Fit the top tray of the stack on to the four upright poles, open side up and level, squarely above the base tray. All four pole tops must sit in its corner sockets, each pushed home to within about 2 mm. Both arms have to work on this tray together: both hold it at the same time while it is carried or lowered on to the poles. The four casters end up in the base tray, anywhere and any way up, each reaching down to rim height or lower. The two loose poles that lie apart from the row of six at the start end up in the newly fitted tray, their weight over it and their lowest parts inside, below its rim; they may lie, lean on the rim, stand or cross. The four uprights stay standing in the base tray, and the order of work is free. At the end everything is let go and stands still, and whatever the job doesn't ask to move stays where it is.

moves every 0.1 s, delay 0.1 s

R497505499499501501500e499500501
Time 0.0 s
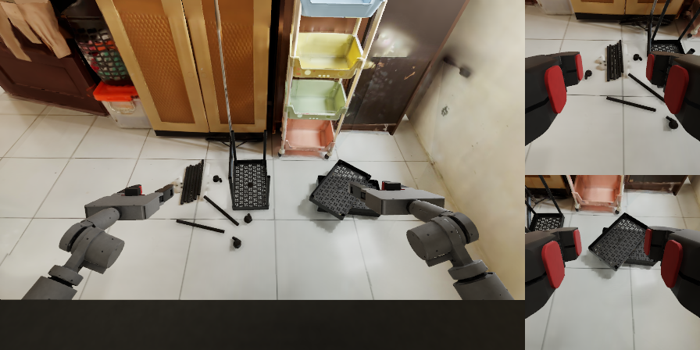C553 R605695387502569573600496500106e613635241 L396708392499566575600503498106e391636240 E500552

R484521494496501504500e496500504 L496502498
R474537489492503507500e493500509 L496502498
R465551484489506509500e489499514 L498502499
R460562476486508510500e487499516 L498502498
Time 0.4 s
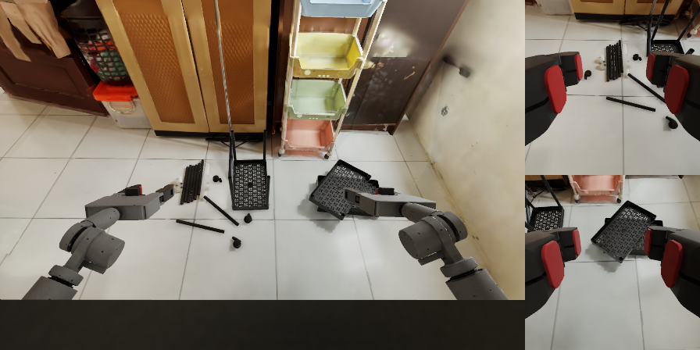C553 R600706384501574567600502495106e612634243 L396708392499566575600503498106e391636240 E500552

R458565470485510511500e485498518 L498501498
R462568463484512510500e484497519
R468566458483513507500e483496521
R475560456483514505500e482494522
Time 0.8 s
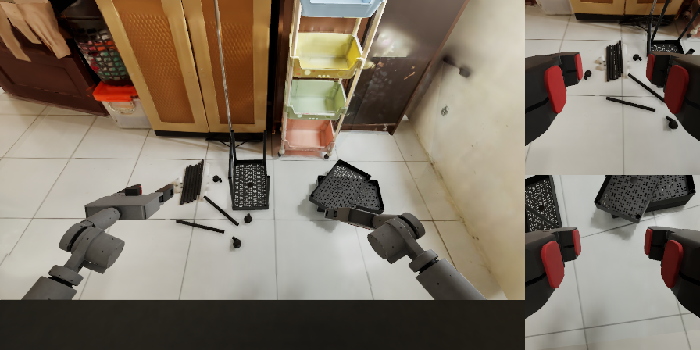C553 R585734371499588548596514476106e606633251 L396708392499566575600503498106e391636240 E500552

R484552456485515503500e483494520
R492544458487515501500e484493518
R498536462488514499500e485493517
R503527469491512498500e487494515
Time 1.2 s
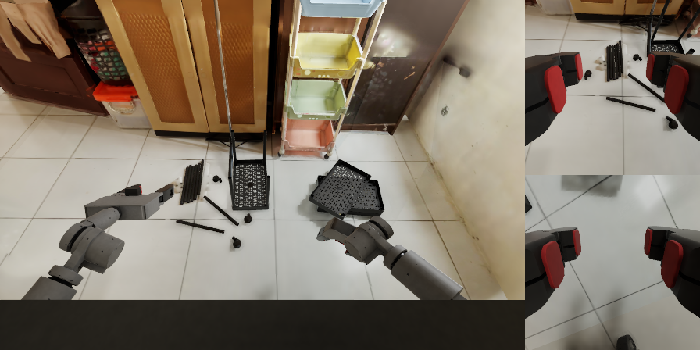C553 R581755354505596528587509452106e600631259 L396708392499566575600503498106e391636240 E500552

R504518477494509498500e491496509
R500510486497505499500e494497505
R498504493e497499502
R497501497
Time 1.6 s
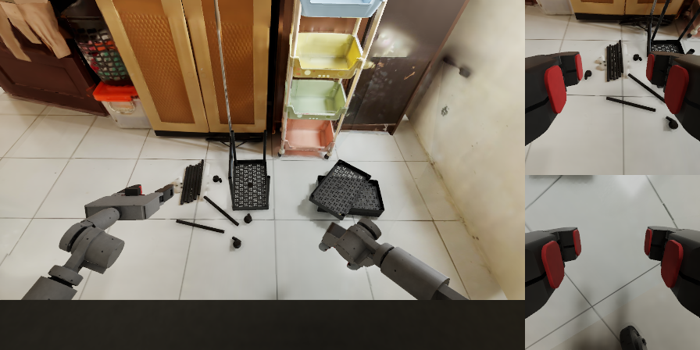C553 R583761346511597521581503442106e597629263 L396708392499566575600503498106e391636240 E500552

R497501498
R496502498
R496502498
R496501498
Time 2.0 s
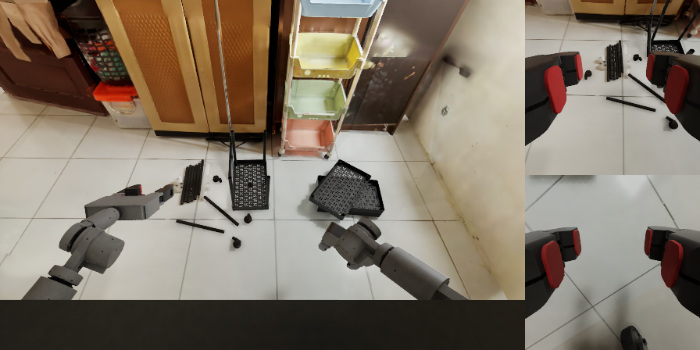C553 R583761346511597521581503441106e596629263 L396708392499566575600503498106e391636240 E500552

R498501499
hold
hold
hold
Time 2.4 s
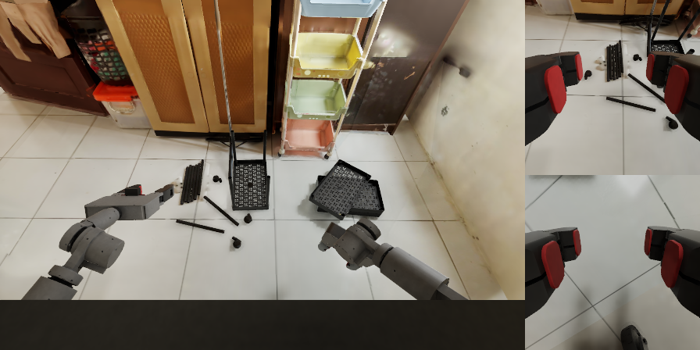C553 R582761346511597521581504441106e596629263 L396708392499566575600503498106e390636240 E500552

hold
L501506499499502502500e498500501
L503523494496508508500e493499503
L504545485493516515500e487498505
L501563475491522520500e482497506
L492577463488527525500e478495508
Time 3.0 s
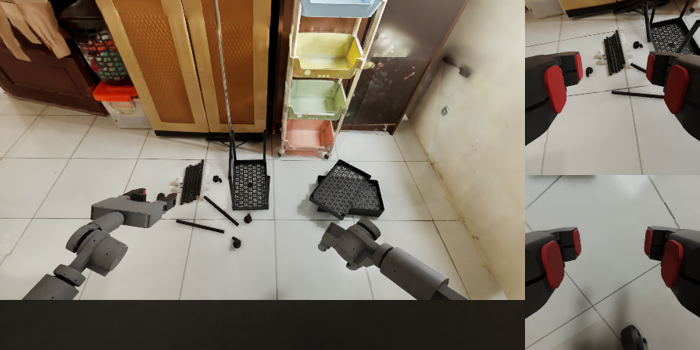C553 R582761346511597521581504442106e596629263 L397721388500571571597518481106e387636242 E500552

L477586452485531528500e475494511
L460584443484532529500e474492512
L442581434483532529500e474491510
L430569433483531527500e476490510
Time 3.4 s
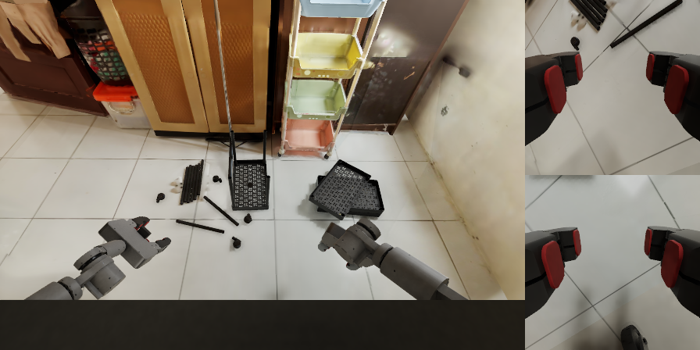C553 R582761346511597521581504442106e596629263 L385759364495585553563543436106e377633246 E500552

L424554435484527524500e478490509
L426539442485523520500e481491508
L440524456488517515500e487493506
L463512474493510509500e492496503
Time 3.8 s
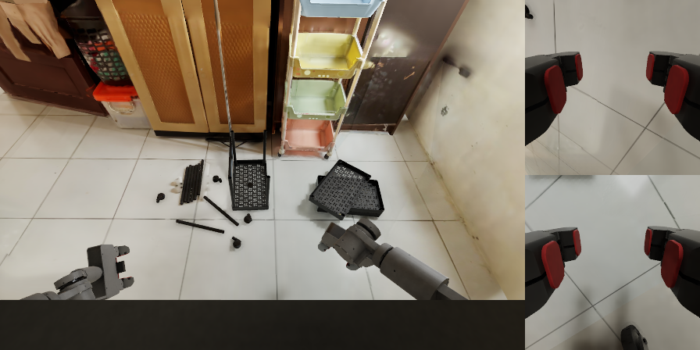C553 R582761346511597521581504442106e596629263 L353780338482592536519539410106e368629249 E500552

L486504491498504503500e496498501
L498500499
hold
hold
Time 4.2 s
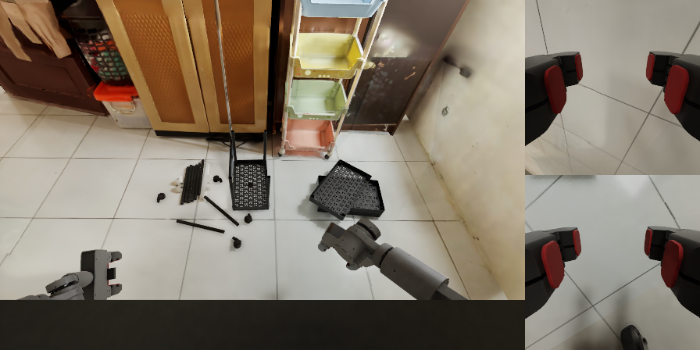C553 R582761346511597521581504442106e596629263 L347782335480592534511537408106e366628251 E500552

hold
L500506500495500498500
L500512500490500495500
L500510500492499495500
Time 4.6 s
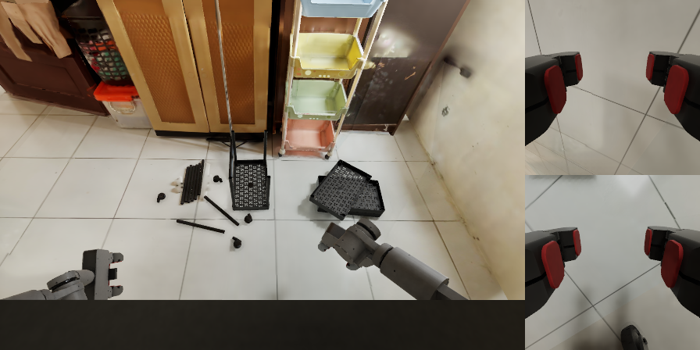C553 R582761346510597521581504442106e596629263 L348785333482594529511531406106e367627256 E500552

L504510499493499496500
L500505504495499498500
L502504508495498496500
L502508503493499495500
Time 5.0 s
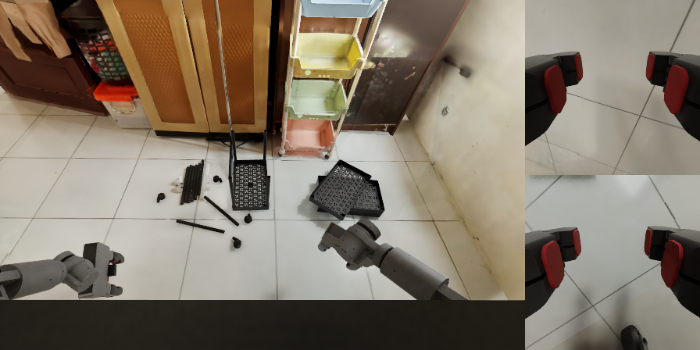C553 R582761346510597521581504441106e596631262 L347788334486597519512521403106e374623275 E500552

R501503499 L504510502494499496500
L500508503494499497500
R501497499 L498509500493500497500
R501494499 L501510499495500497500
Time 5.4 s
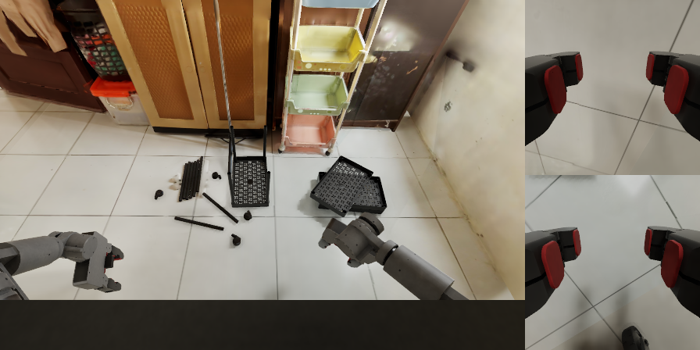C551 R582751351510597521581504442106e599628265 L348778338491599511514512402106e375614285 E500552

R500493499 L500507501495500498500
R501492498 L500506501495500498500
R501490500 L500508501495500497500
R501490500 L500509501495500497500
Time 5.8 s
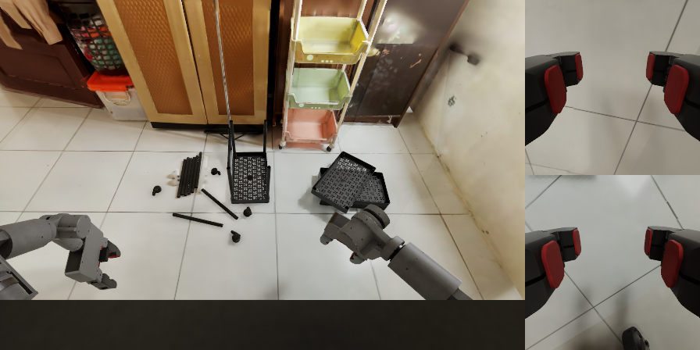C552 R581743348510597521582504442106e600630262 L347772334494600504515505401106e372611285 E500552

R500490499 L501508502495500498500
R500490499 L500508501494500498500
R501491499 L500507501495500497500
R501491499 L499507501495500497500
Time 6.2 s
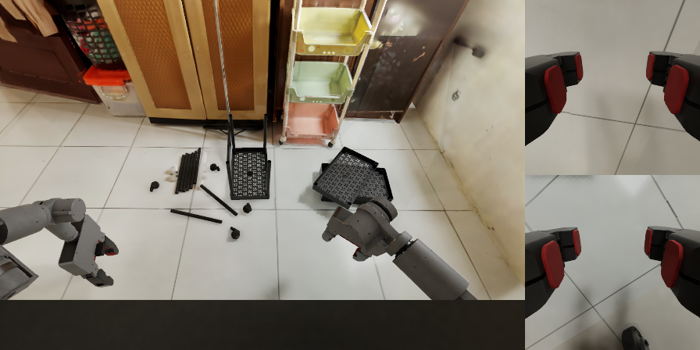C552 R580732346511597520580504441106e598629260 L346764337496600498513499401106e369605292 E500552

R500490499 L499506501496500498500
R500490499 L500506501496500498500
R501491499 L500506501496500498500
R501491499 L500506500496500498500
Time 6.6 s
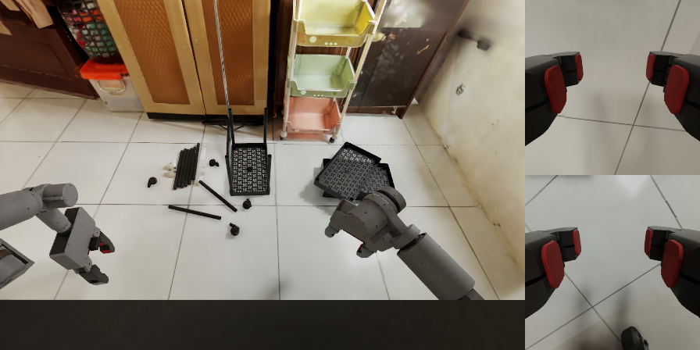C552 R582720347510597521582503442106e601626264 L346753333499600493515493401106e370599291 E500552

R500490499 L500506500496500498500
R500490498 L500506501496500499500
R500491499 L500506501496500498500
R501491499 L500506501496500498500
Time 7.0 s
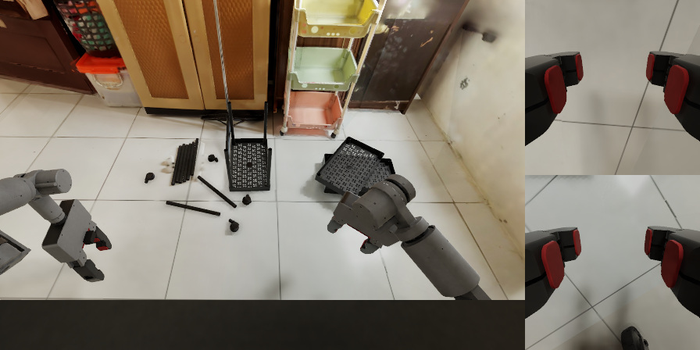C552 R579711346511597520581503441106e596626264 L343746335501599489514489402106e365595295 E500552

R501490499 L500506501496500498500
R500491499 L499505501496500498500
R500491499 L500505501497500498500
R501490499 L500504501
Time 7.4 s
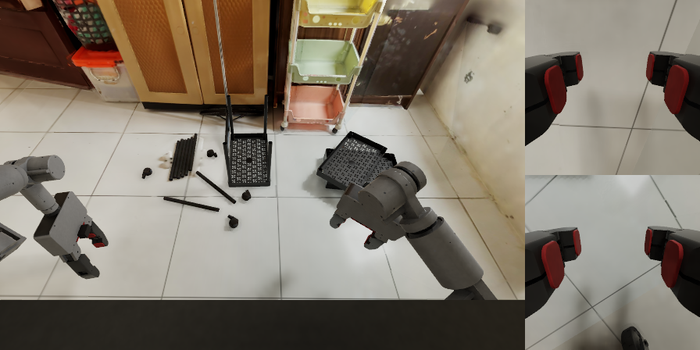C551 R581701349511597520581503442106e598623272 L345737337503599485515485402106e366590299 E500552

R501490500 L500503500
R500489499
R500491499
R500494500
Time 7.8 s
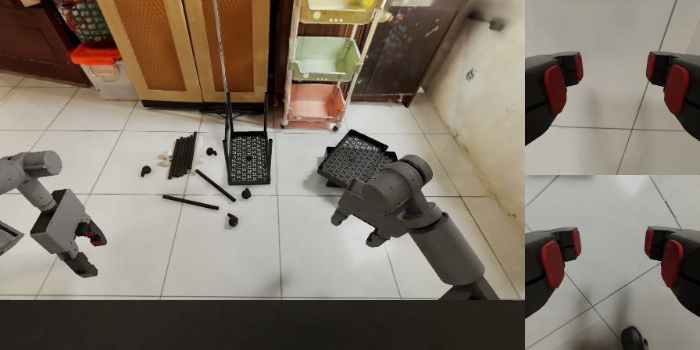C551 R584696348510597521582503442106e602622272 L349733334503599485515484402106e370588297 E500552

R500496500
R500498500
hold
hold
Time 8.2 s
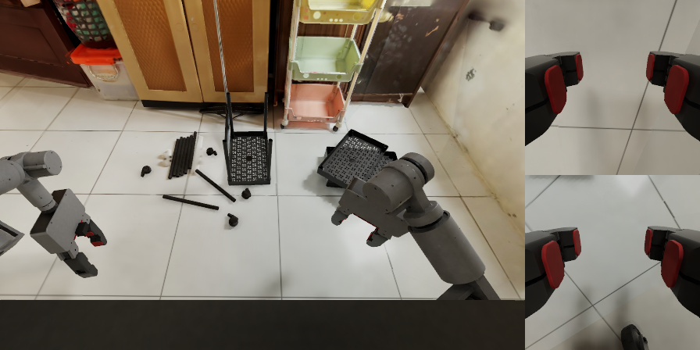C551 R584694348510597520582503442106e601622273 L349733334503599485515484402106e370588297 E500552

B504498499
B509497498
B514496497
B518495496
B519495496
B520494495
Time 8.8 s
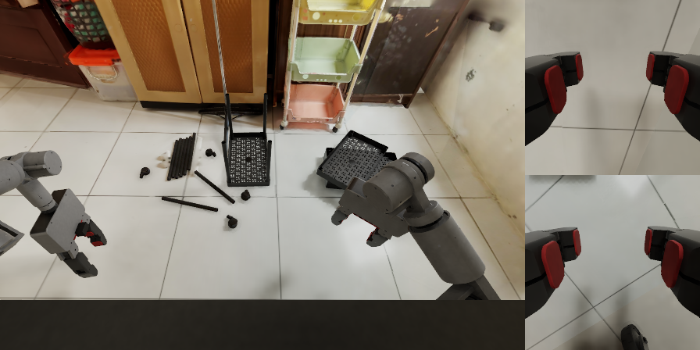C552 R585698348511597520581503441106e601626272 L350737337503599484514484402106e370592299 E500552

B520494495
B520494495
B520494495
B520494495
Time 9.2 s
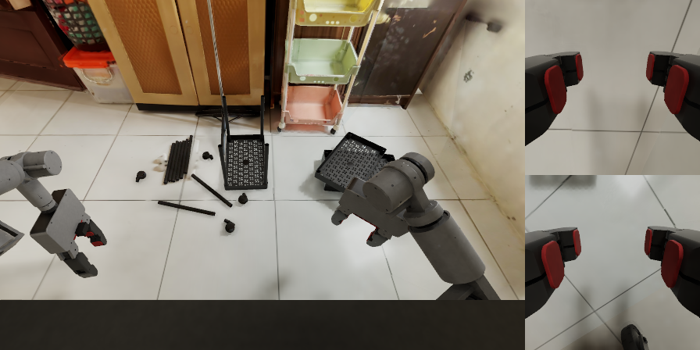C551 R580696343511597520580503441106e596624268 L345735335503599484513484402106e364590297 E500552

B520494495
B520494495
B520494496
B520494496
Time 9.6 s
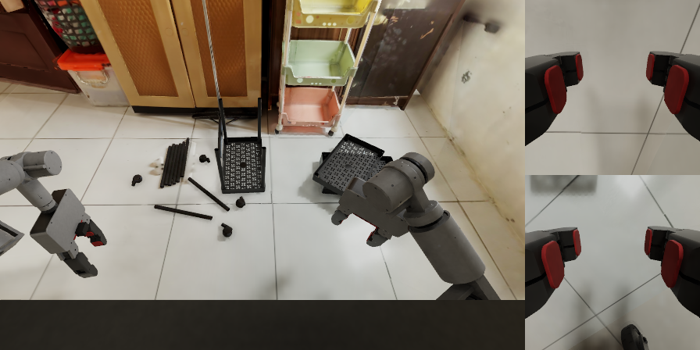C552 R583696347511597520581503441106e599623271 L347735336503599484514484402106e367589299 E500552

B520494496
B519494495
B519494495
B519494495
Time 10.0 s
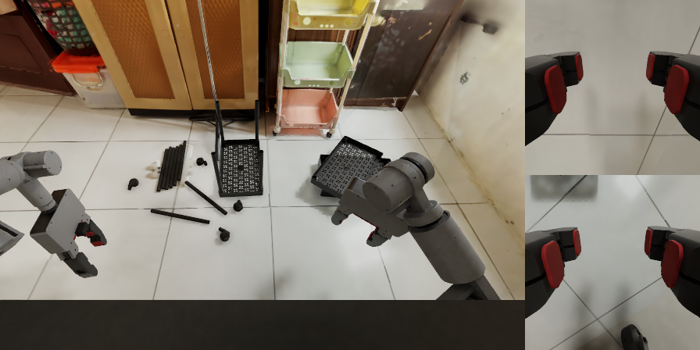C552 R579695343511597520581503441106e595622268 L344734332503599484514484402106e364589295 E500552

B520494495
B520494495
B520494495
B520494495
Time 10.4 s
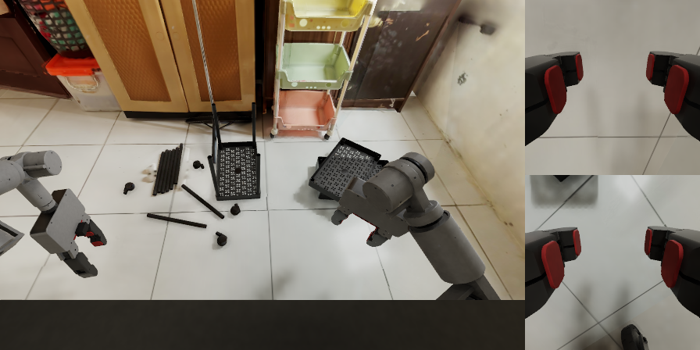C551 R583695344511597520580503440106e598623268 L347734336503599484513484402106e367589298 E500552

B520494495
B520494495
B520494496
B520494496
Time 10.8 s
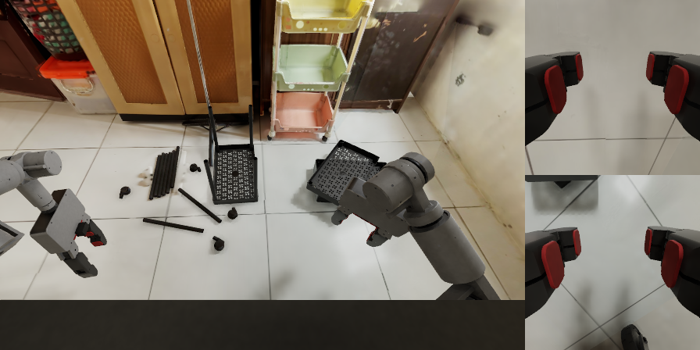C551 R581697350511597520581503441106e597625274 L346737339503599484514484402106e366591301 E500552

B520494495
B520494495
B520494495
B520494495
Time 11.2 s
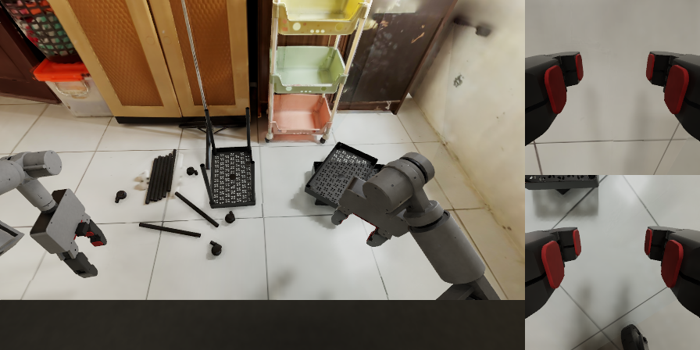C551 R580690350511597520581503442106e596617274 L345729338503599484514484402106e365583301 E500552

B520494496
B520494495
B520494495
B520494495
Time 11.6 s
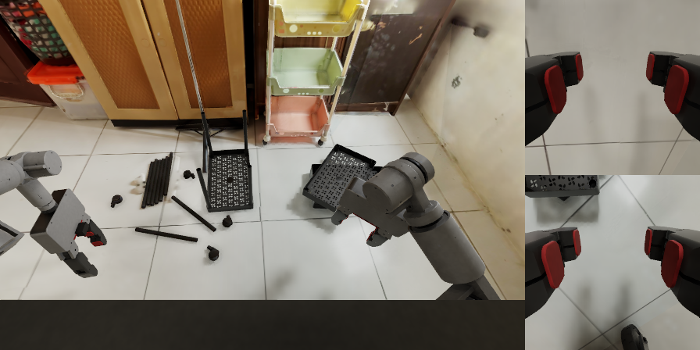C552 R587695349511597520581503441106e603622273 L352734338503599484514484402106e372588301 E500552

B520494495
B520494496
B520494495
B520494495
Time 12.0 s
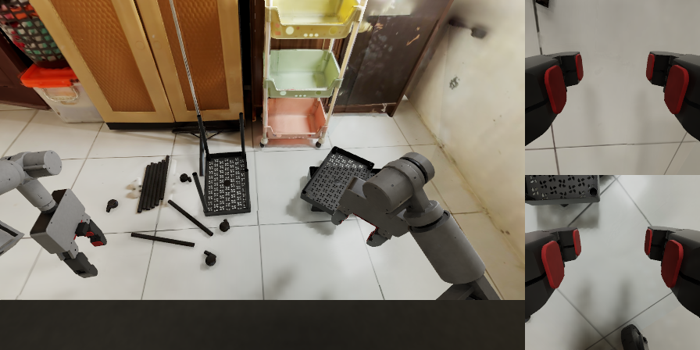C552 R583696349510597520581503442106e599624274 L347736337503599484514484402106e368590299 E500552

B519494495
B519494495
B519494495
B520494496
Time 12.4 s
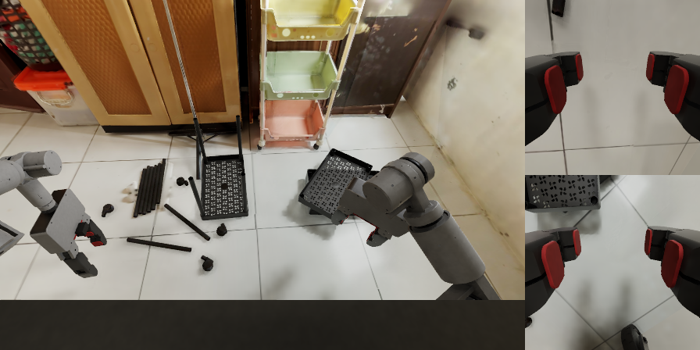C552 R581698348511597520581503441106e597625273 L345737338503599484514484402106e365591300 E500552

B520494495
B520494495
B520494495
B520494495
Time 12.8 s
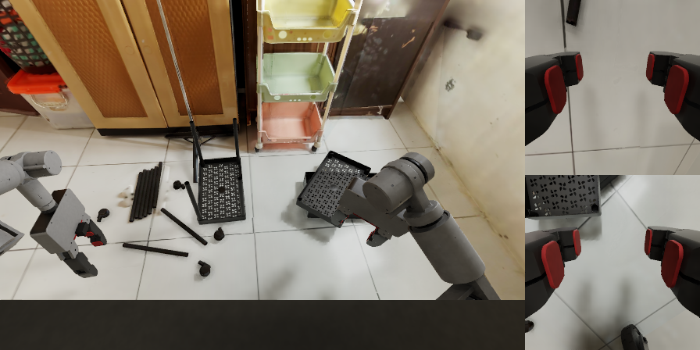C551 R581696344511597520581503441106e596623268 L345735334503599484513484402106e365589296 E500552

B520494496
B520494496
B520494495
B520494495
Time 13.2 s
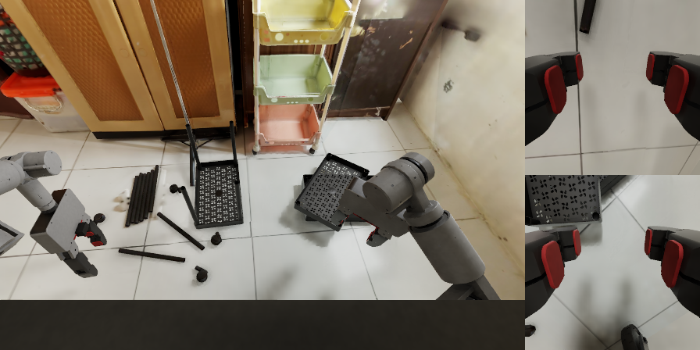C552 R582696346511597520581503441106e598624270 L346735336503599484514484402106e366590298 E500552

B520494495
B520494495
B520494495
B520494495
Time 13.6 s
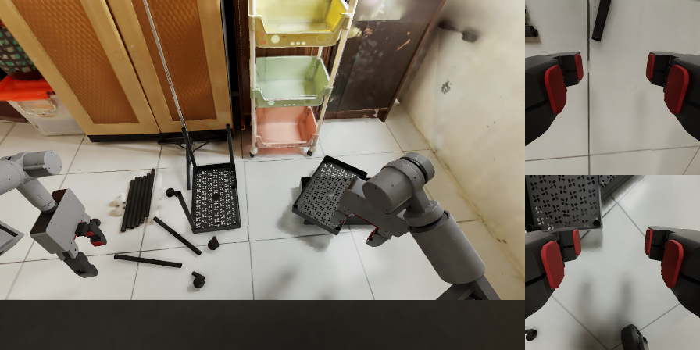C550 R581694350511597520581503442106e597621275 L346733339503599484514484402106e366587301 E500552

B520494495
B520494496
B520494496
B520494495
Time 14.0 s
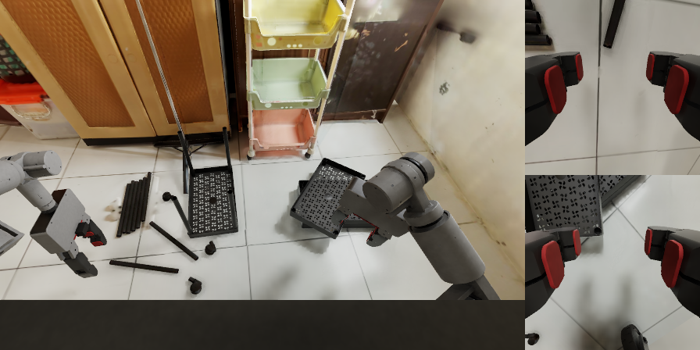C552 R581695348511597520581503441106e597622273 L345734337503599484514484402106e366589300 E500552

B520494495
B520494495
B520494495
B520494495
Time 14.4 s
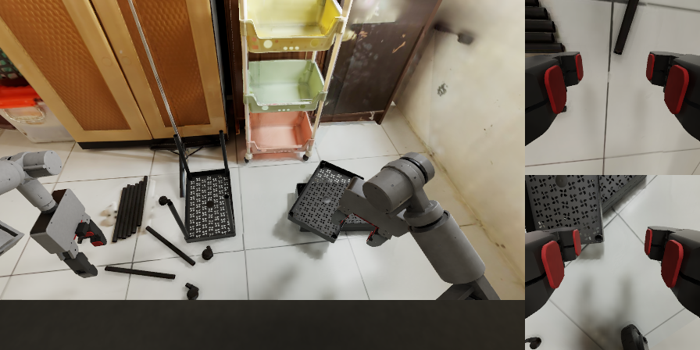C552 R580695346511597520581503441106e596622270 L345734335503599484514484402106e365588297 E500552

B520494495
B520494495
B520494496
B520494496
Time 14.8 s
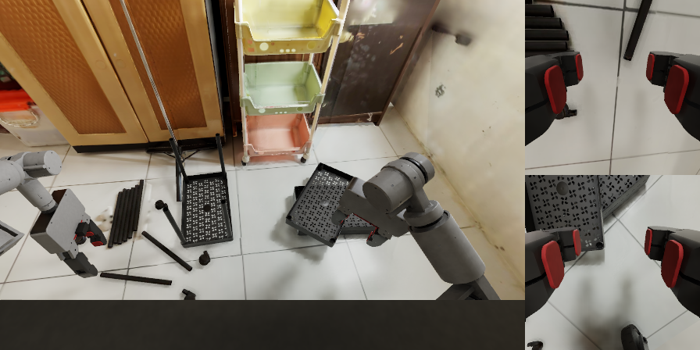C552 R582696342511597520580503441106e598623266 L347735334503599484513484402106e367589296 E500552

B520494495
B520494495
B520494495
B520495495
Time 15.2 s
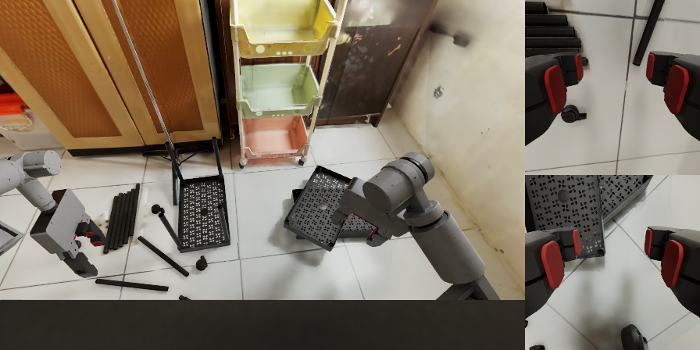C552 R582701349511597520581503441106e598628274 L347740338503599484514484402106e367594301 E500552

B520495495
B520495495
B520494495
B520494496
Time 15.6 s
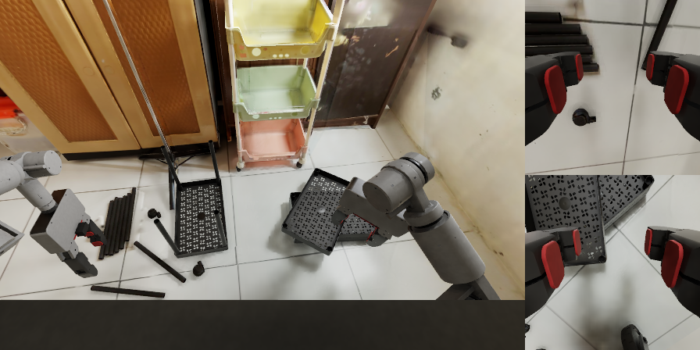C552 R582699345510597520581503442106e598626269 L346738332503599484514484402106e367592295 E500552

B520494496
B520494495
B520494495
B520494495
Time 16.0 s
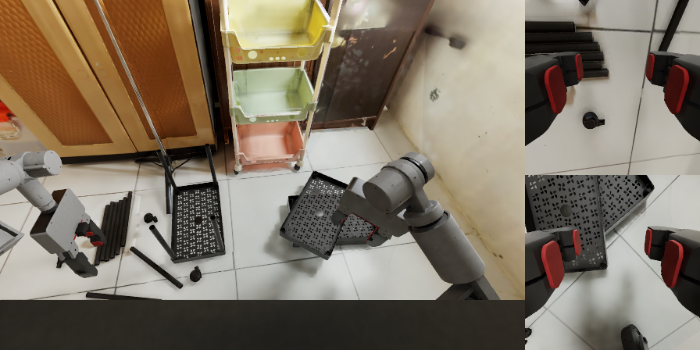C551 R580694346511597520580503441106e595621270 L344733337503599484513484402106e364587299 E500552

B520494495
B520494495
B520494495
B520494496
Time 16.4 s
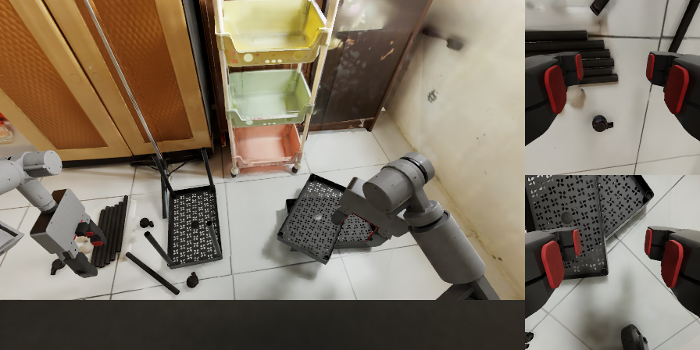C551 R580693346511597520581503442106e596620271 L344732335503599484514484402106e365586297 E500552

B520494495
B520494495
B520494495
B520495495
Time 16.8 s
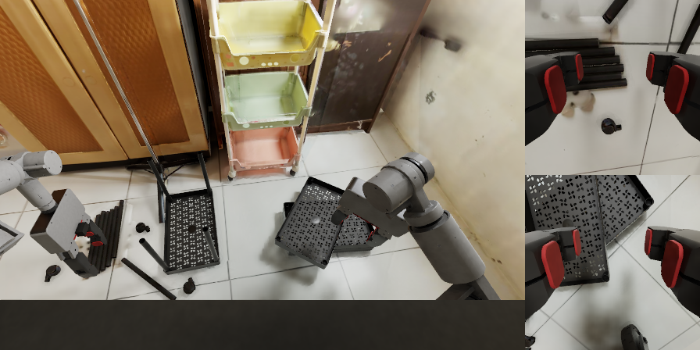C551 R581694347511597520581503442106e597622271 L346733335503599484514484402106e366588297 E500552

B520495495
B520495496
B520494496
B520494495
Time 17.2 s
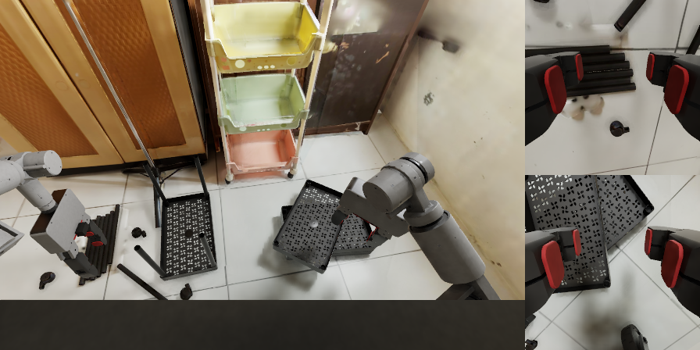C551 R584694350511597520581503441106e600622274 L348734339503599484514484402106e368588302 E500552

B520494495
B520494495
B520494495
B520494495
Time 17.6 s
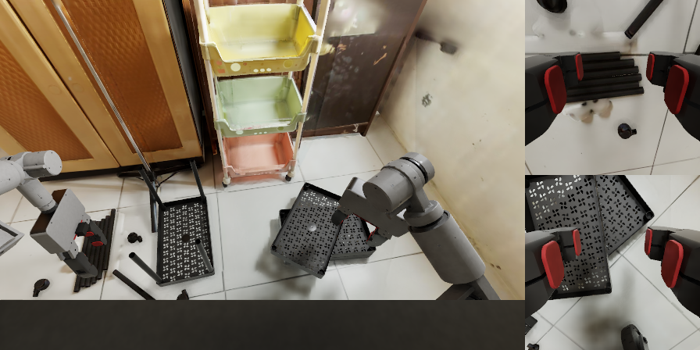C551 R583692347510597520581503442106e599620271 L347731335503599484514484402106e367586297 E500552

B520494495
B520494496
B520494495
B520495495
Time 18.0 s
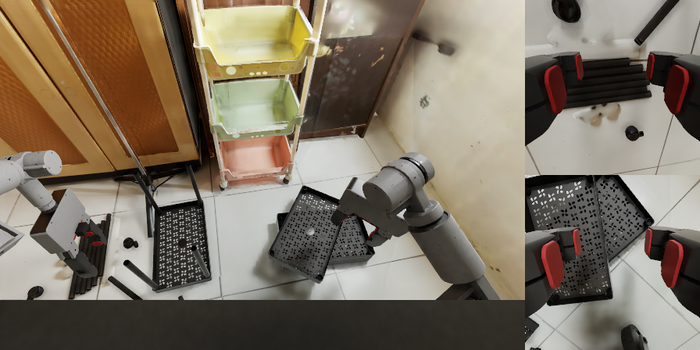C551 R582696355511597520581503441106e598623279 L347735344503599484514484402106e366590307 E500552

B520495495
B520495495
B520494495
B520494496
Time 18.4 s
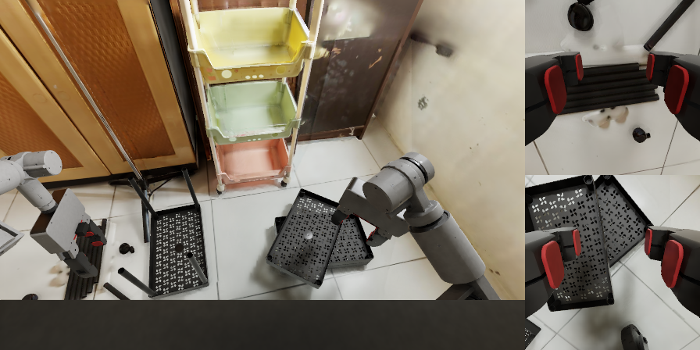C551 R581693350511597520581503441106e597620274 L346732339503599484514484402106e366587302 E500552

B515495497
B510497498
B506498499
hold
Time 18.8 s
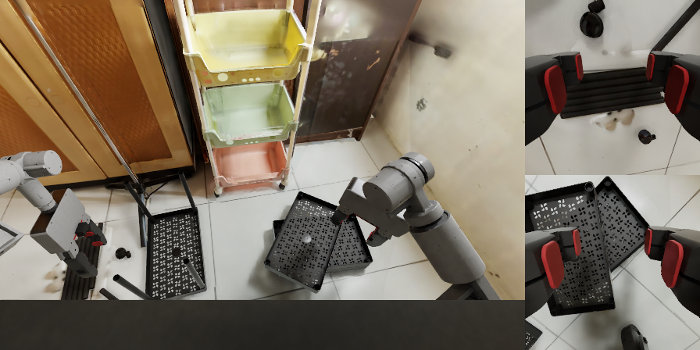C551 R585695349510597520581503442106e602622274 L350734336503599485515484402106e370588299 E500552

hold
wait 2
L505501504503500501500
L510501507505500502500
R499497501 L506500509505499503500
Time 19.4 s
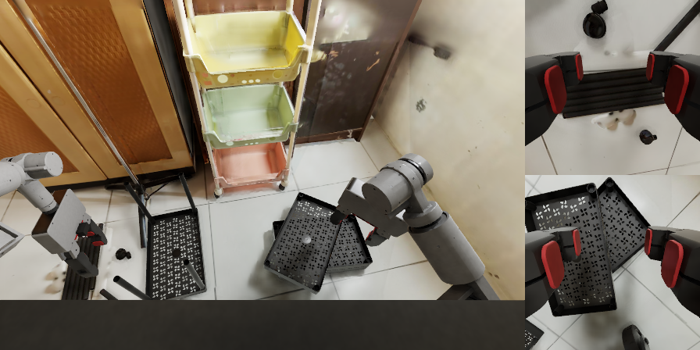C551 R584696350510597521582504442106e602622273 L350735338503599486515486402106e369590297 E500552

L506498504505500502500
R501505499 L508499499504501501500
R500506499 L508501500504501502500
R500504500 L508501505506500503500
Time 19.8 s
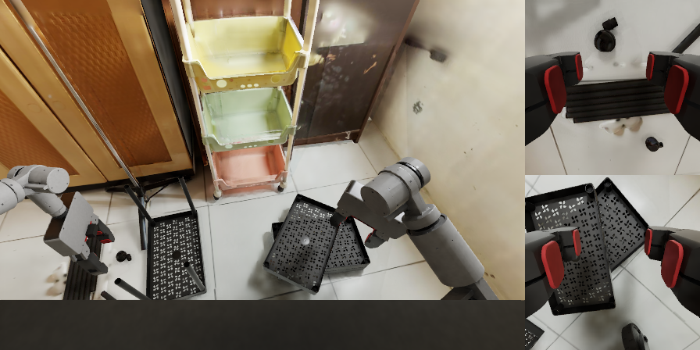C552 R578701346510597521581504442106e595626268 L348741338500600494515494401106e353601282 E500552

L509501506506500503500
L510500507505500502500
L506505504503500502500
L506509505502500502500
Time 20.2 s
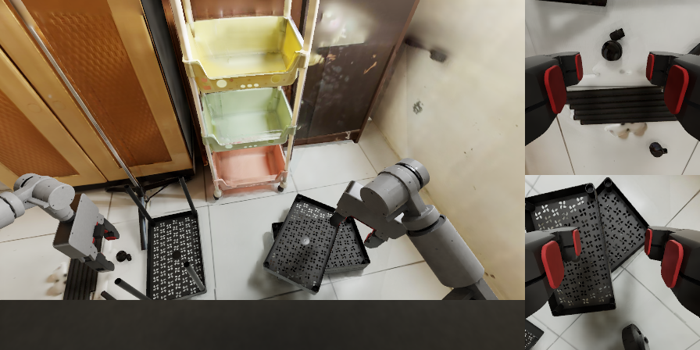C552 R578702346510597521581504442106e596626268 L353742341497600502515502401106e349604275 E500552

L504508504
L505509504502500501500
L506511504503500501500
L503508503
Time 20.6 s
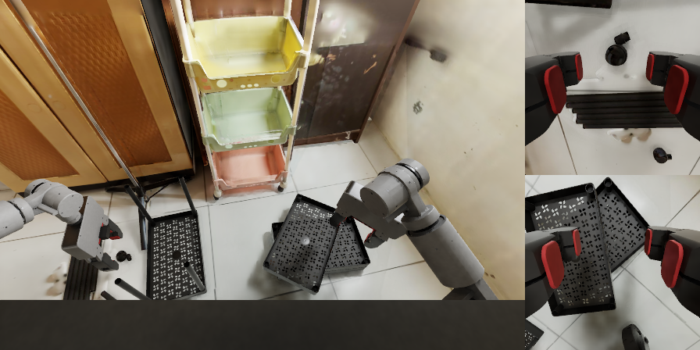C552 R578702346510597521581504442106e596626268 L354746343495600505515505401106e351606275 E500552

L503508503502500500500
L504511503503500501500
L502508501
L501508501502500501500
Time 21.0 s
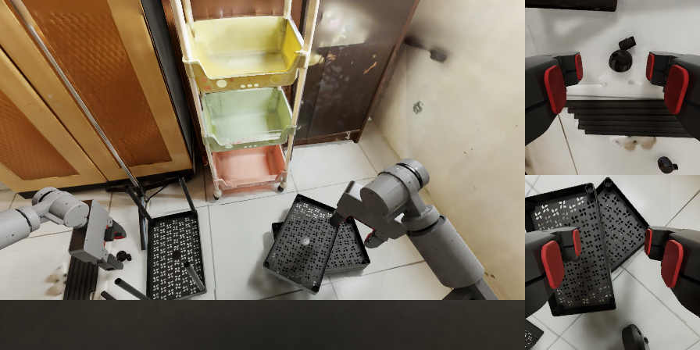C552 R578702346510597521581504442106e596626268 L356750344494599508514509401106e352609273 E500552

L501512501
L500507502
L501504501501500500460
L500506500501500500460
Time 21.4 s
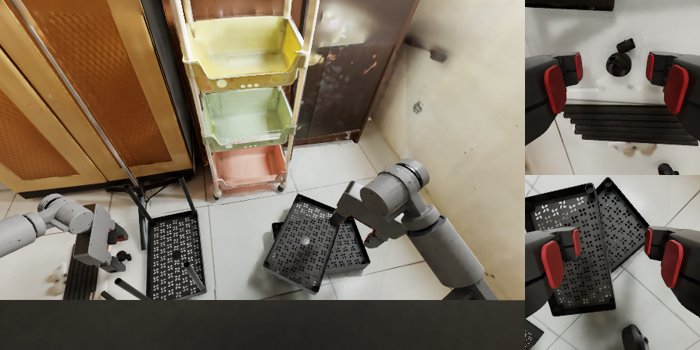C552 R578702346510597521581504442106e596626268 L356754344493599510515511402081e354611273 E500552

L500504501500500500460
L500502500500500500460
L500500500500500500478
L500499500500500500487
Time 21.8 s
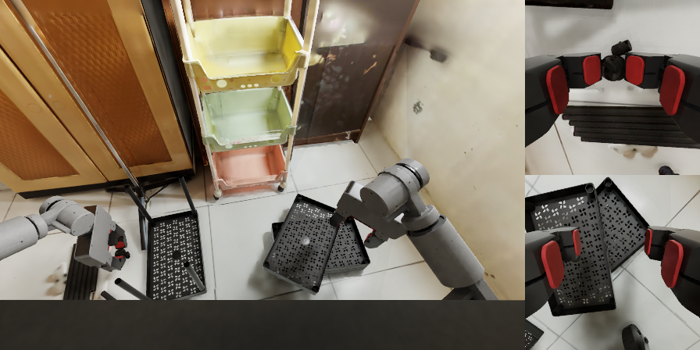C552 R578702346510597521581504442106e596626268 L356755344493599510515511402008e355611273 E500552

L500498499
L500497498
L499495499
L500493499
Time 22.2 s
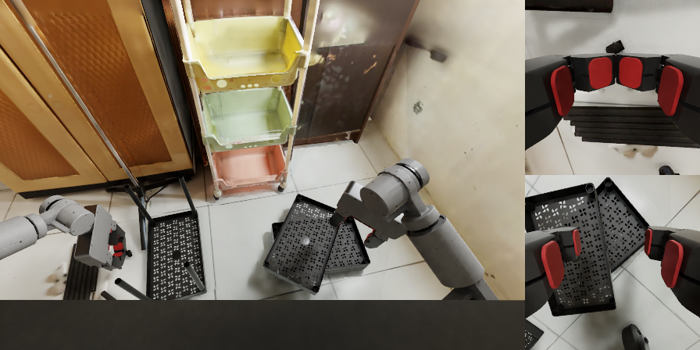C552 R578702346510597521581504442106e596626268 L357754345493599510514511402002e354611272 E500552

L500489500
L499486500
L499486499
L500488499
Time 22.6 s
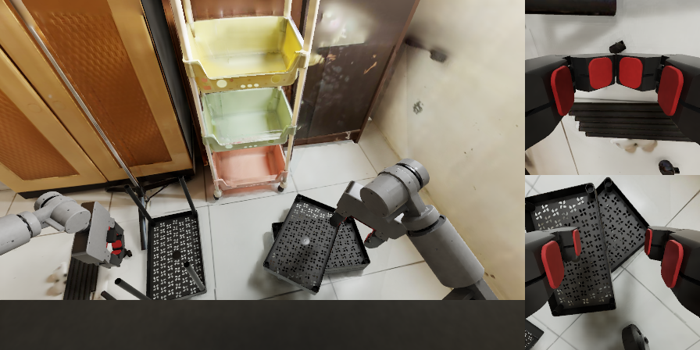C552 R578702346510597521581504442106e596626268 L357750345493599511514512402002e351610271 E500552

L500488499
L499486500
L499485500
L500487500
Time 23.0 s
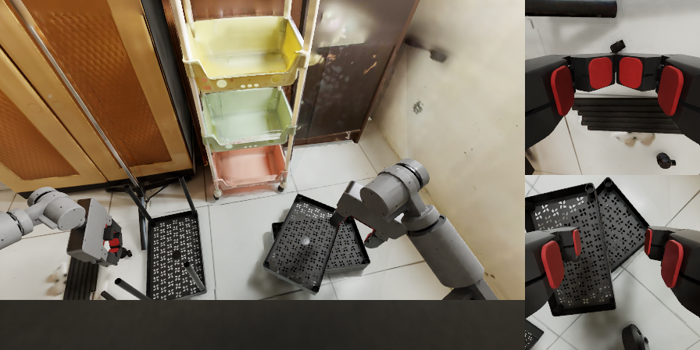C552 R578702346510597521581504442106e596626268 L357744345493599511514511402002e349608270 E500552

L500494500
hold
hold
hold
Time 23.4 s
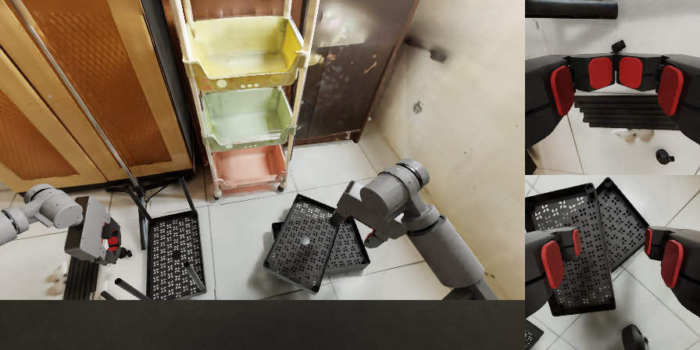C552 R578702346510597521581504442106e596626268 L357742345493599511514512402002e347607270 E500552

L500499500500500500540
L500499500500500500540
L500500499500500500540
L500500500500500500540
L499499500500500500540
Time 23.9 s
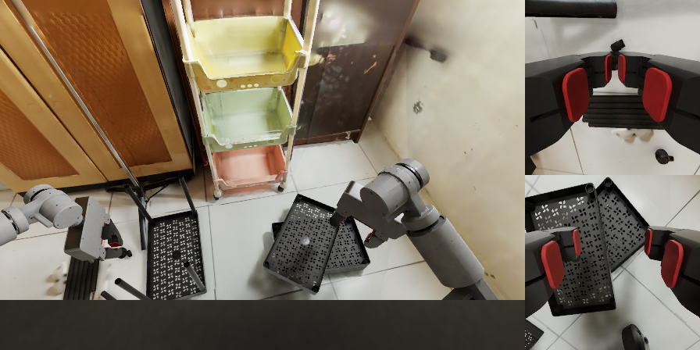C552 R578702346510597521581504442106e596626268 L357742344493599510514511402054e347607270 E500552

L500499500500500500531
L500500500500500500534
L500499500500500500508
hold
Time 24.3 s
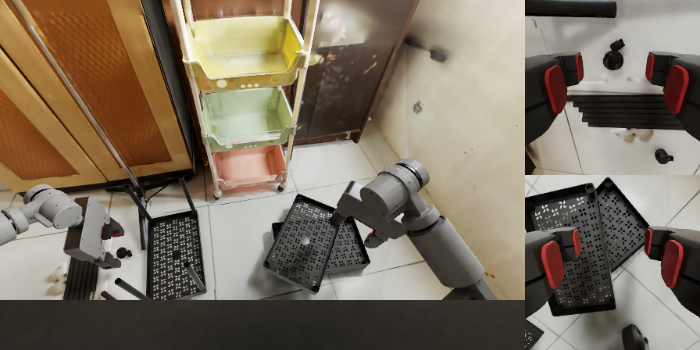C552 R578702346510597521581504442106e596626268 L357742344493599510514511402106e347607270 E500552

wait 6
L498505501500501500468
L497511503500501499468
L497513503500501498500
L499508503500501499507
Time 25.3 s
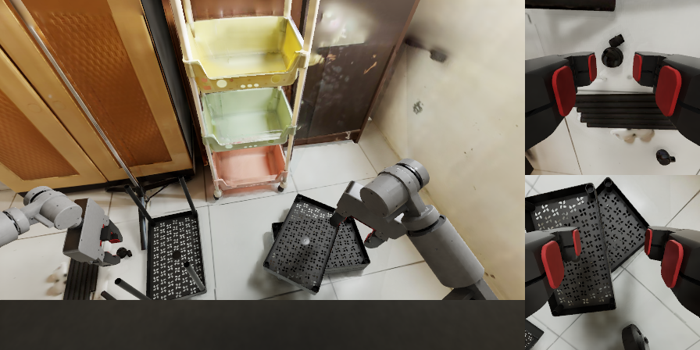C552 R578702346510597521581504442106e596626268 L355745343494599510514510401073e348608270 E500552

L499508503500501499500
L497511503500502498500
L499512503500502498507
L499507501
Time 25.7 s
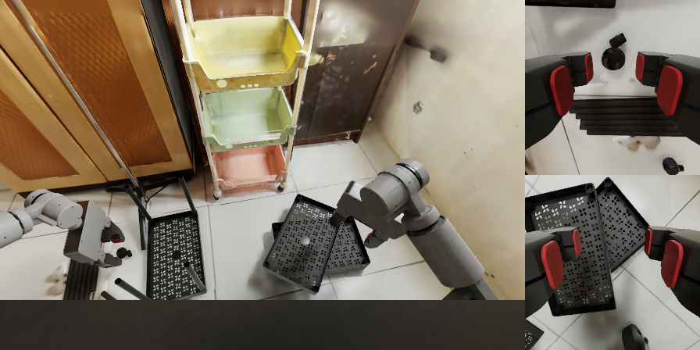C552 R578702346510597521581504442106e596626268 L354750344496599510512510401077e350608272 E500552

L500508501500501499500
L499512501500502499508
L499513502500502498500
L501510502
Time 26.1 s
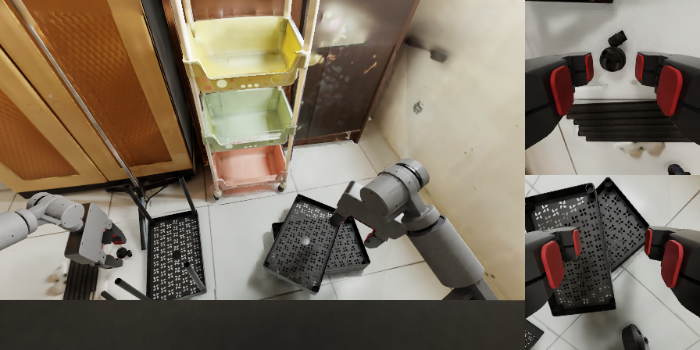C552 R578702346510597521581504442106e596626268 L353755345498600509510509401071e353609274 E500552

L500507500500500500506
L501504500500500500460
L501502501500500500460
L500503500500500500472
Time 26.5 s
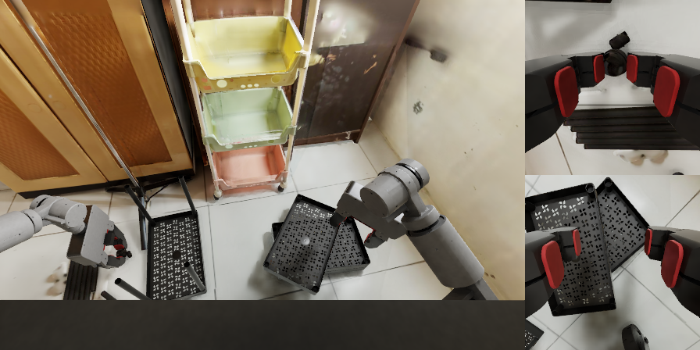C552 R578702346510597521581504442106e596626268 L354758345499600509510509401036e356610276 E500552

L499503500500500500469
L500501501500500500487
L501500500500500500495
L501499500
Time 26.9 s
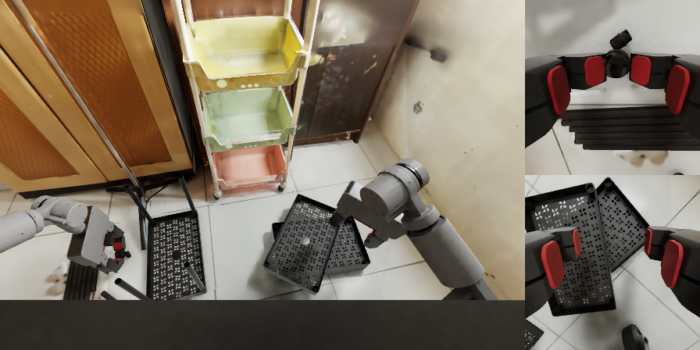C552 R578702346510597521581504442106e596626268 L353759345498600509510509401005e357610276 E500552

hold
L499495500
L500491500
L500488499
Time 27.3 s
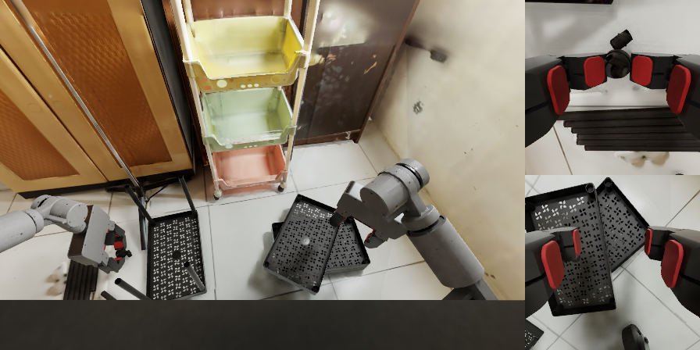C552 R578702346510597521581504442106e596626268 L355757346499600510509510401003e356610276 E500552

L499487499
L500486499
L500486499
L499491500
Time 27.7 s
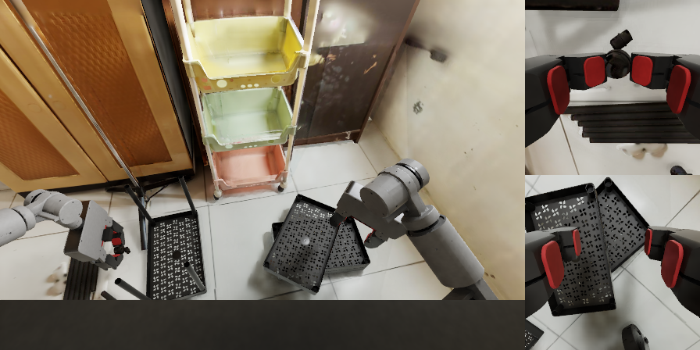C552 R578702346510597521581504442106e596626268 L355751347499599510509510401003e352608274 E500552

L499491499
L500487499
L500486499
L500486500
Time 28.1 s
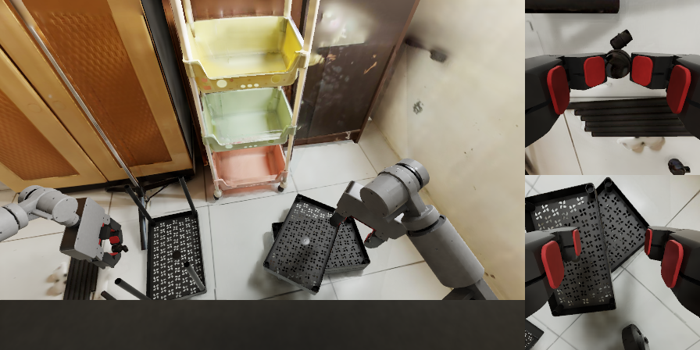C552 R578702346510597521581504442106e596626268 L355747347499599510509510401003e349607273 E500552

L499492500
L499497500
hold
hold
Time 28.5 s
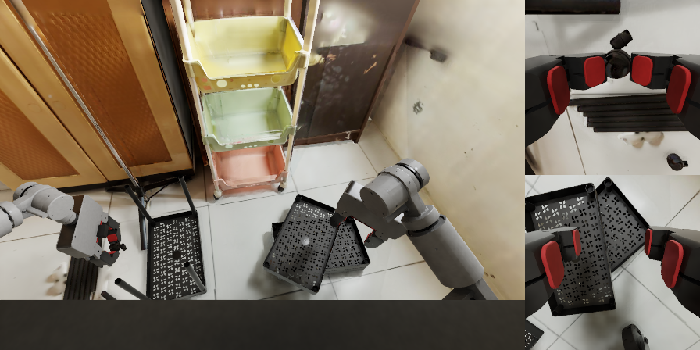C552 R578702346510597521581504442106e596626268 L354744347499599510509510401003e348606272 E500552

hold
L522494503e507505501
L557481510500498498497e519515502
L559476512501497498497e521516502
L527487506e510508500
L505497502
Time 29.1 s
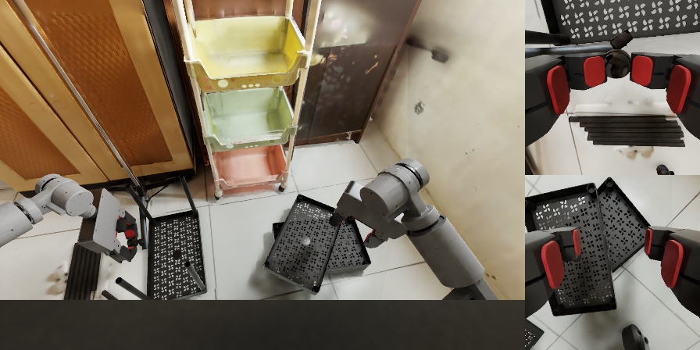C552 R578702346510597521581504442106e596626268 L374738350501599511512510401003e354610272 E500552

hold
hold
hold
L526505504501499498497e510504504
L586515512502496492497e535513515
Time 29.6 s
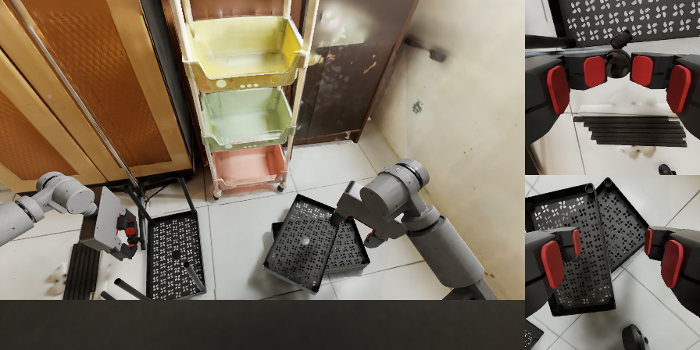C552 R578702346510597521581504442106e596626268 L374737351501599511513511401003e356611273 E500552

L631515517502494488497e555515523
L611505516502496491497e548509520
L552500508501499496497e523503509
L508499503
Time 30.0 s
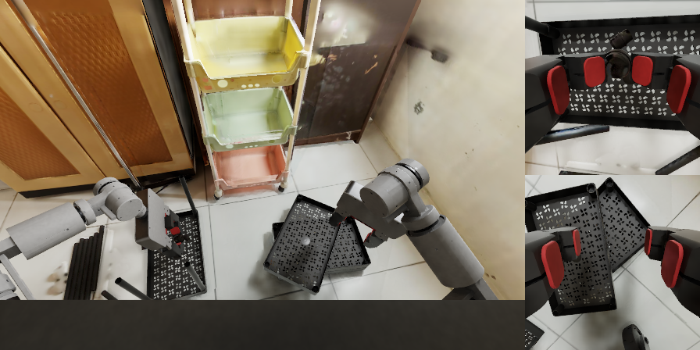C552 R578702346510597521581504442106e596626268 L418742356514598514520511403003e372616280 E500552

hold
hold
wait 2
L500505500
L500511500
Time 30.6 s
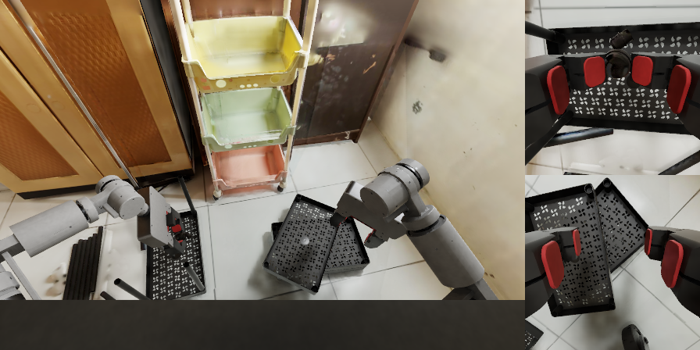C552 R578702346510597521581504442106e596626268 L417742357513598514520512403003e373616280 E500552

L501509500
L500510501
L500513501
L502509501
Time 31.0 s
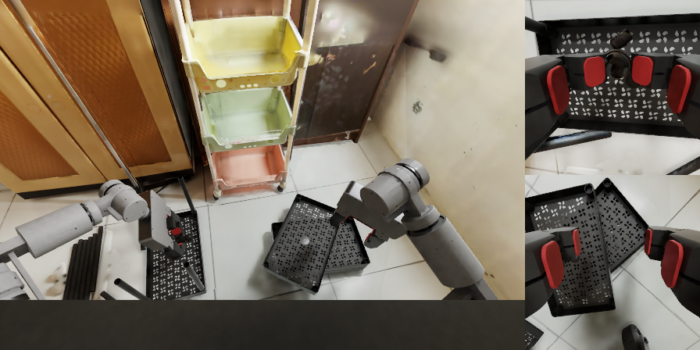C552 R578702346510597521581504442106e596626268 L416747356512598514521511403003e374616281 E500552

L501509501
L500512500
L501509501
L501505501500500500540
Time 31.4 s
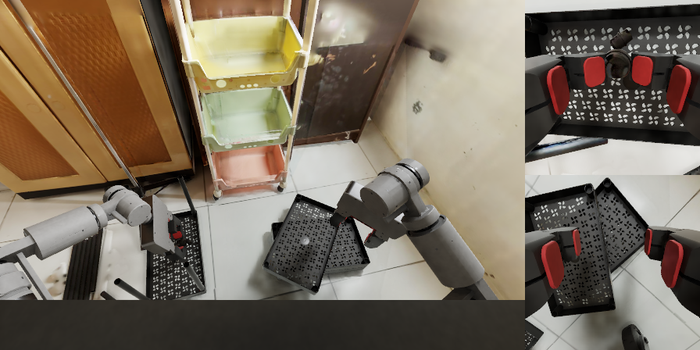C552 R578702346510597521581504442106e596626268 L416753355512598513521510403003e377617281 E500552

L501505500500500500540
L501501500500500500540
L500497501500500500527
L499495500500500500515
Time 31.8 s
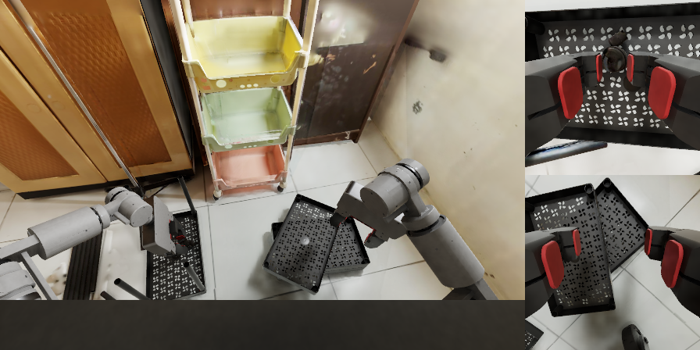C552 R578702346510597521581504442106e596626268 L416754355512598513521510403067e379617282 E500552

L500494500
L500491500500500500511
L500487500500500500508
L500490500
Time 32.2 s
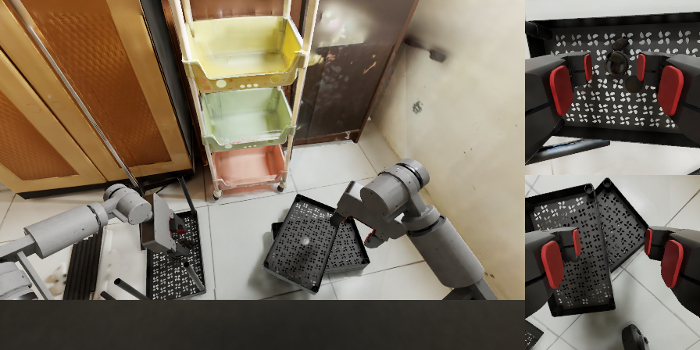C552 R578702346510597521581504442106e596626268 L417750357513598514520511403076e377617281 E500552

L499490499500500500534
L499486500500500500530
L499487500500500500507
L500487500
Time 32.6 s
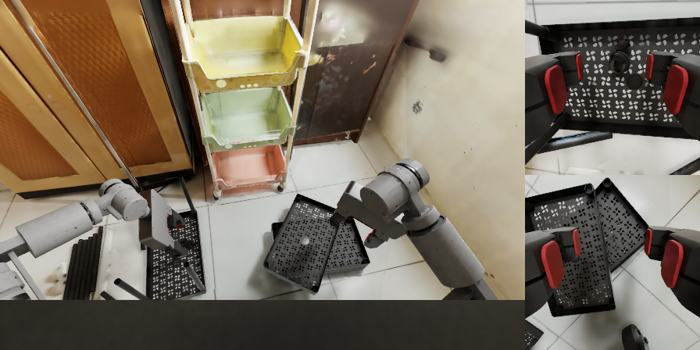C552 R578702346510597521581504442106e596626268 L417745357513598514520511403106e374616281 E500552

L500486499
L500487499
L500493500
L500498500
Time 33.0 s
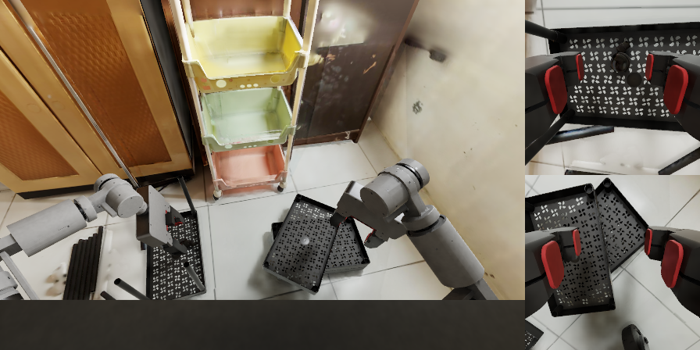C552 R578702346510597521581504442106e596626268 L417740357513598515520512403106e372615280 E500552

hold
hold
L487502494499499500500e494501495
L456506478496498501500e480503482
L421506460493498502500e466504469
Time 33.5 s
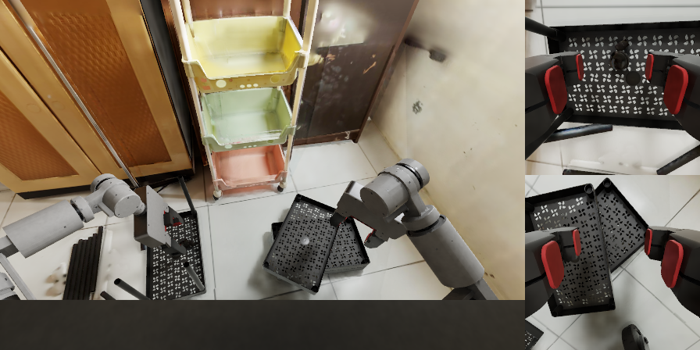C552 R578702346510597521581504442106e596626268 L413740355513598513521510403106e369616278 E500552

L398501449493498502500e457501458
L395492450495499503500e456496455
L405487457496500504500e464493462
L440488472498500503500e478493476
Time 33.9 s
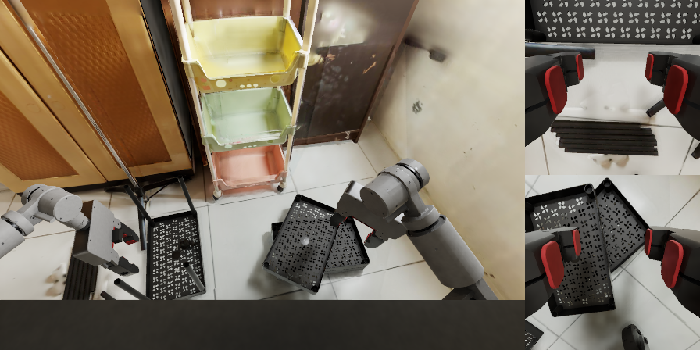C552 R578702346510597521581504442106e596626268 L370740335508600505523503403106e354616263 E500552

L477495488e491497489
L496499498
L501499500
hold
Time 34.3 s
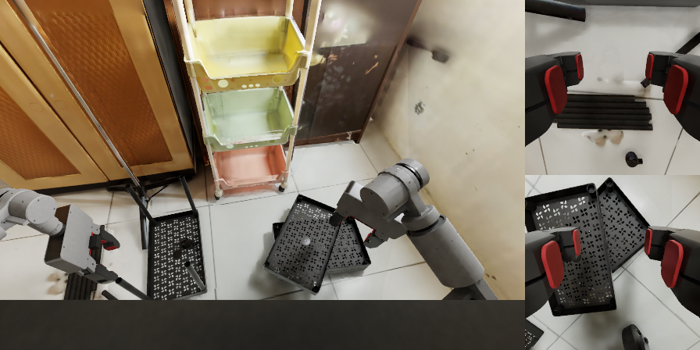C552 R578702346510597521581504442106e596626268 L360738330506600503523502403106e349615257 E500552

hold
hold
L491503496500497500500e498499497
L466510485499490501500e493499486
L436516469499481503500e488498473
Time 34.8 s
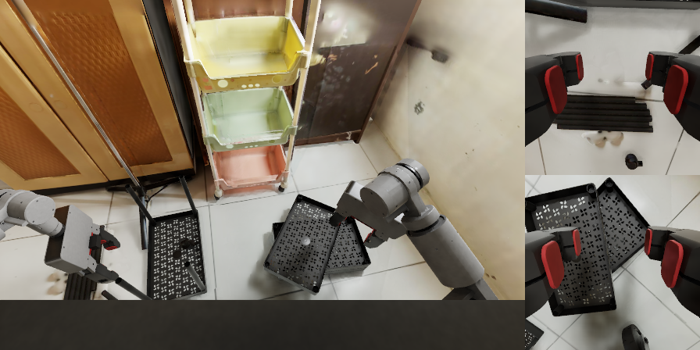C552 R578702346510597521581504442106e596626268 L358739329507600504526502404106e348614255 E500552

L409517455500475505500e484495462
L393513446501472507500e482491459
L386505441501472509500e483488460
L391495443502476510500e485487465
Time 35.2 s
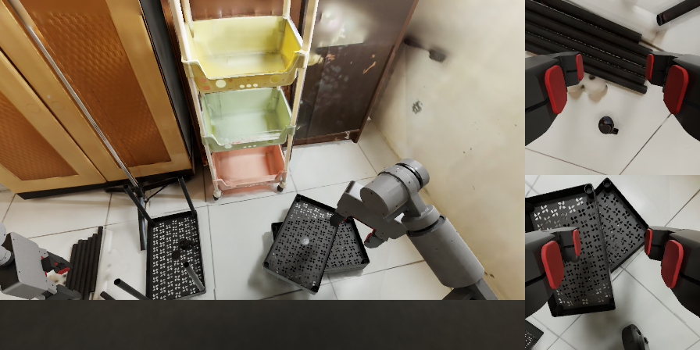C552 R578702346510597521581504442106e596626268 L318745309497600505559506420106e342612241 E500552

L413490453502482509500e489488472
L446491471502489506500e493491483
L480496488501496502500e497496493
L497499497
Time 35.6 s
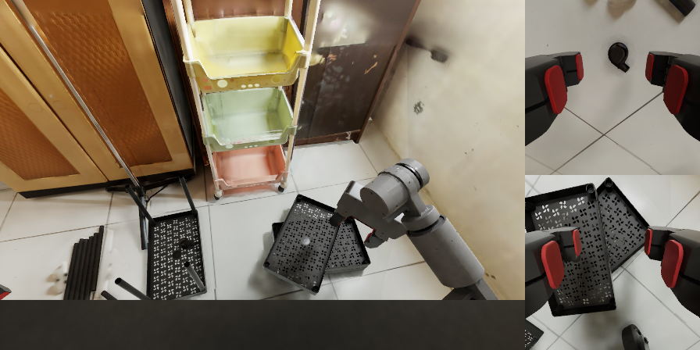C552 R578702346510597521581504442106e596626268 L286742291485599505575515436106e338608230 E500552

hold
hold
hold
L501505502500499500470
L501511504500499499470
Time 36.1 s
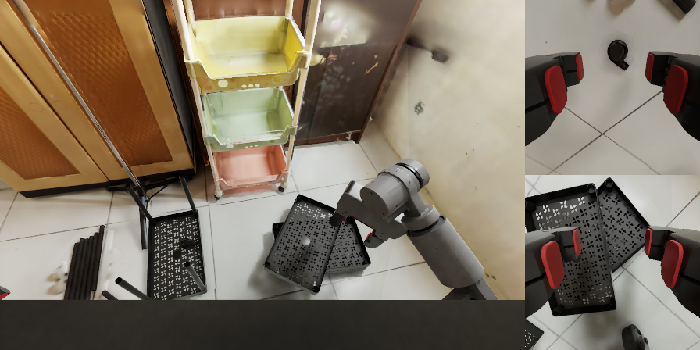C552 R578702346510597521581504442106e596626268 L286743291485599505575515436089e338608231 E500552

L501512506501499499500
L502507503501499499506
L501508502
L501512503501499499500
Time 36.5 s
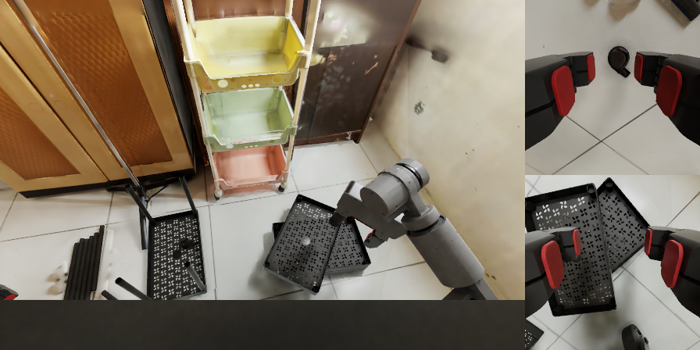C552 R578702346510597521581504442106e596626268 L287747293486599506577515437071e339609234 E500552

L501513503501499498506
L501506503
L500507501501499499500
L500512501501498499508
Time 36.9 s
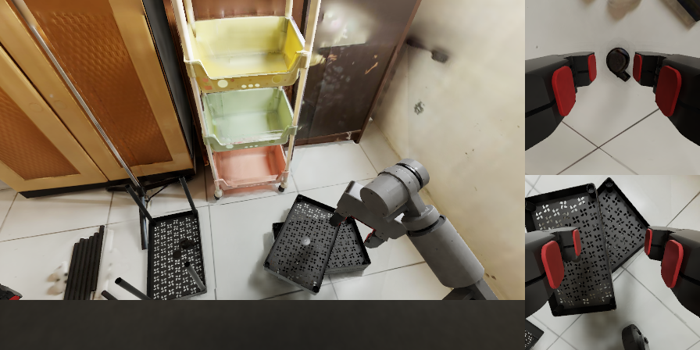C552 R578702346510597521581504442106e596626268 L287751294488599507578514438074e339610238 E500552

L501512502
L501509502
L500508501500500500506
L500505501500500500460
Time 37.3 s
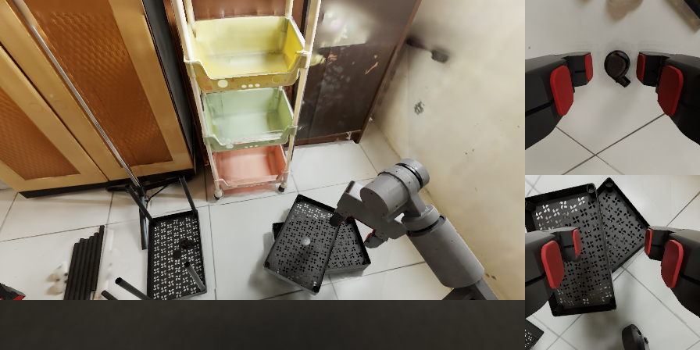C552 R578702346510597521581504442106e596626268 L287756294488599507579514440079e341611242 E500552

L500502501501500500460
L500503500500500500470
L500504500500500499465
L500501502500500500485
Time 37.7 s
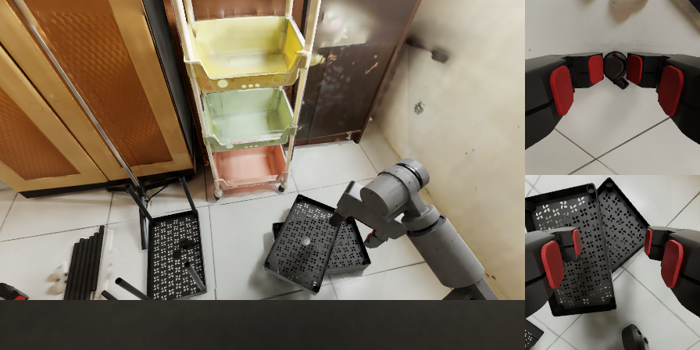C552 R578702346510597521581504442106e596626268 L287758295488599508579514440019e341611244 E500552

hold
hold
hold
L500495499
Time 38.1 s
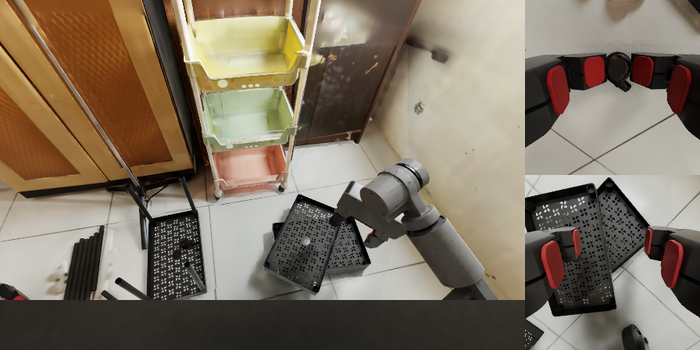C552 R578702346510597521581504442106e596626268 L287758295489599507579514440003e341611244 E500552

L500491500
L501489498
L500486499
L500486499
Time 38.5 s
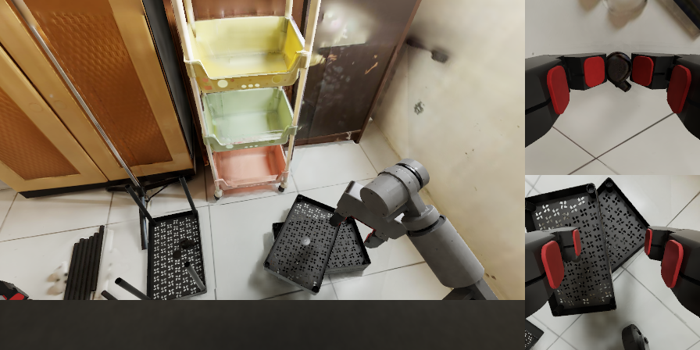C552 R578702346510597521581504442106e596626268 L288754296489599508579514440003e340611241 E500552

L499486499
L499492499
L500492499
L500487499
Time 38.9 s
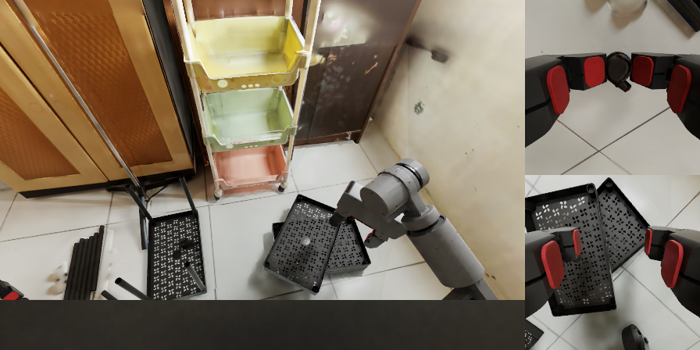C552 R578702346510597521581504442106e596626268 L288750296489599508578514440003e339610238 E500552

L500486498
L500486499
L500492499
L500497499
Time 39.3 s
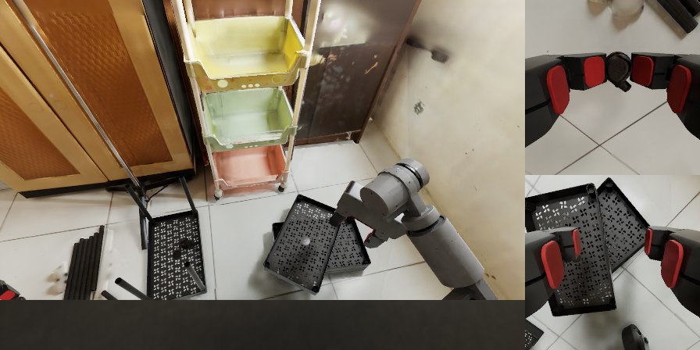C552 R578702346510597521581504442106e596626268 L288745296489599508579514440003e338608235 E500552

hold
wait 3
B501495502
B501490505
B501485507
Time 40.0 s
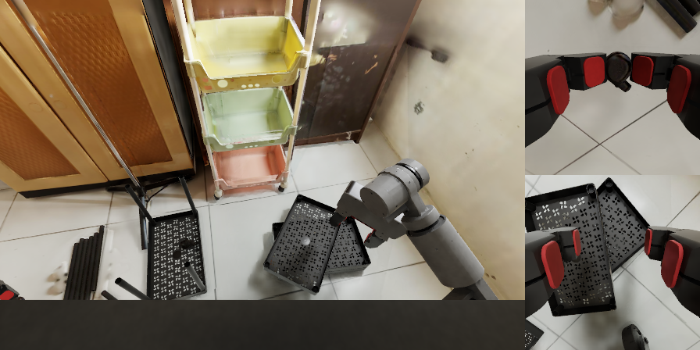C552 R578702346510597521581504442106e596626268 L288744296489599508579514440003e338608234 E500552

B501481509
B501480509
B500479510
B500479511
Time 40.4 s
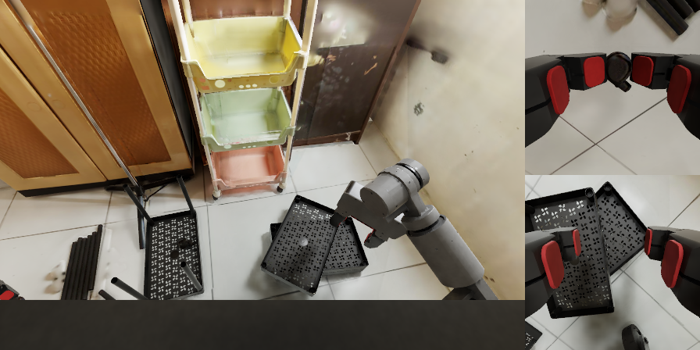C552 R585700350510597521582504442106e603624272 L295742298489599508579514440003e345606237 E500552

B499479510
B499479510
B499480511
B499480511
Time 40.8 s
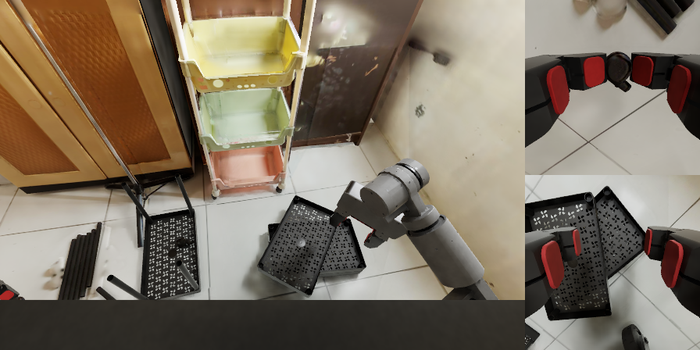C552 R584699344510597521581504442106e602622266 L294741294489599508579514440003e344605232 E500552

B499480511
B499480511
B499479511
B499479510
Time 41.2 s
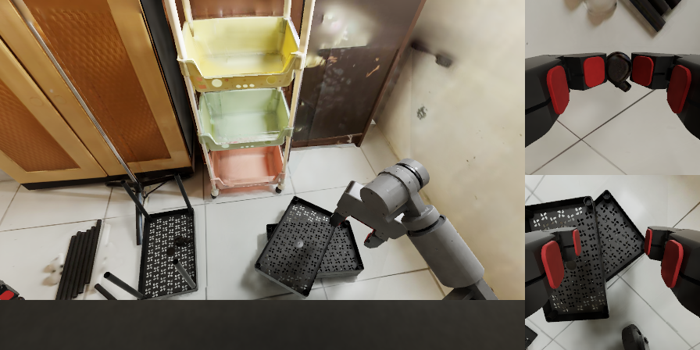C552 R577704349510597521581504441106e594627271 L286746301489599508578514439003e336610239 E500552

B499479510
B499479510
B499479510
B499480511
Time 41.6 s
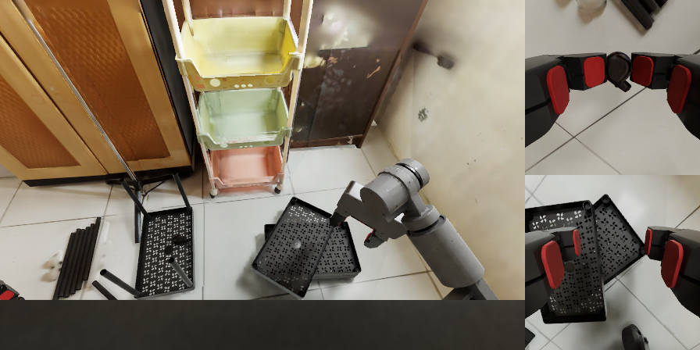C552 R578707346510597521582504442106e596631268 L288749294489599508579514440003e339613232 E500552

B499480511
B499480511
B499480511
B499479510
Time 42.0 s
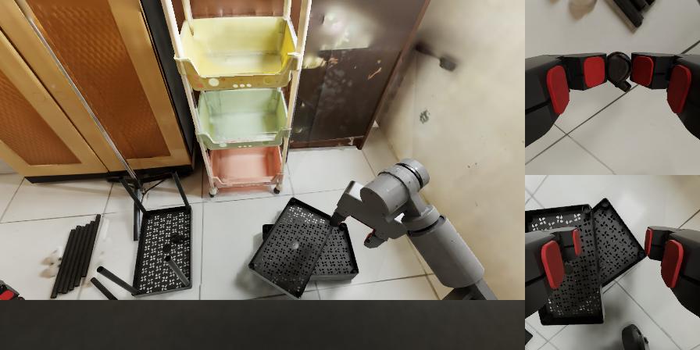C550 R584694351510597521581504442106e601618273 L294736302489599508578514440003e343600240 E500552

B499479511
B499479511
B499479511
B499480511
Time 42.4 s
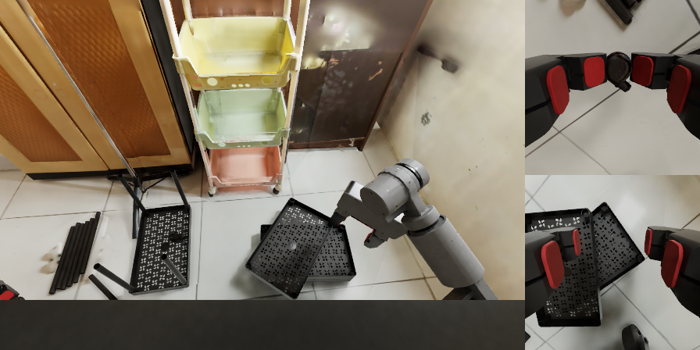C552 R583700350510597521581504442106e600624272 L292742300489599508578514439003e342606238 E500552

B499480510
B499480510
B499480510
B499479511
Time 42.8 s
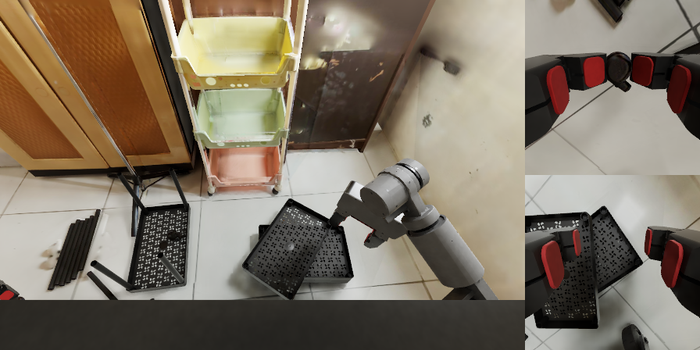C552 R581699346510597521581504441106e598622268 L290741297489599508578514439003e340605235 E500552

B499479511
B499479511
B499484508
B499490505
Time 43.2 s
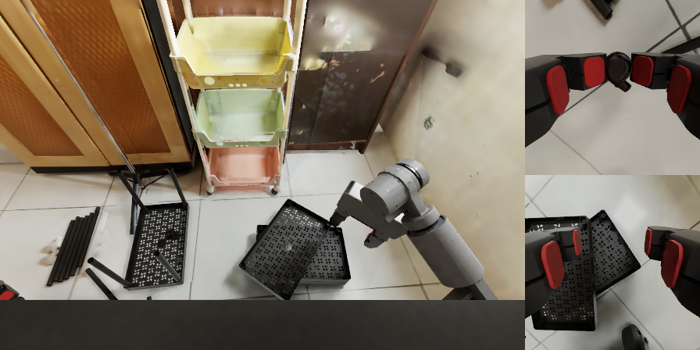C552 R580701345510597521581504442106e597624267 L289743296489599508579514440003e339607234 E500552

B499494503
hold
hold
hold
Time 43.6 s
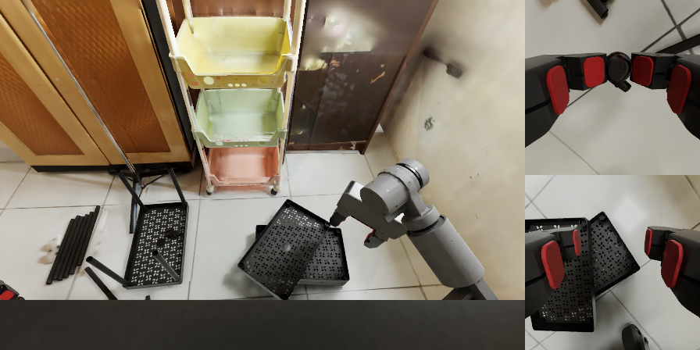C552 R583700349510597521581504442106e600624271 L293742299489599508579514440003e343607238 E500552

hold
L517502518502502498497e503503506
L562505563506508494497e511511521
L612499610510516491497e521517538
L576496574507511494497e514511527
L584484580508512494497e517508532
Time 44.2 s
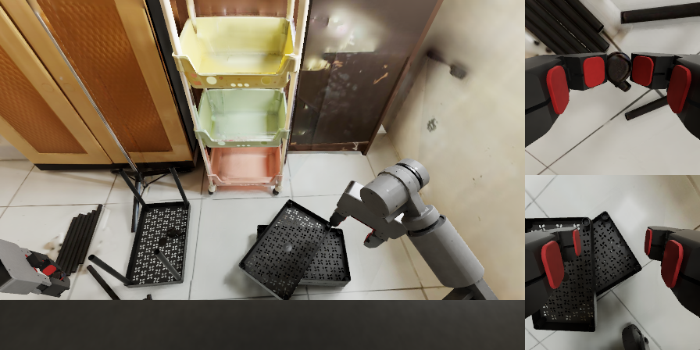C552 R587696347510597521581504441106e603620269 L325739328499598518570513430003e350607247 E500552

L609469603511516494498e523508543
L573478566508510495498e515504527
L537484535504506498498e508500516
L518491516502503500498e504499509
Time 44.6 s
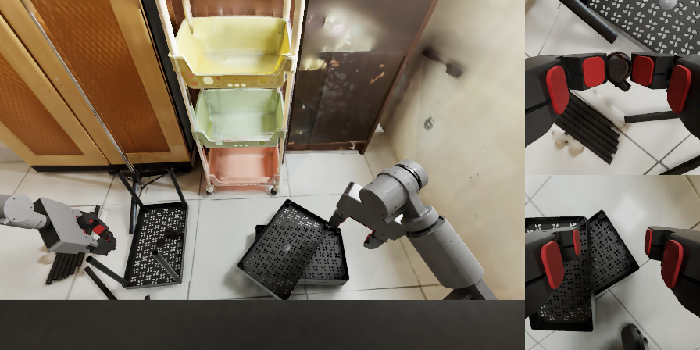C552 R586697347510597520581504441106e603620269 L356729358509595529559518421003e357609258 E500552

L506498503
hold
hold
hold
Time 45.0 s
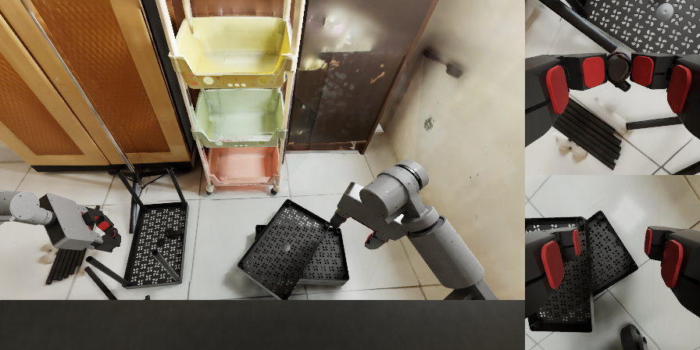C552 R587697347511597520581503441106e603620269 L360728361510595530558519421003e358610260 E500552

L518506505499501499498e508502509
L559518517498505499498e527509525
L589520528499508499498e541511535
L576511525501507500498e535507527
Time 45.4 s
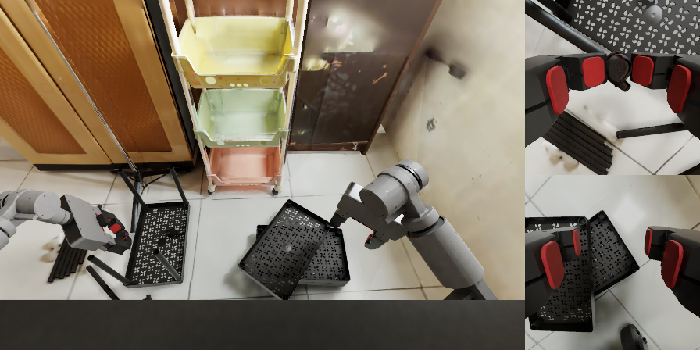C552 R587697347510597520581503441106e603620269 L374734362512596526554516418003e363611265 E500552

L536502513501503500498e516502512
L505499504
hold
hold
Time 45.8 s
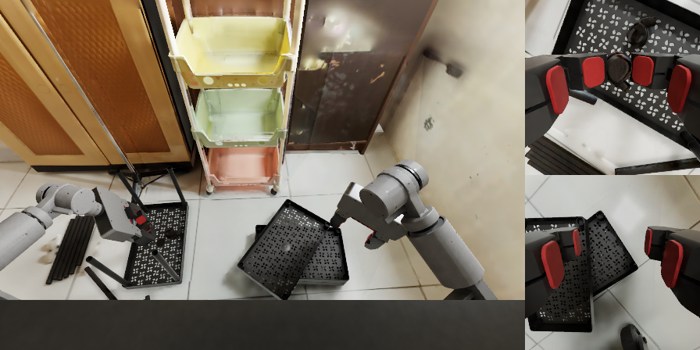C552 R587697347511597520581503441106e603620269 L390734370514595528551517416003e371613272 E500552

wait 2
L500506500
L500512499
L501509500
L501509500
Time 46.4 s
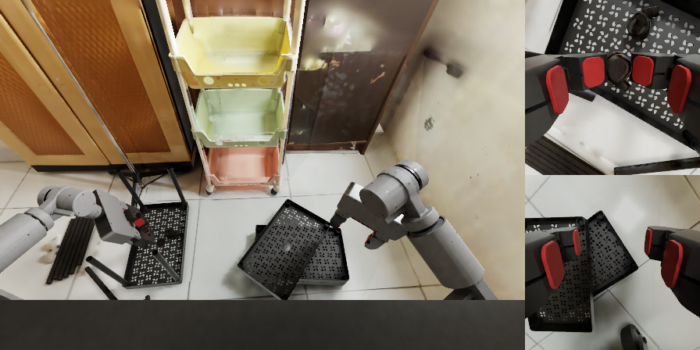C552 R587697347511597520581503441106e603620269 L388738369513596527551517416003e372613272 E500552

L500512500
L500510500
L500510499
L500512500
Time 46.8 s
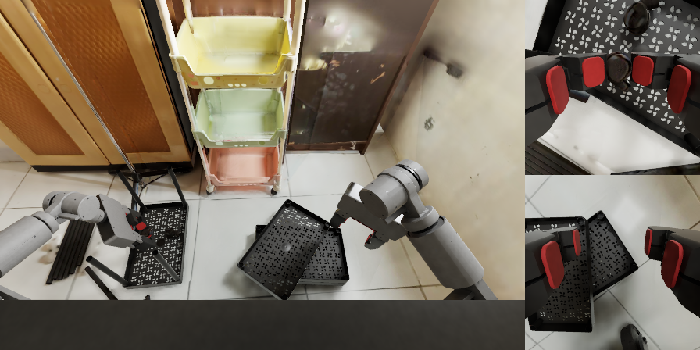C552 R587697347511597520581503441106e603620269 L388743368513596526551517416003e373613273 E500552

L500509501
L501506500500500500540
L501505501500501500540
L500501501500501500540
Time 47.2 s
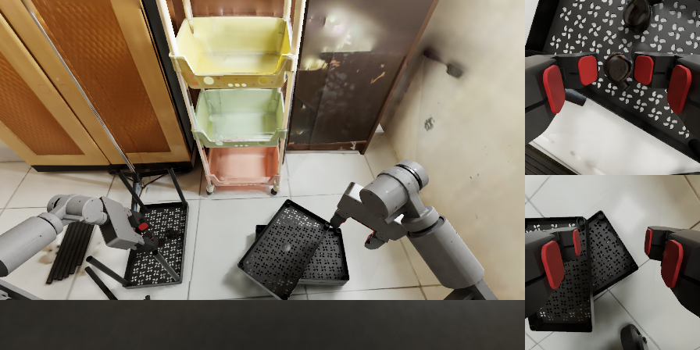C552 R587697347511597520581503441106e603620269 L388747368513596527551517415037e375613274 E500552

L500497501500500500528
L500495500500500500515
L500494499
L500491499500500500512
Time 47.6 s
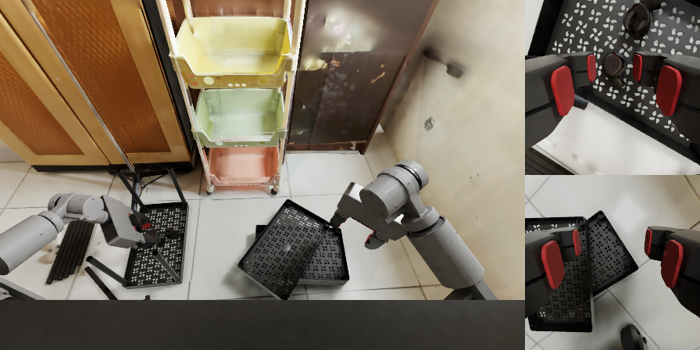C552 R587697347511597520581503441106e603620269 L390745369514595527550517415072e375613275 E500552

L500487500500499500507
L499490499
L499490499500500500533
L499487500500500500528
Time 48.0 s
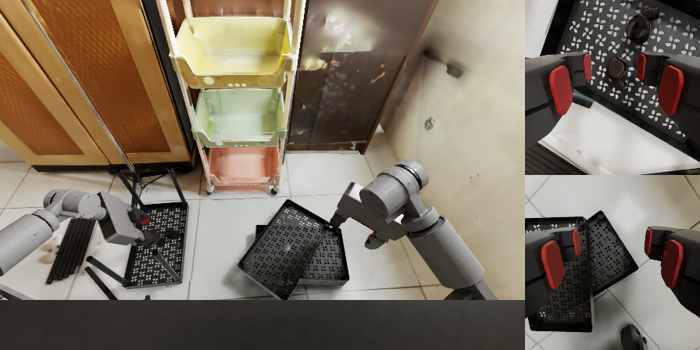C552 R587697347511597520581503441106e603620269 L390741370514595528550517415091e373613273 E500552

L500488499500500500507
L500487499
L500486499
L499487500
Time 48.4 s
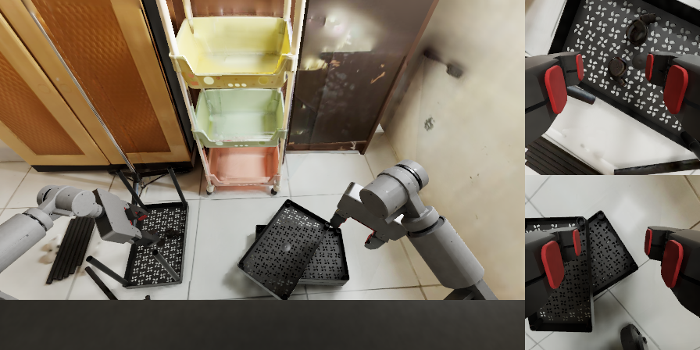C552 R587697347511597520581503441106e603620269 L390735369514595528550517415106e371613271 E500552

L500493500
L500498500
hold
hold
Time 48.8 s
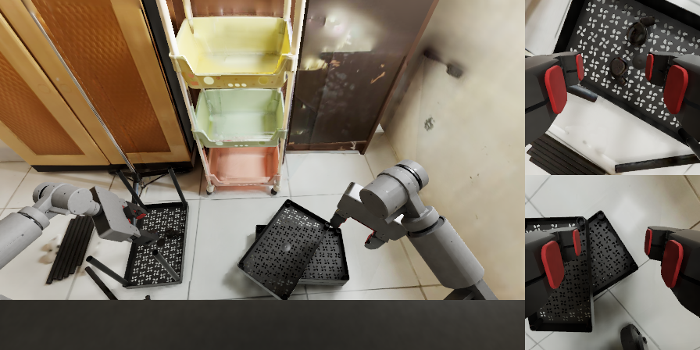C552 R587697347511597520581503441106e603620269 L390733369514595528550517415106e370613270 E500552

hold
L499499498500502501500e498499499
L498496494501508505500e493500493
L500493488503514509500e487501484
L508490482505519510500e483501477
L516489474505522510500e480500474
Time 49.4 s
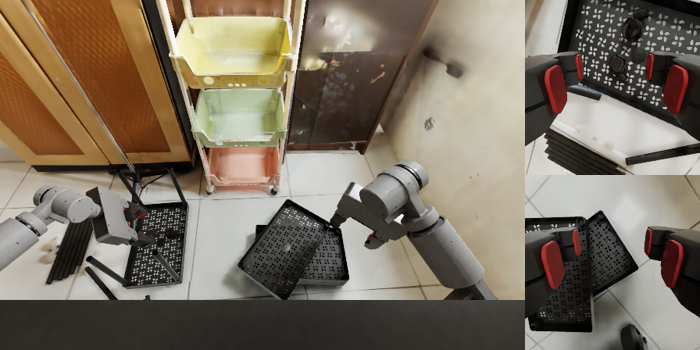C552 R587697347511597520581503441106e603620269 L390730366510595529536524410106e366613266 E500552

L526489467504523509500e481498476
L531489464503521506500e483497478
L529490469502516503500e487497482
L521494478501510501500e492498489
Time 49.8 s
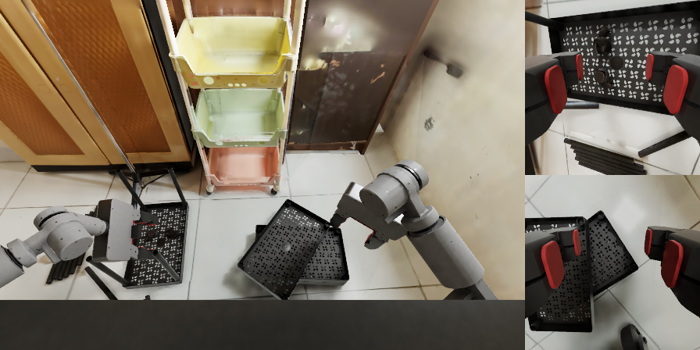C552 R587697347511597520581503441106e603620269 L402726352509594532504532405106e359613257 E500552

L507498491501504501500e496499495
L501499498
hold
hold
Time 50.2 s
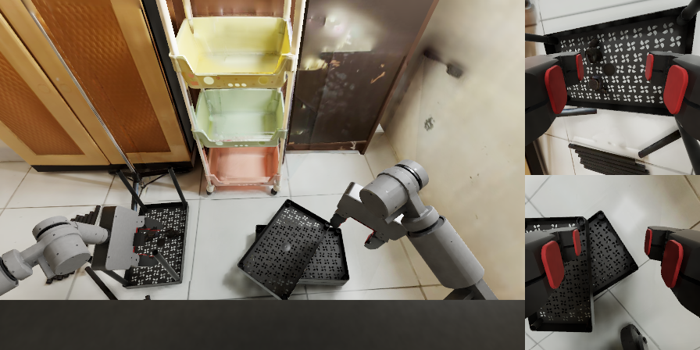C552 R587697347511597520581503441106e603620269 L406725348510594532497532405106e357612254 E500552

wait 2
L497503492499503501500e495496499
L489512468497510505500e484489493
L482521438495519509500e472480486
L479527406492527511500e465471483
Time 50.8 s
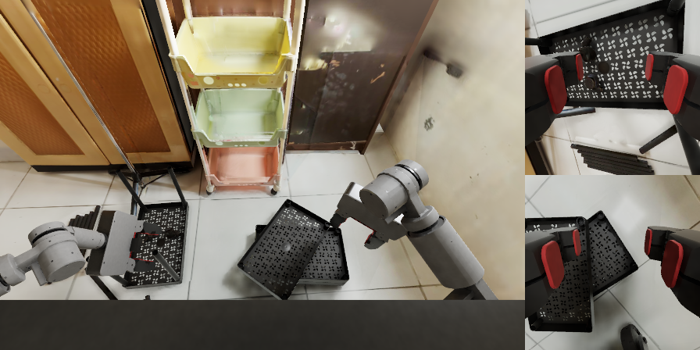C552 R587697347511597520581503441106e603620269 L403728340509595529485530406106e352609252 E500552

L476526382489531510500e462463484
L481521367485531507500e466460488
L480511365484527504500e471461494
L482501387486521502500e479467498
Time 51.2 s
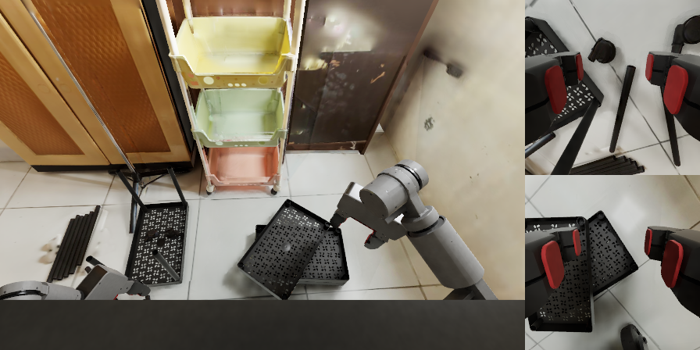C552 R587697347511597520581503441106e603620269 L394739288504600508444509418106e338595246 E500552

L490498428490513501500e489481500
L494498473496505501500e496492501
L499499496
hold
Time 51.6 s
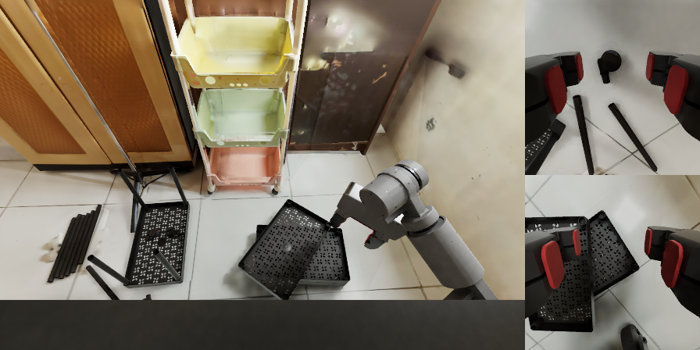C552 R587697347511597520581503441106e603620269 L390739262503600495431499428106e333588246 E500552

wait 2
L501505502500498500474
L502511503500497500474
L502512503500497500500
L501512503500496500505e507514482
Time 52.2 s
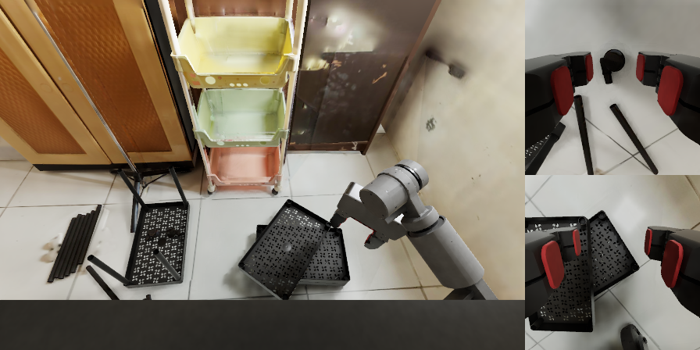C552 R587697347511597520581503441106e603620269 L390741263503600496433499426081e335590245 E500552

L502513502500496499500e508516478
L501512501500496500500
L502512500500496500505
L501512501500496500500
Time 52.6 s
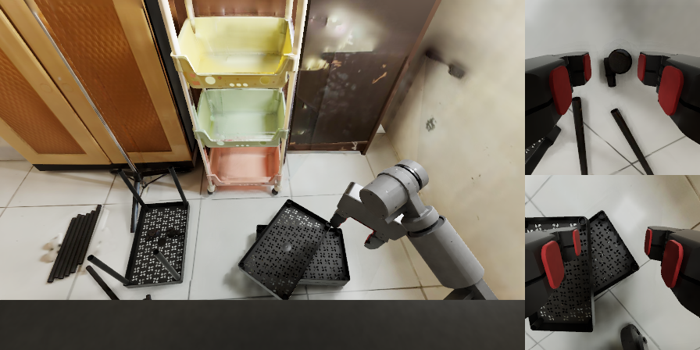C552 R587697347511597520581503441106e603620269 L391747265504600497437500422081e338596239 E500552

L501511500500497500500
L501509500500499500507e507509489
L500507500e506508489
L500505498500500500460
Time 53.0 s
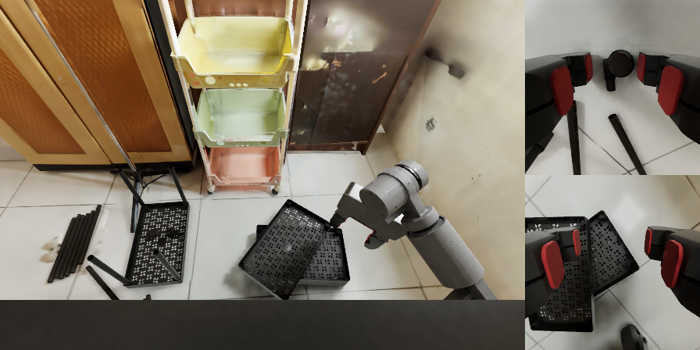C552 R587697347511597520581503441106e603620269 L392751266504600497440500420076e340599237 E500552

L501503500500500500460
L500502500500500500470
L500502500500500500467
L500501500500500500486
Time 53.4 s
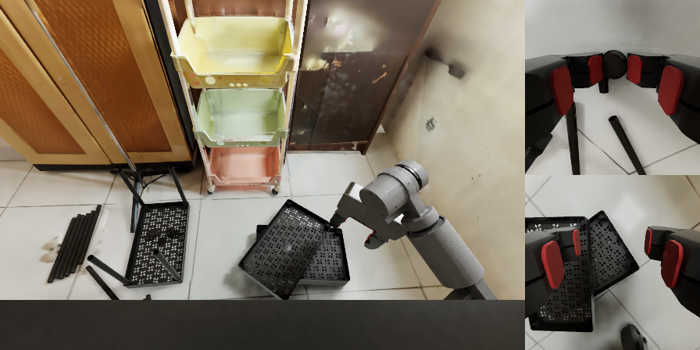C552 R587697347511597520581503441106e603620269 L392753265504600497440500420018e341601236 E500552

hold
hold
L500499500
L500495500
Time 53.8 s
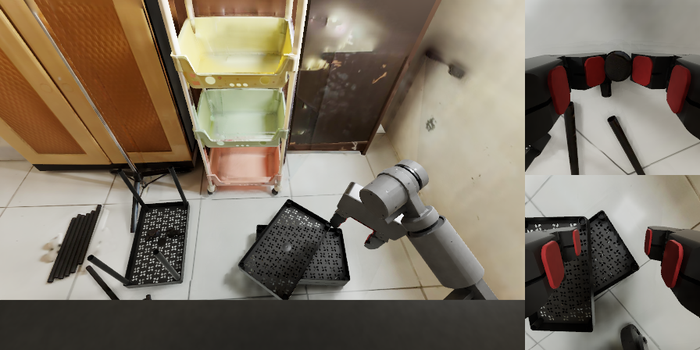C552 R587697347511597520581503441106e603620269 L391753265504600497440500420003e341601235 E500552

L500491500e498497495
L499488499e497495496
L500487499
L499486500
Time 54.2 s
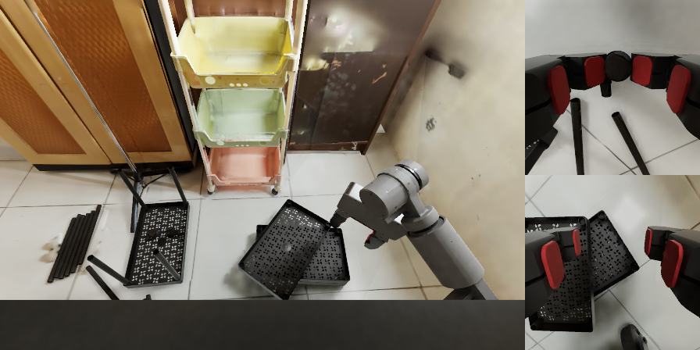C552 R587697347511597520581503441106e603620269 L392749266504600498440501420003e340599235 E500552

L500486500
L500486499
L499486500
L499486500
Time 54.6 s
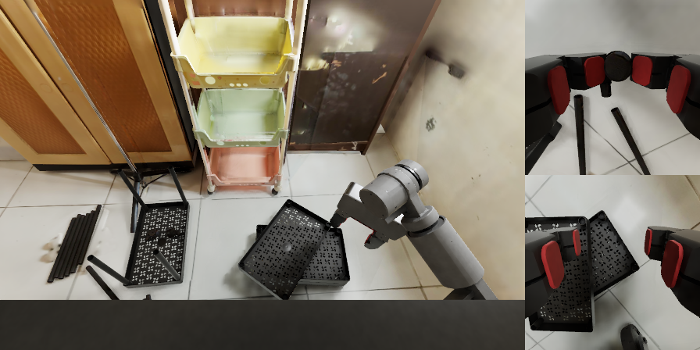C552 R587697347511597520581503441106e603620269 L392743266505600497440501420003e338596235 E500552

L499486500
L499491499
L499497500
hold
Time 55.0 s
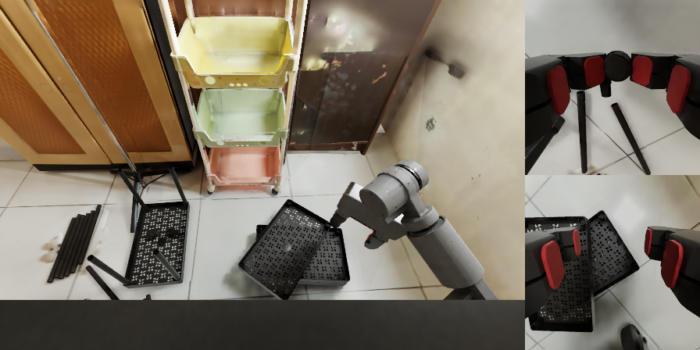C552 R587697347511597520581503441106e603620269 L392739265505600497440501420003e336594236 E500552

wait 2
L501501516502497500497e503505501
L504504557506488500497e513519504
L510502602511479499497e526534511
L519494626513474496497e537540520
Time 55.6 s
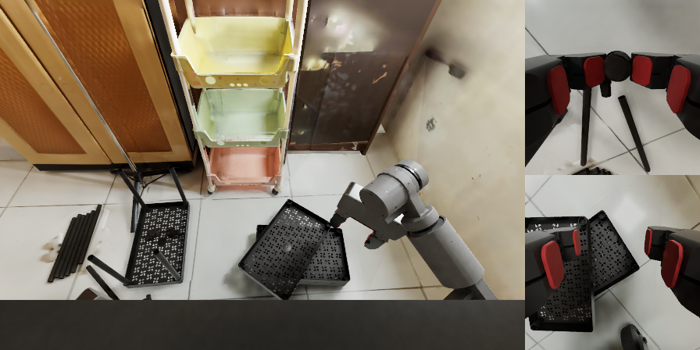C552 R587697347511597520581503441106e603620269 L392741280503600503450504414003e340599238 E500552

L528485623511473493497e542539528
L535479604509477492497e541531532
L528483565505486493497e528518523
L513491526502495497497e512506510
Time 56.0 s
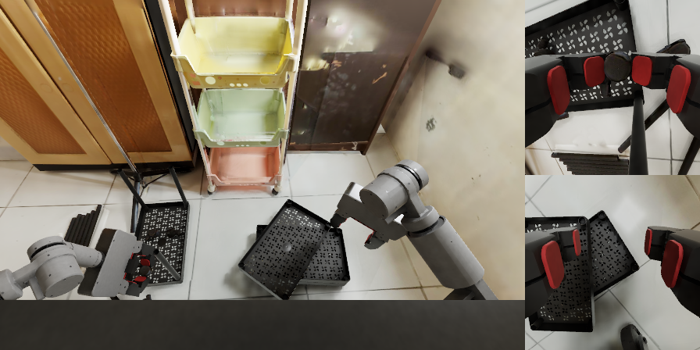C552 R587697347511597520581503441106e603620269 L404734329509597521483523404003e355612247 E500552

L502498504
hold
hold
hold
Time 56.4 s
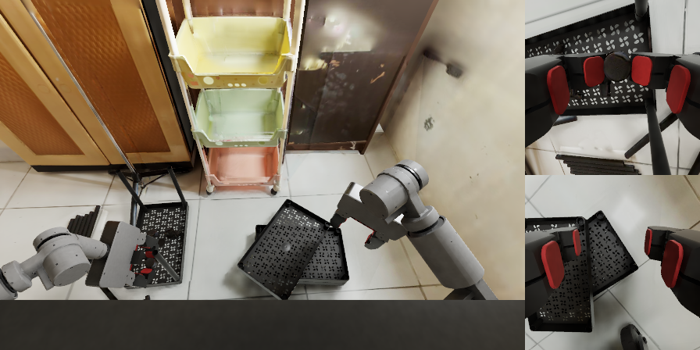C552 R587697347511597520581503441106e603620269 L406733332510597522486523404003e358614250 E500552

L496501503499499500497e502500504
L487505512498496502497e509503512
L478511518496493505497e518506521
L475510524495492506497e525506530
L478508522494491506497e529504535
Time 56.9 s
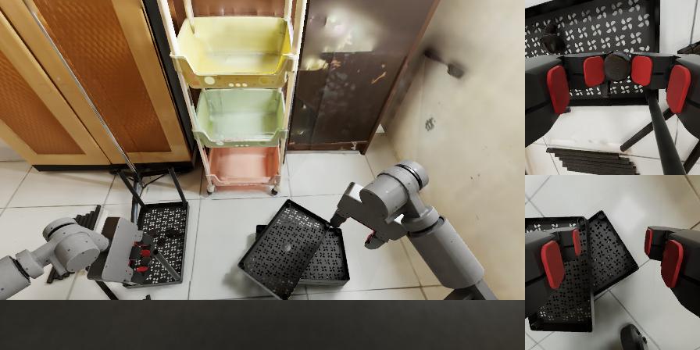C552 R587697347511597520581503441106e603620269 L398737336503598518492518402003e363616256 E500552

L485504519493491505497e531500538
L494500514492493504497e530497537
L500498507493495502497e525495530
L502496506496497501497e514496518
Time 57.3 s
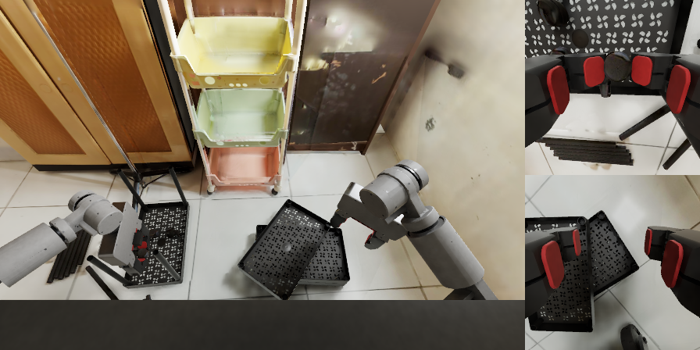C552 R587697347511597520581503441106e603620269 L393739344495600507503507400003e375616270 E500552

L503498503e506498507
hold
hold
hold
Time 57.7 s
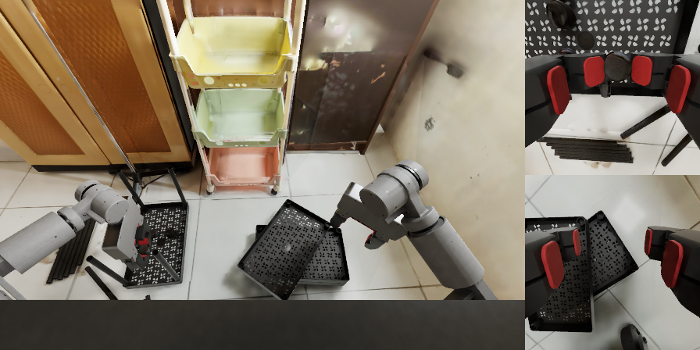C552 R587697347511597520581503441106e603620269 L393737346494600505505506400003e378615275 E500552

hold
L500505500
L500511500
L500509500
L500509500
L500512500
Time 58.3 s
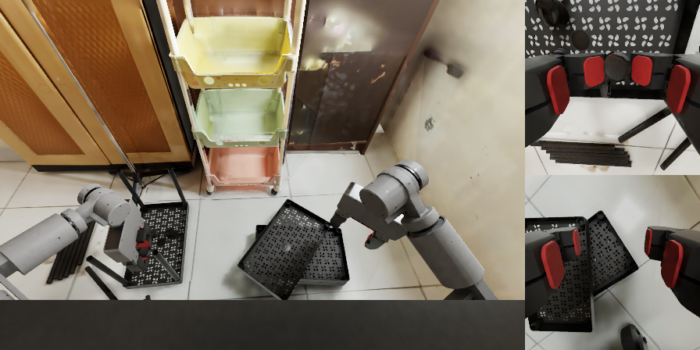C552 R587697347511597520581503441106e603620269 L393741344494600504505505400003e379615275 E500552

L501509501
L501509501
L500512500
L500510500
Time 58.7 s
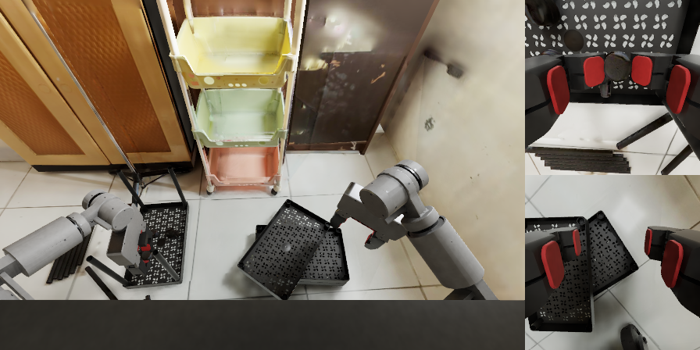C552 R587697347511597520581503441106e603620269 L393747343494600504505504400003e381616275 E500552

L501506501500500500540
L501505501500500500540
L500501500501500500540
L500497500501500500527
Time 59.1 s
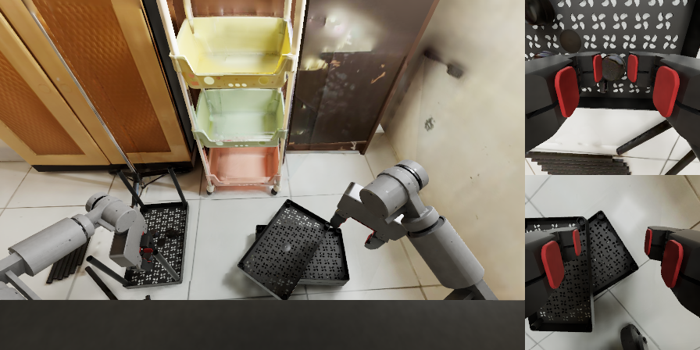C552 R587697347511597520581503441106e603620269 L393750344494600504505504400055e382616276 E500552

L499496499500500500513
L500494500
L500490499499500500510
L500487500500500500511
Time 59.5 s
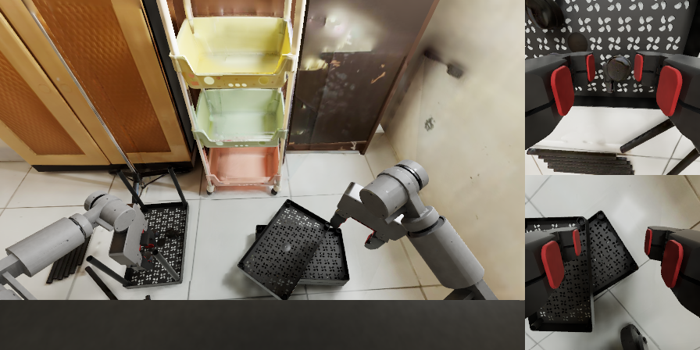C552 R587697347511597520581503441106e603620269 L394747345494600505504505400076e381616275 E500552

L500490500
L500490499500500500533
L500487500500499500529
L500487500500499500507
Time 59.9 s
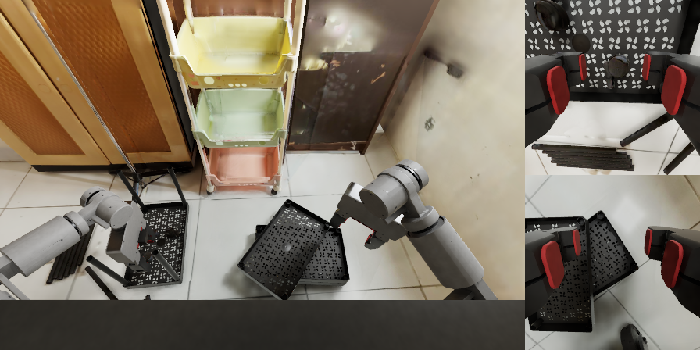C552 R587697347511597520581503441106e603620269 L394742345494600505504506400103e380616274 E500552

L500487500
L499486500
L500487500
L500493499
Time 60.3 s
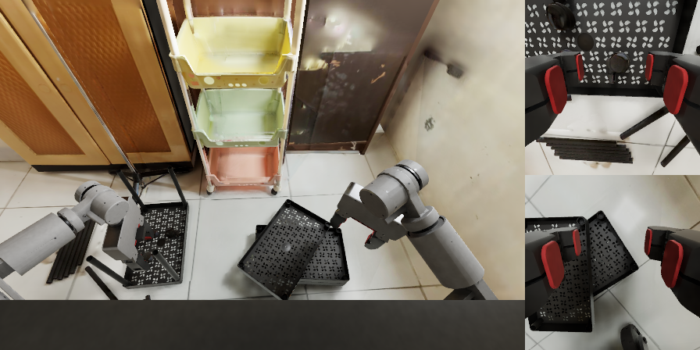C552 R587697347511597520581503441106e603620269 L394736345494600506505506400106e378615274 E500552

L500498499
hold
hold
hold
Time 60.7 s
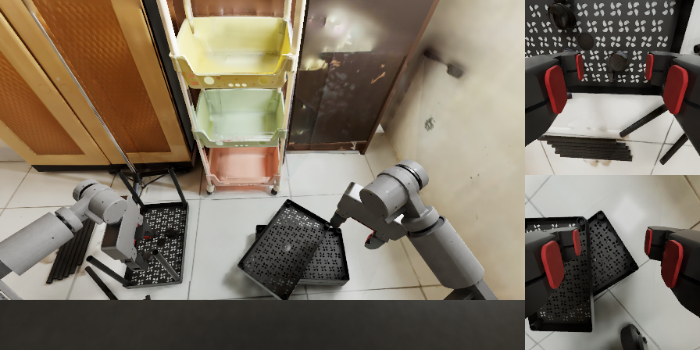C552 R587697347511597520581503441106e603620269 L394735345494600505505506400106e377615273 E500552

L502501489498503499500e497501495
L507503462495510496500e490506481
L511503431491518493500e482510463
L512499411489524491500e478509453
L510493406490526491500e477505450
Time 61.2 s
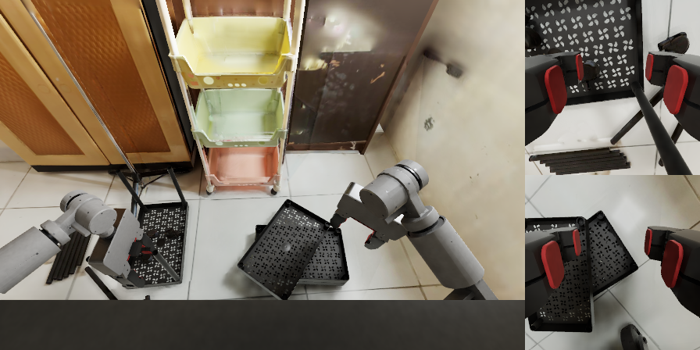C552 R587697347511597520581503441106e603620269 L397736325502600497486497401106e373618264 E500552

L508488419492523492500e480501456
L504491447495515495500e488499472
L501496478498506498500e495499489
L500499497
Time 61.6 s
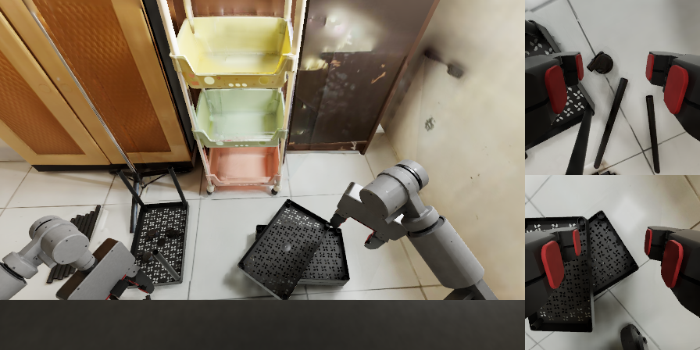C552 R587697347511597520581503441106e603620269 L400733295509598484459489410106e366619248 E500552

hold
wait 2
L497502502502505500500e497498498
L493507507507518501500e490495493
L493510511512532502500e483491489
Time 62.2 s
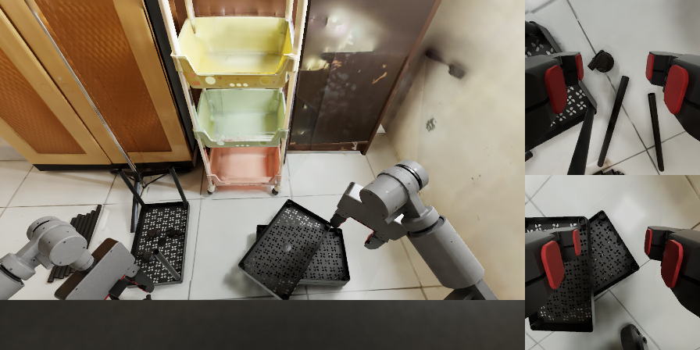C552 R587697347511597520581503441106e603620269 L399734298507599488452493413106e364618247 E500552

L501510510513540501500e480489488
L509507505511538500500e482489490
L509503501507525499500e488492493
L503501500503510500500e495496497
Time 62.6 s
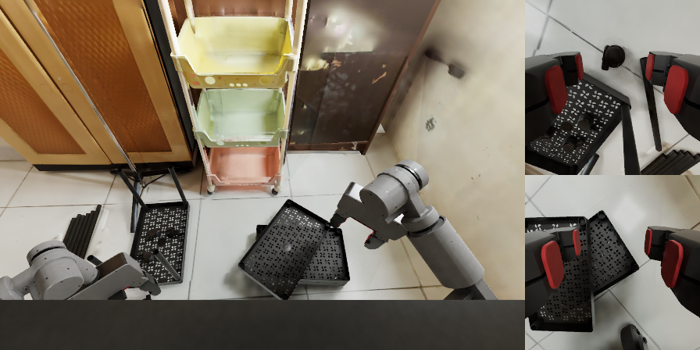C552 R587697347511597520581503441106e603620269 L401737300504600502415504448106e357615243 E500552

hold
hold
hold
hold
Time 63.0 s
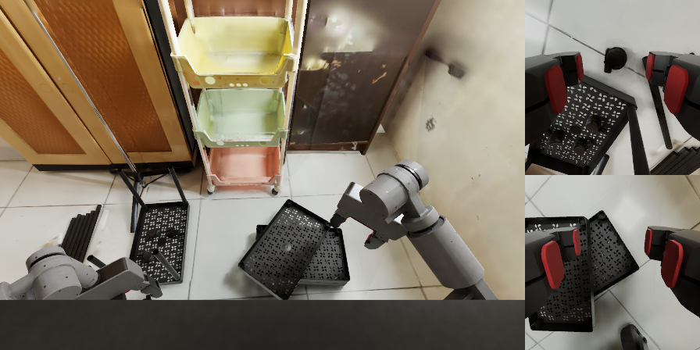C552 R587697347511597520581503441106e603620269 L401737300504600503412505453106e356614242 E500552

L500506500501500501460
L501512501502500501460
L502512501502501501500
L502512500503501502500
L501513501503501502493
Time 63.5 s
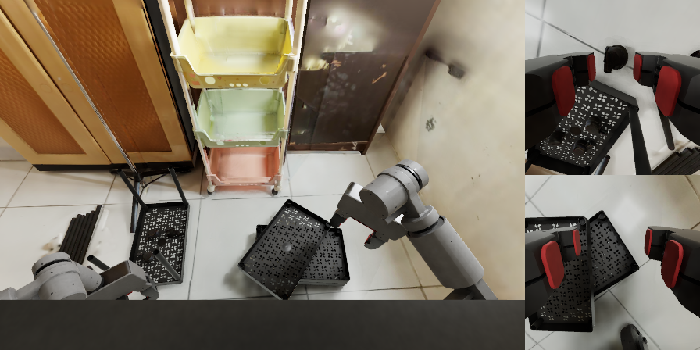C552 R587697347511597520581503441106e603620269 L401742301502600506411505454065e358615240 E500552

L500512501503501502500
L501512500503501501513
L500513501503501501500
L500512500502501502500
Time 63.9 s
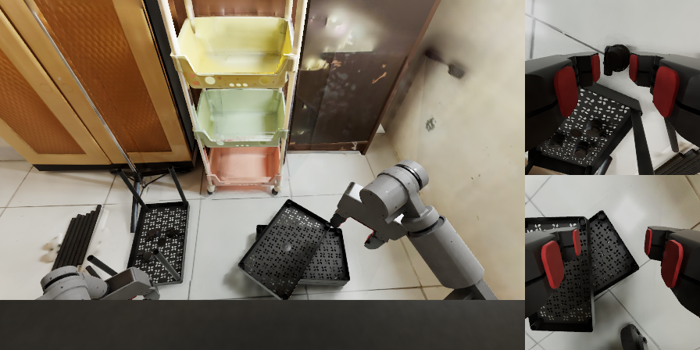C552 R587697347511597520581503441106e603620269 L402747301500599510411505455057e360617237 E500552

L501509501501500501506
L501507500
L500505500500500500460
L500503500500500500460
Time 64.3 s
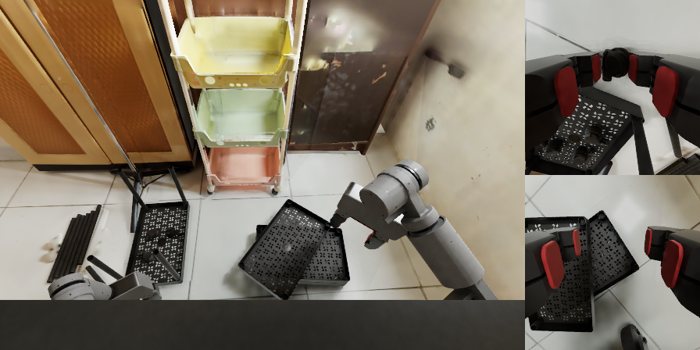C552 R587697347511597520581503441106e603620269 L402751301499599511411504456046e362619236 E500552

L500502500500500500471
L500502500500501500495
hold
L500499500
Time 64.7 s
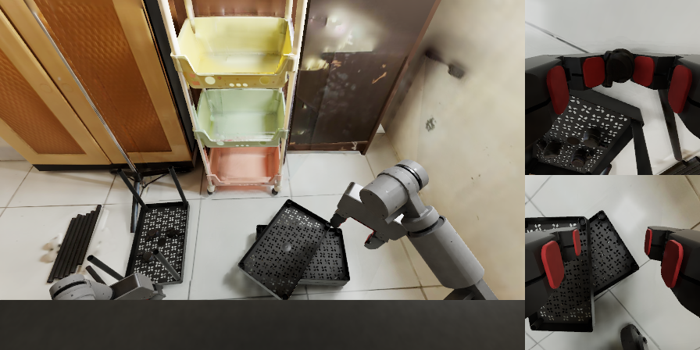C552 R587697347511597520581503441106e603620269 L402753300499599511411504456003e363619236 E500552

hold
L500499500
L500495500
L500491500
L500488500
L500486500
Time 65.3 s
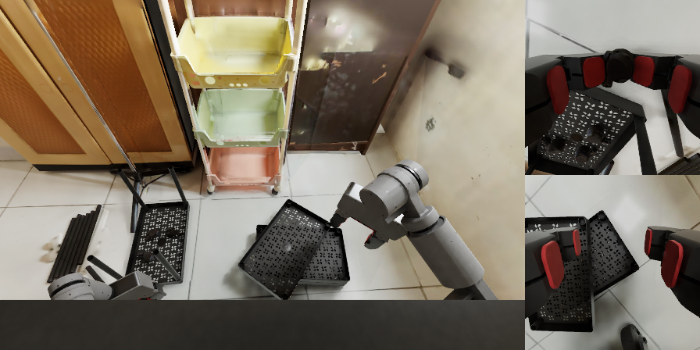C552 R587697347511597520581503441106e603620269 L403750301500599512410505456003e362619236 E500552

L500486499
L499486499
L499492499
L500492500
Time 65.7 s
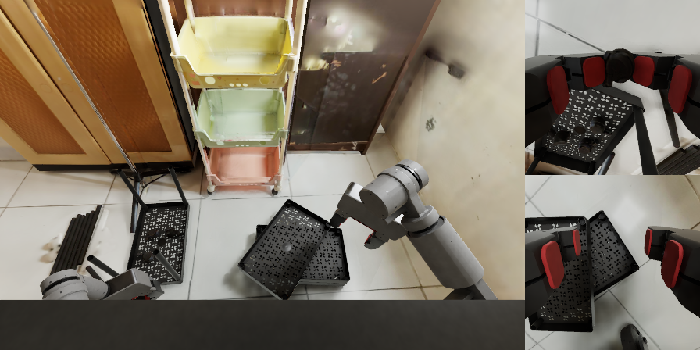C552 R587697347511597520581503441106e603620269 L403744302500599512410505456003e360617236 E500552

L500487500
L500485499
L500485499
L499492499
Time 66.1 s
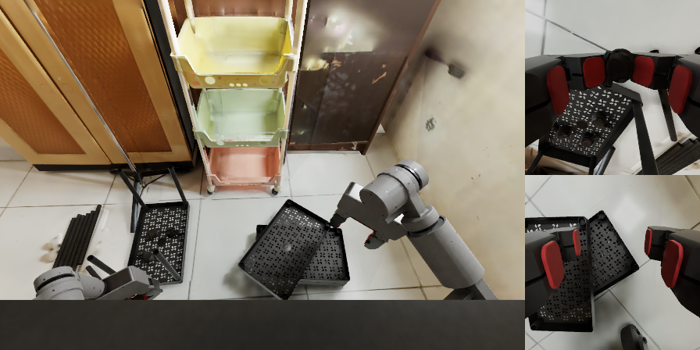C552 R587697347511597520581503441106e603620269 L403739302500599512410505456003e359617236 E500552

L499498500
hold
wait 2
L495500500499495500498e502501501
L485502500495483500498e507504509
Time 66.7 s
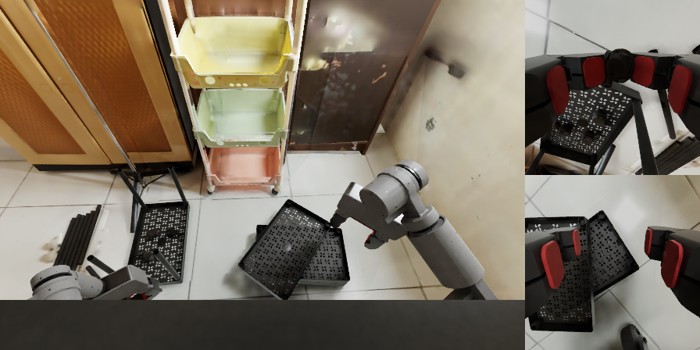C552 R587697347511597520581503441106e603620269 L402738301500599512411505455003e359616237 E500552

L480502498490471500498e512506519
L488498494486463497498e515507525
L502491494486462494498e516505526
L517487495487468493498e514504523
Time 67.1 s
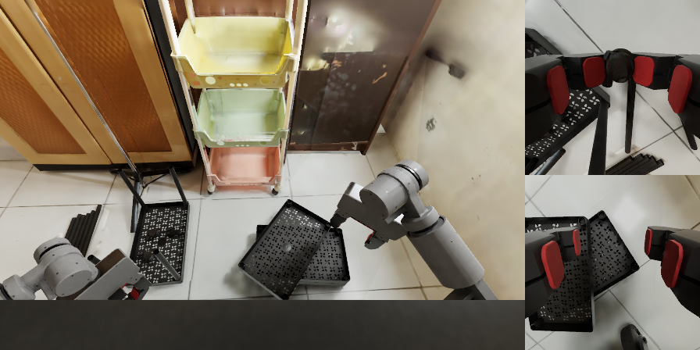C552 R587697347511597520581503441106e603620269 L395739299500600495439496421003e363618243 E500552

L516489497491481495498e510502517
L508494500497493498498e504500506
L502498500
hold
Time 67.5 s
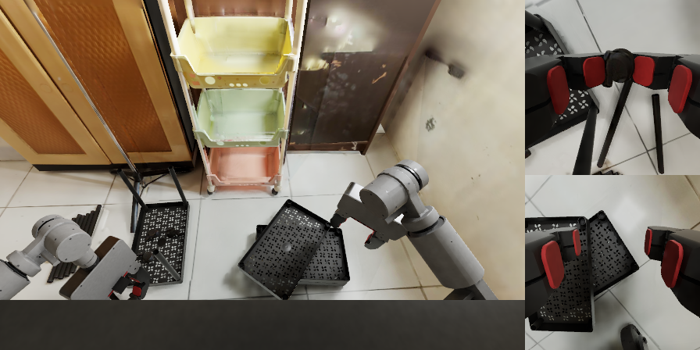C552 R587697347511597520581503441106e603620269 L400735299508599486459491409003e367619249 E500552

hold
hold
L500501512501498500498e504501505
L502503544505494500498e516504517
L508504575508490500498e531505531
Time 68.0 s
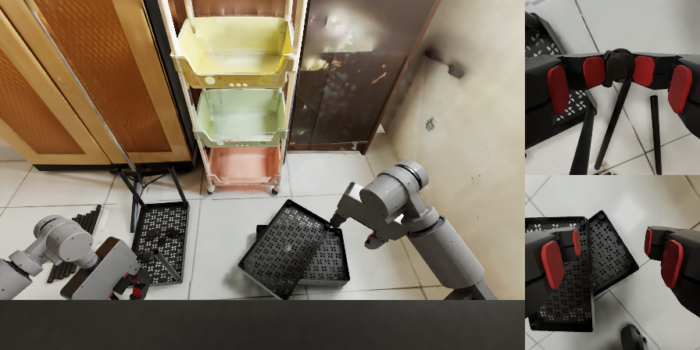C552 R587697347511597520581503441106e603620269 L400736301508599486462490408003e369620251 E500552

L513500593510488500498e541503542
L521494591509490499498e543497545
L525492571507493498498e539493540
L520493544504496499498e525494525
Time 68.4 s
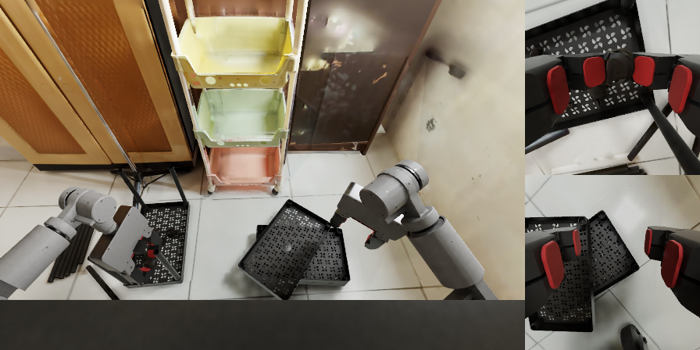C552 R587697347511597520581503441106e603620269 L406736337510599501477503403003e384621266 E500552

L508496519e510496511
L502498503
hold
hold
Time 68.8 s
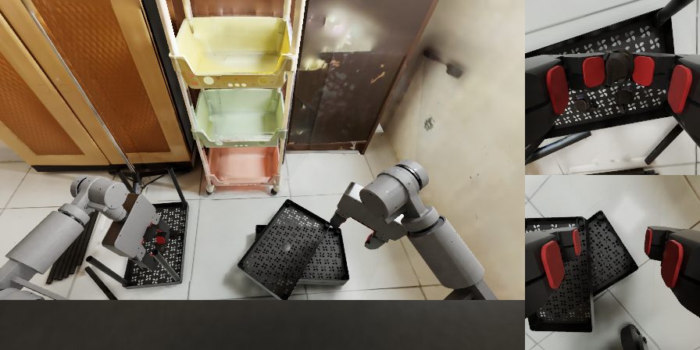C552 R587697347511597520581503441106e603620269 L411734345511599504479506403003e390619272 E500552

hold
hold
L500506501
L500512500
L501509500
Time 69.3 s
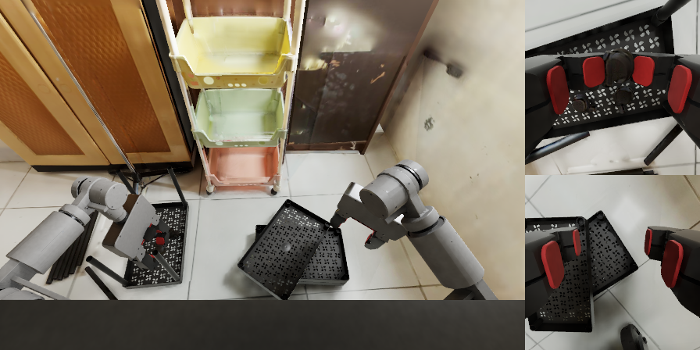C552 R587697347511597520581503441106e603620269 L410736345511599503479506402003e390619272 E500552

L500509500
L500512500
L500508501
L500508501
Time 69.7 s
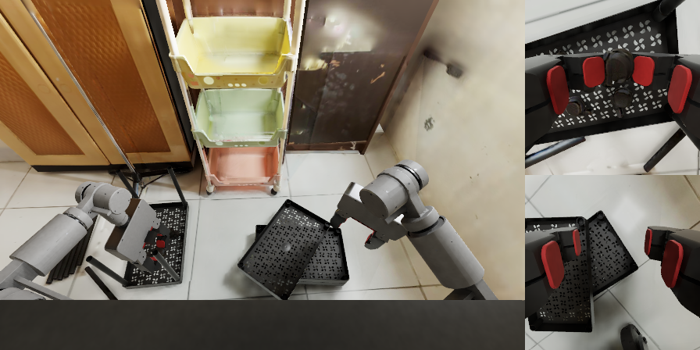C552 R587697347511597520581503441106e603620269 L409741344511599503479505402003e390619273 E500552

L501512500
L501509500
L500509500
L500512500
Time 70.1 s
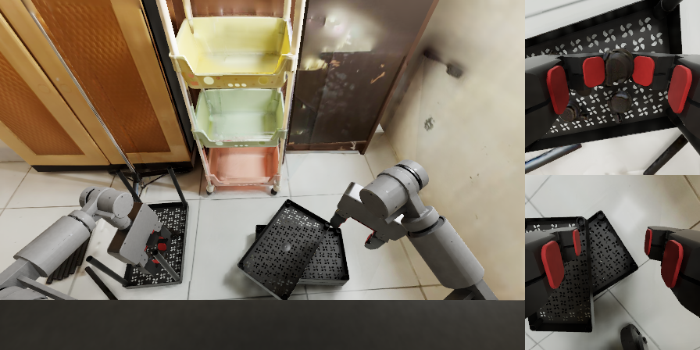C552 R587697347511597520581503441106e603620269 L409745344511599503479505402003e391619273 E500552

L500509501
L500506500500500500540
L500505500500500500540
L501501500500500500540
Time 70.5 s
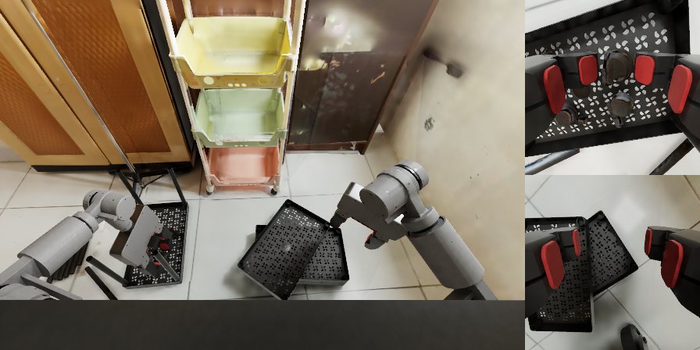C552 R587697347511597520581503441106e603620269 L409749344510599503480505402037e391618274 E500552

L500497500500500500528
L500495500500500500517
L500494500
L500490500500500500512
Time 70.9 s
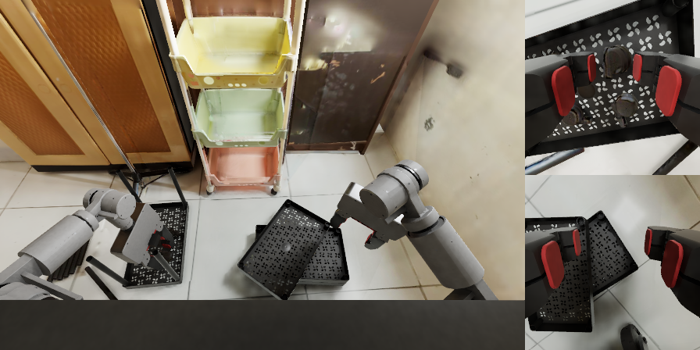C552 R587697347511597520581503441106e603620269 L410748346511599504479506402073e391618274 E500552

L500487499
L500490499
L500490499500500500533
L500487499500500500528
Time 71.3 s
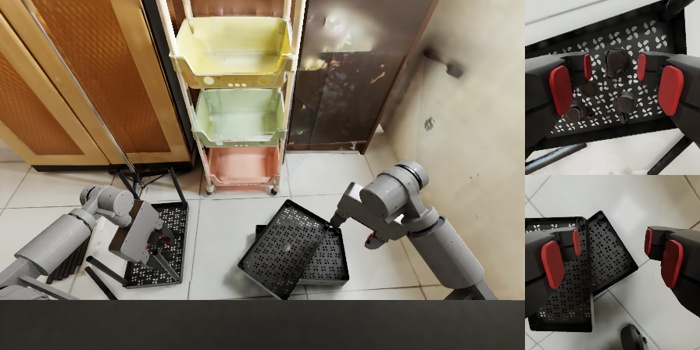C552 R587697347511597520581503441106e603620269 L411743345511599504479506402091e391619273 E500552

L499487500500500500507
L499487500
L500486500
L500487499
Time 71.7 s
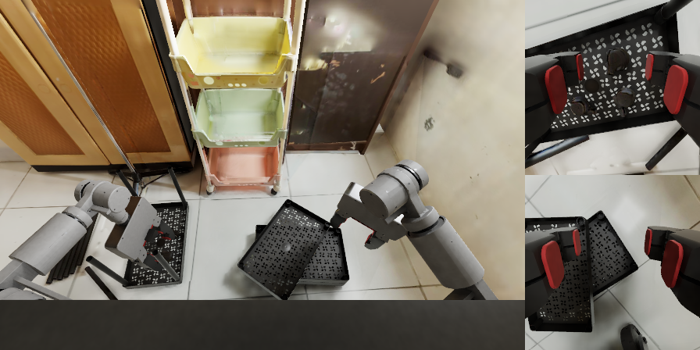C552 R587697347511597520581503441106e603620269 L410738346511599504479506402106e390619272 E500552

L500493499
hold
hold
hold
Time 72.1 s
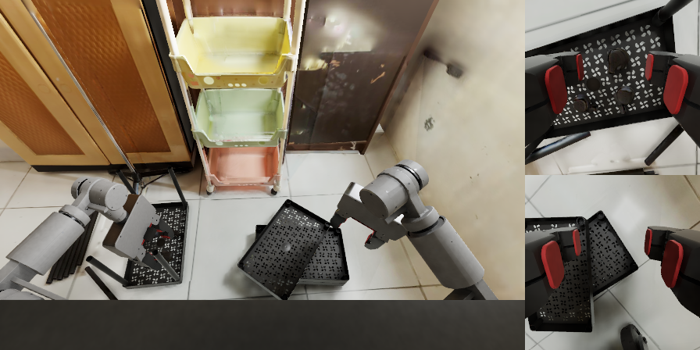C552 R587697347511597520581503441106e603620269 L410735345511599504479506402106e390619273 E500552

L506489513502499499500e500496506
L522460544506496499500e503488521
L539425574510493498500e507478537
L548399588514491497500e510469546
L547391581514491498500e510465545
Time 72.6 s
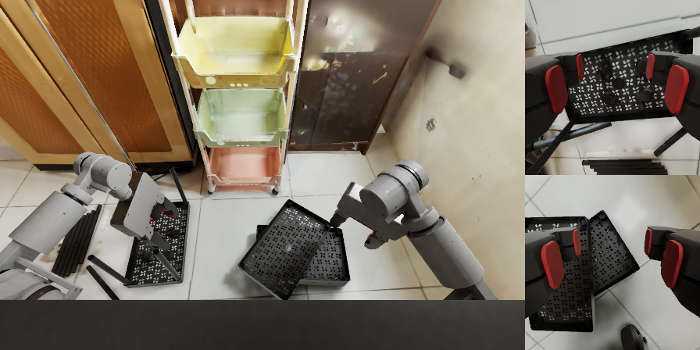C552 R587697347510597520581503441106e603620269 L421714366512598515487516402106e391613282 E500552

L540403561512493498500e509466538
L525436536508496499500e505477523
L510474513504498499500e502491508
L501495502
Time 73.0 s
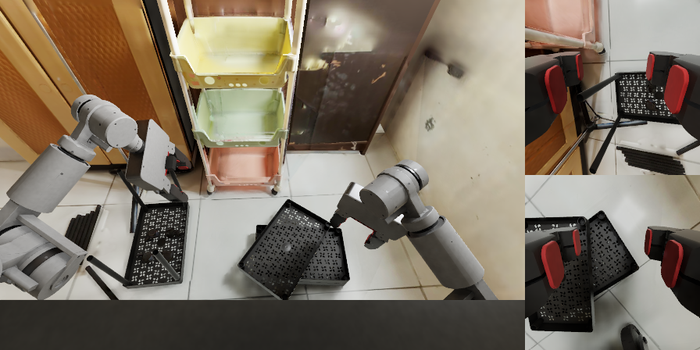C552 R587697347511597520581503441106e603620269 L436679389513594531496532405106e395602295 E500552

hold
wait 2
L501501499e501499501
L504505497499498500500e502501499
L507511494498495499500e504503498
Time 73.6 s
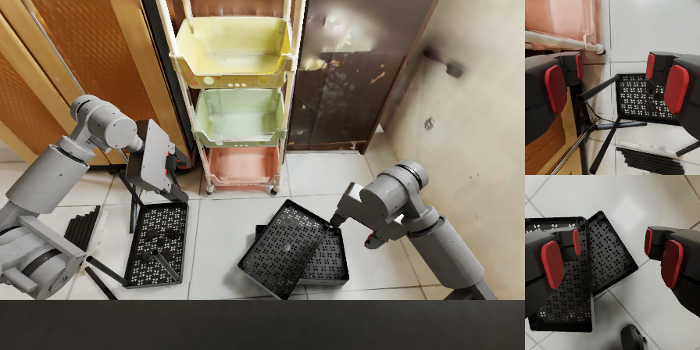C552 R587697347511597520581503441106e603620269 L436680388513594531498532405106e395602295 E500552

L510516490498492498500e505507494
L514520487498490498500e506510492
L518525484497489498500e508511490
L522527481497487497500e509513488
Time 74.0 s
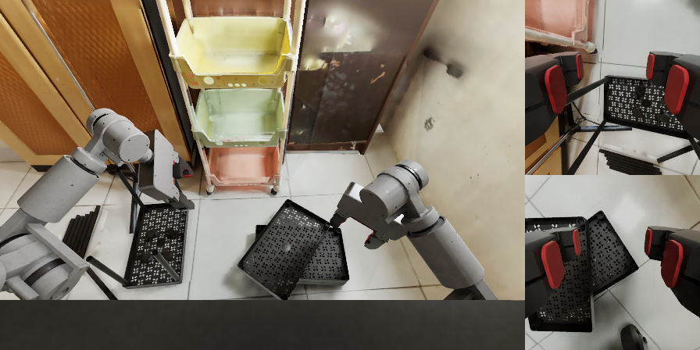C552 R587697347511597520581503441106e603620269 L441688383512595529511528405106e397605292 E500552

L525528479498486496500e509515486
L528528476498485495500e509515484
L531529473497485494500e511515483
L534528471497484494500e512514483
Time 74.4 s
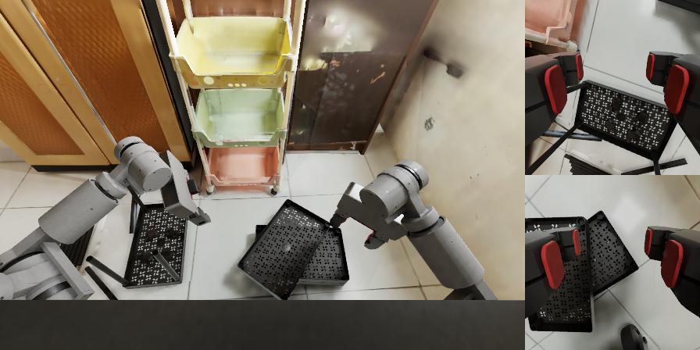C552 R587697347511597520581503441106e603620269 L452700373512595528533523408106e401611287 E500552

L536526469497484494500e512513483
L537524468497485493500e512513482
L538521469497485492500e512512482
L537519468497485493500e512511482
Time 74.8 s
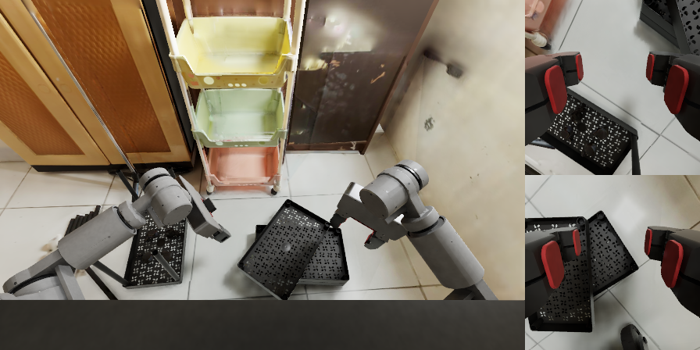C552 R587697347511597520581503441106e603620269 L467711361515595527556514418106e406617279 E500552

L537515470497486493500e511509483
L535513470497488493500e510508484
L532509473497489493500e508507485
L528507477497491494500e507505487
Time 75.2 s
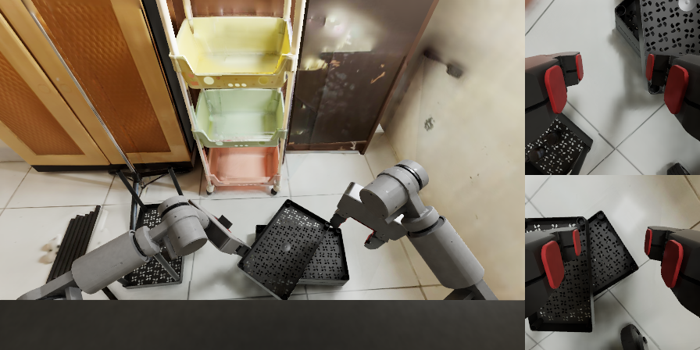C552 R587697347511597520581503441106e603620269 L481716349519594526570505429106e410621273 E500552

L522505481498493495500e506504490
L516503486499495496500e504503492
L509502492499497498500e503501496
L504500497e503499500
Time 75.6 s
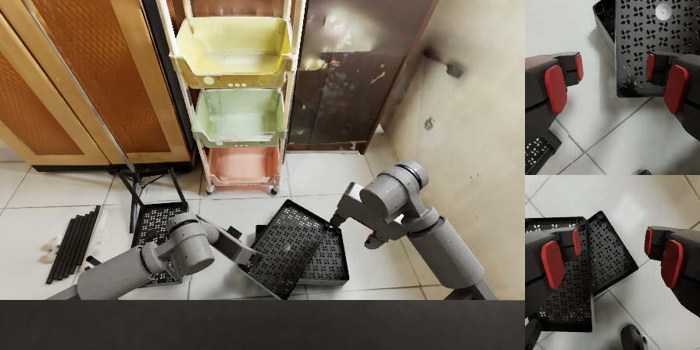C552 R587697347511597520581503441106e603620269 L491719340524594526578497438106e412623268 E500552

hold
hold
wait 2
R497502502e499498503
R487510508500499500500e497496507
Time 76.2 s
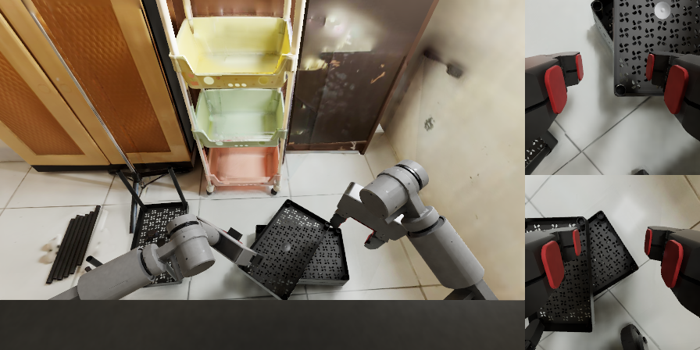C552 R587697347511597520581503441106e603620270 L492719339524594525579496438106e413623268 E500552

R477520515500498500500e495493511
R471529518499498500500e494491514
R472534518e493490515
R476534517e494490513
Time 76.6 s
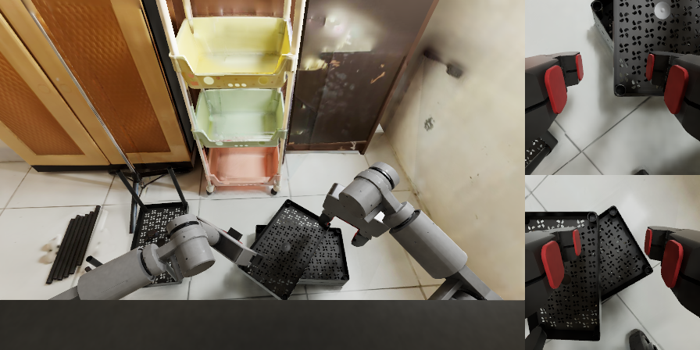C552 R579705352510597520582503443106e602618273 L492719339524594525579496438106e413623268 E500552

R485532514501501500500e495491511
R490524513e496493509
R495514508e497495506
R499505502e498497503
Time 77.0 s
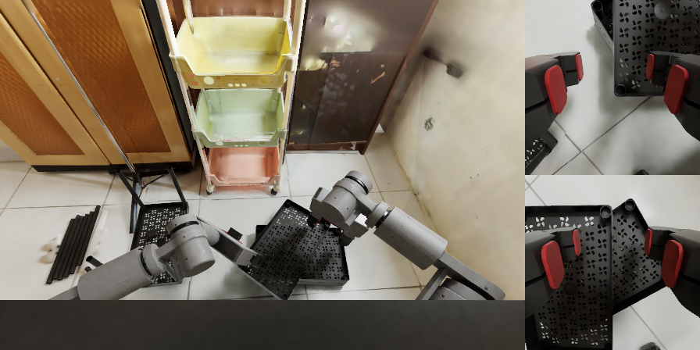C552 R572719358510597520582503443106e599614278 L492719339524594525579496438106e413623268 E500552

hold
hold
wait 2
R500505500500501500500 L500506500
R499511500 L501512501
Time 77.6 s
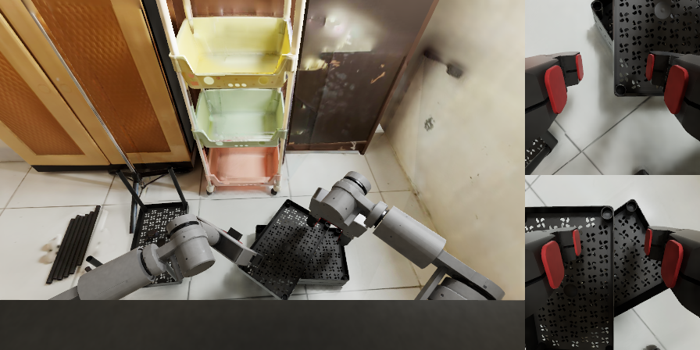C552 R571720359510597520582503442106e599614279 L492720340524594525579496438106e413623268 E500552

R499508500 L502508501
R499508500 L501508501
R500511500 L501511501
R499508500e504497504 L501508500e506501495
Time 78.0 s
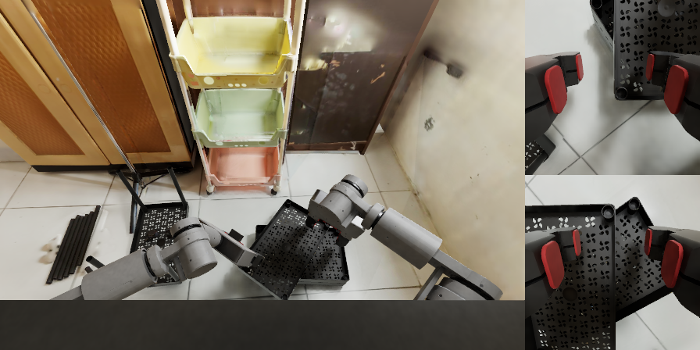C552 R571724360510597521581504442106e598614279 L492724341524594526578497438106e413623267 E500552

R499508500e505496505 L501507500e505501494
R500511498 L501510500
R500508500 L500509500
R500507500500500500460 L500507500500500500460
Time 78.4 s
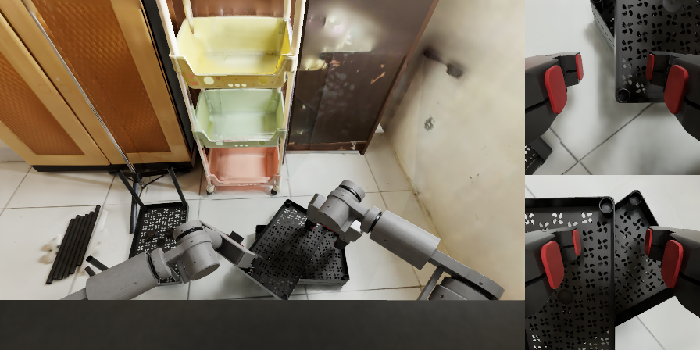C552 R571728359510597520582503442106e599613279 L492728341524594526579497439106e414624266 E500552

R500507500500500500460 L501507500500500500460
R499505500500500500460 L500505500500500500460
R499502501500500500460 L500502500500500500460
R500500500500500500480e505496505 L500500501500500500473
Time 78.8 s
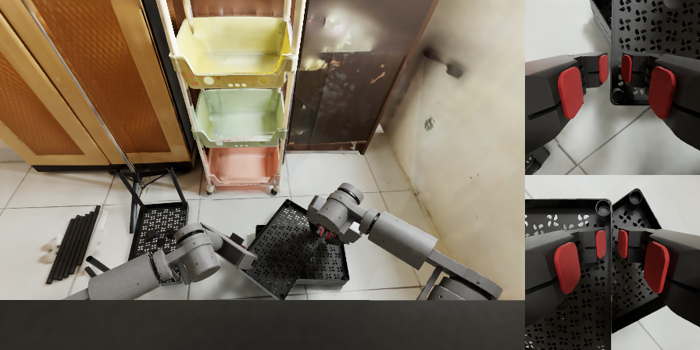C552 R571731359511597520582503442022e598613279 L492731341524594526579497438028e415624266 E500552

R500499500500500500485e506496505 L500499501500500500479
hold
hold
L500499500
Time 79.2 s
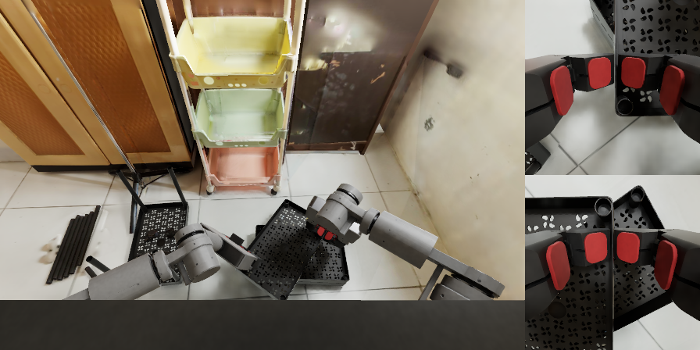C552 R570731359510597520582503443001e599612280 L492731340524594526578497438002e415624266 E500552

R500499500 L500499500
R500495500 L500495500
R500492500 L500492500
R500489500 L500489500
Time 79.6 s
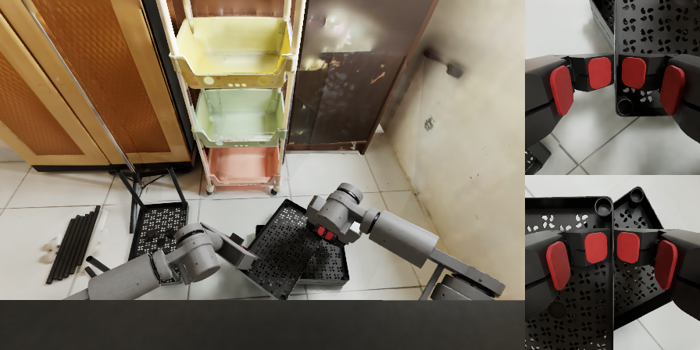C552 R570730359510597520582503443001e600612281 L492730341524594526578497438002e415624266 E500552

R500487500e509496505 L500486500
R500486500e509495506 L500486500
R501488499 L500488499
R501494499 L500494499
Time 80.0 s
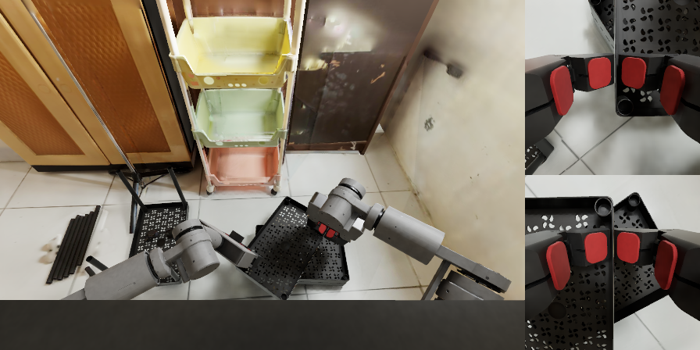C552 R571725359511597520582503443001e602611282 L493725340524594525578497438002e415624266 E500552

hold
hold
hold
R499494501 L499493500
R499488501 L499488500
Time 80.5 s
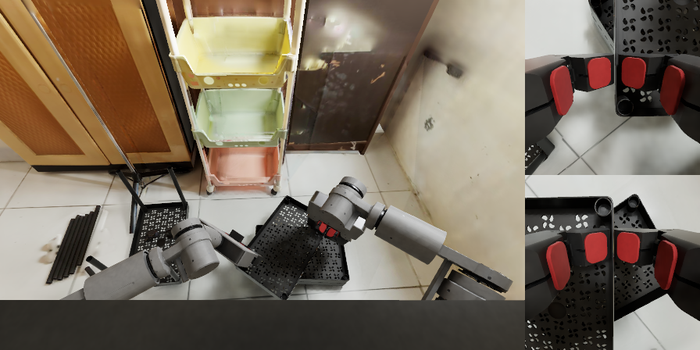C552 R570723359511597520582503443001e603611282 L493724340524594525578497438002e415624266 E500552

R500488501 L499489500
R500488501 L499488500
R499486501 L500486500
R499488501 L499488500500499500499
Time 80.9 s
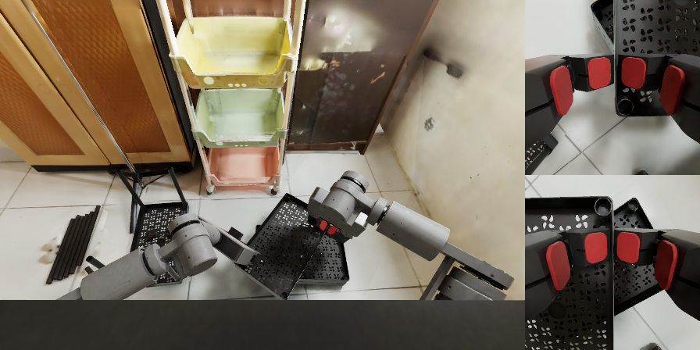C552 R570718359511597520582503443001e603610283 L492718340524594525579497438002e414624267 E500552

R500488501500499500499 L499488500
R500487501 L499487500
R500489501 L500488501
R499488502 L499488500
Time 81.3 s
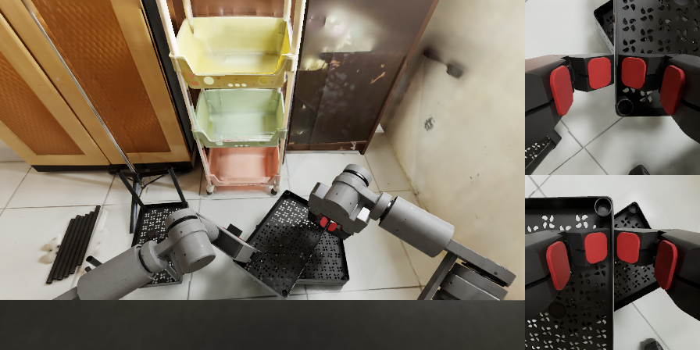C552 R569713360510597520583503444001e604609285 L492713340524594526579497439002e415623267 E500552

R499486502 L499487500500499500499
R499488502 L499489500
R499488501500499500499e506495505 L499488500
R499486501e506494506 L499486500500499500499
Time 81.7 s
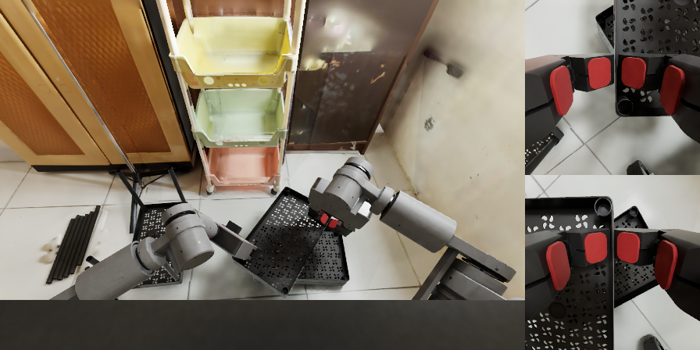C552 R569708360510597520583503444001e604608286 L491708340524594526580497439002e415623268 E500552

R500489501 L499488500
R499489502 L499489500
R499486502501499500499 L499487500501499500499
R499488502 L499488501
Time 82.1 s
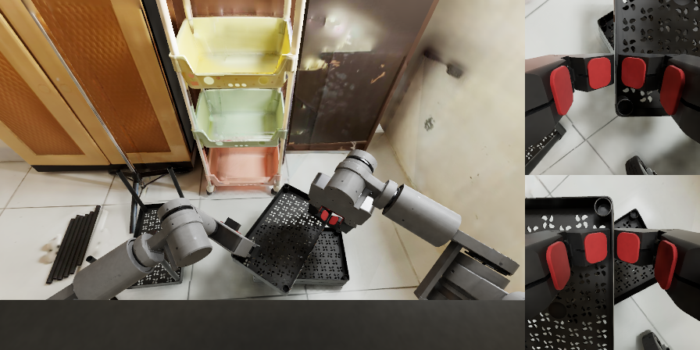C552 R568703361510597521583503445001e605606288 L491703340523594527580497440002e416622269 E500552

R499488501 L499488501
R499487502 L499486500
R499488502 L499488500500499500499
R499488502500499500499 L499489500
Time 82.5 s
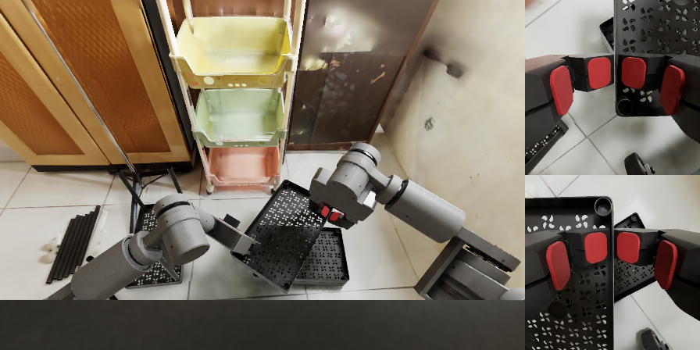C552 R568698362510597521584504446001e605604290 L491698340523593527581497441002e417622270 E500552

R499487502 L499487500
R499488502 L499488500
R499488502 L499488500500499501499
R499487502500499500499 L499486501
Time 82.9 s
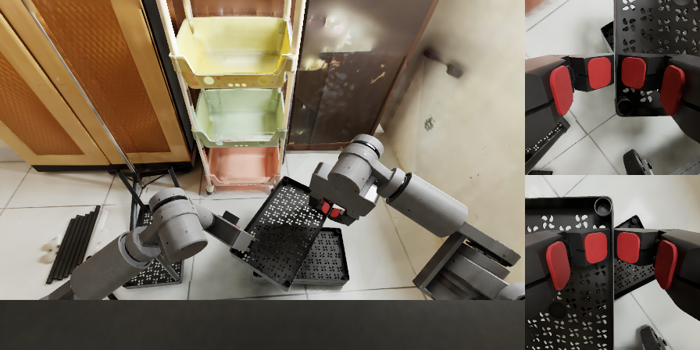C552 R567693363509597521584504446001e605603292 L490693340523593527581497442002e418621271 E500552

R499488502 L499488501e498496508
R499488502 L499489500e497496508
R498487502500499500499 L499486501500499500499
R498488502 L499488501
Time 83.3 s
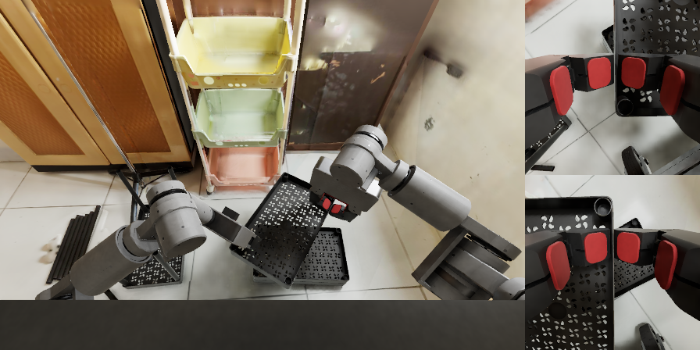C552 R567688364509597521585504447001e604601293 L490688341522593528582497443002e419619274 E500552

R499488502 L499488500501499500499
R499487502500499500499 L499487500
R499488502 L498489500
R498488503501499500499 L499488501500499500499e499494509
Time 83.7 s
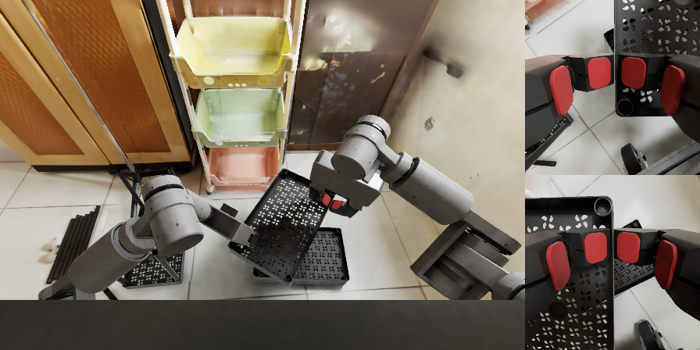C552 R566683364509597522585504448001e604599295 L490684340522593528583498444002e420618275 E500552

R498487503 L499486501e499493510
R499488502 L499488500
R498488502500499500499 L499488500500499500499
R498487503 L498487500
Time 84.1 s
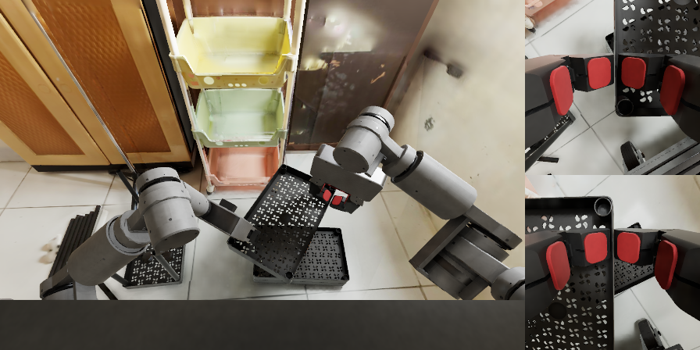C552 R565677366508597523586504449001e603596297 L489678341522593529583498444002e421616278 E500552

R498489503 L499489500
R498489503500498500499 L499489501500499500499
R497487503 L498487501501498500499e498494509
R498488503 L498489500e497494509
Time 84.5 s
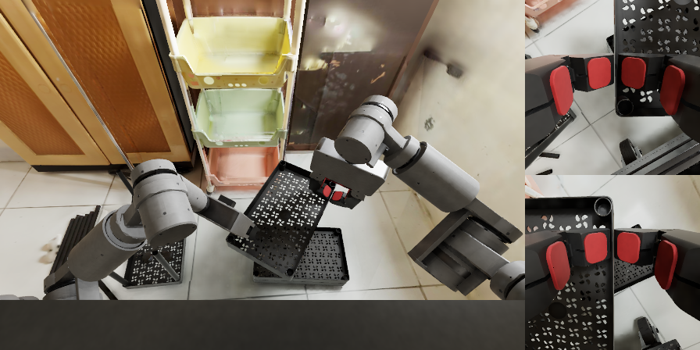C552 R565672367508597523587504451001e602594299 L489673341521593529584498446002e422615280 E500552

R499494502 L499495500
hold
hold
hold
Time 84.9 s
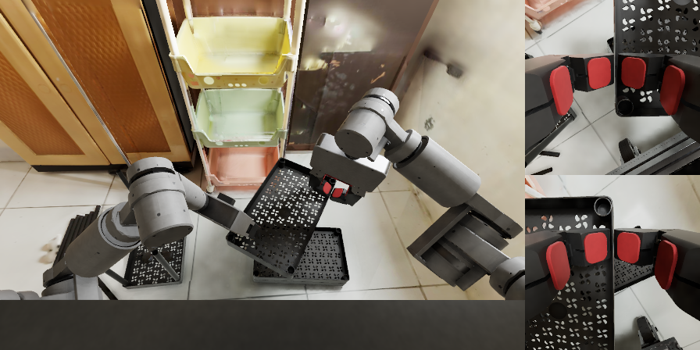C552 R564670368508597523587504451001e602592300 L489671341521593530584498446002e422613282 E500552

B501502506
B503505511
B505507516
B506509519
B507510521
B508510522
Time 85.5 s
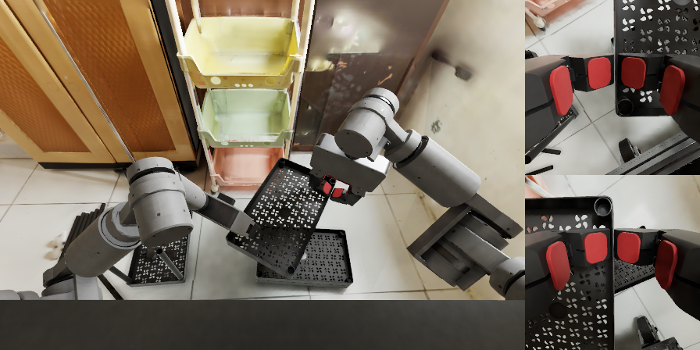C552 R560674369508597523588504452001e598596302 L485675342521593530585498448002e418617282 E500552

B508511522
B508511522
B508511522
B509510523
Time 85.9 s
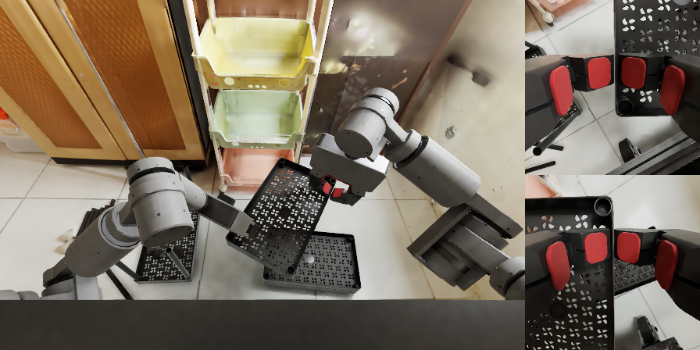C552 R558673366508597523587504451001e596594298 L482673339521593530585498447002e416616280 E500552

B509510523
B509510523
B508511523
B508511523
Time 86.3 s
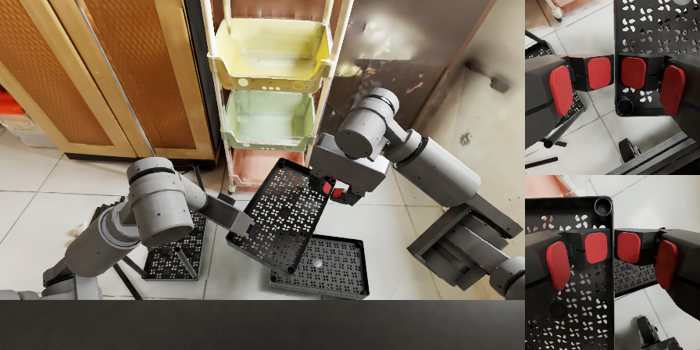C552 R560673366507597523588504453001e599595299 L486674338520593531586498449002e420617277 E500552

B508511522
B509510522
B509510522
B509510523
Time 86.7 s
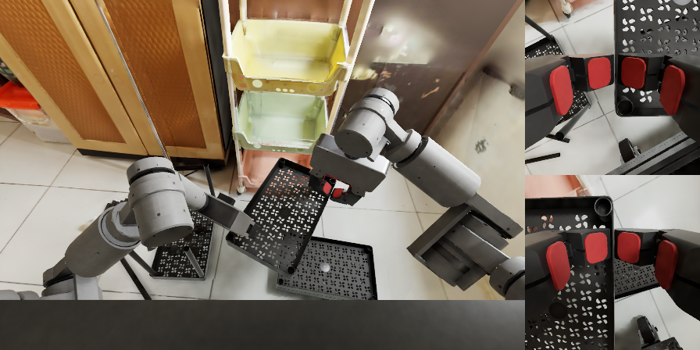C552 R555674366508597523587504451001e593595298 L480674338521593530585498447002e413617279 E500552

B508510523
B508510523
B508510523
B509510522
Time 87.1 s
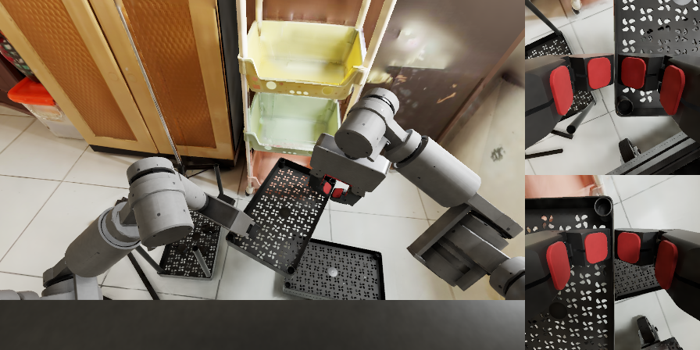C552 R553674362508597523587504451001e591596294 L478675336521593530584498446002e410618277 E500552

B509511522
B509511522
B509511522
B508510523
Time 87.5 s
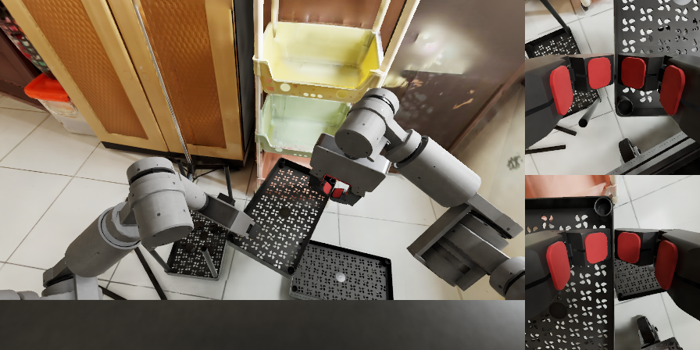C552 R561677371508597523588504452001e600599303 L486678343521593530585498447002e420621283 E500552

B508510523
B508510523
B509510523
B509510522
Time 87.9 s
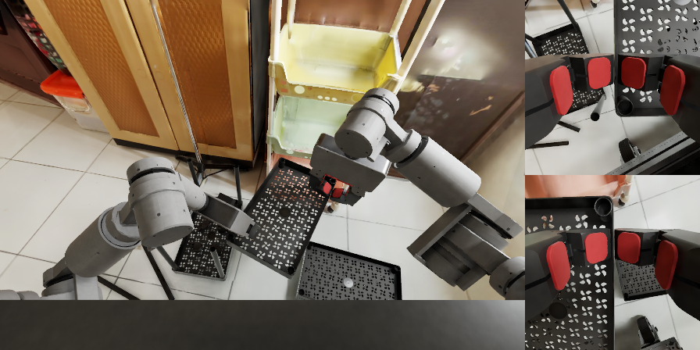C552 R555675372508597523587504452001e594596304 L480675345521593530585498447002e414618285 E500552

B509510522
B509510522
B509510523
B509510523
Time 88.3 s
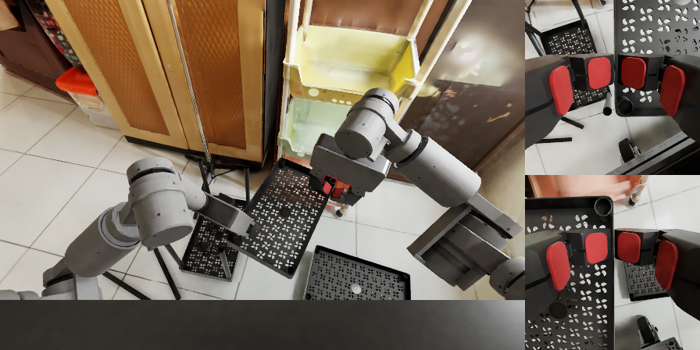C551 R561673369508597523587504450001e598594301 L485673342521593530584498446002e418616284 E500552

B509510523
B509510523
B508510522
B508510522
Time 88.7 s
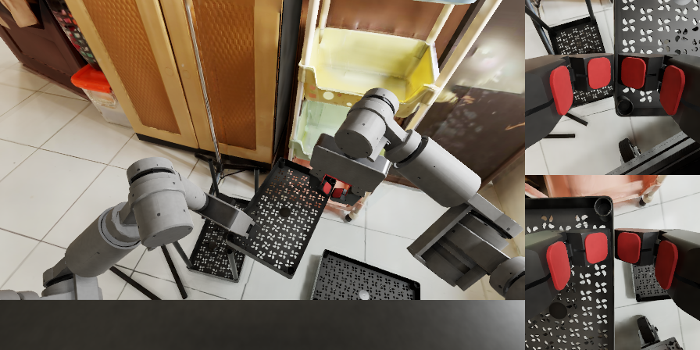C552 R558669368508597523587504451001e596590300 L483669341521593530585498447002e416612282 E500552

B508510522
B509510523
B509510523
B509510523
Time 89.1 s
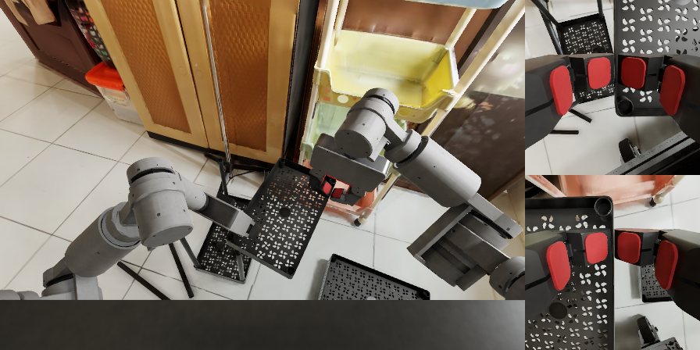C552 R558675369507597523588504453001e597596302 L483675341521593531585498448002e418618280 E500552

B509510523
B509510522
B509510522
B509510522
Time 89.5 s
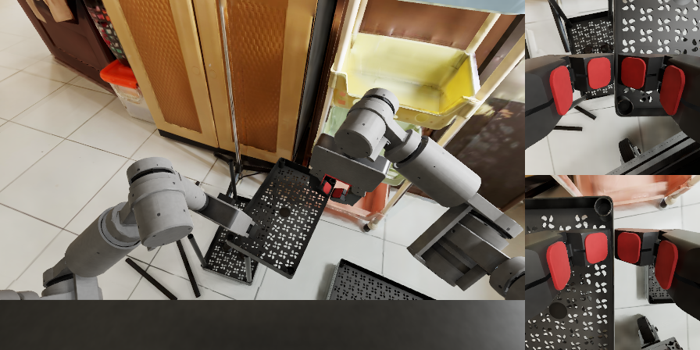C551 R557675368508597523587504452001e595597301 L482676341521593530585498447002e415618281 E500552

B509510523
B509510523
B509510523
B509510523
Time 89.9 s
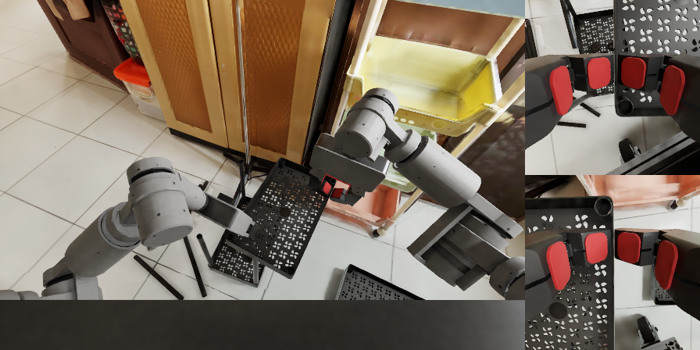C551 R558671368508597523587504451001e596593300 L483672341521593530585498447002e416614282 E500552

B509510522
B508510522
B508510522
B508509522
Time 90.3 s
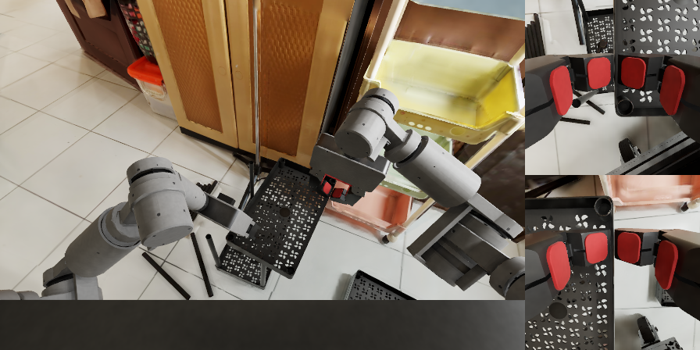C552 R557675367508597523587504451001e595596299 L482675340521593530584498446002e414618281 E500552

B509509523
B509509523
B509510523
B509510522
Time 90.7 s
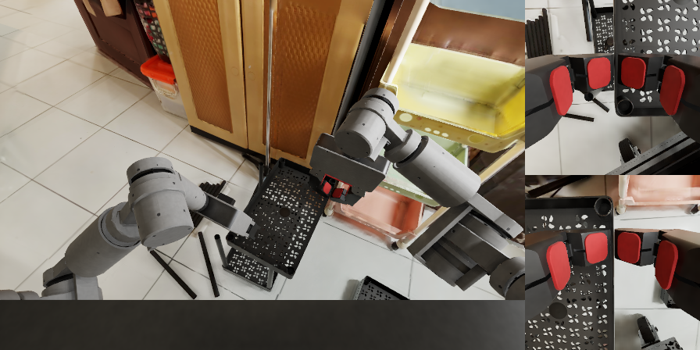C551 R557675369508597523587504451001e595596302 L482675342521593530585498447002e415618283 E500552

B509510522
B509510522
B509510523
B507507517
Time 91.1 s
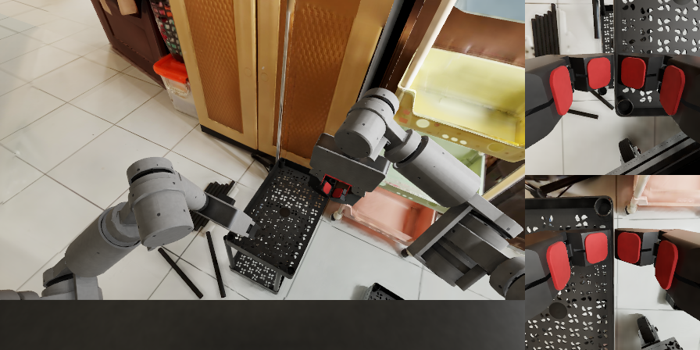C552 R556672369507597523588504453001e596593302 L482672340520593531586498448002e416615280 E500552

B505504511
B504502507
hold
hold
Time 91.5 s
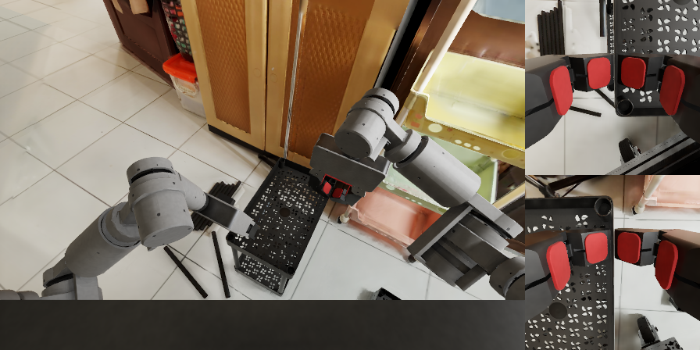C551 R557673371508597523588504452001e596594303 L483673343521593530585498447002e416616283 E500552

hold
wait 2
R500502503 L500502503
R500504505 L500504505
R500505506 L500504505
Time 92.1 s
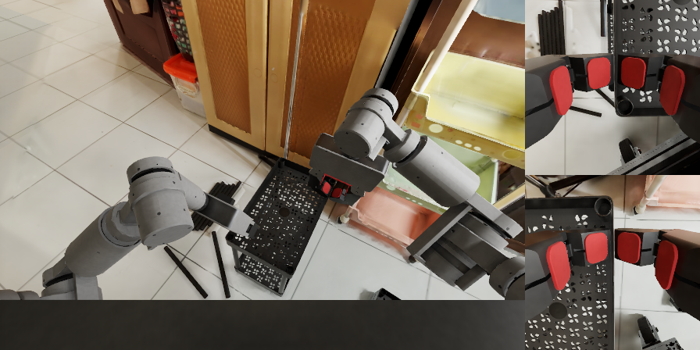C551 R557673371508597523588504452001e596594303 L482674344521593530585498447002e416616283 E500552

R499504506 L500504505
R499503505 L500504505
R499503504500499500499 L500503504499500500499
R499503503 L500502503e494497506
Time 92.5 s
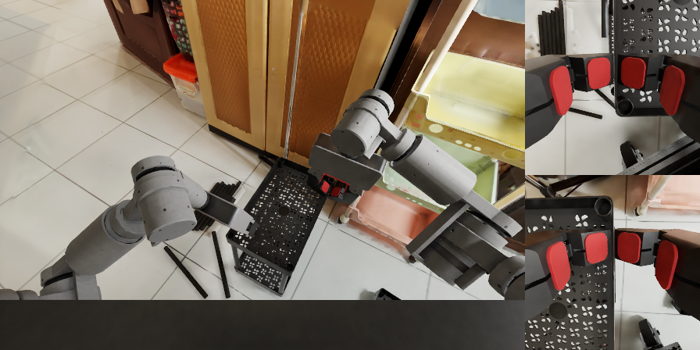C551 R557675373507597523588505452001e595593303 L482675346521593530585498447002e415615284 E500552

R500502503 L500502503e493497505
R500502503 L500503503
R500502503 L500502503
R499502503 L500501502
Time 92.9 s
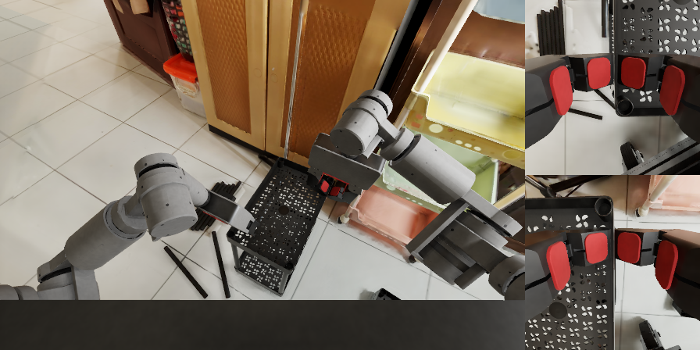C551 R557676375507597523588505453001e595593304 L482677347521593529585498448002e414615285 E500552

R500502503 L500501502
R500501503 L500502502
R499501503 L500502502
R499502502 L500501502
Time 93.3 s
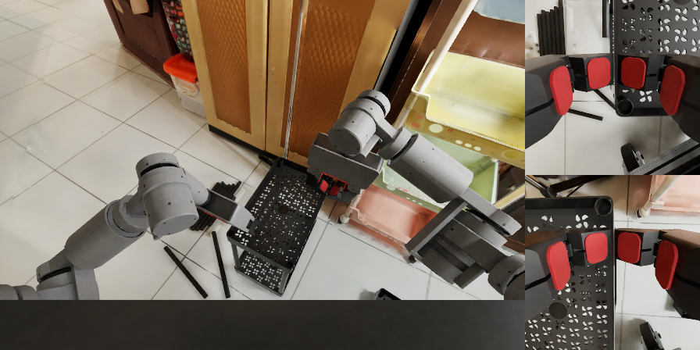C551 R557677376507597523588505453001e595593304 L482677348521593529585498448002e413615286 E500552

R500502502 L500501502
R500501503 L500502502
R500501502 L500502502
R499501502 L500502502
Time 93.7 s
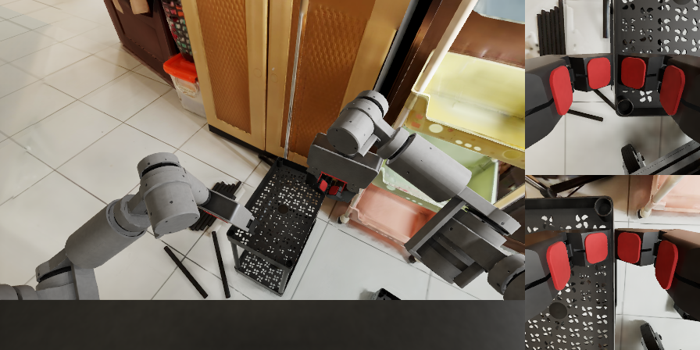C551 R557678377507597523588505453001e594593304 L482678349521593529585498448002e413615286 E500552

R499501503 L500502502
R500502502 L500501502500499500499
Le495498503
Le495498503
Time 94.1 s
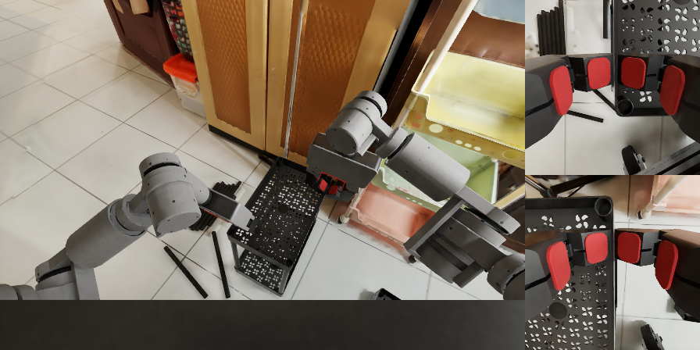C551 R557679378507597523588505453001e594592304 L482679350520593530585498448002e413615286 E500552

hold
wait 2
R500501500 L500501500
R501502501 L501503501
R501503501 L501503501
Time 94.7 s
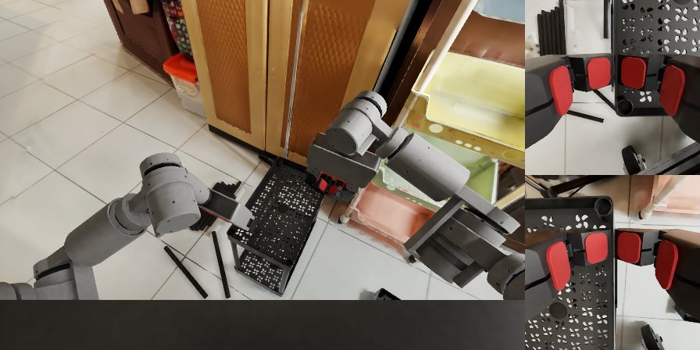C551 R557679378507597523588505453001e594592304 L482679350520593530585498448002e412614287 E500552

R500503500 L501502501
R500502500 L500502500
R500502500 L500502500
R500503500 L500502500
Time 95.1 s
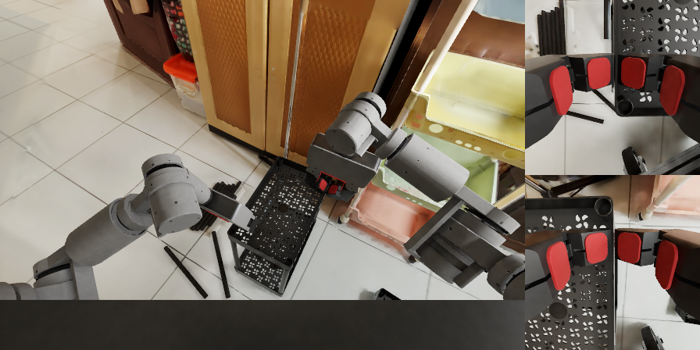C551 R557679379507597523588505453001e594592304 L482680350520593530586498448002e412614287 E500552

R500503500 L500503500
R500503500 L501503500
R500503500 L500503500
R500503499 L500503500
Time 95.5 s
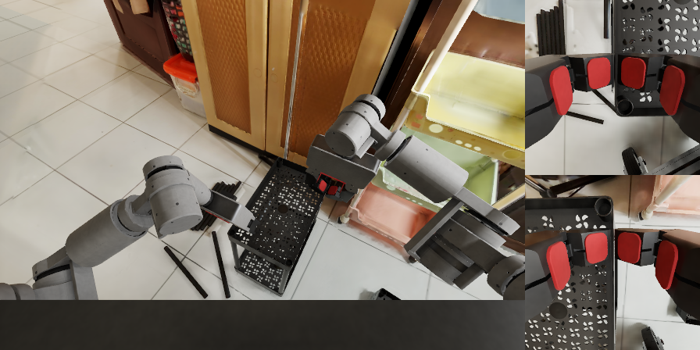C551 R557681379507597523588505453001e594593304 L482681350520593530586498448002e411614286 E500552

R500503499 L500503500
R500503500 L500502500
hold
hold
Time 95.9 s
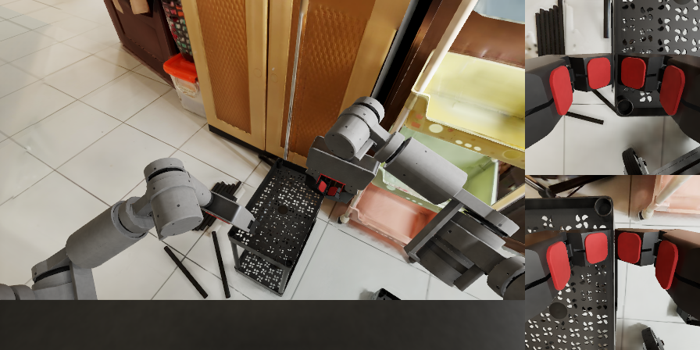C551 R557682379507597523588505453001e594593303 L482682350520593530585498448002e411615286 E500552

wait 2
R500501499 L500501500
R500501498499500500499 L500501499499501500499
R500501497 L500501498
hold
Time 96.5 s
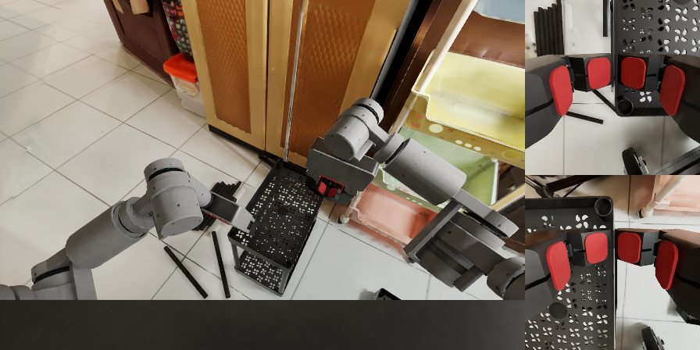C551 R557683378507597522588504452001e594594303 L482683350520594529585497448002e411615286 E500552

hold
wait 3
R501496500500500499514 L500496500500500500514
R500493500500500500505 L500491500500500500505
R500489500500500500540 L501488499500500499540
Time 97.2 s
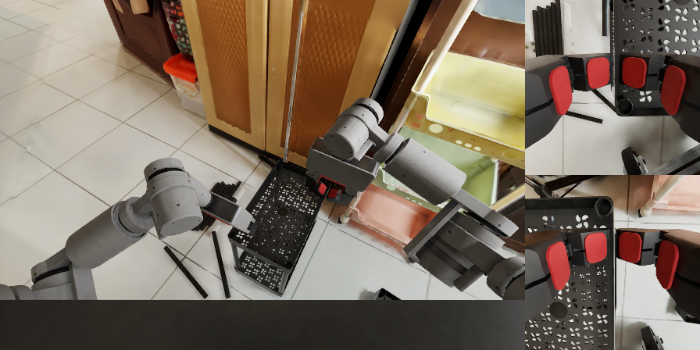C551 R557683378508597522588504452004e594593303 L482683349520594529585497448003e411615286 E500552

R500487500500499500540 L500486500500501500540
R500492499500500500540 L500492501500501500540
R500491500500500500540 L501491500501501500540
R500487500499499500540 L500487500501501501540
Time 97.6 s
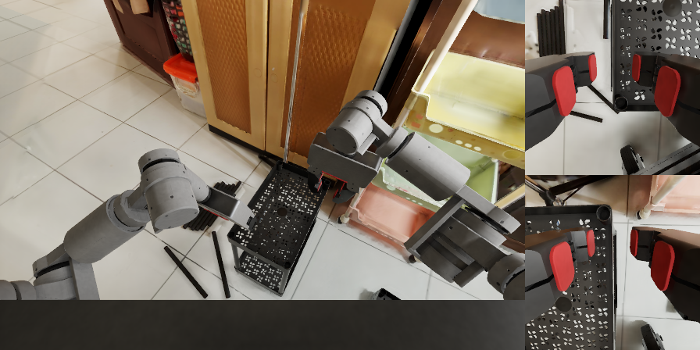C551 R558678378508597522587504452075e594592304 L482678350521593529586497449076e412613288 E500552

R500489500499499500527 L500489500500501501523
R499489500500499500507 L500489500500501500505
R499487500 L500486500
R500488499 L500487500
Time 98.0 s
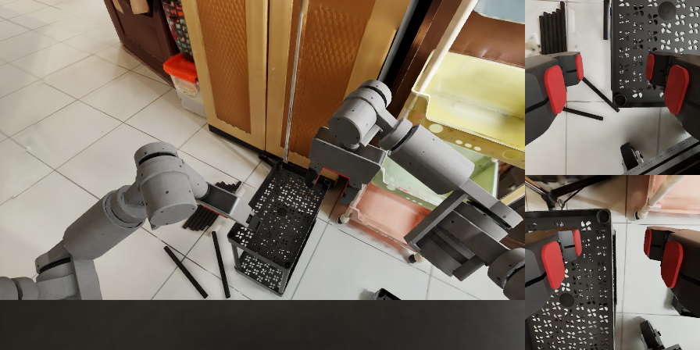C551 R558674378508597522587504451106e594589306 L482674350521593529586497448106e413612289 E500552

R500493500 L500493500e498494507
Le496496505
hold
hold
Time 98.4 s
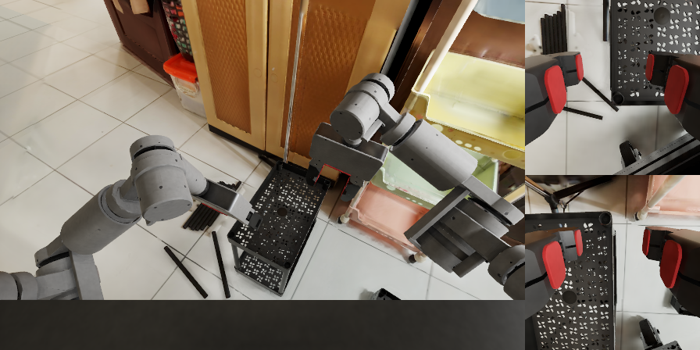C551 R558671378508597522587504451106e594588306 L482671349521593529586497448106e413610291 E500552

hold
Le500499500
L498500500500502500500e500500500
L496499500499505501500e499500500
L494499500499507501500e500500500
L492498500499509501500e499501498
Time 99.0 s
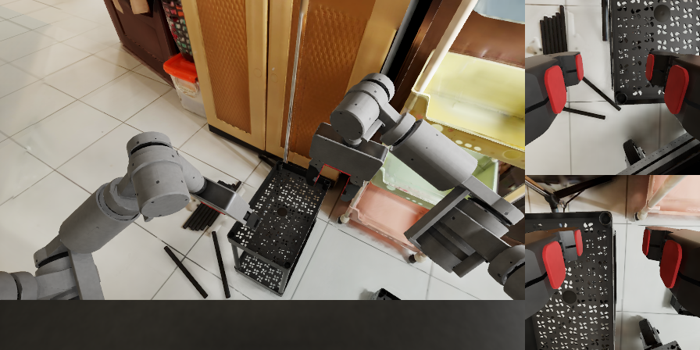C551 R558671378508597522587504452106e594588306 L481671350522594527583497444106e413610291 E500552

L491499499499511501500e499501498
L490499498500512501500e498502498
L489499498500513501500e498502497
L488499497499515501500e499501498
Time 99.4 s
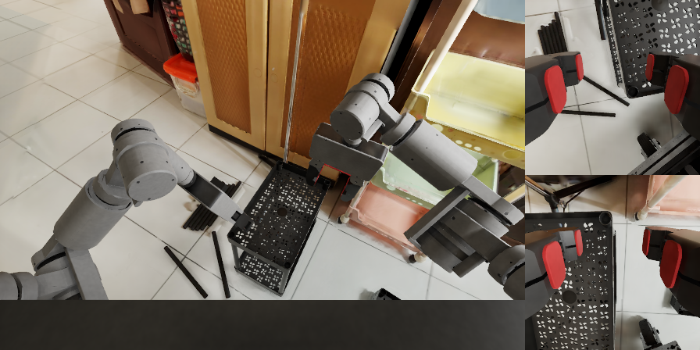C551 R558671378508597522588504452106e594588306 L477670350524594524572499431106e412611290 E500552

L488498496500516500500e498502497
L488498496500516499500e498503496
L488498497501516499500e498502497
L489498496501516499500e498502497
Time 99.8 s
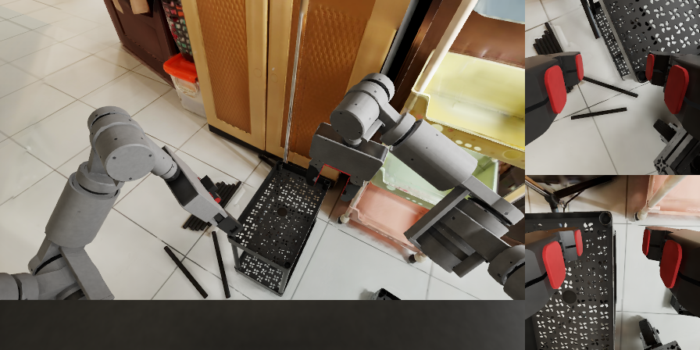C551 R558671378508597522588504452106e594588306 L472669349529594517554499416106e411612289 E500552

L489498495501516498500e499502496
L490498495502515498500e499503496
L491499495502514498500e499503496
L492499495502513498500e499502496
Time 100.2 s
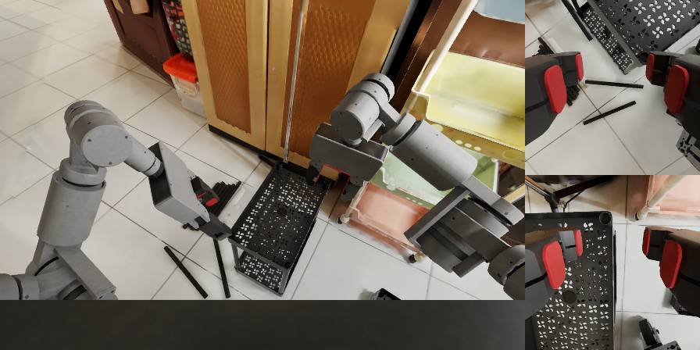C551 R558671378508597522588504452106e594588306 L467669347534593512533500406106e411613287 E500552

L493498495503512498500e499502496
L495498496502510498500e499502497
L495499497502508498500e499501498
L497499498502506498500e500501497
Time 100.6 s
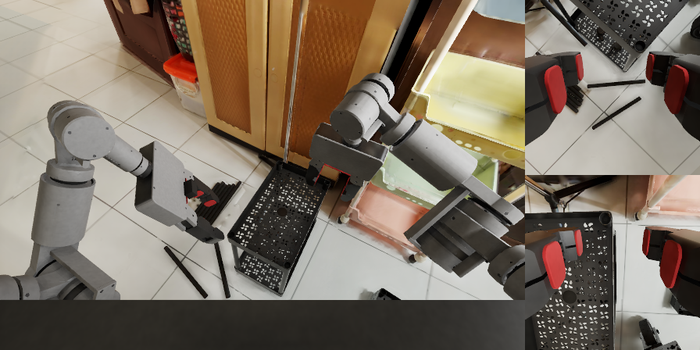C551 R558671378508597522588504452106e594588306 L464668345538592509517503402106e410614286 E500552

L498500498501503499500e500500499
Le500499500
hold
hold
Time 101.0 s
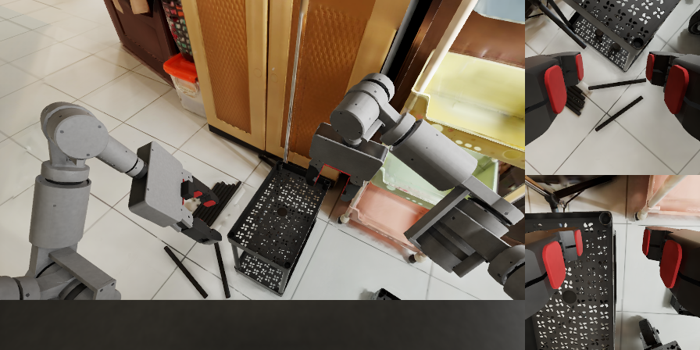C551 R558671378508597522588504452106e594588306 L463668345540591509513504401106e410615285 E500552

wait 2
L499501500500501500500e499499501
L496507497499503501500e496501499
L491516494499505501500e492504496
L486524491499506501500e489507492
L481531487498508501500e485509490
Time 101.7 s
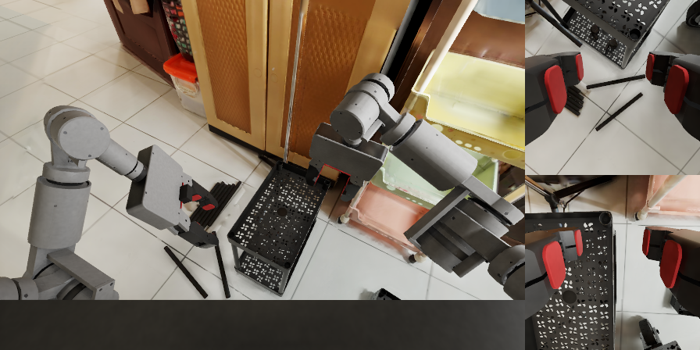C551 R558671378508597522588504452106e594588306 L461673342539592506507503400106e408616284 E500552

L477537483497510501500e482509488
L472541479497511501500e480510486
L469544475497512500500e477511483
L466546472497512499500e475510481
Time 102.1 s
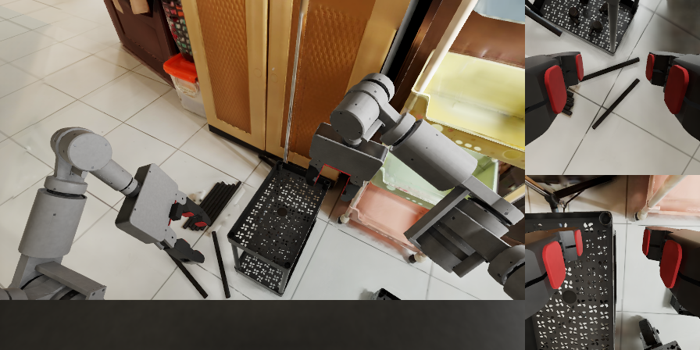C551 R558671378508597522588504452106e594588306 L450690335538592496492499400106e400620278 E500552

L462547469498512499500e473510479
L460546466498513499500e473508478
L457546463498513498500e472506478
L456543463499512497500e473505477
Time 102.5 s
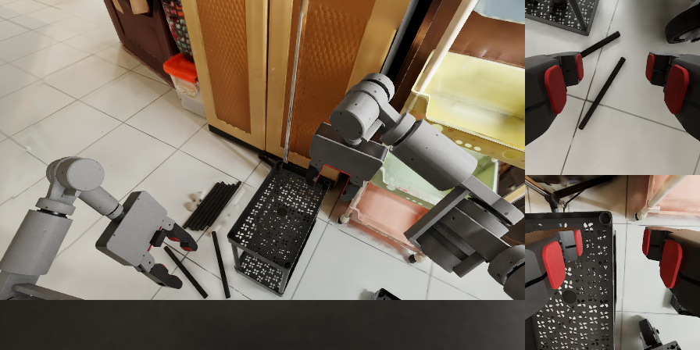C551 R558671378508597522588504452106e594588306 L434710321538591485472496404106e389624270 E500552

L453540462499511498500e473503477
L453537461499510498500e473501478
L454533462500509498500e474499477
L454529464501508498500e476498478
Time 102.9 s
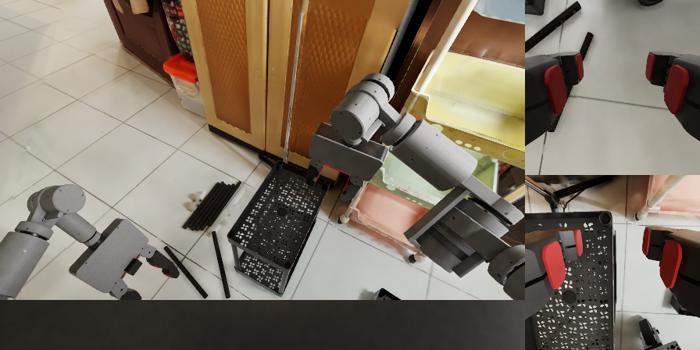C551 R558671378508597522588504452106e594588306 L415727305538590478456497410106e378625260 E500552

L457525466501508498500e478497480
L460521469501507498500e480496483
L464517472502506498500e483496484
L468513478502505499500e486496486
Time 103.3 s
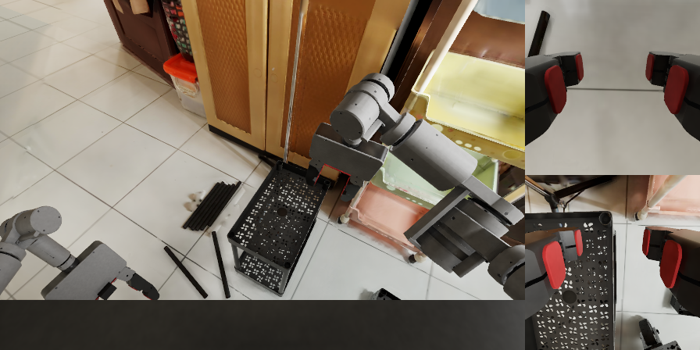C551 R558671378508597522588504452106e594588306 L397737291538589476446500416106e369624252 E500552

L474510481501504500500e488496490
L481507487501503500500e491497493
L489504492e496498496
L496501497e499499498
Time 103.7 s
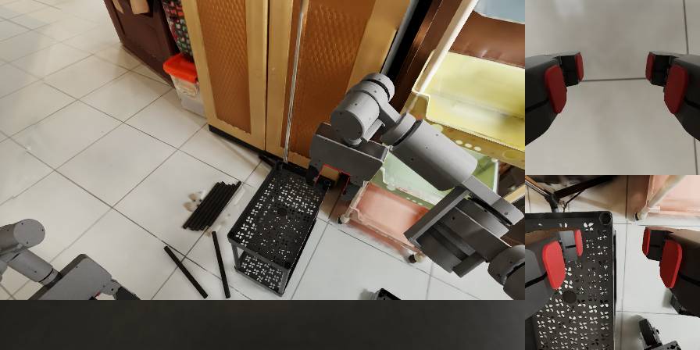C551 R558671378508597522588504452106e594588306 L387741283537589475442502419106e365623248 E500552

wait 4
B502500494
B502500488
B503501483
B503501482
B503501479
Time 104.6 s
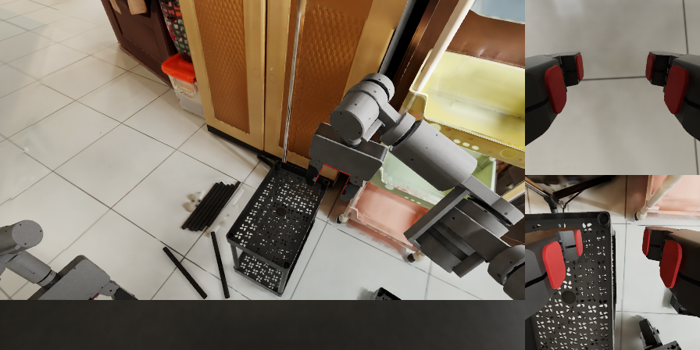C551 R558671378508597522587504452106e594588306 L387742283537589475441501419106e364622248 E500552

B503500478
B503500478
B503500477
B503501477
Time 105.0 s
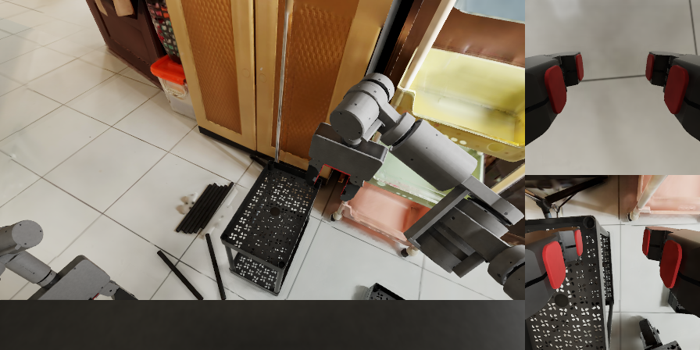C551 R558671378508597522587504452106e594588306 L387742283537589475441501419106e364622248 E500552

B503501477
B504501477
B504501477
B504501477
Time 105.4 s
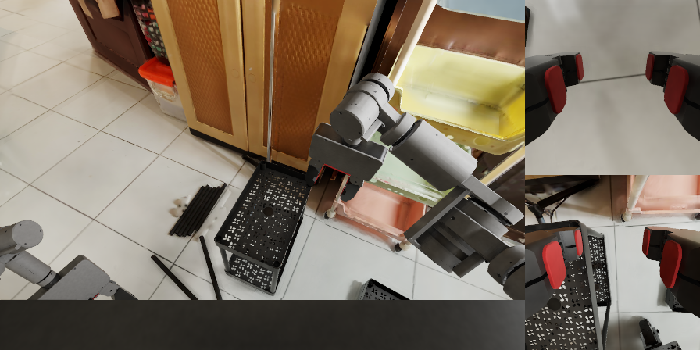C552 R558670375508597522588504452106e594587304 L388741280537589475442501419106e365622245 E500552

B503501478
B503501478
B503501478
B503501477
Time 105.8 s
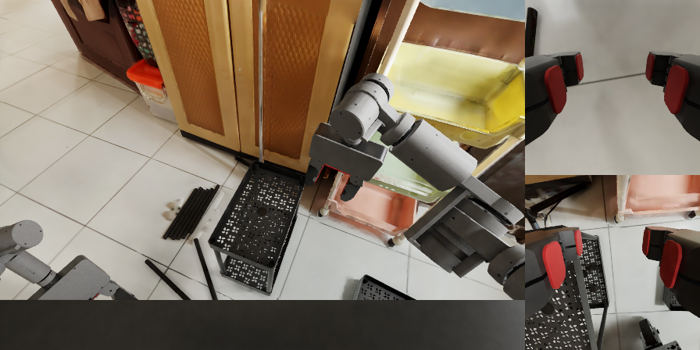C551 R567673373508597522588504452106e603591302 L396744278537589475442501419106e373625243 E500552

B503501477
B503501477
B503501477
B503501477
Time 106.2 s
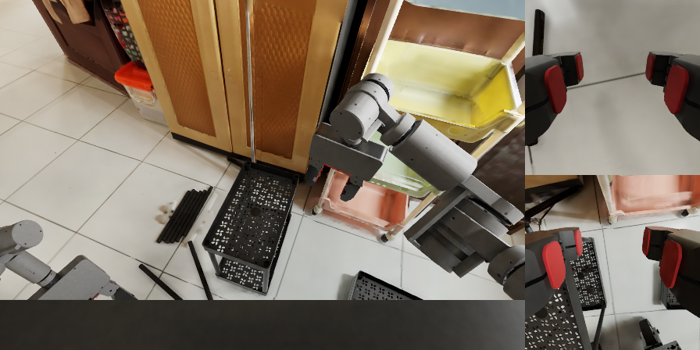C551 R567673373508597522588504452106e603591302 L396744278537589475442501419106e373625243 E500552

B503501477
B504501477
B504501477
B504501477
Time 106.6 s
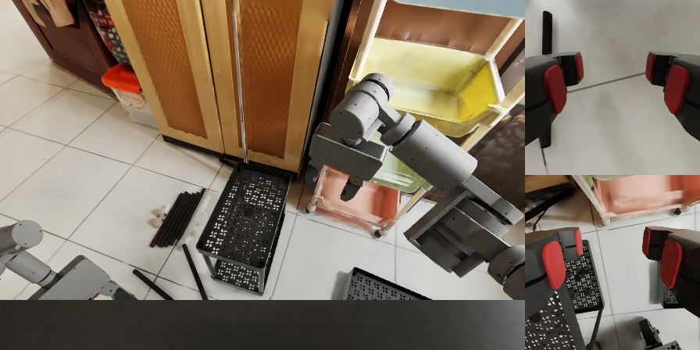C551 R561672376508597522586504450106e596589303 L388742285537589474440501420106e365623250 E500552

B503501478
B503501478
B503501478
B503501477
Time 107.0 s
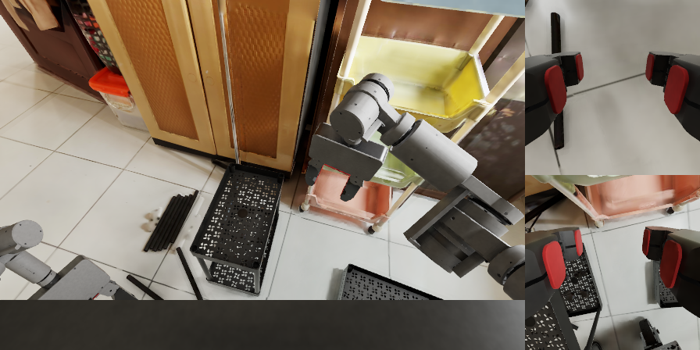C551 R563669372508597522587504451106e599587300 L392740279537589474441501419106e369621244 E500552

B503501477
B503501477
B503501477
B503501477
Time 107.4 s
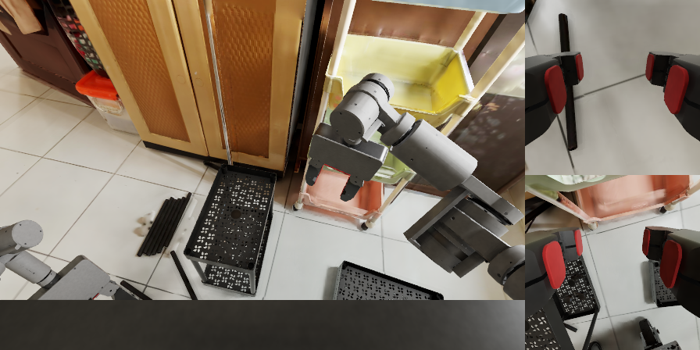C551 R559669371508597522587504451106e594586299 L387740279537589474440501420106e364620244 E500552

B503501477
B503501477
B503501478
B503501477
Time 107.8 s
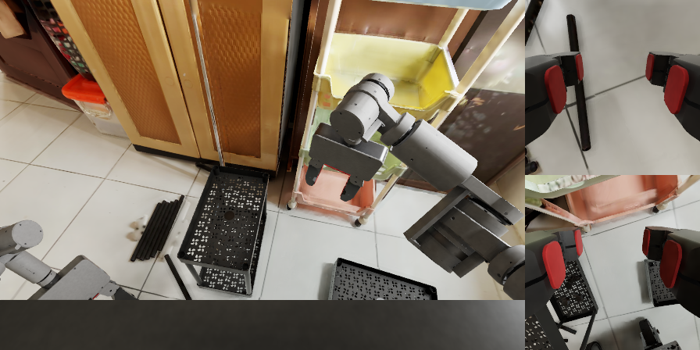C551 R559669371508597522587504451106e594586299 L387740279537589474440501420106e364620244 E500552

B503502477
B503502477
B503502477
B503501478
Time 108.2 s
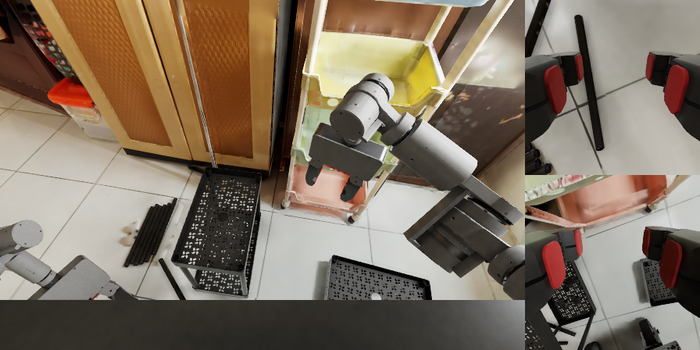C551 R565676375508597522587504452106e601593304 L394746281537589475441501419106e372627246 E500552

B503501478
B503501478
B503501477
B503501477
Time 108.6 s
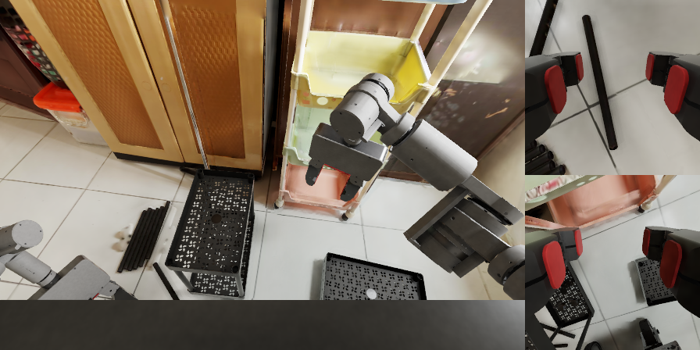C551 R565676375508597522587504452106e601593304 L394746281537589475441501419106e372627246 E500552

B503502477
B503502477
B503502477
B503501477
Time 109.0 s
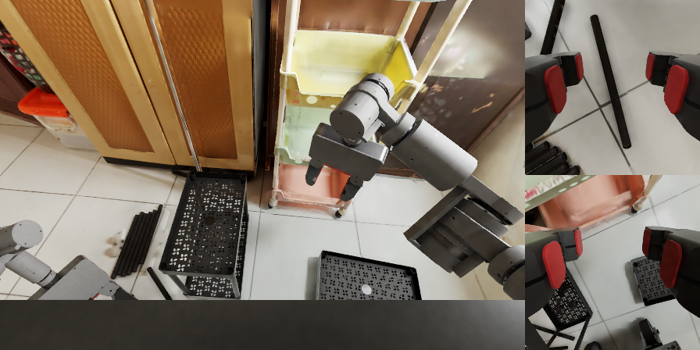C552 R561674373508597522587504451106e596591301 L389745279537589475441501419106e367625244 E500552

B503501478
B503501478
B503501478
B503501477
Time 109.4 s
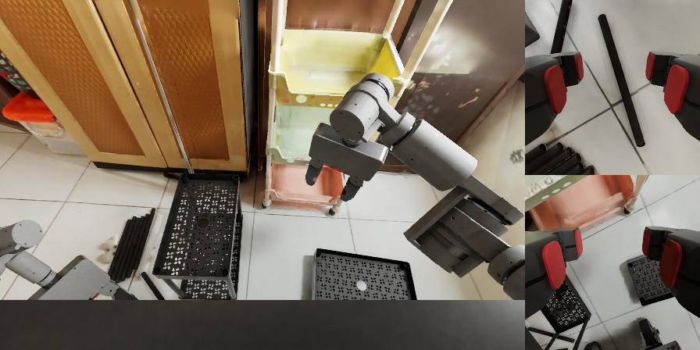C552 R561674373508597522587504452106e596591301 L389745279537589475441501419106e367625244 E500552

B503502477
B503502477
B503502477
B503501477
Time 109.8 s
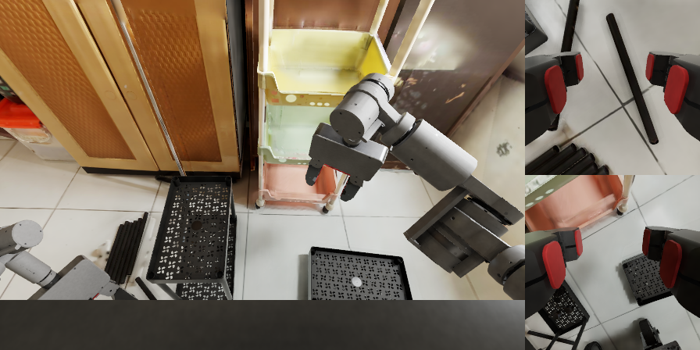C551 R561672373508597522587504451106e596590301 L389743280537589474441501420106e366624245 E500552

B503501477
B503501477
B503502477
B502502478
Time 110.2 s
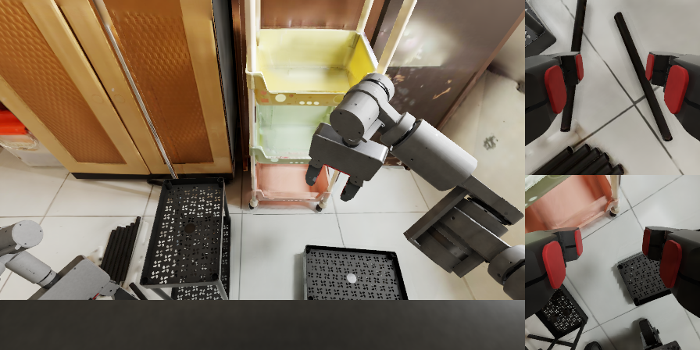C552 R554670373508597522587504451106e590587301 L383740279537589474441501419106e360621244 E500552

B502502478
B503501478
B503501477
B503501477
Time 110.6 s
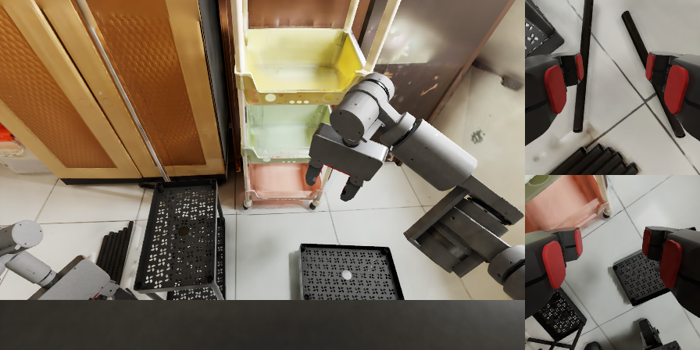C552 R560671373508597522587504451106e595589301 L388742280537589474441501420106e365623245 E500552

B503501477
B503502477
B502501483
B502501489
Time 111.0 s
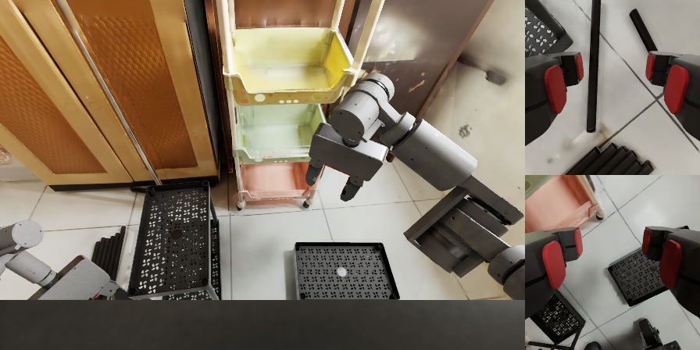C552 R560671373508597522587504451106e595589301 L388742280537589474441501420106e365623245 E500552

B501501493
hold
hold
hold
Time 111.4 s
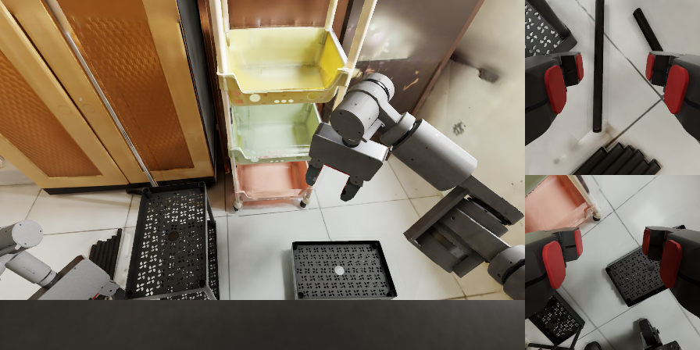C551 R558672375508597522587504450106e593589303 L385742283537589474440502420106e362623249 E500552

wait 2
L503504503500500500489
L506508506500501500489
L505509505
L506509506500500500490
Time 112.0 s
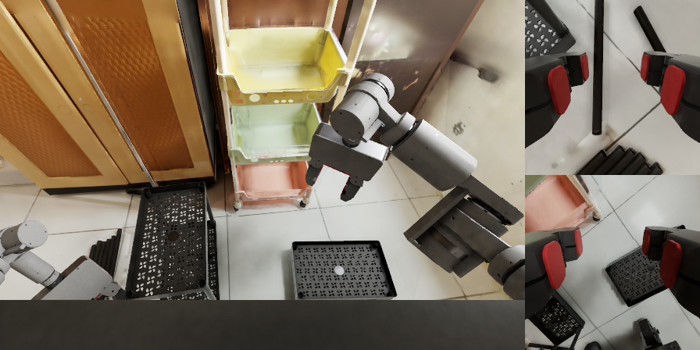C551 R558672375508597522587504450106e593589303 L386745284537589473440501420096e363623250 E500552

L507509507501500500483
L506509506
L506509507500501500496
L506509507500501500489
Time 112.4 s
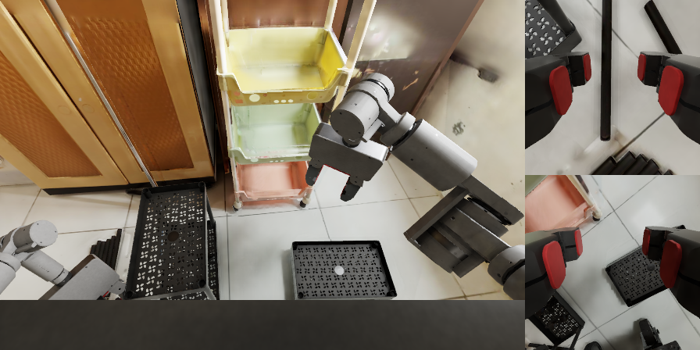C551 R558672375508597522587504450106e593589303 L389749286537589474439502420075e365624254 E500552

L506509507500500500505
L503508504
L501508501500500500495
L500506501
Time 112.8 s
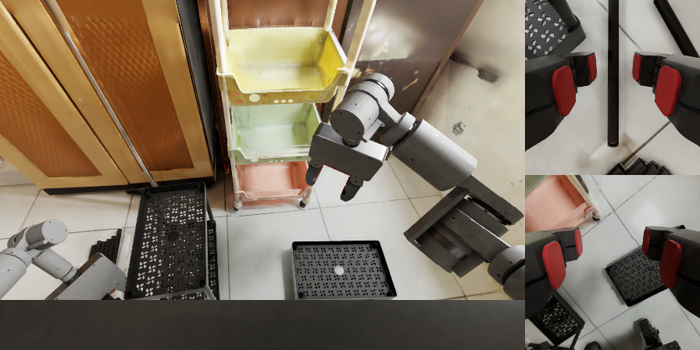C551 R558672375508597522587504450106e593589303 L391753288537589474439501421064e366623258 E500552

L500504500500500500510
L500504500500500500460
L500504500500500500460
L500504501500500500485
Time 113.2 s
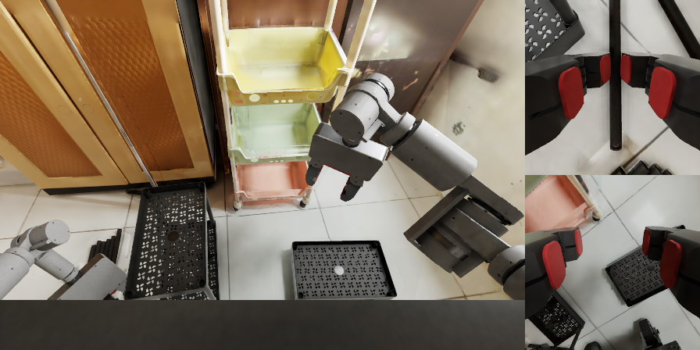C551 R558672375508597522587504450106e593589303 L391755289537589474439502421025e367623260 E500552

L500504501500500500478
hold
hold
L500498500
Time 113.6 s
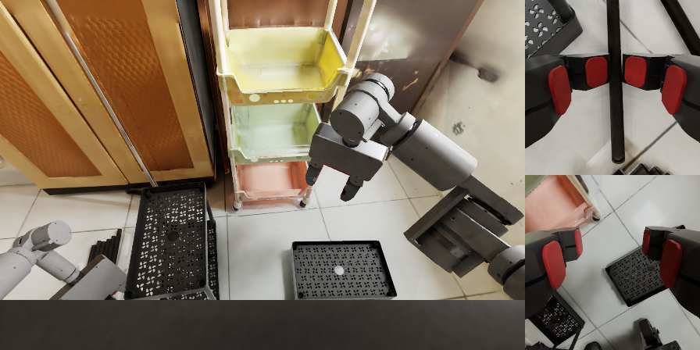C551 R558672375508597522587504450106e593589303 L391756288536589473439501421002e367623261 E500552

L500496500
L500491500
L500487499
L499491500
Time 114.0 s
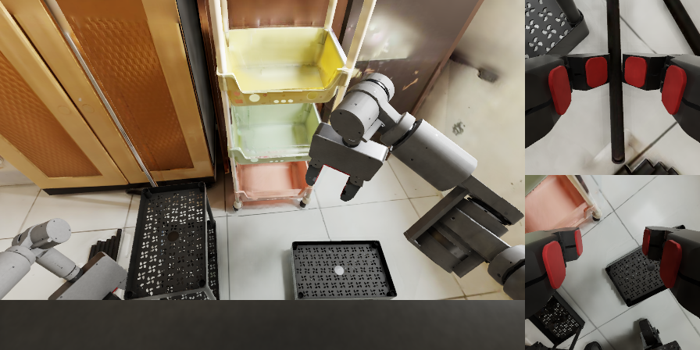C551 R558672375508597522587504450106e593589303 L392754290537589474439503421002e367623260 E500552

L498491498
L497487498
L497485498
L498489497
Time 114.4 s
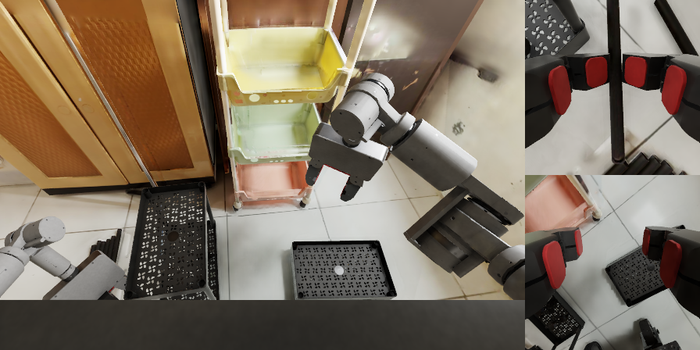C551 R558672375508597522587504450106e593589303 L391749290537589474439502421002e366623257 E500552

L496490496
L495488496
L495487496
L495488495
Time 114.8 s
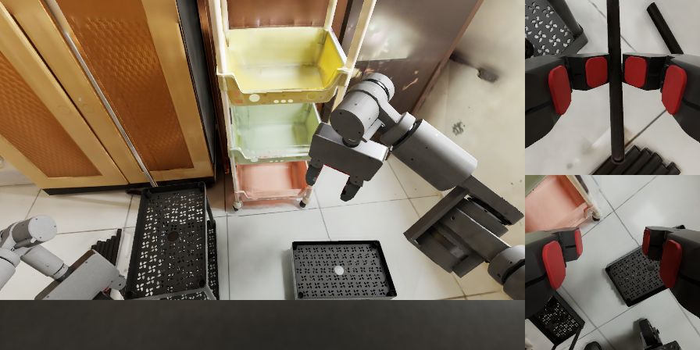C551 R558672375508597522587504450106e593589303 L389745288537589474439502421002e364623254 E500552

L497494497
L499498499
hold
hold
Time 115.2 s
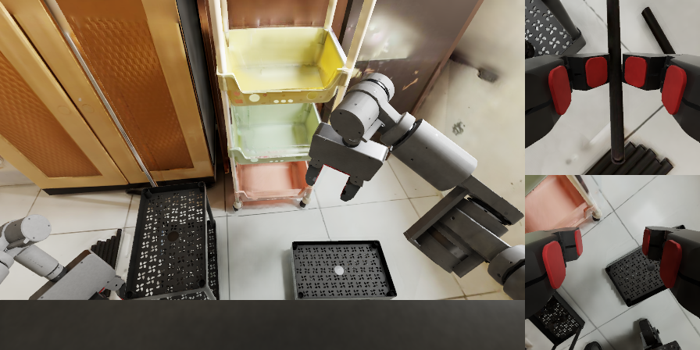C551 R558672375508597522587504450106e593589303 L388742287537589474439502421002e363623253 E500552

L500496503e499499502
L500487512501503499498e496495512
L499475524501507498498e492489525
L497462533501510497498e488482537
L492450537501512497498e486475543
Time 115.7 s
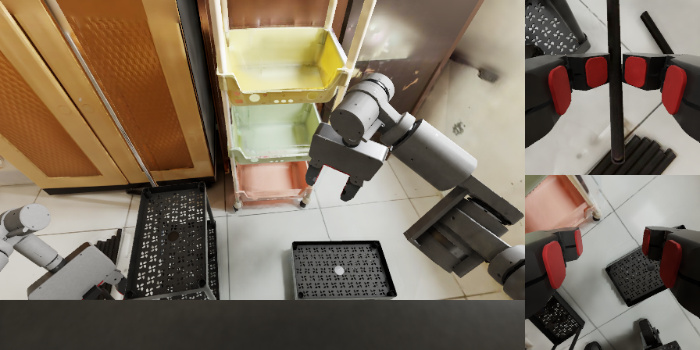C551 R558672375508597522587504450106e593589303 L388735292537589471434503425002e361620259 E500552

L487439540501512497498e484468547
L482431537501513498498e483461546
L477423535501513499498e483454543
L474420529501511499498e483450538
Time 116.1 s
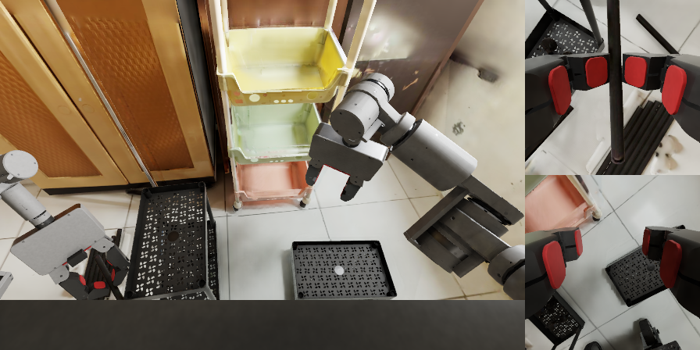C551 R558672375508597522587504450106e593589303 L382709308534588466421507439002e355605278 E500552

L472419522501510500498e484449531
L473423515500508500498e485449525
L476430508500506500498e487453518
L480440504500505500498e489461511
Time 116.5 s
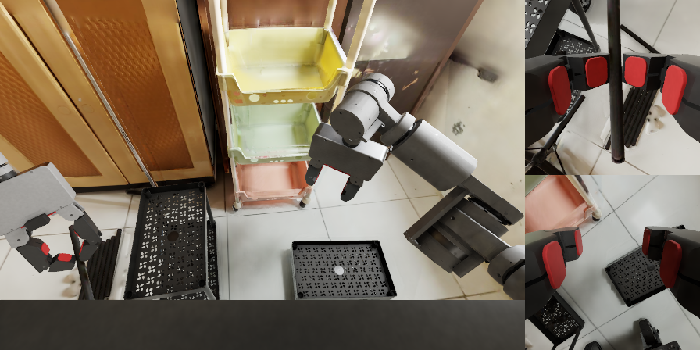C551 R558672375508597522587504450106e593589303 L370677316529588461414507450002e349585291 E500552

L486455501500504500498e493470507
L492473501e495482503
L497490500e498493500
L499498500
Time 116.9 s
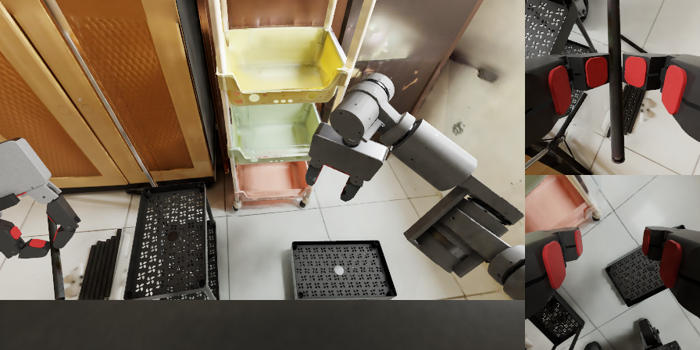C551 R558672375508597522587504450106e593589303 L365661317527588461411507454002e346574294 E500552

hold
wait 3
L506501505e502499502
L524505520502500501498e508498508
L549509535505500502498e515499514
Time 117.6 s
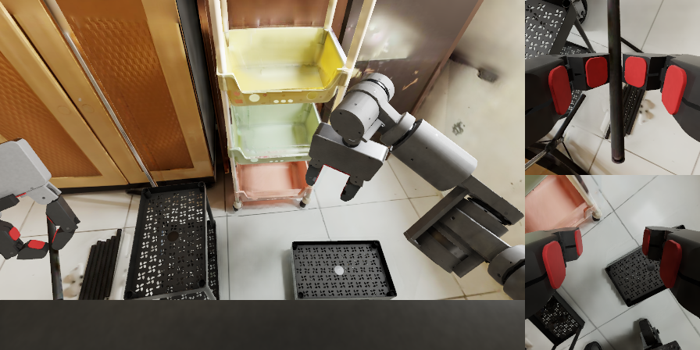C551 R558672375508597522587504450106e593589303 L367661317526588460411505454002e347573295 E500552

L573511541506501502498e522498519
L590510538506501501498e527496522
L598508526505501499498e530495522
L592504513503500499498e528494519
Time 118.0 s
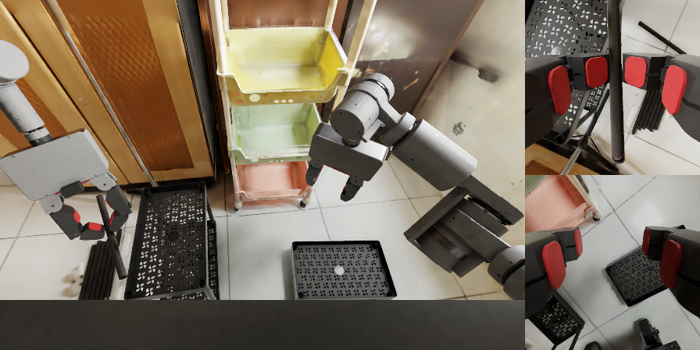C551 R558672375508597522587504450106e593589303 L399666332524591467411507455002e356572303 E500552

L576501503501500498498e524494515
L548500498e515495509
L519499498e506498503
L503499500
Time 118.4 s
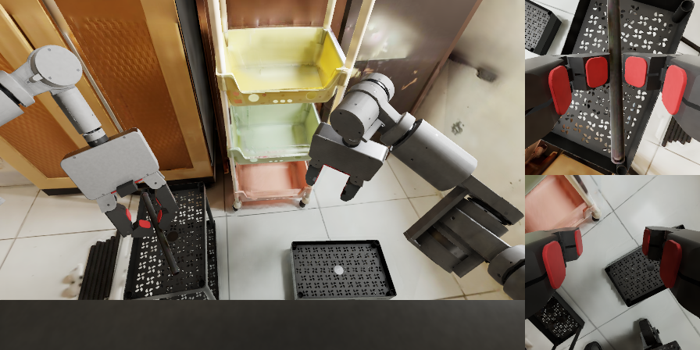C551 R558672375508597522587504450106e593589303 L427667334527591468411511456002e365570308 E500552

hold
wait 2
L500506500
L499512501
L499513500
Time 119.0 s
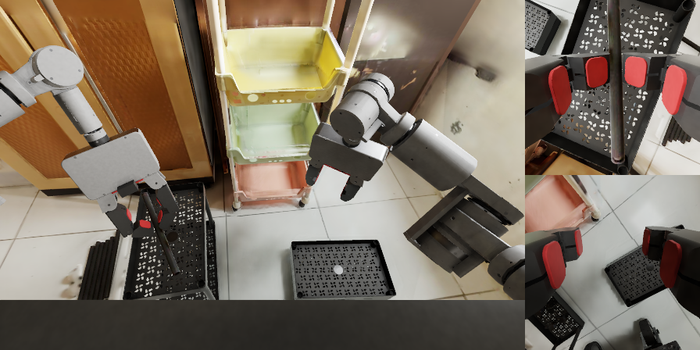C551 R558672375508597522587504450106e593589303 L426668334526591469411510456002e365571308 E500552

L500513500e505515498
L500513500e505516497
L500513501
L499514500
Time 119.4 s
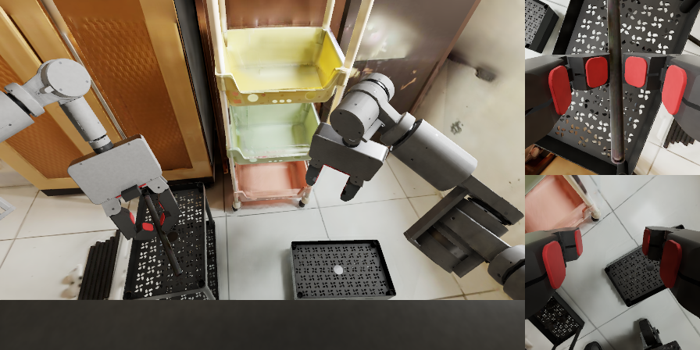C551 R558672375508597522587504450106e593589303 L426673334526591469411510455002e366575307 E500552

L499514500
L500510500500500500540
L500506500500500500540
L500501500500500500540
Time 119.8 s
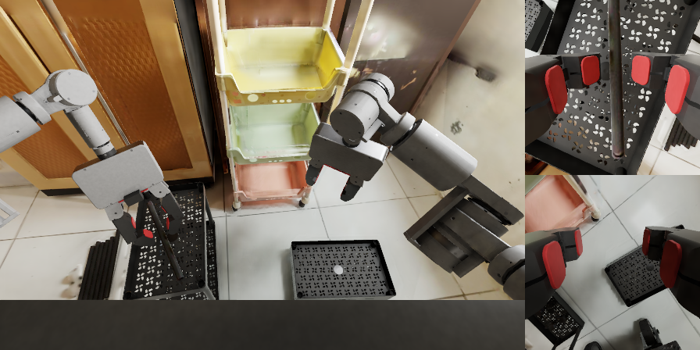C551 R558672375508597522587504450106e593589303 L426678334526591469411510455034e367578307 E500552

L500498500500500500524
L500495500500500500514
L500494500
L500490501500500500509
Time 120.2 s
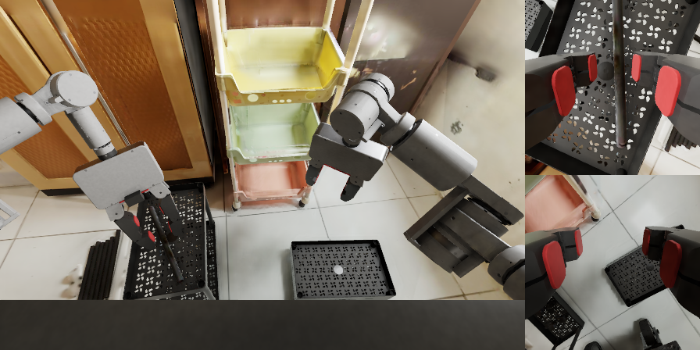C551 R558672375508597522587504450106e593589303 L426678334526591469411510455066e367578307 E500552

L500486500500500500510
L500489500
L500490500500500500536
L500487500500500500535
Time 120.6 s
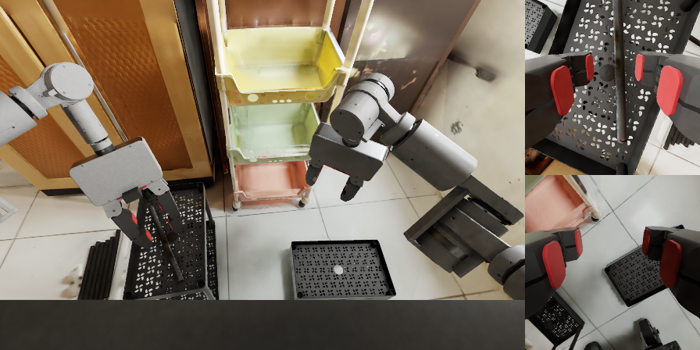C551 R558672375508597522587504450106e593589303 L426674334526591469411510455087e367576307 E500552

L500487500500500500508
L500487500e502499501
L500486500e502499501
L499487500
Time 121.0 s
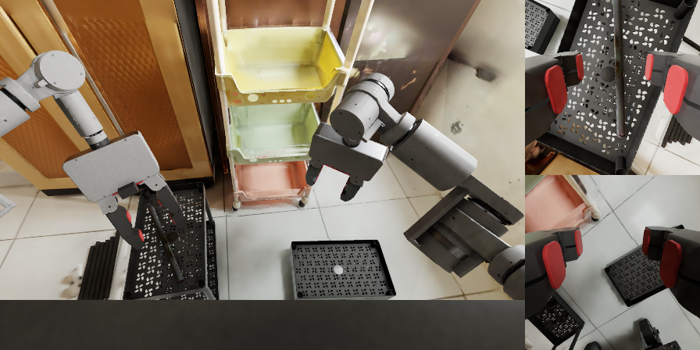C551 R558672375508597522587504450106e593589303 L426668334526591468411510455106e366574308 E500552

L500492500
L500497500
hold
hold
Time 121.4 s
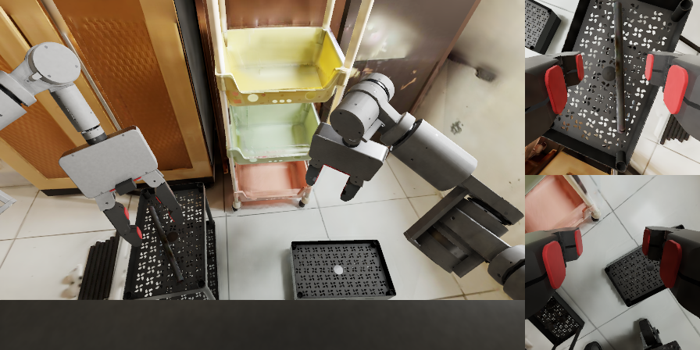C551 R558672375508597522587504450106e593589303 L425666334526591469411510455106e366574308 E500552

hold
L500500499500499499500e498502499
L501499497499497498500e494507495
L500498495498494496500e490513491
L497498493497490493500e484521484
L492497493497487492500e480525478
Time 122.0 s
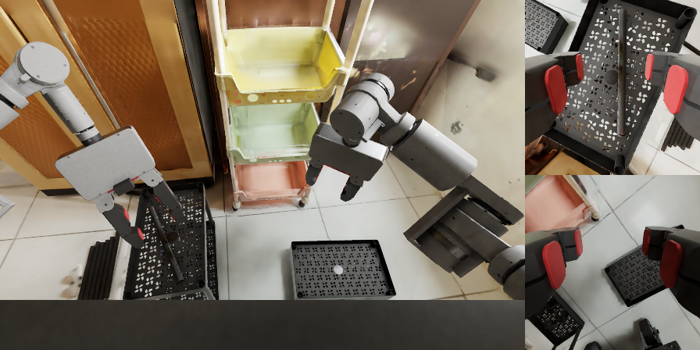C551 R558672375508597522587504450106e593589303 L427664333533589469415514449106e363577305 E500552

L486497494497485493500e478527473
L477498494497483494500e477527469
L468499495498481496500e476526464
L460500495499480497500e477524461
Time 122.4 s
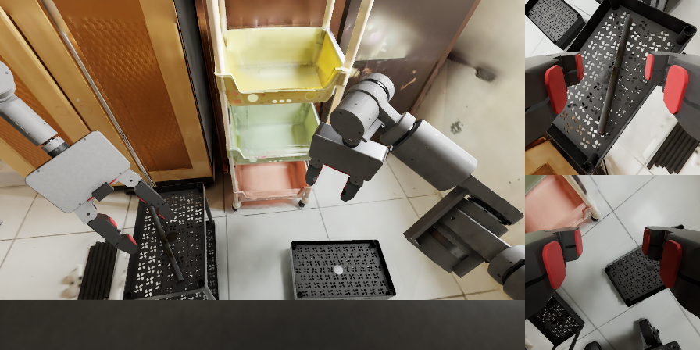C551 R558672375508597522587504450106e593589303 L419663331549584475431520431106e354588294 E500552

L454500494499480499500e479521460
L450500494500481501500e481515462
L450500493500482502500e483512464
L452500490500484503500e486509468
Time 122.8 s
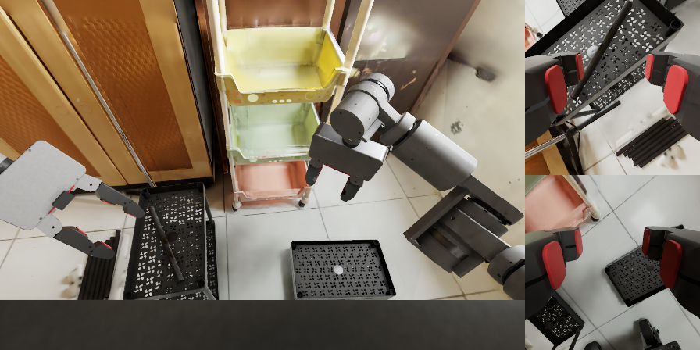C551 R558672375508597522587504450106e593589303 L400662330555583490453520414106e346596278 E500552

L458499491501487504500e489506473
L468499493500490504500e492503480
L480499495500494502500e495501489
L492500497e498501495
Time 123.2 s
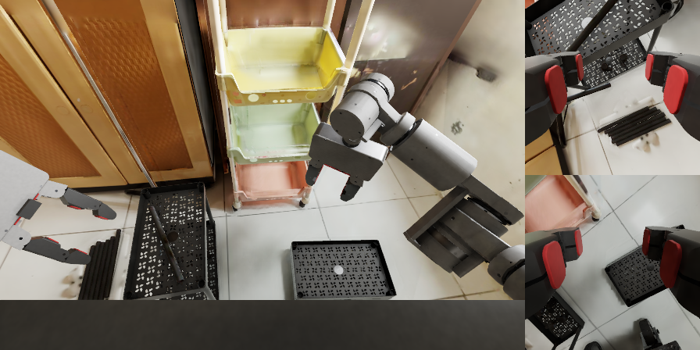C551 R558672375508597522587504450106e593589303 L385662327552586499467519407106e341599269 E500552

L498500499
hold
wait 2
L500505500e501503498
L502522498500499498500e506512491
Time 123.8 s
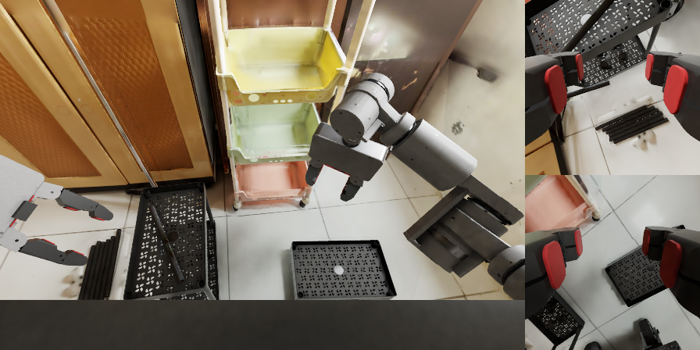C551 R558672375508597522587504450106e593589303 L383663326551586500469518407106e342600266 E500552

L504544494500497497500e513524480
L503565485500495497500e520533469
L498583470499494498500e525537457
L493595450497494499500e529535448
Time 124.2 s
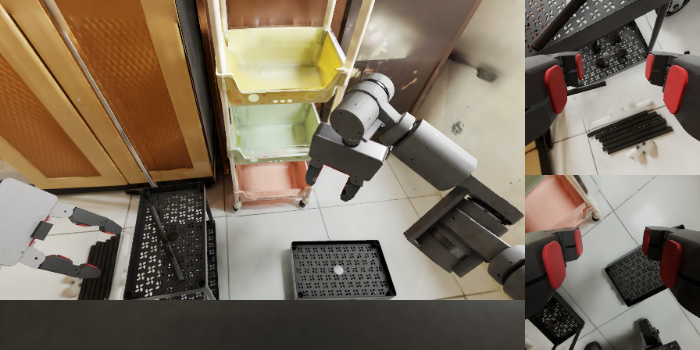C551 R558672375508597522587504450106e593589303 L384684322554584503474520406106e347610257 E500552

L485599429495494502500e531529442
L481596406493494505500e532522437
L480585394492495506500e531514437
L482568394491497506500e527506445
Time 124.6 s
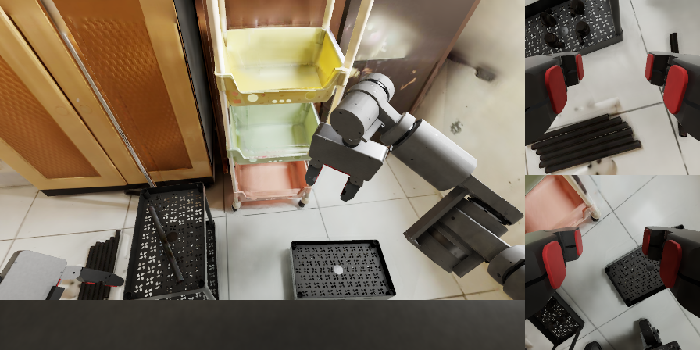C551 R558672375508597522587504450106e593589303 L377725290551586501482512403106e359622233 E500552

L486547410492499506500e521501458
L492525442495500504500e514499474
L497508477e506499490
L499501496
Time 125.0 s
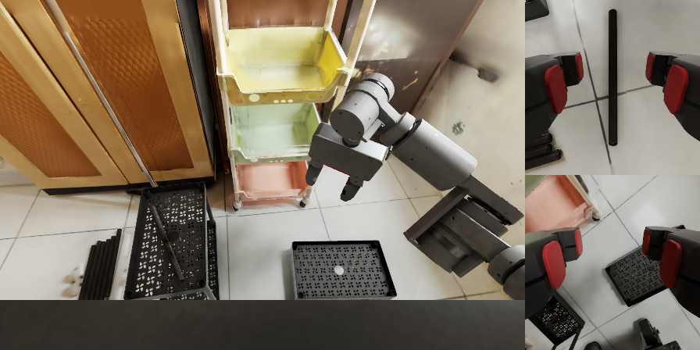C551 R558672375508597522587504450106e593589303 L372742257545589493483501402106e367623218 E500552

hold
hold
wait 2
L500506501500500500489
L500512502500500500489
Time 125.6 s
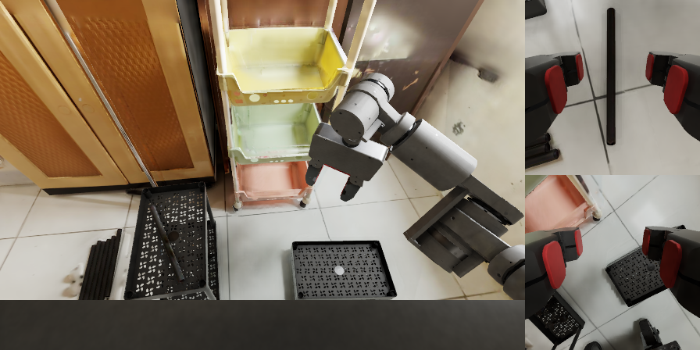C551 R558672375508597522587504450106e593589303 L372743257545589493483501402097e367623217 E500552

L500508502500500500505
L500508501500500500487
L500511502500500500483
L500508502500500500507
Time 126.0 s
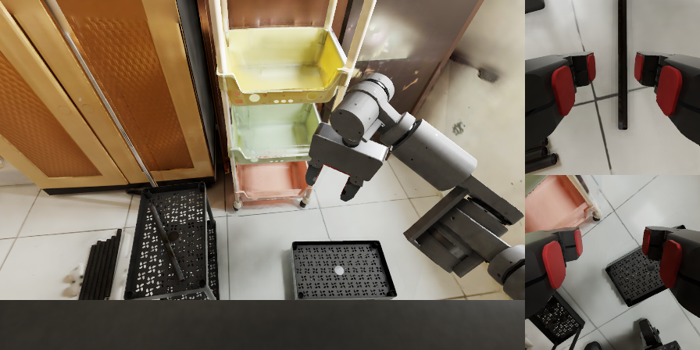C551 R558672375508597522587504450106e593589303 L372747258545589493483501401077e367624220 E500552

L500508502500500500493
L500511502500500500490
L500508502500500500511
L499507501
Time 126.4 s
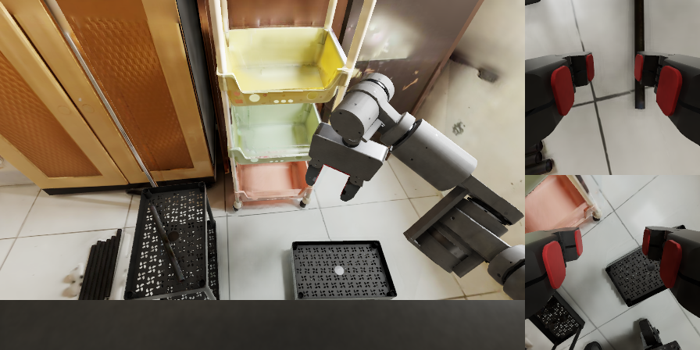C551 R558672375508597522587504450106e593589303 L373751259546589493484500401073e366624222 E500552

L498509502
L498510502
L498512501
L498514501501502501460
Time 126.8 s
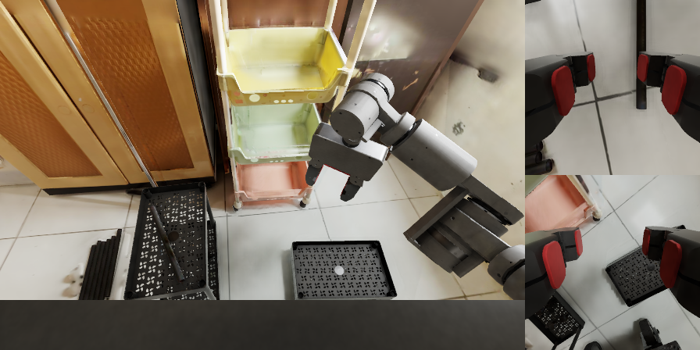C551 R558672375508597522587504450106e593589303 L373751260546589493485500401073e366624223 E500552

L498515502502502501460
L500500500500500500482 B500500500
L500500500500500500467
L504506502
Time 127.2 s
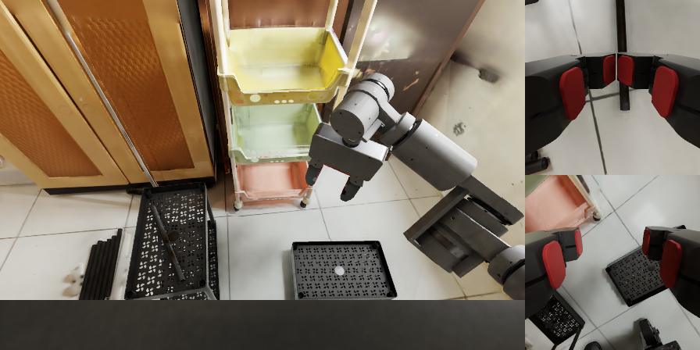C551 R558672375508597522587504450106e593589303 L372750258545589492484499401003e366624222 E500552

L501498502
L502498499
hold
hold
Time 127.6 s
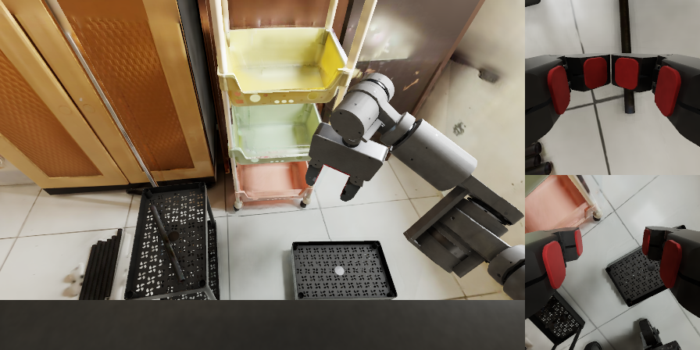C551 R558672375508597522587504450106e593589303 L373751259546589493483501401001e366624222 E500552

L500495500
L500491500
L500488501
L500486499
L500489499
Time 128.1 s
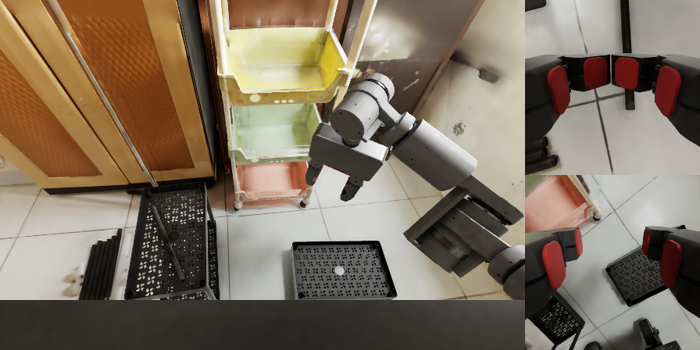C551 R558672375508597522587504450106e593589303 L372747260545589493483501401001e367624221 E500552

L505492497
L510493496
L511493494500499500500
L509494495
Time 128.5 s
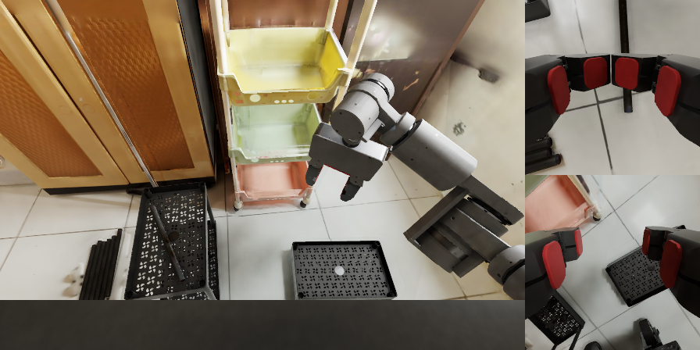C551 R558672375508597522587504450106e593589303 L375743259546589494484501401001e369624218 E500552

L510497495500499500540
L511499495500499500540
L511500495500499500540
L509500495500499500540
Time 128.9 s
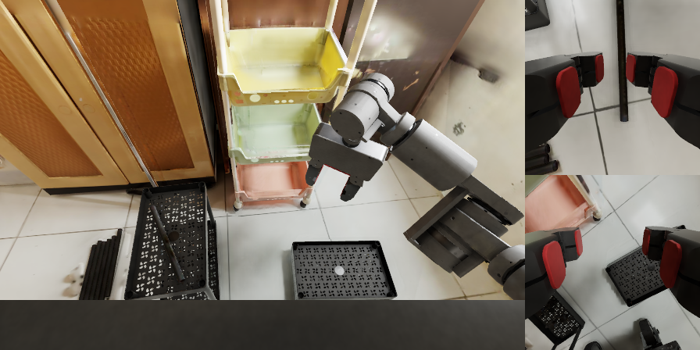C551 R558672375508597522587504450106e593589303 L379742257546589495485502401040e373624214 E500552

L508500496500499500540
L507500496500499500532
L507499497500500500530
L506499497500500500507
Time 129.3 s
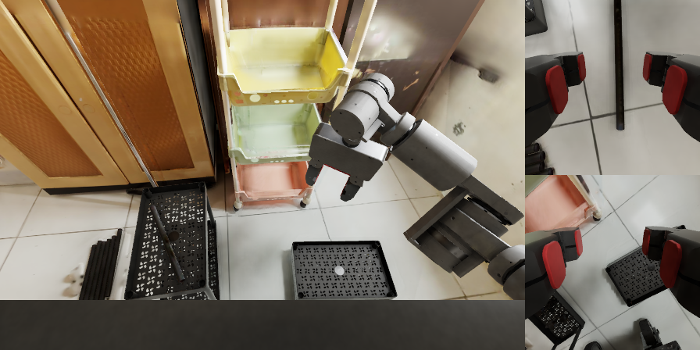C551 R558672375508597522587504450106e593589303 L383742255546589495486502401103e376624211 E500552

L505500497
L505500497
L504500498
L504500499
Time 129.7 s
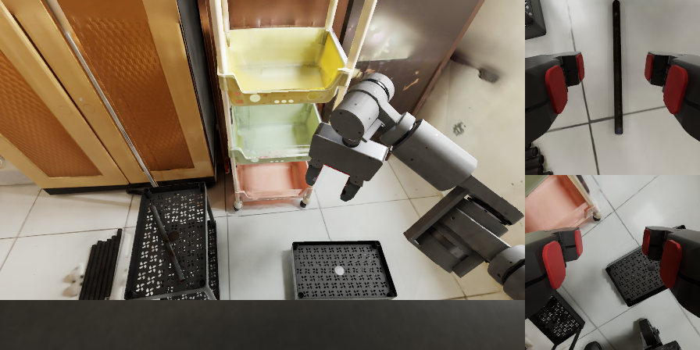C551 R558672375508597522587504450106e593589303 L385742254546589495486502401106e378624210 E500552

L504500499500499500500
L503500498
L503500498
L503500498
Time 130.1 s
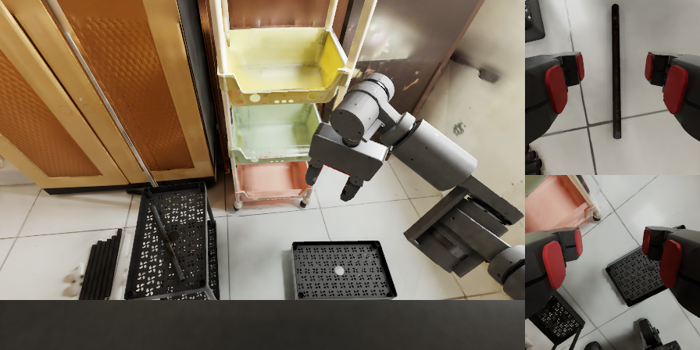C551 R558672375508597522587504450106e593589303 L387742253546589495487502401106e379624209 E500552

L504500498
L504500498
L503499499
L503499498501499501500
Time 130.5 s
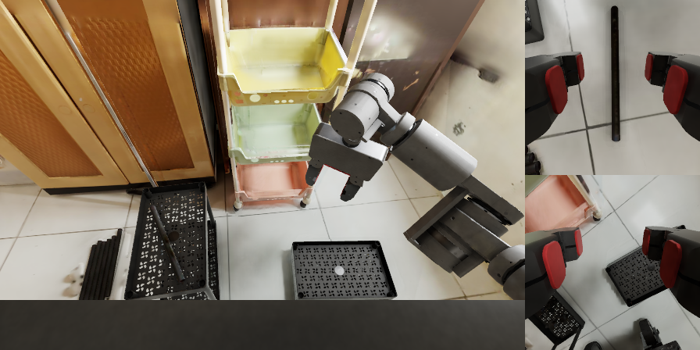C551 R558672375508597522587504450106e593589303 L388742253546589496487502401106e381624208 E500552

L503500498
L504500498
L503500499
hold
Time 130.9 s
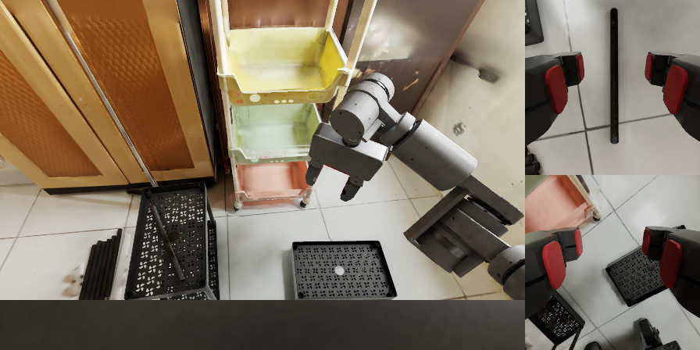C551 R558672375508597522587504450106e593589303 L389742252545589497488502401106e383624206 E500552

hold
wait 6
L500506499
L500512499
L500509500
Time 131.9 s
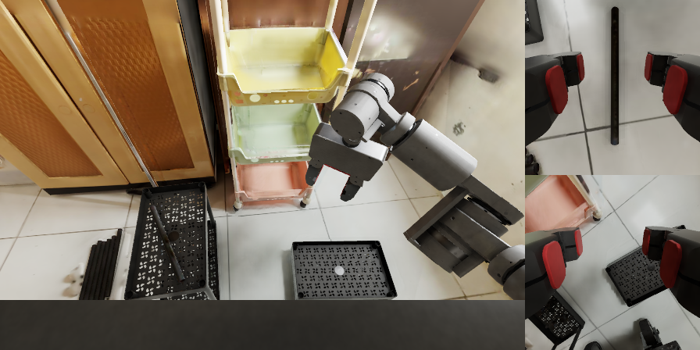C551 R558672375508597522587504450106e593589303 L390744252545589497488502401106e383624206 E500552

L500508500
L500512500
L500509501
L500509500
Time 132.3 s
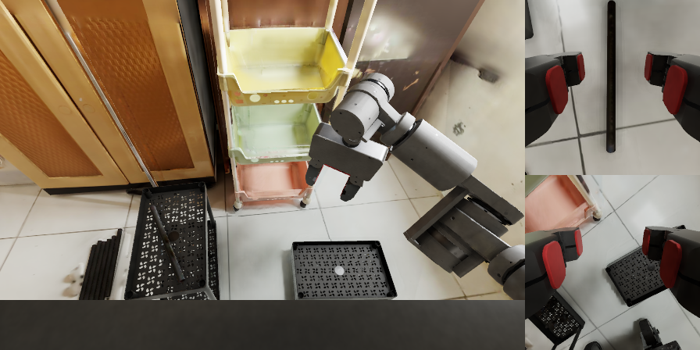C551 R558672375508597522587504450106e593589303 L390748250546589496489502401106e383624207 E500552

L500512500
L500508500
L500506500
L500507500
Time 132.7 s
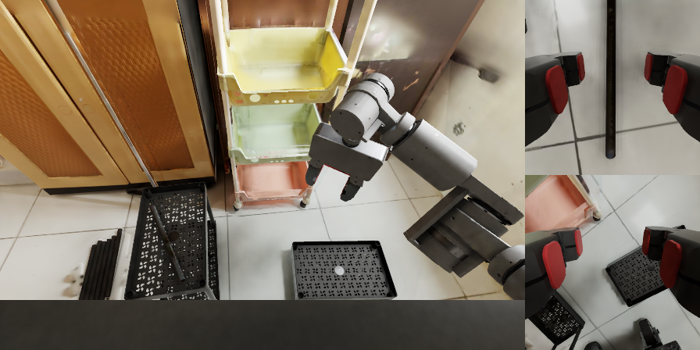C551 R558672375508597522587504450106e593589303 L390752250545589496489502401106e383625208 E500552

L500506500500500500460
L500504501500500500460
L500504500500500500460
L500504500500500500460
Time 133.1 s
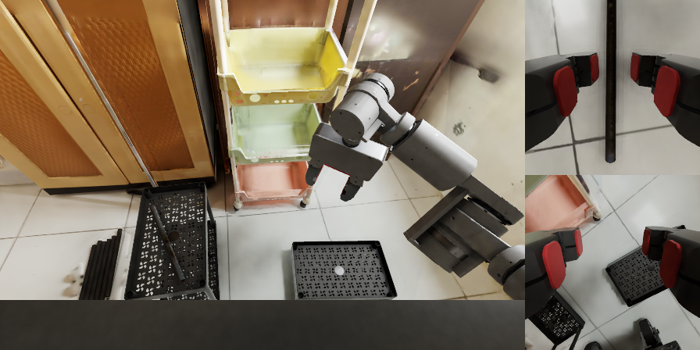C551 R558672375508597522587504450106e593589303 L390754250545589496489502401041e382625209 E500552

L500504500500501500487
L500505501500501500486
L500503500
hold
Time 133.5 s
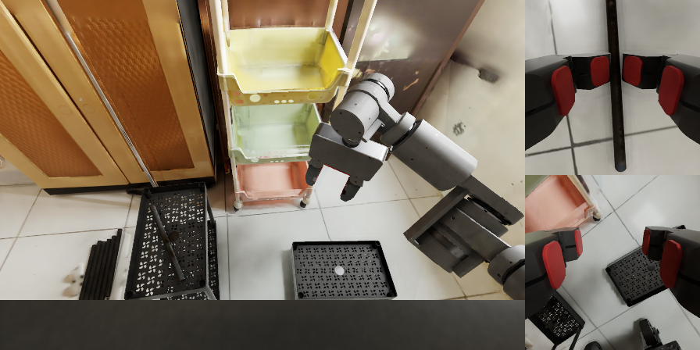C551 R558672375508597522587504450106e593589303 L390756250545589496488501401003e382625210 E500552

L499498500
L500497501
L500492500
L500487500
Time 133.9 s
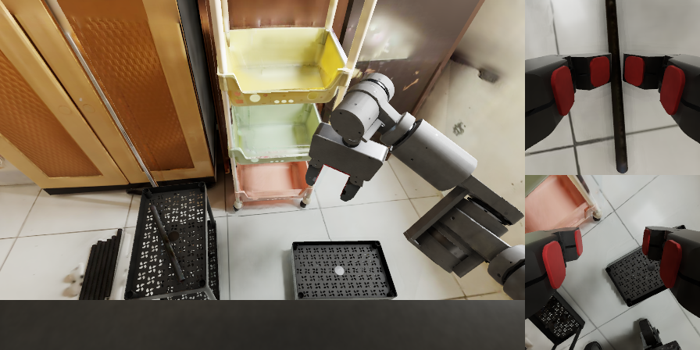C551 R558672375508597522587504450106e593589303 L390755252545589496488502401003e382625210 E500552

L500491499
L499491500
L498488500
L497487500
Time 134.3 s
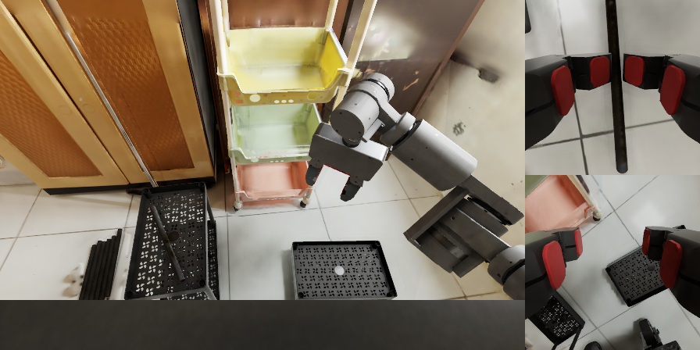C551 R558672375508597522587504450106e593589303 L389751252545589496487502401003e382625209 E500552

L497490500
L496490500
L495488501
L494487501
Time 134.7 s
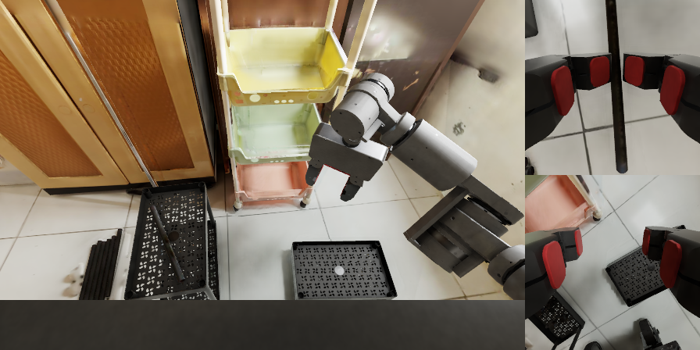C551 R558672375508597522587504450106e593589303 L388746252545589496488502401003e382624208 E500552

L495489500
L498494500
hold
hold
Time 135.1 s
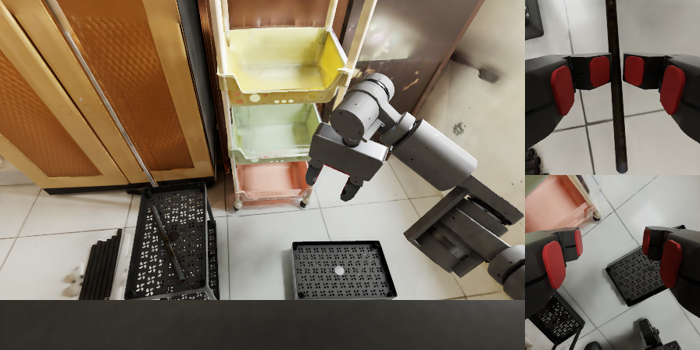C551 R558672375508597522587504450106e593589303 L386742252545589496488502401003e380624208 E500552

hold
L503497508501502498498e495501506
L509487529504510495498e483504522
L513472550507520492498e469505542
L512456562509527490498e457501559
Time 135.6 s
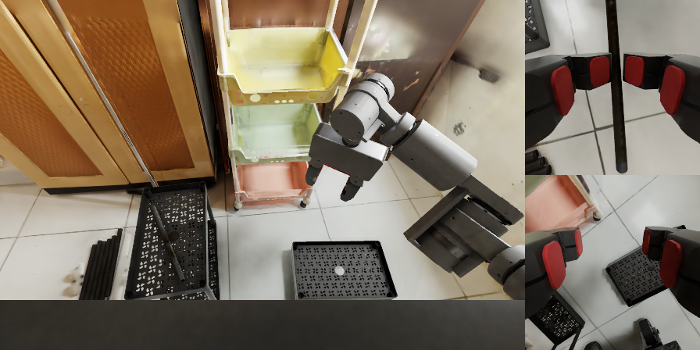C551 R560671373508597522587504451106e595589301 L392738254549587494479505402003e378624210 E500552

L502443556507531491498e451492569
L486433548506533493498e449481574
L474431534504531496498e454471568
L465435521502526499498e460466555
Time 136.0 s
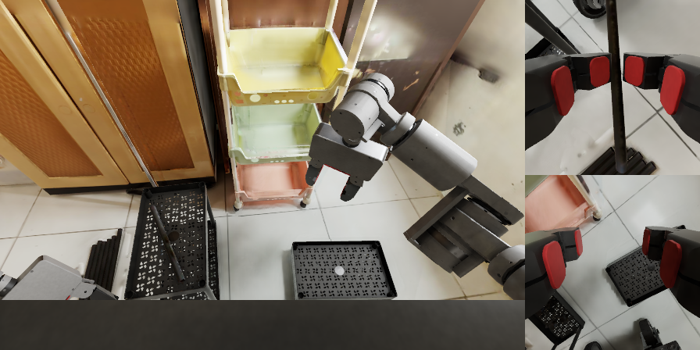C551 R558672375508597522587504450106e593589303 L388714281553582478439519423003e356620241 E500552

L467446511501519500498e470469540
L479466506501511500498e483480523
L490487502500504500498e494491509
L498497500
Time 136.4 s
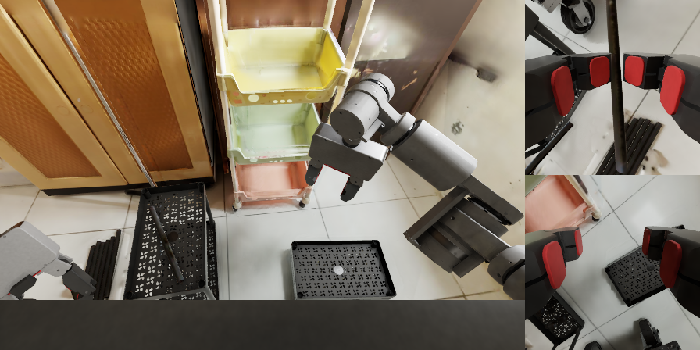C551 R558672375508597522587504450106e593589303 L376695285547582467422520440003e345609257 E500552

hold
hold
hold
L503497505500501500498e500499505
L510487518501504500498e501494517
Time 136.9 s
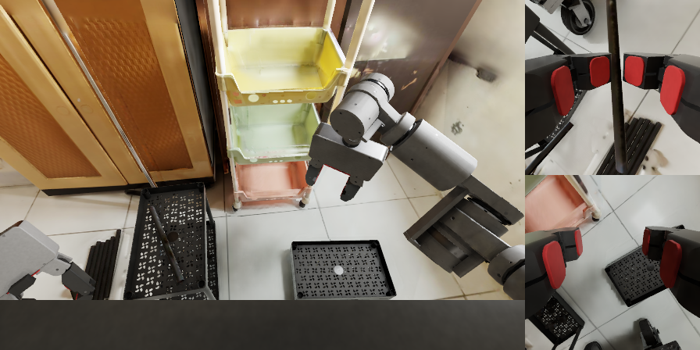C551 R558672375508597522587504450106e593589303 L376695285547582466422520441003e345608258 E500552

L518475531503508500498e501488531
L521466539504511501498e502481542
L518459540503513503498e503473548
L513456538504513505498e503467548
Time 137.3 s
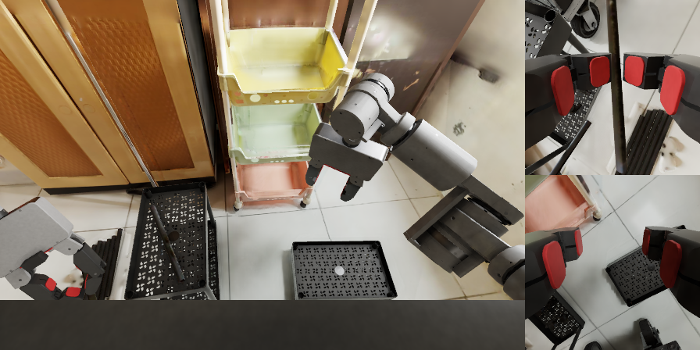C551 R558672375508597522587504450106e593589303 L384684298541584464415521452003e346603271 E500552

L507458533504511506498e503467540
L503466524503509506498e503471531
L500478516502505504498e502480519
L500491506e501492507
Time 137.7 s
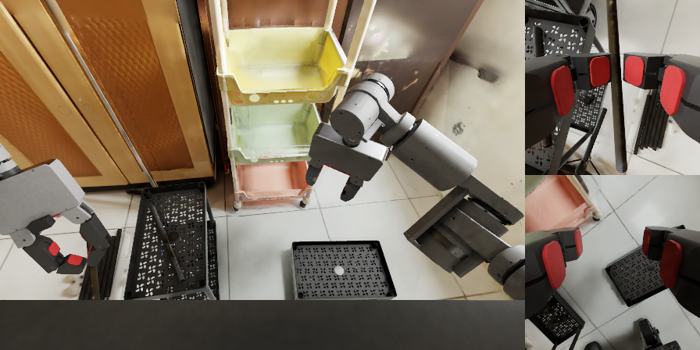C551 R558672375508597522587504450106e593589303 L387668310529588463407516466003e347591286 E500552

L500498501
hold
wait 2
L511500507500499500498e507501506
L540501526500496500498e525500522
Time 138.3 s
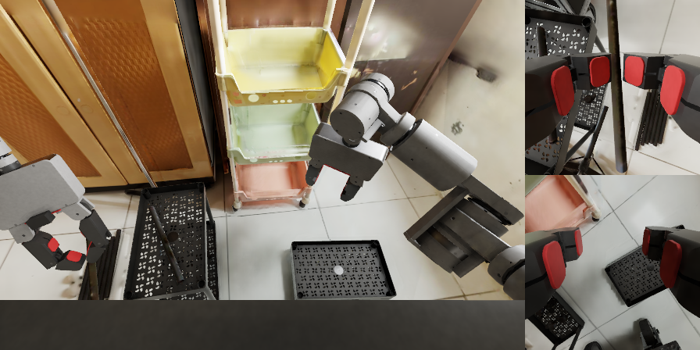C551 R558672375508597522587504450106e593589303 L387667311528588462407515466003e349589289 E500552

L572499546500493501498e546495539
L592493554501493502498e562487547
L593487552502494504498e568478544
L579483543503496505498e562473535
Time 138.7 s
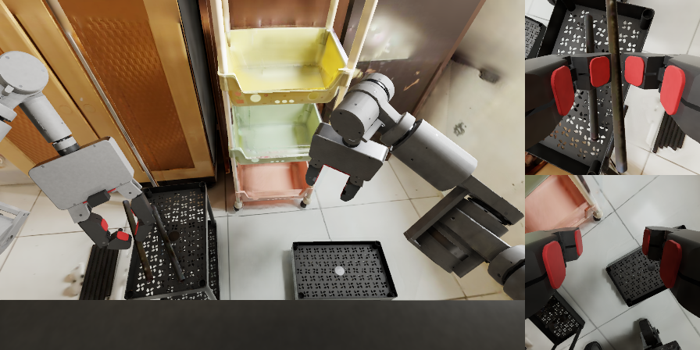C551 R560671373508597522587504451106e595589301 L421665324530589465411513457003e370586298 E500552

L551487526503498504498e541480520
L520493510502499502498e516492507
L503499502
hold
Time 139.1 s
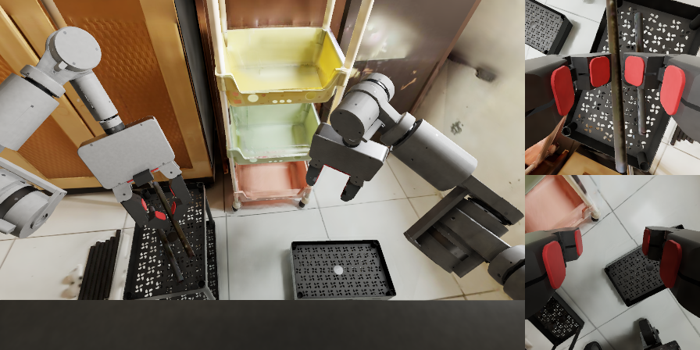C551 R558672375508597522587504450106e593589303 L437661338527591469411511456003e383579311 E500552

hold
hold
L500506500
L500512501
L500510500
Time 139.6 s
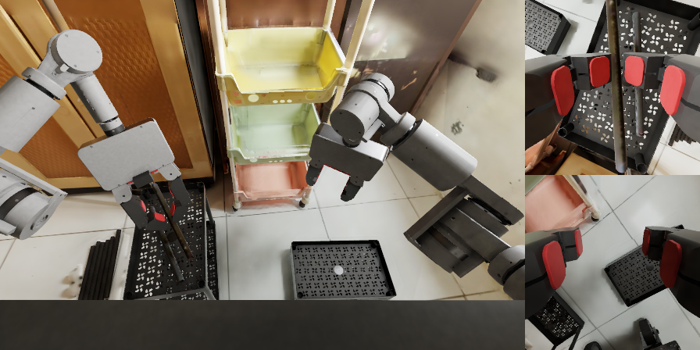C551 R558672375508597522587504450106e593589303 L437662337526591469411510455003e383580311 E500552

L500510500
L500512500
L500510500
L500510500
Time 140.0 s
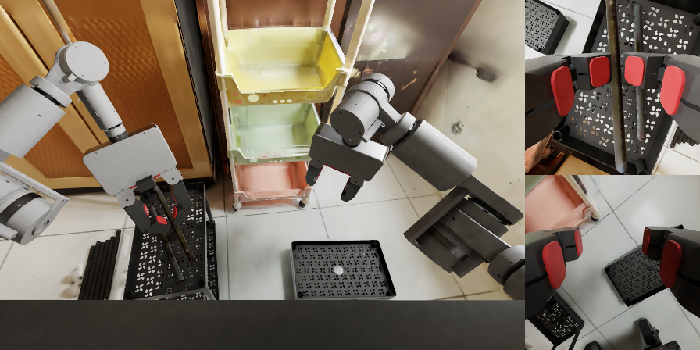C551 R558672375508597522587504450106e593589303 L437667337526591469411510455003e383582310 E500552

L500513500
L500510500
L500510500
L500513501
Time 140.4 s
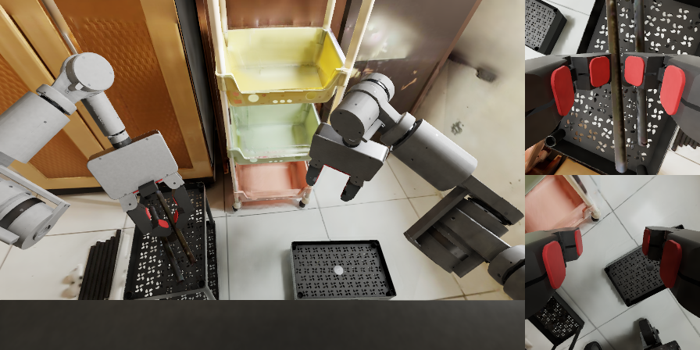C551 R558672375508597522587504450106e593589303 L436672337526591469411510455003e383584309 E500552

L500510501
L500507500500500500540
L500506500500500500540
L500502500500501500540
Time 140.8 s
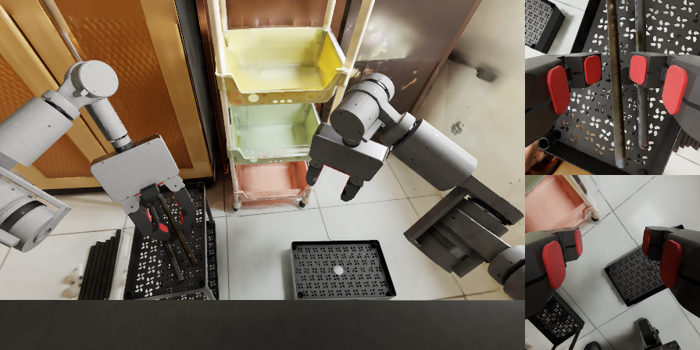C551 R558672375508597522587504450106e593589303 L436676338526591469411510455035e383585309 E500552

L500498500500501500524
L500495500500500500515
L500494500
L500490500500500500513
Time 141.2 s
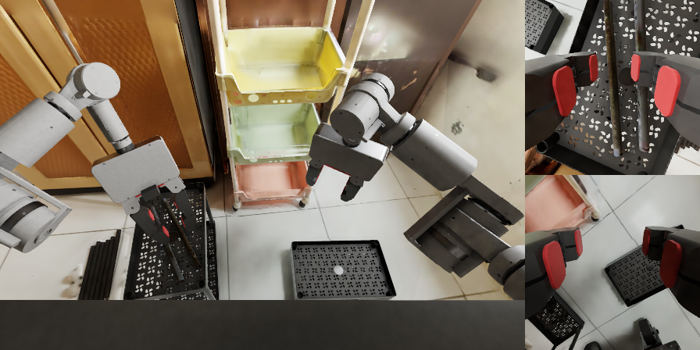C551 R558672375508597522587504450106e593589303 L436676337526591468411510456068e383585309 E500552

L500487500500500500507
L500490500
L500490500500500500539
L500487500500500500532
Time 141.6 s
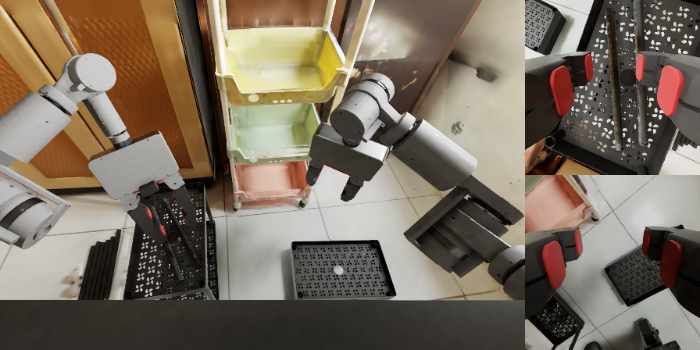C551 R558672375508597522587504450106e593589303 L436671337526591468411510456089e383583309 E500552

L500486500500500500508
L500486500
L500489500
L500489500
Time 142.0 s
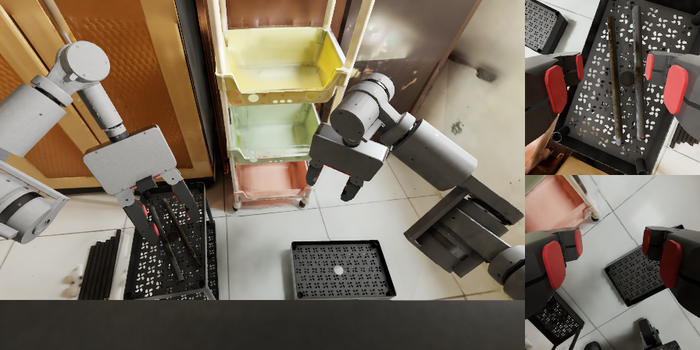C551 R558672375508597522587504450106e593589303 L436666337526591468411510456106e383581310 E500552

L500487500
L500486501
L500486501
L500489500
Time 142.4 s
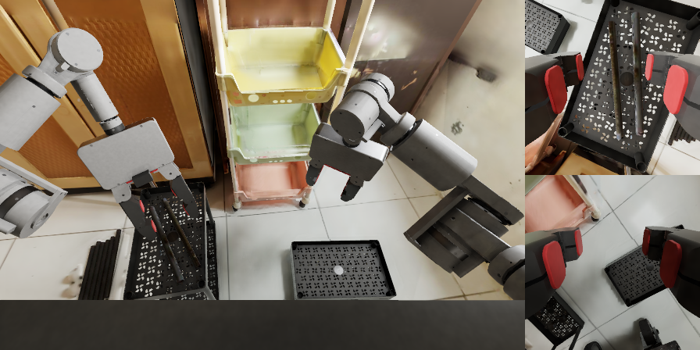C551 R558672375508597522587504450106e593589303 L436661337526591468411510456106e383579311 E500552

L500495499
hold
hold
hold
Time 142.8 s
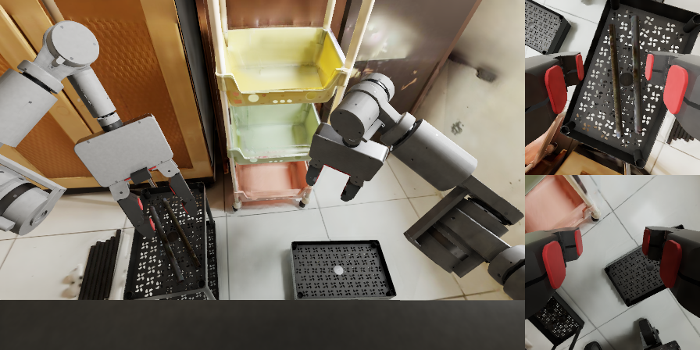C551 R558672375508597522587504450106e593589303 L436659337526591468411510456106e383578311 E500552

hold
hold
hold
hold
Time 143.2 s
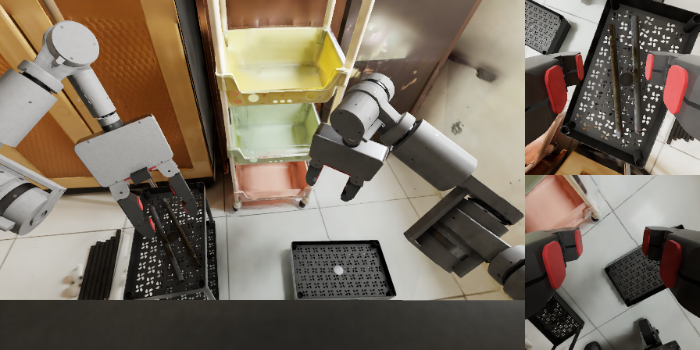C551 R558672375508597522587504450106e593589303 L436659337526591468411510456106e383578311 E500552

hold
hold
hold
hold
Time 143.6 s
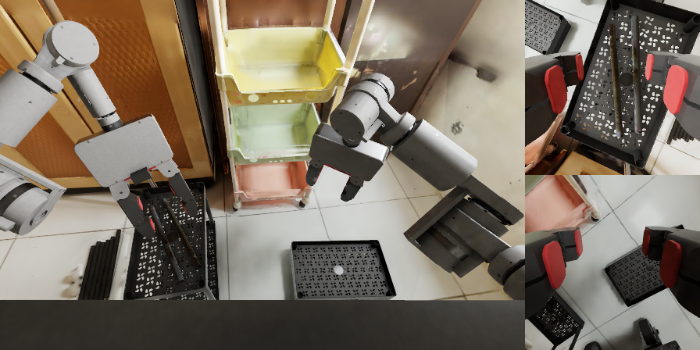C551 R558672375508597522587504450106e593589303 L436659337526591468411510456106e383578311 E500552

hold
hold
hold
hold
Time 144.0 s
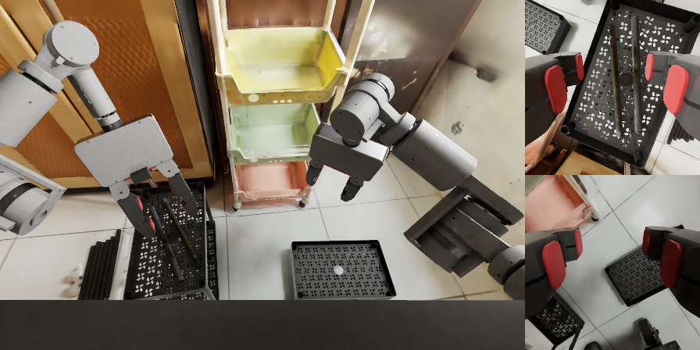C551 R558672375508597522587504450106e593589303 L436659337526591468411510456106e383578311 E500552

done
